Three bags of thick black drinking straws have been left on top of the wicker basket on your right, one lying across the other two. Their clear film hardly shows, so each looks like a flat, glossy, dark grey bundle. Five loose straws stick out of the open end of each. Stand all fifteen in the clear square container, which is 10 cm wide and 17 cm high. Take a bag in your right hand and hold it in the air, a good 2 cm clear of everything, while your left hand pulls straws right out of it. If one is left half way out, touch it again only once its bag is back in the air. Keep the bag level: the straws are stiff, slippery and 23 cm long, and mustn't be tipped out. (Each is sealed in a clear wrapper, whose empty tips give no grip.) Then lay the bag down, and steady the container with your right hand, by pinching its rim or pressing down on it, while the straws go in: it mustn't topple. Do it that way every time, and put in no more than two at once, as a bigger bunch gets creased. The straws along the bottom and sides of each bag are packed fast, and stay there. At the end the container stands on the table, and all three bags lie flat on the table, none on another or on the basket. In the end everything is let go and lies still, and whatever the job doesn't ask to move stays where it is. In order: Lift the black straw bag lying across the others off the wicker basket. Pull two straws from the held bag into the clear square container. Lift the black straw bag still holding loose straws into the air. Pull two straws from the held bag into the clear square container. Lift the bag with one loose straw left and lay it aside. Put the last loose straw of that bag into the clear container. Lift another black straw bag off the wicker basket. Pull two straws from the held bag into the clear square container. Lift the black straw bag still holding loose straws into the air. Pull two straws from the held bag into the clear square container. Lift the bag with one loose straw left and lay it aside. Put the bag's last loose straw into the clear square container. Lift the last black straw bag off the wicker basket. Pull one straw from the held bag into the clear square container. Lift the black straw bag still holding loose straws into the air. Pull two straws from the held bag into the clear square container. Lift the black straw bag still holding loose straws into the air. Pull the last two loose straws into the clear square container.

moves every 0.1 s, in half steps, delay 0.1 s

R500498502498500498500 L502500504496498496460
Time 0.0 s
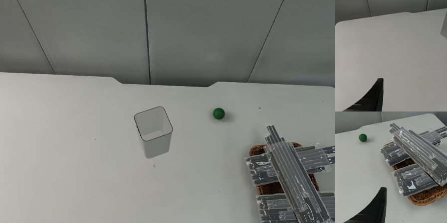C561 R576691267519553582596508472101 L416688274508550586599508486102

R500498502496500498500 L504500508493498490460
R500494506492498496500 L509500518483494481460
R503490510488496493500 L513498525477490471469
R503486516482494491500 L516494533474486465482
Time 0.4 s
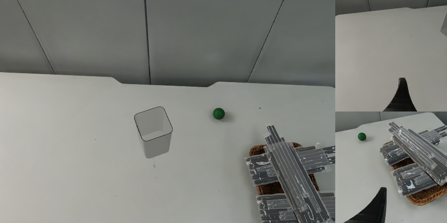C561 R577691267520555581596507472101 L416690275508556583599503488048

R503484520479494489500 L522492537472484461495
R503484524475492489500 L524492543472482459500
R505486528473490487500 L524494545472480461500
R508488532473488489500 L524496547472478461500
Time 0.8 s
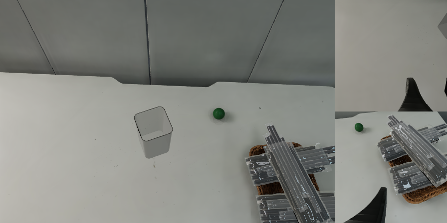C561 R577688270521563575597498475101 L418691280512568572599483499036

R510490534473488489500 L525500549472476463500
R512492535474490491500 L523502549472474463500
R514492537471488489500 L523506551470472465500
R518496539472486491500 L523510551470474467500
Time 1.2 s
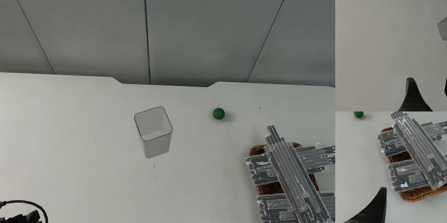C561 R578687276519573566598491482101 L421694286517578561593467517036

R520498541472486491500 L525514551470472469500
R522502545474484493500 L525518551470472469500
R520506547474484497500 L525520553469468472500
R525510549474484499500 L525524551469468474500
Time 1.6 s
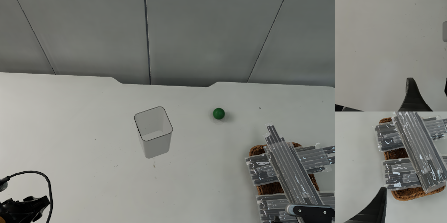C561 R582687283519581555598484491101 L424698293521586547583459538036

R527514549474484499500 L525528551469468474500
R529520551474482501500 L527532549469468476500
R531522551474482501500 L527536549469468478500
R535528550474482503500 L525540549467466480500
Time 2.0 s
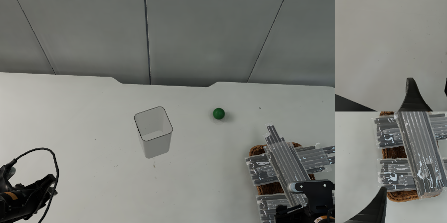C561 R587689292515589544598483502101 L427704299524591533570460560036

R537532550474482505500 L526544547467464482500
R538540548476482507500 L526546543467464482500
R540546546476482509500 L526550541467464484500
R540548544478482509500 L526554539467464486500
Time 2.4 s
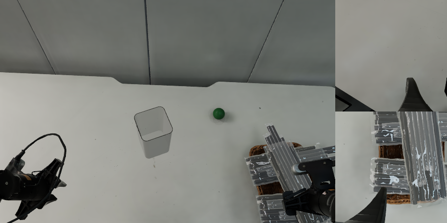C561 R592695299509594532598486512101 L430712304526594520555468577036

R542552542481482511500 L526556537465464488500
R527536527486488509500 L521536527478474491500
R523536519488490507500 L519534523480476493500
R519536517490492507500 L519536521482476493500
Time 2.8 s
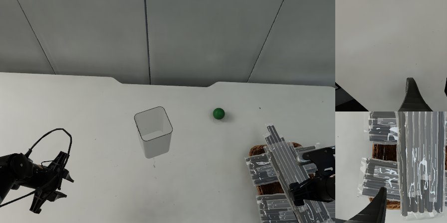C561 R599704307502598521597493522101 L433722309529596506537483591036

R519538517490492507500 L519538521480476493500
R515526513494494506500 L517526517486482495500
R513522511498494504500 L515520515490486497500
R510520509 L513520513490486497500
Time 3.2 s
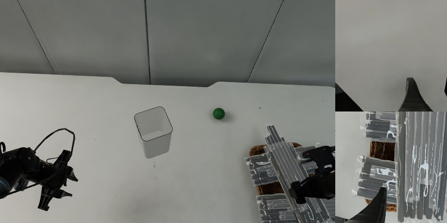C561 R602710308498599516596498526101 L435728310530595499528492596036

R510522509500496502500 L513520511490486497500
R508522508 L513518511490488497500
R506522506498498504500 L513516511492488496500
R506522504 L513516511492488496500
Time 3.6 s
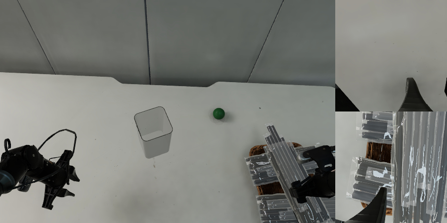C561 R603712310497599516596498528101 L435731311530595495522498597036

R506524504496498504500 L513516511492488496500
R506520504 L513512511494490496500
R502514502 L512506509496494496500
R502508502 L510502507
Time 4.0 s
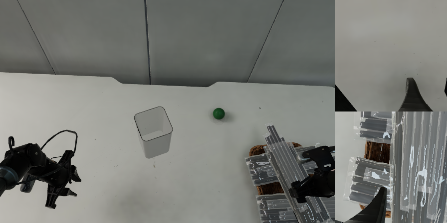C561 R604715310496599514596500529101 L436734311531595493518502598036

R502506500 L508500508
R502506500 L508500508
R502506500 L508500508
R500504500 L508500506
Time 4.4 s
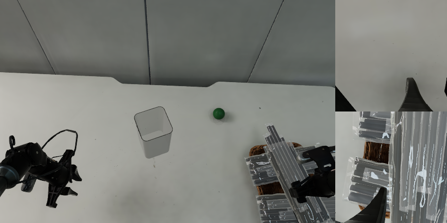C561 R604715310496599514596500529101 L436734312531595493517502598036

L504500502
hold
hold
hold
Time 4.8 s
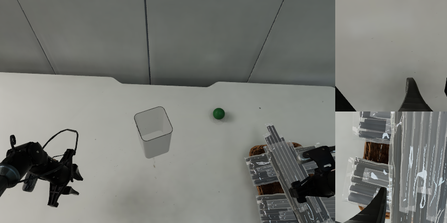C561 R604716310495599514596500529101 L437734312532594493516502599036

R500520500
R502536500
R502544500
R502538502
R502530502
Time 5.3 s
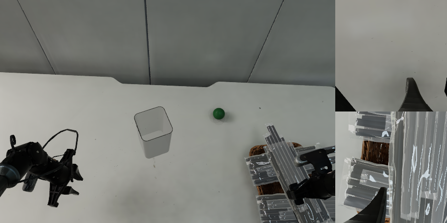C561 R604721310495599514596501529101 L437734312532594493516502599036

R502522502
R502520502
R502518502
R502518500
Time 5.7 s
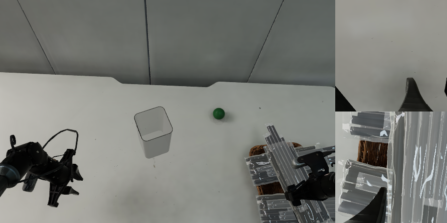C561 R604725310495599514596501529101 L437734312532594493516502599036

R500516500500502500500
R500512500
R500506502
hold
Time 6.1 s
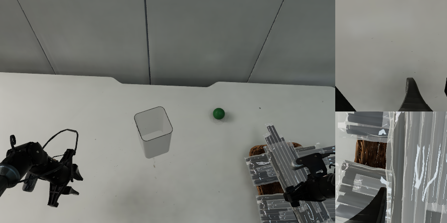C561 R604728310495599514596501529101 L437734312532594493516502599036

hold
hold
hold
R500500500500500500469
R500500500500500500469
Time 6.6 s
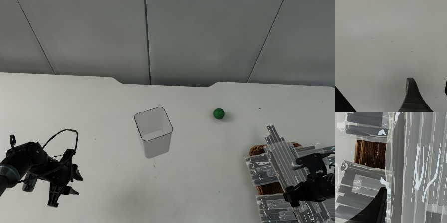C561 R604728310495599514596501529101 L437734312532594493516502599036

R500500500500500500483
R500500500500500500484
R500500500500500500485
hold
R498492500
R498484500
R486474499500494500490
R476464499502488500490
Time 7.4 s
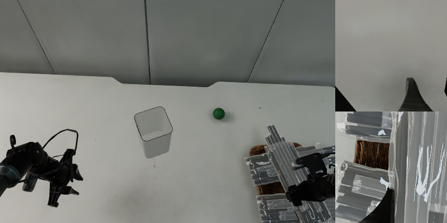C561 R604728310495599514596501529086 L437734312532594493516502599036

R454460496502476498490
R436462493502466498490
R421474488500456498490
R413488480498452500490
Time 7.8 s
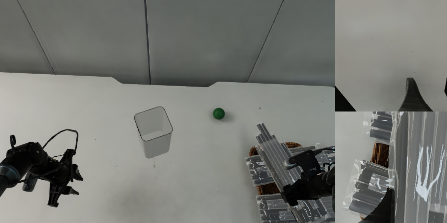C561 R597723310494599515592500540086 L437734312532594493516502599036

R437494483498464500490
R437494483500464500490
R429494484500460500490
R441494487500466500490
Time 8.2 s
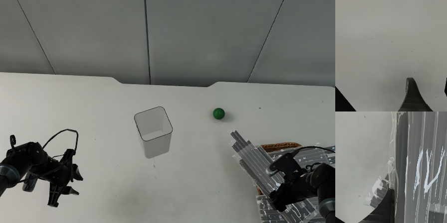C561 R585723308491599512581500559085 L437734312532594493516502599036

R435494485500464500490
R427494484500462500490
R439494485500468500490
R437494483500466500490
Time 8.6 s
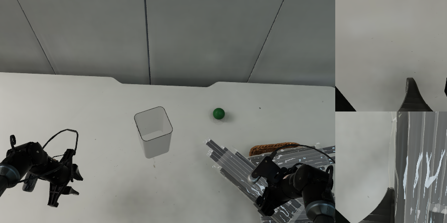C561 R574723307488599511568500574085 L437734312532594493516502599036

R429494482500460498490
R441494485500466498490
R439496485500466498490
R435498483500462498490
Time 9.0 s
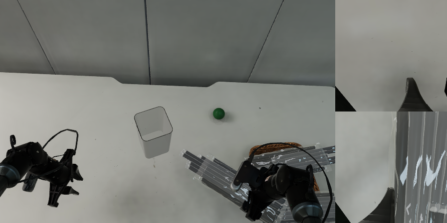C561 R563723305486599508553500585085 L437734312532594493516502599036

R445498485500468498490
R441500487500472498490
R433504489500474498490
R435508491500476498490
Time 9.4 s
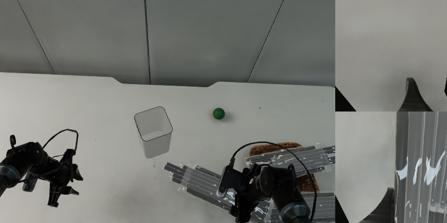C561 R552723303484599506538501593085 L437734312532594493516502599036

R432514493500482498490
R428516500502486498490
R422518502502488498490
R448510505502492498490
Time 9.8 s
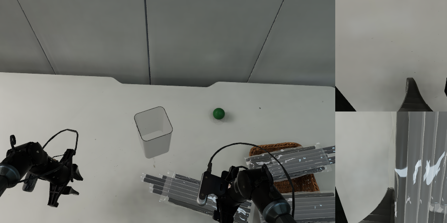C561 R539726301484599502527502596085 L437734312532594493516502599036

R446508509504494498490
R436510509504494498490
R422514510504492498490
R440510509504494498490
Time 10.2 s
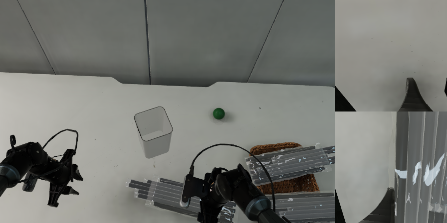C561 R529729300484599501523503597085 L437734312532594493516502599036

R438510511506494500490
R432514511506494500490
R419518512504494500490
R439512513504496500490
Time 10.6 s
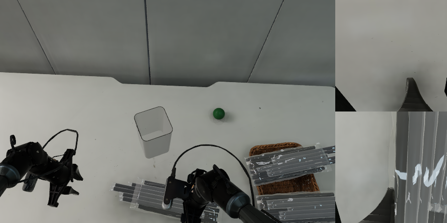C561 R519732300485599500520503598085 L437734312532594493516502599036

R439514515504496500490
R433520517506496500490
R425524518506496500490
R441518515506496500490
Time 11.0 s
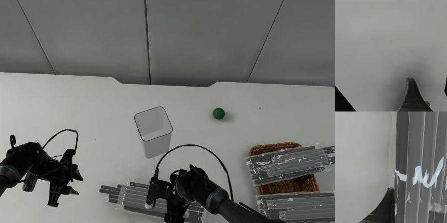C561 R507737301485599500518503598085 L437734312532594493516502599036

R451514515
R457514516
R459512516
R463510516
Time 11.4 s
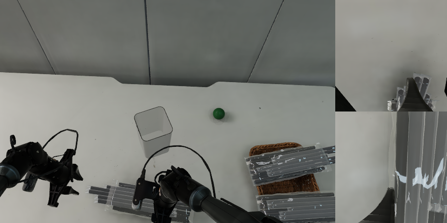C561 R499741302486599500517503598085 L437734312532594493516502599036

R469506514
R473504513
R477502513
R479500513
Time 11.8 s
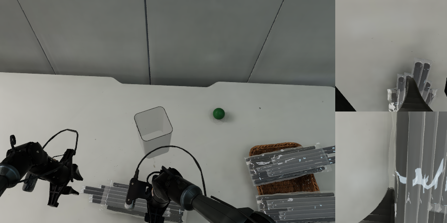C561 R494744303486599500517503598085 L437734312532594493516502599036

R481500513
R481500511
R483498511
R487494511
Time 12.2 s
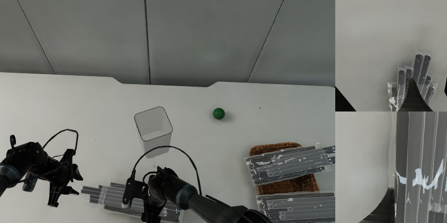C561 R492745303486599500518503598085 L437734312532594493516502599036

R491492510
R495490510
R495492510
R495492510
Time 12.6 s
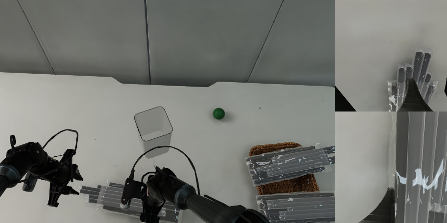C561 R491746304486599500517502598085 L437734312532594493516502599036

R496492508
R496494504
R498496502
hold
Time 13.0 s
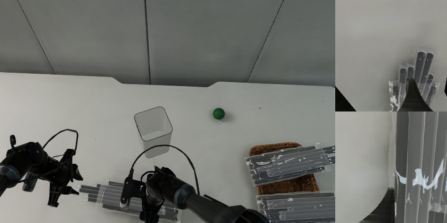C561 R491745305486599501517501599085 L437734312532594493516502599036

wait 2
L506526504
L510546507500498500500
L514556507
L512540501
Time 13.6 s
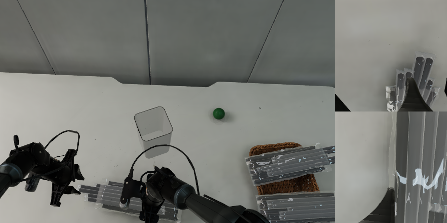C561 R491745305486599502517501599085 L438738313532594493515502599036

L512532497
L512530495
L512530493
L510528493
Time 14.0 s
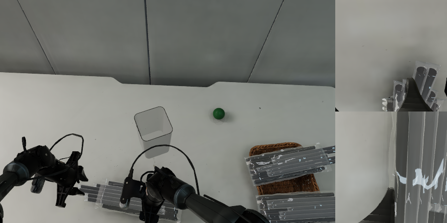C561 R491745305486599502517501599085 L439744314532594493515502599036

L508522496
L508520494
L510520493
L510520493
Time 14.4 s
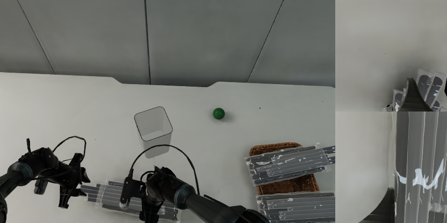C561 R491745305486599502517501599085 L440747314532594494514502599036

L508518494
L506512494
L504506494
L502504492
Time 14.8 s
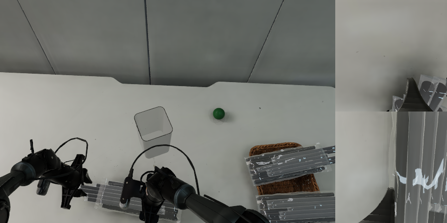C561 R491745305486599502517501599085 L441749314532594494514502599036

L502504492
L502502494
hold
hold
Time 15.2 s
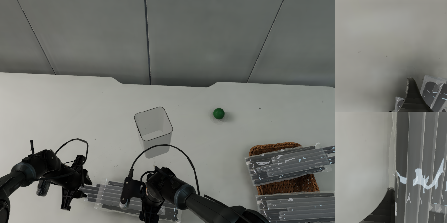C561 R491745305486599502517501599085 L441749313532594493515502599036

hold
R500500500500500500504 L500500500500498500494
L500500500500498500494
L500500500500498500488
L500500500500500500488
L500500500500500500488
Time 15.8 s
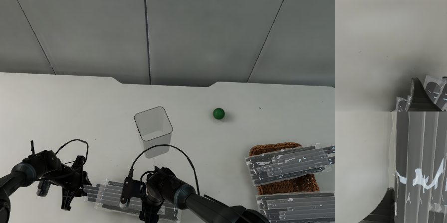C561 R491745305486599502517501599086 L441750313533594493515502599023

L500500500500500500488
L500500502500500500490
L500500500500500500491
L500500500500500500494
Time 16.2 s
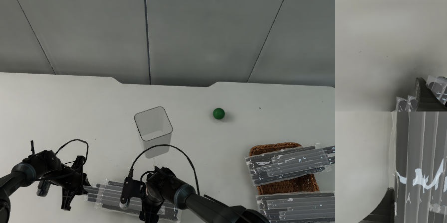C561 R491745305486599502517501599086 L441750313533594493515502599015

L500500502500500500494
L482496505500500500504
L462492508
L437490513
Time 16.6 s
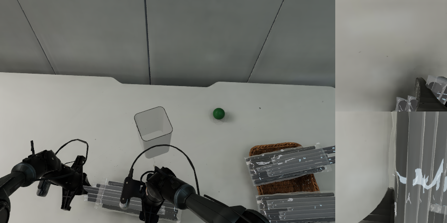C561 R491745305486599502517501599086 L441750313533594493515502599015

L419490514
L411488517
L434490511
L434494509
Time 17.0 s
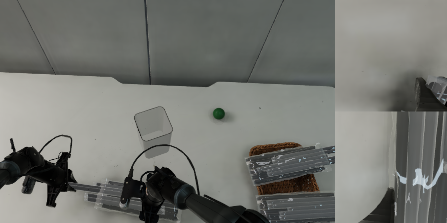C561 R491745305486599502517501599086 L430749315533594494513501599015

L426496510
L413496512
L428496508
L428496508
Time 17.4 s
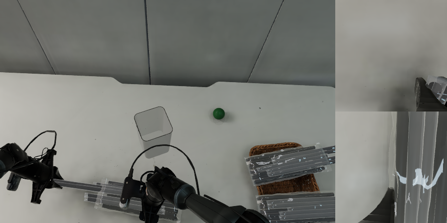C561 R491745305486599502517501599086 L419748318533594495512501599015

L422496508
L412494510
L428494506
L436482507504508504500
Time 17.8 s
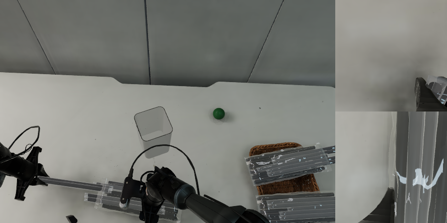C561 R491745305486599502517501599086 L406748320533594495513501599015

L436470511510512507500
R498510500 L463446516519520513500
R496520500 L489426519527526519500
R494530500 L509412522533530522500
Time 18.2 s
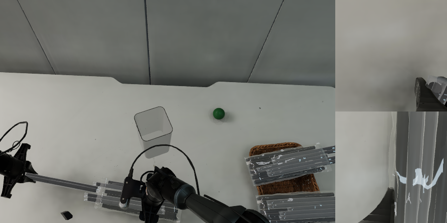C561 R490745305485599502517500599086 L398744322530596499519495598015

R494538498 L519410519537532522500
R498532496 L513440511525522517500
R498530494 L509446512525518515500
R498530494 L509448512523518515500
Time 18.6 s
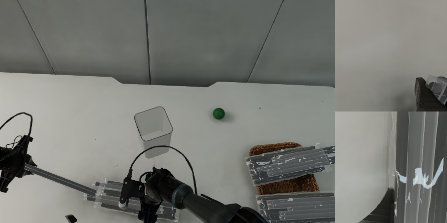C561 R489748306485599503517500599086 L401732326522597512533481592015

R498530494 L511446513525518517500
R500526494 L505460510519514513500
R502522494 L502466508515512511500
R502522492 L500468506514510509500
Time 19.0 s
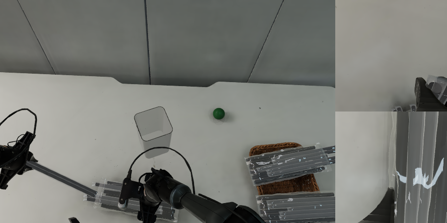C561 R489751306485599503517499599086 L403725327518596521542474587015

R502522492 L502468508514510509500
R502522492 L500470508512510509500
R502520492 L500472506512508509500
R504520492 L500474506512508509500
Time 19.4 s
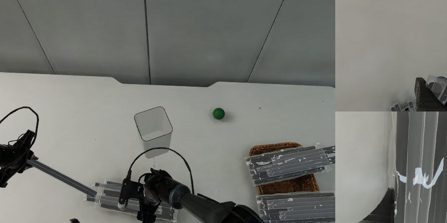C561 R488752306485599504517499599086 L405722328516595525546470584015

R504520492 L498474506512508509500
R502520492 L498476506510508507500
R504518492 L498480504508506508500
R504516492 L496484504506504506500
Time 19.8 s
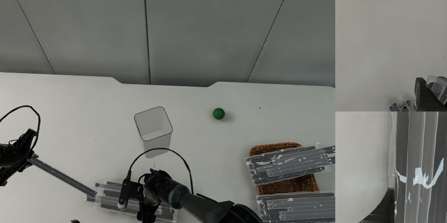C561 R488753306485599504517499599086 L406719329515594529549467581015

R504514492 L494488504504502506500
R504514492 L494490502504502506500
R504514492 L492490502504502504500
R504510492 L492488502504502504500
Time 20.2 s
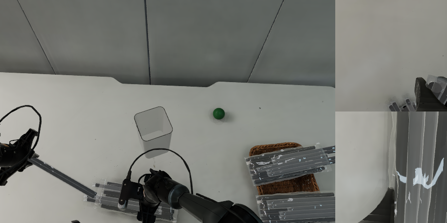C561 R488754306485599503517499599086 L406719329514594530551467580015

R502506492 L494492502
R502504494 L496494502
R502504496 L496496502
R502502498 L496496502
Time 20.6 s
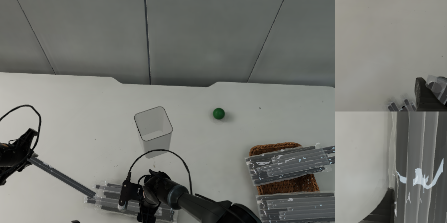C561 R488755305486599503516500599086 L405718329514594530552467579015

hold
hold
hold
R500458500498502500516 L511470511514508505500
R500416500500500500516 L523442521525516511500
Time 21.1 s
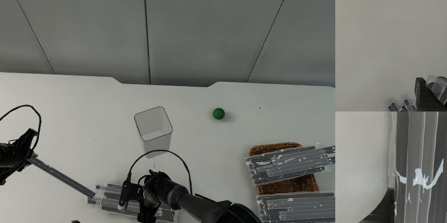C561 R488755305486599502516500599086 L405718329513594531552467579015

R503402510512504507509 L531422528535522514500
R503408520527508513500 L536416530537524516500
R508426530537512516500 L536412532537524516500
R512436535539514518500 L536410532539524516500
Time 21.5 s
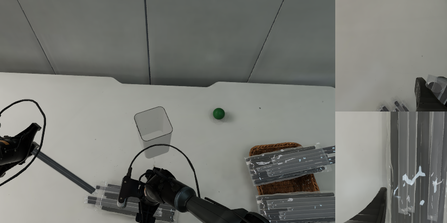C561 R489741306482598510520494598101 L410705334511588547563458565015

R512442541537514520500 L536412532537522516500
R512444547533514522500 L536416530535522514500
R510454540527512519500 L527434525527516511500
R512456541525512519500 L527434523527516511500
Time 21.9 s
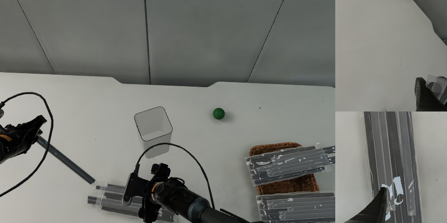C561 R490733311473592529529479593101 L415691339511578562574452547015

R514454547525512521500 L529428525529516511500
R514456543523510519500 L527434523527514511500
R514454545521510521500 L529430525529514511500
R514452547521512523500 L531426526529514511500
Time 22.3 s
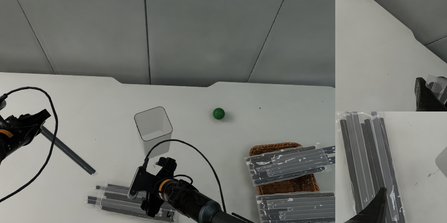C561 R492729316467586540537473589101 L419682343512570570580451535015

R514454543521510523500 L529430525526514509500
R515446549523512527500 L543428528529518511500
R517438555526512533500 L558428531531524512500
R519436557524510535500 L574442532529526515500
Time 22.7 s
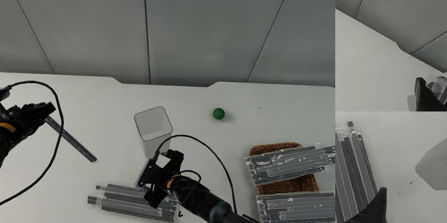C561 R495722324459575552548469582101 L426670347516558580586452518015

R517438553522508533500 L582460534523526515500
R514446543517506527500 L576482530515524513500
R514448541515504527500 L576492530513524511500
R514448543515504527500 L580494530515524511500
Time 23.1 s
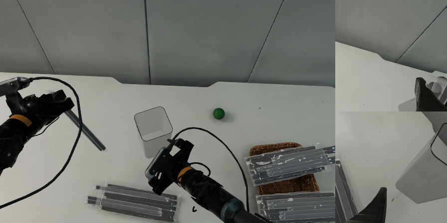C561 R498714332451562561558471576101 L438662352524549584591458498015

R514448545514502529500 L586494532515524511500
R517454549512500529500 L590494531517524511500
R517462553510500530500 L590494529517522511500
R517470557507500528500 L590494529517522511500
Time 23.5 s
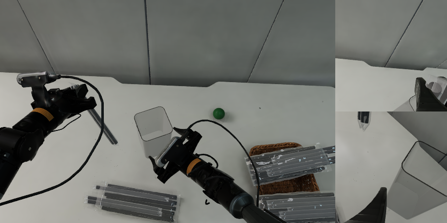C561 R501708340444549566565476573101 L452660356533544584592464482015

R508476542507498520500 L561496523512516507500
R510482546505498520500 L561498523512514507500
R515488557503496522500 L571496524514516507500
R519492563501494526500 L583494526516518507500
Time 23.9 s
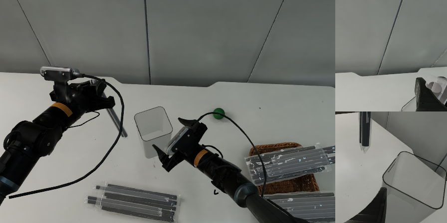C561 R504706347438541567568484572101 L463659360539539583591471470015

R517492549501496520500 L563498521512514507500
R514494539501494516500 L555500517512512505500
R512494535501494514500 L549500516510510503500
R510494532501492514500 L547498516510508503500
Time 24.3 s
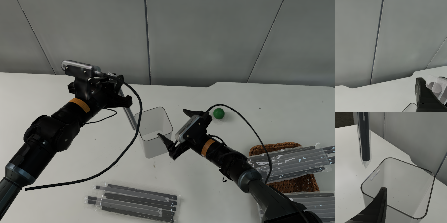C561 R507707355433535566568493573101 L473658363545535582589477461015

R512496529501494512500 L543500514508508502500
R509494524503494510500 L537500512506506502500
R507494520502496508500 L531502510506506502500
R507492518502496506500 L526502509504504500500
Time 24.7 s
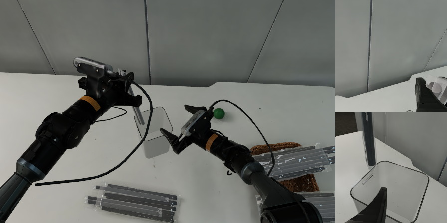C561 R509708359430531564567499574101 L479657365547532582588481456015

R507492518502496506500 L524504509504504500500
R507494518502496506500 L526504509504504500500
R507494516502496506500 L526504507
R505494512 L520504505502504500500
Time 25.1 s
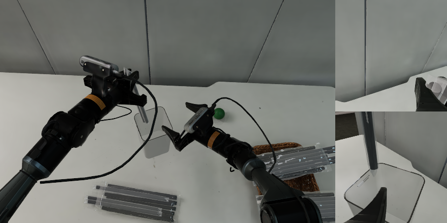C561 R510708362428529563566502575101 L482657366549530582587483454015

R502492508 L514504505
R500490506 L508504506
R500490504 L508504504
R500492504 L506504504
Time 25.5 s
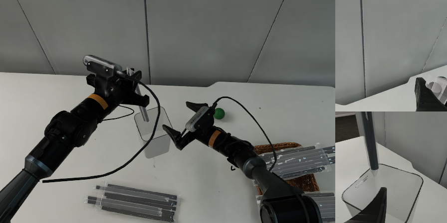C561 R510708362427528563566503575101 L483657366550530582587485453015

R502494504 L506504504
R502496502 L506504504
L504502502
hold
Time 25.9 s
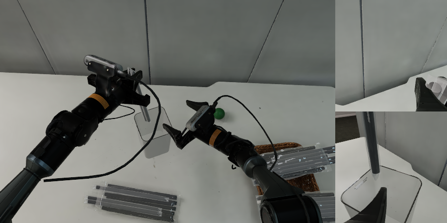C561 R510707363427527562565502576101 L484658366550530581587484453015

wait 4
R500506502
R498512502
R498512504
R500514504
R500512504
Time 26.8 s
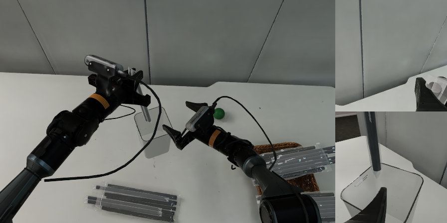C561 R510709363426528562565502576101 L484657366550530581587484453015

R500510506
R500510506
R500512506
R500510506
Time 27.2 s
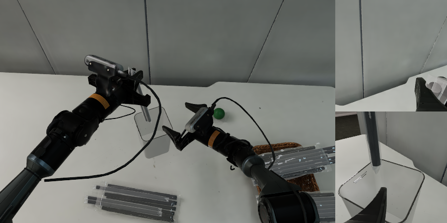C561 R510712363426528561565502576101 L484657366550530581587484453015

R500510504
R502510504
R502512504
R502514502
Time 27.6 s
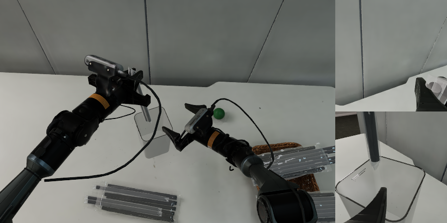C561 R510714363426528562564502576101 L484657366550530581587484453015

R502516502
R502520502
R504524502
R504530500
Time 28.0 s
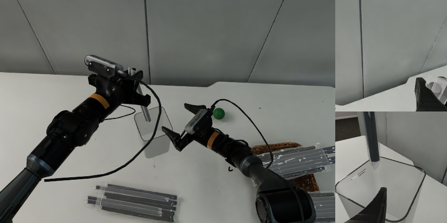C561 R509714364426525562564502577101 L484657366550530581587484453015

R500500500500500500500
hold
hold
R500504500
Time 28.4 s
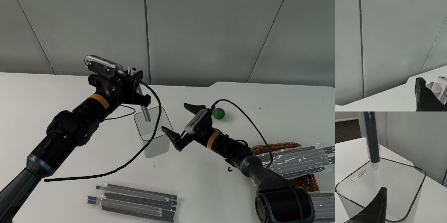C561 R509714364425524562564502577101 L484657366550530581587484453015

R502510500 L498504504504498498500
R502514500 L498508506508498494500
R502514500 L498528504508498496500
R502512500 L498548502
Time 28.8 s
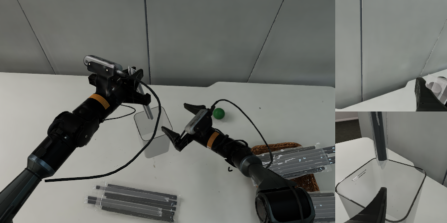C561 R509714364425524562564502577101 L484657367550526582586482453015

R502512500 L498570500
R502514500 L498584500
R502512500 L498584500
R502512500 L500588498
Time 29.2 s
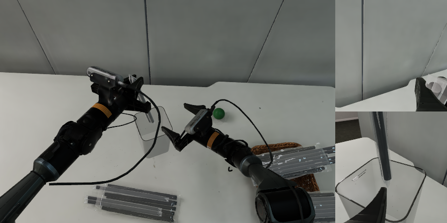C561 R509714364425524562564502577101 L484665367550524583587482453015

R502512500 L500590498
R502512500 L498586498
R502512500 L496590500
R502512500 L494590500
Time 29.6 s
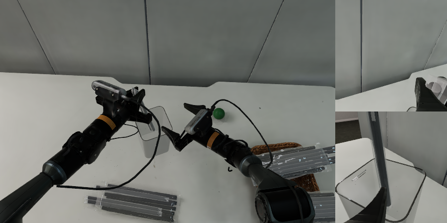C561 R509714364425523562564502577101 L485681367550524583586482453015

R502510500 L494584500
R502510500 L494560498
R502510500 L492550498500498502500
R502510500 L492544500
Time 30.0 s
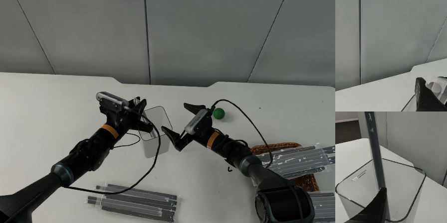C561 R509714364425523562564502577101 L485692366551524583586482452015

R502508500 L490546501
R500508500 L490544499
R502508500 L490538499
R502508500 L490532499
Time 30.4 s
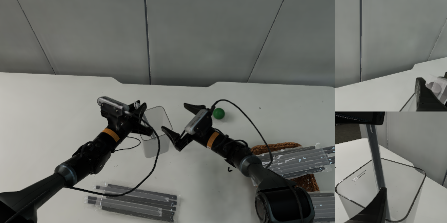C561 R509714364425523562564502577101 L485697366551524583586482453015

R500508500 L490530499
R500508500 L490530499
R500506500 L490532499
R500506500 L492528498
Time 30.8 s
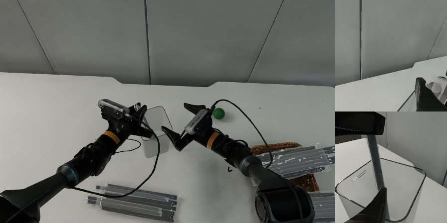C561 R509714364425523562564502577101 L485700366551523583586481453015

R500506500 L492522498
R500506500 L490516499
R500506500 L490514499
R500506498 L490514499
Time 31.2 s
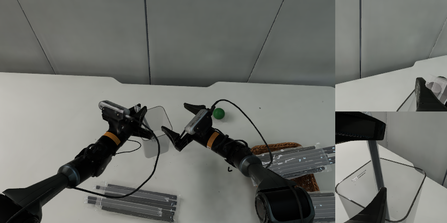C561 R509714364425523562564502577101 L485702366551523583586482453015

R500506500 L492512498
R500506500 L494508500
R500506500 L496504500
R500506500
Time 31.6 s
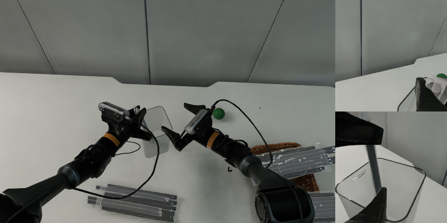C561 R509714364425523562564502577101 L484703366550525583586482453015

R500506500
R500506498
R500506498
R500506500 L500500500500500500521
R500506500 L500500500500500500521
R500506500 L500500500500500500512
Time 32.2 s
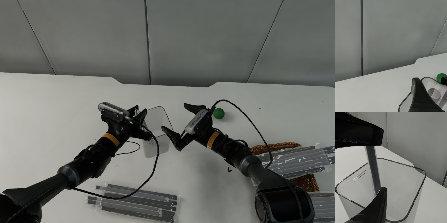C561 R509714364425523562564502577101 L484704366550525583586482453024

R500506500
R500506498
R500506500
R500506498
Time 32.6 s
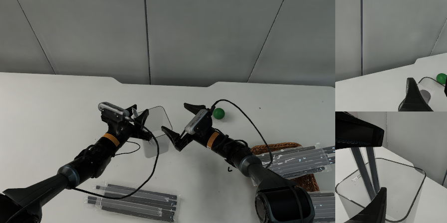C561 R509714364425523562564502577101 L484704366550525583586482453036

R500506498 L487482481494498494500
R500506500 L472464459487494489500
R500506500 L467456452483492485500
R498486500 L463462450475490481500
R496466502 L461476448467488480500
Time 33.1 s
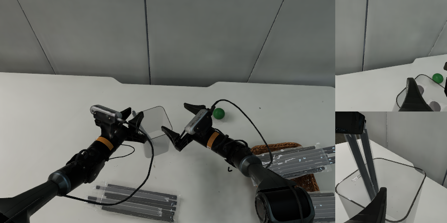C561 R509714364425523562564502577101 L480699360549527583587475457036

R496456502 L459492450461486478500
R496444504 L458502454457482478500
R485448475506502492500 L458508456457480476500
R471448447507506484500 L458510456455480476500
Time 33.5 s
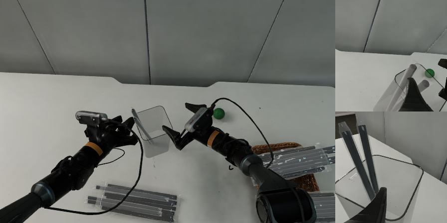C561 R510714364427528562565503576101 L474697353546536581586460469036

R462452424509506476500 L460510458457480476500
R460454418509506474500 L460510458457480476500
R473454445509504486500 L472506469471486485500
R477462449507504486500 L472506467471484483500
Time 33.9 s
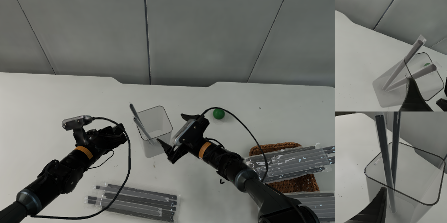C561 R506714354435541564567491574101 L467699347542548577582444491036

R475468443507502484500 L470506463467482482500
R475480439503502478500 L464510458461478478500
R471486439501498476500 L462512456459476478500
R475492447499498476500 L466522454457476480500
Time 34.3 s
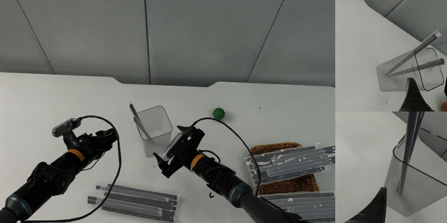C561 R503717343445553564564478573101 L462700341538558572575435512036

R475498451497498476500 L468530454455478480500
R476500455495496476500 L471542451453478484500
R476502455493494478500 L475548451453480486500
R474498459491494480500 L477552449453478488500
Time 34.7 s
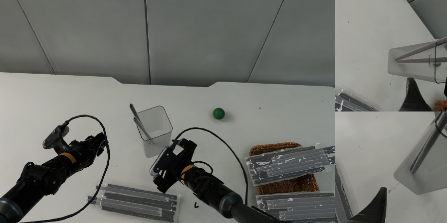C561 R501724333456569558556470577101 L456705335536570562565434538036

R470494463491492482500 L477554449453478488500
R466494466491492484500 L479556451451478490500
R466500466489490485500 L479558451451478490500
R466504466485490485500 L481560451450478493500
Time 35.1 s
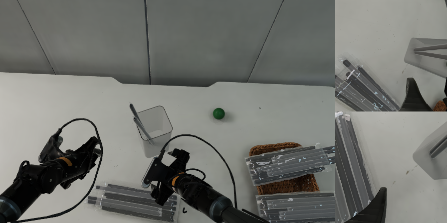C561 R500730325467581548545469583101 L452713328533581548554442561036

R466504468483488487500 L481558451450478493500
R466502468481488489500 L481556451450476493500
R466504468479488489500 L482554453450476493500
R464504468480490491500 L484552455450476495500
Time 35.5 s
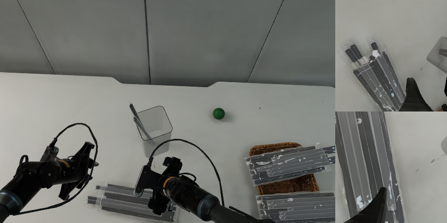C561 R498736317476591534534475591101 L449722321531590531542458580036

R464504468480490493500 L484548455452476494500
R469492484488494501500 L490530468466484496500
R469490488488494503500 L493522474470486496500
R469490490490496503500 L495522476470486498500
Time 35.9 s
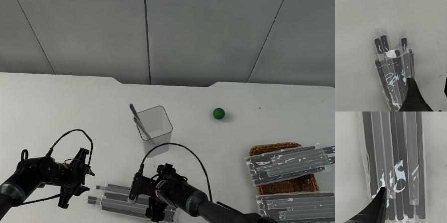C561 R496741310484597519525486596101 L446729315530594515530476592036

R469490490490496503500 L495522474470486498500
R472486495494498504500 L497514478478490497500
R472482499496498506500 L497510482480492497500
R470482502498500508500 L499510484482492497500
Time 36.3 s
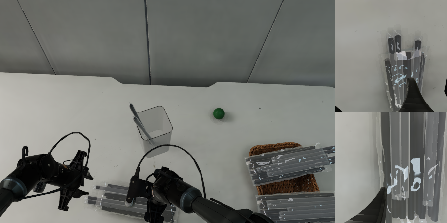C561 R495744307488599510521493598101 L445732313531595507524486596036

R470482502496500508500 L499510482480492497500
R470484500496500508500 L499510482480492499500
R472482499496500508500 L497508482480492499500
R472484501496500506500 L497508484480492497500
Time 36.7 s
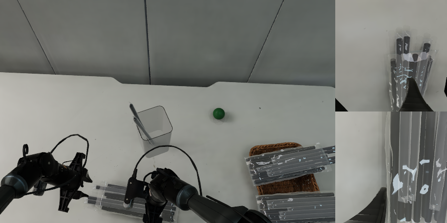C561 R494746305489599503517499598101 L444735311531595500518494598036

R472480505500502508500 L499504488486496499500
R475476511505502510500 L501500490490498499500
R475474513509504512500 L504496492492500498500
R475472515509504512500 L504496492494500498500
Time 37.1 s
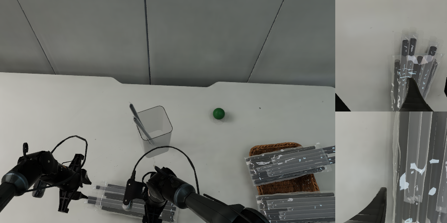C561 R494747303490600499515503599101 L444736310531595497515499599036

R475472515509506512500 L504496492494500498500
R477472515508506510500 L504496492494500498500
R479474513507506510500 L502498494
R485480511506504508500 L502498498
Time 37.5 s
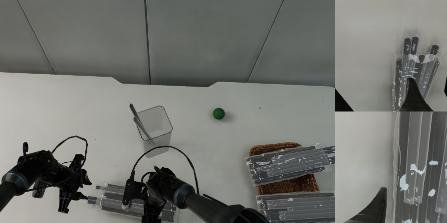C561 R493746304489599500515502599101 L444735309532595495515500599036

R490486508504502506500
R494494506
R496498504
hold
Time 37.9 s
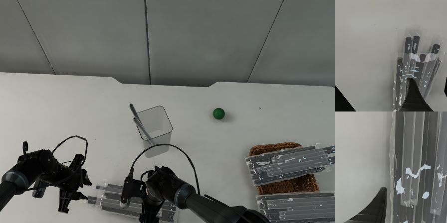C561 R491744305487599502516501599101 L444735309532594494515501599036

hold
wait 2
R504518502
R506534504500502500500
R508534502
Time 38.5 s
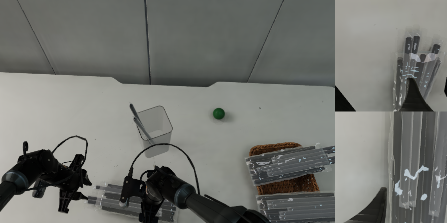C561 R490744306485599503517500599101 L444735309532594494515501599036

R512542495
R512542493496500496500
R512542495
R512538493
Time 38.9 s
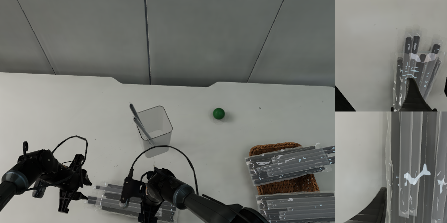C561 R490748306484599504518499598101 L444735309532594494515501599036

R512536493
R514534493
R514534493
R514534493
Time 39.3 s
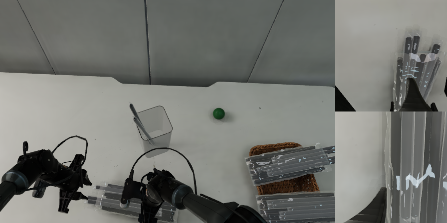C561 R490752306484599504518499598101 L444735309532594494515501599036

R512528493
R512522493
R514518493
R514516493
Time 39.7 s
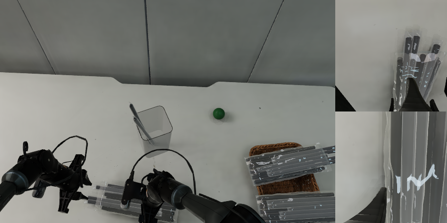C561 R490754306484599504518499598101 L444735309532594494515501599036

R514516493
R510512493
R506506496
R504502498
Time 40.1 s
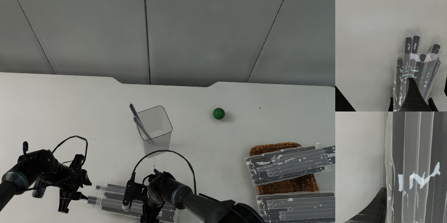C561 R491755305485599502517500598101 L444735309532594494515501599036

R502502498
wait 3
R500500500500502500494
R500500500500502500494
R500500500500500500488
R500500500500500500488
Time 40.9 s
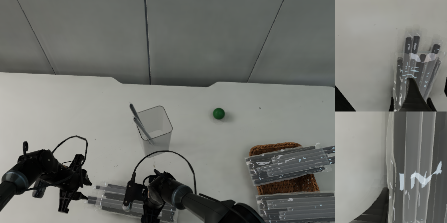C561 R491756305486599502517501598093 L444735309532594494515501599036

R500500500500500500488
R500500500500502500488
R500500500500502500488
R500500500500500500488
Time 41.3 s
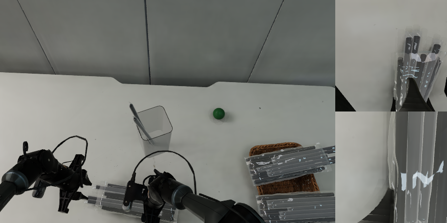C561 R491756305486599502517501598086 L444735309532594494515501599036

R500500500500500500494
R500500500500500500494
R496458498500500500494
R494416496500498500504
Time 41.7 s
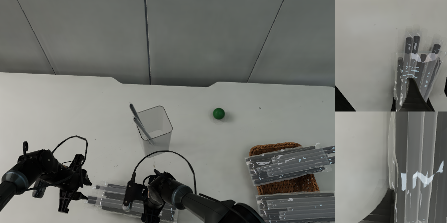C561 R491755305486599502517500598086 L444735309532594494515501599036

R494422498
R492444502
R494474502
R496484502
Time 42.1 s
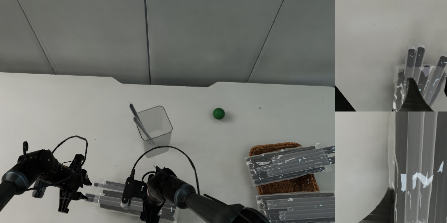C561 R491747305486599501518502598086 L444735309532594494515501599036

R494484502
R494484504
R494486504
R498490502
R500496502
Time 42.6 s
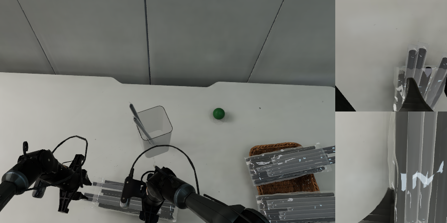C561 R491746305485599502518501598086 L444735309532594494515501599036

hold
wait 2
L498522494
L494540492
L492550490
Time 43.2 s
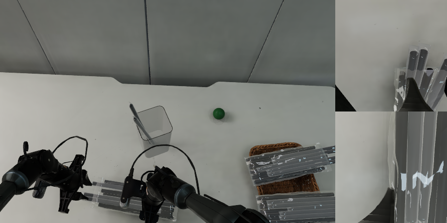C561 R491745305485599502517501598086 L444736308533594493515502599036

L492540494
L496534496
L500530496
L502530496
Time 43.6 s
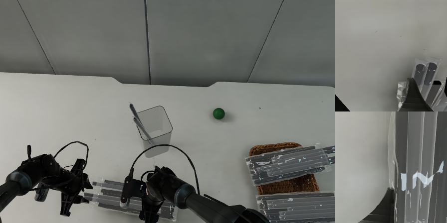C561 R491745305485599502517501598086 L444742308533594493515502599036

L502528494
L502526496
L502524494
L504524494
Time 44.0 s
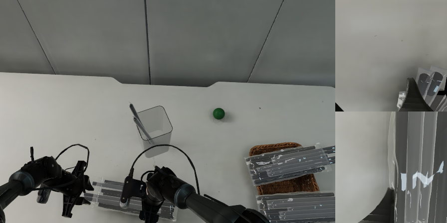C561 R491745305485599502517501598086 L444746307533594493514502599036

L502522492
L502516494
L500512494
L500508494
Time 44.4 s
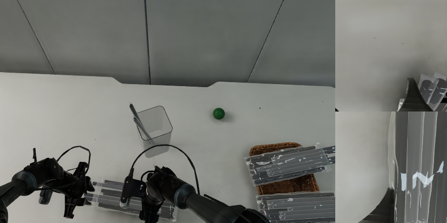C561 R491745305485599502517501598086 L445748307533594493514502599036

L500508494
L500506494
L500506494
L498506494
L498504496
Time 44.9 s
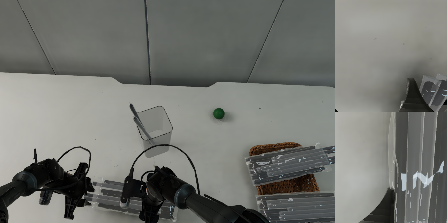C561 R491745305485599502517501598086 L445748307533594493514502599036

hold
hold
hold
L500500500500500500494
L500500500500500500494
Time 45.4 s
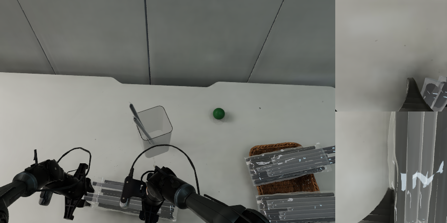C561 R491745305485599502517501598086 L444749307532594493515502599034

L500500500500500500488
L500500500500500500488
L500500500500500500488
L500500500500500500489
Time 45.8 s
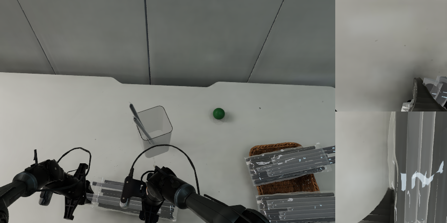C561 R491745305485599502517501598086 L444749307532594493515502599019

L500500500500500500490
L500500500500500500491
L500500500500500500495
L500500500500500500495
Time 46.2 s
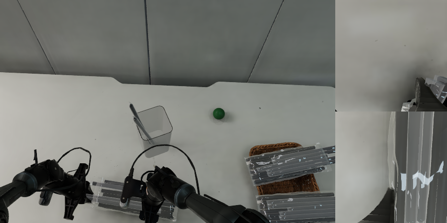C561 R491745305485599502517501598086 L444749307532594493515502599015

L482496503500500500494
L462492508500500500504
L436490511
L419490512
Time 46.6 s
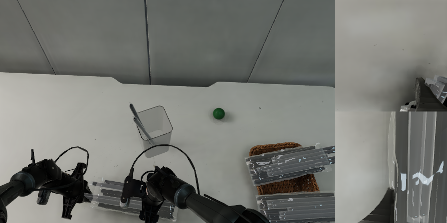C561 R491745305485599502517501598086 L443749307533594494514501599015

L413488512
L436488511
L437490513
L427492514
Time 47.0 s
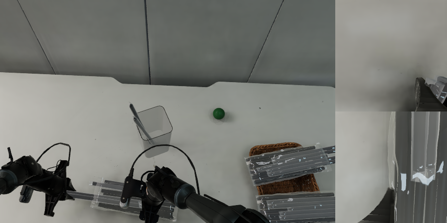C561 R491745305485599502517501598086 L429748309533594494513501599015

L415492514
L430494512
L430494512
L423494512
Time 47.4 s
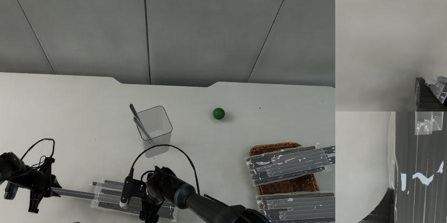C561 R491745305485599502517501598086 L418748311533594495513501599015

L411494513
L428494510
L428492508
L422490510500506502500
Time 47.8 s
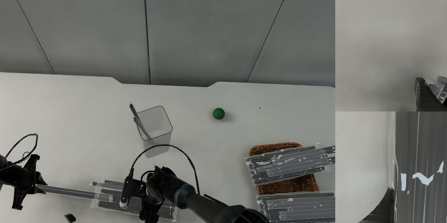C561 R491745305485599502517501598086 L406748314533594495513501599015

L412490510500506502500
L431472514508512508500
L453456514515518513500
R500510500 L485436519523524519500
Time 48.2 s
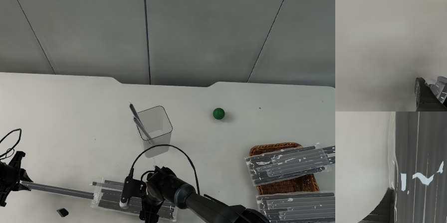C561 R491745305485599502517501598086 L395747316532595496516498599015

R502522500 L505418524531528522500
R502530498 L519412525535530524500
R504538498 L525416523537530524500
R506538496 L523422523535528524500
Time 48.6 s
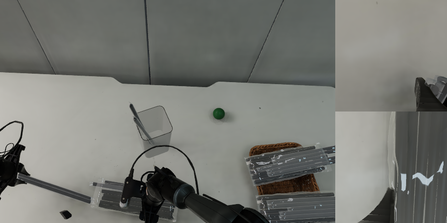C561 R491747305486599502517501598086 L396735319522597508531485594015

R506534496 L519430519533524520500
R504530498 L513440517527520519500
R504522498 L505462510519512513500
R504520498 L503466510515510511500
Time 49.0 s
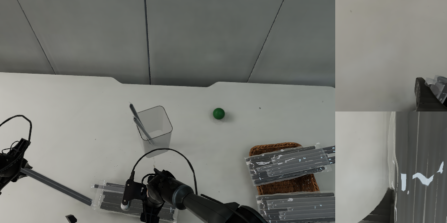C561 R491751305486599502517500599086 L400725323516596521544474586015

R504518496 L502468508515510511500
R504518496 L503466510515510511500
R504518496 L501468510514508509500
R504516496 L500472508512508509500
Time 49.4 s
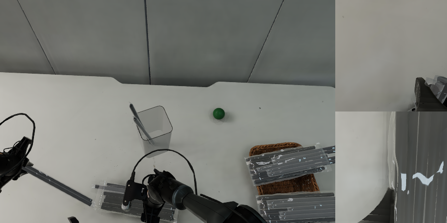C561 R491753305486599502517500599086 L402722324513595527549470582015

R504516494 L500474508512508509500
R502516494 L500474508512508509500
R502516494 L498472508512506509500
R502514496 L498476506510504507500
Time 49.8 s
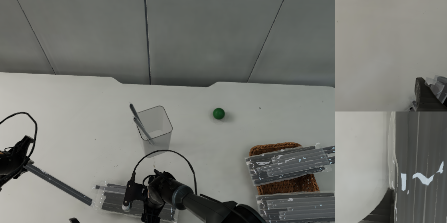C561 R492754305486599502517500599086 L403719325512594531552468579015

R502512496 L496482504506504506500
R502510494 L494488502504502506500
R502508496 L494488502504502506500
R502508496 L494488502504502504500
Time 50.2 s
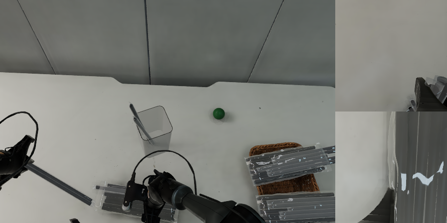C561 R492755305486599502517500599086 L403718325511594532554467578015

R502508496 L492488502504500504500
R502504496 L494490502
L494494502
L496496502
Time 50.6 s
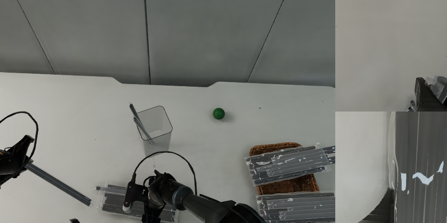C561 R492756304486599502517501599086 L403717325510594533555467577015

L498496502
hold
hold
hold
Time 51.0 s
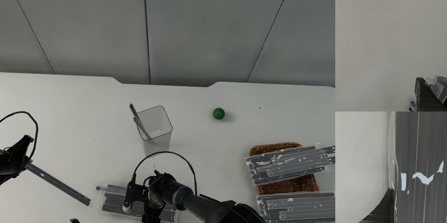C561 R492756304486599502517501599086 L403717325510594533555467577015

R500458500500500498516 L511470513514508505500
R500414500500500500516 L523442525527518513500
R503402510514504505509 L534420534537524516500
R503408522529508511500 L540412536539528518500
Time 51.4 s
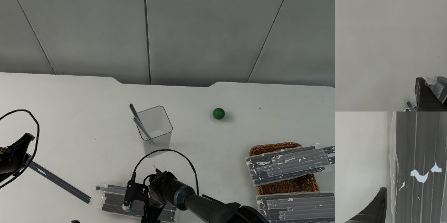C561 R492749304485599502517501599101 L405711327508591541559462571015

R504430530535512514500 L538412536539526516500
R504444532535512516500 L536414536537524516500
R501458528527510515500 L527432529529518513500
R502458532527510517500 L529432529529518513500
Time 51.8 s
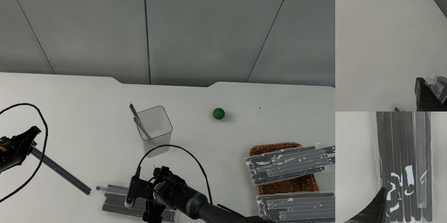C561 R494738308479596519524486596101 L410698333508581558572455554015

R504458538527510519500 L531428528531518512500
R504460538525510517500 L529430529529518513500
R504460542525512519500 L529426529529516511500
R508458544523514521500 L532422530531518512500
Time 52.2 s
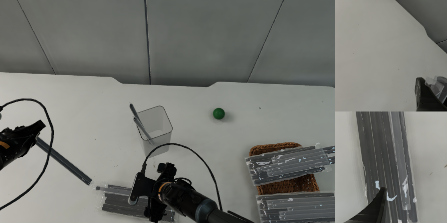C561 R494733312473591532530477592101 L415688338509572569579453540015

R508458544523512521500 L533424528531516510500
R506456546523512523500 L536422530531518512500
R506454548523512525500 L540420530531518512500
R506456544521510523500 L540424530529518511500
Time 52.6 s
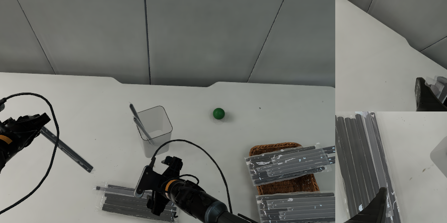C561 R496728319466583544540471587101 L420676342512561578584452525015

R506454546519510525500 L550430530529520511500
R506450546519510527500 L560438531529522513500
R506452544519508527500 L562448531525522511500
R506452542517506527500 L570458530523522511500
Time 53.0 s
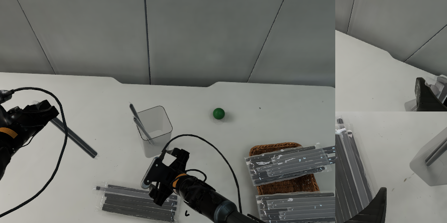C561 R499723326459574554550469581101 L429665347518549585589454507015

R506452542517506527500 L576466532521522513500
R506450544517506527500 L582468532521524513500
R502460530513504521500 L555480525514516509500
R502462530511502521500 L557480523514516507500
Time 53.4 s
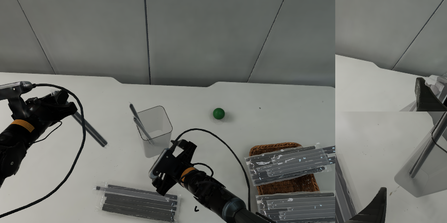C561 R501717332453563561558470576101 L440659351526540588591460491015

R504460534511502523500 L567476527516518507500
R506456542511502527500 L582472530520520509500
R502466532509500522500 L563478525516516509500
R502474536507500522500 L563478523516516509500
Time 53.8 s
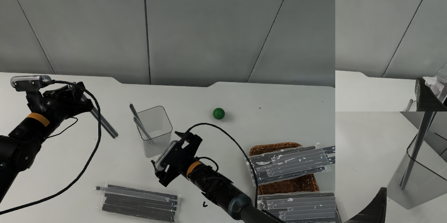C561 R503712338447554566563473573101 L451655355533534588591465479015

R504478546505498524500 L569476527518516509500
R507476558505498528500 L582474528522518509500
R502476544505498522500 L563482523518514505500
R505482550505496524500 L567494523514514507500
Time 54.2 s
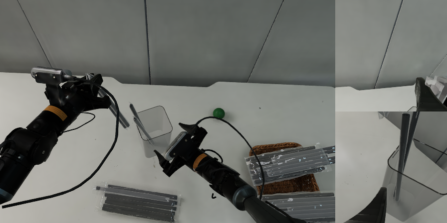C561 R505711345442546567567480572101 L462651358540527588590471468015

R509488562503496528500 L575502526512514507500
R511492568502494530500 L581508526512516507500
R506492546501494520500 L557508519508512506500
R502492534501492516500 L545518516504508506500
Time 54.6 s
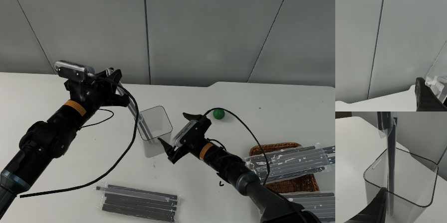C561 R508711354436538567569489572101 L473651362546523586588478459015

R502492530501492516500 L541522514502506504500
R502494530501492516500 L541522512500506500500
R505494528501494514500 L537522510500506502500
R503494522501494512500 L531518510
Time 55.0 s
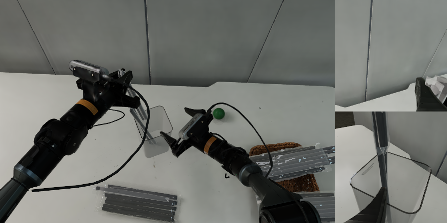C561 R509711358432534565568495573101 L478654363548523585587481456015

R499492518501494510500 L526514509502504502500
R499492516502496508500 L524510509
R499492516502496506500 L522510507502504500500
R499492514502496506500 L522510507
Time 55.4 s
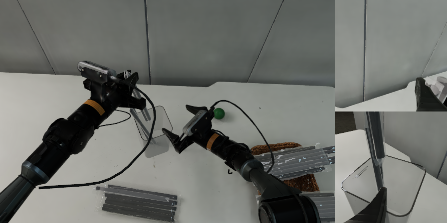C561 R510712362430531564567499574101 L482657364549524584587482454015

R499492516500496508500 L522512507500504500500
R499492512502496506500 L518508505
R496492508502496504500 L514504503
R496490504 L510502503
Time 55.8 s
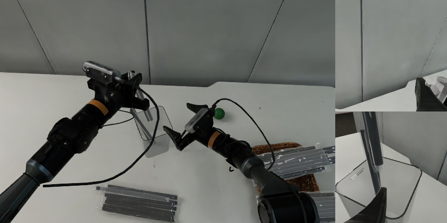C561 R511713363428529564567501575101 L483658365550524583586483452015

R494490502 L510502503
R494490502 L510502503
R496490502 L508502504
R496492502 L506502502
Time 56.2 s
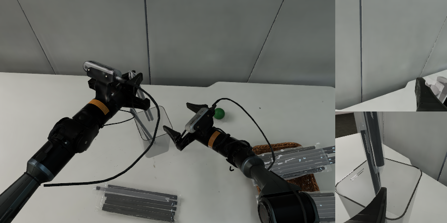C561 R511712364428529563566501575101 L484658365551524583586483452015

R498496502 L504500502
hold
hold
hold
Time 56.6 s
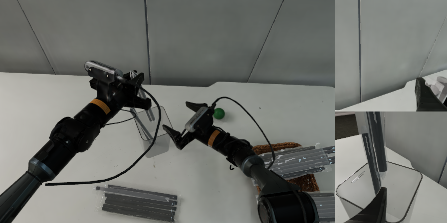C561 R510711364427528563565501576101 L485659365551524583586482452015

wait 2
R498506502
R498514504
R498522504
R498526502
R500516502 L500518500
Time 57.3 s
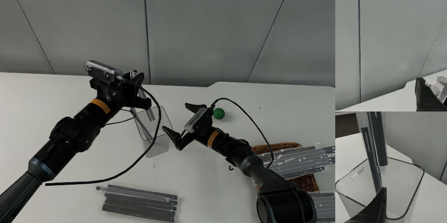C561 R510714364427528562565502576101 L485658366551524583586482452015

R502512502 L500536500
R502512502 L500566498
R504512502 L498590498
R504512502 L498590498496500502500
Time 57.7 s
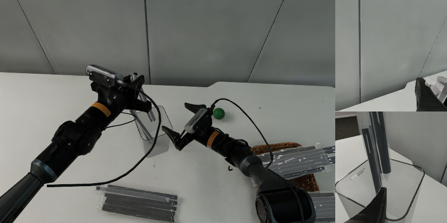C561 R510714364426526562565502576101 L485663366551522583586482452015

R502512500 L498590498
R502512500 L498590496
R502512500 L496586496
R502512498 L494590498
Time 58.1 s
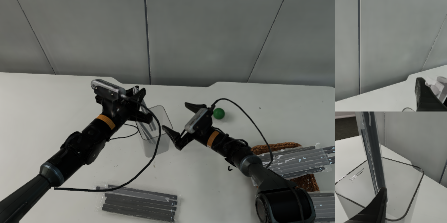C561 R510714365427526563565501576101 L485677365551524583586481452015

R502510498 L492588498498500504500
R502510498 L492584498
R502510498 L492560498
R502510498 L492550498
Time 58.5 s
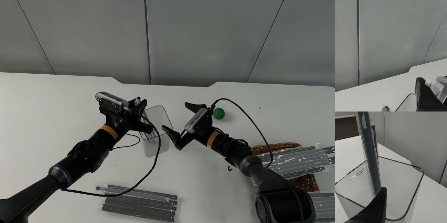C561 R510714365427526563565501576101 L485690364552524582586481452015

R502508500 L492546498
R502508500 L492546496
R502508498 L492544496
R500506498 L492538496
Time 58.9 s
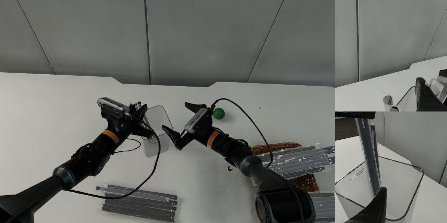C561 R510714365427526563565501576101 L486696364552524582585482451015

R500506498 L490534499
R500504498 L490532499
R500504498 L490530499496498502500
R500506498 L490530499
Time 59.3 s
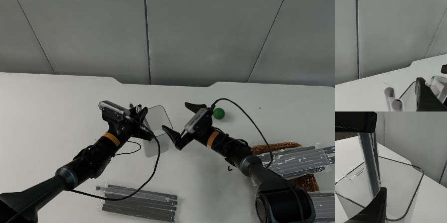C561 R510714365427526563565501576101 L486699364552524582585482451015

R500504498 L490528497
R500504498 L490522497
R500504498 L490518497
R500504498 L490514499
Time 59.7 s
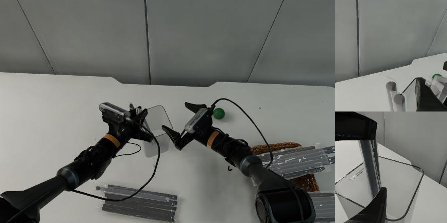C561 R510714365427526563565501576101 L486701364552524582586482451015

R500504498 L490514499
R500504500 L492514498
R500504500 L492514498
R500504498 L492512498
R500504498 L494508498
R500504500 L496504500
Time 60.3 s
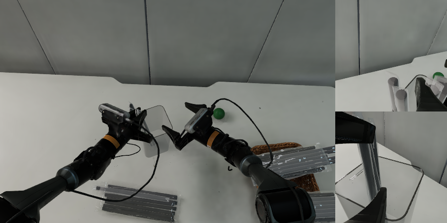C561 R510714365427526563565501576101 L485703363551525582586482452015

R500504500
R500504500
R500504498
R500504498
R502504500 L500500500500500500522
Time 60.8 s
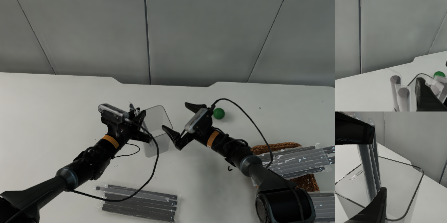C561 R510714365427526563565501576101 L484703364551526582586482452015

R502504500 L500500500500500500522
R500504498 L500500500500500500512
R500504498
R500504498
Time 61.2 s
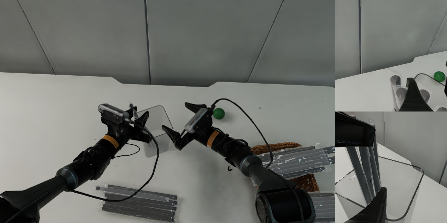C561 R510714365427526563565501576101 L484703364551526582586482452036

R500504498
R500504498 L487482479494496492500
R500504498 L474464459487494487500
R500504498 L470456453483494485500
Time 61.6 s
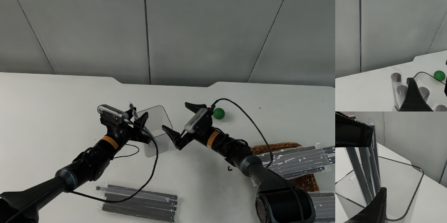C561 R510714365427526563565501576101 L483703362551526582586480453036

R498484500 L466462454475490481500
R496464502 L464476452469488480500
R496454502 L464492456461484478500
R496444504 L464502460457482476500
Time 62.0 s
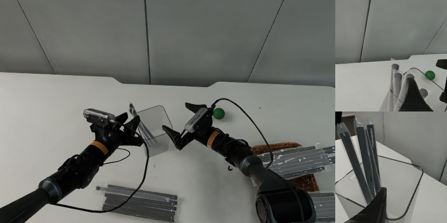C561 R510714365428528563566503575101 L478697355549531582586466462036

R485446479505502490500 L464506464457480476500
R471446451509506482500 L464508464457480476500
R470448455509504488500 L475506475469486484500
R467450448511504487500 L477506475471486483500
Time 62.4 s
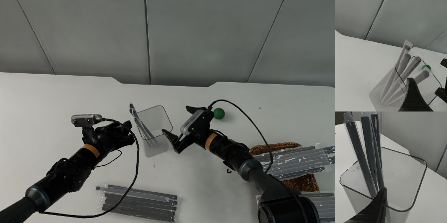C561 R509714360433538564568496573101 L472698349544543578584449481036

R469454440509504486500 L475506471467484482500
R478452455509504490500 L479504475473488485500
R472454453509502490500 L477504473471486483500
R471458449509502486500 L475504471467482482500
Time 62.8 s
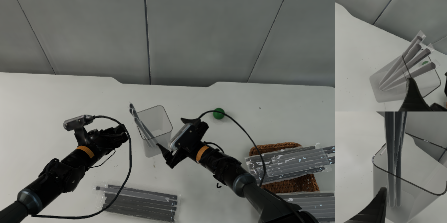C561 R506716350441548565567485573101 L468699346542551575580440496036

R471470443505500480500 L470506467461478478500
R469478445503498478500 L468508464459476476500
R472484453499498480500 L470512465459478480500
R472488457499496480500 L472516465461478482500
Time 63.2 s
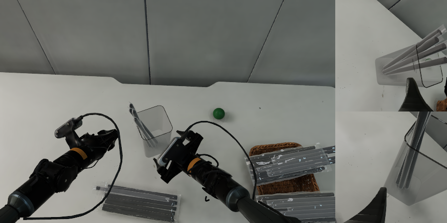C561 R503719340450560563562474574101 L463702341539562568572433520036

R472490459497496482500 L478528465457478484500
R470492461495494482500 L482534465457478484500
R468490466493494484500 L482540465455478486500
R466488470493494486500 L484544465455478488500
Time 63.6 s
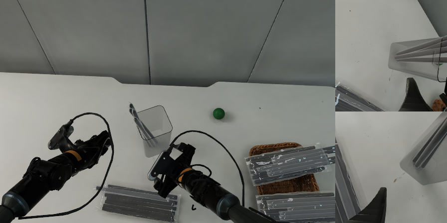C561 R502727330461574555552469579101 L459707335536573558562435544036

R463488472491492486500 L484550465453478490500
R461494472489490487500 L486552465453478490500
R461496472487490489500 L486550467453478490500
R461496472486490491500 L486548467454476492500
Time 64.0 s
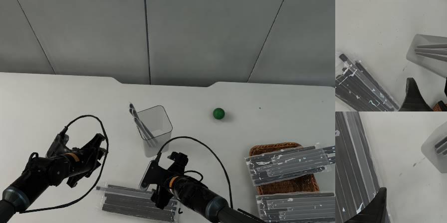C561 R500732322472585544541469586101 L456716329534584543551446567036

R461496474484490493500 L486548467454476492500
R459496474482490495500 L486548467452476494500
R459496476482490497500 L488546467452476494500
R457498476482490497500 L488544467454476494500
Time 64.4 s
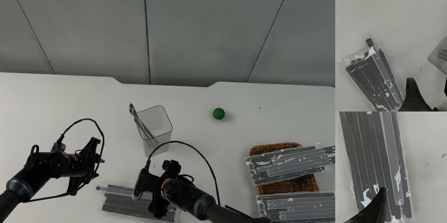C561 R498739314481594529530478593101 L453724324531591525539463584036

R461486490490494503500 L493528476468484496500
R464484494490496505500 L495524478470484498500
R462484498490496507500 L495522478472486497500
R462486498490496507500 L495522478470484498500
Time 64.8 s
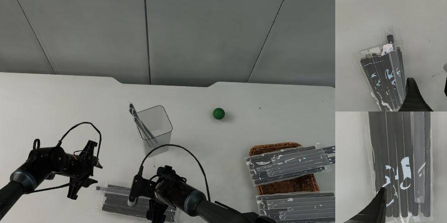C561 R497743309487598515523488597101 L451730321531594513529478593036

R464480504497500510500 L497514480478490497500
R464478506501500510500 L499510484480492497500
R464476510501502512500 L499508486482492497500
R464478508501500510500 L499510486480492499500
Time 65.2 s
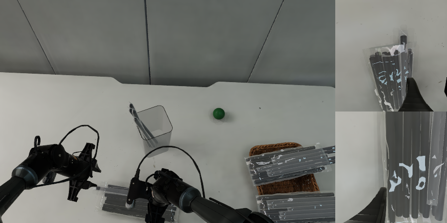C561 R496745306489599507519495598101 L450733318531595504522488597036

R464478508499500510500 L499510484480492499500
R464478508499502510500 L499510484480492499500
R464478510499502510500 L497510484482492497500
R467476514503504512500 L499506488486496497500
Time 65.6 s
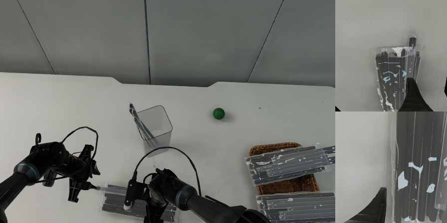C561 R495747303491600500516501599101 L449735317531595498517496598036

R467472518507504514500 L501500490490498499500
R469470522509506514500 L504498492494500498500
R469470524511506513500 L504496494
R469470524511506513500 L504496494
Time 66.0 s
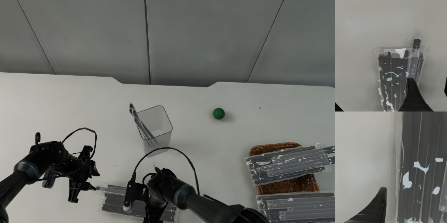C561 R494747302491600498515503599101 L449736316532595496515499599036

R469470524511508513500 L504496494
R475472519509506512500 L504496494
R481476515507506510500 L502498496
R487484511506504506500
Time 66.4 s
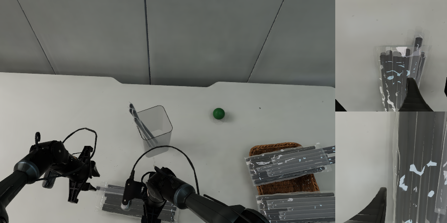C561 R493746303489599499515502599101 L449736316532595495516500599036

R492492506
R496498504
hold
hold
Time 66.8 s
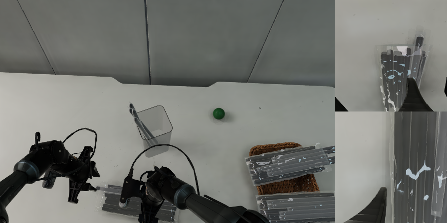C561 R491744305486599502517501598101 L449736315532594494516501599036

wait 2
R506518502
R508532506
R510532503
R514542497
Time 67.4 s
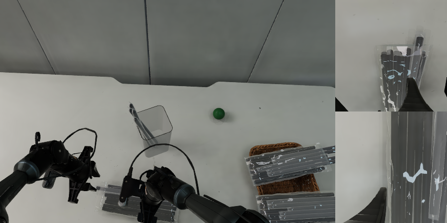C561 R490745306485599504518499598101 L449736315532594494515501599036

R514544493
R512544493
R512540493
R512536493
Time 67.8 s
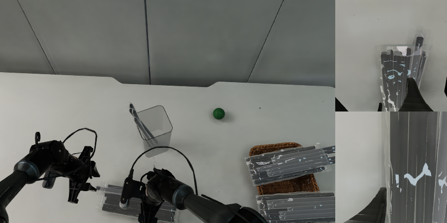C561 R490749306485599504518499598101 L449736315532594494515501599036

R514534493
R512534493
R512534493
R512528493
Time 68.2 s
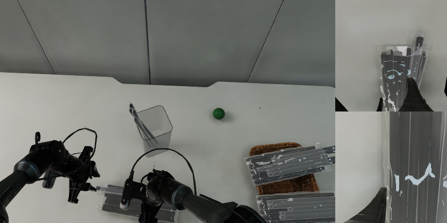C561 R490752306485599504517498598101 L449736315532594494515501599036

R514522493
R514518491
R512516491
R512516491494500498500
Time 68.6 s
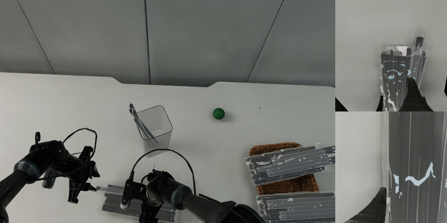C561 R490754306485599504517498598101 L449736315532594494515501599036

R512516491
R510514492
R506508494
hold
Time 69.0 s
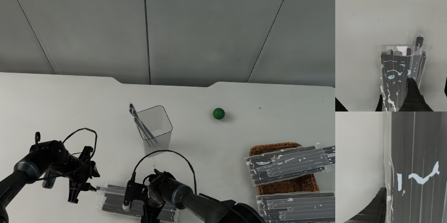C561 R492755305486599502517500599101 L449736315532594494515501599036

hold
hold
hold
R500500500500500500494
R500500500500500500494
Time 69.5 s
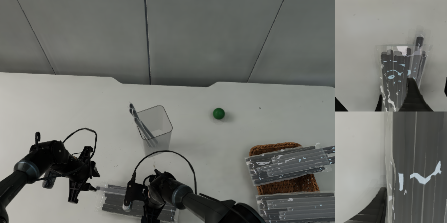C561 R492756305486599502517501599100 L449736315532594494515501599036

R500500500500500500488
R500500500500500500488
R500500500500500500488
R500500500500500500488
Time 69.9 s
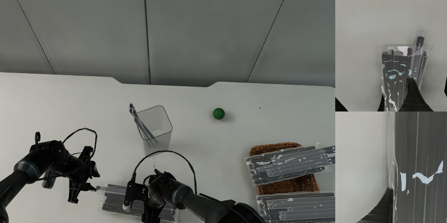C561 R492756305486599502517501599087 L449736315532594494515501599036

R500500500500500500488
R500500500500500500494
R500500500500500500494
R496458498500500500494
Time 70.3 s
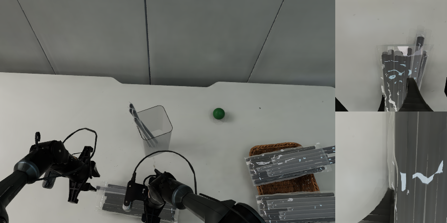C561 R492756305486599502517501599086 L449736315532594494515501599036

R492416496500500500504
R492422498
R492444500
R494474500
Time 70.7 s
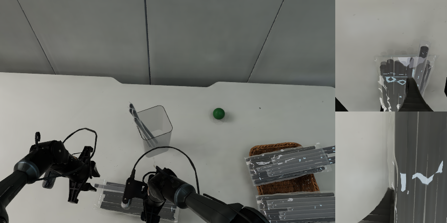C561 R491748305486599501518502598086 L449736315532594494515501599036

R496484500
R496486502
R494486504
R494486504
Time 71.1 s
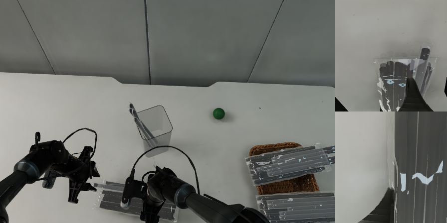C561 R491747305485599501518502598086 L449736315532594494515501599036

R496490502
R500494500
hold
hold
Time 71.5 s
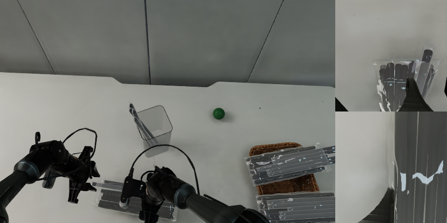C561 R490745305485599502518501598086 L449736315532594494515501599036

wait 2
L498522504500500500494
L498540508500500500494
L497548512500500500495
L497536510
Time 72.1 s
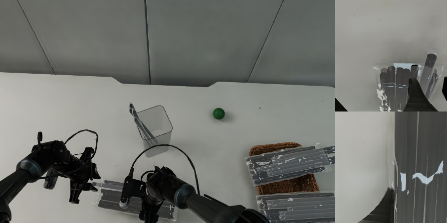C561 R490745305485599502518501598086 L450739315532594492515503599030

L498532504
L500528500
L502530500
L502526498
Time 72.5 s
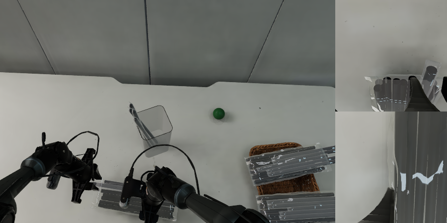C561 R490745305485599502518501598086 L450744317533594492515503599029

L502524498
L502524498
L504524498
L504522496
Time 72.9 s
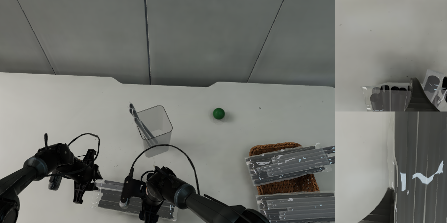C561 R490745305485599502518501598086 L450747317533594493514503599029

L504516494
L502510494
L502506496
L500506496
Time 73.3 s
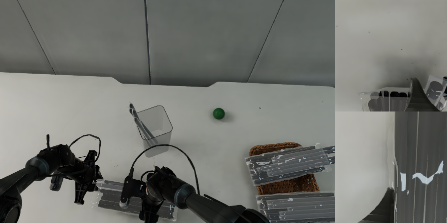C561 R490745305485599502518501598086 L450749317533594493514503599029

L500506496
L500506496
L500504496
L500502496
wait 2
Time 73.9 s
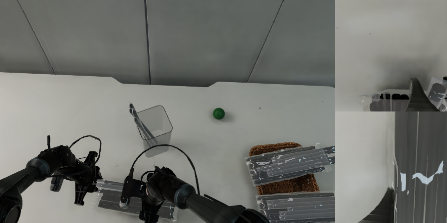C561 R490745305485599502518501598086 L450749316532594493515503599029

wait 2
L500500500502500500494
L500500500502500500494
L500498502500500500488
L500498502500500500488
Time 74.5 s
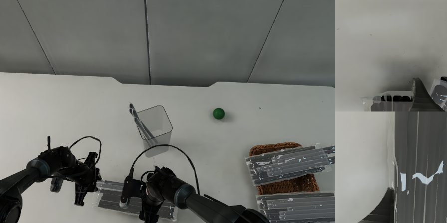C561 R490745305485599502518501598086 L450750316532594493515502599021

L500498502500500500490
L500498504502500500492
L500498504502500500494
L500498504502500500495
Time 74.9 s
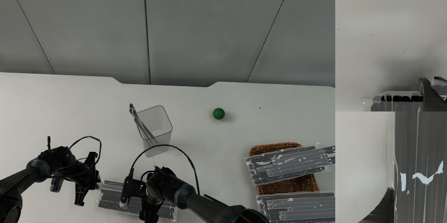C561 R490745305485599502518501598086 L450750316532594493515502599008

L502498502500500500495
L502498502500500500495
L482494505500500500504
L462490510
L437490513
L419490514
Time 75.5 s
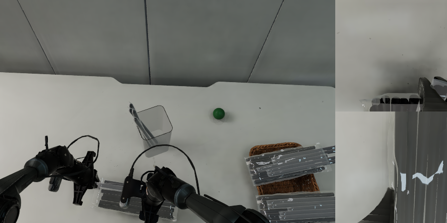C561 R490745305485599502518501598086 L448749317533594494514502599008

L411490515
L434490509
L434492509
L426494510
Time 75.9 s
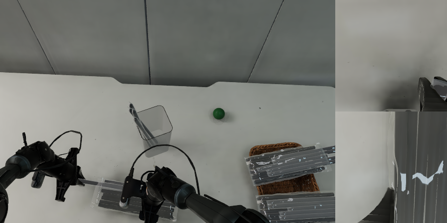C561 R490745305485599502518501598086 L436749319533594494514502599008

L413494512
L428496510
L430500506
L424504504
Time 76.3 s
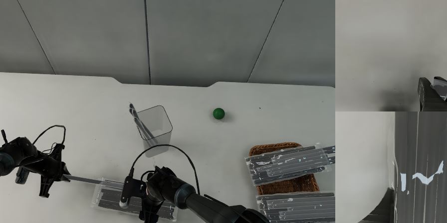C561 R490745305485599502518501598086 L424747322533594496514500599008

L414504502
L430504500
L430504500
L424504500
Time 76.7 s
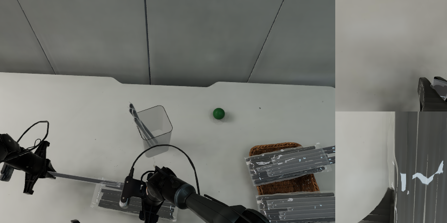C561 R491745305485599502518501598086 L412747325533594496513500599008

L414504502
L432504499
L440490501500508504500
L442478503506512506500
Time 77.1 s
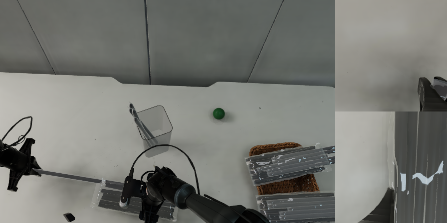C561 R491745305485599502518501598086 L400747327533594496514499599008

R485504475 L466462504512516509500
R471506447 L490452505517520513500
R460508428 L508444506519520515500
R469504451 L510464501512516509500
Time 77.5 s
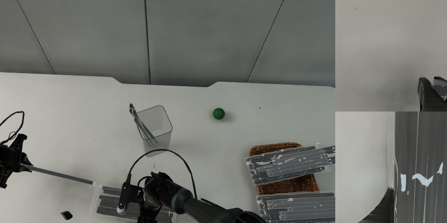C561 R489746299487599500516502599086 L395741329528596501521492597008

R468502456504504502500 L512468499512516509500
R463502448504504502500 L512462501517516513500
R457504434502506504500 L518452505521518515500
R468502454502504504500 L512466503515514511500
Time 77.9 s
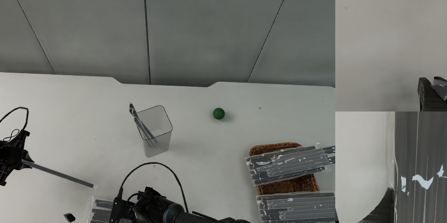C561 R484747289488599501516501599086 L398734330523597508530485594008

R468504454502506504500 L512466503517514511500
R466506452502504504500 L512464503519516513500
R463508448502506504500 L514460505519516513500
R470508453 L510466505517514511500
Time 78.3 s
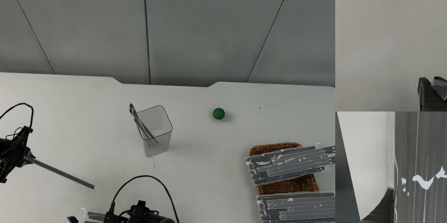C561 R479748280487599502517501599086 L401727332519597517538477589008

R478520469 L508472504514512509500
R485530479 L508474502512512509500
R489532485 L508476502510510509500
R489530489 L506480502510510509500
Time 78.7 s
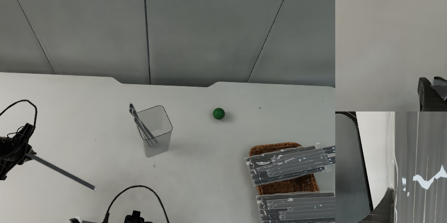C561 R476750275487599502518500598086 L403722333516596524545471585008

R490526491 L502484500508508508500
R490522493 L502486500508506508500
R492522492 L502488500506506506500
R492522490 L502488500506506506500
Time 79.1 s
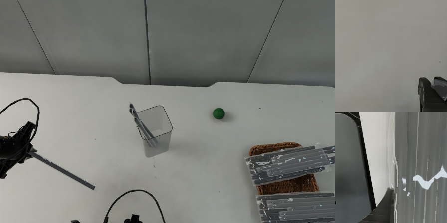C561 R475753273487599502518500598086 L404719334515595528548468581008

R494520492 L500490500506506506500
R494516494 L500494500504504506500
R496512498 L498498498502504504500
R496508500 L496500496
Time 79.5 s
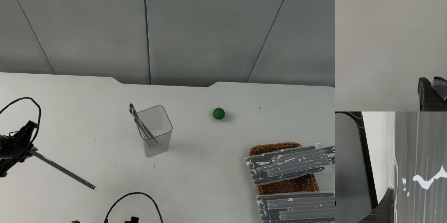C561 R474755272487599502518500598086 L405717335514594531551467580008

R496508500 L496500496
R496508500 L496500496
R496508500 L496500496
R496506500 L496502496
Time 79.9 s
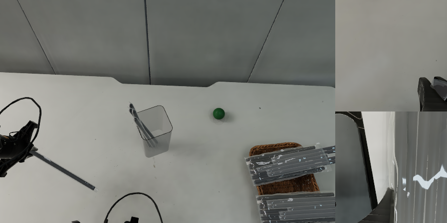C561 R474755272487599503518500598086 L405717335514594531551467579008

L496502498
hold
hold
hold
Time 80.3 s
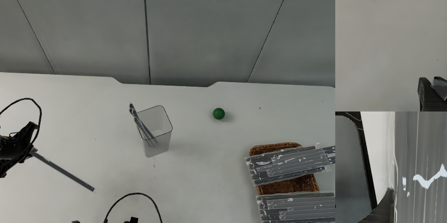C561 R474756272486599503519500598086 L405717334513594531552467579008

hold
R502458500500500498516 L512470509514508507500
R500414500500500500516 L525440519527518513500
R501398510511502511509 L535418528537524516500
R501400522519502525500 L542410530539526516500
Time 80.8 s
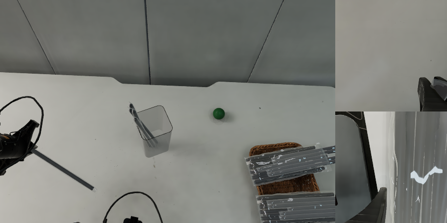C561 R474752271487599503519500598100 L406713335511593536556464575008

R506420542526506533500 L542408532541526516500
R515432555526510535500 L542404532541524516500
R520442569522514533500 L540404532541522516500
R522446579520518533500 L538406532539520514500
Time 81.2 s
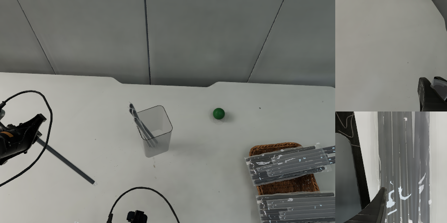C561 R476737277472595516522490597101 L413698341510582556571455554008

R520456571515518527500 L531420528533518512500
R522458571515518525500 L529422529531516510500
R524456575515518525500 L531418528533516510500
R524458575515518525500 L531418526533516510500
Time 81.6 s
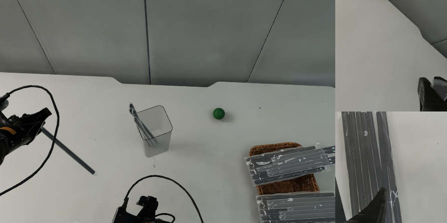C561 R480732289462588527533486593101 L418686345511572568579452538008

R524456577515518525500 L535416528533516510500
R526454579515518525500 L539416528533516510500
R526454577515516525500 L539418526531516510500
R526454579515516525500 L547424526531518510500
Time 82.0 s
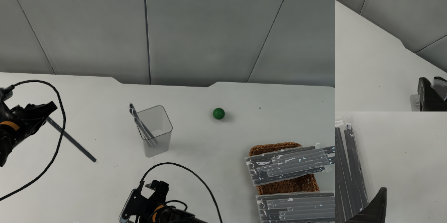C561 R485727301455581538545483588101 L424675349514561578585452523008

R528454579515516525500 L555430525529520511500
R528452579515516525500 L561436525528520509500
R528452579515516525500 L569444527526522509500
R528450579517514525500 L578454528525524511500
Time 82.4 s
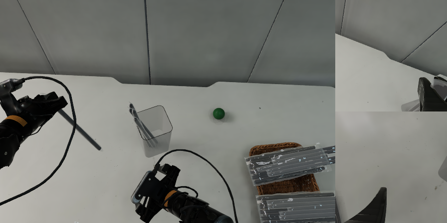C561 R489722314449572548555484582101 L433665353520550584589454506008

R530450579517514525500 L582460528523524511500
R530452579517512525500 L584462528525522511500
R530454579517510523500 L586462528524522509500
R528456579515508523500 L586462528524522509500
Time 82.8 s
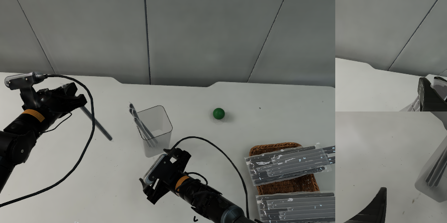C561 R495716326445561558563485576101 L446659356529541586591461488008

R517464557511506517500 L561472523518516507500
R515466559511504517500 L563472521518514505500
R519468567511504519500 L571470524520516505500
R524466579513504521500 L583466526522518507500
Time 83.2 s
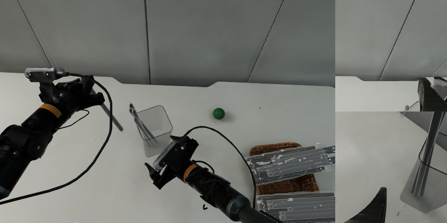C561 R499712336442553562567487573101 L457655360536533587591467475008

R521470561511504517500 L563472521518514505500
R521476563509500520500 L565484519516514505500
R524482573509498522500 L573496522514514505500
R526484579509496524500 L581500522514516505500
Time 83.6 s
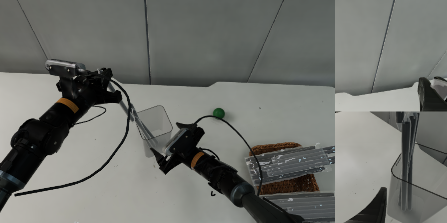C561 R502711346438544565569491572101 L468652363543527586589474464008

R521484557509498518500 L561500517510512503500
R516486545507496516500 L549508514508508504500
R516488541507496514500 L543512512504506502500
R514488539507494514500 L543516512502506500500
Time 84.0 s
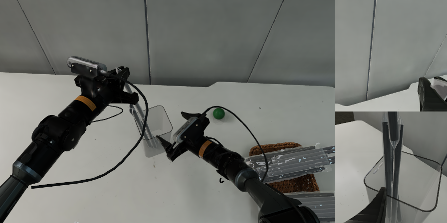C561 R506712355435538565569495572101 L477653365547525585588479457008

R516488535507496512500 L537516512
R516486531505496512500 L531510510502504500500
R511484527505498510500 L526506509
R511486523504498508500 L524504507502504498500
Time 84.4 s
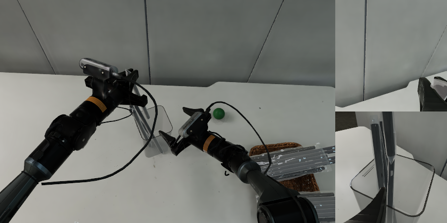C561 R508713360430533563567499575101 L482658366549526583587482454008

R509486522506498508500 L524502507
R511486521506498508500 L522502507502504500500
R511484521506498508500 L522502507
R509484520504500506500 L518500505
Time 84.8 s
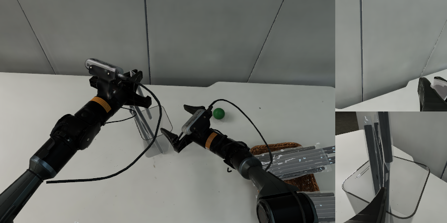C561 R509713362428531562565501576101 L485659367550526583587483453008

R507482514504500504500 L514498505
R505482510 L512496505
R504484508 L510494505
R507484510 L510494503
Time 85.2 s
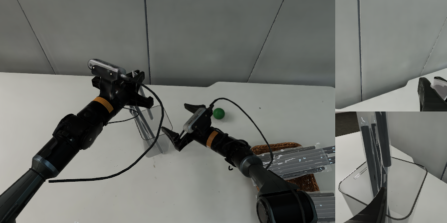C561 R509713363427530562565502576101 L486660367550526582586483452008

R507482510 L508494504
R504486508 L506496502
R502492504 L504498502
R500494502
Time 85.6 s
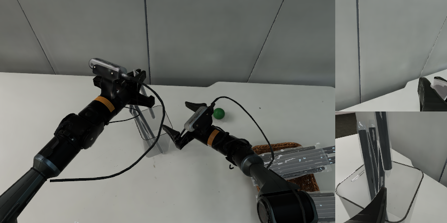C561 R510712364427529562565501576101 L487659367551525582586483452008

R500496502
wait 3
R500506502
R500512504
R500522504
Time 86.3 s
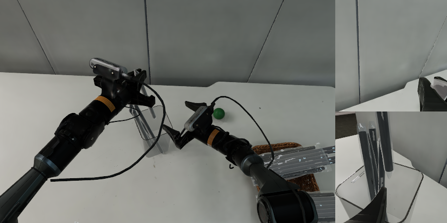C561 R510712364427528562565501576101 L487659367551525582586482452008

R502530504
R502522502 L500518502
R502514500 L500536502
R502514500 L500564502
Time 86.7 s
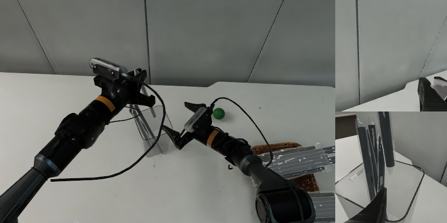C561 R509714365426527562565501576101 L487659368551524583586482452008

R502514500 L500590502
R502516500 L498590504
R502514500 L498590504496500500500
R502514500 L496590502
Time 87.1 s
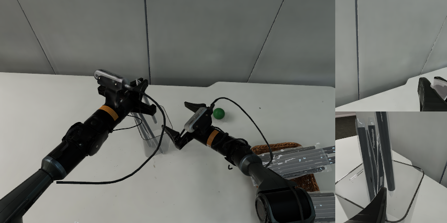C561 R509714365426526562565501576101 L488671368551524582586482452008

R502514498 L494586502
R502514498 L494590502
R502512498 L494588504
R502512498 L492582504
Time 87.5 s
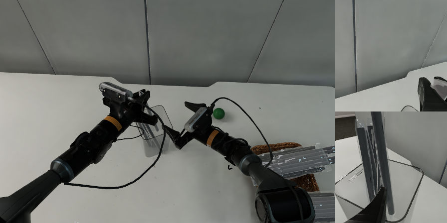C561 R509714365427526563565501576101 L489685367552524582585481451008

R502512498 L490560503
R502512498 L488550503
R502510498 L488546505
R502510498 L486546505
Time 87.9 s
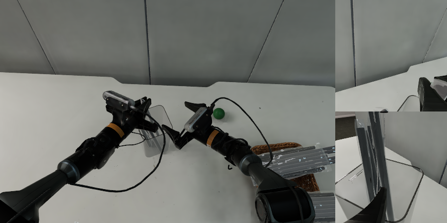C561 R509714365427526563565501576101 L489694367553524581585482450008

R502510498 L486544503
R500510498 L486538503
R500508498 L486532503
R502508498 L486530503
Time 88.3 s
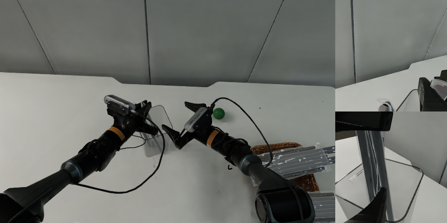C561 R510714365427526563565501576101 L489699368553524581585481450008

R502508500 L486530501
R500508498 L486532501
R500508498 L486528501498496502500
R500508498 L486522501498494502500
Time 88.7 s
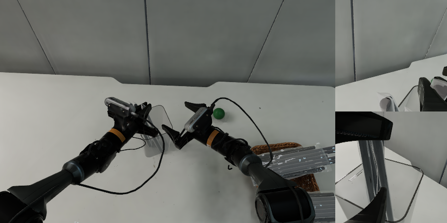C561 R510714365427526563565501576101 L489702368553524581585481450008

R502508500 L486516501
R502508500 L488514501
R500508498 L488514501
R500508498 L488514501
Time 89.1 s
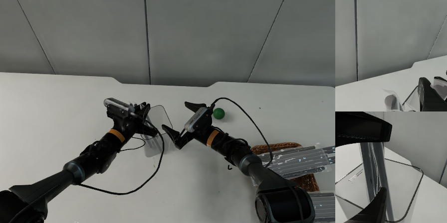C561 R510714365427526563565501576101 L488702368552523582586482452008

R500508498 L490512501
R502508500 L494508500
R502508498 L498504500
R500508498
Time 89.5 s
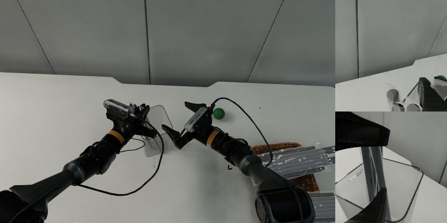C561 R510714365427526563565501576101 L488704368551525582586482452008

R500508498
R500508498
R502508500 L500500500498500500528
R502508500 L500500500498500500528
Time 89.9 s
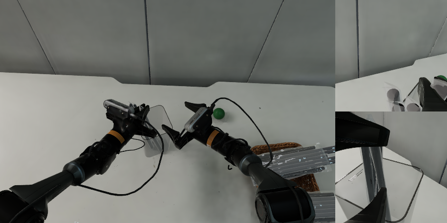C561 R510714365427526563565501576101 L487704368551525582586482452013

R500508498 L500500500500500500517
R500508498
R500508498
R502508500
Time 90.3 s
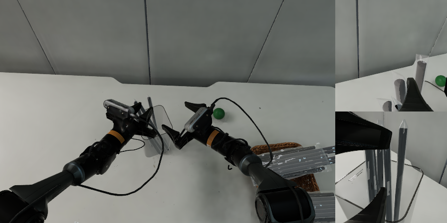C561 R510714365427526563565501576101 L487704368551525582586482452035

R502508498
R500508498 L485482481492498494500
R500508498 L472464461486496491500
R500508498 L472462461488496491500
R500488500 L470464461483494489500
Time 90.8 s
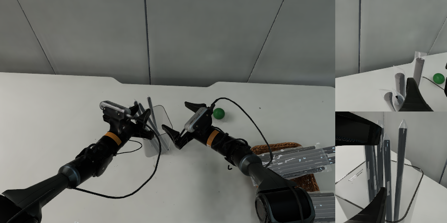C561 R510714365427526563565502576101 L485702364550527582586478454035

R498468502 L464472458479490487500
R498458504 L458484458471488483500
R496444504 L456492460467486484500
R518448499496512500500 L456500464465484482500
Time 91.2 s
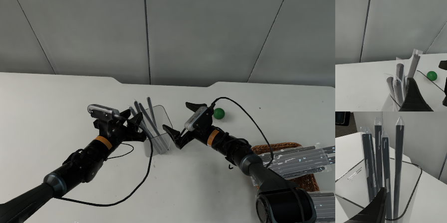C561 R510714365428530562566503575101 L479698358548533581587467462035

R538450492490526501500 L458504466465484484500
R551450485486536503500 L458504468467482484500
R555450483484542507500 L458504468467482484500
R557448483484544509500 L458504466467482484500
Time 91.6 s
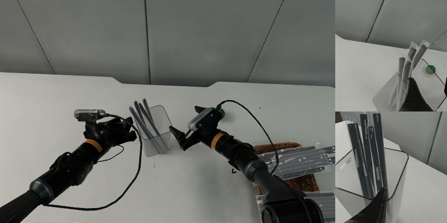C561 R518715363440541568576504565101 L472699353543544578586454479035

R557448483484544509500 L458504466467480482500
R561452483485544511500 L460506466467480482500
R561454483487544511500 L460506466467480482500
R563458481487544513500 L460504466467480482500
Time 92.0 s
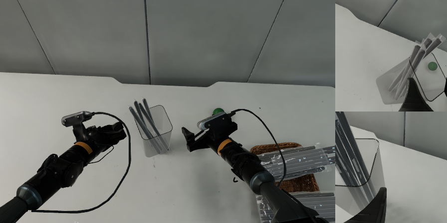C561 R530715358459552575590508543101 L465700348539554574582443498035

R563462481487544513500 L460504466469480482500
R563464481487546513500 L462506466469480484500
R563466483487546513500 L464510464469478484500
R563468483489546515500 L466516464467478484500
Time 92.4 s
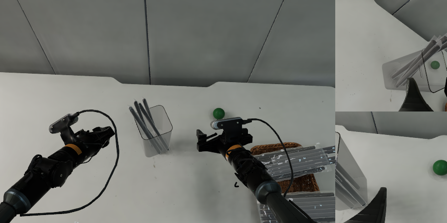C561 R542716353479563575598512517101 L459701343536563569576437518035

R563470483491546512500 L468522464467480486500
R563470485491546514500 L470530463468484492500
R567470487493548514500 L474534461465482490500
R565470487493546512500 L476538461463482490500
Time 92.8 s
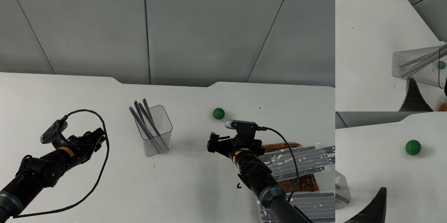C561 R553718348496572569599514491101 L454705338533572561568437538035

R563470487493548514500 L476540461463482490500
R562468489493548516500 L478540463464482492500
R560464495495548516500 L480542463464482492500
R558462497495548516500 L480544463462480492500
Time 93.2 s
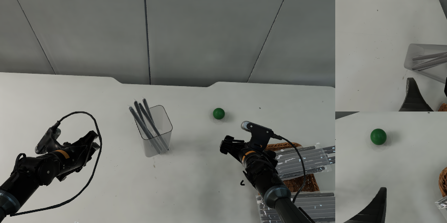C561 R565721342511581558593512465101 L450710332531581550559442556035

R558464497497548516500 L480546463462480492500
R558468497497548516500 L480546463462480494500
R556474497495550516500 L480544463462480494500
R554478497495550516500 L480544463462480494500
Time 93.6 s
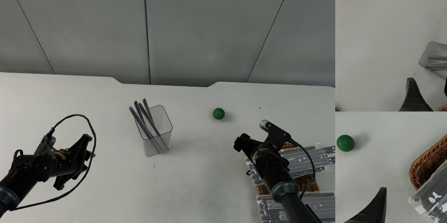C561 R575721339520586547583511445101 L447716327530587539551451571035

R554478497495550516500 L482542465462480494500
R554480497495550516500 L484540465462480494500
R554480499495550516500 L484538467462478494500
R552482499497548516500 L484534469464478494500
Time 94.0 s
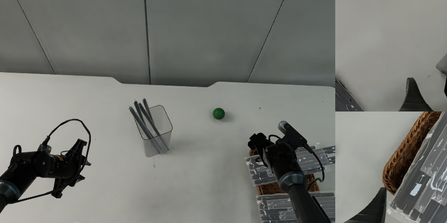C561 R586723334525593528563506422101 L443724321529593522539468586035

R548482502497546516500 L487530473466480494500
R532478508503534512500 L491518480476486495500
R527480511503532510500 L493516482476488495500
R523484513503530510500 L493516482478488495500
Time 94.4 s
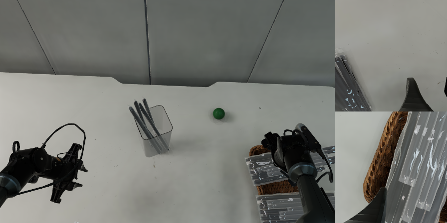C561 R593725331524596514545502411101 L440728317529595510528481594035

R523486513503530510500 L493516482478488495500
R517482517506524508500 L497510486482492497500
R513480519506522506500 L497508488484492497500
R513480519506522506500 L497508488486492497500
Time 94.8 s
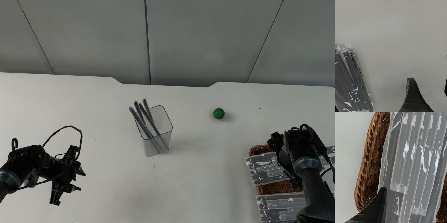C561 R596727329521598506535498406101 L439731315530595503523489597035

R513482519506522506500 L497508488484492497500
R515484517506522506500 L497510486484492497500
R515484519506522506500 L497510486482492497500
R511480521508518504500 L497506490486494499500
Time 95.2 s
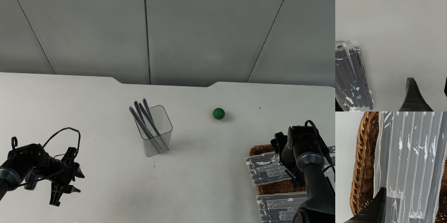C561 R598728328518598499528494404101 L438732314531595498518496598035

R507476522512514501500 L500502494492496498500
R505474524514510499500 L502498496
R505474526514508499500 L502498496
R505474526514508499500 L502498496
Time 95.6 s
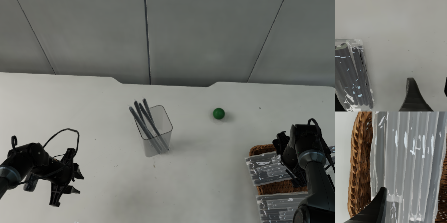C561 R599729328516599496523492403101 L438733313532595495516500599035

R505474526514508499500 L502498496
R503478520512506499500 L502498496
R503482514510504497500
R503486510508502498500
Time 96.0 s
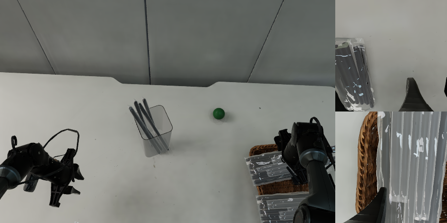C561 R599728330516599498520495402101 L438733312532595494515501599035

R500490506
R500496504
hold
hold
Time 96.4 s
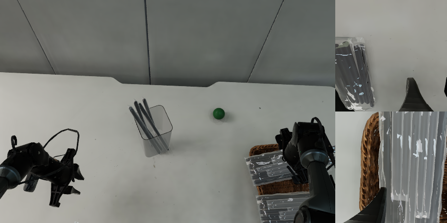C561 R599726330516599500519497402101 L438733312532595494515501599035

hold
hold
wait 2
R500516506
R497530516
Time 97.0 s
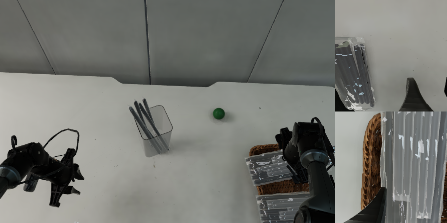C561 R599726331516599501519498402101 L438733312532595494515501599035

R499528514
R498536508
R500536504
R500536502
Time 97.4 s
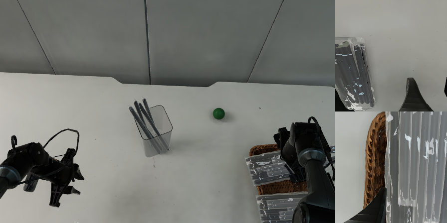C561 R599730333516599502519499402101 L438733312532595494515501599035

R500538496
R498534494
R498532496
R500530496
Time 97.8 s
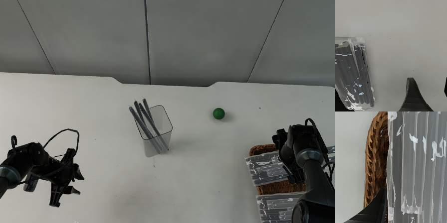C561 R599734333516599503519499402101 L438733312532595494515501599035

R500532494
R500528494
R500522494
R500516494
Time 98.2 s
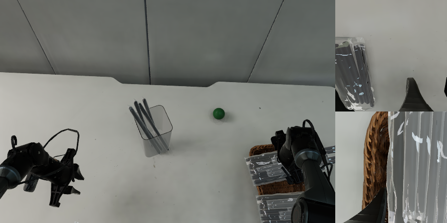C561 R599736333516599503519499402101 L438733312532595494515501599035

R500514494
R498514492
R500512494
R498508496
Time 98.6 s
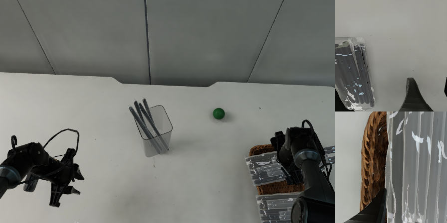C561 R599738333516599501519498402101 L438733312532595494515501599035

hold
hold
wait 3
R500500500500498500494
R500500500500498500494
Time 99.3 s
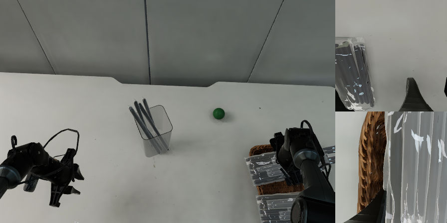C561 R599738332516599501519498402100 L438733312532595494515501599035

R500500500500498500488
R500498500500500500488
R502498500498500500488
R500498500498500500488
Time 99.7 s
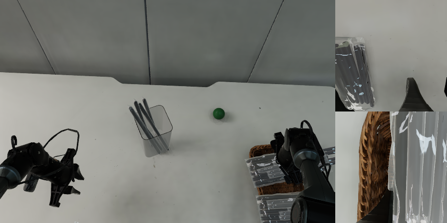C561 R599738332516599501519498402088 L438733312532595494515501599035

R500498500500500500488
R502498502500500500494
R500498502500500500494
R502490502500500500494
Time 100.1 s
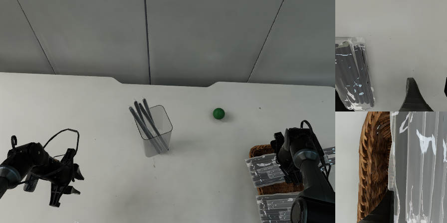C561 R599738332516599501519498402086 L438733312532595494515501599035

R502480502500500500504
R500460502
R500440500
R496426498502494500500
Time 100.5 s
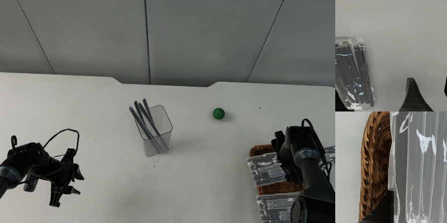C561 R599736333517599500519497402086 L438733312532595494515501599035

R490418497502490502500
R480432491502478502500
R471448485502470504500
R465470482502460504500
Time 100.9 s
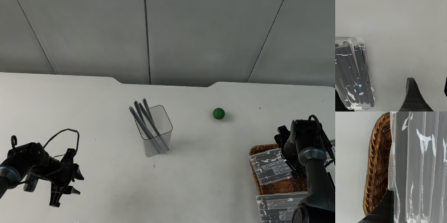C561 R599725332517598502527497404086 L438733312532595494515501599035

R459486476500456504500
R457494474500452502500
R457496478502450502500
R459494482504450502500
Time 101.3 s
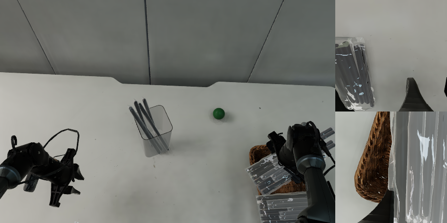C561 R593723328515599504550495414086 L438733312532595494515501599035

R459494484504450504500
R459494484504450504500
R457494484504450504500
R457494482504450502500
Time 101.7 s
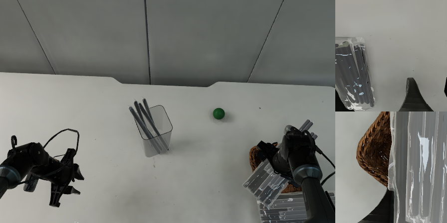C561 R587723324513599507573496431086 L438733312532595494515501599035

R457494482504450502500
R457494482504450504500
R457494482504450504500
R457494482504450504500
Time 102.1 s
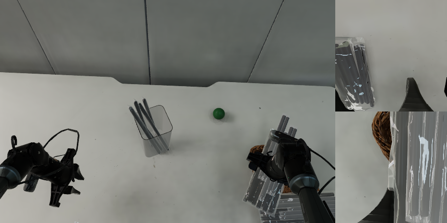C561 R581723321510599510589496455086 L438733312532595494515501599035

R457494482504450504500
R459496482504450504500
R457496482504450504500
R457496482504450504500
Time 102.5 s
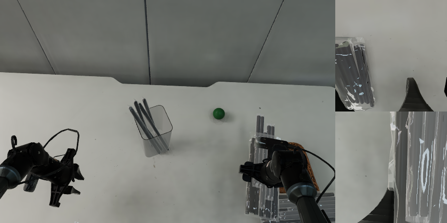C561 R575723318506599511598497479086 L438733312532595494515501599035

R457494482504450504500
R457494482506450504500
R457494482506452504500
R457496480504452504500
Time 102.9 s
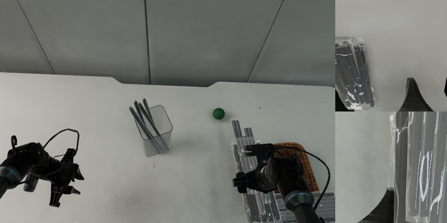C561 R569723314501599512600498508086 L438733312532595494515501599035

R457496480504452504500
R457496480504450504500
R457496480504450504500
R457496480504450504500
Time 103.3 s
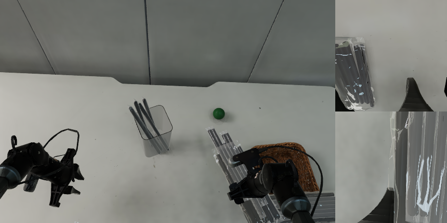C561 R562723310497599512592498539086 L438733312532595494515501599035

R457496478502452504500
R457496478502452504500
R457496476502452504500
R457496472500452504500
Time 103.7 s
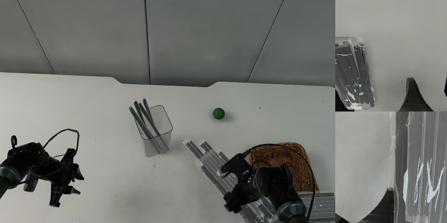C561 R556723308493599511577498564086 L438733312532595494515501599035

R457498472498452504500
R447502475498452504500
R435506477498454504500
R421514482498460504500
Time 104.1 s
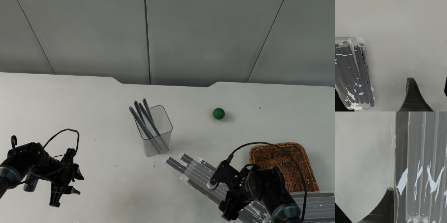C561 R549723305490599509556498583086 L438733312532595494515501599035

R413520486498468504500
R421520490498476504500
R420518500500480504500
R414516506502482504500
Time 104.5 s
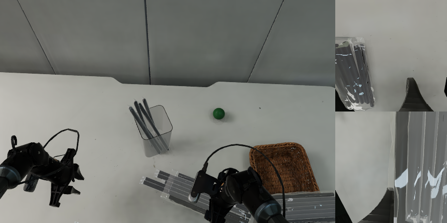C561 R537727301489599504537501593086 L438733312532595494515501599035

R408516507502484506500
R430512508502490506500
R432514507502490504500
R424518508502490504500
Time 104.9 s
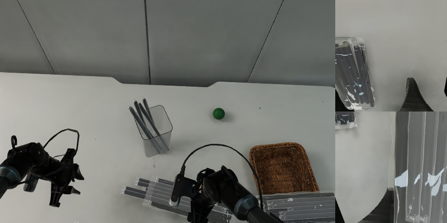C561 R524730301488599502527501596086 L438733312532595494515501599035

R412522508502488504500
R434514507504492504500
R434518511504496504500
R429522514502496504500
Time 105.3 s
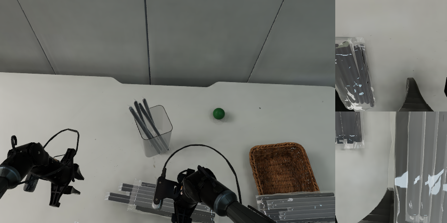C561 R513734301487599501520502598086 L438733312532595494515501599035

R421526516502496504500
R437520513
R446518511
R453518512
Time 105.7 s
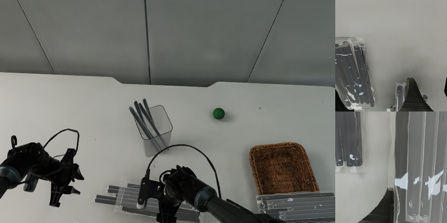C561 R502739302487599500517502599086 L438733312532595494515501599035

R455516512
R461512512
R466508510
R472506509
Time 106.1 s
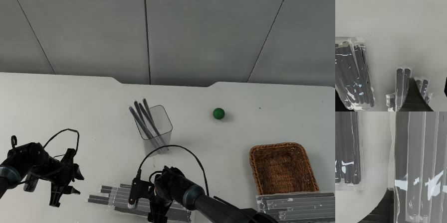C561 R496743303488599500517502599086 L438733312532595494515501599035

R474504509
R476504509
R476504509
R476502509
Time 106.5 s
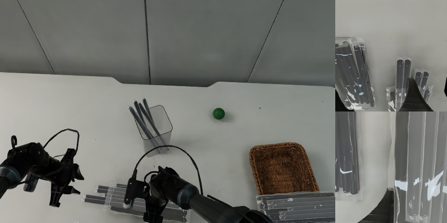C561 R494745304488599500517502599086 L438733312532595494515501599035

R480500509
R486496507
R490494507
R490494507
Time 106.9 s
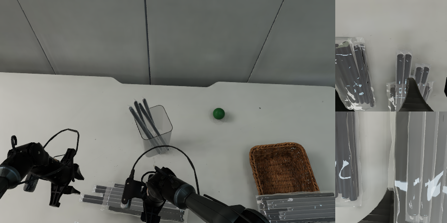C561 R492746304488599500517502599086 L438733312532595494515501599035

R490494507
R490494507
R492496504
R496496502
hold
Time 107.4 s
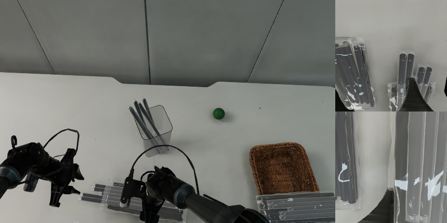C561 R491745305487599501517501598086 L438733312532595494515501599035

hold
hold
L505526490
L509546480
L509560474
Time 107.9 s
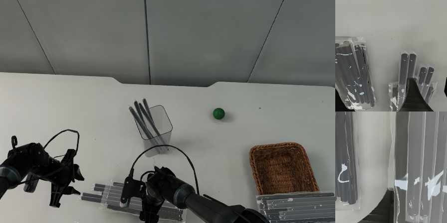C561 R491745305487599501518501598086 L438734311532594493515502599035

L507546482
L509538488
L512534491
L511536489
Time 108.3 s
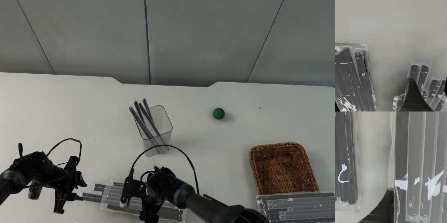C561 R491745305487599501518501598086 L439741309533594494514502599035

L509532490
L508528492
L506524492
L506524492
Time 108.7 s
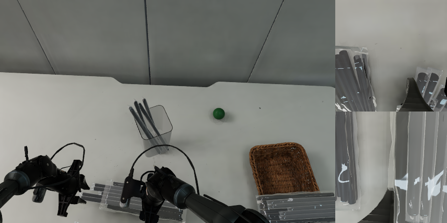C561 R491745305486599502518501598086 L441745308533594494514502599035

L506522492
L506522492
L506516492
L504512492
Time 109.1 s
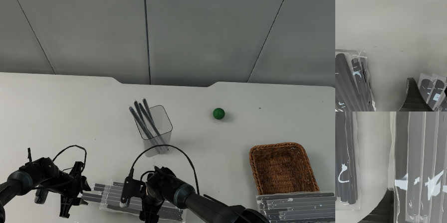C561 R491745305486599502518501598086 L442748308533594494514502599035

L502508492
L500508494
L500506492
L500506492
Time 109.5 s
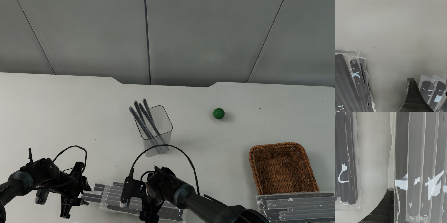C561 R491745305486599502518501598086 L442749308533594494514502599035

L502506494
hold
hold
hold
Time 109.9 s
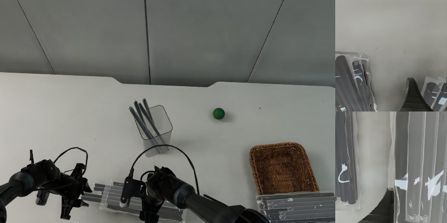C561 R491745305486599502518501598086 L442749307532594494515501599035

hold
L500500500498500500494
L500500500500500500494
L500500502500498500488
L498498502500500500488
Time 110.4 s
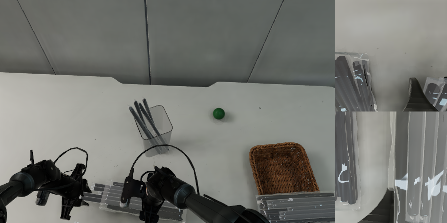C561 R491745305486599502518501598086 L442750307532594494515502599030

L500498500500500500488
L500498502500500500489
L498498504502500500490
L500498502500500500491
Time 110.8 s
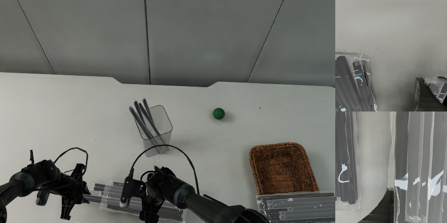C561 R491745305486599502518501598086 L442750307532594494515502599016

L500500502500500500494
L500498502500498500494
L480494507502500500504
L460492510
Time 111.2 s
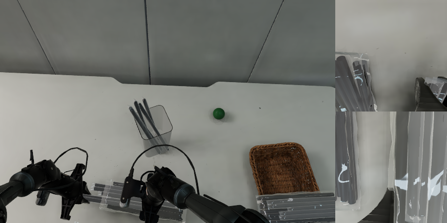C561 R491745305486599502518501598086 L442750307532594494515502599016

L437490513
L423488512
L415488512
L438490507
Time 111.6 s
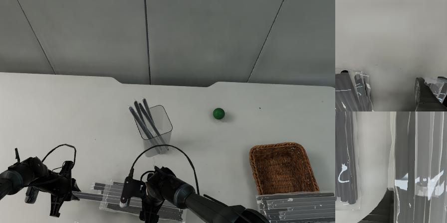C561 R491745305486599502518501598086 L432749309533594495512501599016

L438492505
L430496504
L418498506
L434498503
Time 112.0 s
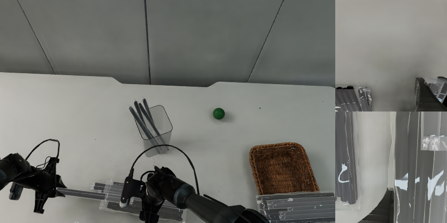C561 R491745305486599502518501598086 L421748312533594496512500599016

L434498503496504500500
L428498504
L416498504
L436498501496506498500
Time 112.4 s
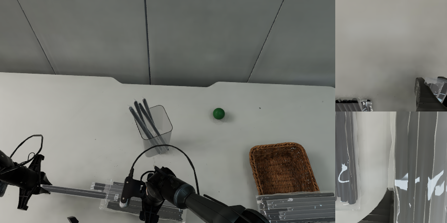C561 R491745305486599502518501598086 L409748314533594496512500599016

L446486503502510502500
L448472507508514506500
R494512502 L473450511519522513500
R486520503 L495430516527526519500
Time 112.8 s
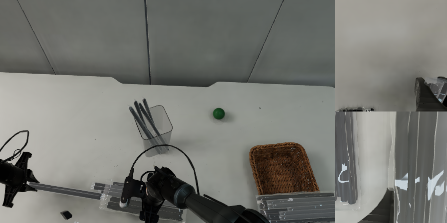C561 R491745305486599502518501598086 L400746316531595498516497599016

R482530503 L515420519533530520500
R480536503 L525422519535530520500
R478532505 L525428517533528520500
R480528507 L521438515531524518500
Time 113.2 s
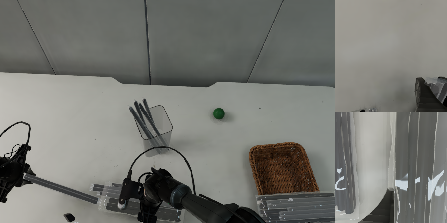C561 R489749305487599501518501598086 L401734319522597511531482593016

R482522507 L517448511527522517500
R486516505 L508468506517514511500
R488514505 L506474506512512509500
R488512505 L506474504512510509500
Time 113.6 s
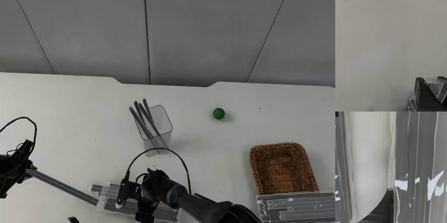C561 R487752305487599502518501598087 L404726322517596522541473587016

R488514503 L508474504512510509500
R488512503 L506476504512510507500
R490512503 L504480504510510507500
R490510503 L504480504510508507500
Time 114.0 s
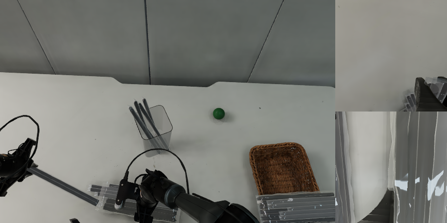C561 R486754305487599502518501598087 L405723323515595527546469583016

R490510503 L504480504510508507500
R490510505 L504480502510508507500
R492508504 L502486500506506506500
R494506502 L500492500504504504500
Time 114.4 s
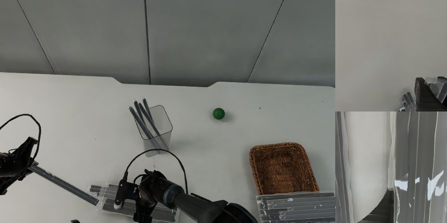C561 R486755305486599502518501598087 L406720324514594531549467580016

R494506502 L498496500
R494506502 L498496500
R494506502 L498496498
R498506500 L498496498
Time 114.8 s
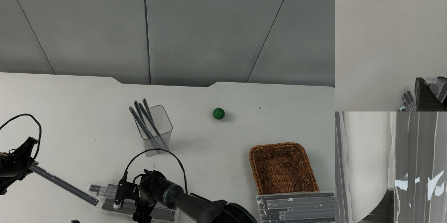C561 R485755306486599502518501598087 L406720324513594531550466580016

R500504500
R500504498
R502504498
R502504498
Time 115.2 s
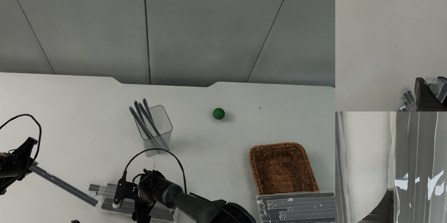C561 R485755306486599502518500598087 L406719324513594532551466579016

R502502498
R502502498
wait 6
R502460498500498500515 L511472511512508505500
R502416498500498500515 L521446523525516511500
R502404508512502505509 L530426531535522514500
R499406520527508513500 L530418535537524516500
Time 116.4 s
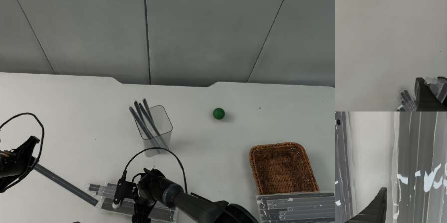C561 R485750305487599501517501598100 L408714326512592539557462573016

R504422532535512518500 L532412536539524516500
R508434536537512520500 L532406540541524516500
R510442542535512522500 L532404540541522514500
R508444544533514524500 L530406541539520514500
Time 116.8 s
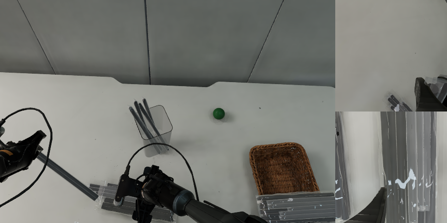C561 R487739309481597517524487596101 L414702331511583555570454555016

R506454538527510521500 L522424533529514511500
R510454542525512521500 L522424531529514511500
R514452545525512523500 L526420533531514510500
R514456543523512521500 L524424531528514509500
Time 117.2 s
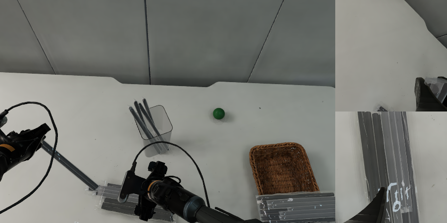C561 R488734314473591532531477592101 L418690336512574566577451540016

R512454545521510523500 L526418533530512508500
R512452545521510523500 L528414533532514508500
R512452543521510523500 L526416531530512508500
R514450543521510525500 L532416532531514510500
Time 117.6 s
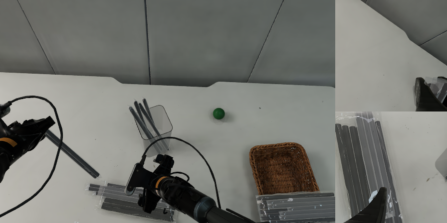C561 R491729320467585542539472588101 L423679341515564576583450526016

R514448545521510527500 L540416534531516510500
R512450543521508525500 L538426530528516509500
R512448543519508527500 L548436532526518509500
R514446543520508529500 L560446535525520511500
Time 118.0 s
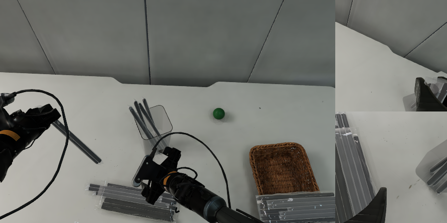C561 R493724326461576552548469582101 L429667345519552583587452510016

R514448541517508527500 L562454535522518509500
R514446541517506527500 L566458535520518509500
R514446541518506529500 L570460534520520509500
R514444541518504529500 L574462534520520509500
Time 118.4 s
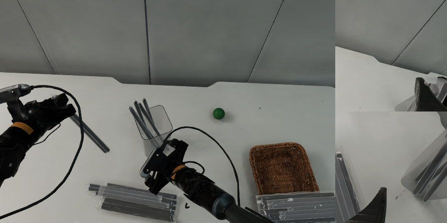C561 R496719333454567559556471577101 L440661350526544586590457494015

R516446543516504529500 L576462534522520509500
R516448543516502529500 L578462536524520509500
R516450543514502529500 L580460536524520509500
R509462528511500521500 L553470527516512507500
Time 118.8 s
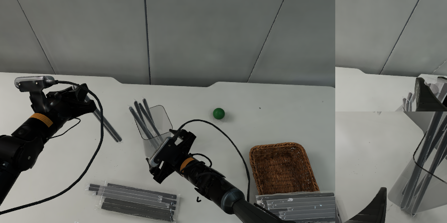C561 R499713340447555564563474573101 L453656354535535587590463478015

R512472533507498522500 L555472525516512505500
R514476543507498524500 L564472529518514505500
R517476553507498528500 L576468532522516505500
R521476563506498532500 L582480532520516507500
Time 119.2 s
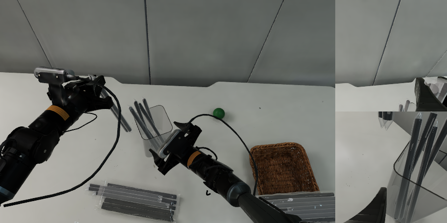C561 R501712345443549566566479573101 L462653358540530586590469469015

R523478565506496534500 L584494532516514505500
R523482561504494532500 L576502530512514505500
R521484549503492526500 L561512527508510506500
R516484537503492522500 L547514522506508504500
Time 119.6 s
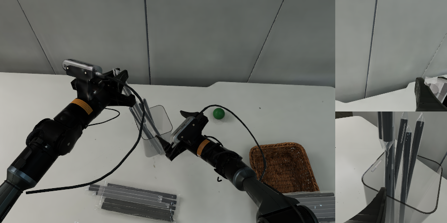C561 R506712357435539566568491572101 L476652363548525584588478457015

R511482527505494518500 L537514516504506500500
R507482522505494514500 L529512515
R507482518505494512500 L525508513502502500500
R507480516505496510500 L523504511
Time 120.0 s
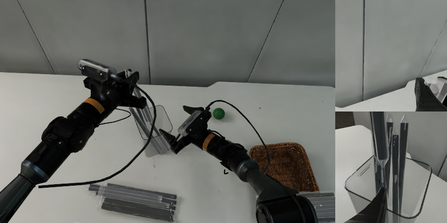C561 R508713362431534564567498574101 L482656364550525583586482453015

R507482514505496510500 L519502511500502498500
R507482512504496508500 L517502511
R507482512504496508500 L517504511502502500500
R507480512506496508500 L517504511
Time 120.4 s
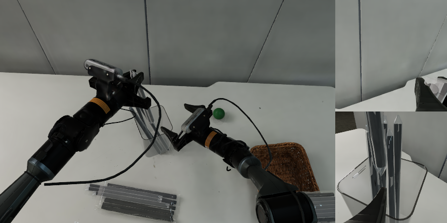C561 R509714364429532563567501575101 L485658365551526582586483452015

R505480510506496508500 L512500509
R502478506506498506500 L508496508
R500478502506498504500 L506492506
R500478502506498504500 L504492506
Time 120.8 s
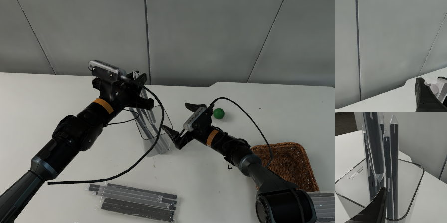C561 R510714365428530563566502575101 L486659366551526582586483452015

R500478502506498504500 L504492508
R500478502506498504500 L504492508
R502482502 L502494506
R502486502 L500496504
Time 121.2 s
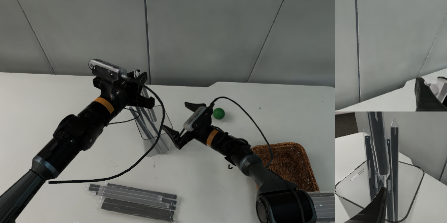C561 R510713365427529562566502576101 L487659366551525582586483452015

R502490502 L500498502
R500492500
R500494500
R500496500
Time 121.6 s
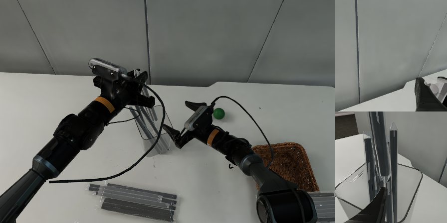C561 R510712365427528562565502576101 L487658366551525582586482452015

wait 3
R500506500
R500514500
R500524500
R500534502
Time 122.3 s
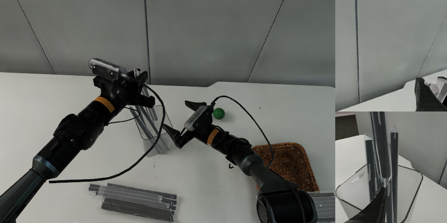C561 R510712365427527562565501576101 L487658366551525582586482452015

R502532502 L500518500
R502526500 L500536500
R502518500 L500566500
R502518500 L500588500
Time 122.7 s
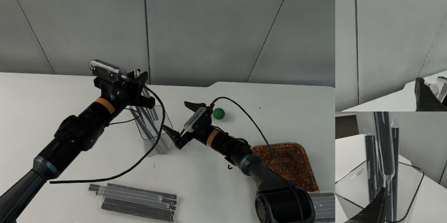C561 R509713365426527562565500576101 L487659367551523582586482452015

R502518498 L498588500
R502518498 L498590500
R502516498 L498590498
R502516498 L498584498
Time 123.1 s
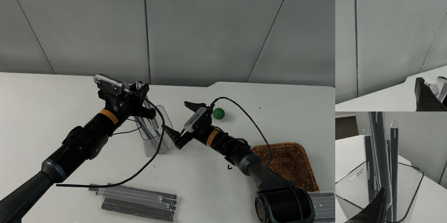C561 R509714365427526563565501576101 L487674366552524582586481452015

R502516498 L498588498
R502514498 L498588498
R502512498 L498584498
R502512498 L496560498
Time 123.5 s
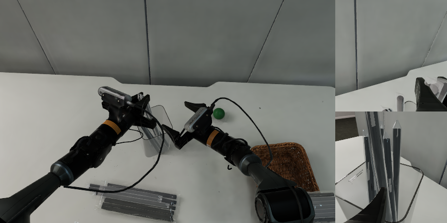C561 R509714365427526563565501576101 L488685366552524582585481452015

R502512498 L496550496
R502512498 L496544496
R502510498 L496544496
R502510498 L496542496
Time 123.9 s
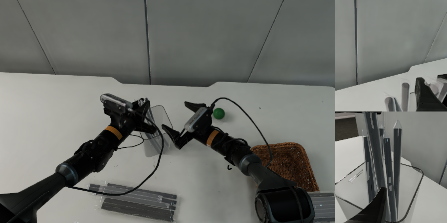C561 R509714365427525563565501576101 L488694366552523582585481452015

R502510498 L496538496
R502508500 L496534494
R502508498 L496532494
R502508500 L496530494
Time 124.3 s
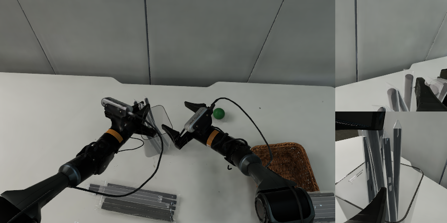C561 R509714365427525563565501576101 L487698366552523582585481452015

R502508500 L496530494
R502508500 L496528494
R502508500 L496522496
R502506500 L496518496
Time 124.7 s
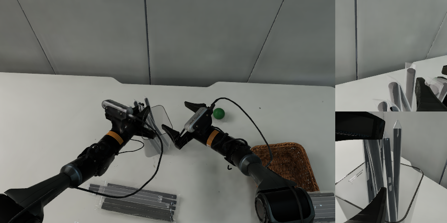C561 R509714365427525563565501576101 L487701366552523582585481452015

R502506500 L496514494
R502508500 L496512494
R502508500 L496512494
R502508500 L496514494
R502508500 L496510496
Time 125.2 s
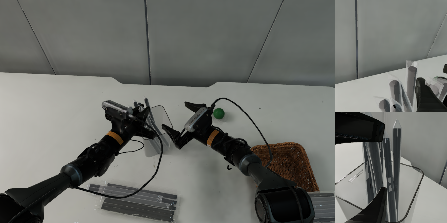C561 R509714365427525563565501576101 L487702366552524582586481452014

R502508500 L498506498
R502508500
R502508500
R502508500
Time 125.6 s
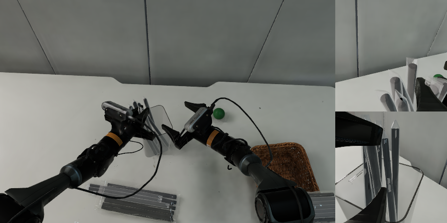C561 R509714365427525563565501576101 L487703365552525582586482452014

R502508500 L500500500500500500522
R502508500 L500500500500500500522
R502508500 L500500500500500498512
R502508500
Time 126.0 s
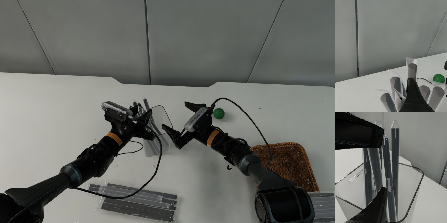C561 R509714365427525563565501576101 L487703365552525582586482451035

R502508500
R502508500
R502508500 L487484479492496494500
R502508500 L472466459486494491500
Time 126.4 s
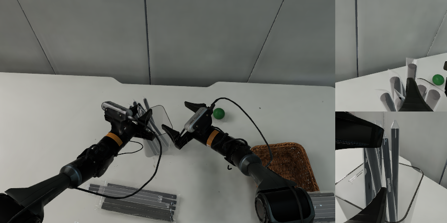C561 R509714365427525563565501576101 L487703365552524582585481452036

R502508500 L468456454483492489500
R500488502 L460462454475488483500
R498468504 L456476452467486480500
R498456504 L452494454459482478500
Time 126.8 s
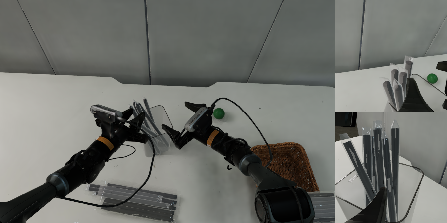C561 R509714365427526563565502576101 L481697358550528582586472457036

R496444504 L454504460455480476500
R485446479505504490500 L452508464455478476500
R472446453509508482500 L452510464455478476500
R472448459509506488500 L467506474469484484500
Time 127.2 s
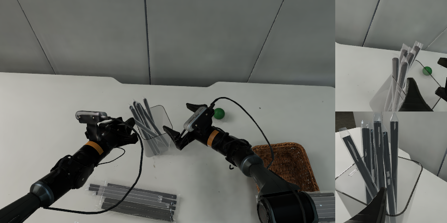C561 R510714363431535563567499574101 L474697352545541579585454475036

R467450452511506485500 L469506474469484484500
R469454443509506484500 L467506472467484484500
R478450457509506488500 L471504475473486487500
R474452455509502488500 L469506474471484483500
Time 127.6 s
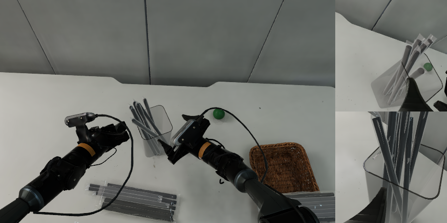C561 R507715352439545565567488573101 L468698348542550576582444492036

R471458451507502486500 L464506468467480482500
R471472445505502480500 L460508464461476478500
R469480445503500478500 L460510460457474476500
R472488453499498478500 L462520460457474478500
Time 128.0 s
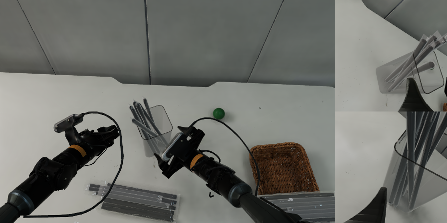C561 R504718342447556564564477573101 L462699344538559571576436512036

R472490457497498478500 L466528460457476480500
R472492461495498480500 L472538459455476482500
R470492461495496480500 L474548457453478484500
R468490466493494484500 L476554455451478486500
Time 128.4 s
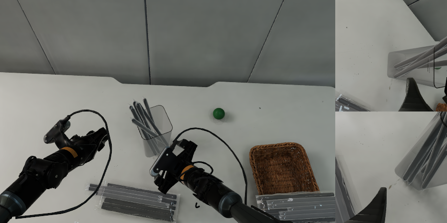C561 R502725333459571557555470578101 L456704338534570562566435537036

R464486470493494486500 L478556455451478486500
R462488470491492486500 L480560455451478488500
R462494470487492487500 L482562455449476489500
R462498470485490489500 L482562455449476491500
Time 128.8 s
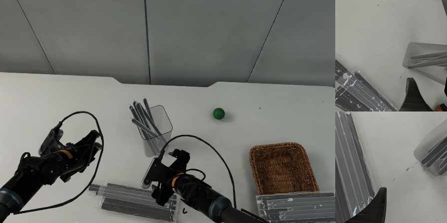C561 R500731324469582548545468584101 L452712332532581548555443560036

R460498470483490489500 L482560457449476491500
R458498470482490491500 L484556459449476491500
R458498470482490493500 L486552461451476490500
R459498472480490495500 L488546463453474490500
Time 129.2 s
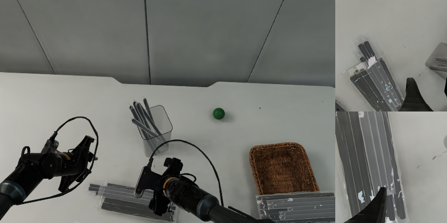C561 R499737317479592533533475591101 L448722325529591530543459581036

R457498474480490497500 L488542465453474490500
R461486488488494503500 L495526474468482492500
R461484490490496505500 L497522476470484494500
R462484492490496507500 L497520478470486494500
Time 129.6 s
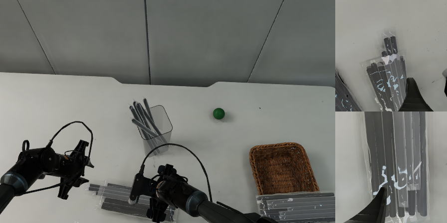C561 R497742310485597518524485596101 L445729321529595515530476592036

R460484492488496507500 L497522478470486494500
R462480500494498508500 L501514482478490495500
R464478502496500508500 L503510484480492495500
R464476504499500510500 L503508486482492495500
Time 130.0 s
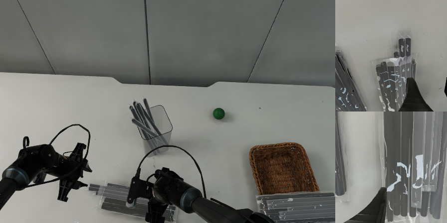C561 R496745306489599509519494598101 L443733319529596506523487596036

R464476504499500510500 L501508486482490495500
R462478504497500510500 L503508486480490495500
R462478504497502510500 L503508486480490493500
R462478504497502510500 L503508484482492493500
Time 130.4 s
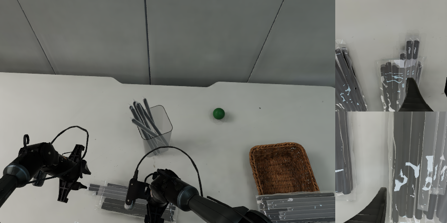C561 R495746304490599503516499599101 L442735317530596500518494598036

R464474510501502510500 L505502488486494495500
R467472514505504512500 L507498490490498497500
R467470516507506512500 L508496492492500496500
R467468518509506514500 L508496494494500496500
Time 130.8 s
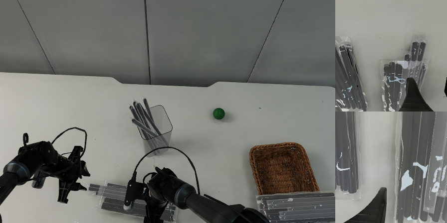C561 R495747303491600499515503599101 L442736316531595496515499599036

R467468518509506514500 L508496494494500496500
R467468518509506514500 L508494494494500496500
R473472515507506512500 L508494496
R481476513507504510500 L504496496
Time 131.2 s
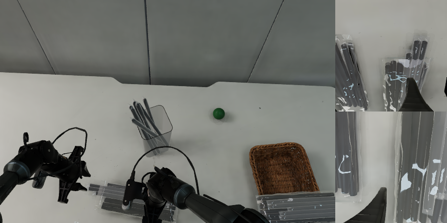C561 R493746304490599500515502599101 L442736316531595495515501599036

R488486509504504506500 L502500498
R494492506
R496498504
hold
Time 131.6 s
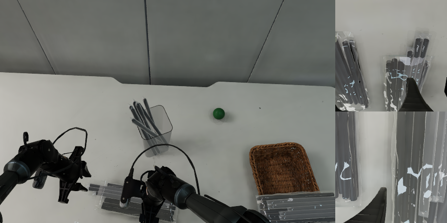C561 R491744305487599502517501599101 L443736315532595494515502599036

hold
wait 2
R502518504
R502532508
R504532508
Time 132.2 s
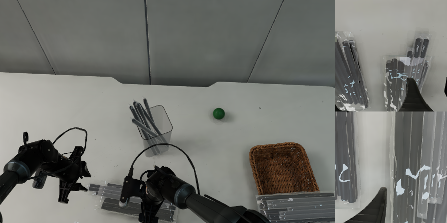C561 R490744305486599503517500599101 L443736315532595494515502599036

R506538502
R510540497
R510542497
R512542495
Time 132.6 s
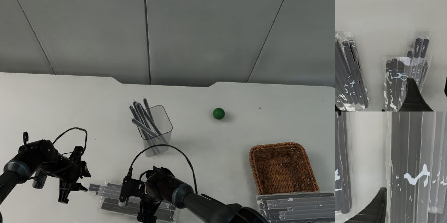C561 R489748307485599504518499598101 L443736315532595494515502599036

R514538493
R514534493
R514534493
R514534493
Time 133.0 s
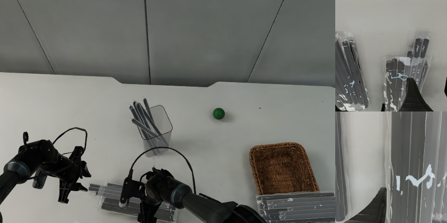C561 R489751307485599504517499598101 L443736315532595494515502599036

R514530493
R514524493
R514518493
R514516493
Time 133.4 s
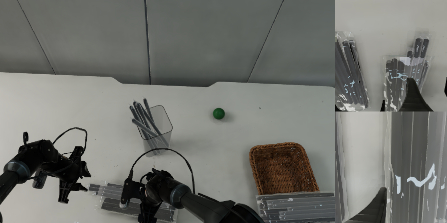C561 R489754307485599504517499598101 L443736315532595494515502599036

R514516493
R512514493
R506508496
R502504498
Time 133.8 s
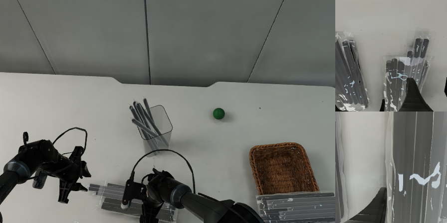C561 R491755306486599502517500599101 L443736315532595494515502599036

hold
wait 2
R500500500500502500494
R500500500500502500494
R500500500500502500488
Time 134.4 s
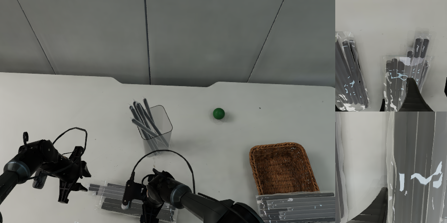C561 R491756306486599502517500599097 L443736315532595494515502599036

R500500500500502500488
R500500500500502500488
R500500500500500500488
R500500500500500500488
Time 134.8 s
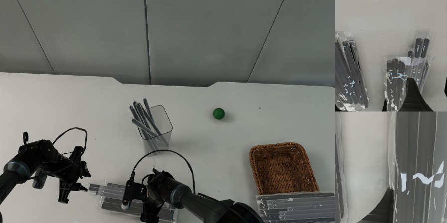C561 R491756306486599502517500599087 L443736315532595494515502599036

R500500500500500500494
R500500500500500500494
R500458496500500500494
R498416492500498500504
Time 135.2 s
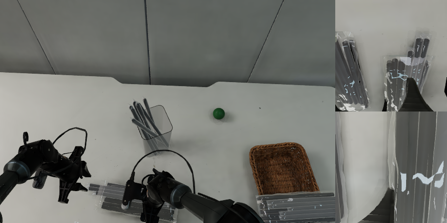C561 R491755306486599502517500599086 L443736315532595494515502599036

R500422492
R498446496
R496474500
R494484502
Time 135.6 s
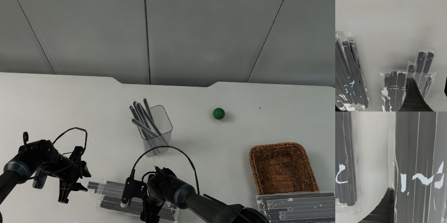C561 R491747305486599501518502598086 L443736315532595494515502599036

R494486502
R494486502
R496488504
R498490502
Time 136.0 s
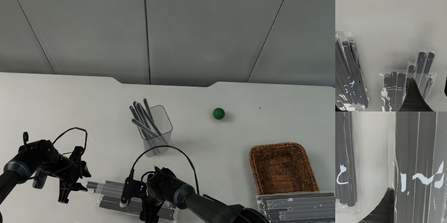C561 R491746305486599502518501598086 L443736315532595494515502599036

R498494502
hold
hold
hold
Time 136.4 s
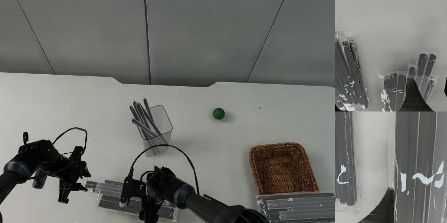C561 R490745305486599502517500599086 L443736315532595494515502599036

hold
L500520504
L500538508
L501546510
L499532510
L502526506
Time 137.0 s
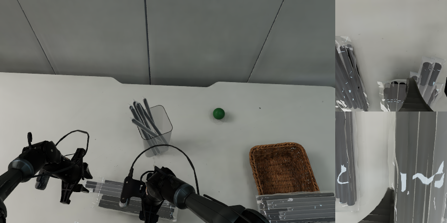C561 R490745305486599502517500599086 L443741316532594492515503599036

L504524504
L506524502
L506522502
L506520504
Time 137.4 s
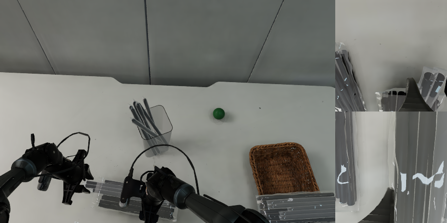C561 R490745305486599502517500599086 L443745316532594492514503599036

L506518502
L508518502
L508516500
L506512500
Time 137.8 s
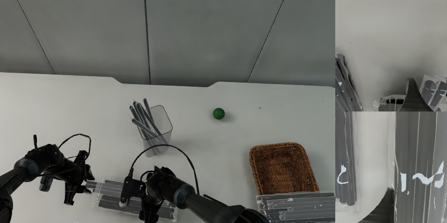C561 R490745305486599502517500599086 L443747316532594493514503599036

L504506500
L504502500
L504502500
L504502500
L504502500
hold
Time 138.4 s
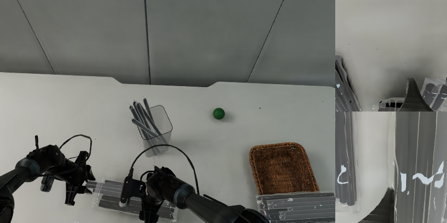C561 R490745305486599502517500599086 L444748316532594493514503599036

hold
hold
hold
L500500500500500500494
L500500500500500500494
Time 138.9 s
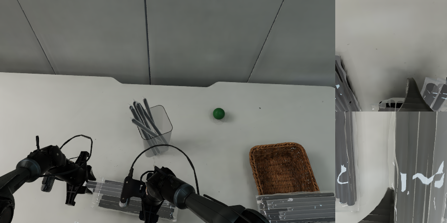C561 R490745305486599502517500599086 L444748316532594493514502599034

L500500500500500500488
L500500500500500500488
L500500500500500500488
L500500500500500500489
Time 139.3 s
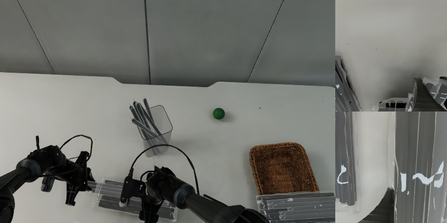C561 R490745305486599502517500599086 L444749316532594493514502599019

L500500500500500500490
L500500500500500500491
L500500500500500500494
L500500500500500500494
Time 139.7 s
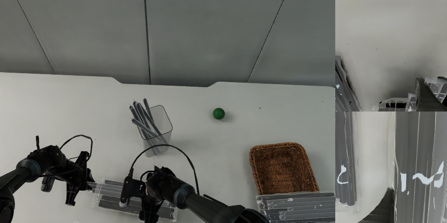C561 R490745305486599502517500599086 L444749316532594493514502599016

L480496503500500500504
L462492506
L436492511
L419490512
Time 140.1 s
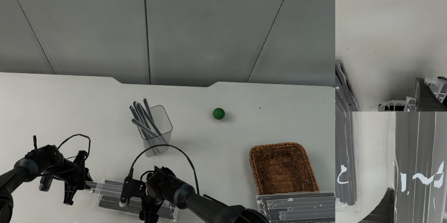C561 R490745305486599502517500599086 L441749317532594494514502599016

L411488515
L434488511
L433490513
L425492514
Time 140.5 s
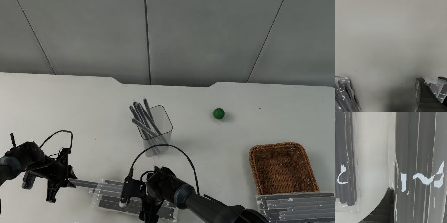C561 R490745305486599502517500599086 L429748319533594494513502599016

L413494516
L429494514
L427494512
L421494512
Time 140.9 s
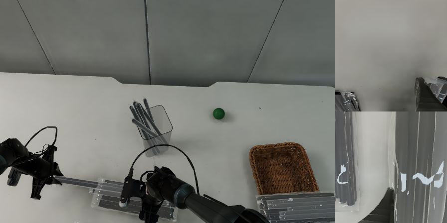C561 R490745305486599502517500599086 L419748321533594494514501599016

L409492515
L427492512
L427490512500504502500
L421488512502504502500
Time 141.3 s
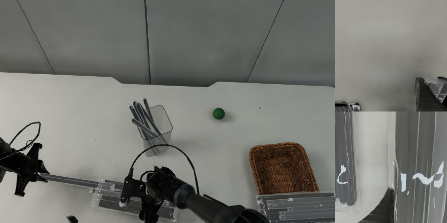C561 R490745305486599502517500599086 L406748323533594494514501599016

L417486512
R502512500 L439466513510510507500
R502522500 L467448514517518513500
R504530498 L495428516527524519500
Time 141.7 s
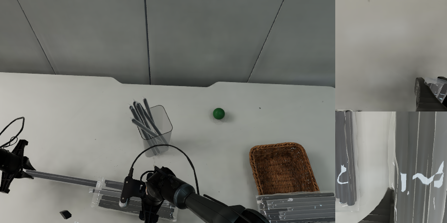C561 R490745305486599502517500599086 L395746325532595497516498599016

R506538498 L513414519533528522500
R506532498 L513436513525522517500
R504530500 L513442513523520517500
R504530502 L511444511523518517500
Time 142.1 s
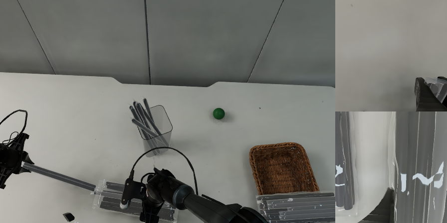C561 R491749305486599502517500599086 L398735328525597507529486595016

R506530502 L513444511525518517500
R506524500 L507460510519512513500
R506522500 L504464508517510511500
R504520500 L502466508515510511500
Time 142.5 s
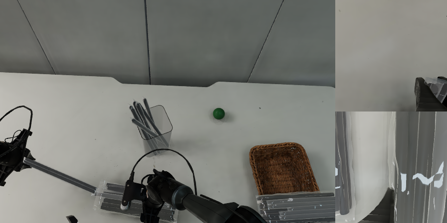C561 R491752305486599502516500599086 L400729330520597515538478590016

R504520500 L502466508515510511500
R506520498 L500468508512508509500
R506518498 L500472506512508507500
R504518498 L500472506512508507500
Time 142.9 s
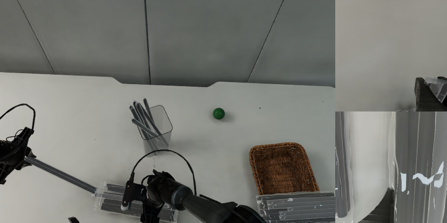C561 R491753305486599502516500599086 L402725331517596520542474587016

R504518500 L500472506512508509500
R504518500 L500472506510506507500
R504516498 L498478506508504508500
R506512498 L496484504506502506500
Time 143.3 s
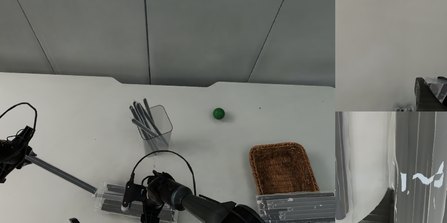C561 R491754305486599503516500599086 L403722331516596524545472584016

R504512498 L494486502506502506500
R504510500 L492488502504502506500
R504510500 L492488502504502506500
R504508500 L492488502504502504500
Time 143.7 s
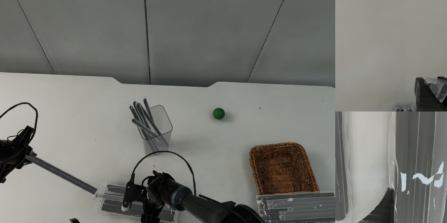C561 R491755304486599502516500599086 L403722331515596524546471584016

R502506500 L494488504
L496492504
L496494502
L496496502
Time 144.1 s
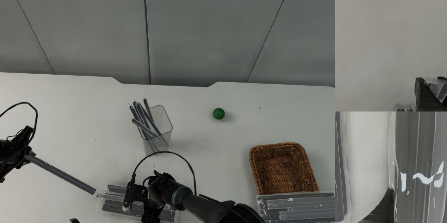C561 R492756304486599502517500599086 L403721331515596525547471583016

L498496502
hold
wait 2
R500458500500500500516 L511470511514508507500
R500414500500500500516 L523444519527516513500
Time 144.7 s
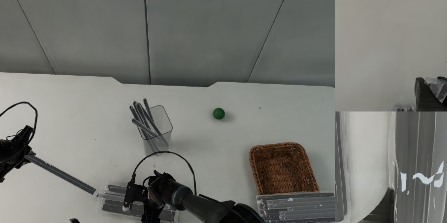C561 R492755305486599502517500599089 L403720332514595526548470583016

R500402508512504505509 L533424524535522516500
R503410516525508511500 L539422522537524516500
R505428528533512514500 L541422520535526516500
R508440530537512516500 L539422520535526516500
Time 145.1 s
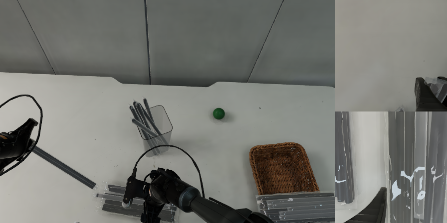C561 R492742306483598509520495598101 L407707337510589544560459569015

R506446536535512518500 L539426520535524516500
R506450538533514520500 L537424522535522516500
R504460532525510517500 L529440519527516513500
R506460536523510517500 L529438519527516511500
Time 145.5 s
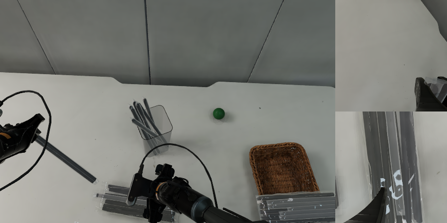C561 R494735311475593527528480594101 L413694340510580559572453551015

R508458542523512519500 L531432520529516511500
R508462538521512517500 L529438521527514511500
R508460540521512519500 L529432523529514511500
R508458542521510521500 L531428522531516510500
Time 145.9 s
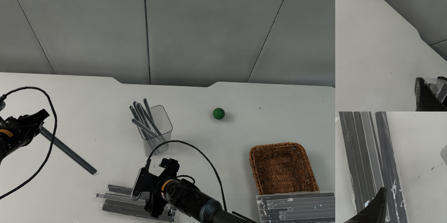C561 R495731316470587538536473589101 L418684343511571569579451538015

R508458540519510521500 L529432521529514511500
R506456540519510523500 L535430522531516510500
R506454542521510525500 L543428522531518510500
R506456538519508523500 L541434520526516509500
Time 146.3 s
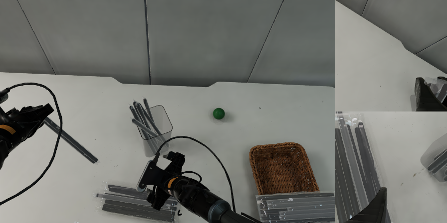C561 R497726323463579548545469584101 L423673347513560579584451523015

R506454540517508523500 L549440522527518511500
R508452540517506525500 L561446523527520511500
R506454538517506525500 L561454521523520511500
R506454538515506525500 L567462523520522509500
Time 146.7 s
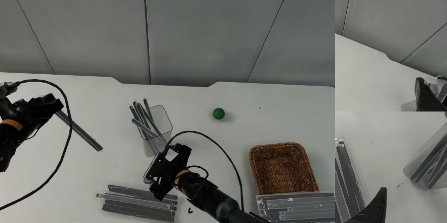C561 R499721329457570557553469579101 L431663350519549585589454506015

R506452538515504525500 L575472526519522511500
R508452538515504527500 L581478526519524511500
R508454540513504527500 L583478526520522509500
R506456540511502527500 L583476526520522509500
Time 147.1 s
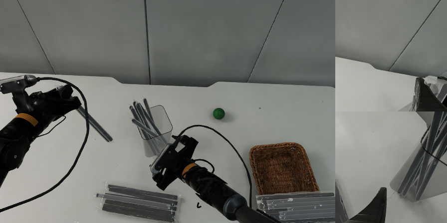C561 R501715336451560563560471574101 L443657354528540587591459489015

R506458542509502528500 L586474528522522509500
R502470530507500520500 L561484521516514507500
R500476536507498520500 L561484521516514507500
R502478544507498522500 L569484523516516507500
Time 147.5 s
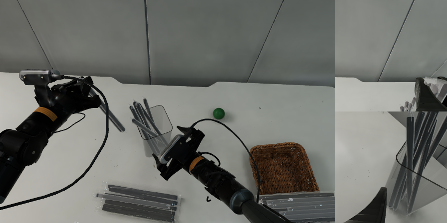C561 R503711342446551567566476572101 L455652357536532588591466475015

R507478554505498528500 L583480524518518507500
R502478540505496520500 L563488519514514505500
R504484544503494522500 L565500519512512503500
R507490554501494524500 L573510520512514507500
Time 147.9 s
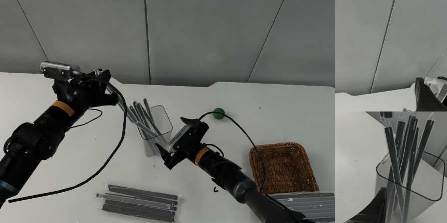C561 R506710350440543568569483571101 L466649360543525587589472464015

R509492558501492528500 L581514522510516507500
R506492540501494520500 L557514515506510506500
R504492530501494516500 L545520512504508504500
R501492526501492514500 L541526510500506500500
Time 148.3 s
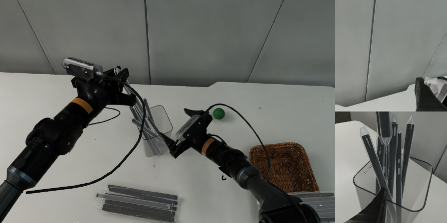C561 R508711358435536567569492572101 L476650362548523585587479456015

R499492524501492512500 L539528512500506502500
R503492522501494512500 L537528510498506502500
R501492518503494510500 L532524508
R499492514502494508500 L526518507500504502500
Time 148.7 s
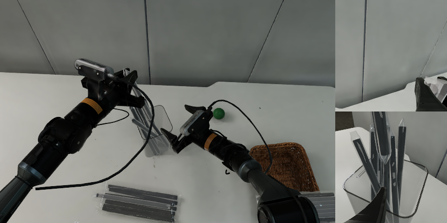C561 R509712362431532565568497573101 L481654364550524583586481454015

R499492512502494506500 L524516507
R499490512502494506500 L522516507500504500500
R499490512502496506500 L522516507
R499490512500496506500 L522518507
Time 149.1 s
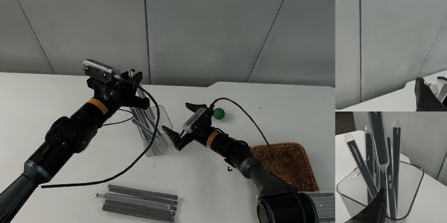C561 R510712364429530564567499574101 L484656364551524583586483452015

R496490508500496506500 L518514505
R496490504 L514510503
R494490500 L510506503
R494490500 L510506503
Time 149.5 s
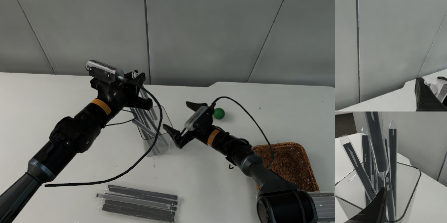C561 R510713365428529563566502575101 L486657365551524582586482452015

R494490500 L508506504
R494490500 L508508502
R496492500 L506506502
R498494500 L504504502
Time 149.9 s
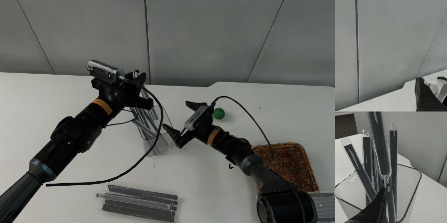C561 R510712365427528563566502575101 L486657365552524582586482451015

R498496500 L502504500
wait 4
R500506500
R500514500
R500522500
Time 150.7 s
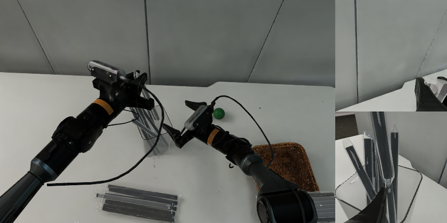C561 R510712365427528562565502576101 L487658365552524582585481451015

R502530500
R502522500 L500518500500502502500
R504514500 L500536500
R504514500 L500562498
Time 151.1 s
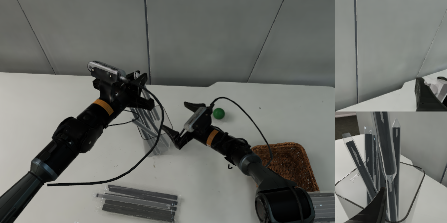C561 R509714365426527562565501576101 L487659365552524582585482451015

R504514500 L500582498498500502500
R506514500 L500580498
R504514500 L500582498
R504514498 L500584498
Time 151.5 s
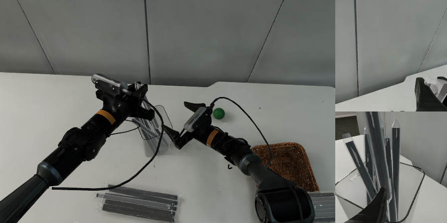C561 R509714365426526562565501576101 L487671364552525582586482451015

R504514498 L500582498
R504512498 L498584498
R502512498 L498584498498500502500
R502512498 L498578500
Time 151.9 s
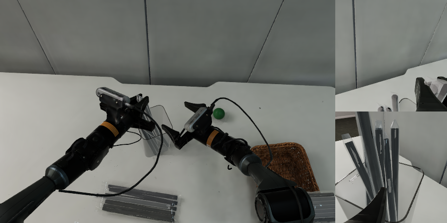C561 R509714365426526563565502576101 L487684363553525581585481451015

R502510498 L496554500
R502510498 L496544500
R502510498 L496540500
R502510498 L494542500
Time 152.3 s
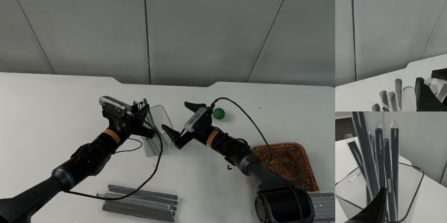C561 R509714365426526563565502576101 L487692362553526581585481450015

R502508500 L494540500
R502508500 L494534500
R502508500 L494528500
R502508500 L494526500
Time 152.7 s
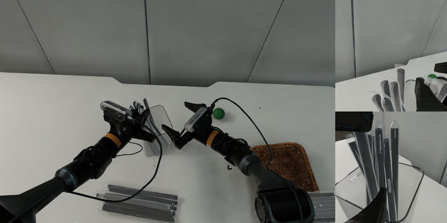C561 R509714365427526563565502576101 L487698362553525581585481450015

R502508500 L494526500
R502506500 L494526500
R502506500 L494522502
R500504500 L494518502
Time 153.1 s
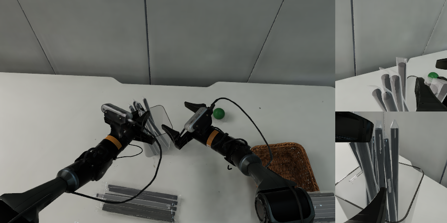C561 R509714365427526563565502576101 L487701362553525581585482450015

R500504500 L494512502
R500504500 L494510500
L492510500
L492510500
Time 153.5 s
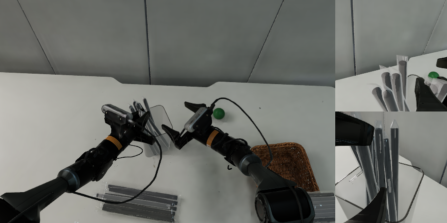C561 R509714365427526563565502576101 L487702362553525581585482450015

L494508502
L496504502
L496502502
hold
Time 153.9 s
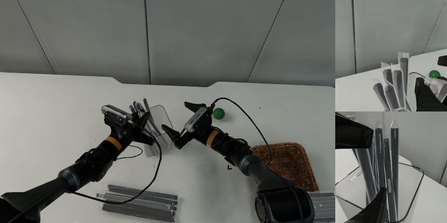C561 R509714365427526563565502576101 L487703362553526581585482450015

hold
L500500500500500500521
L500502500500500500521
L500500500500500500512
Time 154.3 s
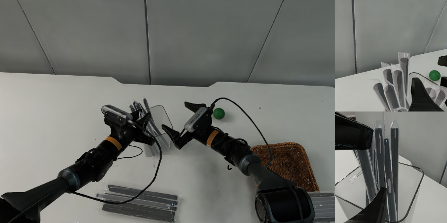C561 R509714365427526563565502576101 L487703362553526581585482450029

hold
hold
hold
hold
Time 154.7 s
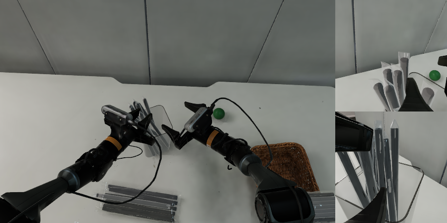C561 R509714365427526563565502576101 L487703362553526581585482450036

L487482481494498494500
L472464459487494489500
L468456454483492485500
R498484500 L462460454475490481500
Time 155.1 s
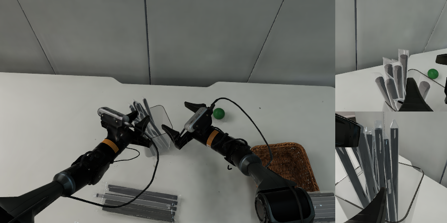C561 R509714365427526563565502576101 L484700358552527581585478453036

R496464502 L460474454467486480500
R496454504 L460490454461484478500
R496444504 L462502458457482476500
R483446479506504492500 L462506462457480476500
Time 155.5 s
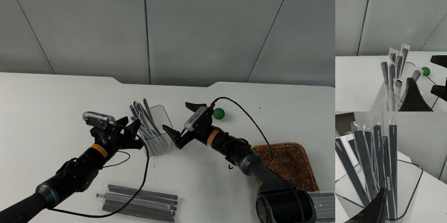C561 R510714365428530562566503575101 L478696351549535580585462464036

R469446451509508484500 L462508464457480476500
R470446457509506488500 L473504475469486484500
R465450450509504488500 L473504475469486484500
R467454442509504486500 L471504471467484482500
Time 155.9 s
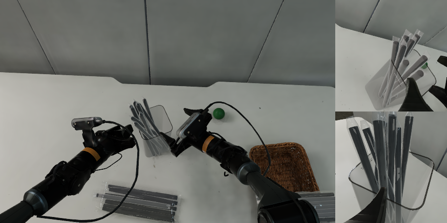C561 R508714358435540564568493573101 L473698346546545577583446483036

R476452455510504492500 L477502475473488485500
R470452453507502490500 L473504473471484483500
R467456450507504488500 L468504470467482482500
R467468444503502482500 L464506466461478478500
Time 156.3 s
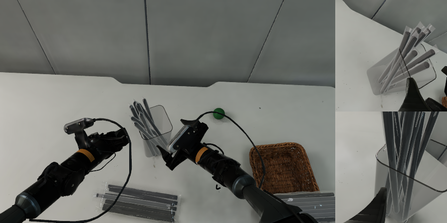C561 R506716348443550565566482573101 L469699342543553573578438499036

R465478446503500480500 L464508464459476476500
R470484453499498482500 L468518462457476478500
R470488457497498482500 L470524459457476480500
R470490459495498484500 L474538459455476484500
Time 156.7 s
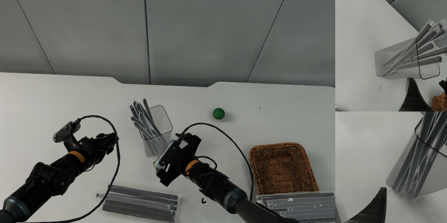C561 R503720339452562562561472575101 L464700338541562567570432520036

R468492460493496484500 L474546457453478486500
R464490464493494484500 L476552457453478488500
R462488466491494486500 L478556457451478490500
R458488470489492489500 L480558457452478492500
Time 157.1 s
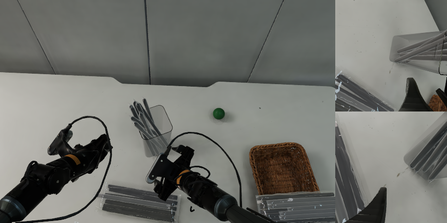C561 R502728328465577553549467581101 L460708331538575555559435548036

R458492470488492491500 L480562457450476493500
R456496470486492491500 L480560459450476495500
R456496470484492493500 L480558459450476495500
R456496470484490493500 L482556461452476494500
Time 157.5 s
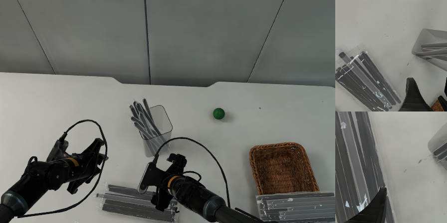C561 R500734320475588541538470588101 L456717325534586539548448571036

R454496470482490495500 L484550463452474494500
R455498472480490497500 L484546465454474494500
R455498474480492499500 L484544467454474494500
R457486488488496505500 L491528476468482496500
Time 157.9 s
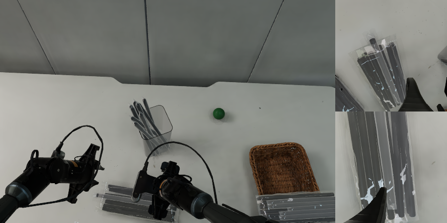C561 R498740313483596525527481594101 L453726318532592521535468588036

R457484490490498507500 L493524478470484498500
R458484494490498508500 L495522480470486498500
R458484494490498508500 L493522480470484498500
R460478500497500510500 L495514482478490499500
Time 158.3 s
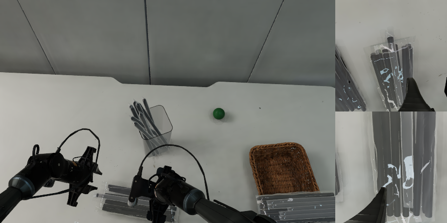C561 R497744308488598513521490597101 L451731316531594510526481595036

R460478504499502510500 L497510484480492499500
R458476506499502512500 L497508486482492499500
R458478504497502512500 L497510486482490499500
R458478504497502512500 L497510486482490499500
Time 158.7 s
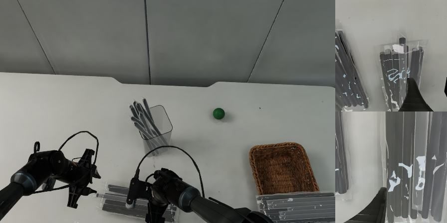C561 R496746306490599506517496598101 L450734314531595503521490597036

R460478504497502510500 L497510486480492499500
R460478506499502510500 L497510486480492497500
R462474510503504512500 L499504488486494499500
R463472514505506514500 L502500492490496499500
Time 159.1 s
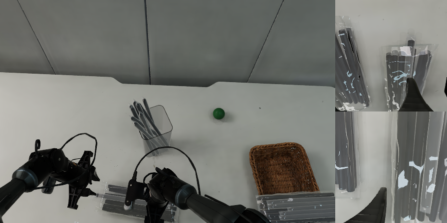C561 R495747303492600499515502599101 L449736312531595497516498599036

R463470518507508516500 L502496494494498498500
R463470520509508516500 L502496494
R465468520509508516500 L502496494
R465468520509508516500 L502496494
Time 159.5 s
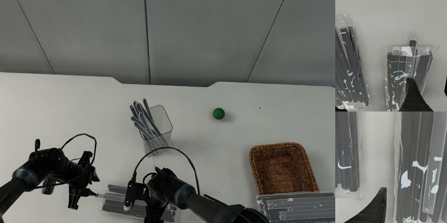C561 R495747303492600498514503599101 L450736312532595496515499599036

R471472518509508512500 L502496496
R477478513507506510500
R485484511504504506500
R494492506
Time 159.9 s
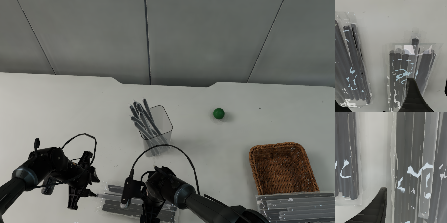C561 R492745304488599501516501599101 L450736311532595495515501599036

R498498502
hold
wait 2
R502520500
R504534502
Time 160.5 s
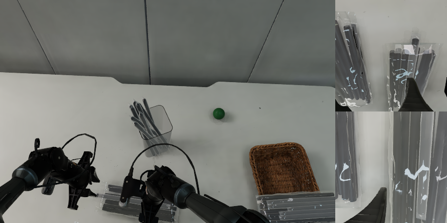C561 R491744305486599502517500599101 L450735311532595494515501599036

R506546500
R512552495
R514546495
R514540495498498498500
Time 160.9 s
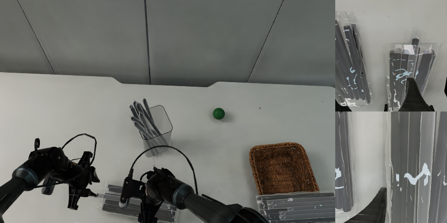C561 R490748306485599503518499598101 L450735311532595494515501599036

R512534495
R512534495
R512534495
R514534495496498496500
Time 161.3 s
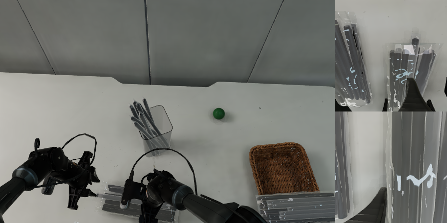C561 R490752306484599504517499599101 L450735311532595494515501599036

R514528495496498496500
R514522495496498496500
R512518495
R512516495
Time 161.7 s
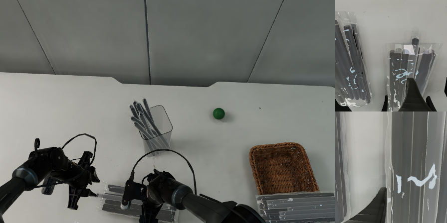C561 R490754306484599503517499599101 L450735311532595494515501599036

R512516495
R512516495
R510512495
R508508496
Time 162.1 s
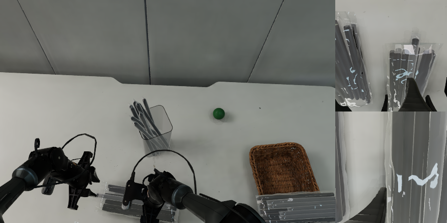C561 R491755305485599502517500599101 L450735311532595494515501599036

R504504498
hold
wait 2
R500500500500500500494
R500500500500500500494
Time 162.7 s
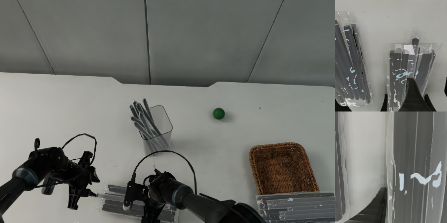C561 R492756305486599502516501599099 L450735311532595494515501599036

R500500500500500500488
R500500500500500500488
R500500500500500500488
R500500500500500500488
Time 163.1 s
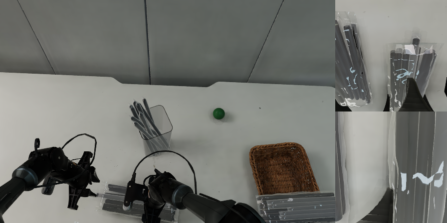C561 R492756305486599502516501599087 L450735311532595494515501599036

R500500500500500500488
R500500500500500500494
R500500500500500500494
R496458498500500500494
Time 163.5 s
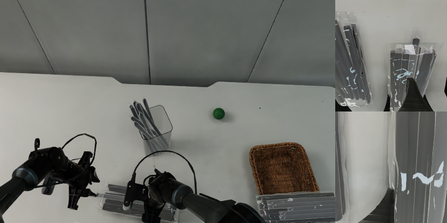C561 R492756305486599502516501599086 L450735311532595494515501599036

R492416496500502500504
R490422499
R492446502
R496474500
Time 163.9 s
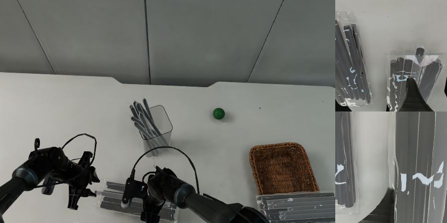C561 R491748305486599501518502598086 L450735311532595494515501599036

R498486500
R496486502
R496486502
R496486502
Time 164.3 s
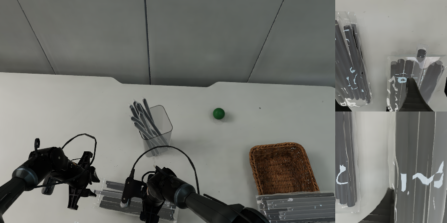C561 R491747305485599501518502598086 L450735311532595494515501599036

R498490502
R498494502
hold
hold
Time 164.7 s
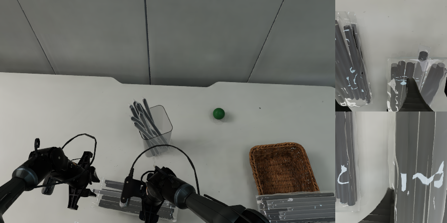C561 R490745305485599502518501598086 L450735311532595494515501599036

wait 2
L500522500500500500494
L500540502500500500494
L500548504500500500495
L498536502
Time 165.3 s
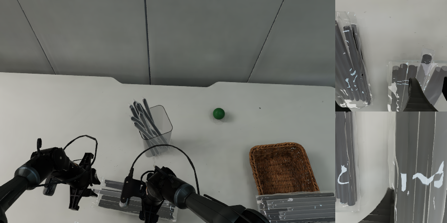C561 R490745305485599502518501598086 L450739311532594493515503599030

L500530500
L502528498
L504528496
L504526496
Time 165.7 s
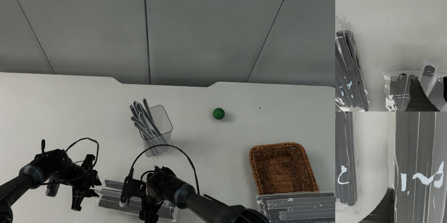C561 R490745305485599502518501598086 L450743311533594493514503599029

L502524496
L504524496
L506524496
L506522494
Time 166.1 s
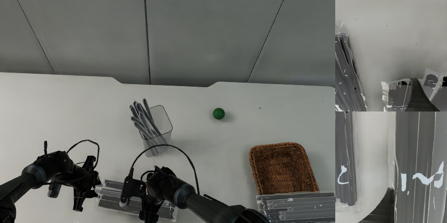C561 R490745305485599502518501598086 L451746312533594493513503599029

L504514494
L502510494
L502506494
L500506494
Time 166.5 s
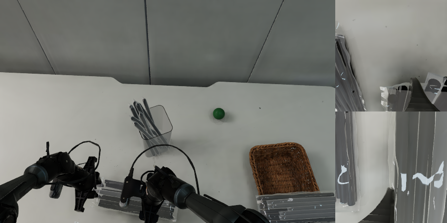C561 R490745305485599502518501598086 L451748312533594493513503599029

L500506494
L500506494
L502504494
L502502496
L500502500
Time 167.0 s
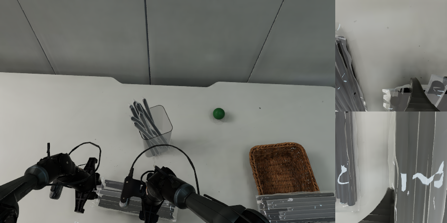C561 R490745305485599502518501598086 L451749311532594493514502599029

hold
hold
L500500500500500500494
L500500500500500500494
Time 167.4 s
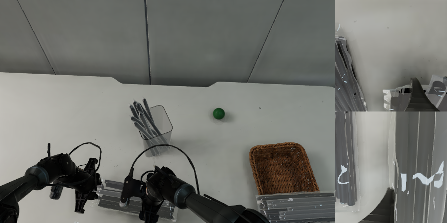C561 R490745305485599502518501598086 L451749311532594493514502599027

L500500500500500500488
L500500500500500500488
L500500500500500500490
L500500500500500500492
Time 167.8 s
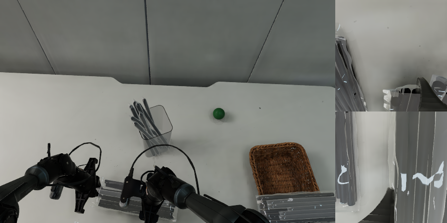C561 R490745305485599502518501598086 L451749311532594493514502599011

L500500500500500500494
L500500500500500500495
L500500500500500500495
L500500500500500500495
L480496503500500500504
L460492508
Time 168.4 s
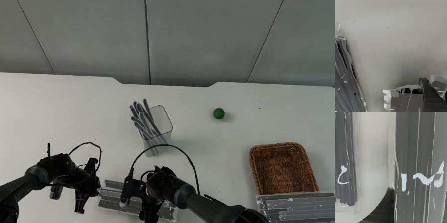C561 R490745305485599502518501598086 L451749311532594493515502599008

L436490511
L421490512
L412488510
L436488503
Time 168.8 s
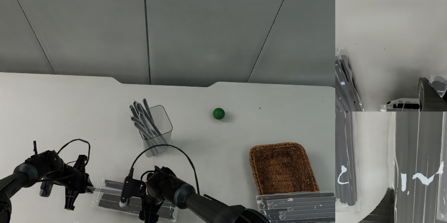C561 R490745305485599502518501598086 L442749314533594494512502599008

L436488505
L426488510
L415488512
L431490514502506502500
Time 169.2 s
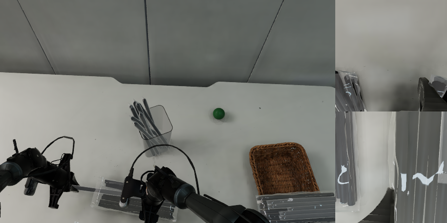C561 R490745305485599502518501598086 L432748314533594494512502599008

L430492512
L424494510
L414494510
L430496508
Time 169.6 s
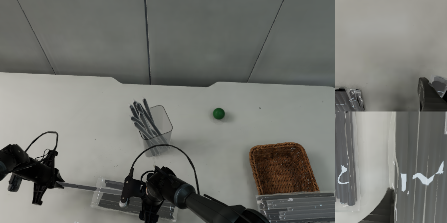C561 R490745305485599502518501598086 L419748317533594495513501599008

L430496508
L422496508
L412494510
L428494508
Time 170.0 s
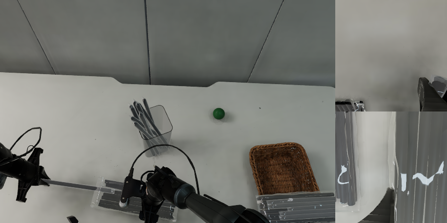C561 R490745305485599502518501598086 L407748319533594495513501599008

L434482509502508504500
L434472511506512506500
R530502504500514500500 L459452516517518511500
R561504509500528500500 L489438517523524517500
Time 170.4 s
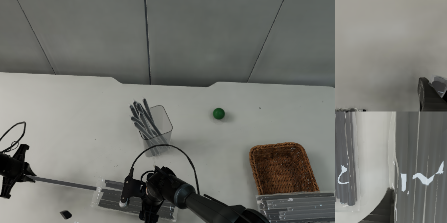C561 R491745305485599502518501598086 L396746321532595497516498599008

R560504507500528498500 L503444512521520515500
R569506515502534500500 L515440513523522517500
R575506516502538500500 L519436513527524519500
R561506513502532502500 L515446513523520517500
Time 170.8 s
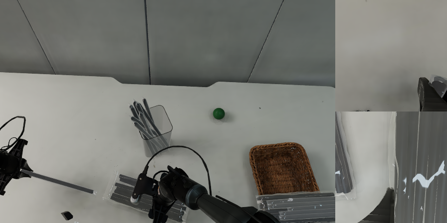C561 R501745306487599503533501594086 L397737324525597505527488596008

R567506515502534502500 L515442515527522517500
R575506514504538502500 L519434517529522519500
R563506511502532500500 L515444515525520517500
R567506513502534500500 L517440517527520517500
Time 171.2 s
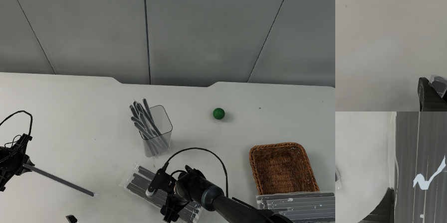C561 R512746307488599506551501586086 L401728326519597516539477589008

R575506514502536500500 L519434517531522518500
R563506509502530502500 L517442513527518517500
R569506511502532500500 L517438517529520517500
R575506512502536500500 L521430519531522518500
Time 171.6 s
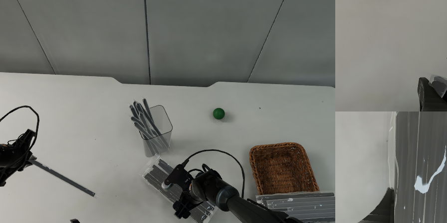C561 R523746309490599508565500576086 L405720329514595528550468581008

R563506511502532500500 L517440517527518515500
R565508511502532500500 L517438517529518515500
R563508509502530502500 L517438517529518515500
R560510507502530502500 L519436517529518517500
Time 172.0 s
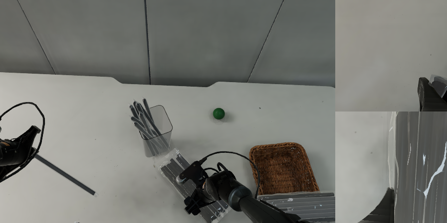C561 R532747311492599510576500565086 L408712332512592538558462572008

R540508504502520500500 L509454512521512513500
R524516503502514500500 L507460510517510511500
R518522501502510500500 L507462510516510509500
R518526501502508500500 L507460510516510509500
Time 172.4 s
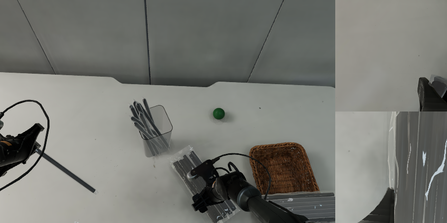C561 R539748312493599512584500554086 L411705334511587548566458562008

R518528499500508500500 L505460510516508509500
R516528497500506500500 L505464510514506509500
R514526497500506500500 L503464510514506507500
R514526495498506500500 L503464510514506507500
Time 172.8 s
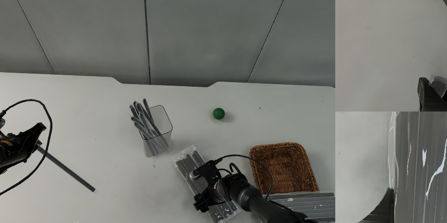C561 R541751312493599513586499552086 L413702335511585552570456557008

R514526495498506500500 L503464512514506507500
R512524495 L503464512514504507500
R510518495 L499468510512504505500
R508514494 L496472508510502505500
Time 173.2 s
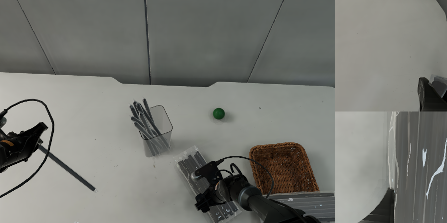C561 R542753313493599513586499550086 L414700335511583554572456554008

R506510494 L496474508510502503500
R506510494 L494476508510500503500
R506510494 L494476508508500504500
R506510494 L496476508508500504500
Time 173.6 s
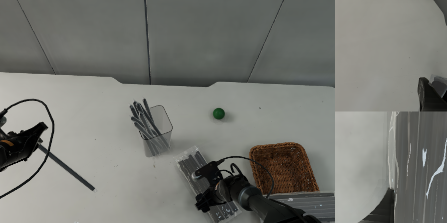C561 R542753313493599513587499550086 L414699335511583555572456553008

R504508494 L496480506506500504500
R502506496 L496486504
L498492502
hold
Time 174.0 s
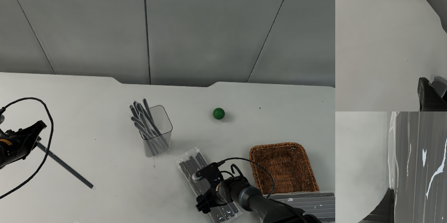C561 R543755312494599513587499550086 L413697336510581557573455551008

hold
hold
hold
R500456500500502500516 L519472515512508503500
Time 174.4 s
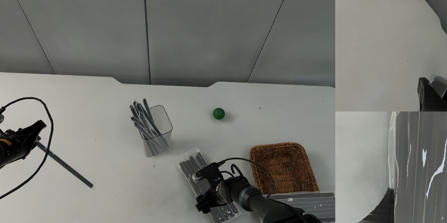C561 R543755312493599513587499549086 L413697336509581557573455551008

R500414500500500500516 L537444528522516507500
R496402508516498501509 L550422540530522508500
R493412516530496500500 L554414541532524508500
R489434525538494502500 L550420538530522508500
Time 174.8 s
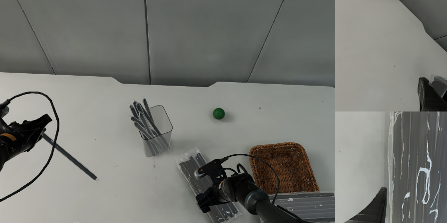C561 R543744312493598517587498549101 L420688341513574566578452539008

R487446527538492502500 L548426534528520509500
R487456525534492502500 L539440528522516507500
R482454533534492504500 L541442528522516509500
R478452539536492506500 L546444530522516509500
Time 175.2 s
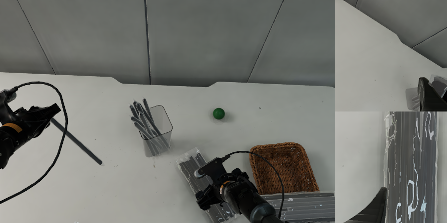C561 R541736316491593535586490550101 L427675347518563576583449523008

R478456537532492506500 L541456528518514509500
R472450543535492510500 L552460531520518509500
R467442552539490514500 L562460533523522511500
R461436558543490518500 L574462532525524513500
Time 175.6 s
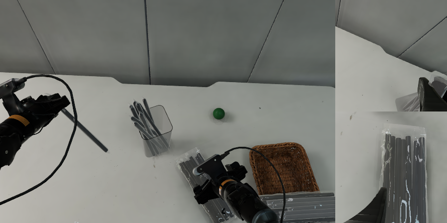C561 R539731321487587548585485550101 L434666351522554581586450510008

R459434560543488520500 L578468530525524515500
R468446546533490516500 L559482523517518511500
R468446544529490517500 L559484523517518513500
R466444550529490519500 L565482525519518513500
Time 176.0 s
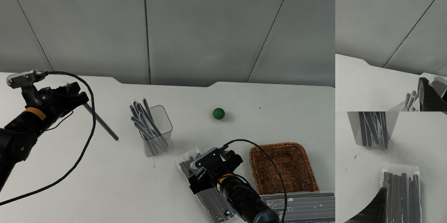C561 R532722331474571565584484552101 L447658356531543585589456490008

R470450546525490517500 L559486523517516511500
R467446552525488519500 L561484523519516511500
R463444556527486523500 L567482525521518511500
R466448550523488521500 L561484523519516511500
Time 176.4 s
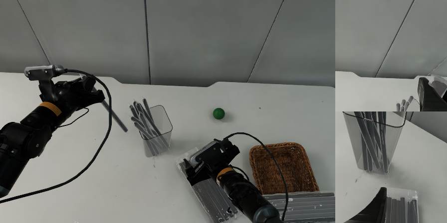C561 R528715338464560572583485554101 L458653359537536586590462477008

R459454556521484523500 L565488523521516511500
R453460564519480523500 L571490524521516511500
R457466556517482521500 L561496523516512509500
R455478558513478521500 L561510523512512509500
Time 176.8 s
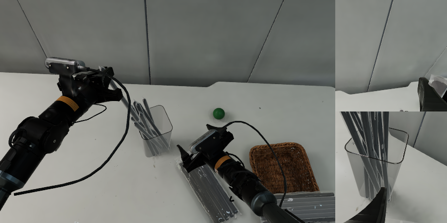C561 R522711347452547574580490558101 L469650362544527586589470464008

R455486562511478521500 L561520521510512509500
R455490562509478522500 L559526521508512510500
R468490540507484514500 L541522514504508508500
R473490529507486512500 L533526512502506506500
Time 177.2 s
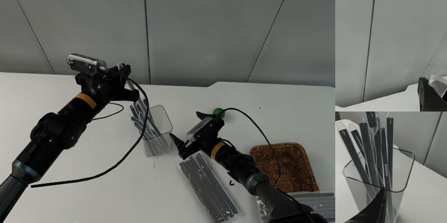C561 R516711356440538570575496566101 L478651365548524584587478456008

R477492527507486510500 L531528510
R477492527507486510500 L531530512498504504500
R481492523506488508500 L529530511498504504500
R483492519504490506500 L523526511
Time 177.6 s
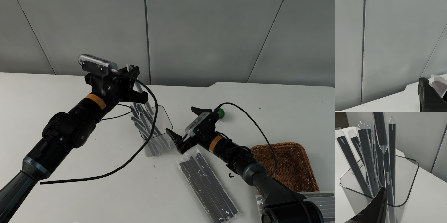C561 R513712361434533567571499571101 L483654366550524583586480454008

R485490517504490506500 L518526509498504504500
R487490517504490506500 L518522509
R487490515504492506500 L518522507
R487490515504492506500 L518522507498502502500
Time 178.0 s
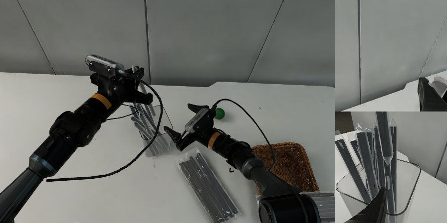C561 R511712363430531565568501573101 L485656367551525582586482452008

R489490513504494504500 L514520507
R492488508504494502500 L508516506
R494488504 L504512506
R496488502 L504512506
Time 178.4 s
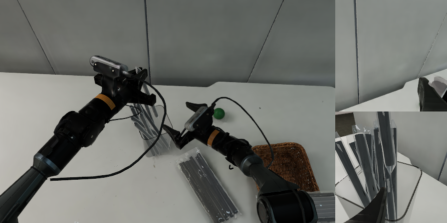C561 R510713365428529563566502575101 L487657367552526582586482452008

R496488502 L504512504
R496488502 L504512504
R496490502 L502510504
R498492502 L502508502
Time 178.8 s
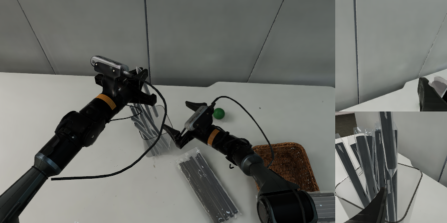C561 R510712365427529562566502576101 L488658367552526582586482452008

R498496500 L500504502
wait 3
R500506500
R500514500
R500522500
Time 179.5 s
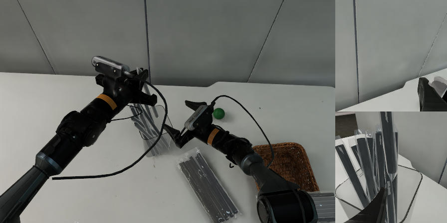C561 R510712365427528562565501576101 L488659368551526582586483452008

R502530500
R502524500 L500518500
R504516500 L502536502
R504514500 L504564502
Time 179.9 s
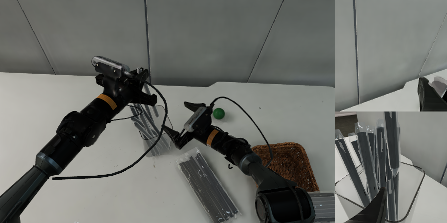C561 R509714365426527562564501577101 L488659368552525582586482451008

R504516500 L504586500
R504516500 L504588500
R504514500 L506590500496502502500
R504514498 L506588500
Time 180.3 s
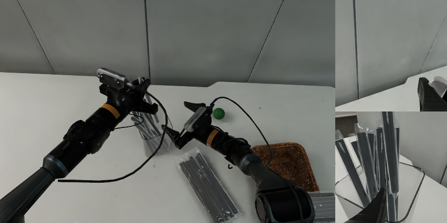C561 R509714365426527562564501576101 L488671368551526582586482452008

R504514498 L506584498
R504514498 L506586498
R502512498 L504586498
R502512498 L502582498
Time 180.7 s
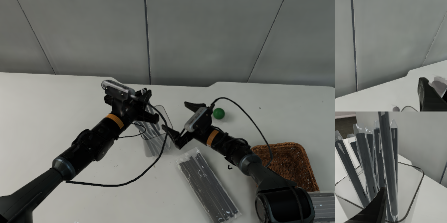C561 R509714365426526562565502576101 L489683368552526581585482451008

R502510498 L502558496
R502510498 L502548496
R502510498 L502544496
R502510500 L502544496
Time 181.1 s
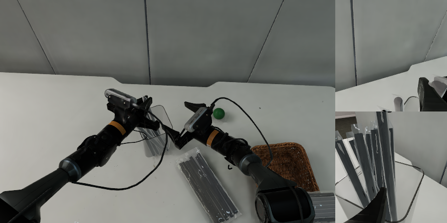C561 R509714365426526562565502576101 L490694368552526581585482451008

R502510500 L502542494
R502508500 L502536494
R502508500 L502532494
R502508500 L502530494
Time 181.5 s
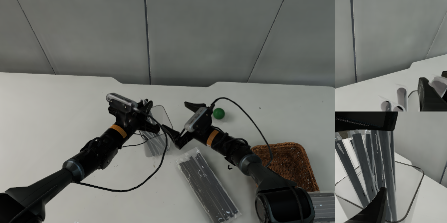C561 R509714365426526562565502576101 L490699369552526581585482451008

R502506500 L502528494
R502506500 L502528492
R500504500 L500532492
L500530492
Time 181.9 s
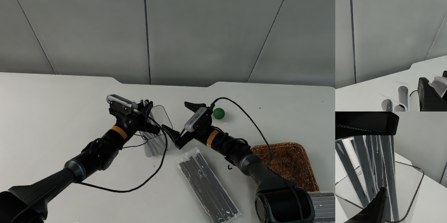C561 R509714365426526562565502576101 L490700369552524582585482451008

L499530490
L499532490494502502500
L499532490494502502500
L499530490494502504500
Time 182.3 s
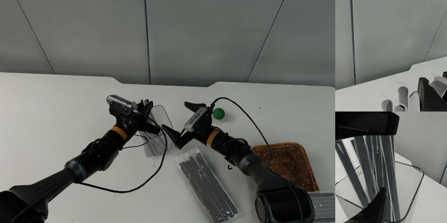C561 R509714365426526562565502576101 L490700369552523582585482451008

L500530492492500504500
L500528492492500504500
L500526494494502504500
L502524494494502504500
L500522494494500504500
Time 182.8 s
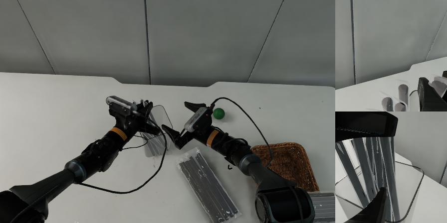C561 R509714365426526562565502576101 L490700369553522582585482451008

L500520496494500504500
L500520496494500504500
L500520496494500504528
L500520496494500504528
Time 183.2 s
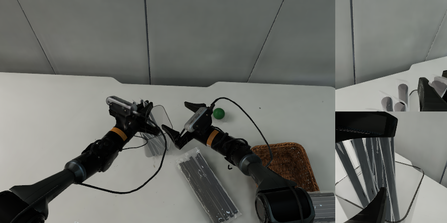C561 R509714365426526562565502576101 L490700368553522582585482450014

L500520496494500504516
L500516496
L502514496
L502514498
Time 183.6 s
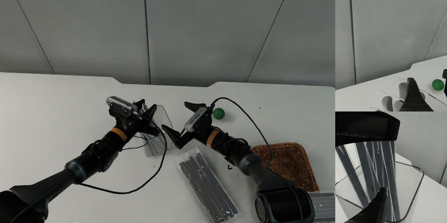C561 R509714365426526562565502576101 L490701368553523582585483450035

L502512498
L487494479490498495500
L474476459484496491500
L476476461484496491500
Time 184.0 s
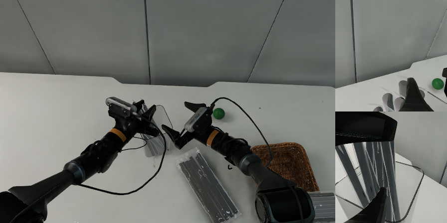C561 R509714365426526562565502576101 L489702366552526581585482451035

R498484500 L472454465485492487500
R498462504 L464440466485488481500
R496454504 L458442468483486479500
R496442504 L457440474483484475500
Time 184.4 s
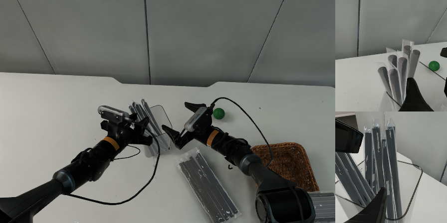C561 R510714365427528562565502576101 L484705358549539578587473458035

R512444493496514502500 L457440482483480475500
R529446480488526505500 L455440486483480475500
R543448470482536507500 L453442490485478475500
R546448466481540511500 L451444490483476473500
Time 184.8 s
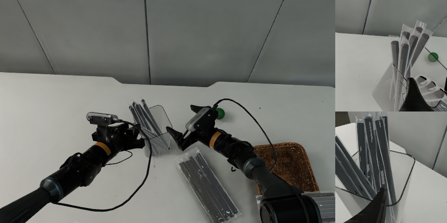C561 R515715362435539566572502570101 L478705351546549574587460473035

R546444464481542513500 L455444490485478477500
R546440464483542515500 L455446490485478475500
R548440464485542517500 L455446490487476475500
R550444461487544517500 L455448490487476475500
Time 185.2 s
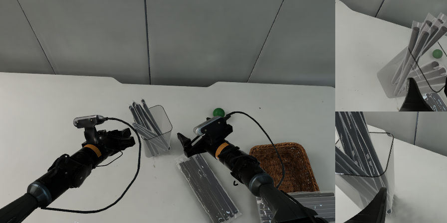C561 R526716355453552572586508550101 L470706346541558570586450491035

R554450459487544519500 L456448492487476475500
R554454459489544519500 L458448494487476475500
R535452474497530518500 L470446502497480480500
R533454474497530518500 L470448502497480482500
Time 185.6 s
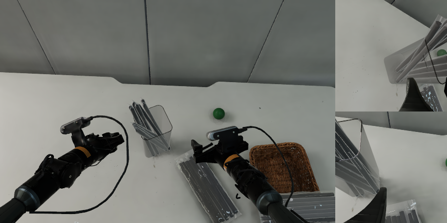C561 R537716346471561573596513526101 L464707342538566565582443510035

R539454472497534518500 L468450500495478480500
R531454478501530518500 L472450503499484486500
R535456476499532520500 L472456501497484486500
R543458472499536518500 L470460498495480482500
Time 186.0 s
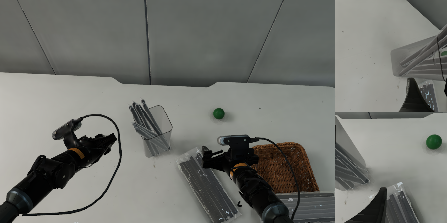C561 R544717340481567572598515512101 L460707339536570562578441522035

R533456482503530516500 L476458503499482484500
R537460480503534518500 L476464501495482484500
R543462476501540518500 L476472499491480484500
R531460484505532516500 L480466503497484486500
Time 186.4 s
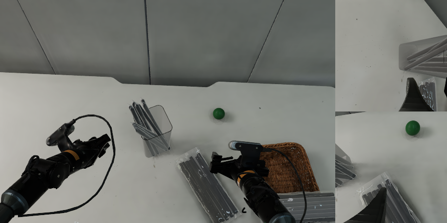C561 R553718332492573568598517492101 L456709335534576556573442536035

R537464482503534516500 L482472501495482486500
R543466476501536516500 L478480499491480486500
R550468467499544520500 L476488495485476487500
R554472465497548520500 L476492493483476487500
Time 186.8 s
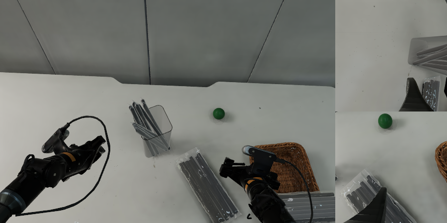C561 R562719325504578563595517472101 L453713331532582548567445549035

R552474467497548520500 L476496493483474487500
R551474469499550520500 L476498495481476487500
R547474470499550520500 L478502497481476489500
R547476472501550520500 L478504497481474489500
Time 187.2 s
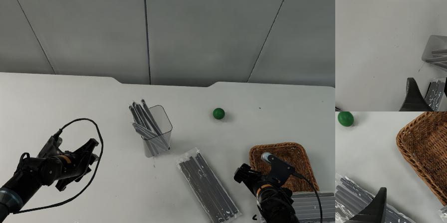C561 R573721316516584551584515448101 L449718325530588537558453566035

R545476476501550520500 L478502499481474489500
R543474480503552520500 L478502499481474489500
R541472482503552520500 L480504499480474491500
R541470488505552518500 L482504501482474491500
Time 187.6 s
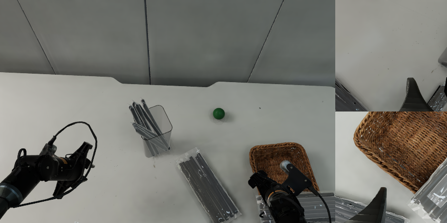C561 R583723307524590536567511427101 L445723320528593524548465580035

R540470492505552518500 L482504503482474491500
R540472492505552516500 L482502505482474491500
R536478496503550516500 L482502507482474491500
R530484498503548516500 L482500509484474493500
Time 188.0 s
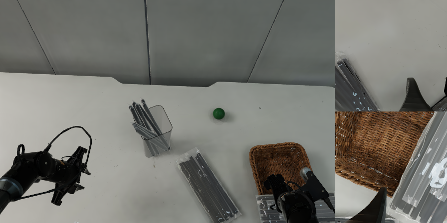C561 R591723300526594521545507411101 L442729315528595510537480591035

R519482511507536512500 L489490519494480494500
R513484515507532512500 L489488523496480494500
R511484519507530512500 L491488524498482494500
R511486519505530512500 L489488525498482494500
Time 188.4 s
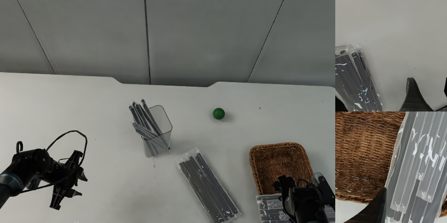C561 R595725296524597509529502404101 L440732311529596499528492596035

R507484526508524508500 L493484528502486496500
R507484526510524505500 L494484530504486496500
R507484528510524505500 L494484530502486496500
R509486526508526508500 L491486528502484496500
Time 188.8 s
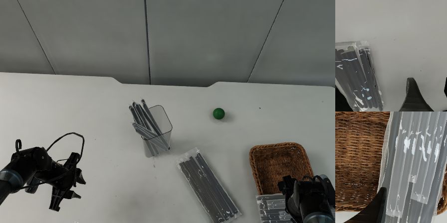C561 R596727294520598500519496402101 L439734310530595493523500597035

R509486526508526508500 L491488526500484496500
R507484528510522505500 L493486528504486496500
R504482530514518501500 L496482532508490498500
R502480532516514499500 L498478536512492497500
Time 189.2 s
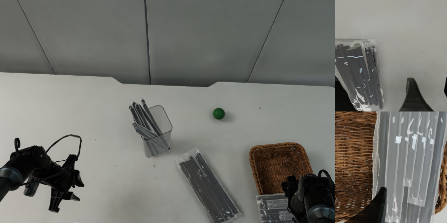C561 R597728293516598493511491401101 L438736308531594488518507598035

R502478534518512499500 L498478536514494497500
R502476536518510499500 L498478538514494499500
R502476536520508499500 L498478538514494499500
R502478536520508499500 L500480530512496499500
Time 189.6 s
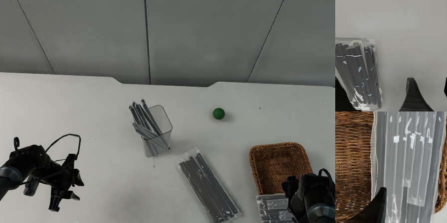C561 R597728293516598492509491401101 L438735309532594489517506598035

R502482530516508497500 L499486520510498499500
R503484522512506497500 L499490514508498500500
R501490514510502497500 L499492510
R500494508 L500496508
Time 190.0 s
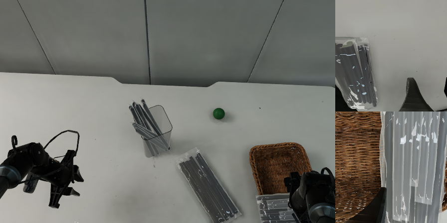C561 R598726296516599497505496400101 L438733311532594492516503599035

R498498504 L500498504
hold
hold
hold
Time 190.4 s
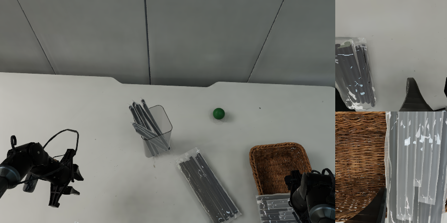C561 R598725297517599499505498400101 L438733312532594493515502599035

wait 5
R500518502
R500534506500498500500
R500532506
R502534502
R504534500
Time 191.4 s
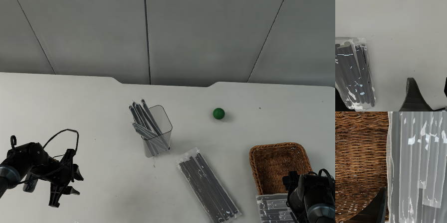C561 R597728298516599500505499400101 L438733312532594493515502599035

R504534498
R504530498
R506526498
R506524498
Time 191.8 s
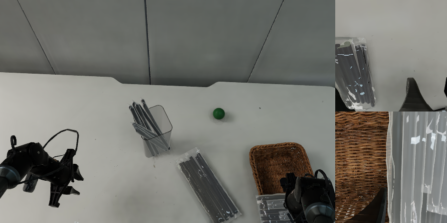C561 R597733298516599501505500400101 L438733312532594493515502599035

R504524498
R504524498
R506520498
R504514498
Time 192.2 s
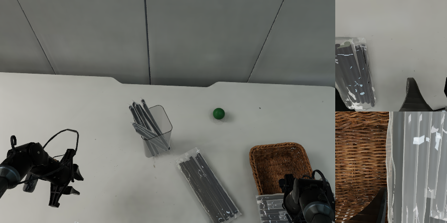C561 R597736298516599501505500400101 L438733312532594493515502599035

R504508498
R504508496
R504506496
R504506496
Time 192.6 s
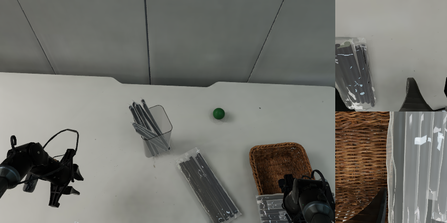C561 R597737298516599501505500400101 L438733312532594493515502599035

R504506498
R502504498
hold
hold
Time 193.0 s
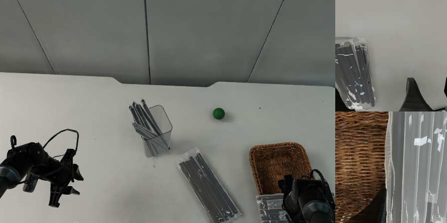C561 R598738297517599499506498400101 L438733312532594493515502599035

hold
R500500500500500500494
R500500500500500500494
R500500500500500500488
R500500500500500500488
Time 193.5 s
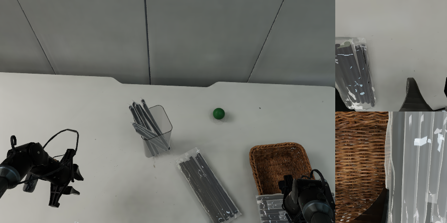C561 R598738298517599499506498400093 L438733312532594493515502599035

R500500500498500500488
R500500500498500500488
R500500500500500500488
R500500502500500500494
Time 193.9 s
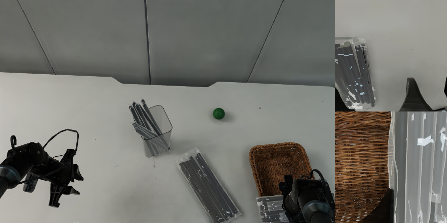C561 R598738298517599499506498400086 L438733312532594493515502599035

R500500500500500500494
R500490500500500500494
R500480500500500500504
R500460504
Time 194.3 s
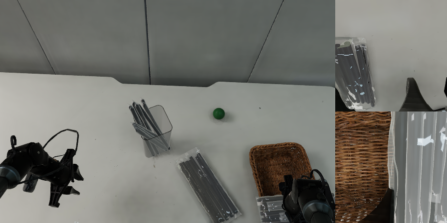C561 R598738297517599499506498400086 L438733312532594493515502599035

R500440504502498500500
R492432504502490502500
R484434503502482502500
R474452501502470502500
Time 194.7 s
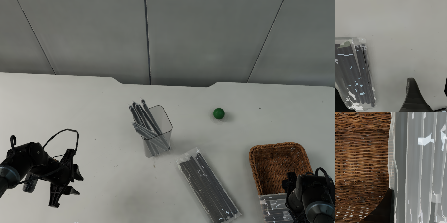C561 R598730298517598499509497400086 L438733312532594493515502599035

R468466502502460502500
R464478502502454502500
R462488498502450502500
R460494494500450504500
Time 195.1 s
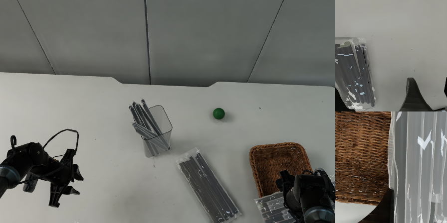C561 R594726298517598503530497405086 L438733312532594493515502599035

R460496498502448504500
R460494500502448502500
R460494504504448502500
R460494504504448502500
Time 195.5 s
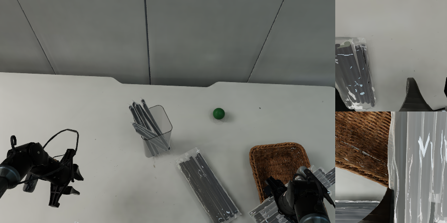C561 R588726297515599505556495417086 L438733312532594493515502599035

R460494504506448504500
R460494504506448504500
R460494504506448504500
R460494504504448502500
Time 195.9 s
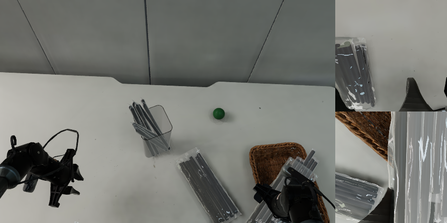C561 R582726297512599508578496437086 L438733312532594493515502599035

R460494504504448502500
R460492504506448502500
R460492504506448504500
R458492506506450504500
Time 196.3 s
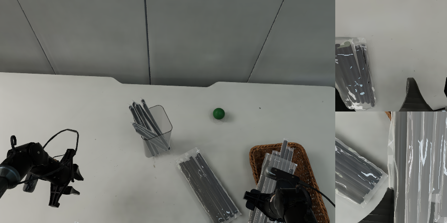C561 R577726296509599511593496462086 L438733312532594493515502599035

R458494506506448504500
R458494504506448504500
R458494504504448504500
R458494504504448504500
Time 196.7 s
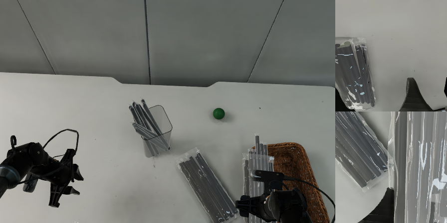C561 R571726296504599512600497491086 L438733312532594493515502599035

R458492504506450504500
R460494504506450504500
R460494502504450504500
R458492504504448504500
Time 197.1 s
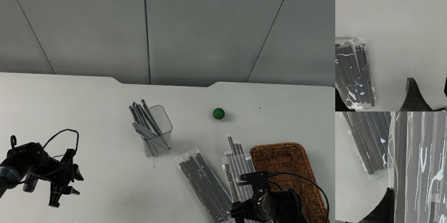C561 R565726296500599512598498519086 L438733312532594493515502599035

R458494502504448504500
R458494504504448506500
R458494504504448506500
R456494504502448504500
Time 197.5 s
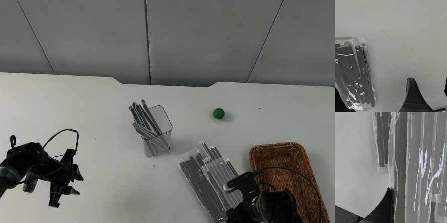C561 R559727296495599512588498547086 L438733312532594493515502599035

R456492504502448504500
R456492504502450504500
R458492502502450504500
R448494505502450504500
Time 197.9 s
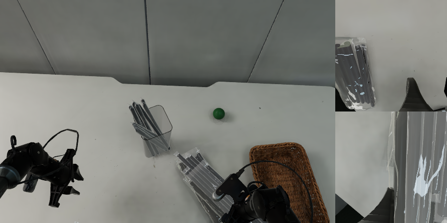C561 R553727296492599510571499571086 L438733312532594493515502599035

R438498507502450506500
R425502512500458506500
R413504516500462506500
R423502516502472504500
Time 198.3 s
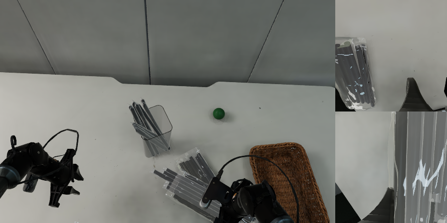C561 R544728296489599506549500587086 L438733312532594493515502599035

R421502518504476504500
R415504520504480506500
R409506523504480506500
R429504520504486506500
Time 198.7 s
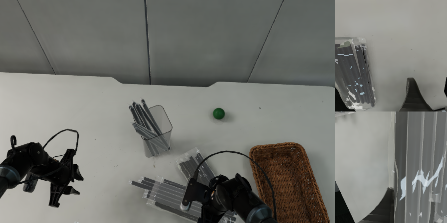C561 R531731297488599503534501594086 L438733312532594493515502599035

R427506520504486506500
R421508520504486504500
R409510523504484506500
R429504520504490506500
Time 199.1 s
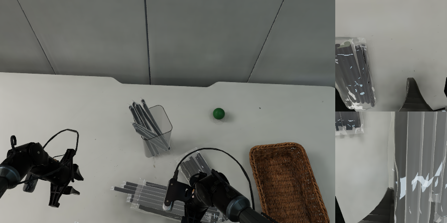C561 R519734299488599501525502597086 L438733312532594493515502599035

R429508520504492506500
R425514520504494504500
R415520522504494504500
R431514520504496506500
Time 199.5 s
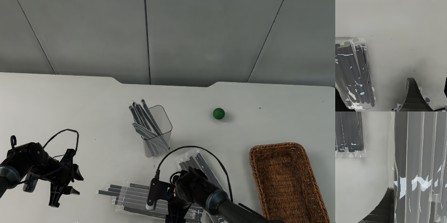C561 R508738301488599500519502598086 L438733312532594493515502599035

R441512517504498506500
R449510517504500506500
R451510517504500506500
R457506514504500506500
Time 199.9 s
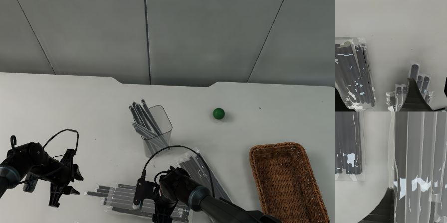C561 R500742302488599500517503599086 L438733312532594493515502599035

R463502514504500506500
R469500514504502506500
R471498512504502504500
R473496511504502504500
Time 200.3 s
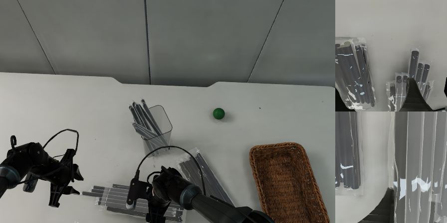C561 R495745303488599499517503599086 L438733312532594493515502599035

R473496511504500506500
R475496511504500506500
R477494511504500506500
R480490509504500506500
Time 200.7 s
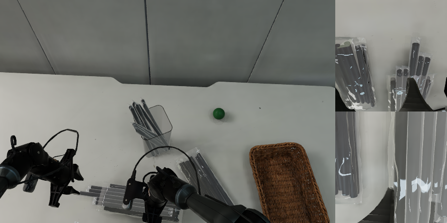C561 R493747304488599500517502599086 L438733312532594493515502599035

R484488509504502506500
R487486511504502506500
R487486511504502506500
R488488509504500506500
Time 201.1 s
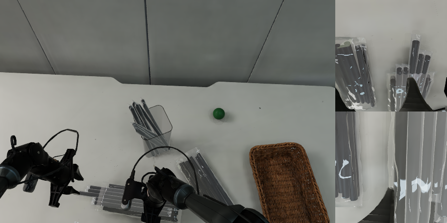C561 R492747304488599500517502599086 L438733312532594493515502599035

R490490507504500504500
R492490504
R496492502
R498494502
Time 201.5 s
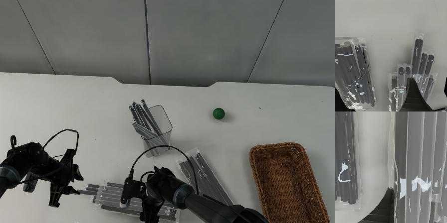C561 R491746304487599501517501599086 L438733312532594493515502599035

R500496502
hold
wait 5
L494528500500500500494
L490550501500498500494
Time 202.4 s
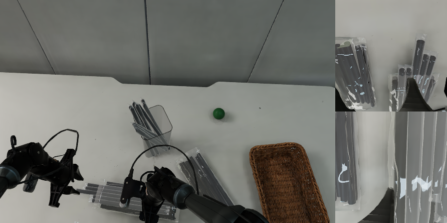C561 R491745305486599502517501599086 L438733312532594494515502599034

L486562501
L490550499
L496542498
L502538498
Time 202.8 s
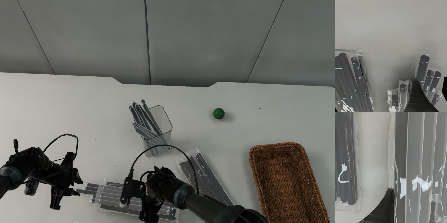C561 R491745305486599502517501599086 L436740312532595495514500599030

L502538498
L504536498
L504530498
L504528498
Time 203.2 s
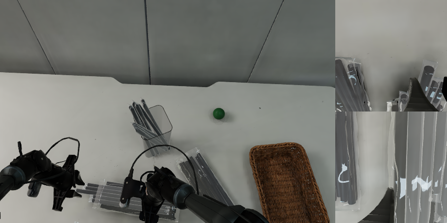C561 R491745305486599502517501599086 L437745312532594495514501599030

L504526496
L504526496
L504524494
L504518494
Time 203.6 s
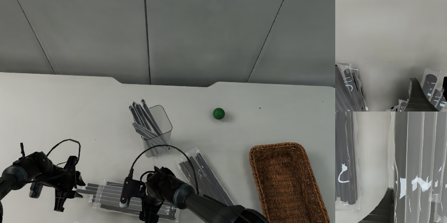C561 R491745305486599502517501599086 L437748312532594495513500599030

L504514494
L504510494
L504510494
L504510494
L504510494
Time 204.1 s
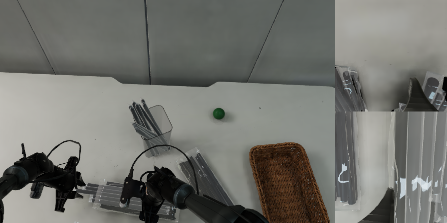C561 R491745305486599502517501599086 L437749312532594495513500599030

L502506496
L500504498
hold
hold
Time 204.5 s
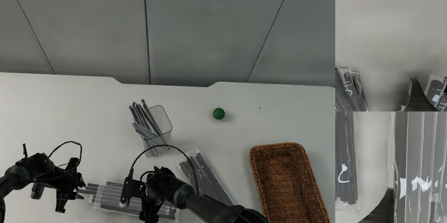C561 R491745305486599502517501599086 L437750312532594494514501599030

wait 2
L500500500500500500494
L500500500500500500494
L500500500500500500488
L500500500500500500488
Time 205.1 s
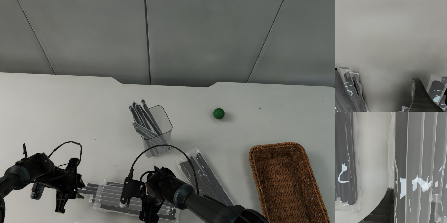C561 R491745305486599502517501599086 L437750312532594494514502599024

L500500500500500500489
L500500500500500500492
L500500500500500500494
L500500500500500500495
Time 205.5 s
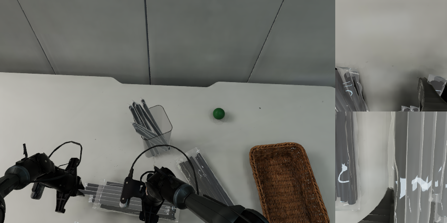C561 R491745305486599502517501599086 L437750312532594494514502599009

L500500500500500500495
L500500500500500500495
L482496503500500500504
L462492508
L437490513
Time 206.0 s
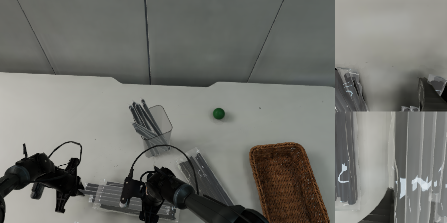C561 R491745305486599502517501599086 L436750312532594494514501599008

L421490514
L413490514
L434492509
L434492509
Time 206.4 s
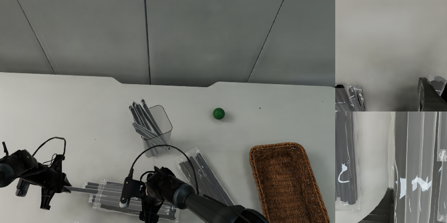C561 R491745305486599502517501599086 L424750314533594496512501599009

L426494510
L415494512
L430496508
L430494508
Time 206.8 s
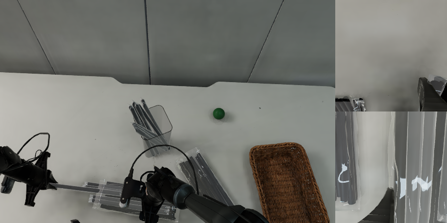C561 R491745305486599502517501599086 L413749316533594496512500599009

L422494508
L412492510
L434492505
L450476507504510506500
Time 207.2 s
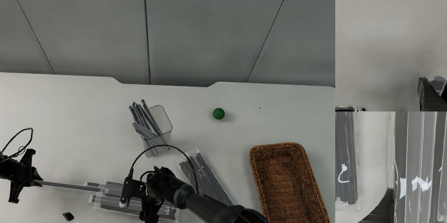C561 R491745305486599502517501599086 L401749319533594496512500599009

L458462510510516509500
R498510500 L481440517521524515500
R498520500 L501420520531528520500
R498518500 L505436514523520515500
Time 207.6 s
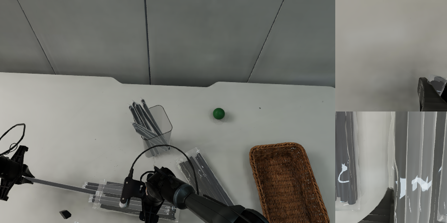C561 R491745305486599502517501599086 L396744321529596500520494598009

R498528500 L515440513525522517500
R498536498 L519434515529524519500
R498540498 L523426519533526522500
R500538496 L521428519531524520500
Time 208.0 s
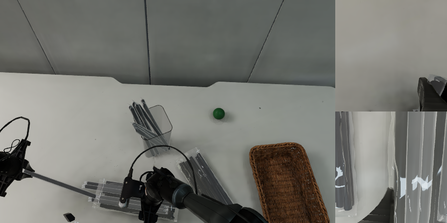C561 R490748306486599503517500598086 L400734323522597511533482593009

R502534494 L517440517527520519500
R504528494 L507460510519514513500
R504526492 L504466508517512511500
R504524492 L502468508514510509500
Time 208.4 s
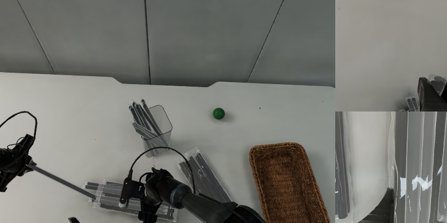C561 R489751306486599503517500598086 L403726326516596522543473586009

R504524492 L504466508514510509500
R504524492 L502470508512510509500
R504522492 L502472506512508509500
R504522492 L502474506512508509500
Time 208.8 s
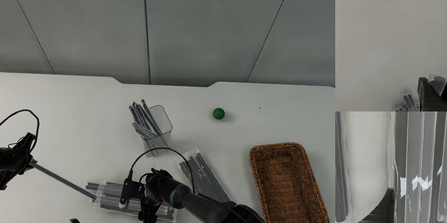C561 R489752306486599503518499598086 L404722327515595527548469582009

R504522492 L500474506512506507500
R504522492 L500474506510508507500
R504520492 L498478506508506508500
R504518492 L498484504506504506500
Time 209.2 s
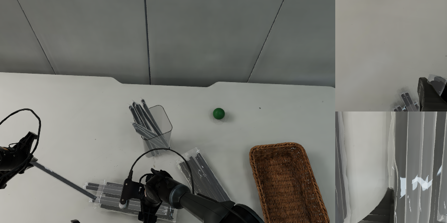C561 R489753306486599503518499598086 L405720328514594530551467580009

R504516492 L496486504506502506500
R504516492 L494486504506502506500
R504512492 L494488502504502506500
R502508494 L494490502504502504500
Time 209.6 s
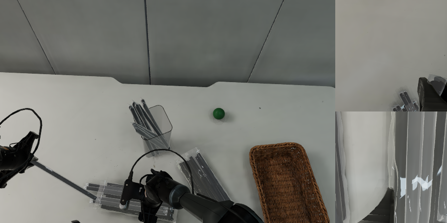C561 R490754306486599503518499598086 L406719328513594531552467579009

R502508494 L496492502
R502506494 L496494502
R504506494 L498496502
R504504494
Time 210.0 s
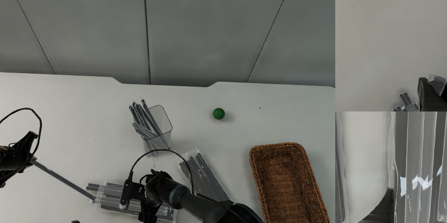C561 R489755306486599503518499598086 L405718328512594532553466578009

R504504494
R504504494
R504504496
R502504496
hold
R500460498500500500516 L511470511514508505500
R500418498500500500516 L523440523527516513500
R501402510514504507509 L534418530537524516500
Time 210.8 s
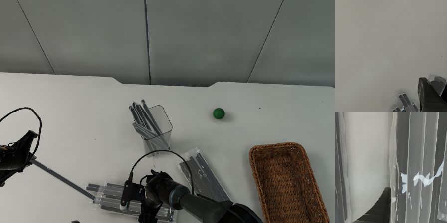C561 R490754304487599501517501599096 L406716329512593536555464575009

R496398530531510516500 L540412532539526516500
R494412544539514522500 L538412532537524516500
R498426548539516522500 L536412532537522514500
R496438544533512520500 L527430527529518513500
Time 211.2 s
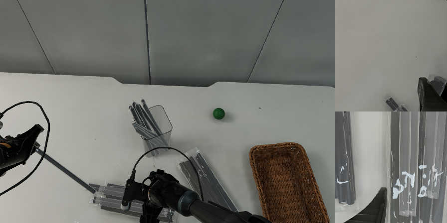C561 R492742305483598512521492598101 L412702334510584553568456558009

R496440548531512522500 L529430527529518511500
R499440552531514524500 L531426528531518510500
R499442552529514525500 L529430527529516511500
R501440556529516527500 L529426529529516511500
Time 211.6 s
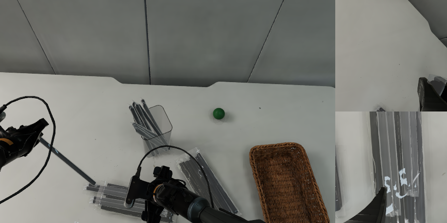C561 R493737310477594526527481594101 L416691338511576565576452543009

R503438560529516529500 L533422528531516510500
R503438560529516527500 L531422526531516510500
R503434560527514529500 L535420528531516510500
R503432560528514531500 L540420530531516510500
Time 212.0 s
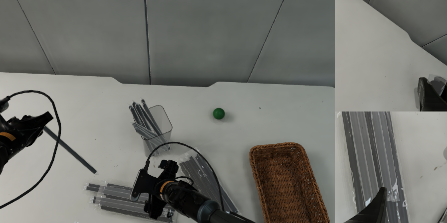C561 R495732316470587538536473589101 L421680343513565575582451528009

R503434558526512531500 L539424528528516509500
R505432560526514533500 L547430528529518511500
R505428560526512535500 L557436527527520511500
R505430556524512533500 L561444527525520511500
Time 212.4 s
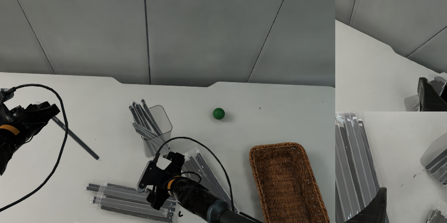C561 R497727323463579549546469583101 L428668347518554582587452512009

R503428556522510533500 L568456529523522511500
R505428554522508535500 L576466530521522511500
R507428556522508535500 L582470532521524511500
R502438542519506527500 L557482523512516507500
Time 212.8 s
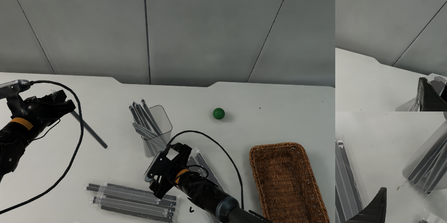C561 R499722331456569557554470578101 L440660351526544586590458495009

R502438542517504527500 L557480523514516507500
R504436546518504529500 L565478525516516507500
R507432552516504533500 L580472530520520509500
R504440542513504527500 L563478523516516507500
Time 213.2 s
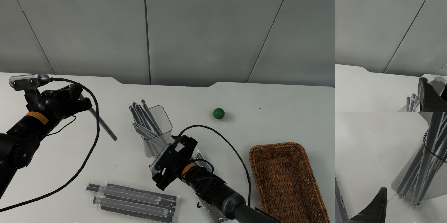C561 R500717336450559563560472575101 L450656355533538587591463482009

R504448546511502527500 L563478523516516507500
R507450556512500529500 L571478524518516507500
R509448566512500533500 L584474528520518507500
R507450552511500527500 L565480523516514505500
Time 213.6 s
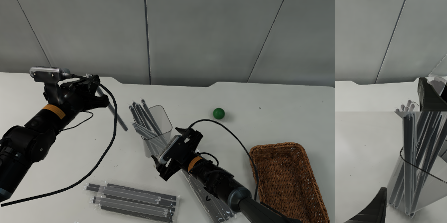C561 R503714343445552565565478573101 L461652358540531587590469470009

R507458558510498530500 L567492523512514505500
R512464570508496534500 L575504524512514505500
R514466573508494536500 L581508526512514507500
R511464552507496526500 L559508517508510504500
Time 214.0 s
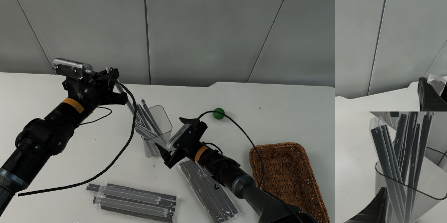C561 R505714352438543566568487572101 L472651362546526585588475460009

R508464542507494522500 L545516514504508504500
R506464538507494520500 L539520512502506504500
R504466536507492520500 L541524514500506504500
R508470534507494518500 L539524512500506502500
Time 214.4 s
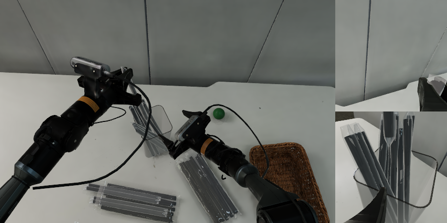C561 R507714358433537564568494573101 L480653364549525584587480455009

R508468530507496516500 L531520510
R507468526507496514500 L526514509500504500500
R505468522507496512500 L524510507
R505468522507496510500 L522510507500504500500
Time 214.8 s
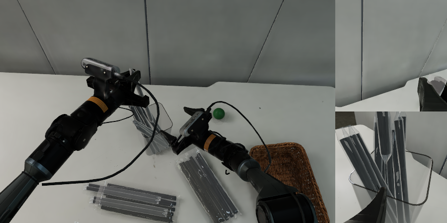C561 R509715361430534563567499575101 L484657365550526582586481453009

R505468522507496510500 L522512507
R505466522507498510500 L522512507502504502500
R505466518508498510500 L518508505
R503466514508498508500 L514504503
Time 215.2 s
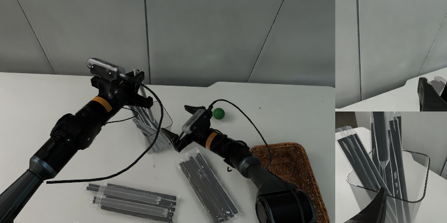C561 R509716363429532562566501575101 L486658366551527582586483452009

R501464512508498506500 L510502503
R501464512508498506500 L510500503
R501464512508498506500 L510502503
R501464510508498506500 L510502501
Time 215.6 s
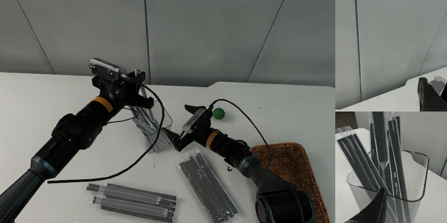C561 R510715364428531562566502575101 L486658366551526582586484451009

R500470508506500504500 L508502502
R500480504 L504500502
R500484502
R500488500
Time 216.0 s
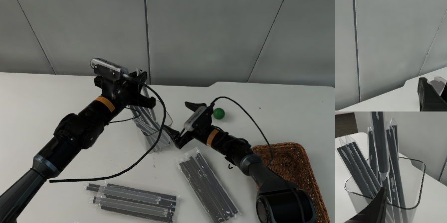C561 R510713365428529563566501575101 L487659366552526581586483451009

R500492500
R500496500
hold
hold
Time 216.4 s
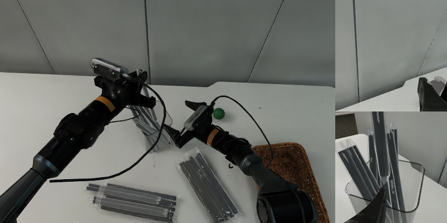C561 R510712365427528563566501575101 L487659366552526581586483451009

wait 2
R498500508 L498502506
R497500514 L497502510500498500500
R495502518 L493500514
R495512518 L491500516500496500500
R495520516 L489500517
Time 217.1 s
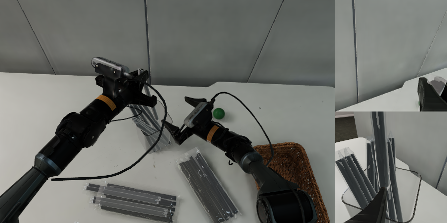C561 R509709367427526563565500576101 L488659367552526581585482451009

R495522518 L489502517502496500500
R497520516 L487504515
R499520510 L491502510
R500520504 L490500508
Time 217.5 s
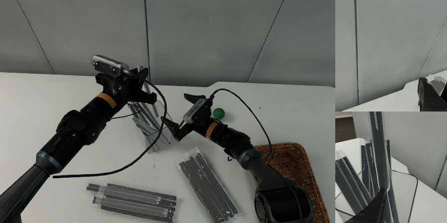C561 R509709370427526563566500576101 L488659369552525582586481452009

R500520502 L492500504
R500520502 L492500504
R500520502 L492500504
R500516500 L492500504
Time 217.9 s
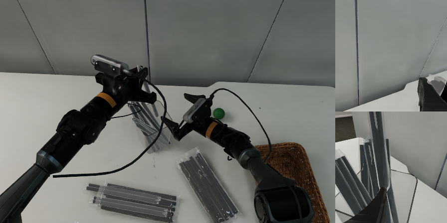C561 R509710370427527563566500575101 L488659369551525582586482452009

R498510500 L494500502
R498504498
hold
hold
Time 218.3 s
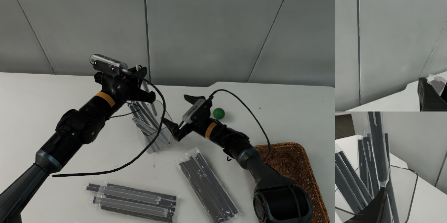C561 R509712370428528563566501575101 L487659370551525582586482452009

hold
R498508502
R498514504
R498522504
R500524502
R500514502 L500518500
R500514502 L502536502
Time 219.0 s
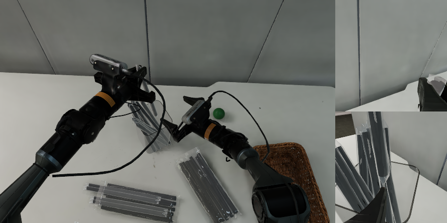C561 R508714371427528563566502575101 L487659370551525583586482452009

R502514500 L504564500
R502514500 L506582500
R502516500 L506586500496500500500
R502514500 L506590500
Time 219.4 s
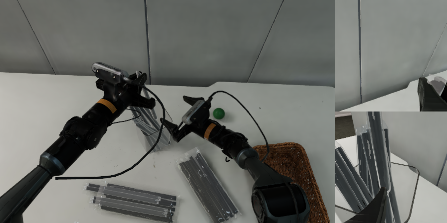C561 R508714371427527563566502575101 L487667370550524583586483453009

R502514500 L508590500
R502514500 L508586498
R502514500 L508588498
R502512500 L508588498
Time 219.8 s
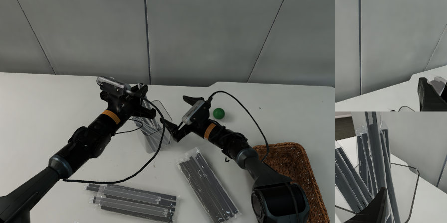C561 R508714371427526563566501575101 L487681370550525583587482453009

R502512500 L508582498
R502512500 L508560498
R502512500 L506550496
R502510500 L506546496500502500500
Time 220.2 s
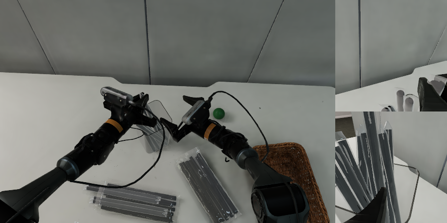C561 R508714371427526563566501575101 L487692370550525583587482453009

R502510500 L506546494
R502510500 L506544494
R502512500 L506538496
R502512500 L506532496
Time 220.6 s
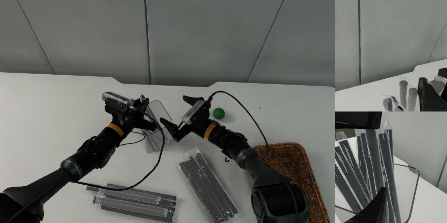C561 R508714371427526563566501575101 L487697370550524583586482453009

R502510500 L506530494
R502510500 L506530494
R502510500 L506530494
R502510500 L506528494
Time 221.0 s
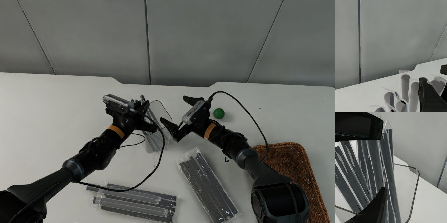C561 R508714371427526563566501575101 L487701370550524583586482453009

R502512500 L506522494
R502510500 L506518494
R502510500 L506514494
R502512500 L506514494
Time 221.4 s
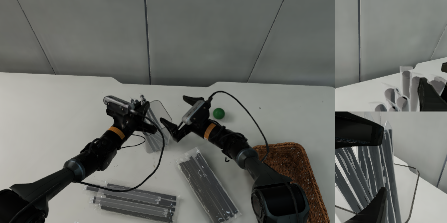C561 R508714371427526563566501575101 L487702370550523583586482453009

R502510500 L506514492
R502510500 L504512494
R502510500 L504508496
R502510500 L502508496
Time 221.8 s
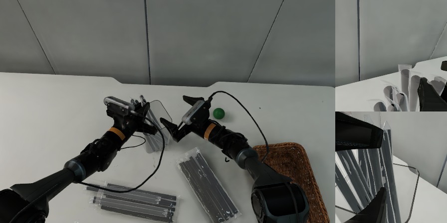C561 R508714371427526563566501575101 L488703370550524583586482453009

R502512500 L502506496
R502510500 L502506498
R502510500
R502510500
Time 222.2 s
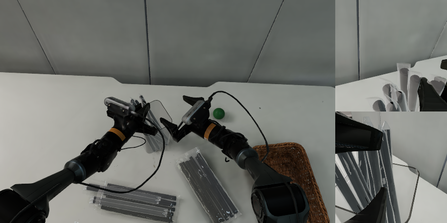C561 R508714371427526563566501575101 L488703369550524583586482453009

R502512500 L500502500500502500528
R502510500 L500502500500502500528
R502510500 L500502500500500500516
R502512500
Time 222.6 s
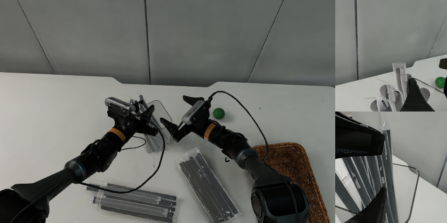C561 R508714371427526563566501575101 L488704369551524582586482452035

R502510500
R502512500
R502510500 L498496502
R502510500 L483480481494496494500
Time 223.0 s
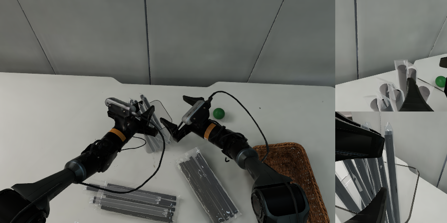C561 R508714371427526563566501575101 L488704369551525582586482452035

R502510500 L470462461485494489500
R502510500 L466452454483494487500
R502492500 L460454454477490483500
R502472500 L454466452469486480500
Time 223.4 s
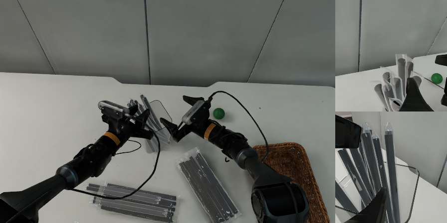C561 R508714371427526563566501575101 L485702364550528582586477455035

R502456500 L448482457461482478500
R502442500 L446492461459478476500
R500436502504506498500 L446498463457478476500
R498430506508514498500 L444500465457476476500
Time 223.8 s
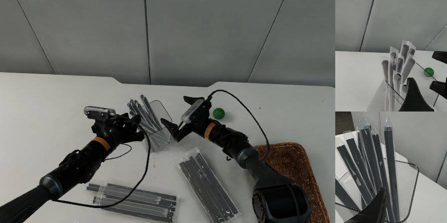C561 R509714371429532563566501575101 L478699356547539579586458470035

R496426508512520497500 L444500467459474476500
R496426506512522497500 L446500465461476478500
R498430504508522496500 L448500465461474478500
R500432502508522496500 L448500465461474476500
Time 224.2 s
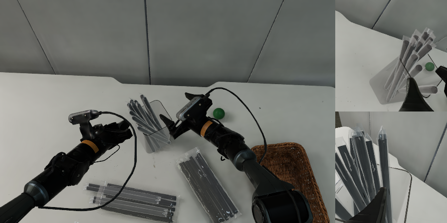C561 R509710372438535570573493568101 L469700350541552575583444493035

R502434502506522496500 L448502465461472476500
R502438502504522496500 L450504462461474478500
R500440504502522496500 L454512460459472478500
R500440506502522498500 L458520460459474480500
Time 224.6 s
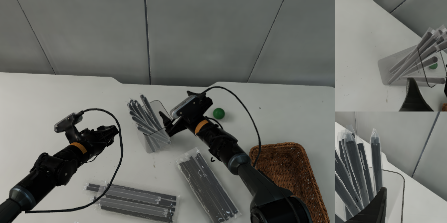C561 R509708372450541576579486559101 L462702344537563568574436519035

R499438510500522498500 L462532460457474482500
R497436512500520500500 L466540458455474484500
R495438512496520500500 L468546458455474486500
R495442512494518500500 L470548457455476488500
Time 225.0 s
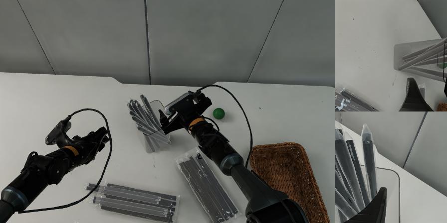C561 R510707373463549579584482551101 L456708337534575557564437544035

R495448512492518502500 L470550459455474488500
R493454512490516503500 L472554459453474490500
R491462510486514505500 L472556459451474490500
R488466507484512507500 L472554459451474490500
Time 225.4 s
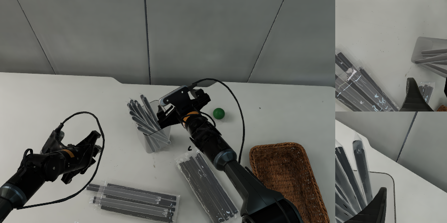C561 R510705375473557577587480545101 L452716331531585543553447566035

R486470505482508509500 L474550459454474492500
R486470503482506509500 L476548461454472492500
R484474501482502509500 L476546463454472492500
R484474501483502511500 L478542467456472492500
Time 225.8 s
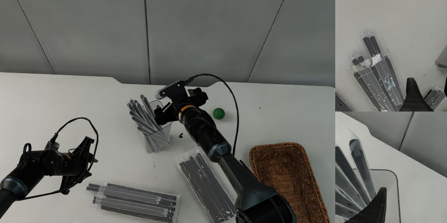C561 R509708375477568569588485544101 L447725324529592524540465585035

R486470503491502510500 L487522479470480494500
R488470503493502510500 L489518483472482495500
R490470505495502510500 L489516485474482495500
R492470504495502512500 L487518483474482495500
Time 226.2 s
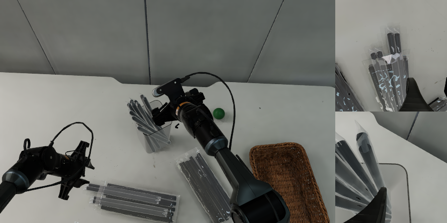C561 R507710374476576561588490547101 L445731320529595511529480594035

R494466506499502512500 L491510486480488495500
R494464506501502512500 L493506488482490495500
R494462508503502512500 L493504490484490497500
R494462508501502512500 L493506490484490497500
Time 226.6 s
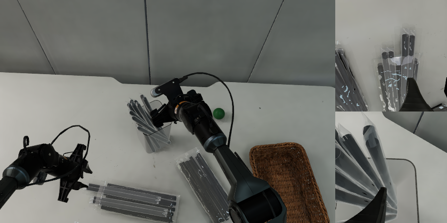C561 R505712373474580555587494549101 L443734318530595503522490597035

R494462508501502512500 L493506490484488497500
R494462508501502510500 L493506490484488497500
R495462510503504510500 L494506492484490497500
R497460510505504510500 L496500494488492497500
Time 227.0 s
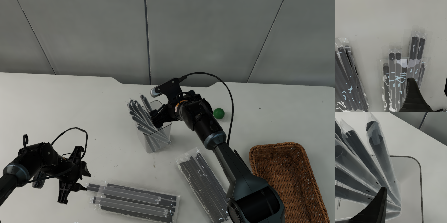C561 R504714372473582551586497551101 L442736316531595498517497598035

R499458510507506512500 L498496498492496496500
R499456512509506512500 L500492500496498498500
R499454512508506510500 L500492500
R499454512508506510500 L500492500
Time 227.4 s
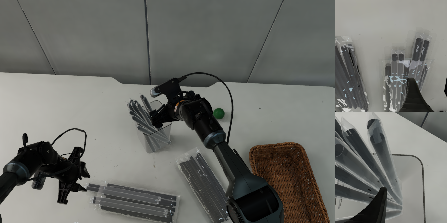C561 R504714372473583549586498551101 L442737315531595495515500599035

R499454512508506510500 L500492500
R499460510508506510500 L500494500
R498466508506504508500
R498476506506502506500
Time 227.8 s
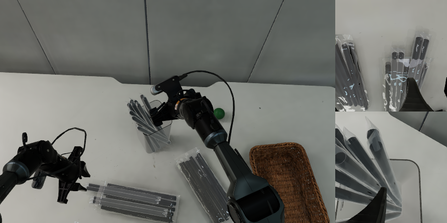C561 R504711373472581551586499550101 L442736315532595495515501599035

R498486506
R500494504
R500500500
hold
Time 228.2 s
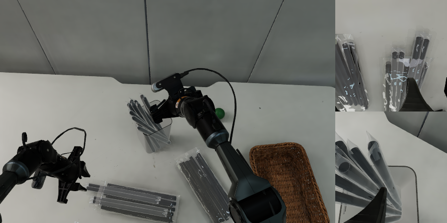C561 R504709374470579553587499550101 L442736315532595494515501599035

hold
hold
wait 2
R496522500498502500494
R490538501498502500494
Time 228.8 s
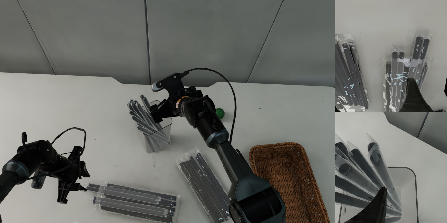C561 R504708374470579554587499550100 L442736315532595494515501599035

R492536500500502500488
R492542500498502498488
R492544500498500496488
R490544499498500496488
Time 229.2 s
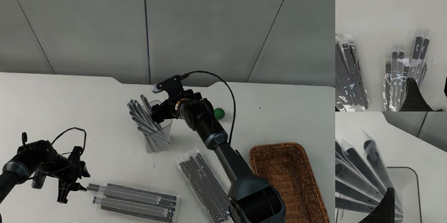C561 R504712374470578554588501548083 L442736315532595494515501599035

R494538498498500496488
R496536498498500496488
R496534500500498496488
R496534500500498496488
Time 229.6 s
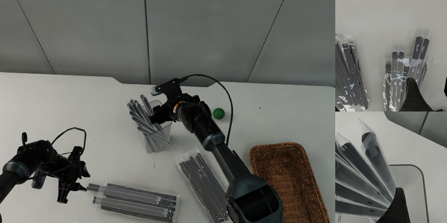C561 R503715374470578554588501547065 L442736315532595494515501599035

R496534500500498496488
R498536498498498494488
R498530498498498494488
R498524498498498494488
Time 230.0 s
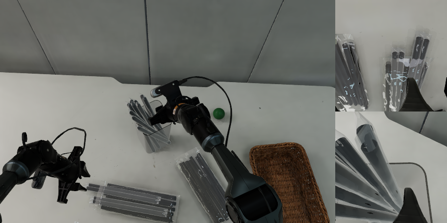C561 R503718375470578555588501547046 L442736315532595494515501599035

R498520498498498496488
R498516498498498496491
R498516498
R498516498
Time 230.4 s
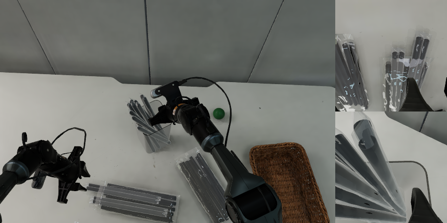C561 R503719375471579554588501547031 L442736315532595494515501599035

R498512498
R498506498
hold
hold
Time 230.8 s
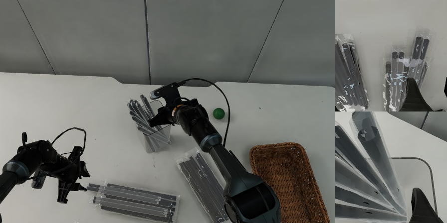C561 R503721374471579554588500547031 L442736315532595494515501599035

hold
hold
R500500500500500500494
R500500500500500500494
R500500500500500500488
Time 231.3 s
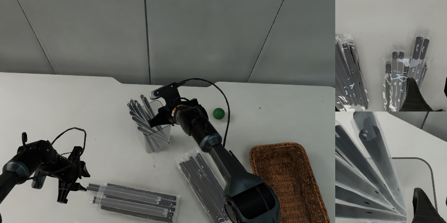C561 R502721374471579554588500547026 L442736315532595494515501599035

R500500500500500500488
R500500500500500500489
R502500500500500500491
R502500500500500500493
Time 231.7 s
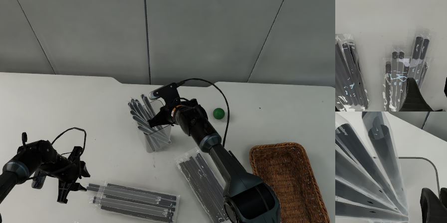C561 R502721374471579554588500548008 L442736315532595494515501599035

R502500502500500500495
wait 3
R502496500500500500504
R502492498
R503492490500506500500
R505492482500510500500
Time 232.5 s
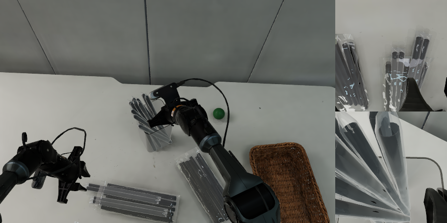C561 R502721374471579554588500547002 L442736315532595494515501599035

R507492482500508500500
R503492482502506500500
R501492482502506502500
R501492480502508502500
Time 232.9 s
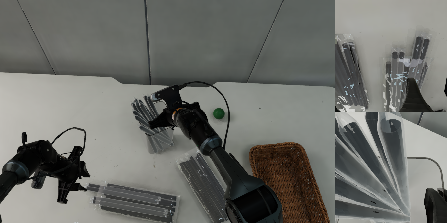C561 R504721372475580554590499543002 L442736315532595494515501599035

R499492484502506500500
R497496488
R497502490
R498502492
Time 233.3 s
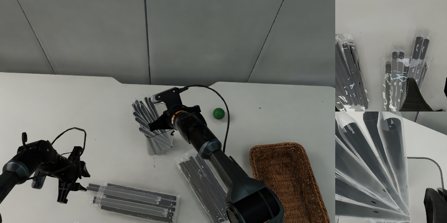C561 R504721370477580555592499539002 L442736315532595494515501599035

R498500494
R496500494
R496500494
R496500494
R496500494
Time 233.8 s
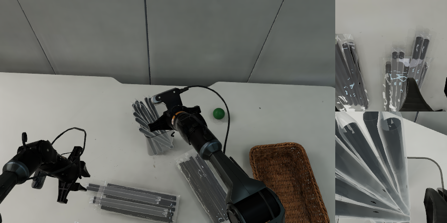C561 R505721370477580556592499539002 L442736315532595494515501599035

R496500496
R496500496
R496500498
hold
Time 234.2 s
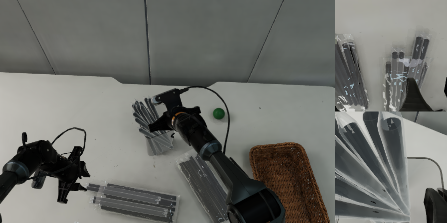C561 R504721369477579556592499539002 L442736315532595494515501599035

hold
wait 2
R500498500500500500540
R500498500500500500540
R502482500500500500540
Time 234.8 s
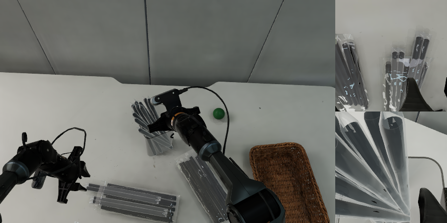C561 R504721369476579556592499540015 L442736315532595494515501599035

R504468502500502500540
R506442498500502502540
R506416496502502502535
R515422471500496498519
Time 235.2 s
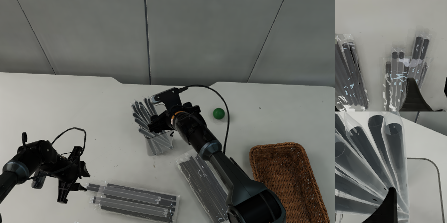C561 R504717369477580556592498540088 L442736315532595494515501599035

R525440447498492494506
R529462438496490494500
R522486427492486492500
R516498417489482489500
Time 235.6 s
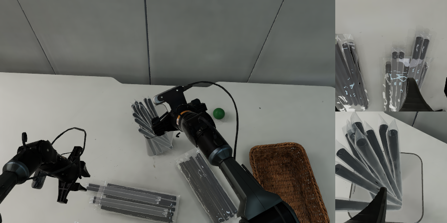C561 R508707362477580555589495545100 L442736315532595494515501599035

R510502425490482491500
R504508422489478489500
R500512418489476489500
R498514424490478491500
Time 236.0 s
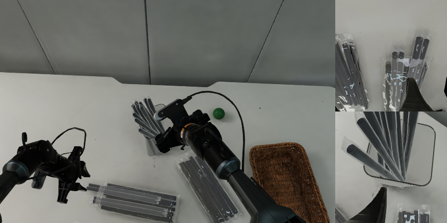C561 R509708349477584549582490556100 L442736315532595494515501599035

R490522424488474491500
R486528423487472489500
R487526437490476491500
R481534439488476491500
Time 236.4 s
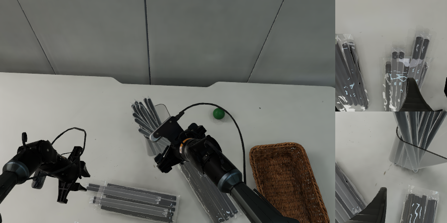C561 R508711337475588541572488569100 L442736315532595494515501599035

R475540439485474489500
R477536449488478491500
R473544447485476489500
R471556443483474489500
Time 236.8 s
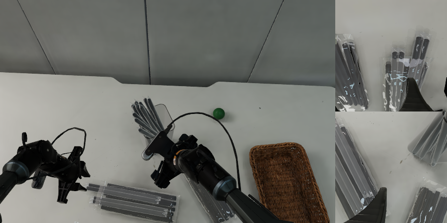C561 R504716328475591533559487579100 L442736315532595494515501599035

R475552449483478489500
R475556447483476489500
R473556443483474487500
R477550451483478489500
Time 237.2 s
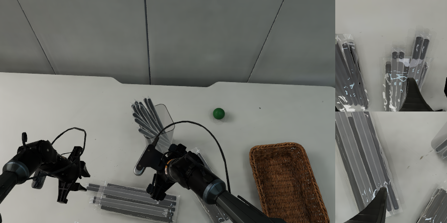C561 R499723321477594524546488588100 L442736315532595494515501599035

R477556449483478489500
R477558451483478489500
R479556451483478489500
R484552459484482491500
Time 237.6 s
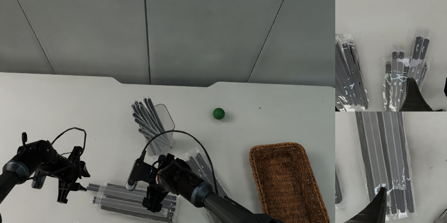C561 R494732314480597515531492595100 L442736315532595494515501599035

R488544465486488491500
R493538472488490493500
R493530476490494495500
R495524482490494495500
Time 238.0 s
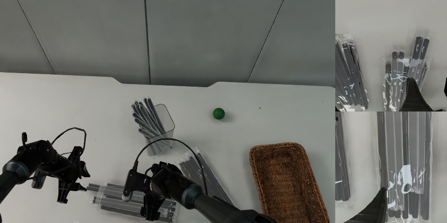C561 R492738309483598509522495597101 L442736315532595494515501599035

R495520484490496497500
R495520484492498496500
R493516486492498496500
R491516486492498496500
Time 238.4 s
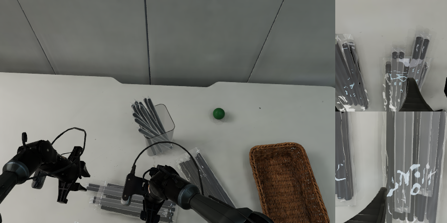C561 R492742307485599505518497598101 L442736315532595494515501599035

R493514490494498498500
R496508492
R498504494
R500504494494502498500
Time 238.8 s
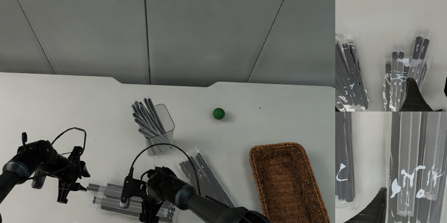C561 R491743306486599504516498599101 L442736315532595494515501599035

R500504494494504498500
R500504494494504500500
hold
hold
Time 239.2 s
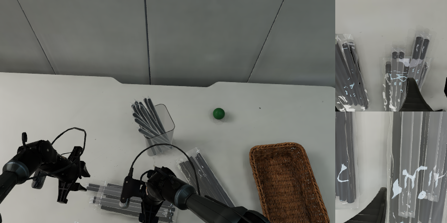C561 R490744305486599503517499599101 L442736315532595494515501599035

hold
hold
hold
hold
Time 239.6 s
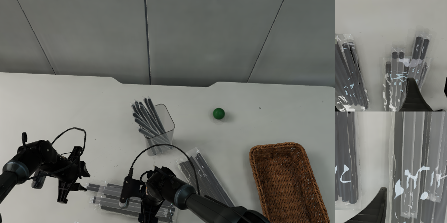C561 R490744305485599502517500598101 L442736315532595494515501599035

R500518502
R500534502
R500542502500502500500
R500540502
R502534502
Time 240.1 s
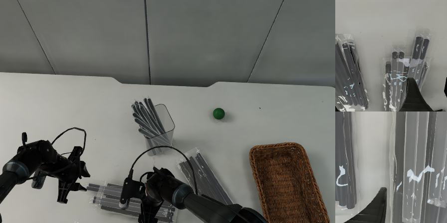C561 R490748305486599501518501598101 L442736315532595494515501599035

R502528500
R502524500502502500500
R502524500
R504524500
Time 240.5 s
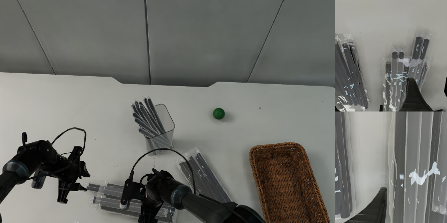C561 R490752305486599502518501598101 L442736315532595494515501599035

R504524502
R504518500
R504512500
R504506500
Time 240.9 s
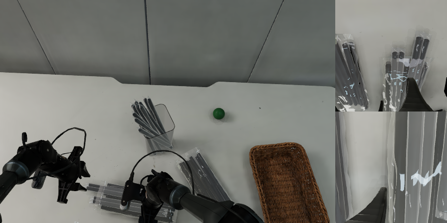C561 R490755305486599502519501598101 L442736315532595494515501599035

R504504500
R504506500
R504506500
hold
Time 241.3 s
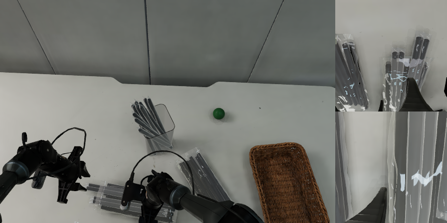C561 R490755305486599502519501598101 L442736315532595494515501599035

hold
hold
hold
hold
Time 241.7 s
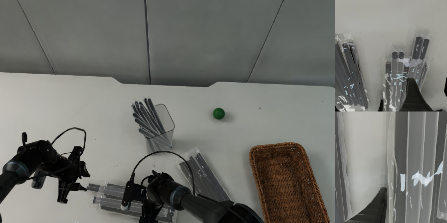C561 R491756305486599502519500598101 L442736315532595494515501599035

R500500500500500500494
R500500500500500500494
R500500500500502500488
R500500500500500500488
R500500500500500500488
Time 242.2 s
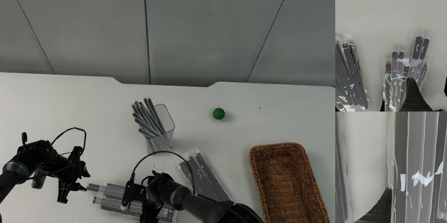C561 R491756305486599502519500598089 L442736315532595494515501599035

R500498500500500500488
R500498500500500500488
R500500500500500500494
R500500500500500500494
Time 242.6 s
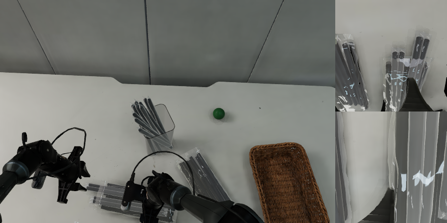C561 R491756305486599502519500598086 L442736315532595494515501599035

R500458498500498500494
R500416498500494500504
R498422500
R496446502
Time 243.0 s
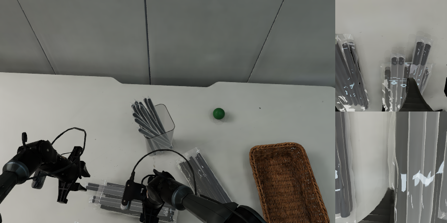C561 R491750304486599502518501598086 L442736315532595494515501599035

R496476504
R498486504
R496486504
R496486504
R496488504
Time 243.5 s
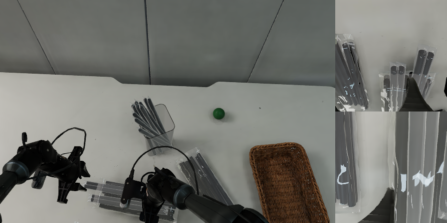C561 R491747305486599501518501598086 L442736315532595494515501599035

R498490504
R498496502
hold
hold
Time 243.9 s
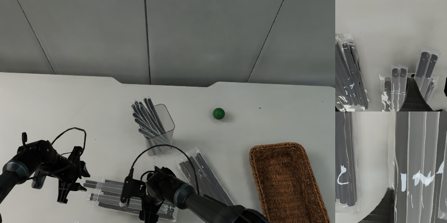C561 R490745305486599502518500598086 L442736315532595494515501599035

hold
L500520504
L500536508
L499546512
L499534510
L502530504
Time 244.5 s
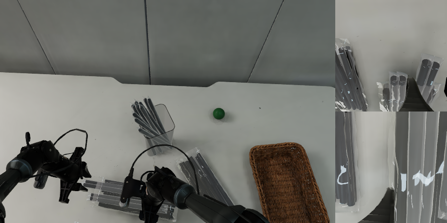C561 R490745305486599502518500598086 L442740316532595493515502599035

L504530498
L506530496
L506528496
L506526496
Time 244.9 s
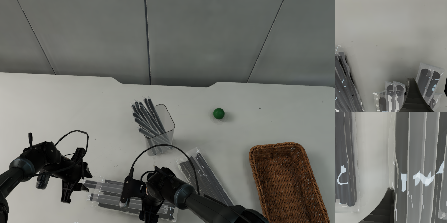C561 R490745305486599502518500598086 L442744317532595494514501599035

L506526494
L508526492
L508522492
L508516492
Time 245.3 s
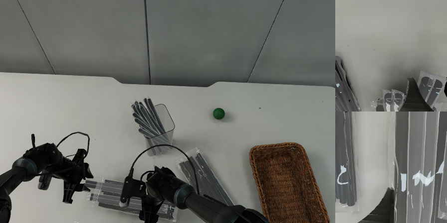C561 R490745305486599502518500598086 L442747318532595494514501599035

L506512492
L504510492
L504508492
L504508492
L504508492
L502506494
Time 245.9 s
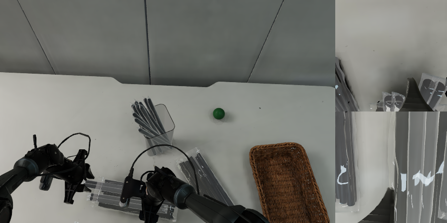C561 R490745305486599502518500598086 L443748317532595494514501599035

L502504496
hold
hold
hold
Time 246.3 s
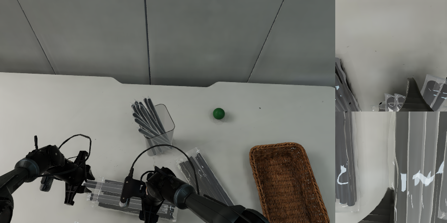C561 R490745305486599502518500598086 L443748317532595494514502599035

hold
L500500500498500500494
L500500500498500500494
L500500500500498500488
L500498504502498500488
L500498504502500500488
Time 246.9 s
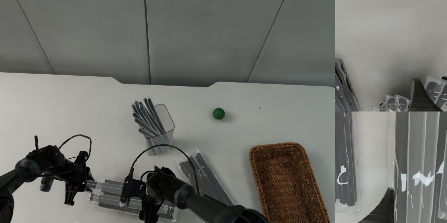C561 R490745305486599502518500598086 L443749316532595493514502599023

L500498500500500500489
L500498500500500500490
L500498500500500500491
L500498502500500500494
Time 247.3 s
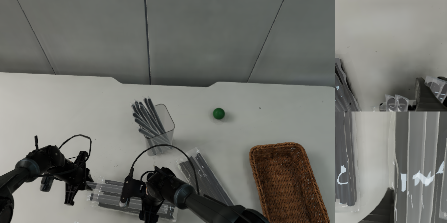C561 R490745305486599502518500598086 L443749316532595493514502599016

L500498502500500500494
L480494505500500500504
L460490510
L437490513
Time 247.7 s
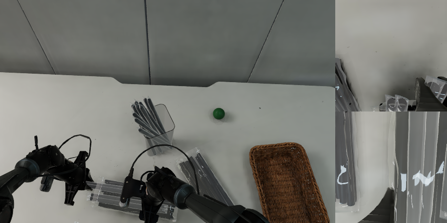C561 R490745305486599502518500598086 L442749317532594493514502599016

L419490516
L411488517
L434490511
L432494511
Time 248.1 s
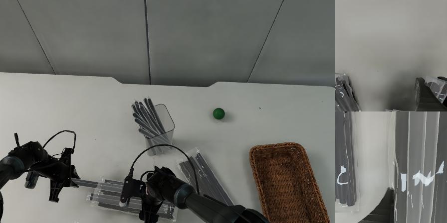C561 R490745305485599502518500598086 L431748319533594494514501599016

L425496512
L411498513
L428500508
L428502506
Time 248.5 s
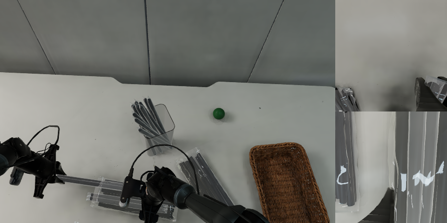C561 R490745305485599502518500598086 L419747321533594495513501599016

L422502508
L410500509
L426500506
L428496504500504502500
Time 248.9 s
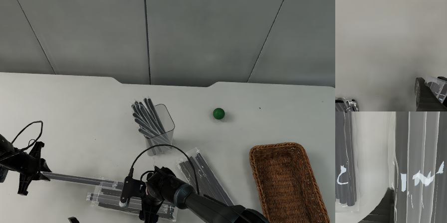C561 R490745305486599502518500598086 L408747324533594495513500599016

L422494506
L422492506500506502500
R502510500 L448472507508514508500
R502520500 L476452507517520511500
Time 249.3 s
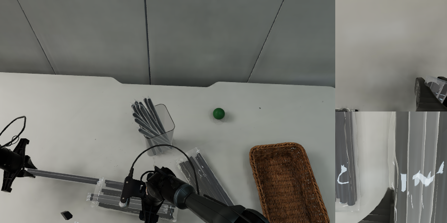C561 R491745305486599502518500598086 L396746326532595497513498599016

R504530498 L503432510525526517500
R504538500 L519418513529530521500
R504530500 L518444507521522515500
R504526502 L518448507521520515500
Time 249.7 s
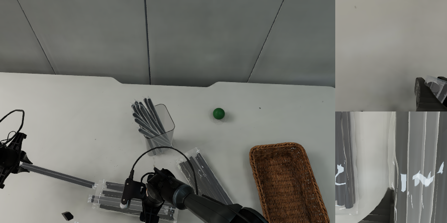C561 R491749305486599502517501599086 L396735328525597506526487596016

R504524502 L516452507523518515500
R504526502 L516450507523520515500
R504520502 L508466506517514511500
R504518502 L506472504512512509500
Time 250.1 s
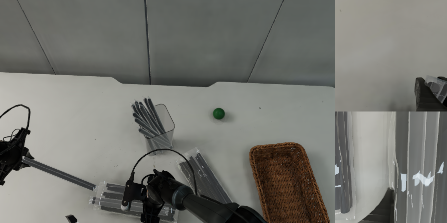C561 R491752304487599502516500599086 L400728330520597515536478591016

R504516502 L506474502512510509500
R504516502 L506472502512512509500
R504516502 L504474504510510509500
R502514502 L504478504508510508500
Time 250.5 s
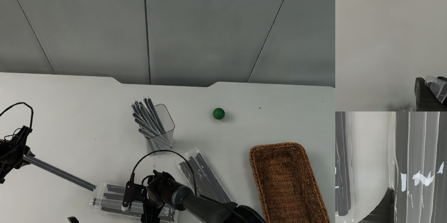C561 R491753304487599502516500599086 L401724331517596521541474587016

R502514500 L502482502508508508500
R504514500 L502480502510508507500
R504514502 L502480502510508507500
R504514502 L500484502506506508500
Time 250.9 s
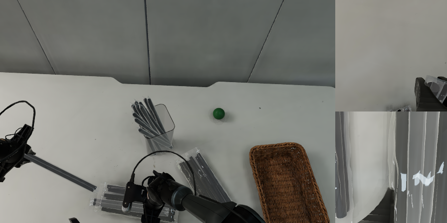C561 R491754304487599502515500599086 L402721332516596524544471585016

R502510502 L498490500504504506500
R502508502 L496494500
R502508500 L494496500
R502508500 L494496498
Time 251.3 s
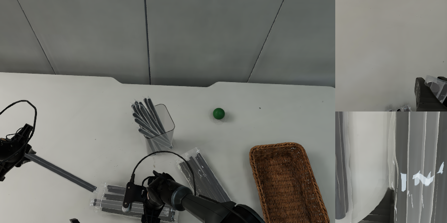C561 R491755304487599502515500599086 L403720332515595526546470583015

R502506500 L496496498
R502504500 L496498498
hold
hold
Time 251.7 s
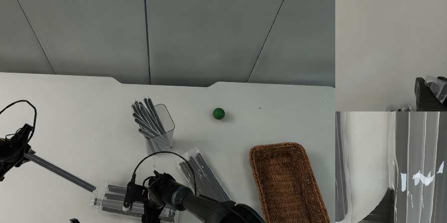C561 R492756304486599502517500599086 L403719332514595526547470583015

hold
hold
R500458500500500500516 L512472509512510505500
R500414500500500500516 L525444517525518511500
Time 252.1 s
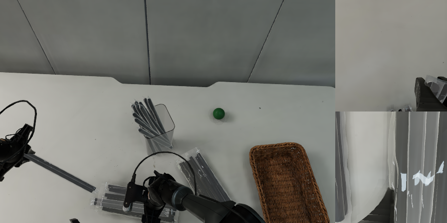C561 R492755304486599502517500599089 L403719332514595527547470583015

R501402510512504505509 L533422524535522516500
R503410518527508511500 L537416526537524516500
R505428528535512514500 L537416526537524516500
R507438528537512516500 L537414526537524516500
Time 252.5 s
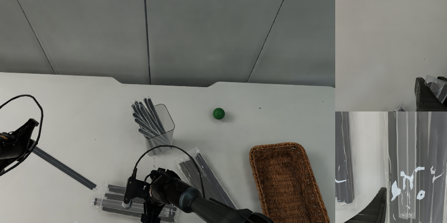C561 R492742306482598510520494598101 L408707336511590543560460569015

R506442532535512518500 L537414526537522516500
R504444536533512520500 L535412526537522514500
R502456530525508517500 L525428525531516510500
R504458532523508519500 L525426525531516510500
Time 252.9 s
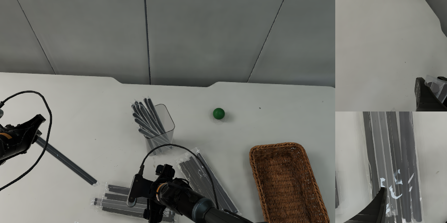C561 R494734310475593528528479594101 L414695339510581557572454552015

R506454534523510521500 L529420527533516510500
R506458532521510519500 L527426525528514509500
R506456534521510521500 L529420527531514510500
R508454536523510523500 L531416526533514510500
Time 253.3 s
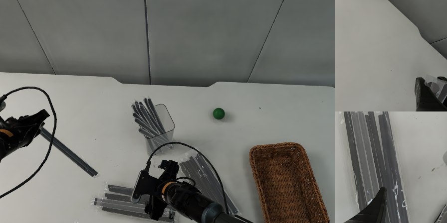C561 R495729315468586539535473590101 L418685343512572568578451539015

R508456534521510521500 L529420525530514508500
R506452536519508523500 L531418524532514508500
R506448536519508525500 L535414526533514510500
R504452534517506525500 L533418524530514508500
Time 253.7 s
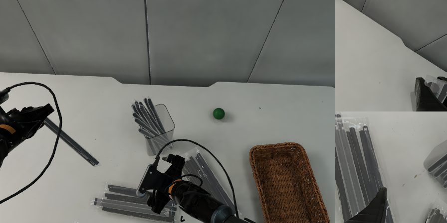C561 R496725319462579548543469585101 L423675346514564576583450526015

R504450534517506527500 L541420524530516508500
R506448536518506529500 L551422525531518510500
R506450532515506525500 L551432523528518509500
R506448532515504527500 L557442525526518509500
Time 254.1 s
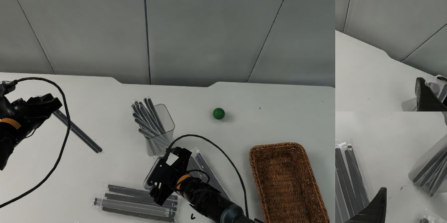C561 R498718326453567557552468580101 L431662350519550584588453508014

R506446532513504527500 L567452527525520511500
R506448530513502527500 L569458527522520509500
R504448532511500527500 L573460526523520511500
R506450534512500529500 L576458528525520511500
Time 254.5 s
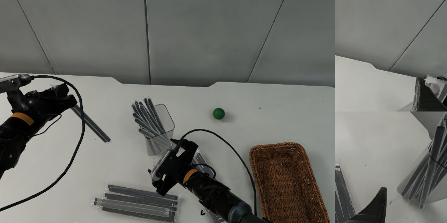C561 R500711331446556563559471576101 L441655353527541587590458492015

R506450534510500530500 L578458528524520509500
R506458542507498528500 L580460528524520509500
R508466548505498528500 L582460528524520509500
R509468554505498526500 L584460528524520509500
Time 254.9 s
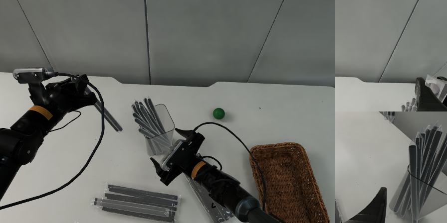C561 R502705338440545566564478574101 L454650357535532588591465476015

R511472562503496526500 L586468528524518507500
R513478567501496526500 L588476528522518507500
R516484569501494526500 L588482528520516507500
R515496567499494524500 L585500526516516507500
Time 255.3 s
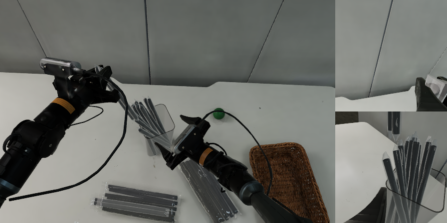C561 R505703347435537566566485573101 L466646360543524587589472464015

R517502565499494520500 L581514524510514505500
R515506559499494518500 L573520522508512506500
R508502540499494512500 L551514517504508504500
R505506528498496508500 L537516512502506502500
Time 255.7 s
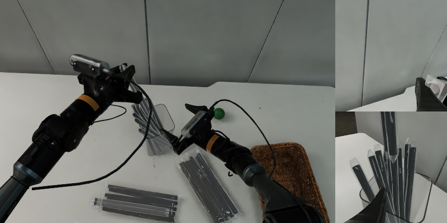C561 R509706359430529565567495574101 L481649364550521584586479454015

R503508522498496504500 L527518511500504502500
R503512522 L524522509500504502500
R503510520500496504500 L522522509
R503506516 L520518509498502500500
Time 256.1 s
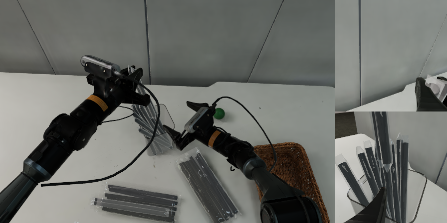C561 R511709363428529564566499575101 L485653365551523583586483452014

R501502514500498504500 L518520507
R499500512 L516520507496502500500
R499500512 L516518507
R501502512500498502500 L516518505498502500500
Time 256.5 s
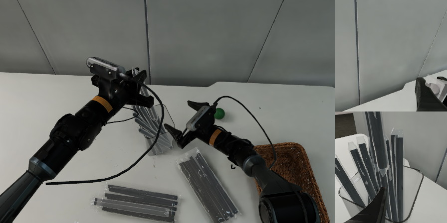C561 R511711365428528563566500575101 L487656365552524582586483451014

R501500510 L514516505
R498496508 L512510505
R496492504 L508508506
R496490502 L508508504
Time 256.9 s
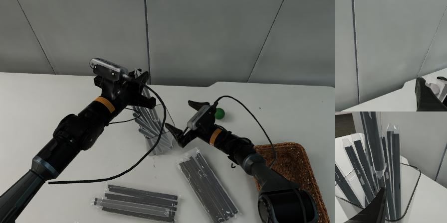C561 R512713366428529563566501575101 L488657365552525582585484450014

R496490502 L506506504
R496490502 L506506504
R496492502 L506506504
R498494500 L504506504
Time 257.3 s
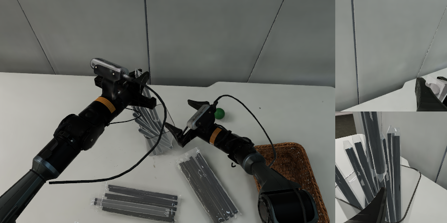C561 R512712366428528563566501575101 L488657366552525582585484450014

L504502502
hold
hold
hold
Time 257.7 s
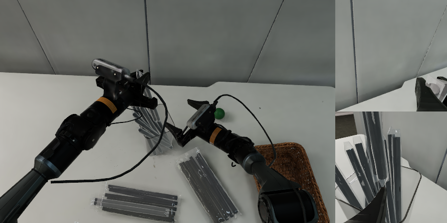C561 R512712366427528563566501575101 L489658366552525581585483451014

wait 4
R500506500
R498514500
R498522500
R500532500
R502526500 L500516500
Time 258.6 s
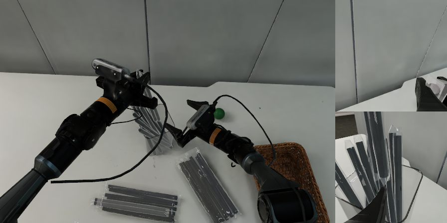C561 R511713366427527562565501576101 L489658366552525581585482451014

R502518500 L502536500498502500500
R502516498 L504566498
R502516498 L504588496
R502516498 L504590496
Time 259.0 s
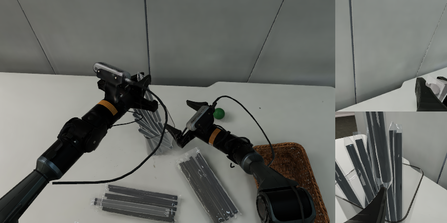C561 R511714366427527563565500576101 L489663366553524581585482450014

R502516498 L504590494
R502516498 L504590492
R502514498 L504586492
R502514498 L504590492500504502500
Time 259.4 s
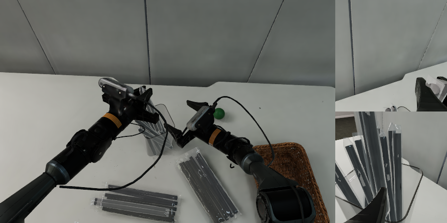C561 R511714366427526563565501576101 L490677365553525581585481450014

R502512498 L504588492
R502512500 L504584492
R502512500 L500564494
R502510500 L498554494
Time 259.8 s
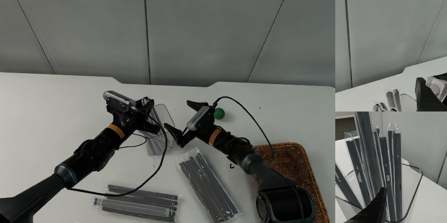C561 R511714366427526563566501575101 L491689364554524580584481449014

R502510500 L498546494
R502510500 L498546492
R502510500 L498544492
R502508498 L498538494
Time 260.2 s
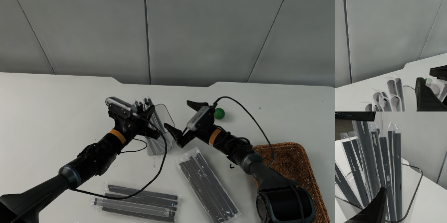C561 R511714366427526563566501575101 L491695363555524580584482448014

R502508500 L496534496
R500508498 L496530496
R500508498 L496530494
R500506500 L496532494
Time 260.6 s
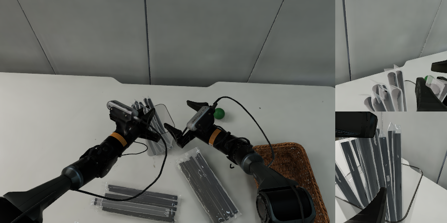C561 R511714366427526563566501575101 L492699363555524580583482448014

R502506500 L496528494
R502506500 L494522496
R500506498 L494518496
R500506498 L494514496
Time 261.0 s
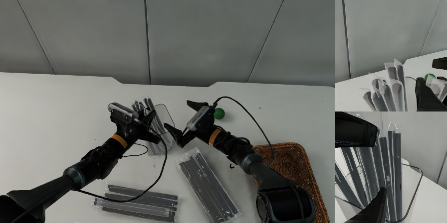C561 R511714366427526563566501575101 L492701363555524580583482448014

R500506498 L494514496
R500506498 L494514496
R500506498 L494514494
R500506500 L496512496
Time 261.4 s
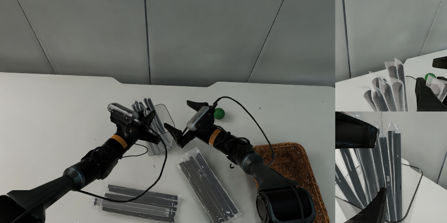C561 R511714366427526563566501575101 L491702363555524580584482448014

R502506500 L496508498
R502506500 L498504498
R500506498
R500506498
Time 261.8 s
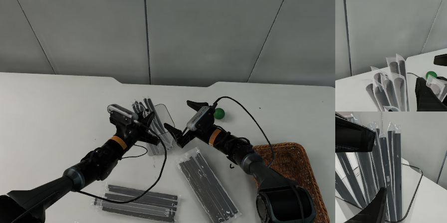C561 R511714366427526563566501575101 L491703362554525580584482449014

R500506500
R500506500 L500500500500502500504
R500506500
R500506498 L500500500502500500522
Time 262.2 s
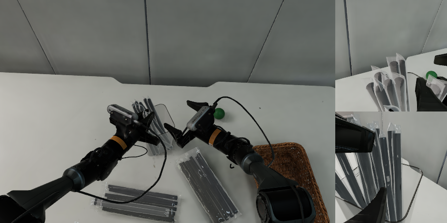C561 R511714366427526563566501575101 L491703362554525580584482449014

R500506498 L498500500502500500522
R502506500 L498500500500500500512
R502506500 L500500502
R500506498
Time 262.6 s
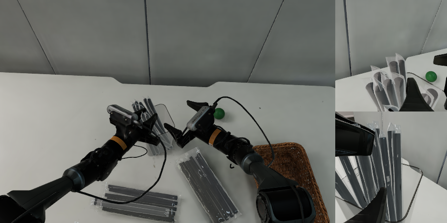C561 R511714366427526563566501575101 L491703362555525580584482448035

R500506498
R500506500 L485482483494498496500
R500506500 L470466461486494491500
R500506498 L466460456483494489500
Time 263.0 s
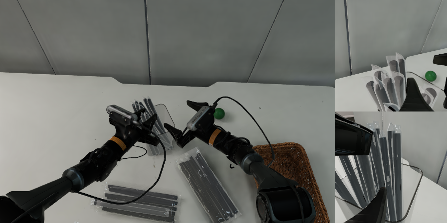C561 R511714366427526563566501575101 L490702361554526580584481449035

R500486500 L462462456477490483500
R500466500 L458472454471486479500
R500450500 L454488456463484478500
R498436502 L454498460459482478500
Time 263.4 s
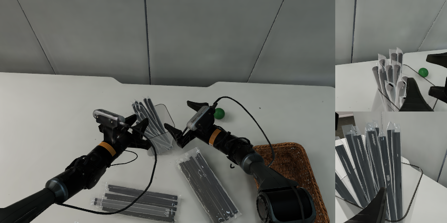C561 R512714366427528563566502575101 L484697353553531579584468457035

R485436479506504492500 L456504462457480478500
R472432453511508485500 L454506464457478478500
R460434432513508479500 L454506464459478478500
R458436424513508479500 L456506464459478476500
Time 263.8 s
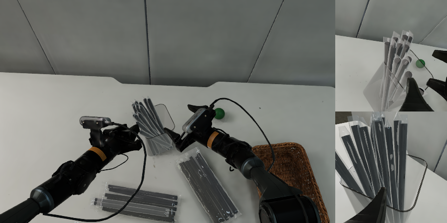C561 R511714361433539564568495573101 L477697347548543576583451475035

R464444428511506479500 L456506464459476476500
R468454432509506480500 L456506464459476476500
R471464439507504480500 L458506464461476476500
R473472445505502480500 L458506464461476478500
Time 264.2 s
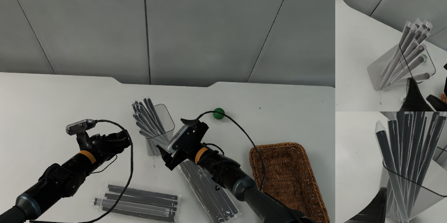C561 R506714347444550566566480572101 L470699341544554572578438498035

R473480451501500482500 L460512464461476478500
R474486455499500482500 L462516462459474480500
R474488457495498482500 L468528460459476482500
R472490459495496484500 L470536459457476484500
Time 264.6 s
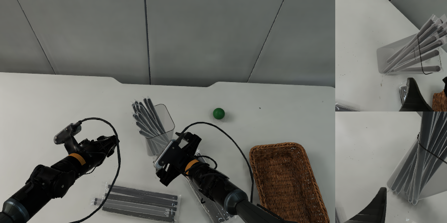C561 R503719338454563562559470575101 L464701335541564565569432523035

R472488461493496486500 L472546459457478488500
R470486465493496488500 L474550457455478488500
R466484468493494488500 L476552457455478488500
R464484470492492490500 L478552457455478490500
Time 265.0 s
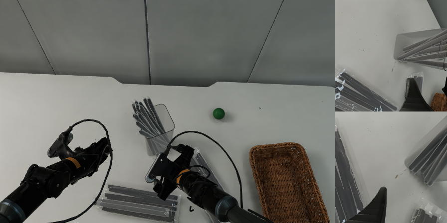C561 R502726328464576554550467580101 L459708329538575554561436547035

R462490470490492491500 L480554459453476490500
R462494470486492491500 L480558459454476492500
R463494472486492493500 L480558459454476492500
R461494472484492495500 L480556459454476494500
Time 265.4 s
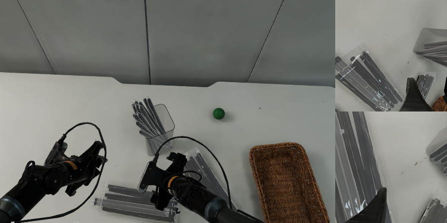C561 R500731321473586543539469587101 L456716323535584541550446568035

R461494472484490497500 L482554459452474494500
R459494472482490497500 L482552459452474494500
R459496474482490497500 L482550461454474494500
R459498474480492499500 L484546463456474494500
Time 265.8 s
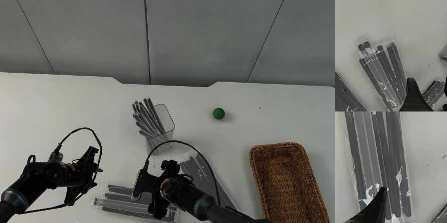C561 R498737313481594527528478594101 L452725317532592524538465585035

R461498478482494501500 L488540467458476494500
R461496484484494503500 L490534470462478496500
R464492492488496505500 L493526474468482496500
R466482502495500510500 L497512484480488497500
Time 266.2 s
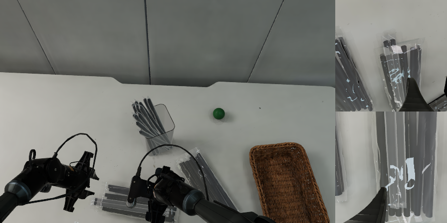C561 R496742307488599512520491598101 L449732312531595509526483595035

R466480506499502510500 L499508488484490497500
R466478508499504512500 L501508490484490497500
R466480508499504510500 L501508490482490497500
R464480508499502510500 L501508490482490497500
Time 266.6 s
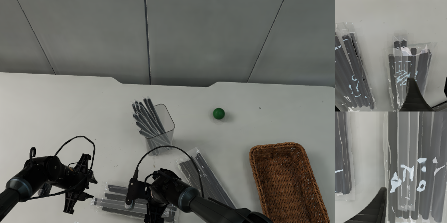C561 R495745305489599506517496598101 L448734310530595502521491597035

R466482508499502510500 L499508488484490497500
R466482508499502510500 L499508488484492497500
R467478512503504512500 L501506490486494497500
R469472516505506514500 L504502492490496497500
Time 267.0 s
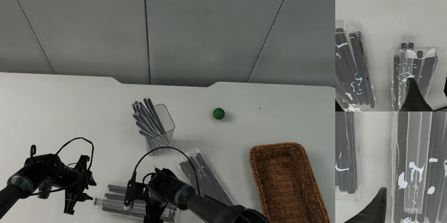C561 R495747303491600500515501599101 L447735309530595498516497599035

R469468518507508514500 L506498496494496496500
R469468518507508514500 L506496498496498496500
R469468520509508514500 L504496498
R469468520509508514500 L504496498
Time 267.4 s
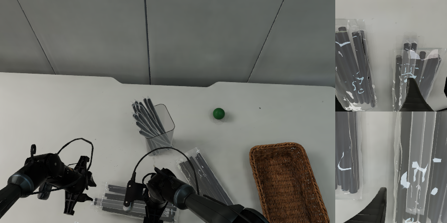C561 R494747303491600499514503599101 L447736308531595496515500599035

R475472517507506512500 L504496498
R481478513507506510500 L504498498
R488484509504504506500
R492492506
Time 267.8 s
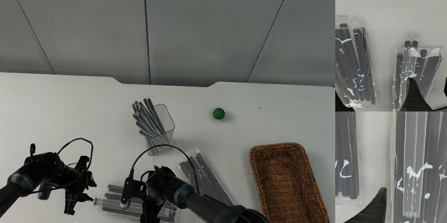C561 R492745304488599501516501599101 L448736308532595494514501599035

R496496502
hold
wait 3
R506518504500498500500
R510534505500496500500
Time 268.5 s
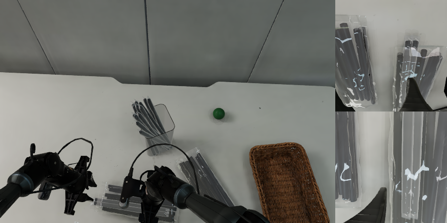C561 R491744305486599502517500599101 L448736308532595494514501599035

R510532503
R512542497
R512544495
R512544495
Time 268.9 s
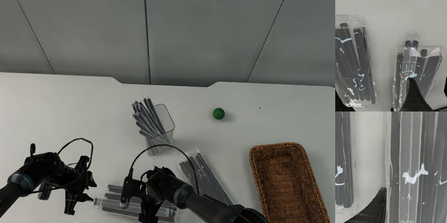C561 R490747306485599503516499599101 L448736308532595494514501599035

R512540495
R512536495
R512534493
R514534493
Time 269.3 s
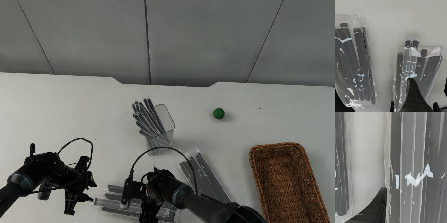C561 R490751306485599503516499599101 L448736308532595494514501599035

R514534493
R514530495
R512524495
R512520493
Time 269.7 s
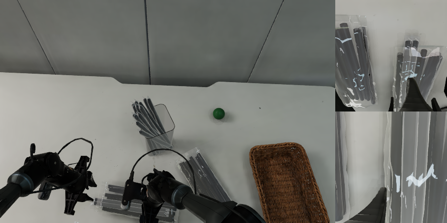C561 R490753306485599503516499599101 L448736308532595494514501599035

R512516493
R512516493
R512516493
R510514495
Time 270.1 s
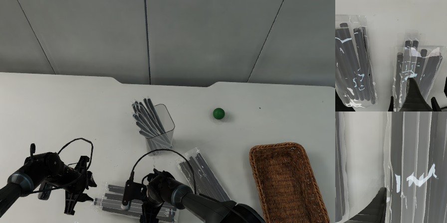C561 R491754306485599503516500599101 L448736308532595494514501599035

R508508498
R504504498
hold
hold
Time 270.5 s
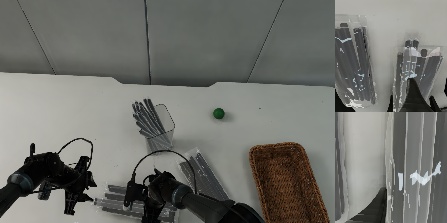C561 R492756305486599502515501599101 L448736308532595494514501599035

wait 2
R500500500500500500494
R500500500500500500494
R500500500500500500488
R500500500500500500488
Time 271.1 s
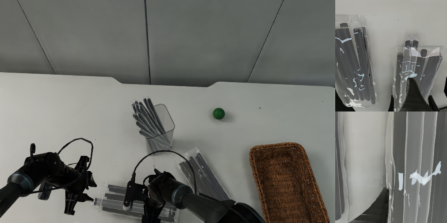C561 R492756305486599502515501599093 L448736308532595494514501599035

R500500500500500500488
R500500500500500500488
R500500500500500500488
R500500500500500500494
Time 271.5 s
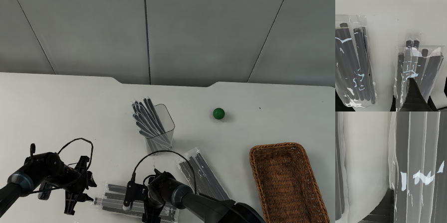C561 R492756305486599502515501599086 L448736308532595494514501599035

R500500500500500500494
R494458498500502500494
R490416497500504500504
R492422498
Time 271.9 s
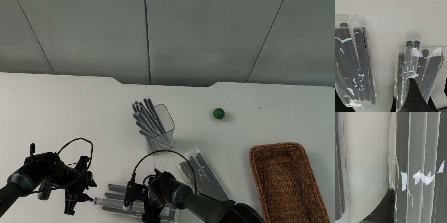C561 R492754305486599501516501599086 L448736308532595494514501599035

R492444500
R496474502
R498486502
R496486504
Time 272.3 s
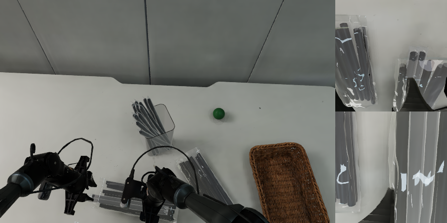C561 R491747304486599501518502598086 L448736308532595494514501599035

R496486504
R496486504
R498490502
R498494502
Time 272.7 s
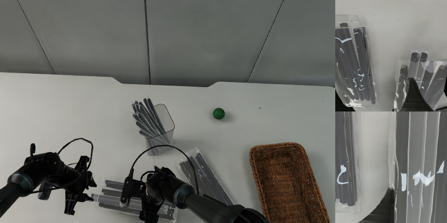C561 R491746305486599502518501598086 L448736308532595494514501599035

hold
hold
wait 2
L500522498
L500540496
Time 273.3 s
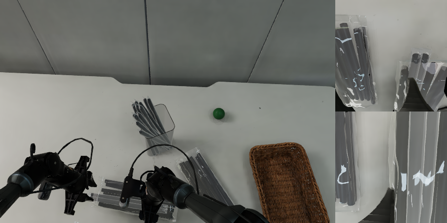C561 R490745305486599502517500598086 L448736308532594494514501599035

L500548496
L498538496
L502532496
L504530496
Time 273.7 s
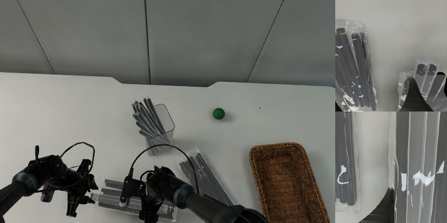C561 R490745305486599502517500598086 L448741307533594493515502599035

L504528496
L504526496
L504524496
L504524494
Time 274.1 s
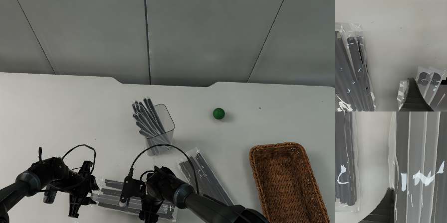C561 R490745305486599502517500598086 L449745307533594494514502599035

L506524494
L504520494
L502514494
L500510494
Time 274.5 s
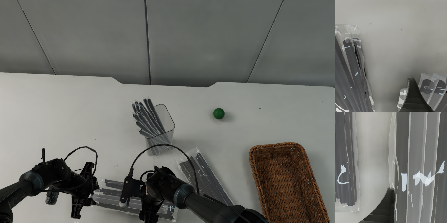C561 R490745305486599502517500598086 L450748307533594494514502599035

L500508494
L500508492
L500506494
L500502496
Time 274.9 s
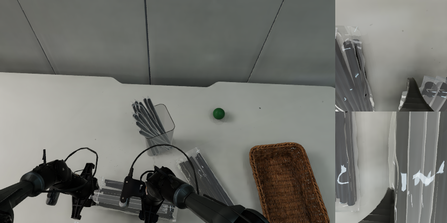C561 R490745305486599502517500598086 L450748307533594494514502599035

hold
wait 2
L500500500500500500494
L500500500500500500494
L500500502500500500488
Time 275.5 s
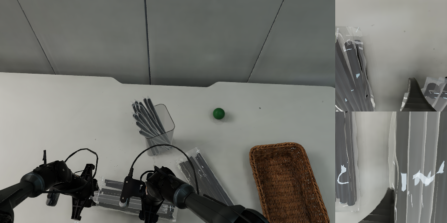C561 R490745305486599502517500598086 L450749306532594494514502599031

L500500500500500500488
L500500500500500500488
L500500500500500500489
L500500502500500500490
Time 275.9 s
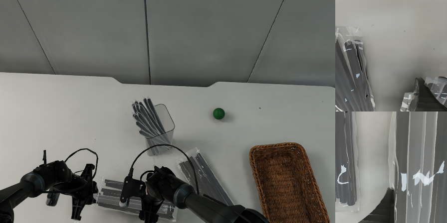C561 R490745305486599502517500598086 L450749306532594494514502599016

L500500500500500500491
L500500500500500500495
L500500500500500500495
L480496505500500500494
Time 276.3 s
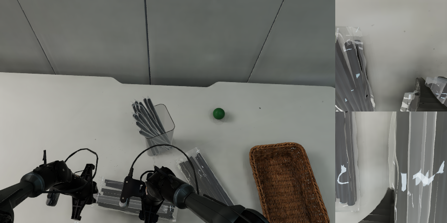C561 R490745305486599502517500598086 L450749306532594494514502599015

L462492508500500500504
L436492511
L419490512
L410488511
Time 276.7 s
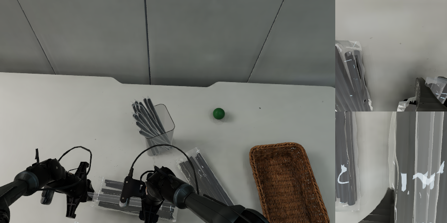C561 R490745305486599502517501598086 L444749308533594495512501599015

L436488505
L436488507
L429488514
L415488516
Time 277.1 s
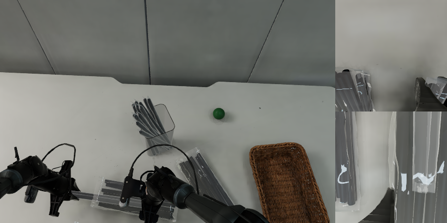C561 R490745305486599502517501598086 L432749309533594494512502599015

L431490514
L430494510
L424496510
L414496510
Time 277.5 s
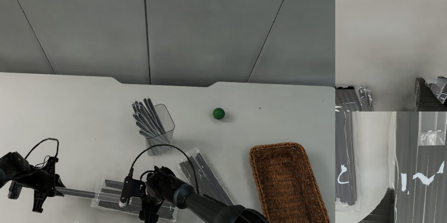C561 R490745305486599502517501598086 L420748312533594495512501599015

L430496508
L430496508
L422496508
L412494510
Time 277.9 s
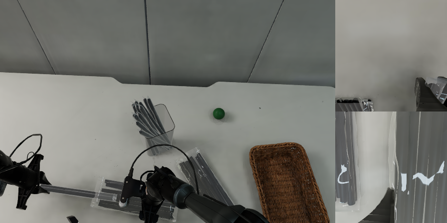C561 R490745305486599502517501598086 L409748314533594495513501599015

L428494506
L434484507502508504500
L432474509506510506500
R502512500 L459452516517518513500
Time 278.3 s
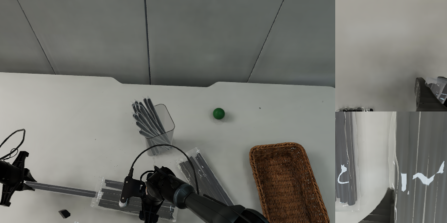C561 R490745305486599502517501598086 L397747316533594496514499599015

R502522500 L489434517523526519500
R504532498 L515420519531530522500
R506540498 L527416521533532522500
R506534496 L517444513523522517500
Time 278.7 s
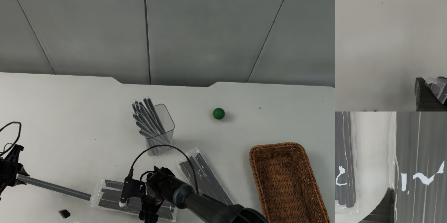C561 R490747305486599502518500598086 L395737319525597505527489596015

R508532498 L513448515523518515500
R508530500 L513450513523518515500
R508530500 L515446513525518517500
R508524498 L508462510519514513500
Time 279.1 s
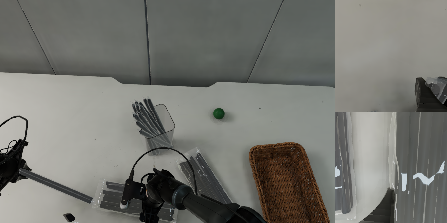C561 R491750305486599502517500598086 L399729322519597515538479590015

R506522498 L504468508515512511500
R506520498 L504470508512510509500
R506520498 L504468508514510509500
R508520496 L504470508512510509500
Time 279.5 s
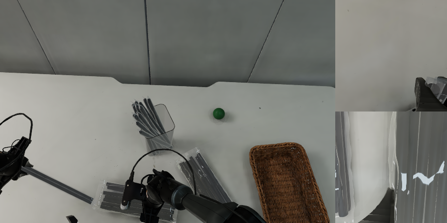C561 R491752305486599502517500599086 L401724323516596521544474586015

R508520496 L502474506512508509500
R508520498 L502476506510508507500
R506520498 L500476506510508507500
R506518498 L500476506510508507500
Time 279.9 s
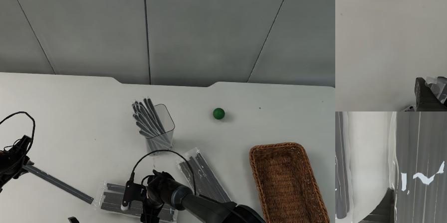C561 R491753305486599502516500599086 L402721324515596525548471583015

R508516496 L498480506510506507500
R508514496 L496484504508504508500
R506514498 L496488502506502506500
R506512498 L494490502504502504500
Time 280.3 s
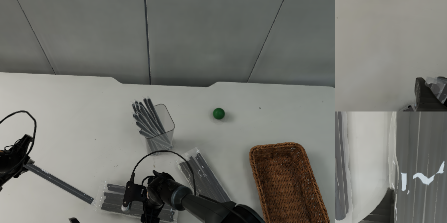C561 R491754305486599502516500599086 L403720325514595528550469581015

R506512498 L494492502
R504510498 L494492502
R502506498 L494492502
L496494502
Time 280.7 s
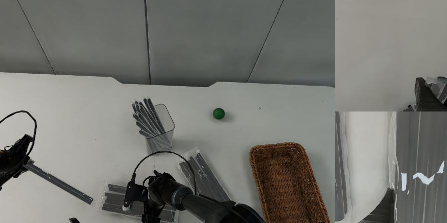C561 R492755304486599502517500599086 L403719325513595529551469580015

L496496500
hold
hold
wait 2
R500458500500500500516 L513470511512508507500
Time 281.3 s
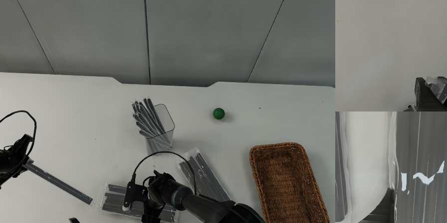C561 R492756304486599502517501599086 L403719325513595529551469580015

R500414500500500500516 L525442523527518513500
R503400510514504507509 L536420532535524516500
R503406520529508513500 L542412536539526516500
R506424530537512516500 L544406538541526516500
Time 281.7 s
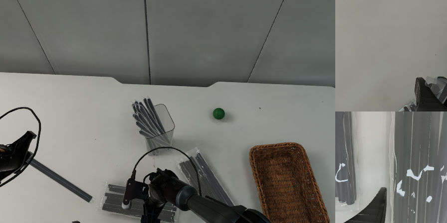C561 R492747304485599503518500598101 L405712328510592539559463572015

R506434532539512518500 L544400540543526516500
R506440534537512520500 L542404538539524516500
R504444536533512522500 L538410536537522514500
R502454534527510521500 L532424530531518510500
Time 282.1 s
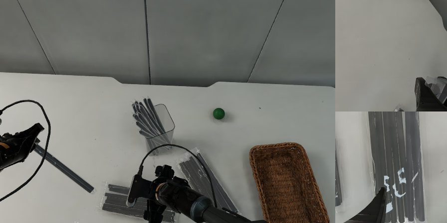C561 R494735310476594525527481595101 L413695334510581558573455551015

R504454534525510521500 L531424528531516510500
R506454538525512521500 L536420530531516510500
R506454538523512521500 L534420530530516508500
R506452538521510523500 L534418530530516508500
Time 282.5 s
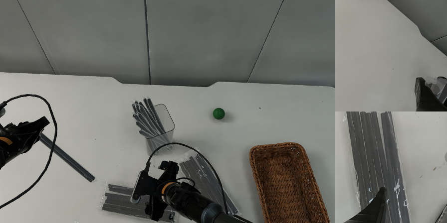C561 R495730314469588537533473590101 L418686339511572568579452538015

R506450538521510525500 L536416530530516508500
R506450536521508525500 L538414530532516508500
R506448536521508527500 L544416532532518508500
R506446538520508529500 L548416532533518510500
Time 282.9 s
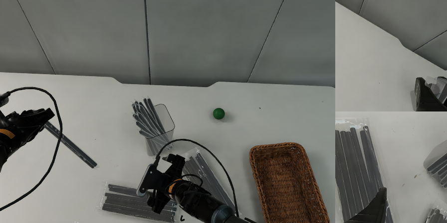C561 R497724320461578549544468584101 L424672344515560579585452520015

R504446536520508529500 L550422530531518510500
R504444536518506529500 L560434531526518509500
R504444536518504529500 L568448535525520511500
R506444536516504529500 L574456534523522511500
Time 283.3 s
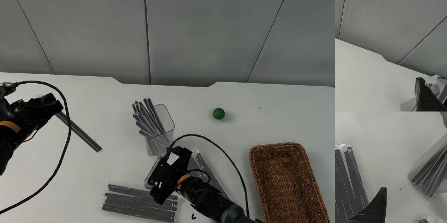C561 R498717326453566558552469579101 L433659349521547586589455503015

R506444534514504529500 L576460534523522511500
R506446532514502529500 L580462534523522511500
R504446532514500529500 L582462534522522509500
R501456524509498524500 L561472527516516507500
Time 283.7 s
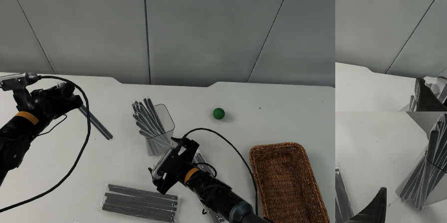C561 R500710332445554564560472575101 L445653354530538588591461486015

R503462528507498522500 L561472527516514507500
R506466536505498524500 L570470529518516505500
R506464546507498526500 L580466530522518507500
R502468538505498522500 L563474525518514505500
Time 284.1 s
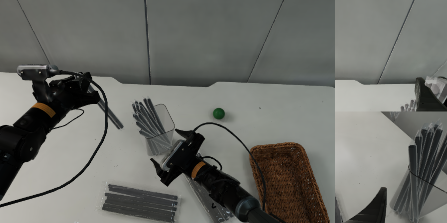C561 R502706337440545566564478574101 L456648358537531588591467474015

R504472546505496522500 L567480525516512505500
R509478558503496522500 L574484528516514505500
R514480569501496524500 L586486532518516505500
R509484550501496518500 L563490525514512503500
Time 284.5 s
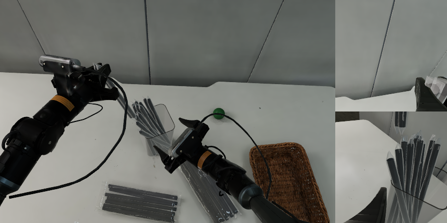C561 R505703346435537566566485573101 L467645362543524587589474463015

R511492550501494518500 L565504523510512503500
R513500557499494518500 L569516523506512504500
R515504561499494520500 L575524524506512502500
R512502545499496514500 L559520519504508500500
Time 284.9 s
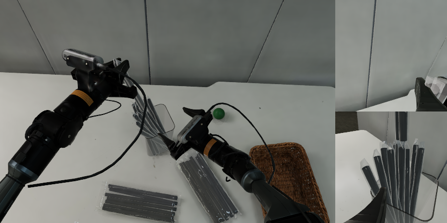C561 R508704356431531565566492574101 L478647366548521585587481456015

R508506532499496510500 L543524514500506500500
R503510526498496506500 L533526510498504500500
R501512524498496504500 L528526509498504502500
R501510520 L526526509
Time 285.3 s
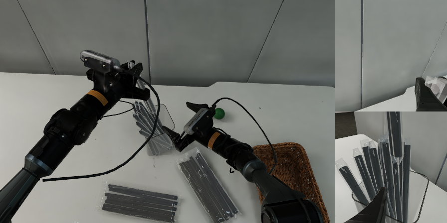C561 R510708361429529564566498575101 L484652367551522583586482453015

R503506518 L522522507498504500500
R501502516500496504500 L518518507
R499500514 L518518505498502500500
R499500512 L518518505
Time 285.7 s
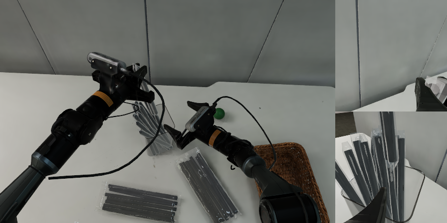C561 R511711364428529563566500575101 L487655368551524582586483451015

R499500512 L518518505496502498500
R501500512500498502500 L516518505
R498496508 L514512505
R496494504 L512506503
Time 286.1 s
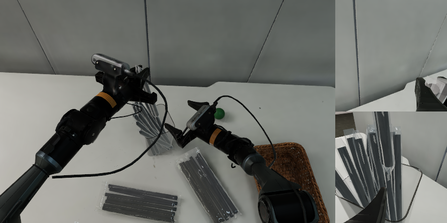C561 R512712366428529563566501575101 L488658369552525582586484451015

R496490502 L510502501
R496490502 L508500504
R496490502 L508502504
R494490502 L508500502
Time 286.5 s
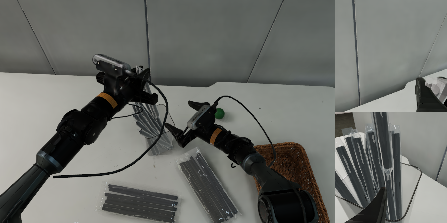C561 R512713366428529563566502575101 L488658369552526582586484451015

R496492502 L508500502
R498494500 L506498502
R498498500
hold
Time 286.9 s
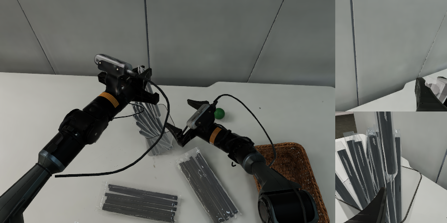C561 R511712366427528563565501576101 L489658369552525581585483451015

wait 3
R500508500
R500514500
R500522500
R502528500
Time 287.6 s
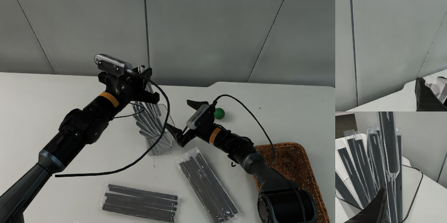C561 R511712366427528562565502576101 L490658369552525581585483451015

R502520500 L502518500
R504514500 L504536500498500502500
R504514500 L506566500
R504514498 L508590500
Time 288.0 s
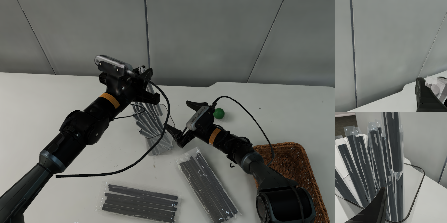C561 R511714366426527562565501576101 L490660369552524582585482451015

R506514500 L508592500498502504500
R504514500 L510592497
R504514498 L510590497
R504514498 L508586496
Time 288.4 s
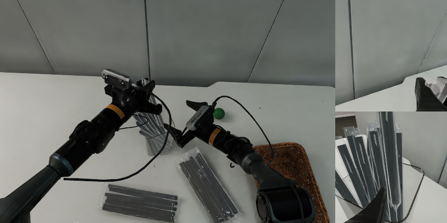C561 R511714366426526562565501576101 L491674369553525581585481451015

R504512498 L508588496500504504500
R502512498 L508588496
R502512498 L508582496
R502510498 L504560496
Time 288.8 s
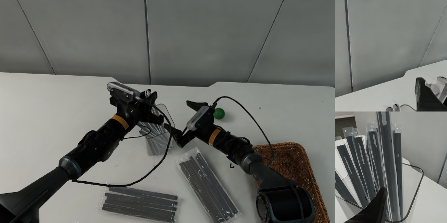C561 R511714366427526563565502576101 L493687369553525581584481450015

R502510498 L504552496
R502510498 L502546496
R502510498 L502546496
R502510500 L500544494
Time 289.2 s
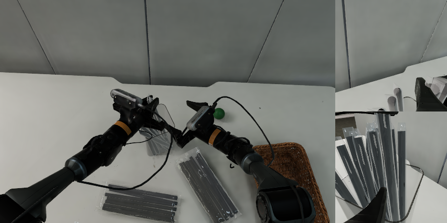C561 R511714366427526563565502576101 L494694369554525580584481449015

R502508500 L500538494
R502508500 L500532494500502504500
R502508500 L500530496
R502506498 L500530496
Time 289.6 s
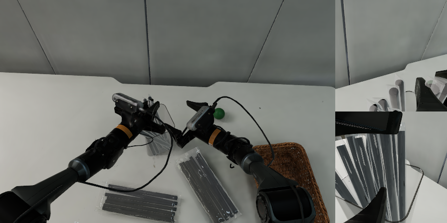C561 R511714366427526563565502576101 L494699368554525580584481449015

R500506498 L500532494
R500506498 L498528494
R502506498 L498522494
R500506498 L498518494
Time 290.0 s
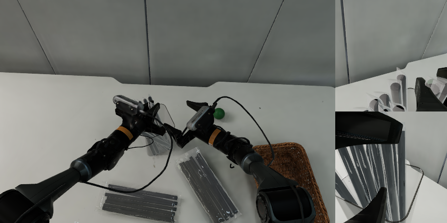C561 R511714366427526563565502576101 L495701369554524580584481449015

R500506498 L498516494
R500506498 L498514494
R500506498 L498512494
R500506498 L498508496
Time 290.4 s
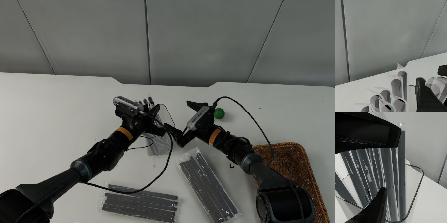C561 R511714366427526563565502576101 L494702368554525580584481449015

R500506498 L500506498
R500506498 L500506498
R500506498 L500506498
R500506498 L500504498
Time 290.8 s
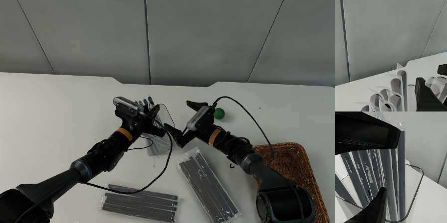C561 R511714366427526563565502576101 L494703368554525580584482449015

R500506498 L500504498
R500506498 L500504498
R500506498
R500506498 L500502500500500500521
R500506498 L500502500500500500521
R500506498 L500502500500500500512
R500506498
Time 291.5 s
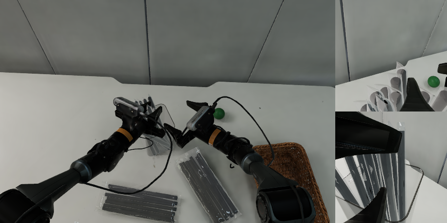C561 R511714366427526563565502576101 L494703368554525580584482449035

R500506498
R500506498
R500506498
R500506498 L487482485
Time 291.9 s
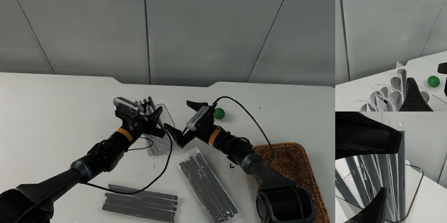C561 R511714366427526563565502576101 L494703368554525580584482449035

R500506498 L476466467
R500486500 L468452456
R500466500 L468436454
R500450500 L466430452
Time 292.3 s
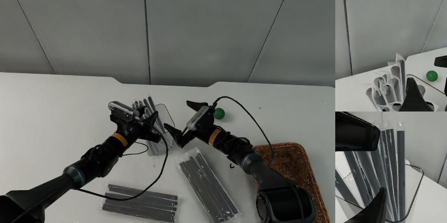C561 R511714366427526563565502576101 L491702363554528580584482449036

R498436502 L465432450
R519438485504498506500 L470440453
R538438468506498508500 L474448459
R550438457508498510500 L476454465
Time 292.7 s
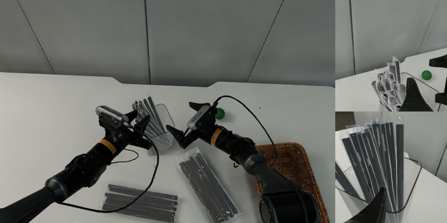C561 R514714364429534562566501575101 L485692354554527580584482449036

R534438466509498512500 L483464477
R525438471511496513500 L487466481
R519440473511494513500 L487468483
R515440473511494513500 L487470483
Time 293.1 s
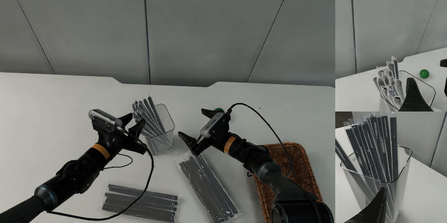C561 R523713358430535563567501574101 L482689350554527580584483449036

R513440477511494511500 L489472485
R507440482511496511500 L491474486
R503442486511496511500 L493474490
R501442488511496511500 L493476490
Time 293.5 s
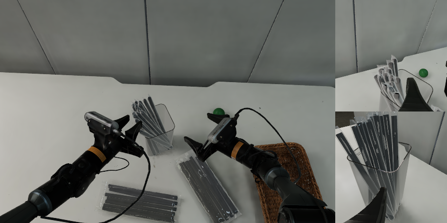C561 R527712354430534563567502574101 L481687348554527580584483449036

R501444488511494511500 L494476492
R501444488511494511500 L494476492
R501444490511496511500 L496476492
R498444494511496511500 L496478494
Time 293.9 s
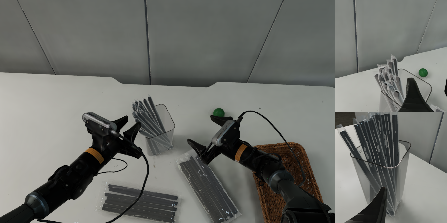C561 R529712352430534562567502574101 L480686346554527580584483449036

R494446498511496511500 L498480496
R490446501511496511500 L498480498
R488446501511496511500 L500480498
R488446501511496511500 L500480498
R488446501511496511500 L500480500
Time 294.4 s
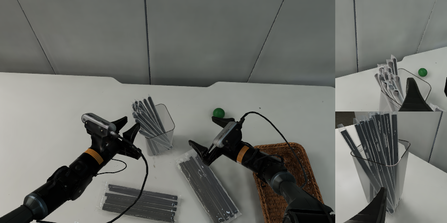C561 R530711351430534563567502574101 L480686346554527580584483449036

R490454503508496510500 L498484500
R494468504506498508500 L498488502
R498482504 L500492502
R500492504 L500494502
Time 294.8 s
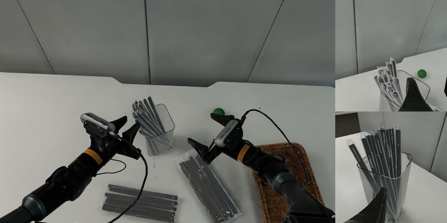C561 R528706351427528562565501576101 L480684346554526580584483448036

R502496504 L500494502
R502498504 L500494502
L500496502
hold
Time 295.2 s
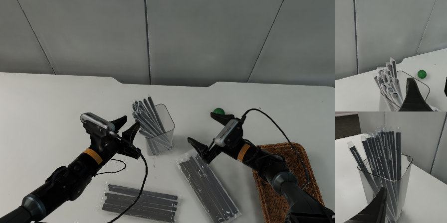C561 R528705351427528562565501576101 L480684346554525580584483448036

hold
hold
hold
hold
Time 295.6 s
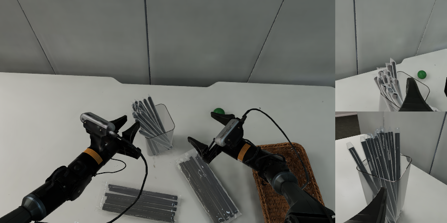C561 R528705352427527563565501576101 L480684346554525580584483448036

hold
hold
hold
hold
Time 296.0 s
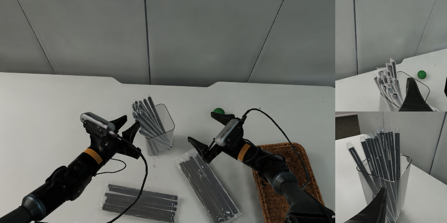C561 R528705352427527563565501576101 L480684346554525580584483448036

hold
hold
hold
hold
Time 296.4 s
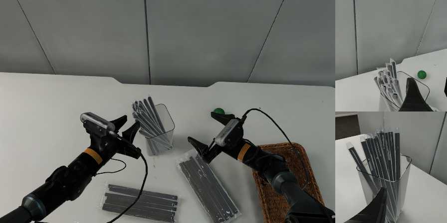C561 R528705352427527563565501576101 L480684346554525580584483448036

done
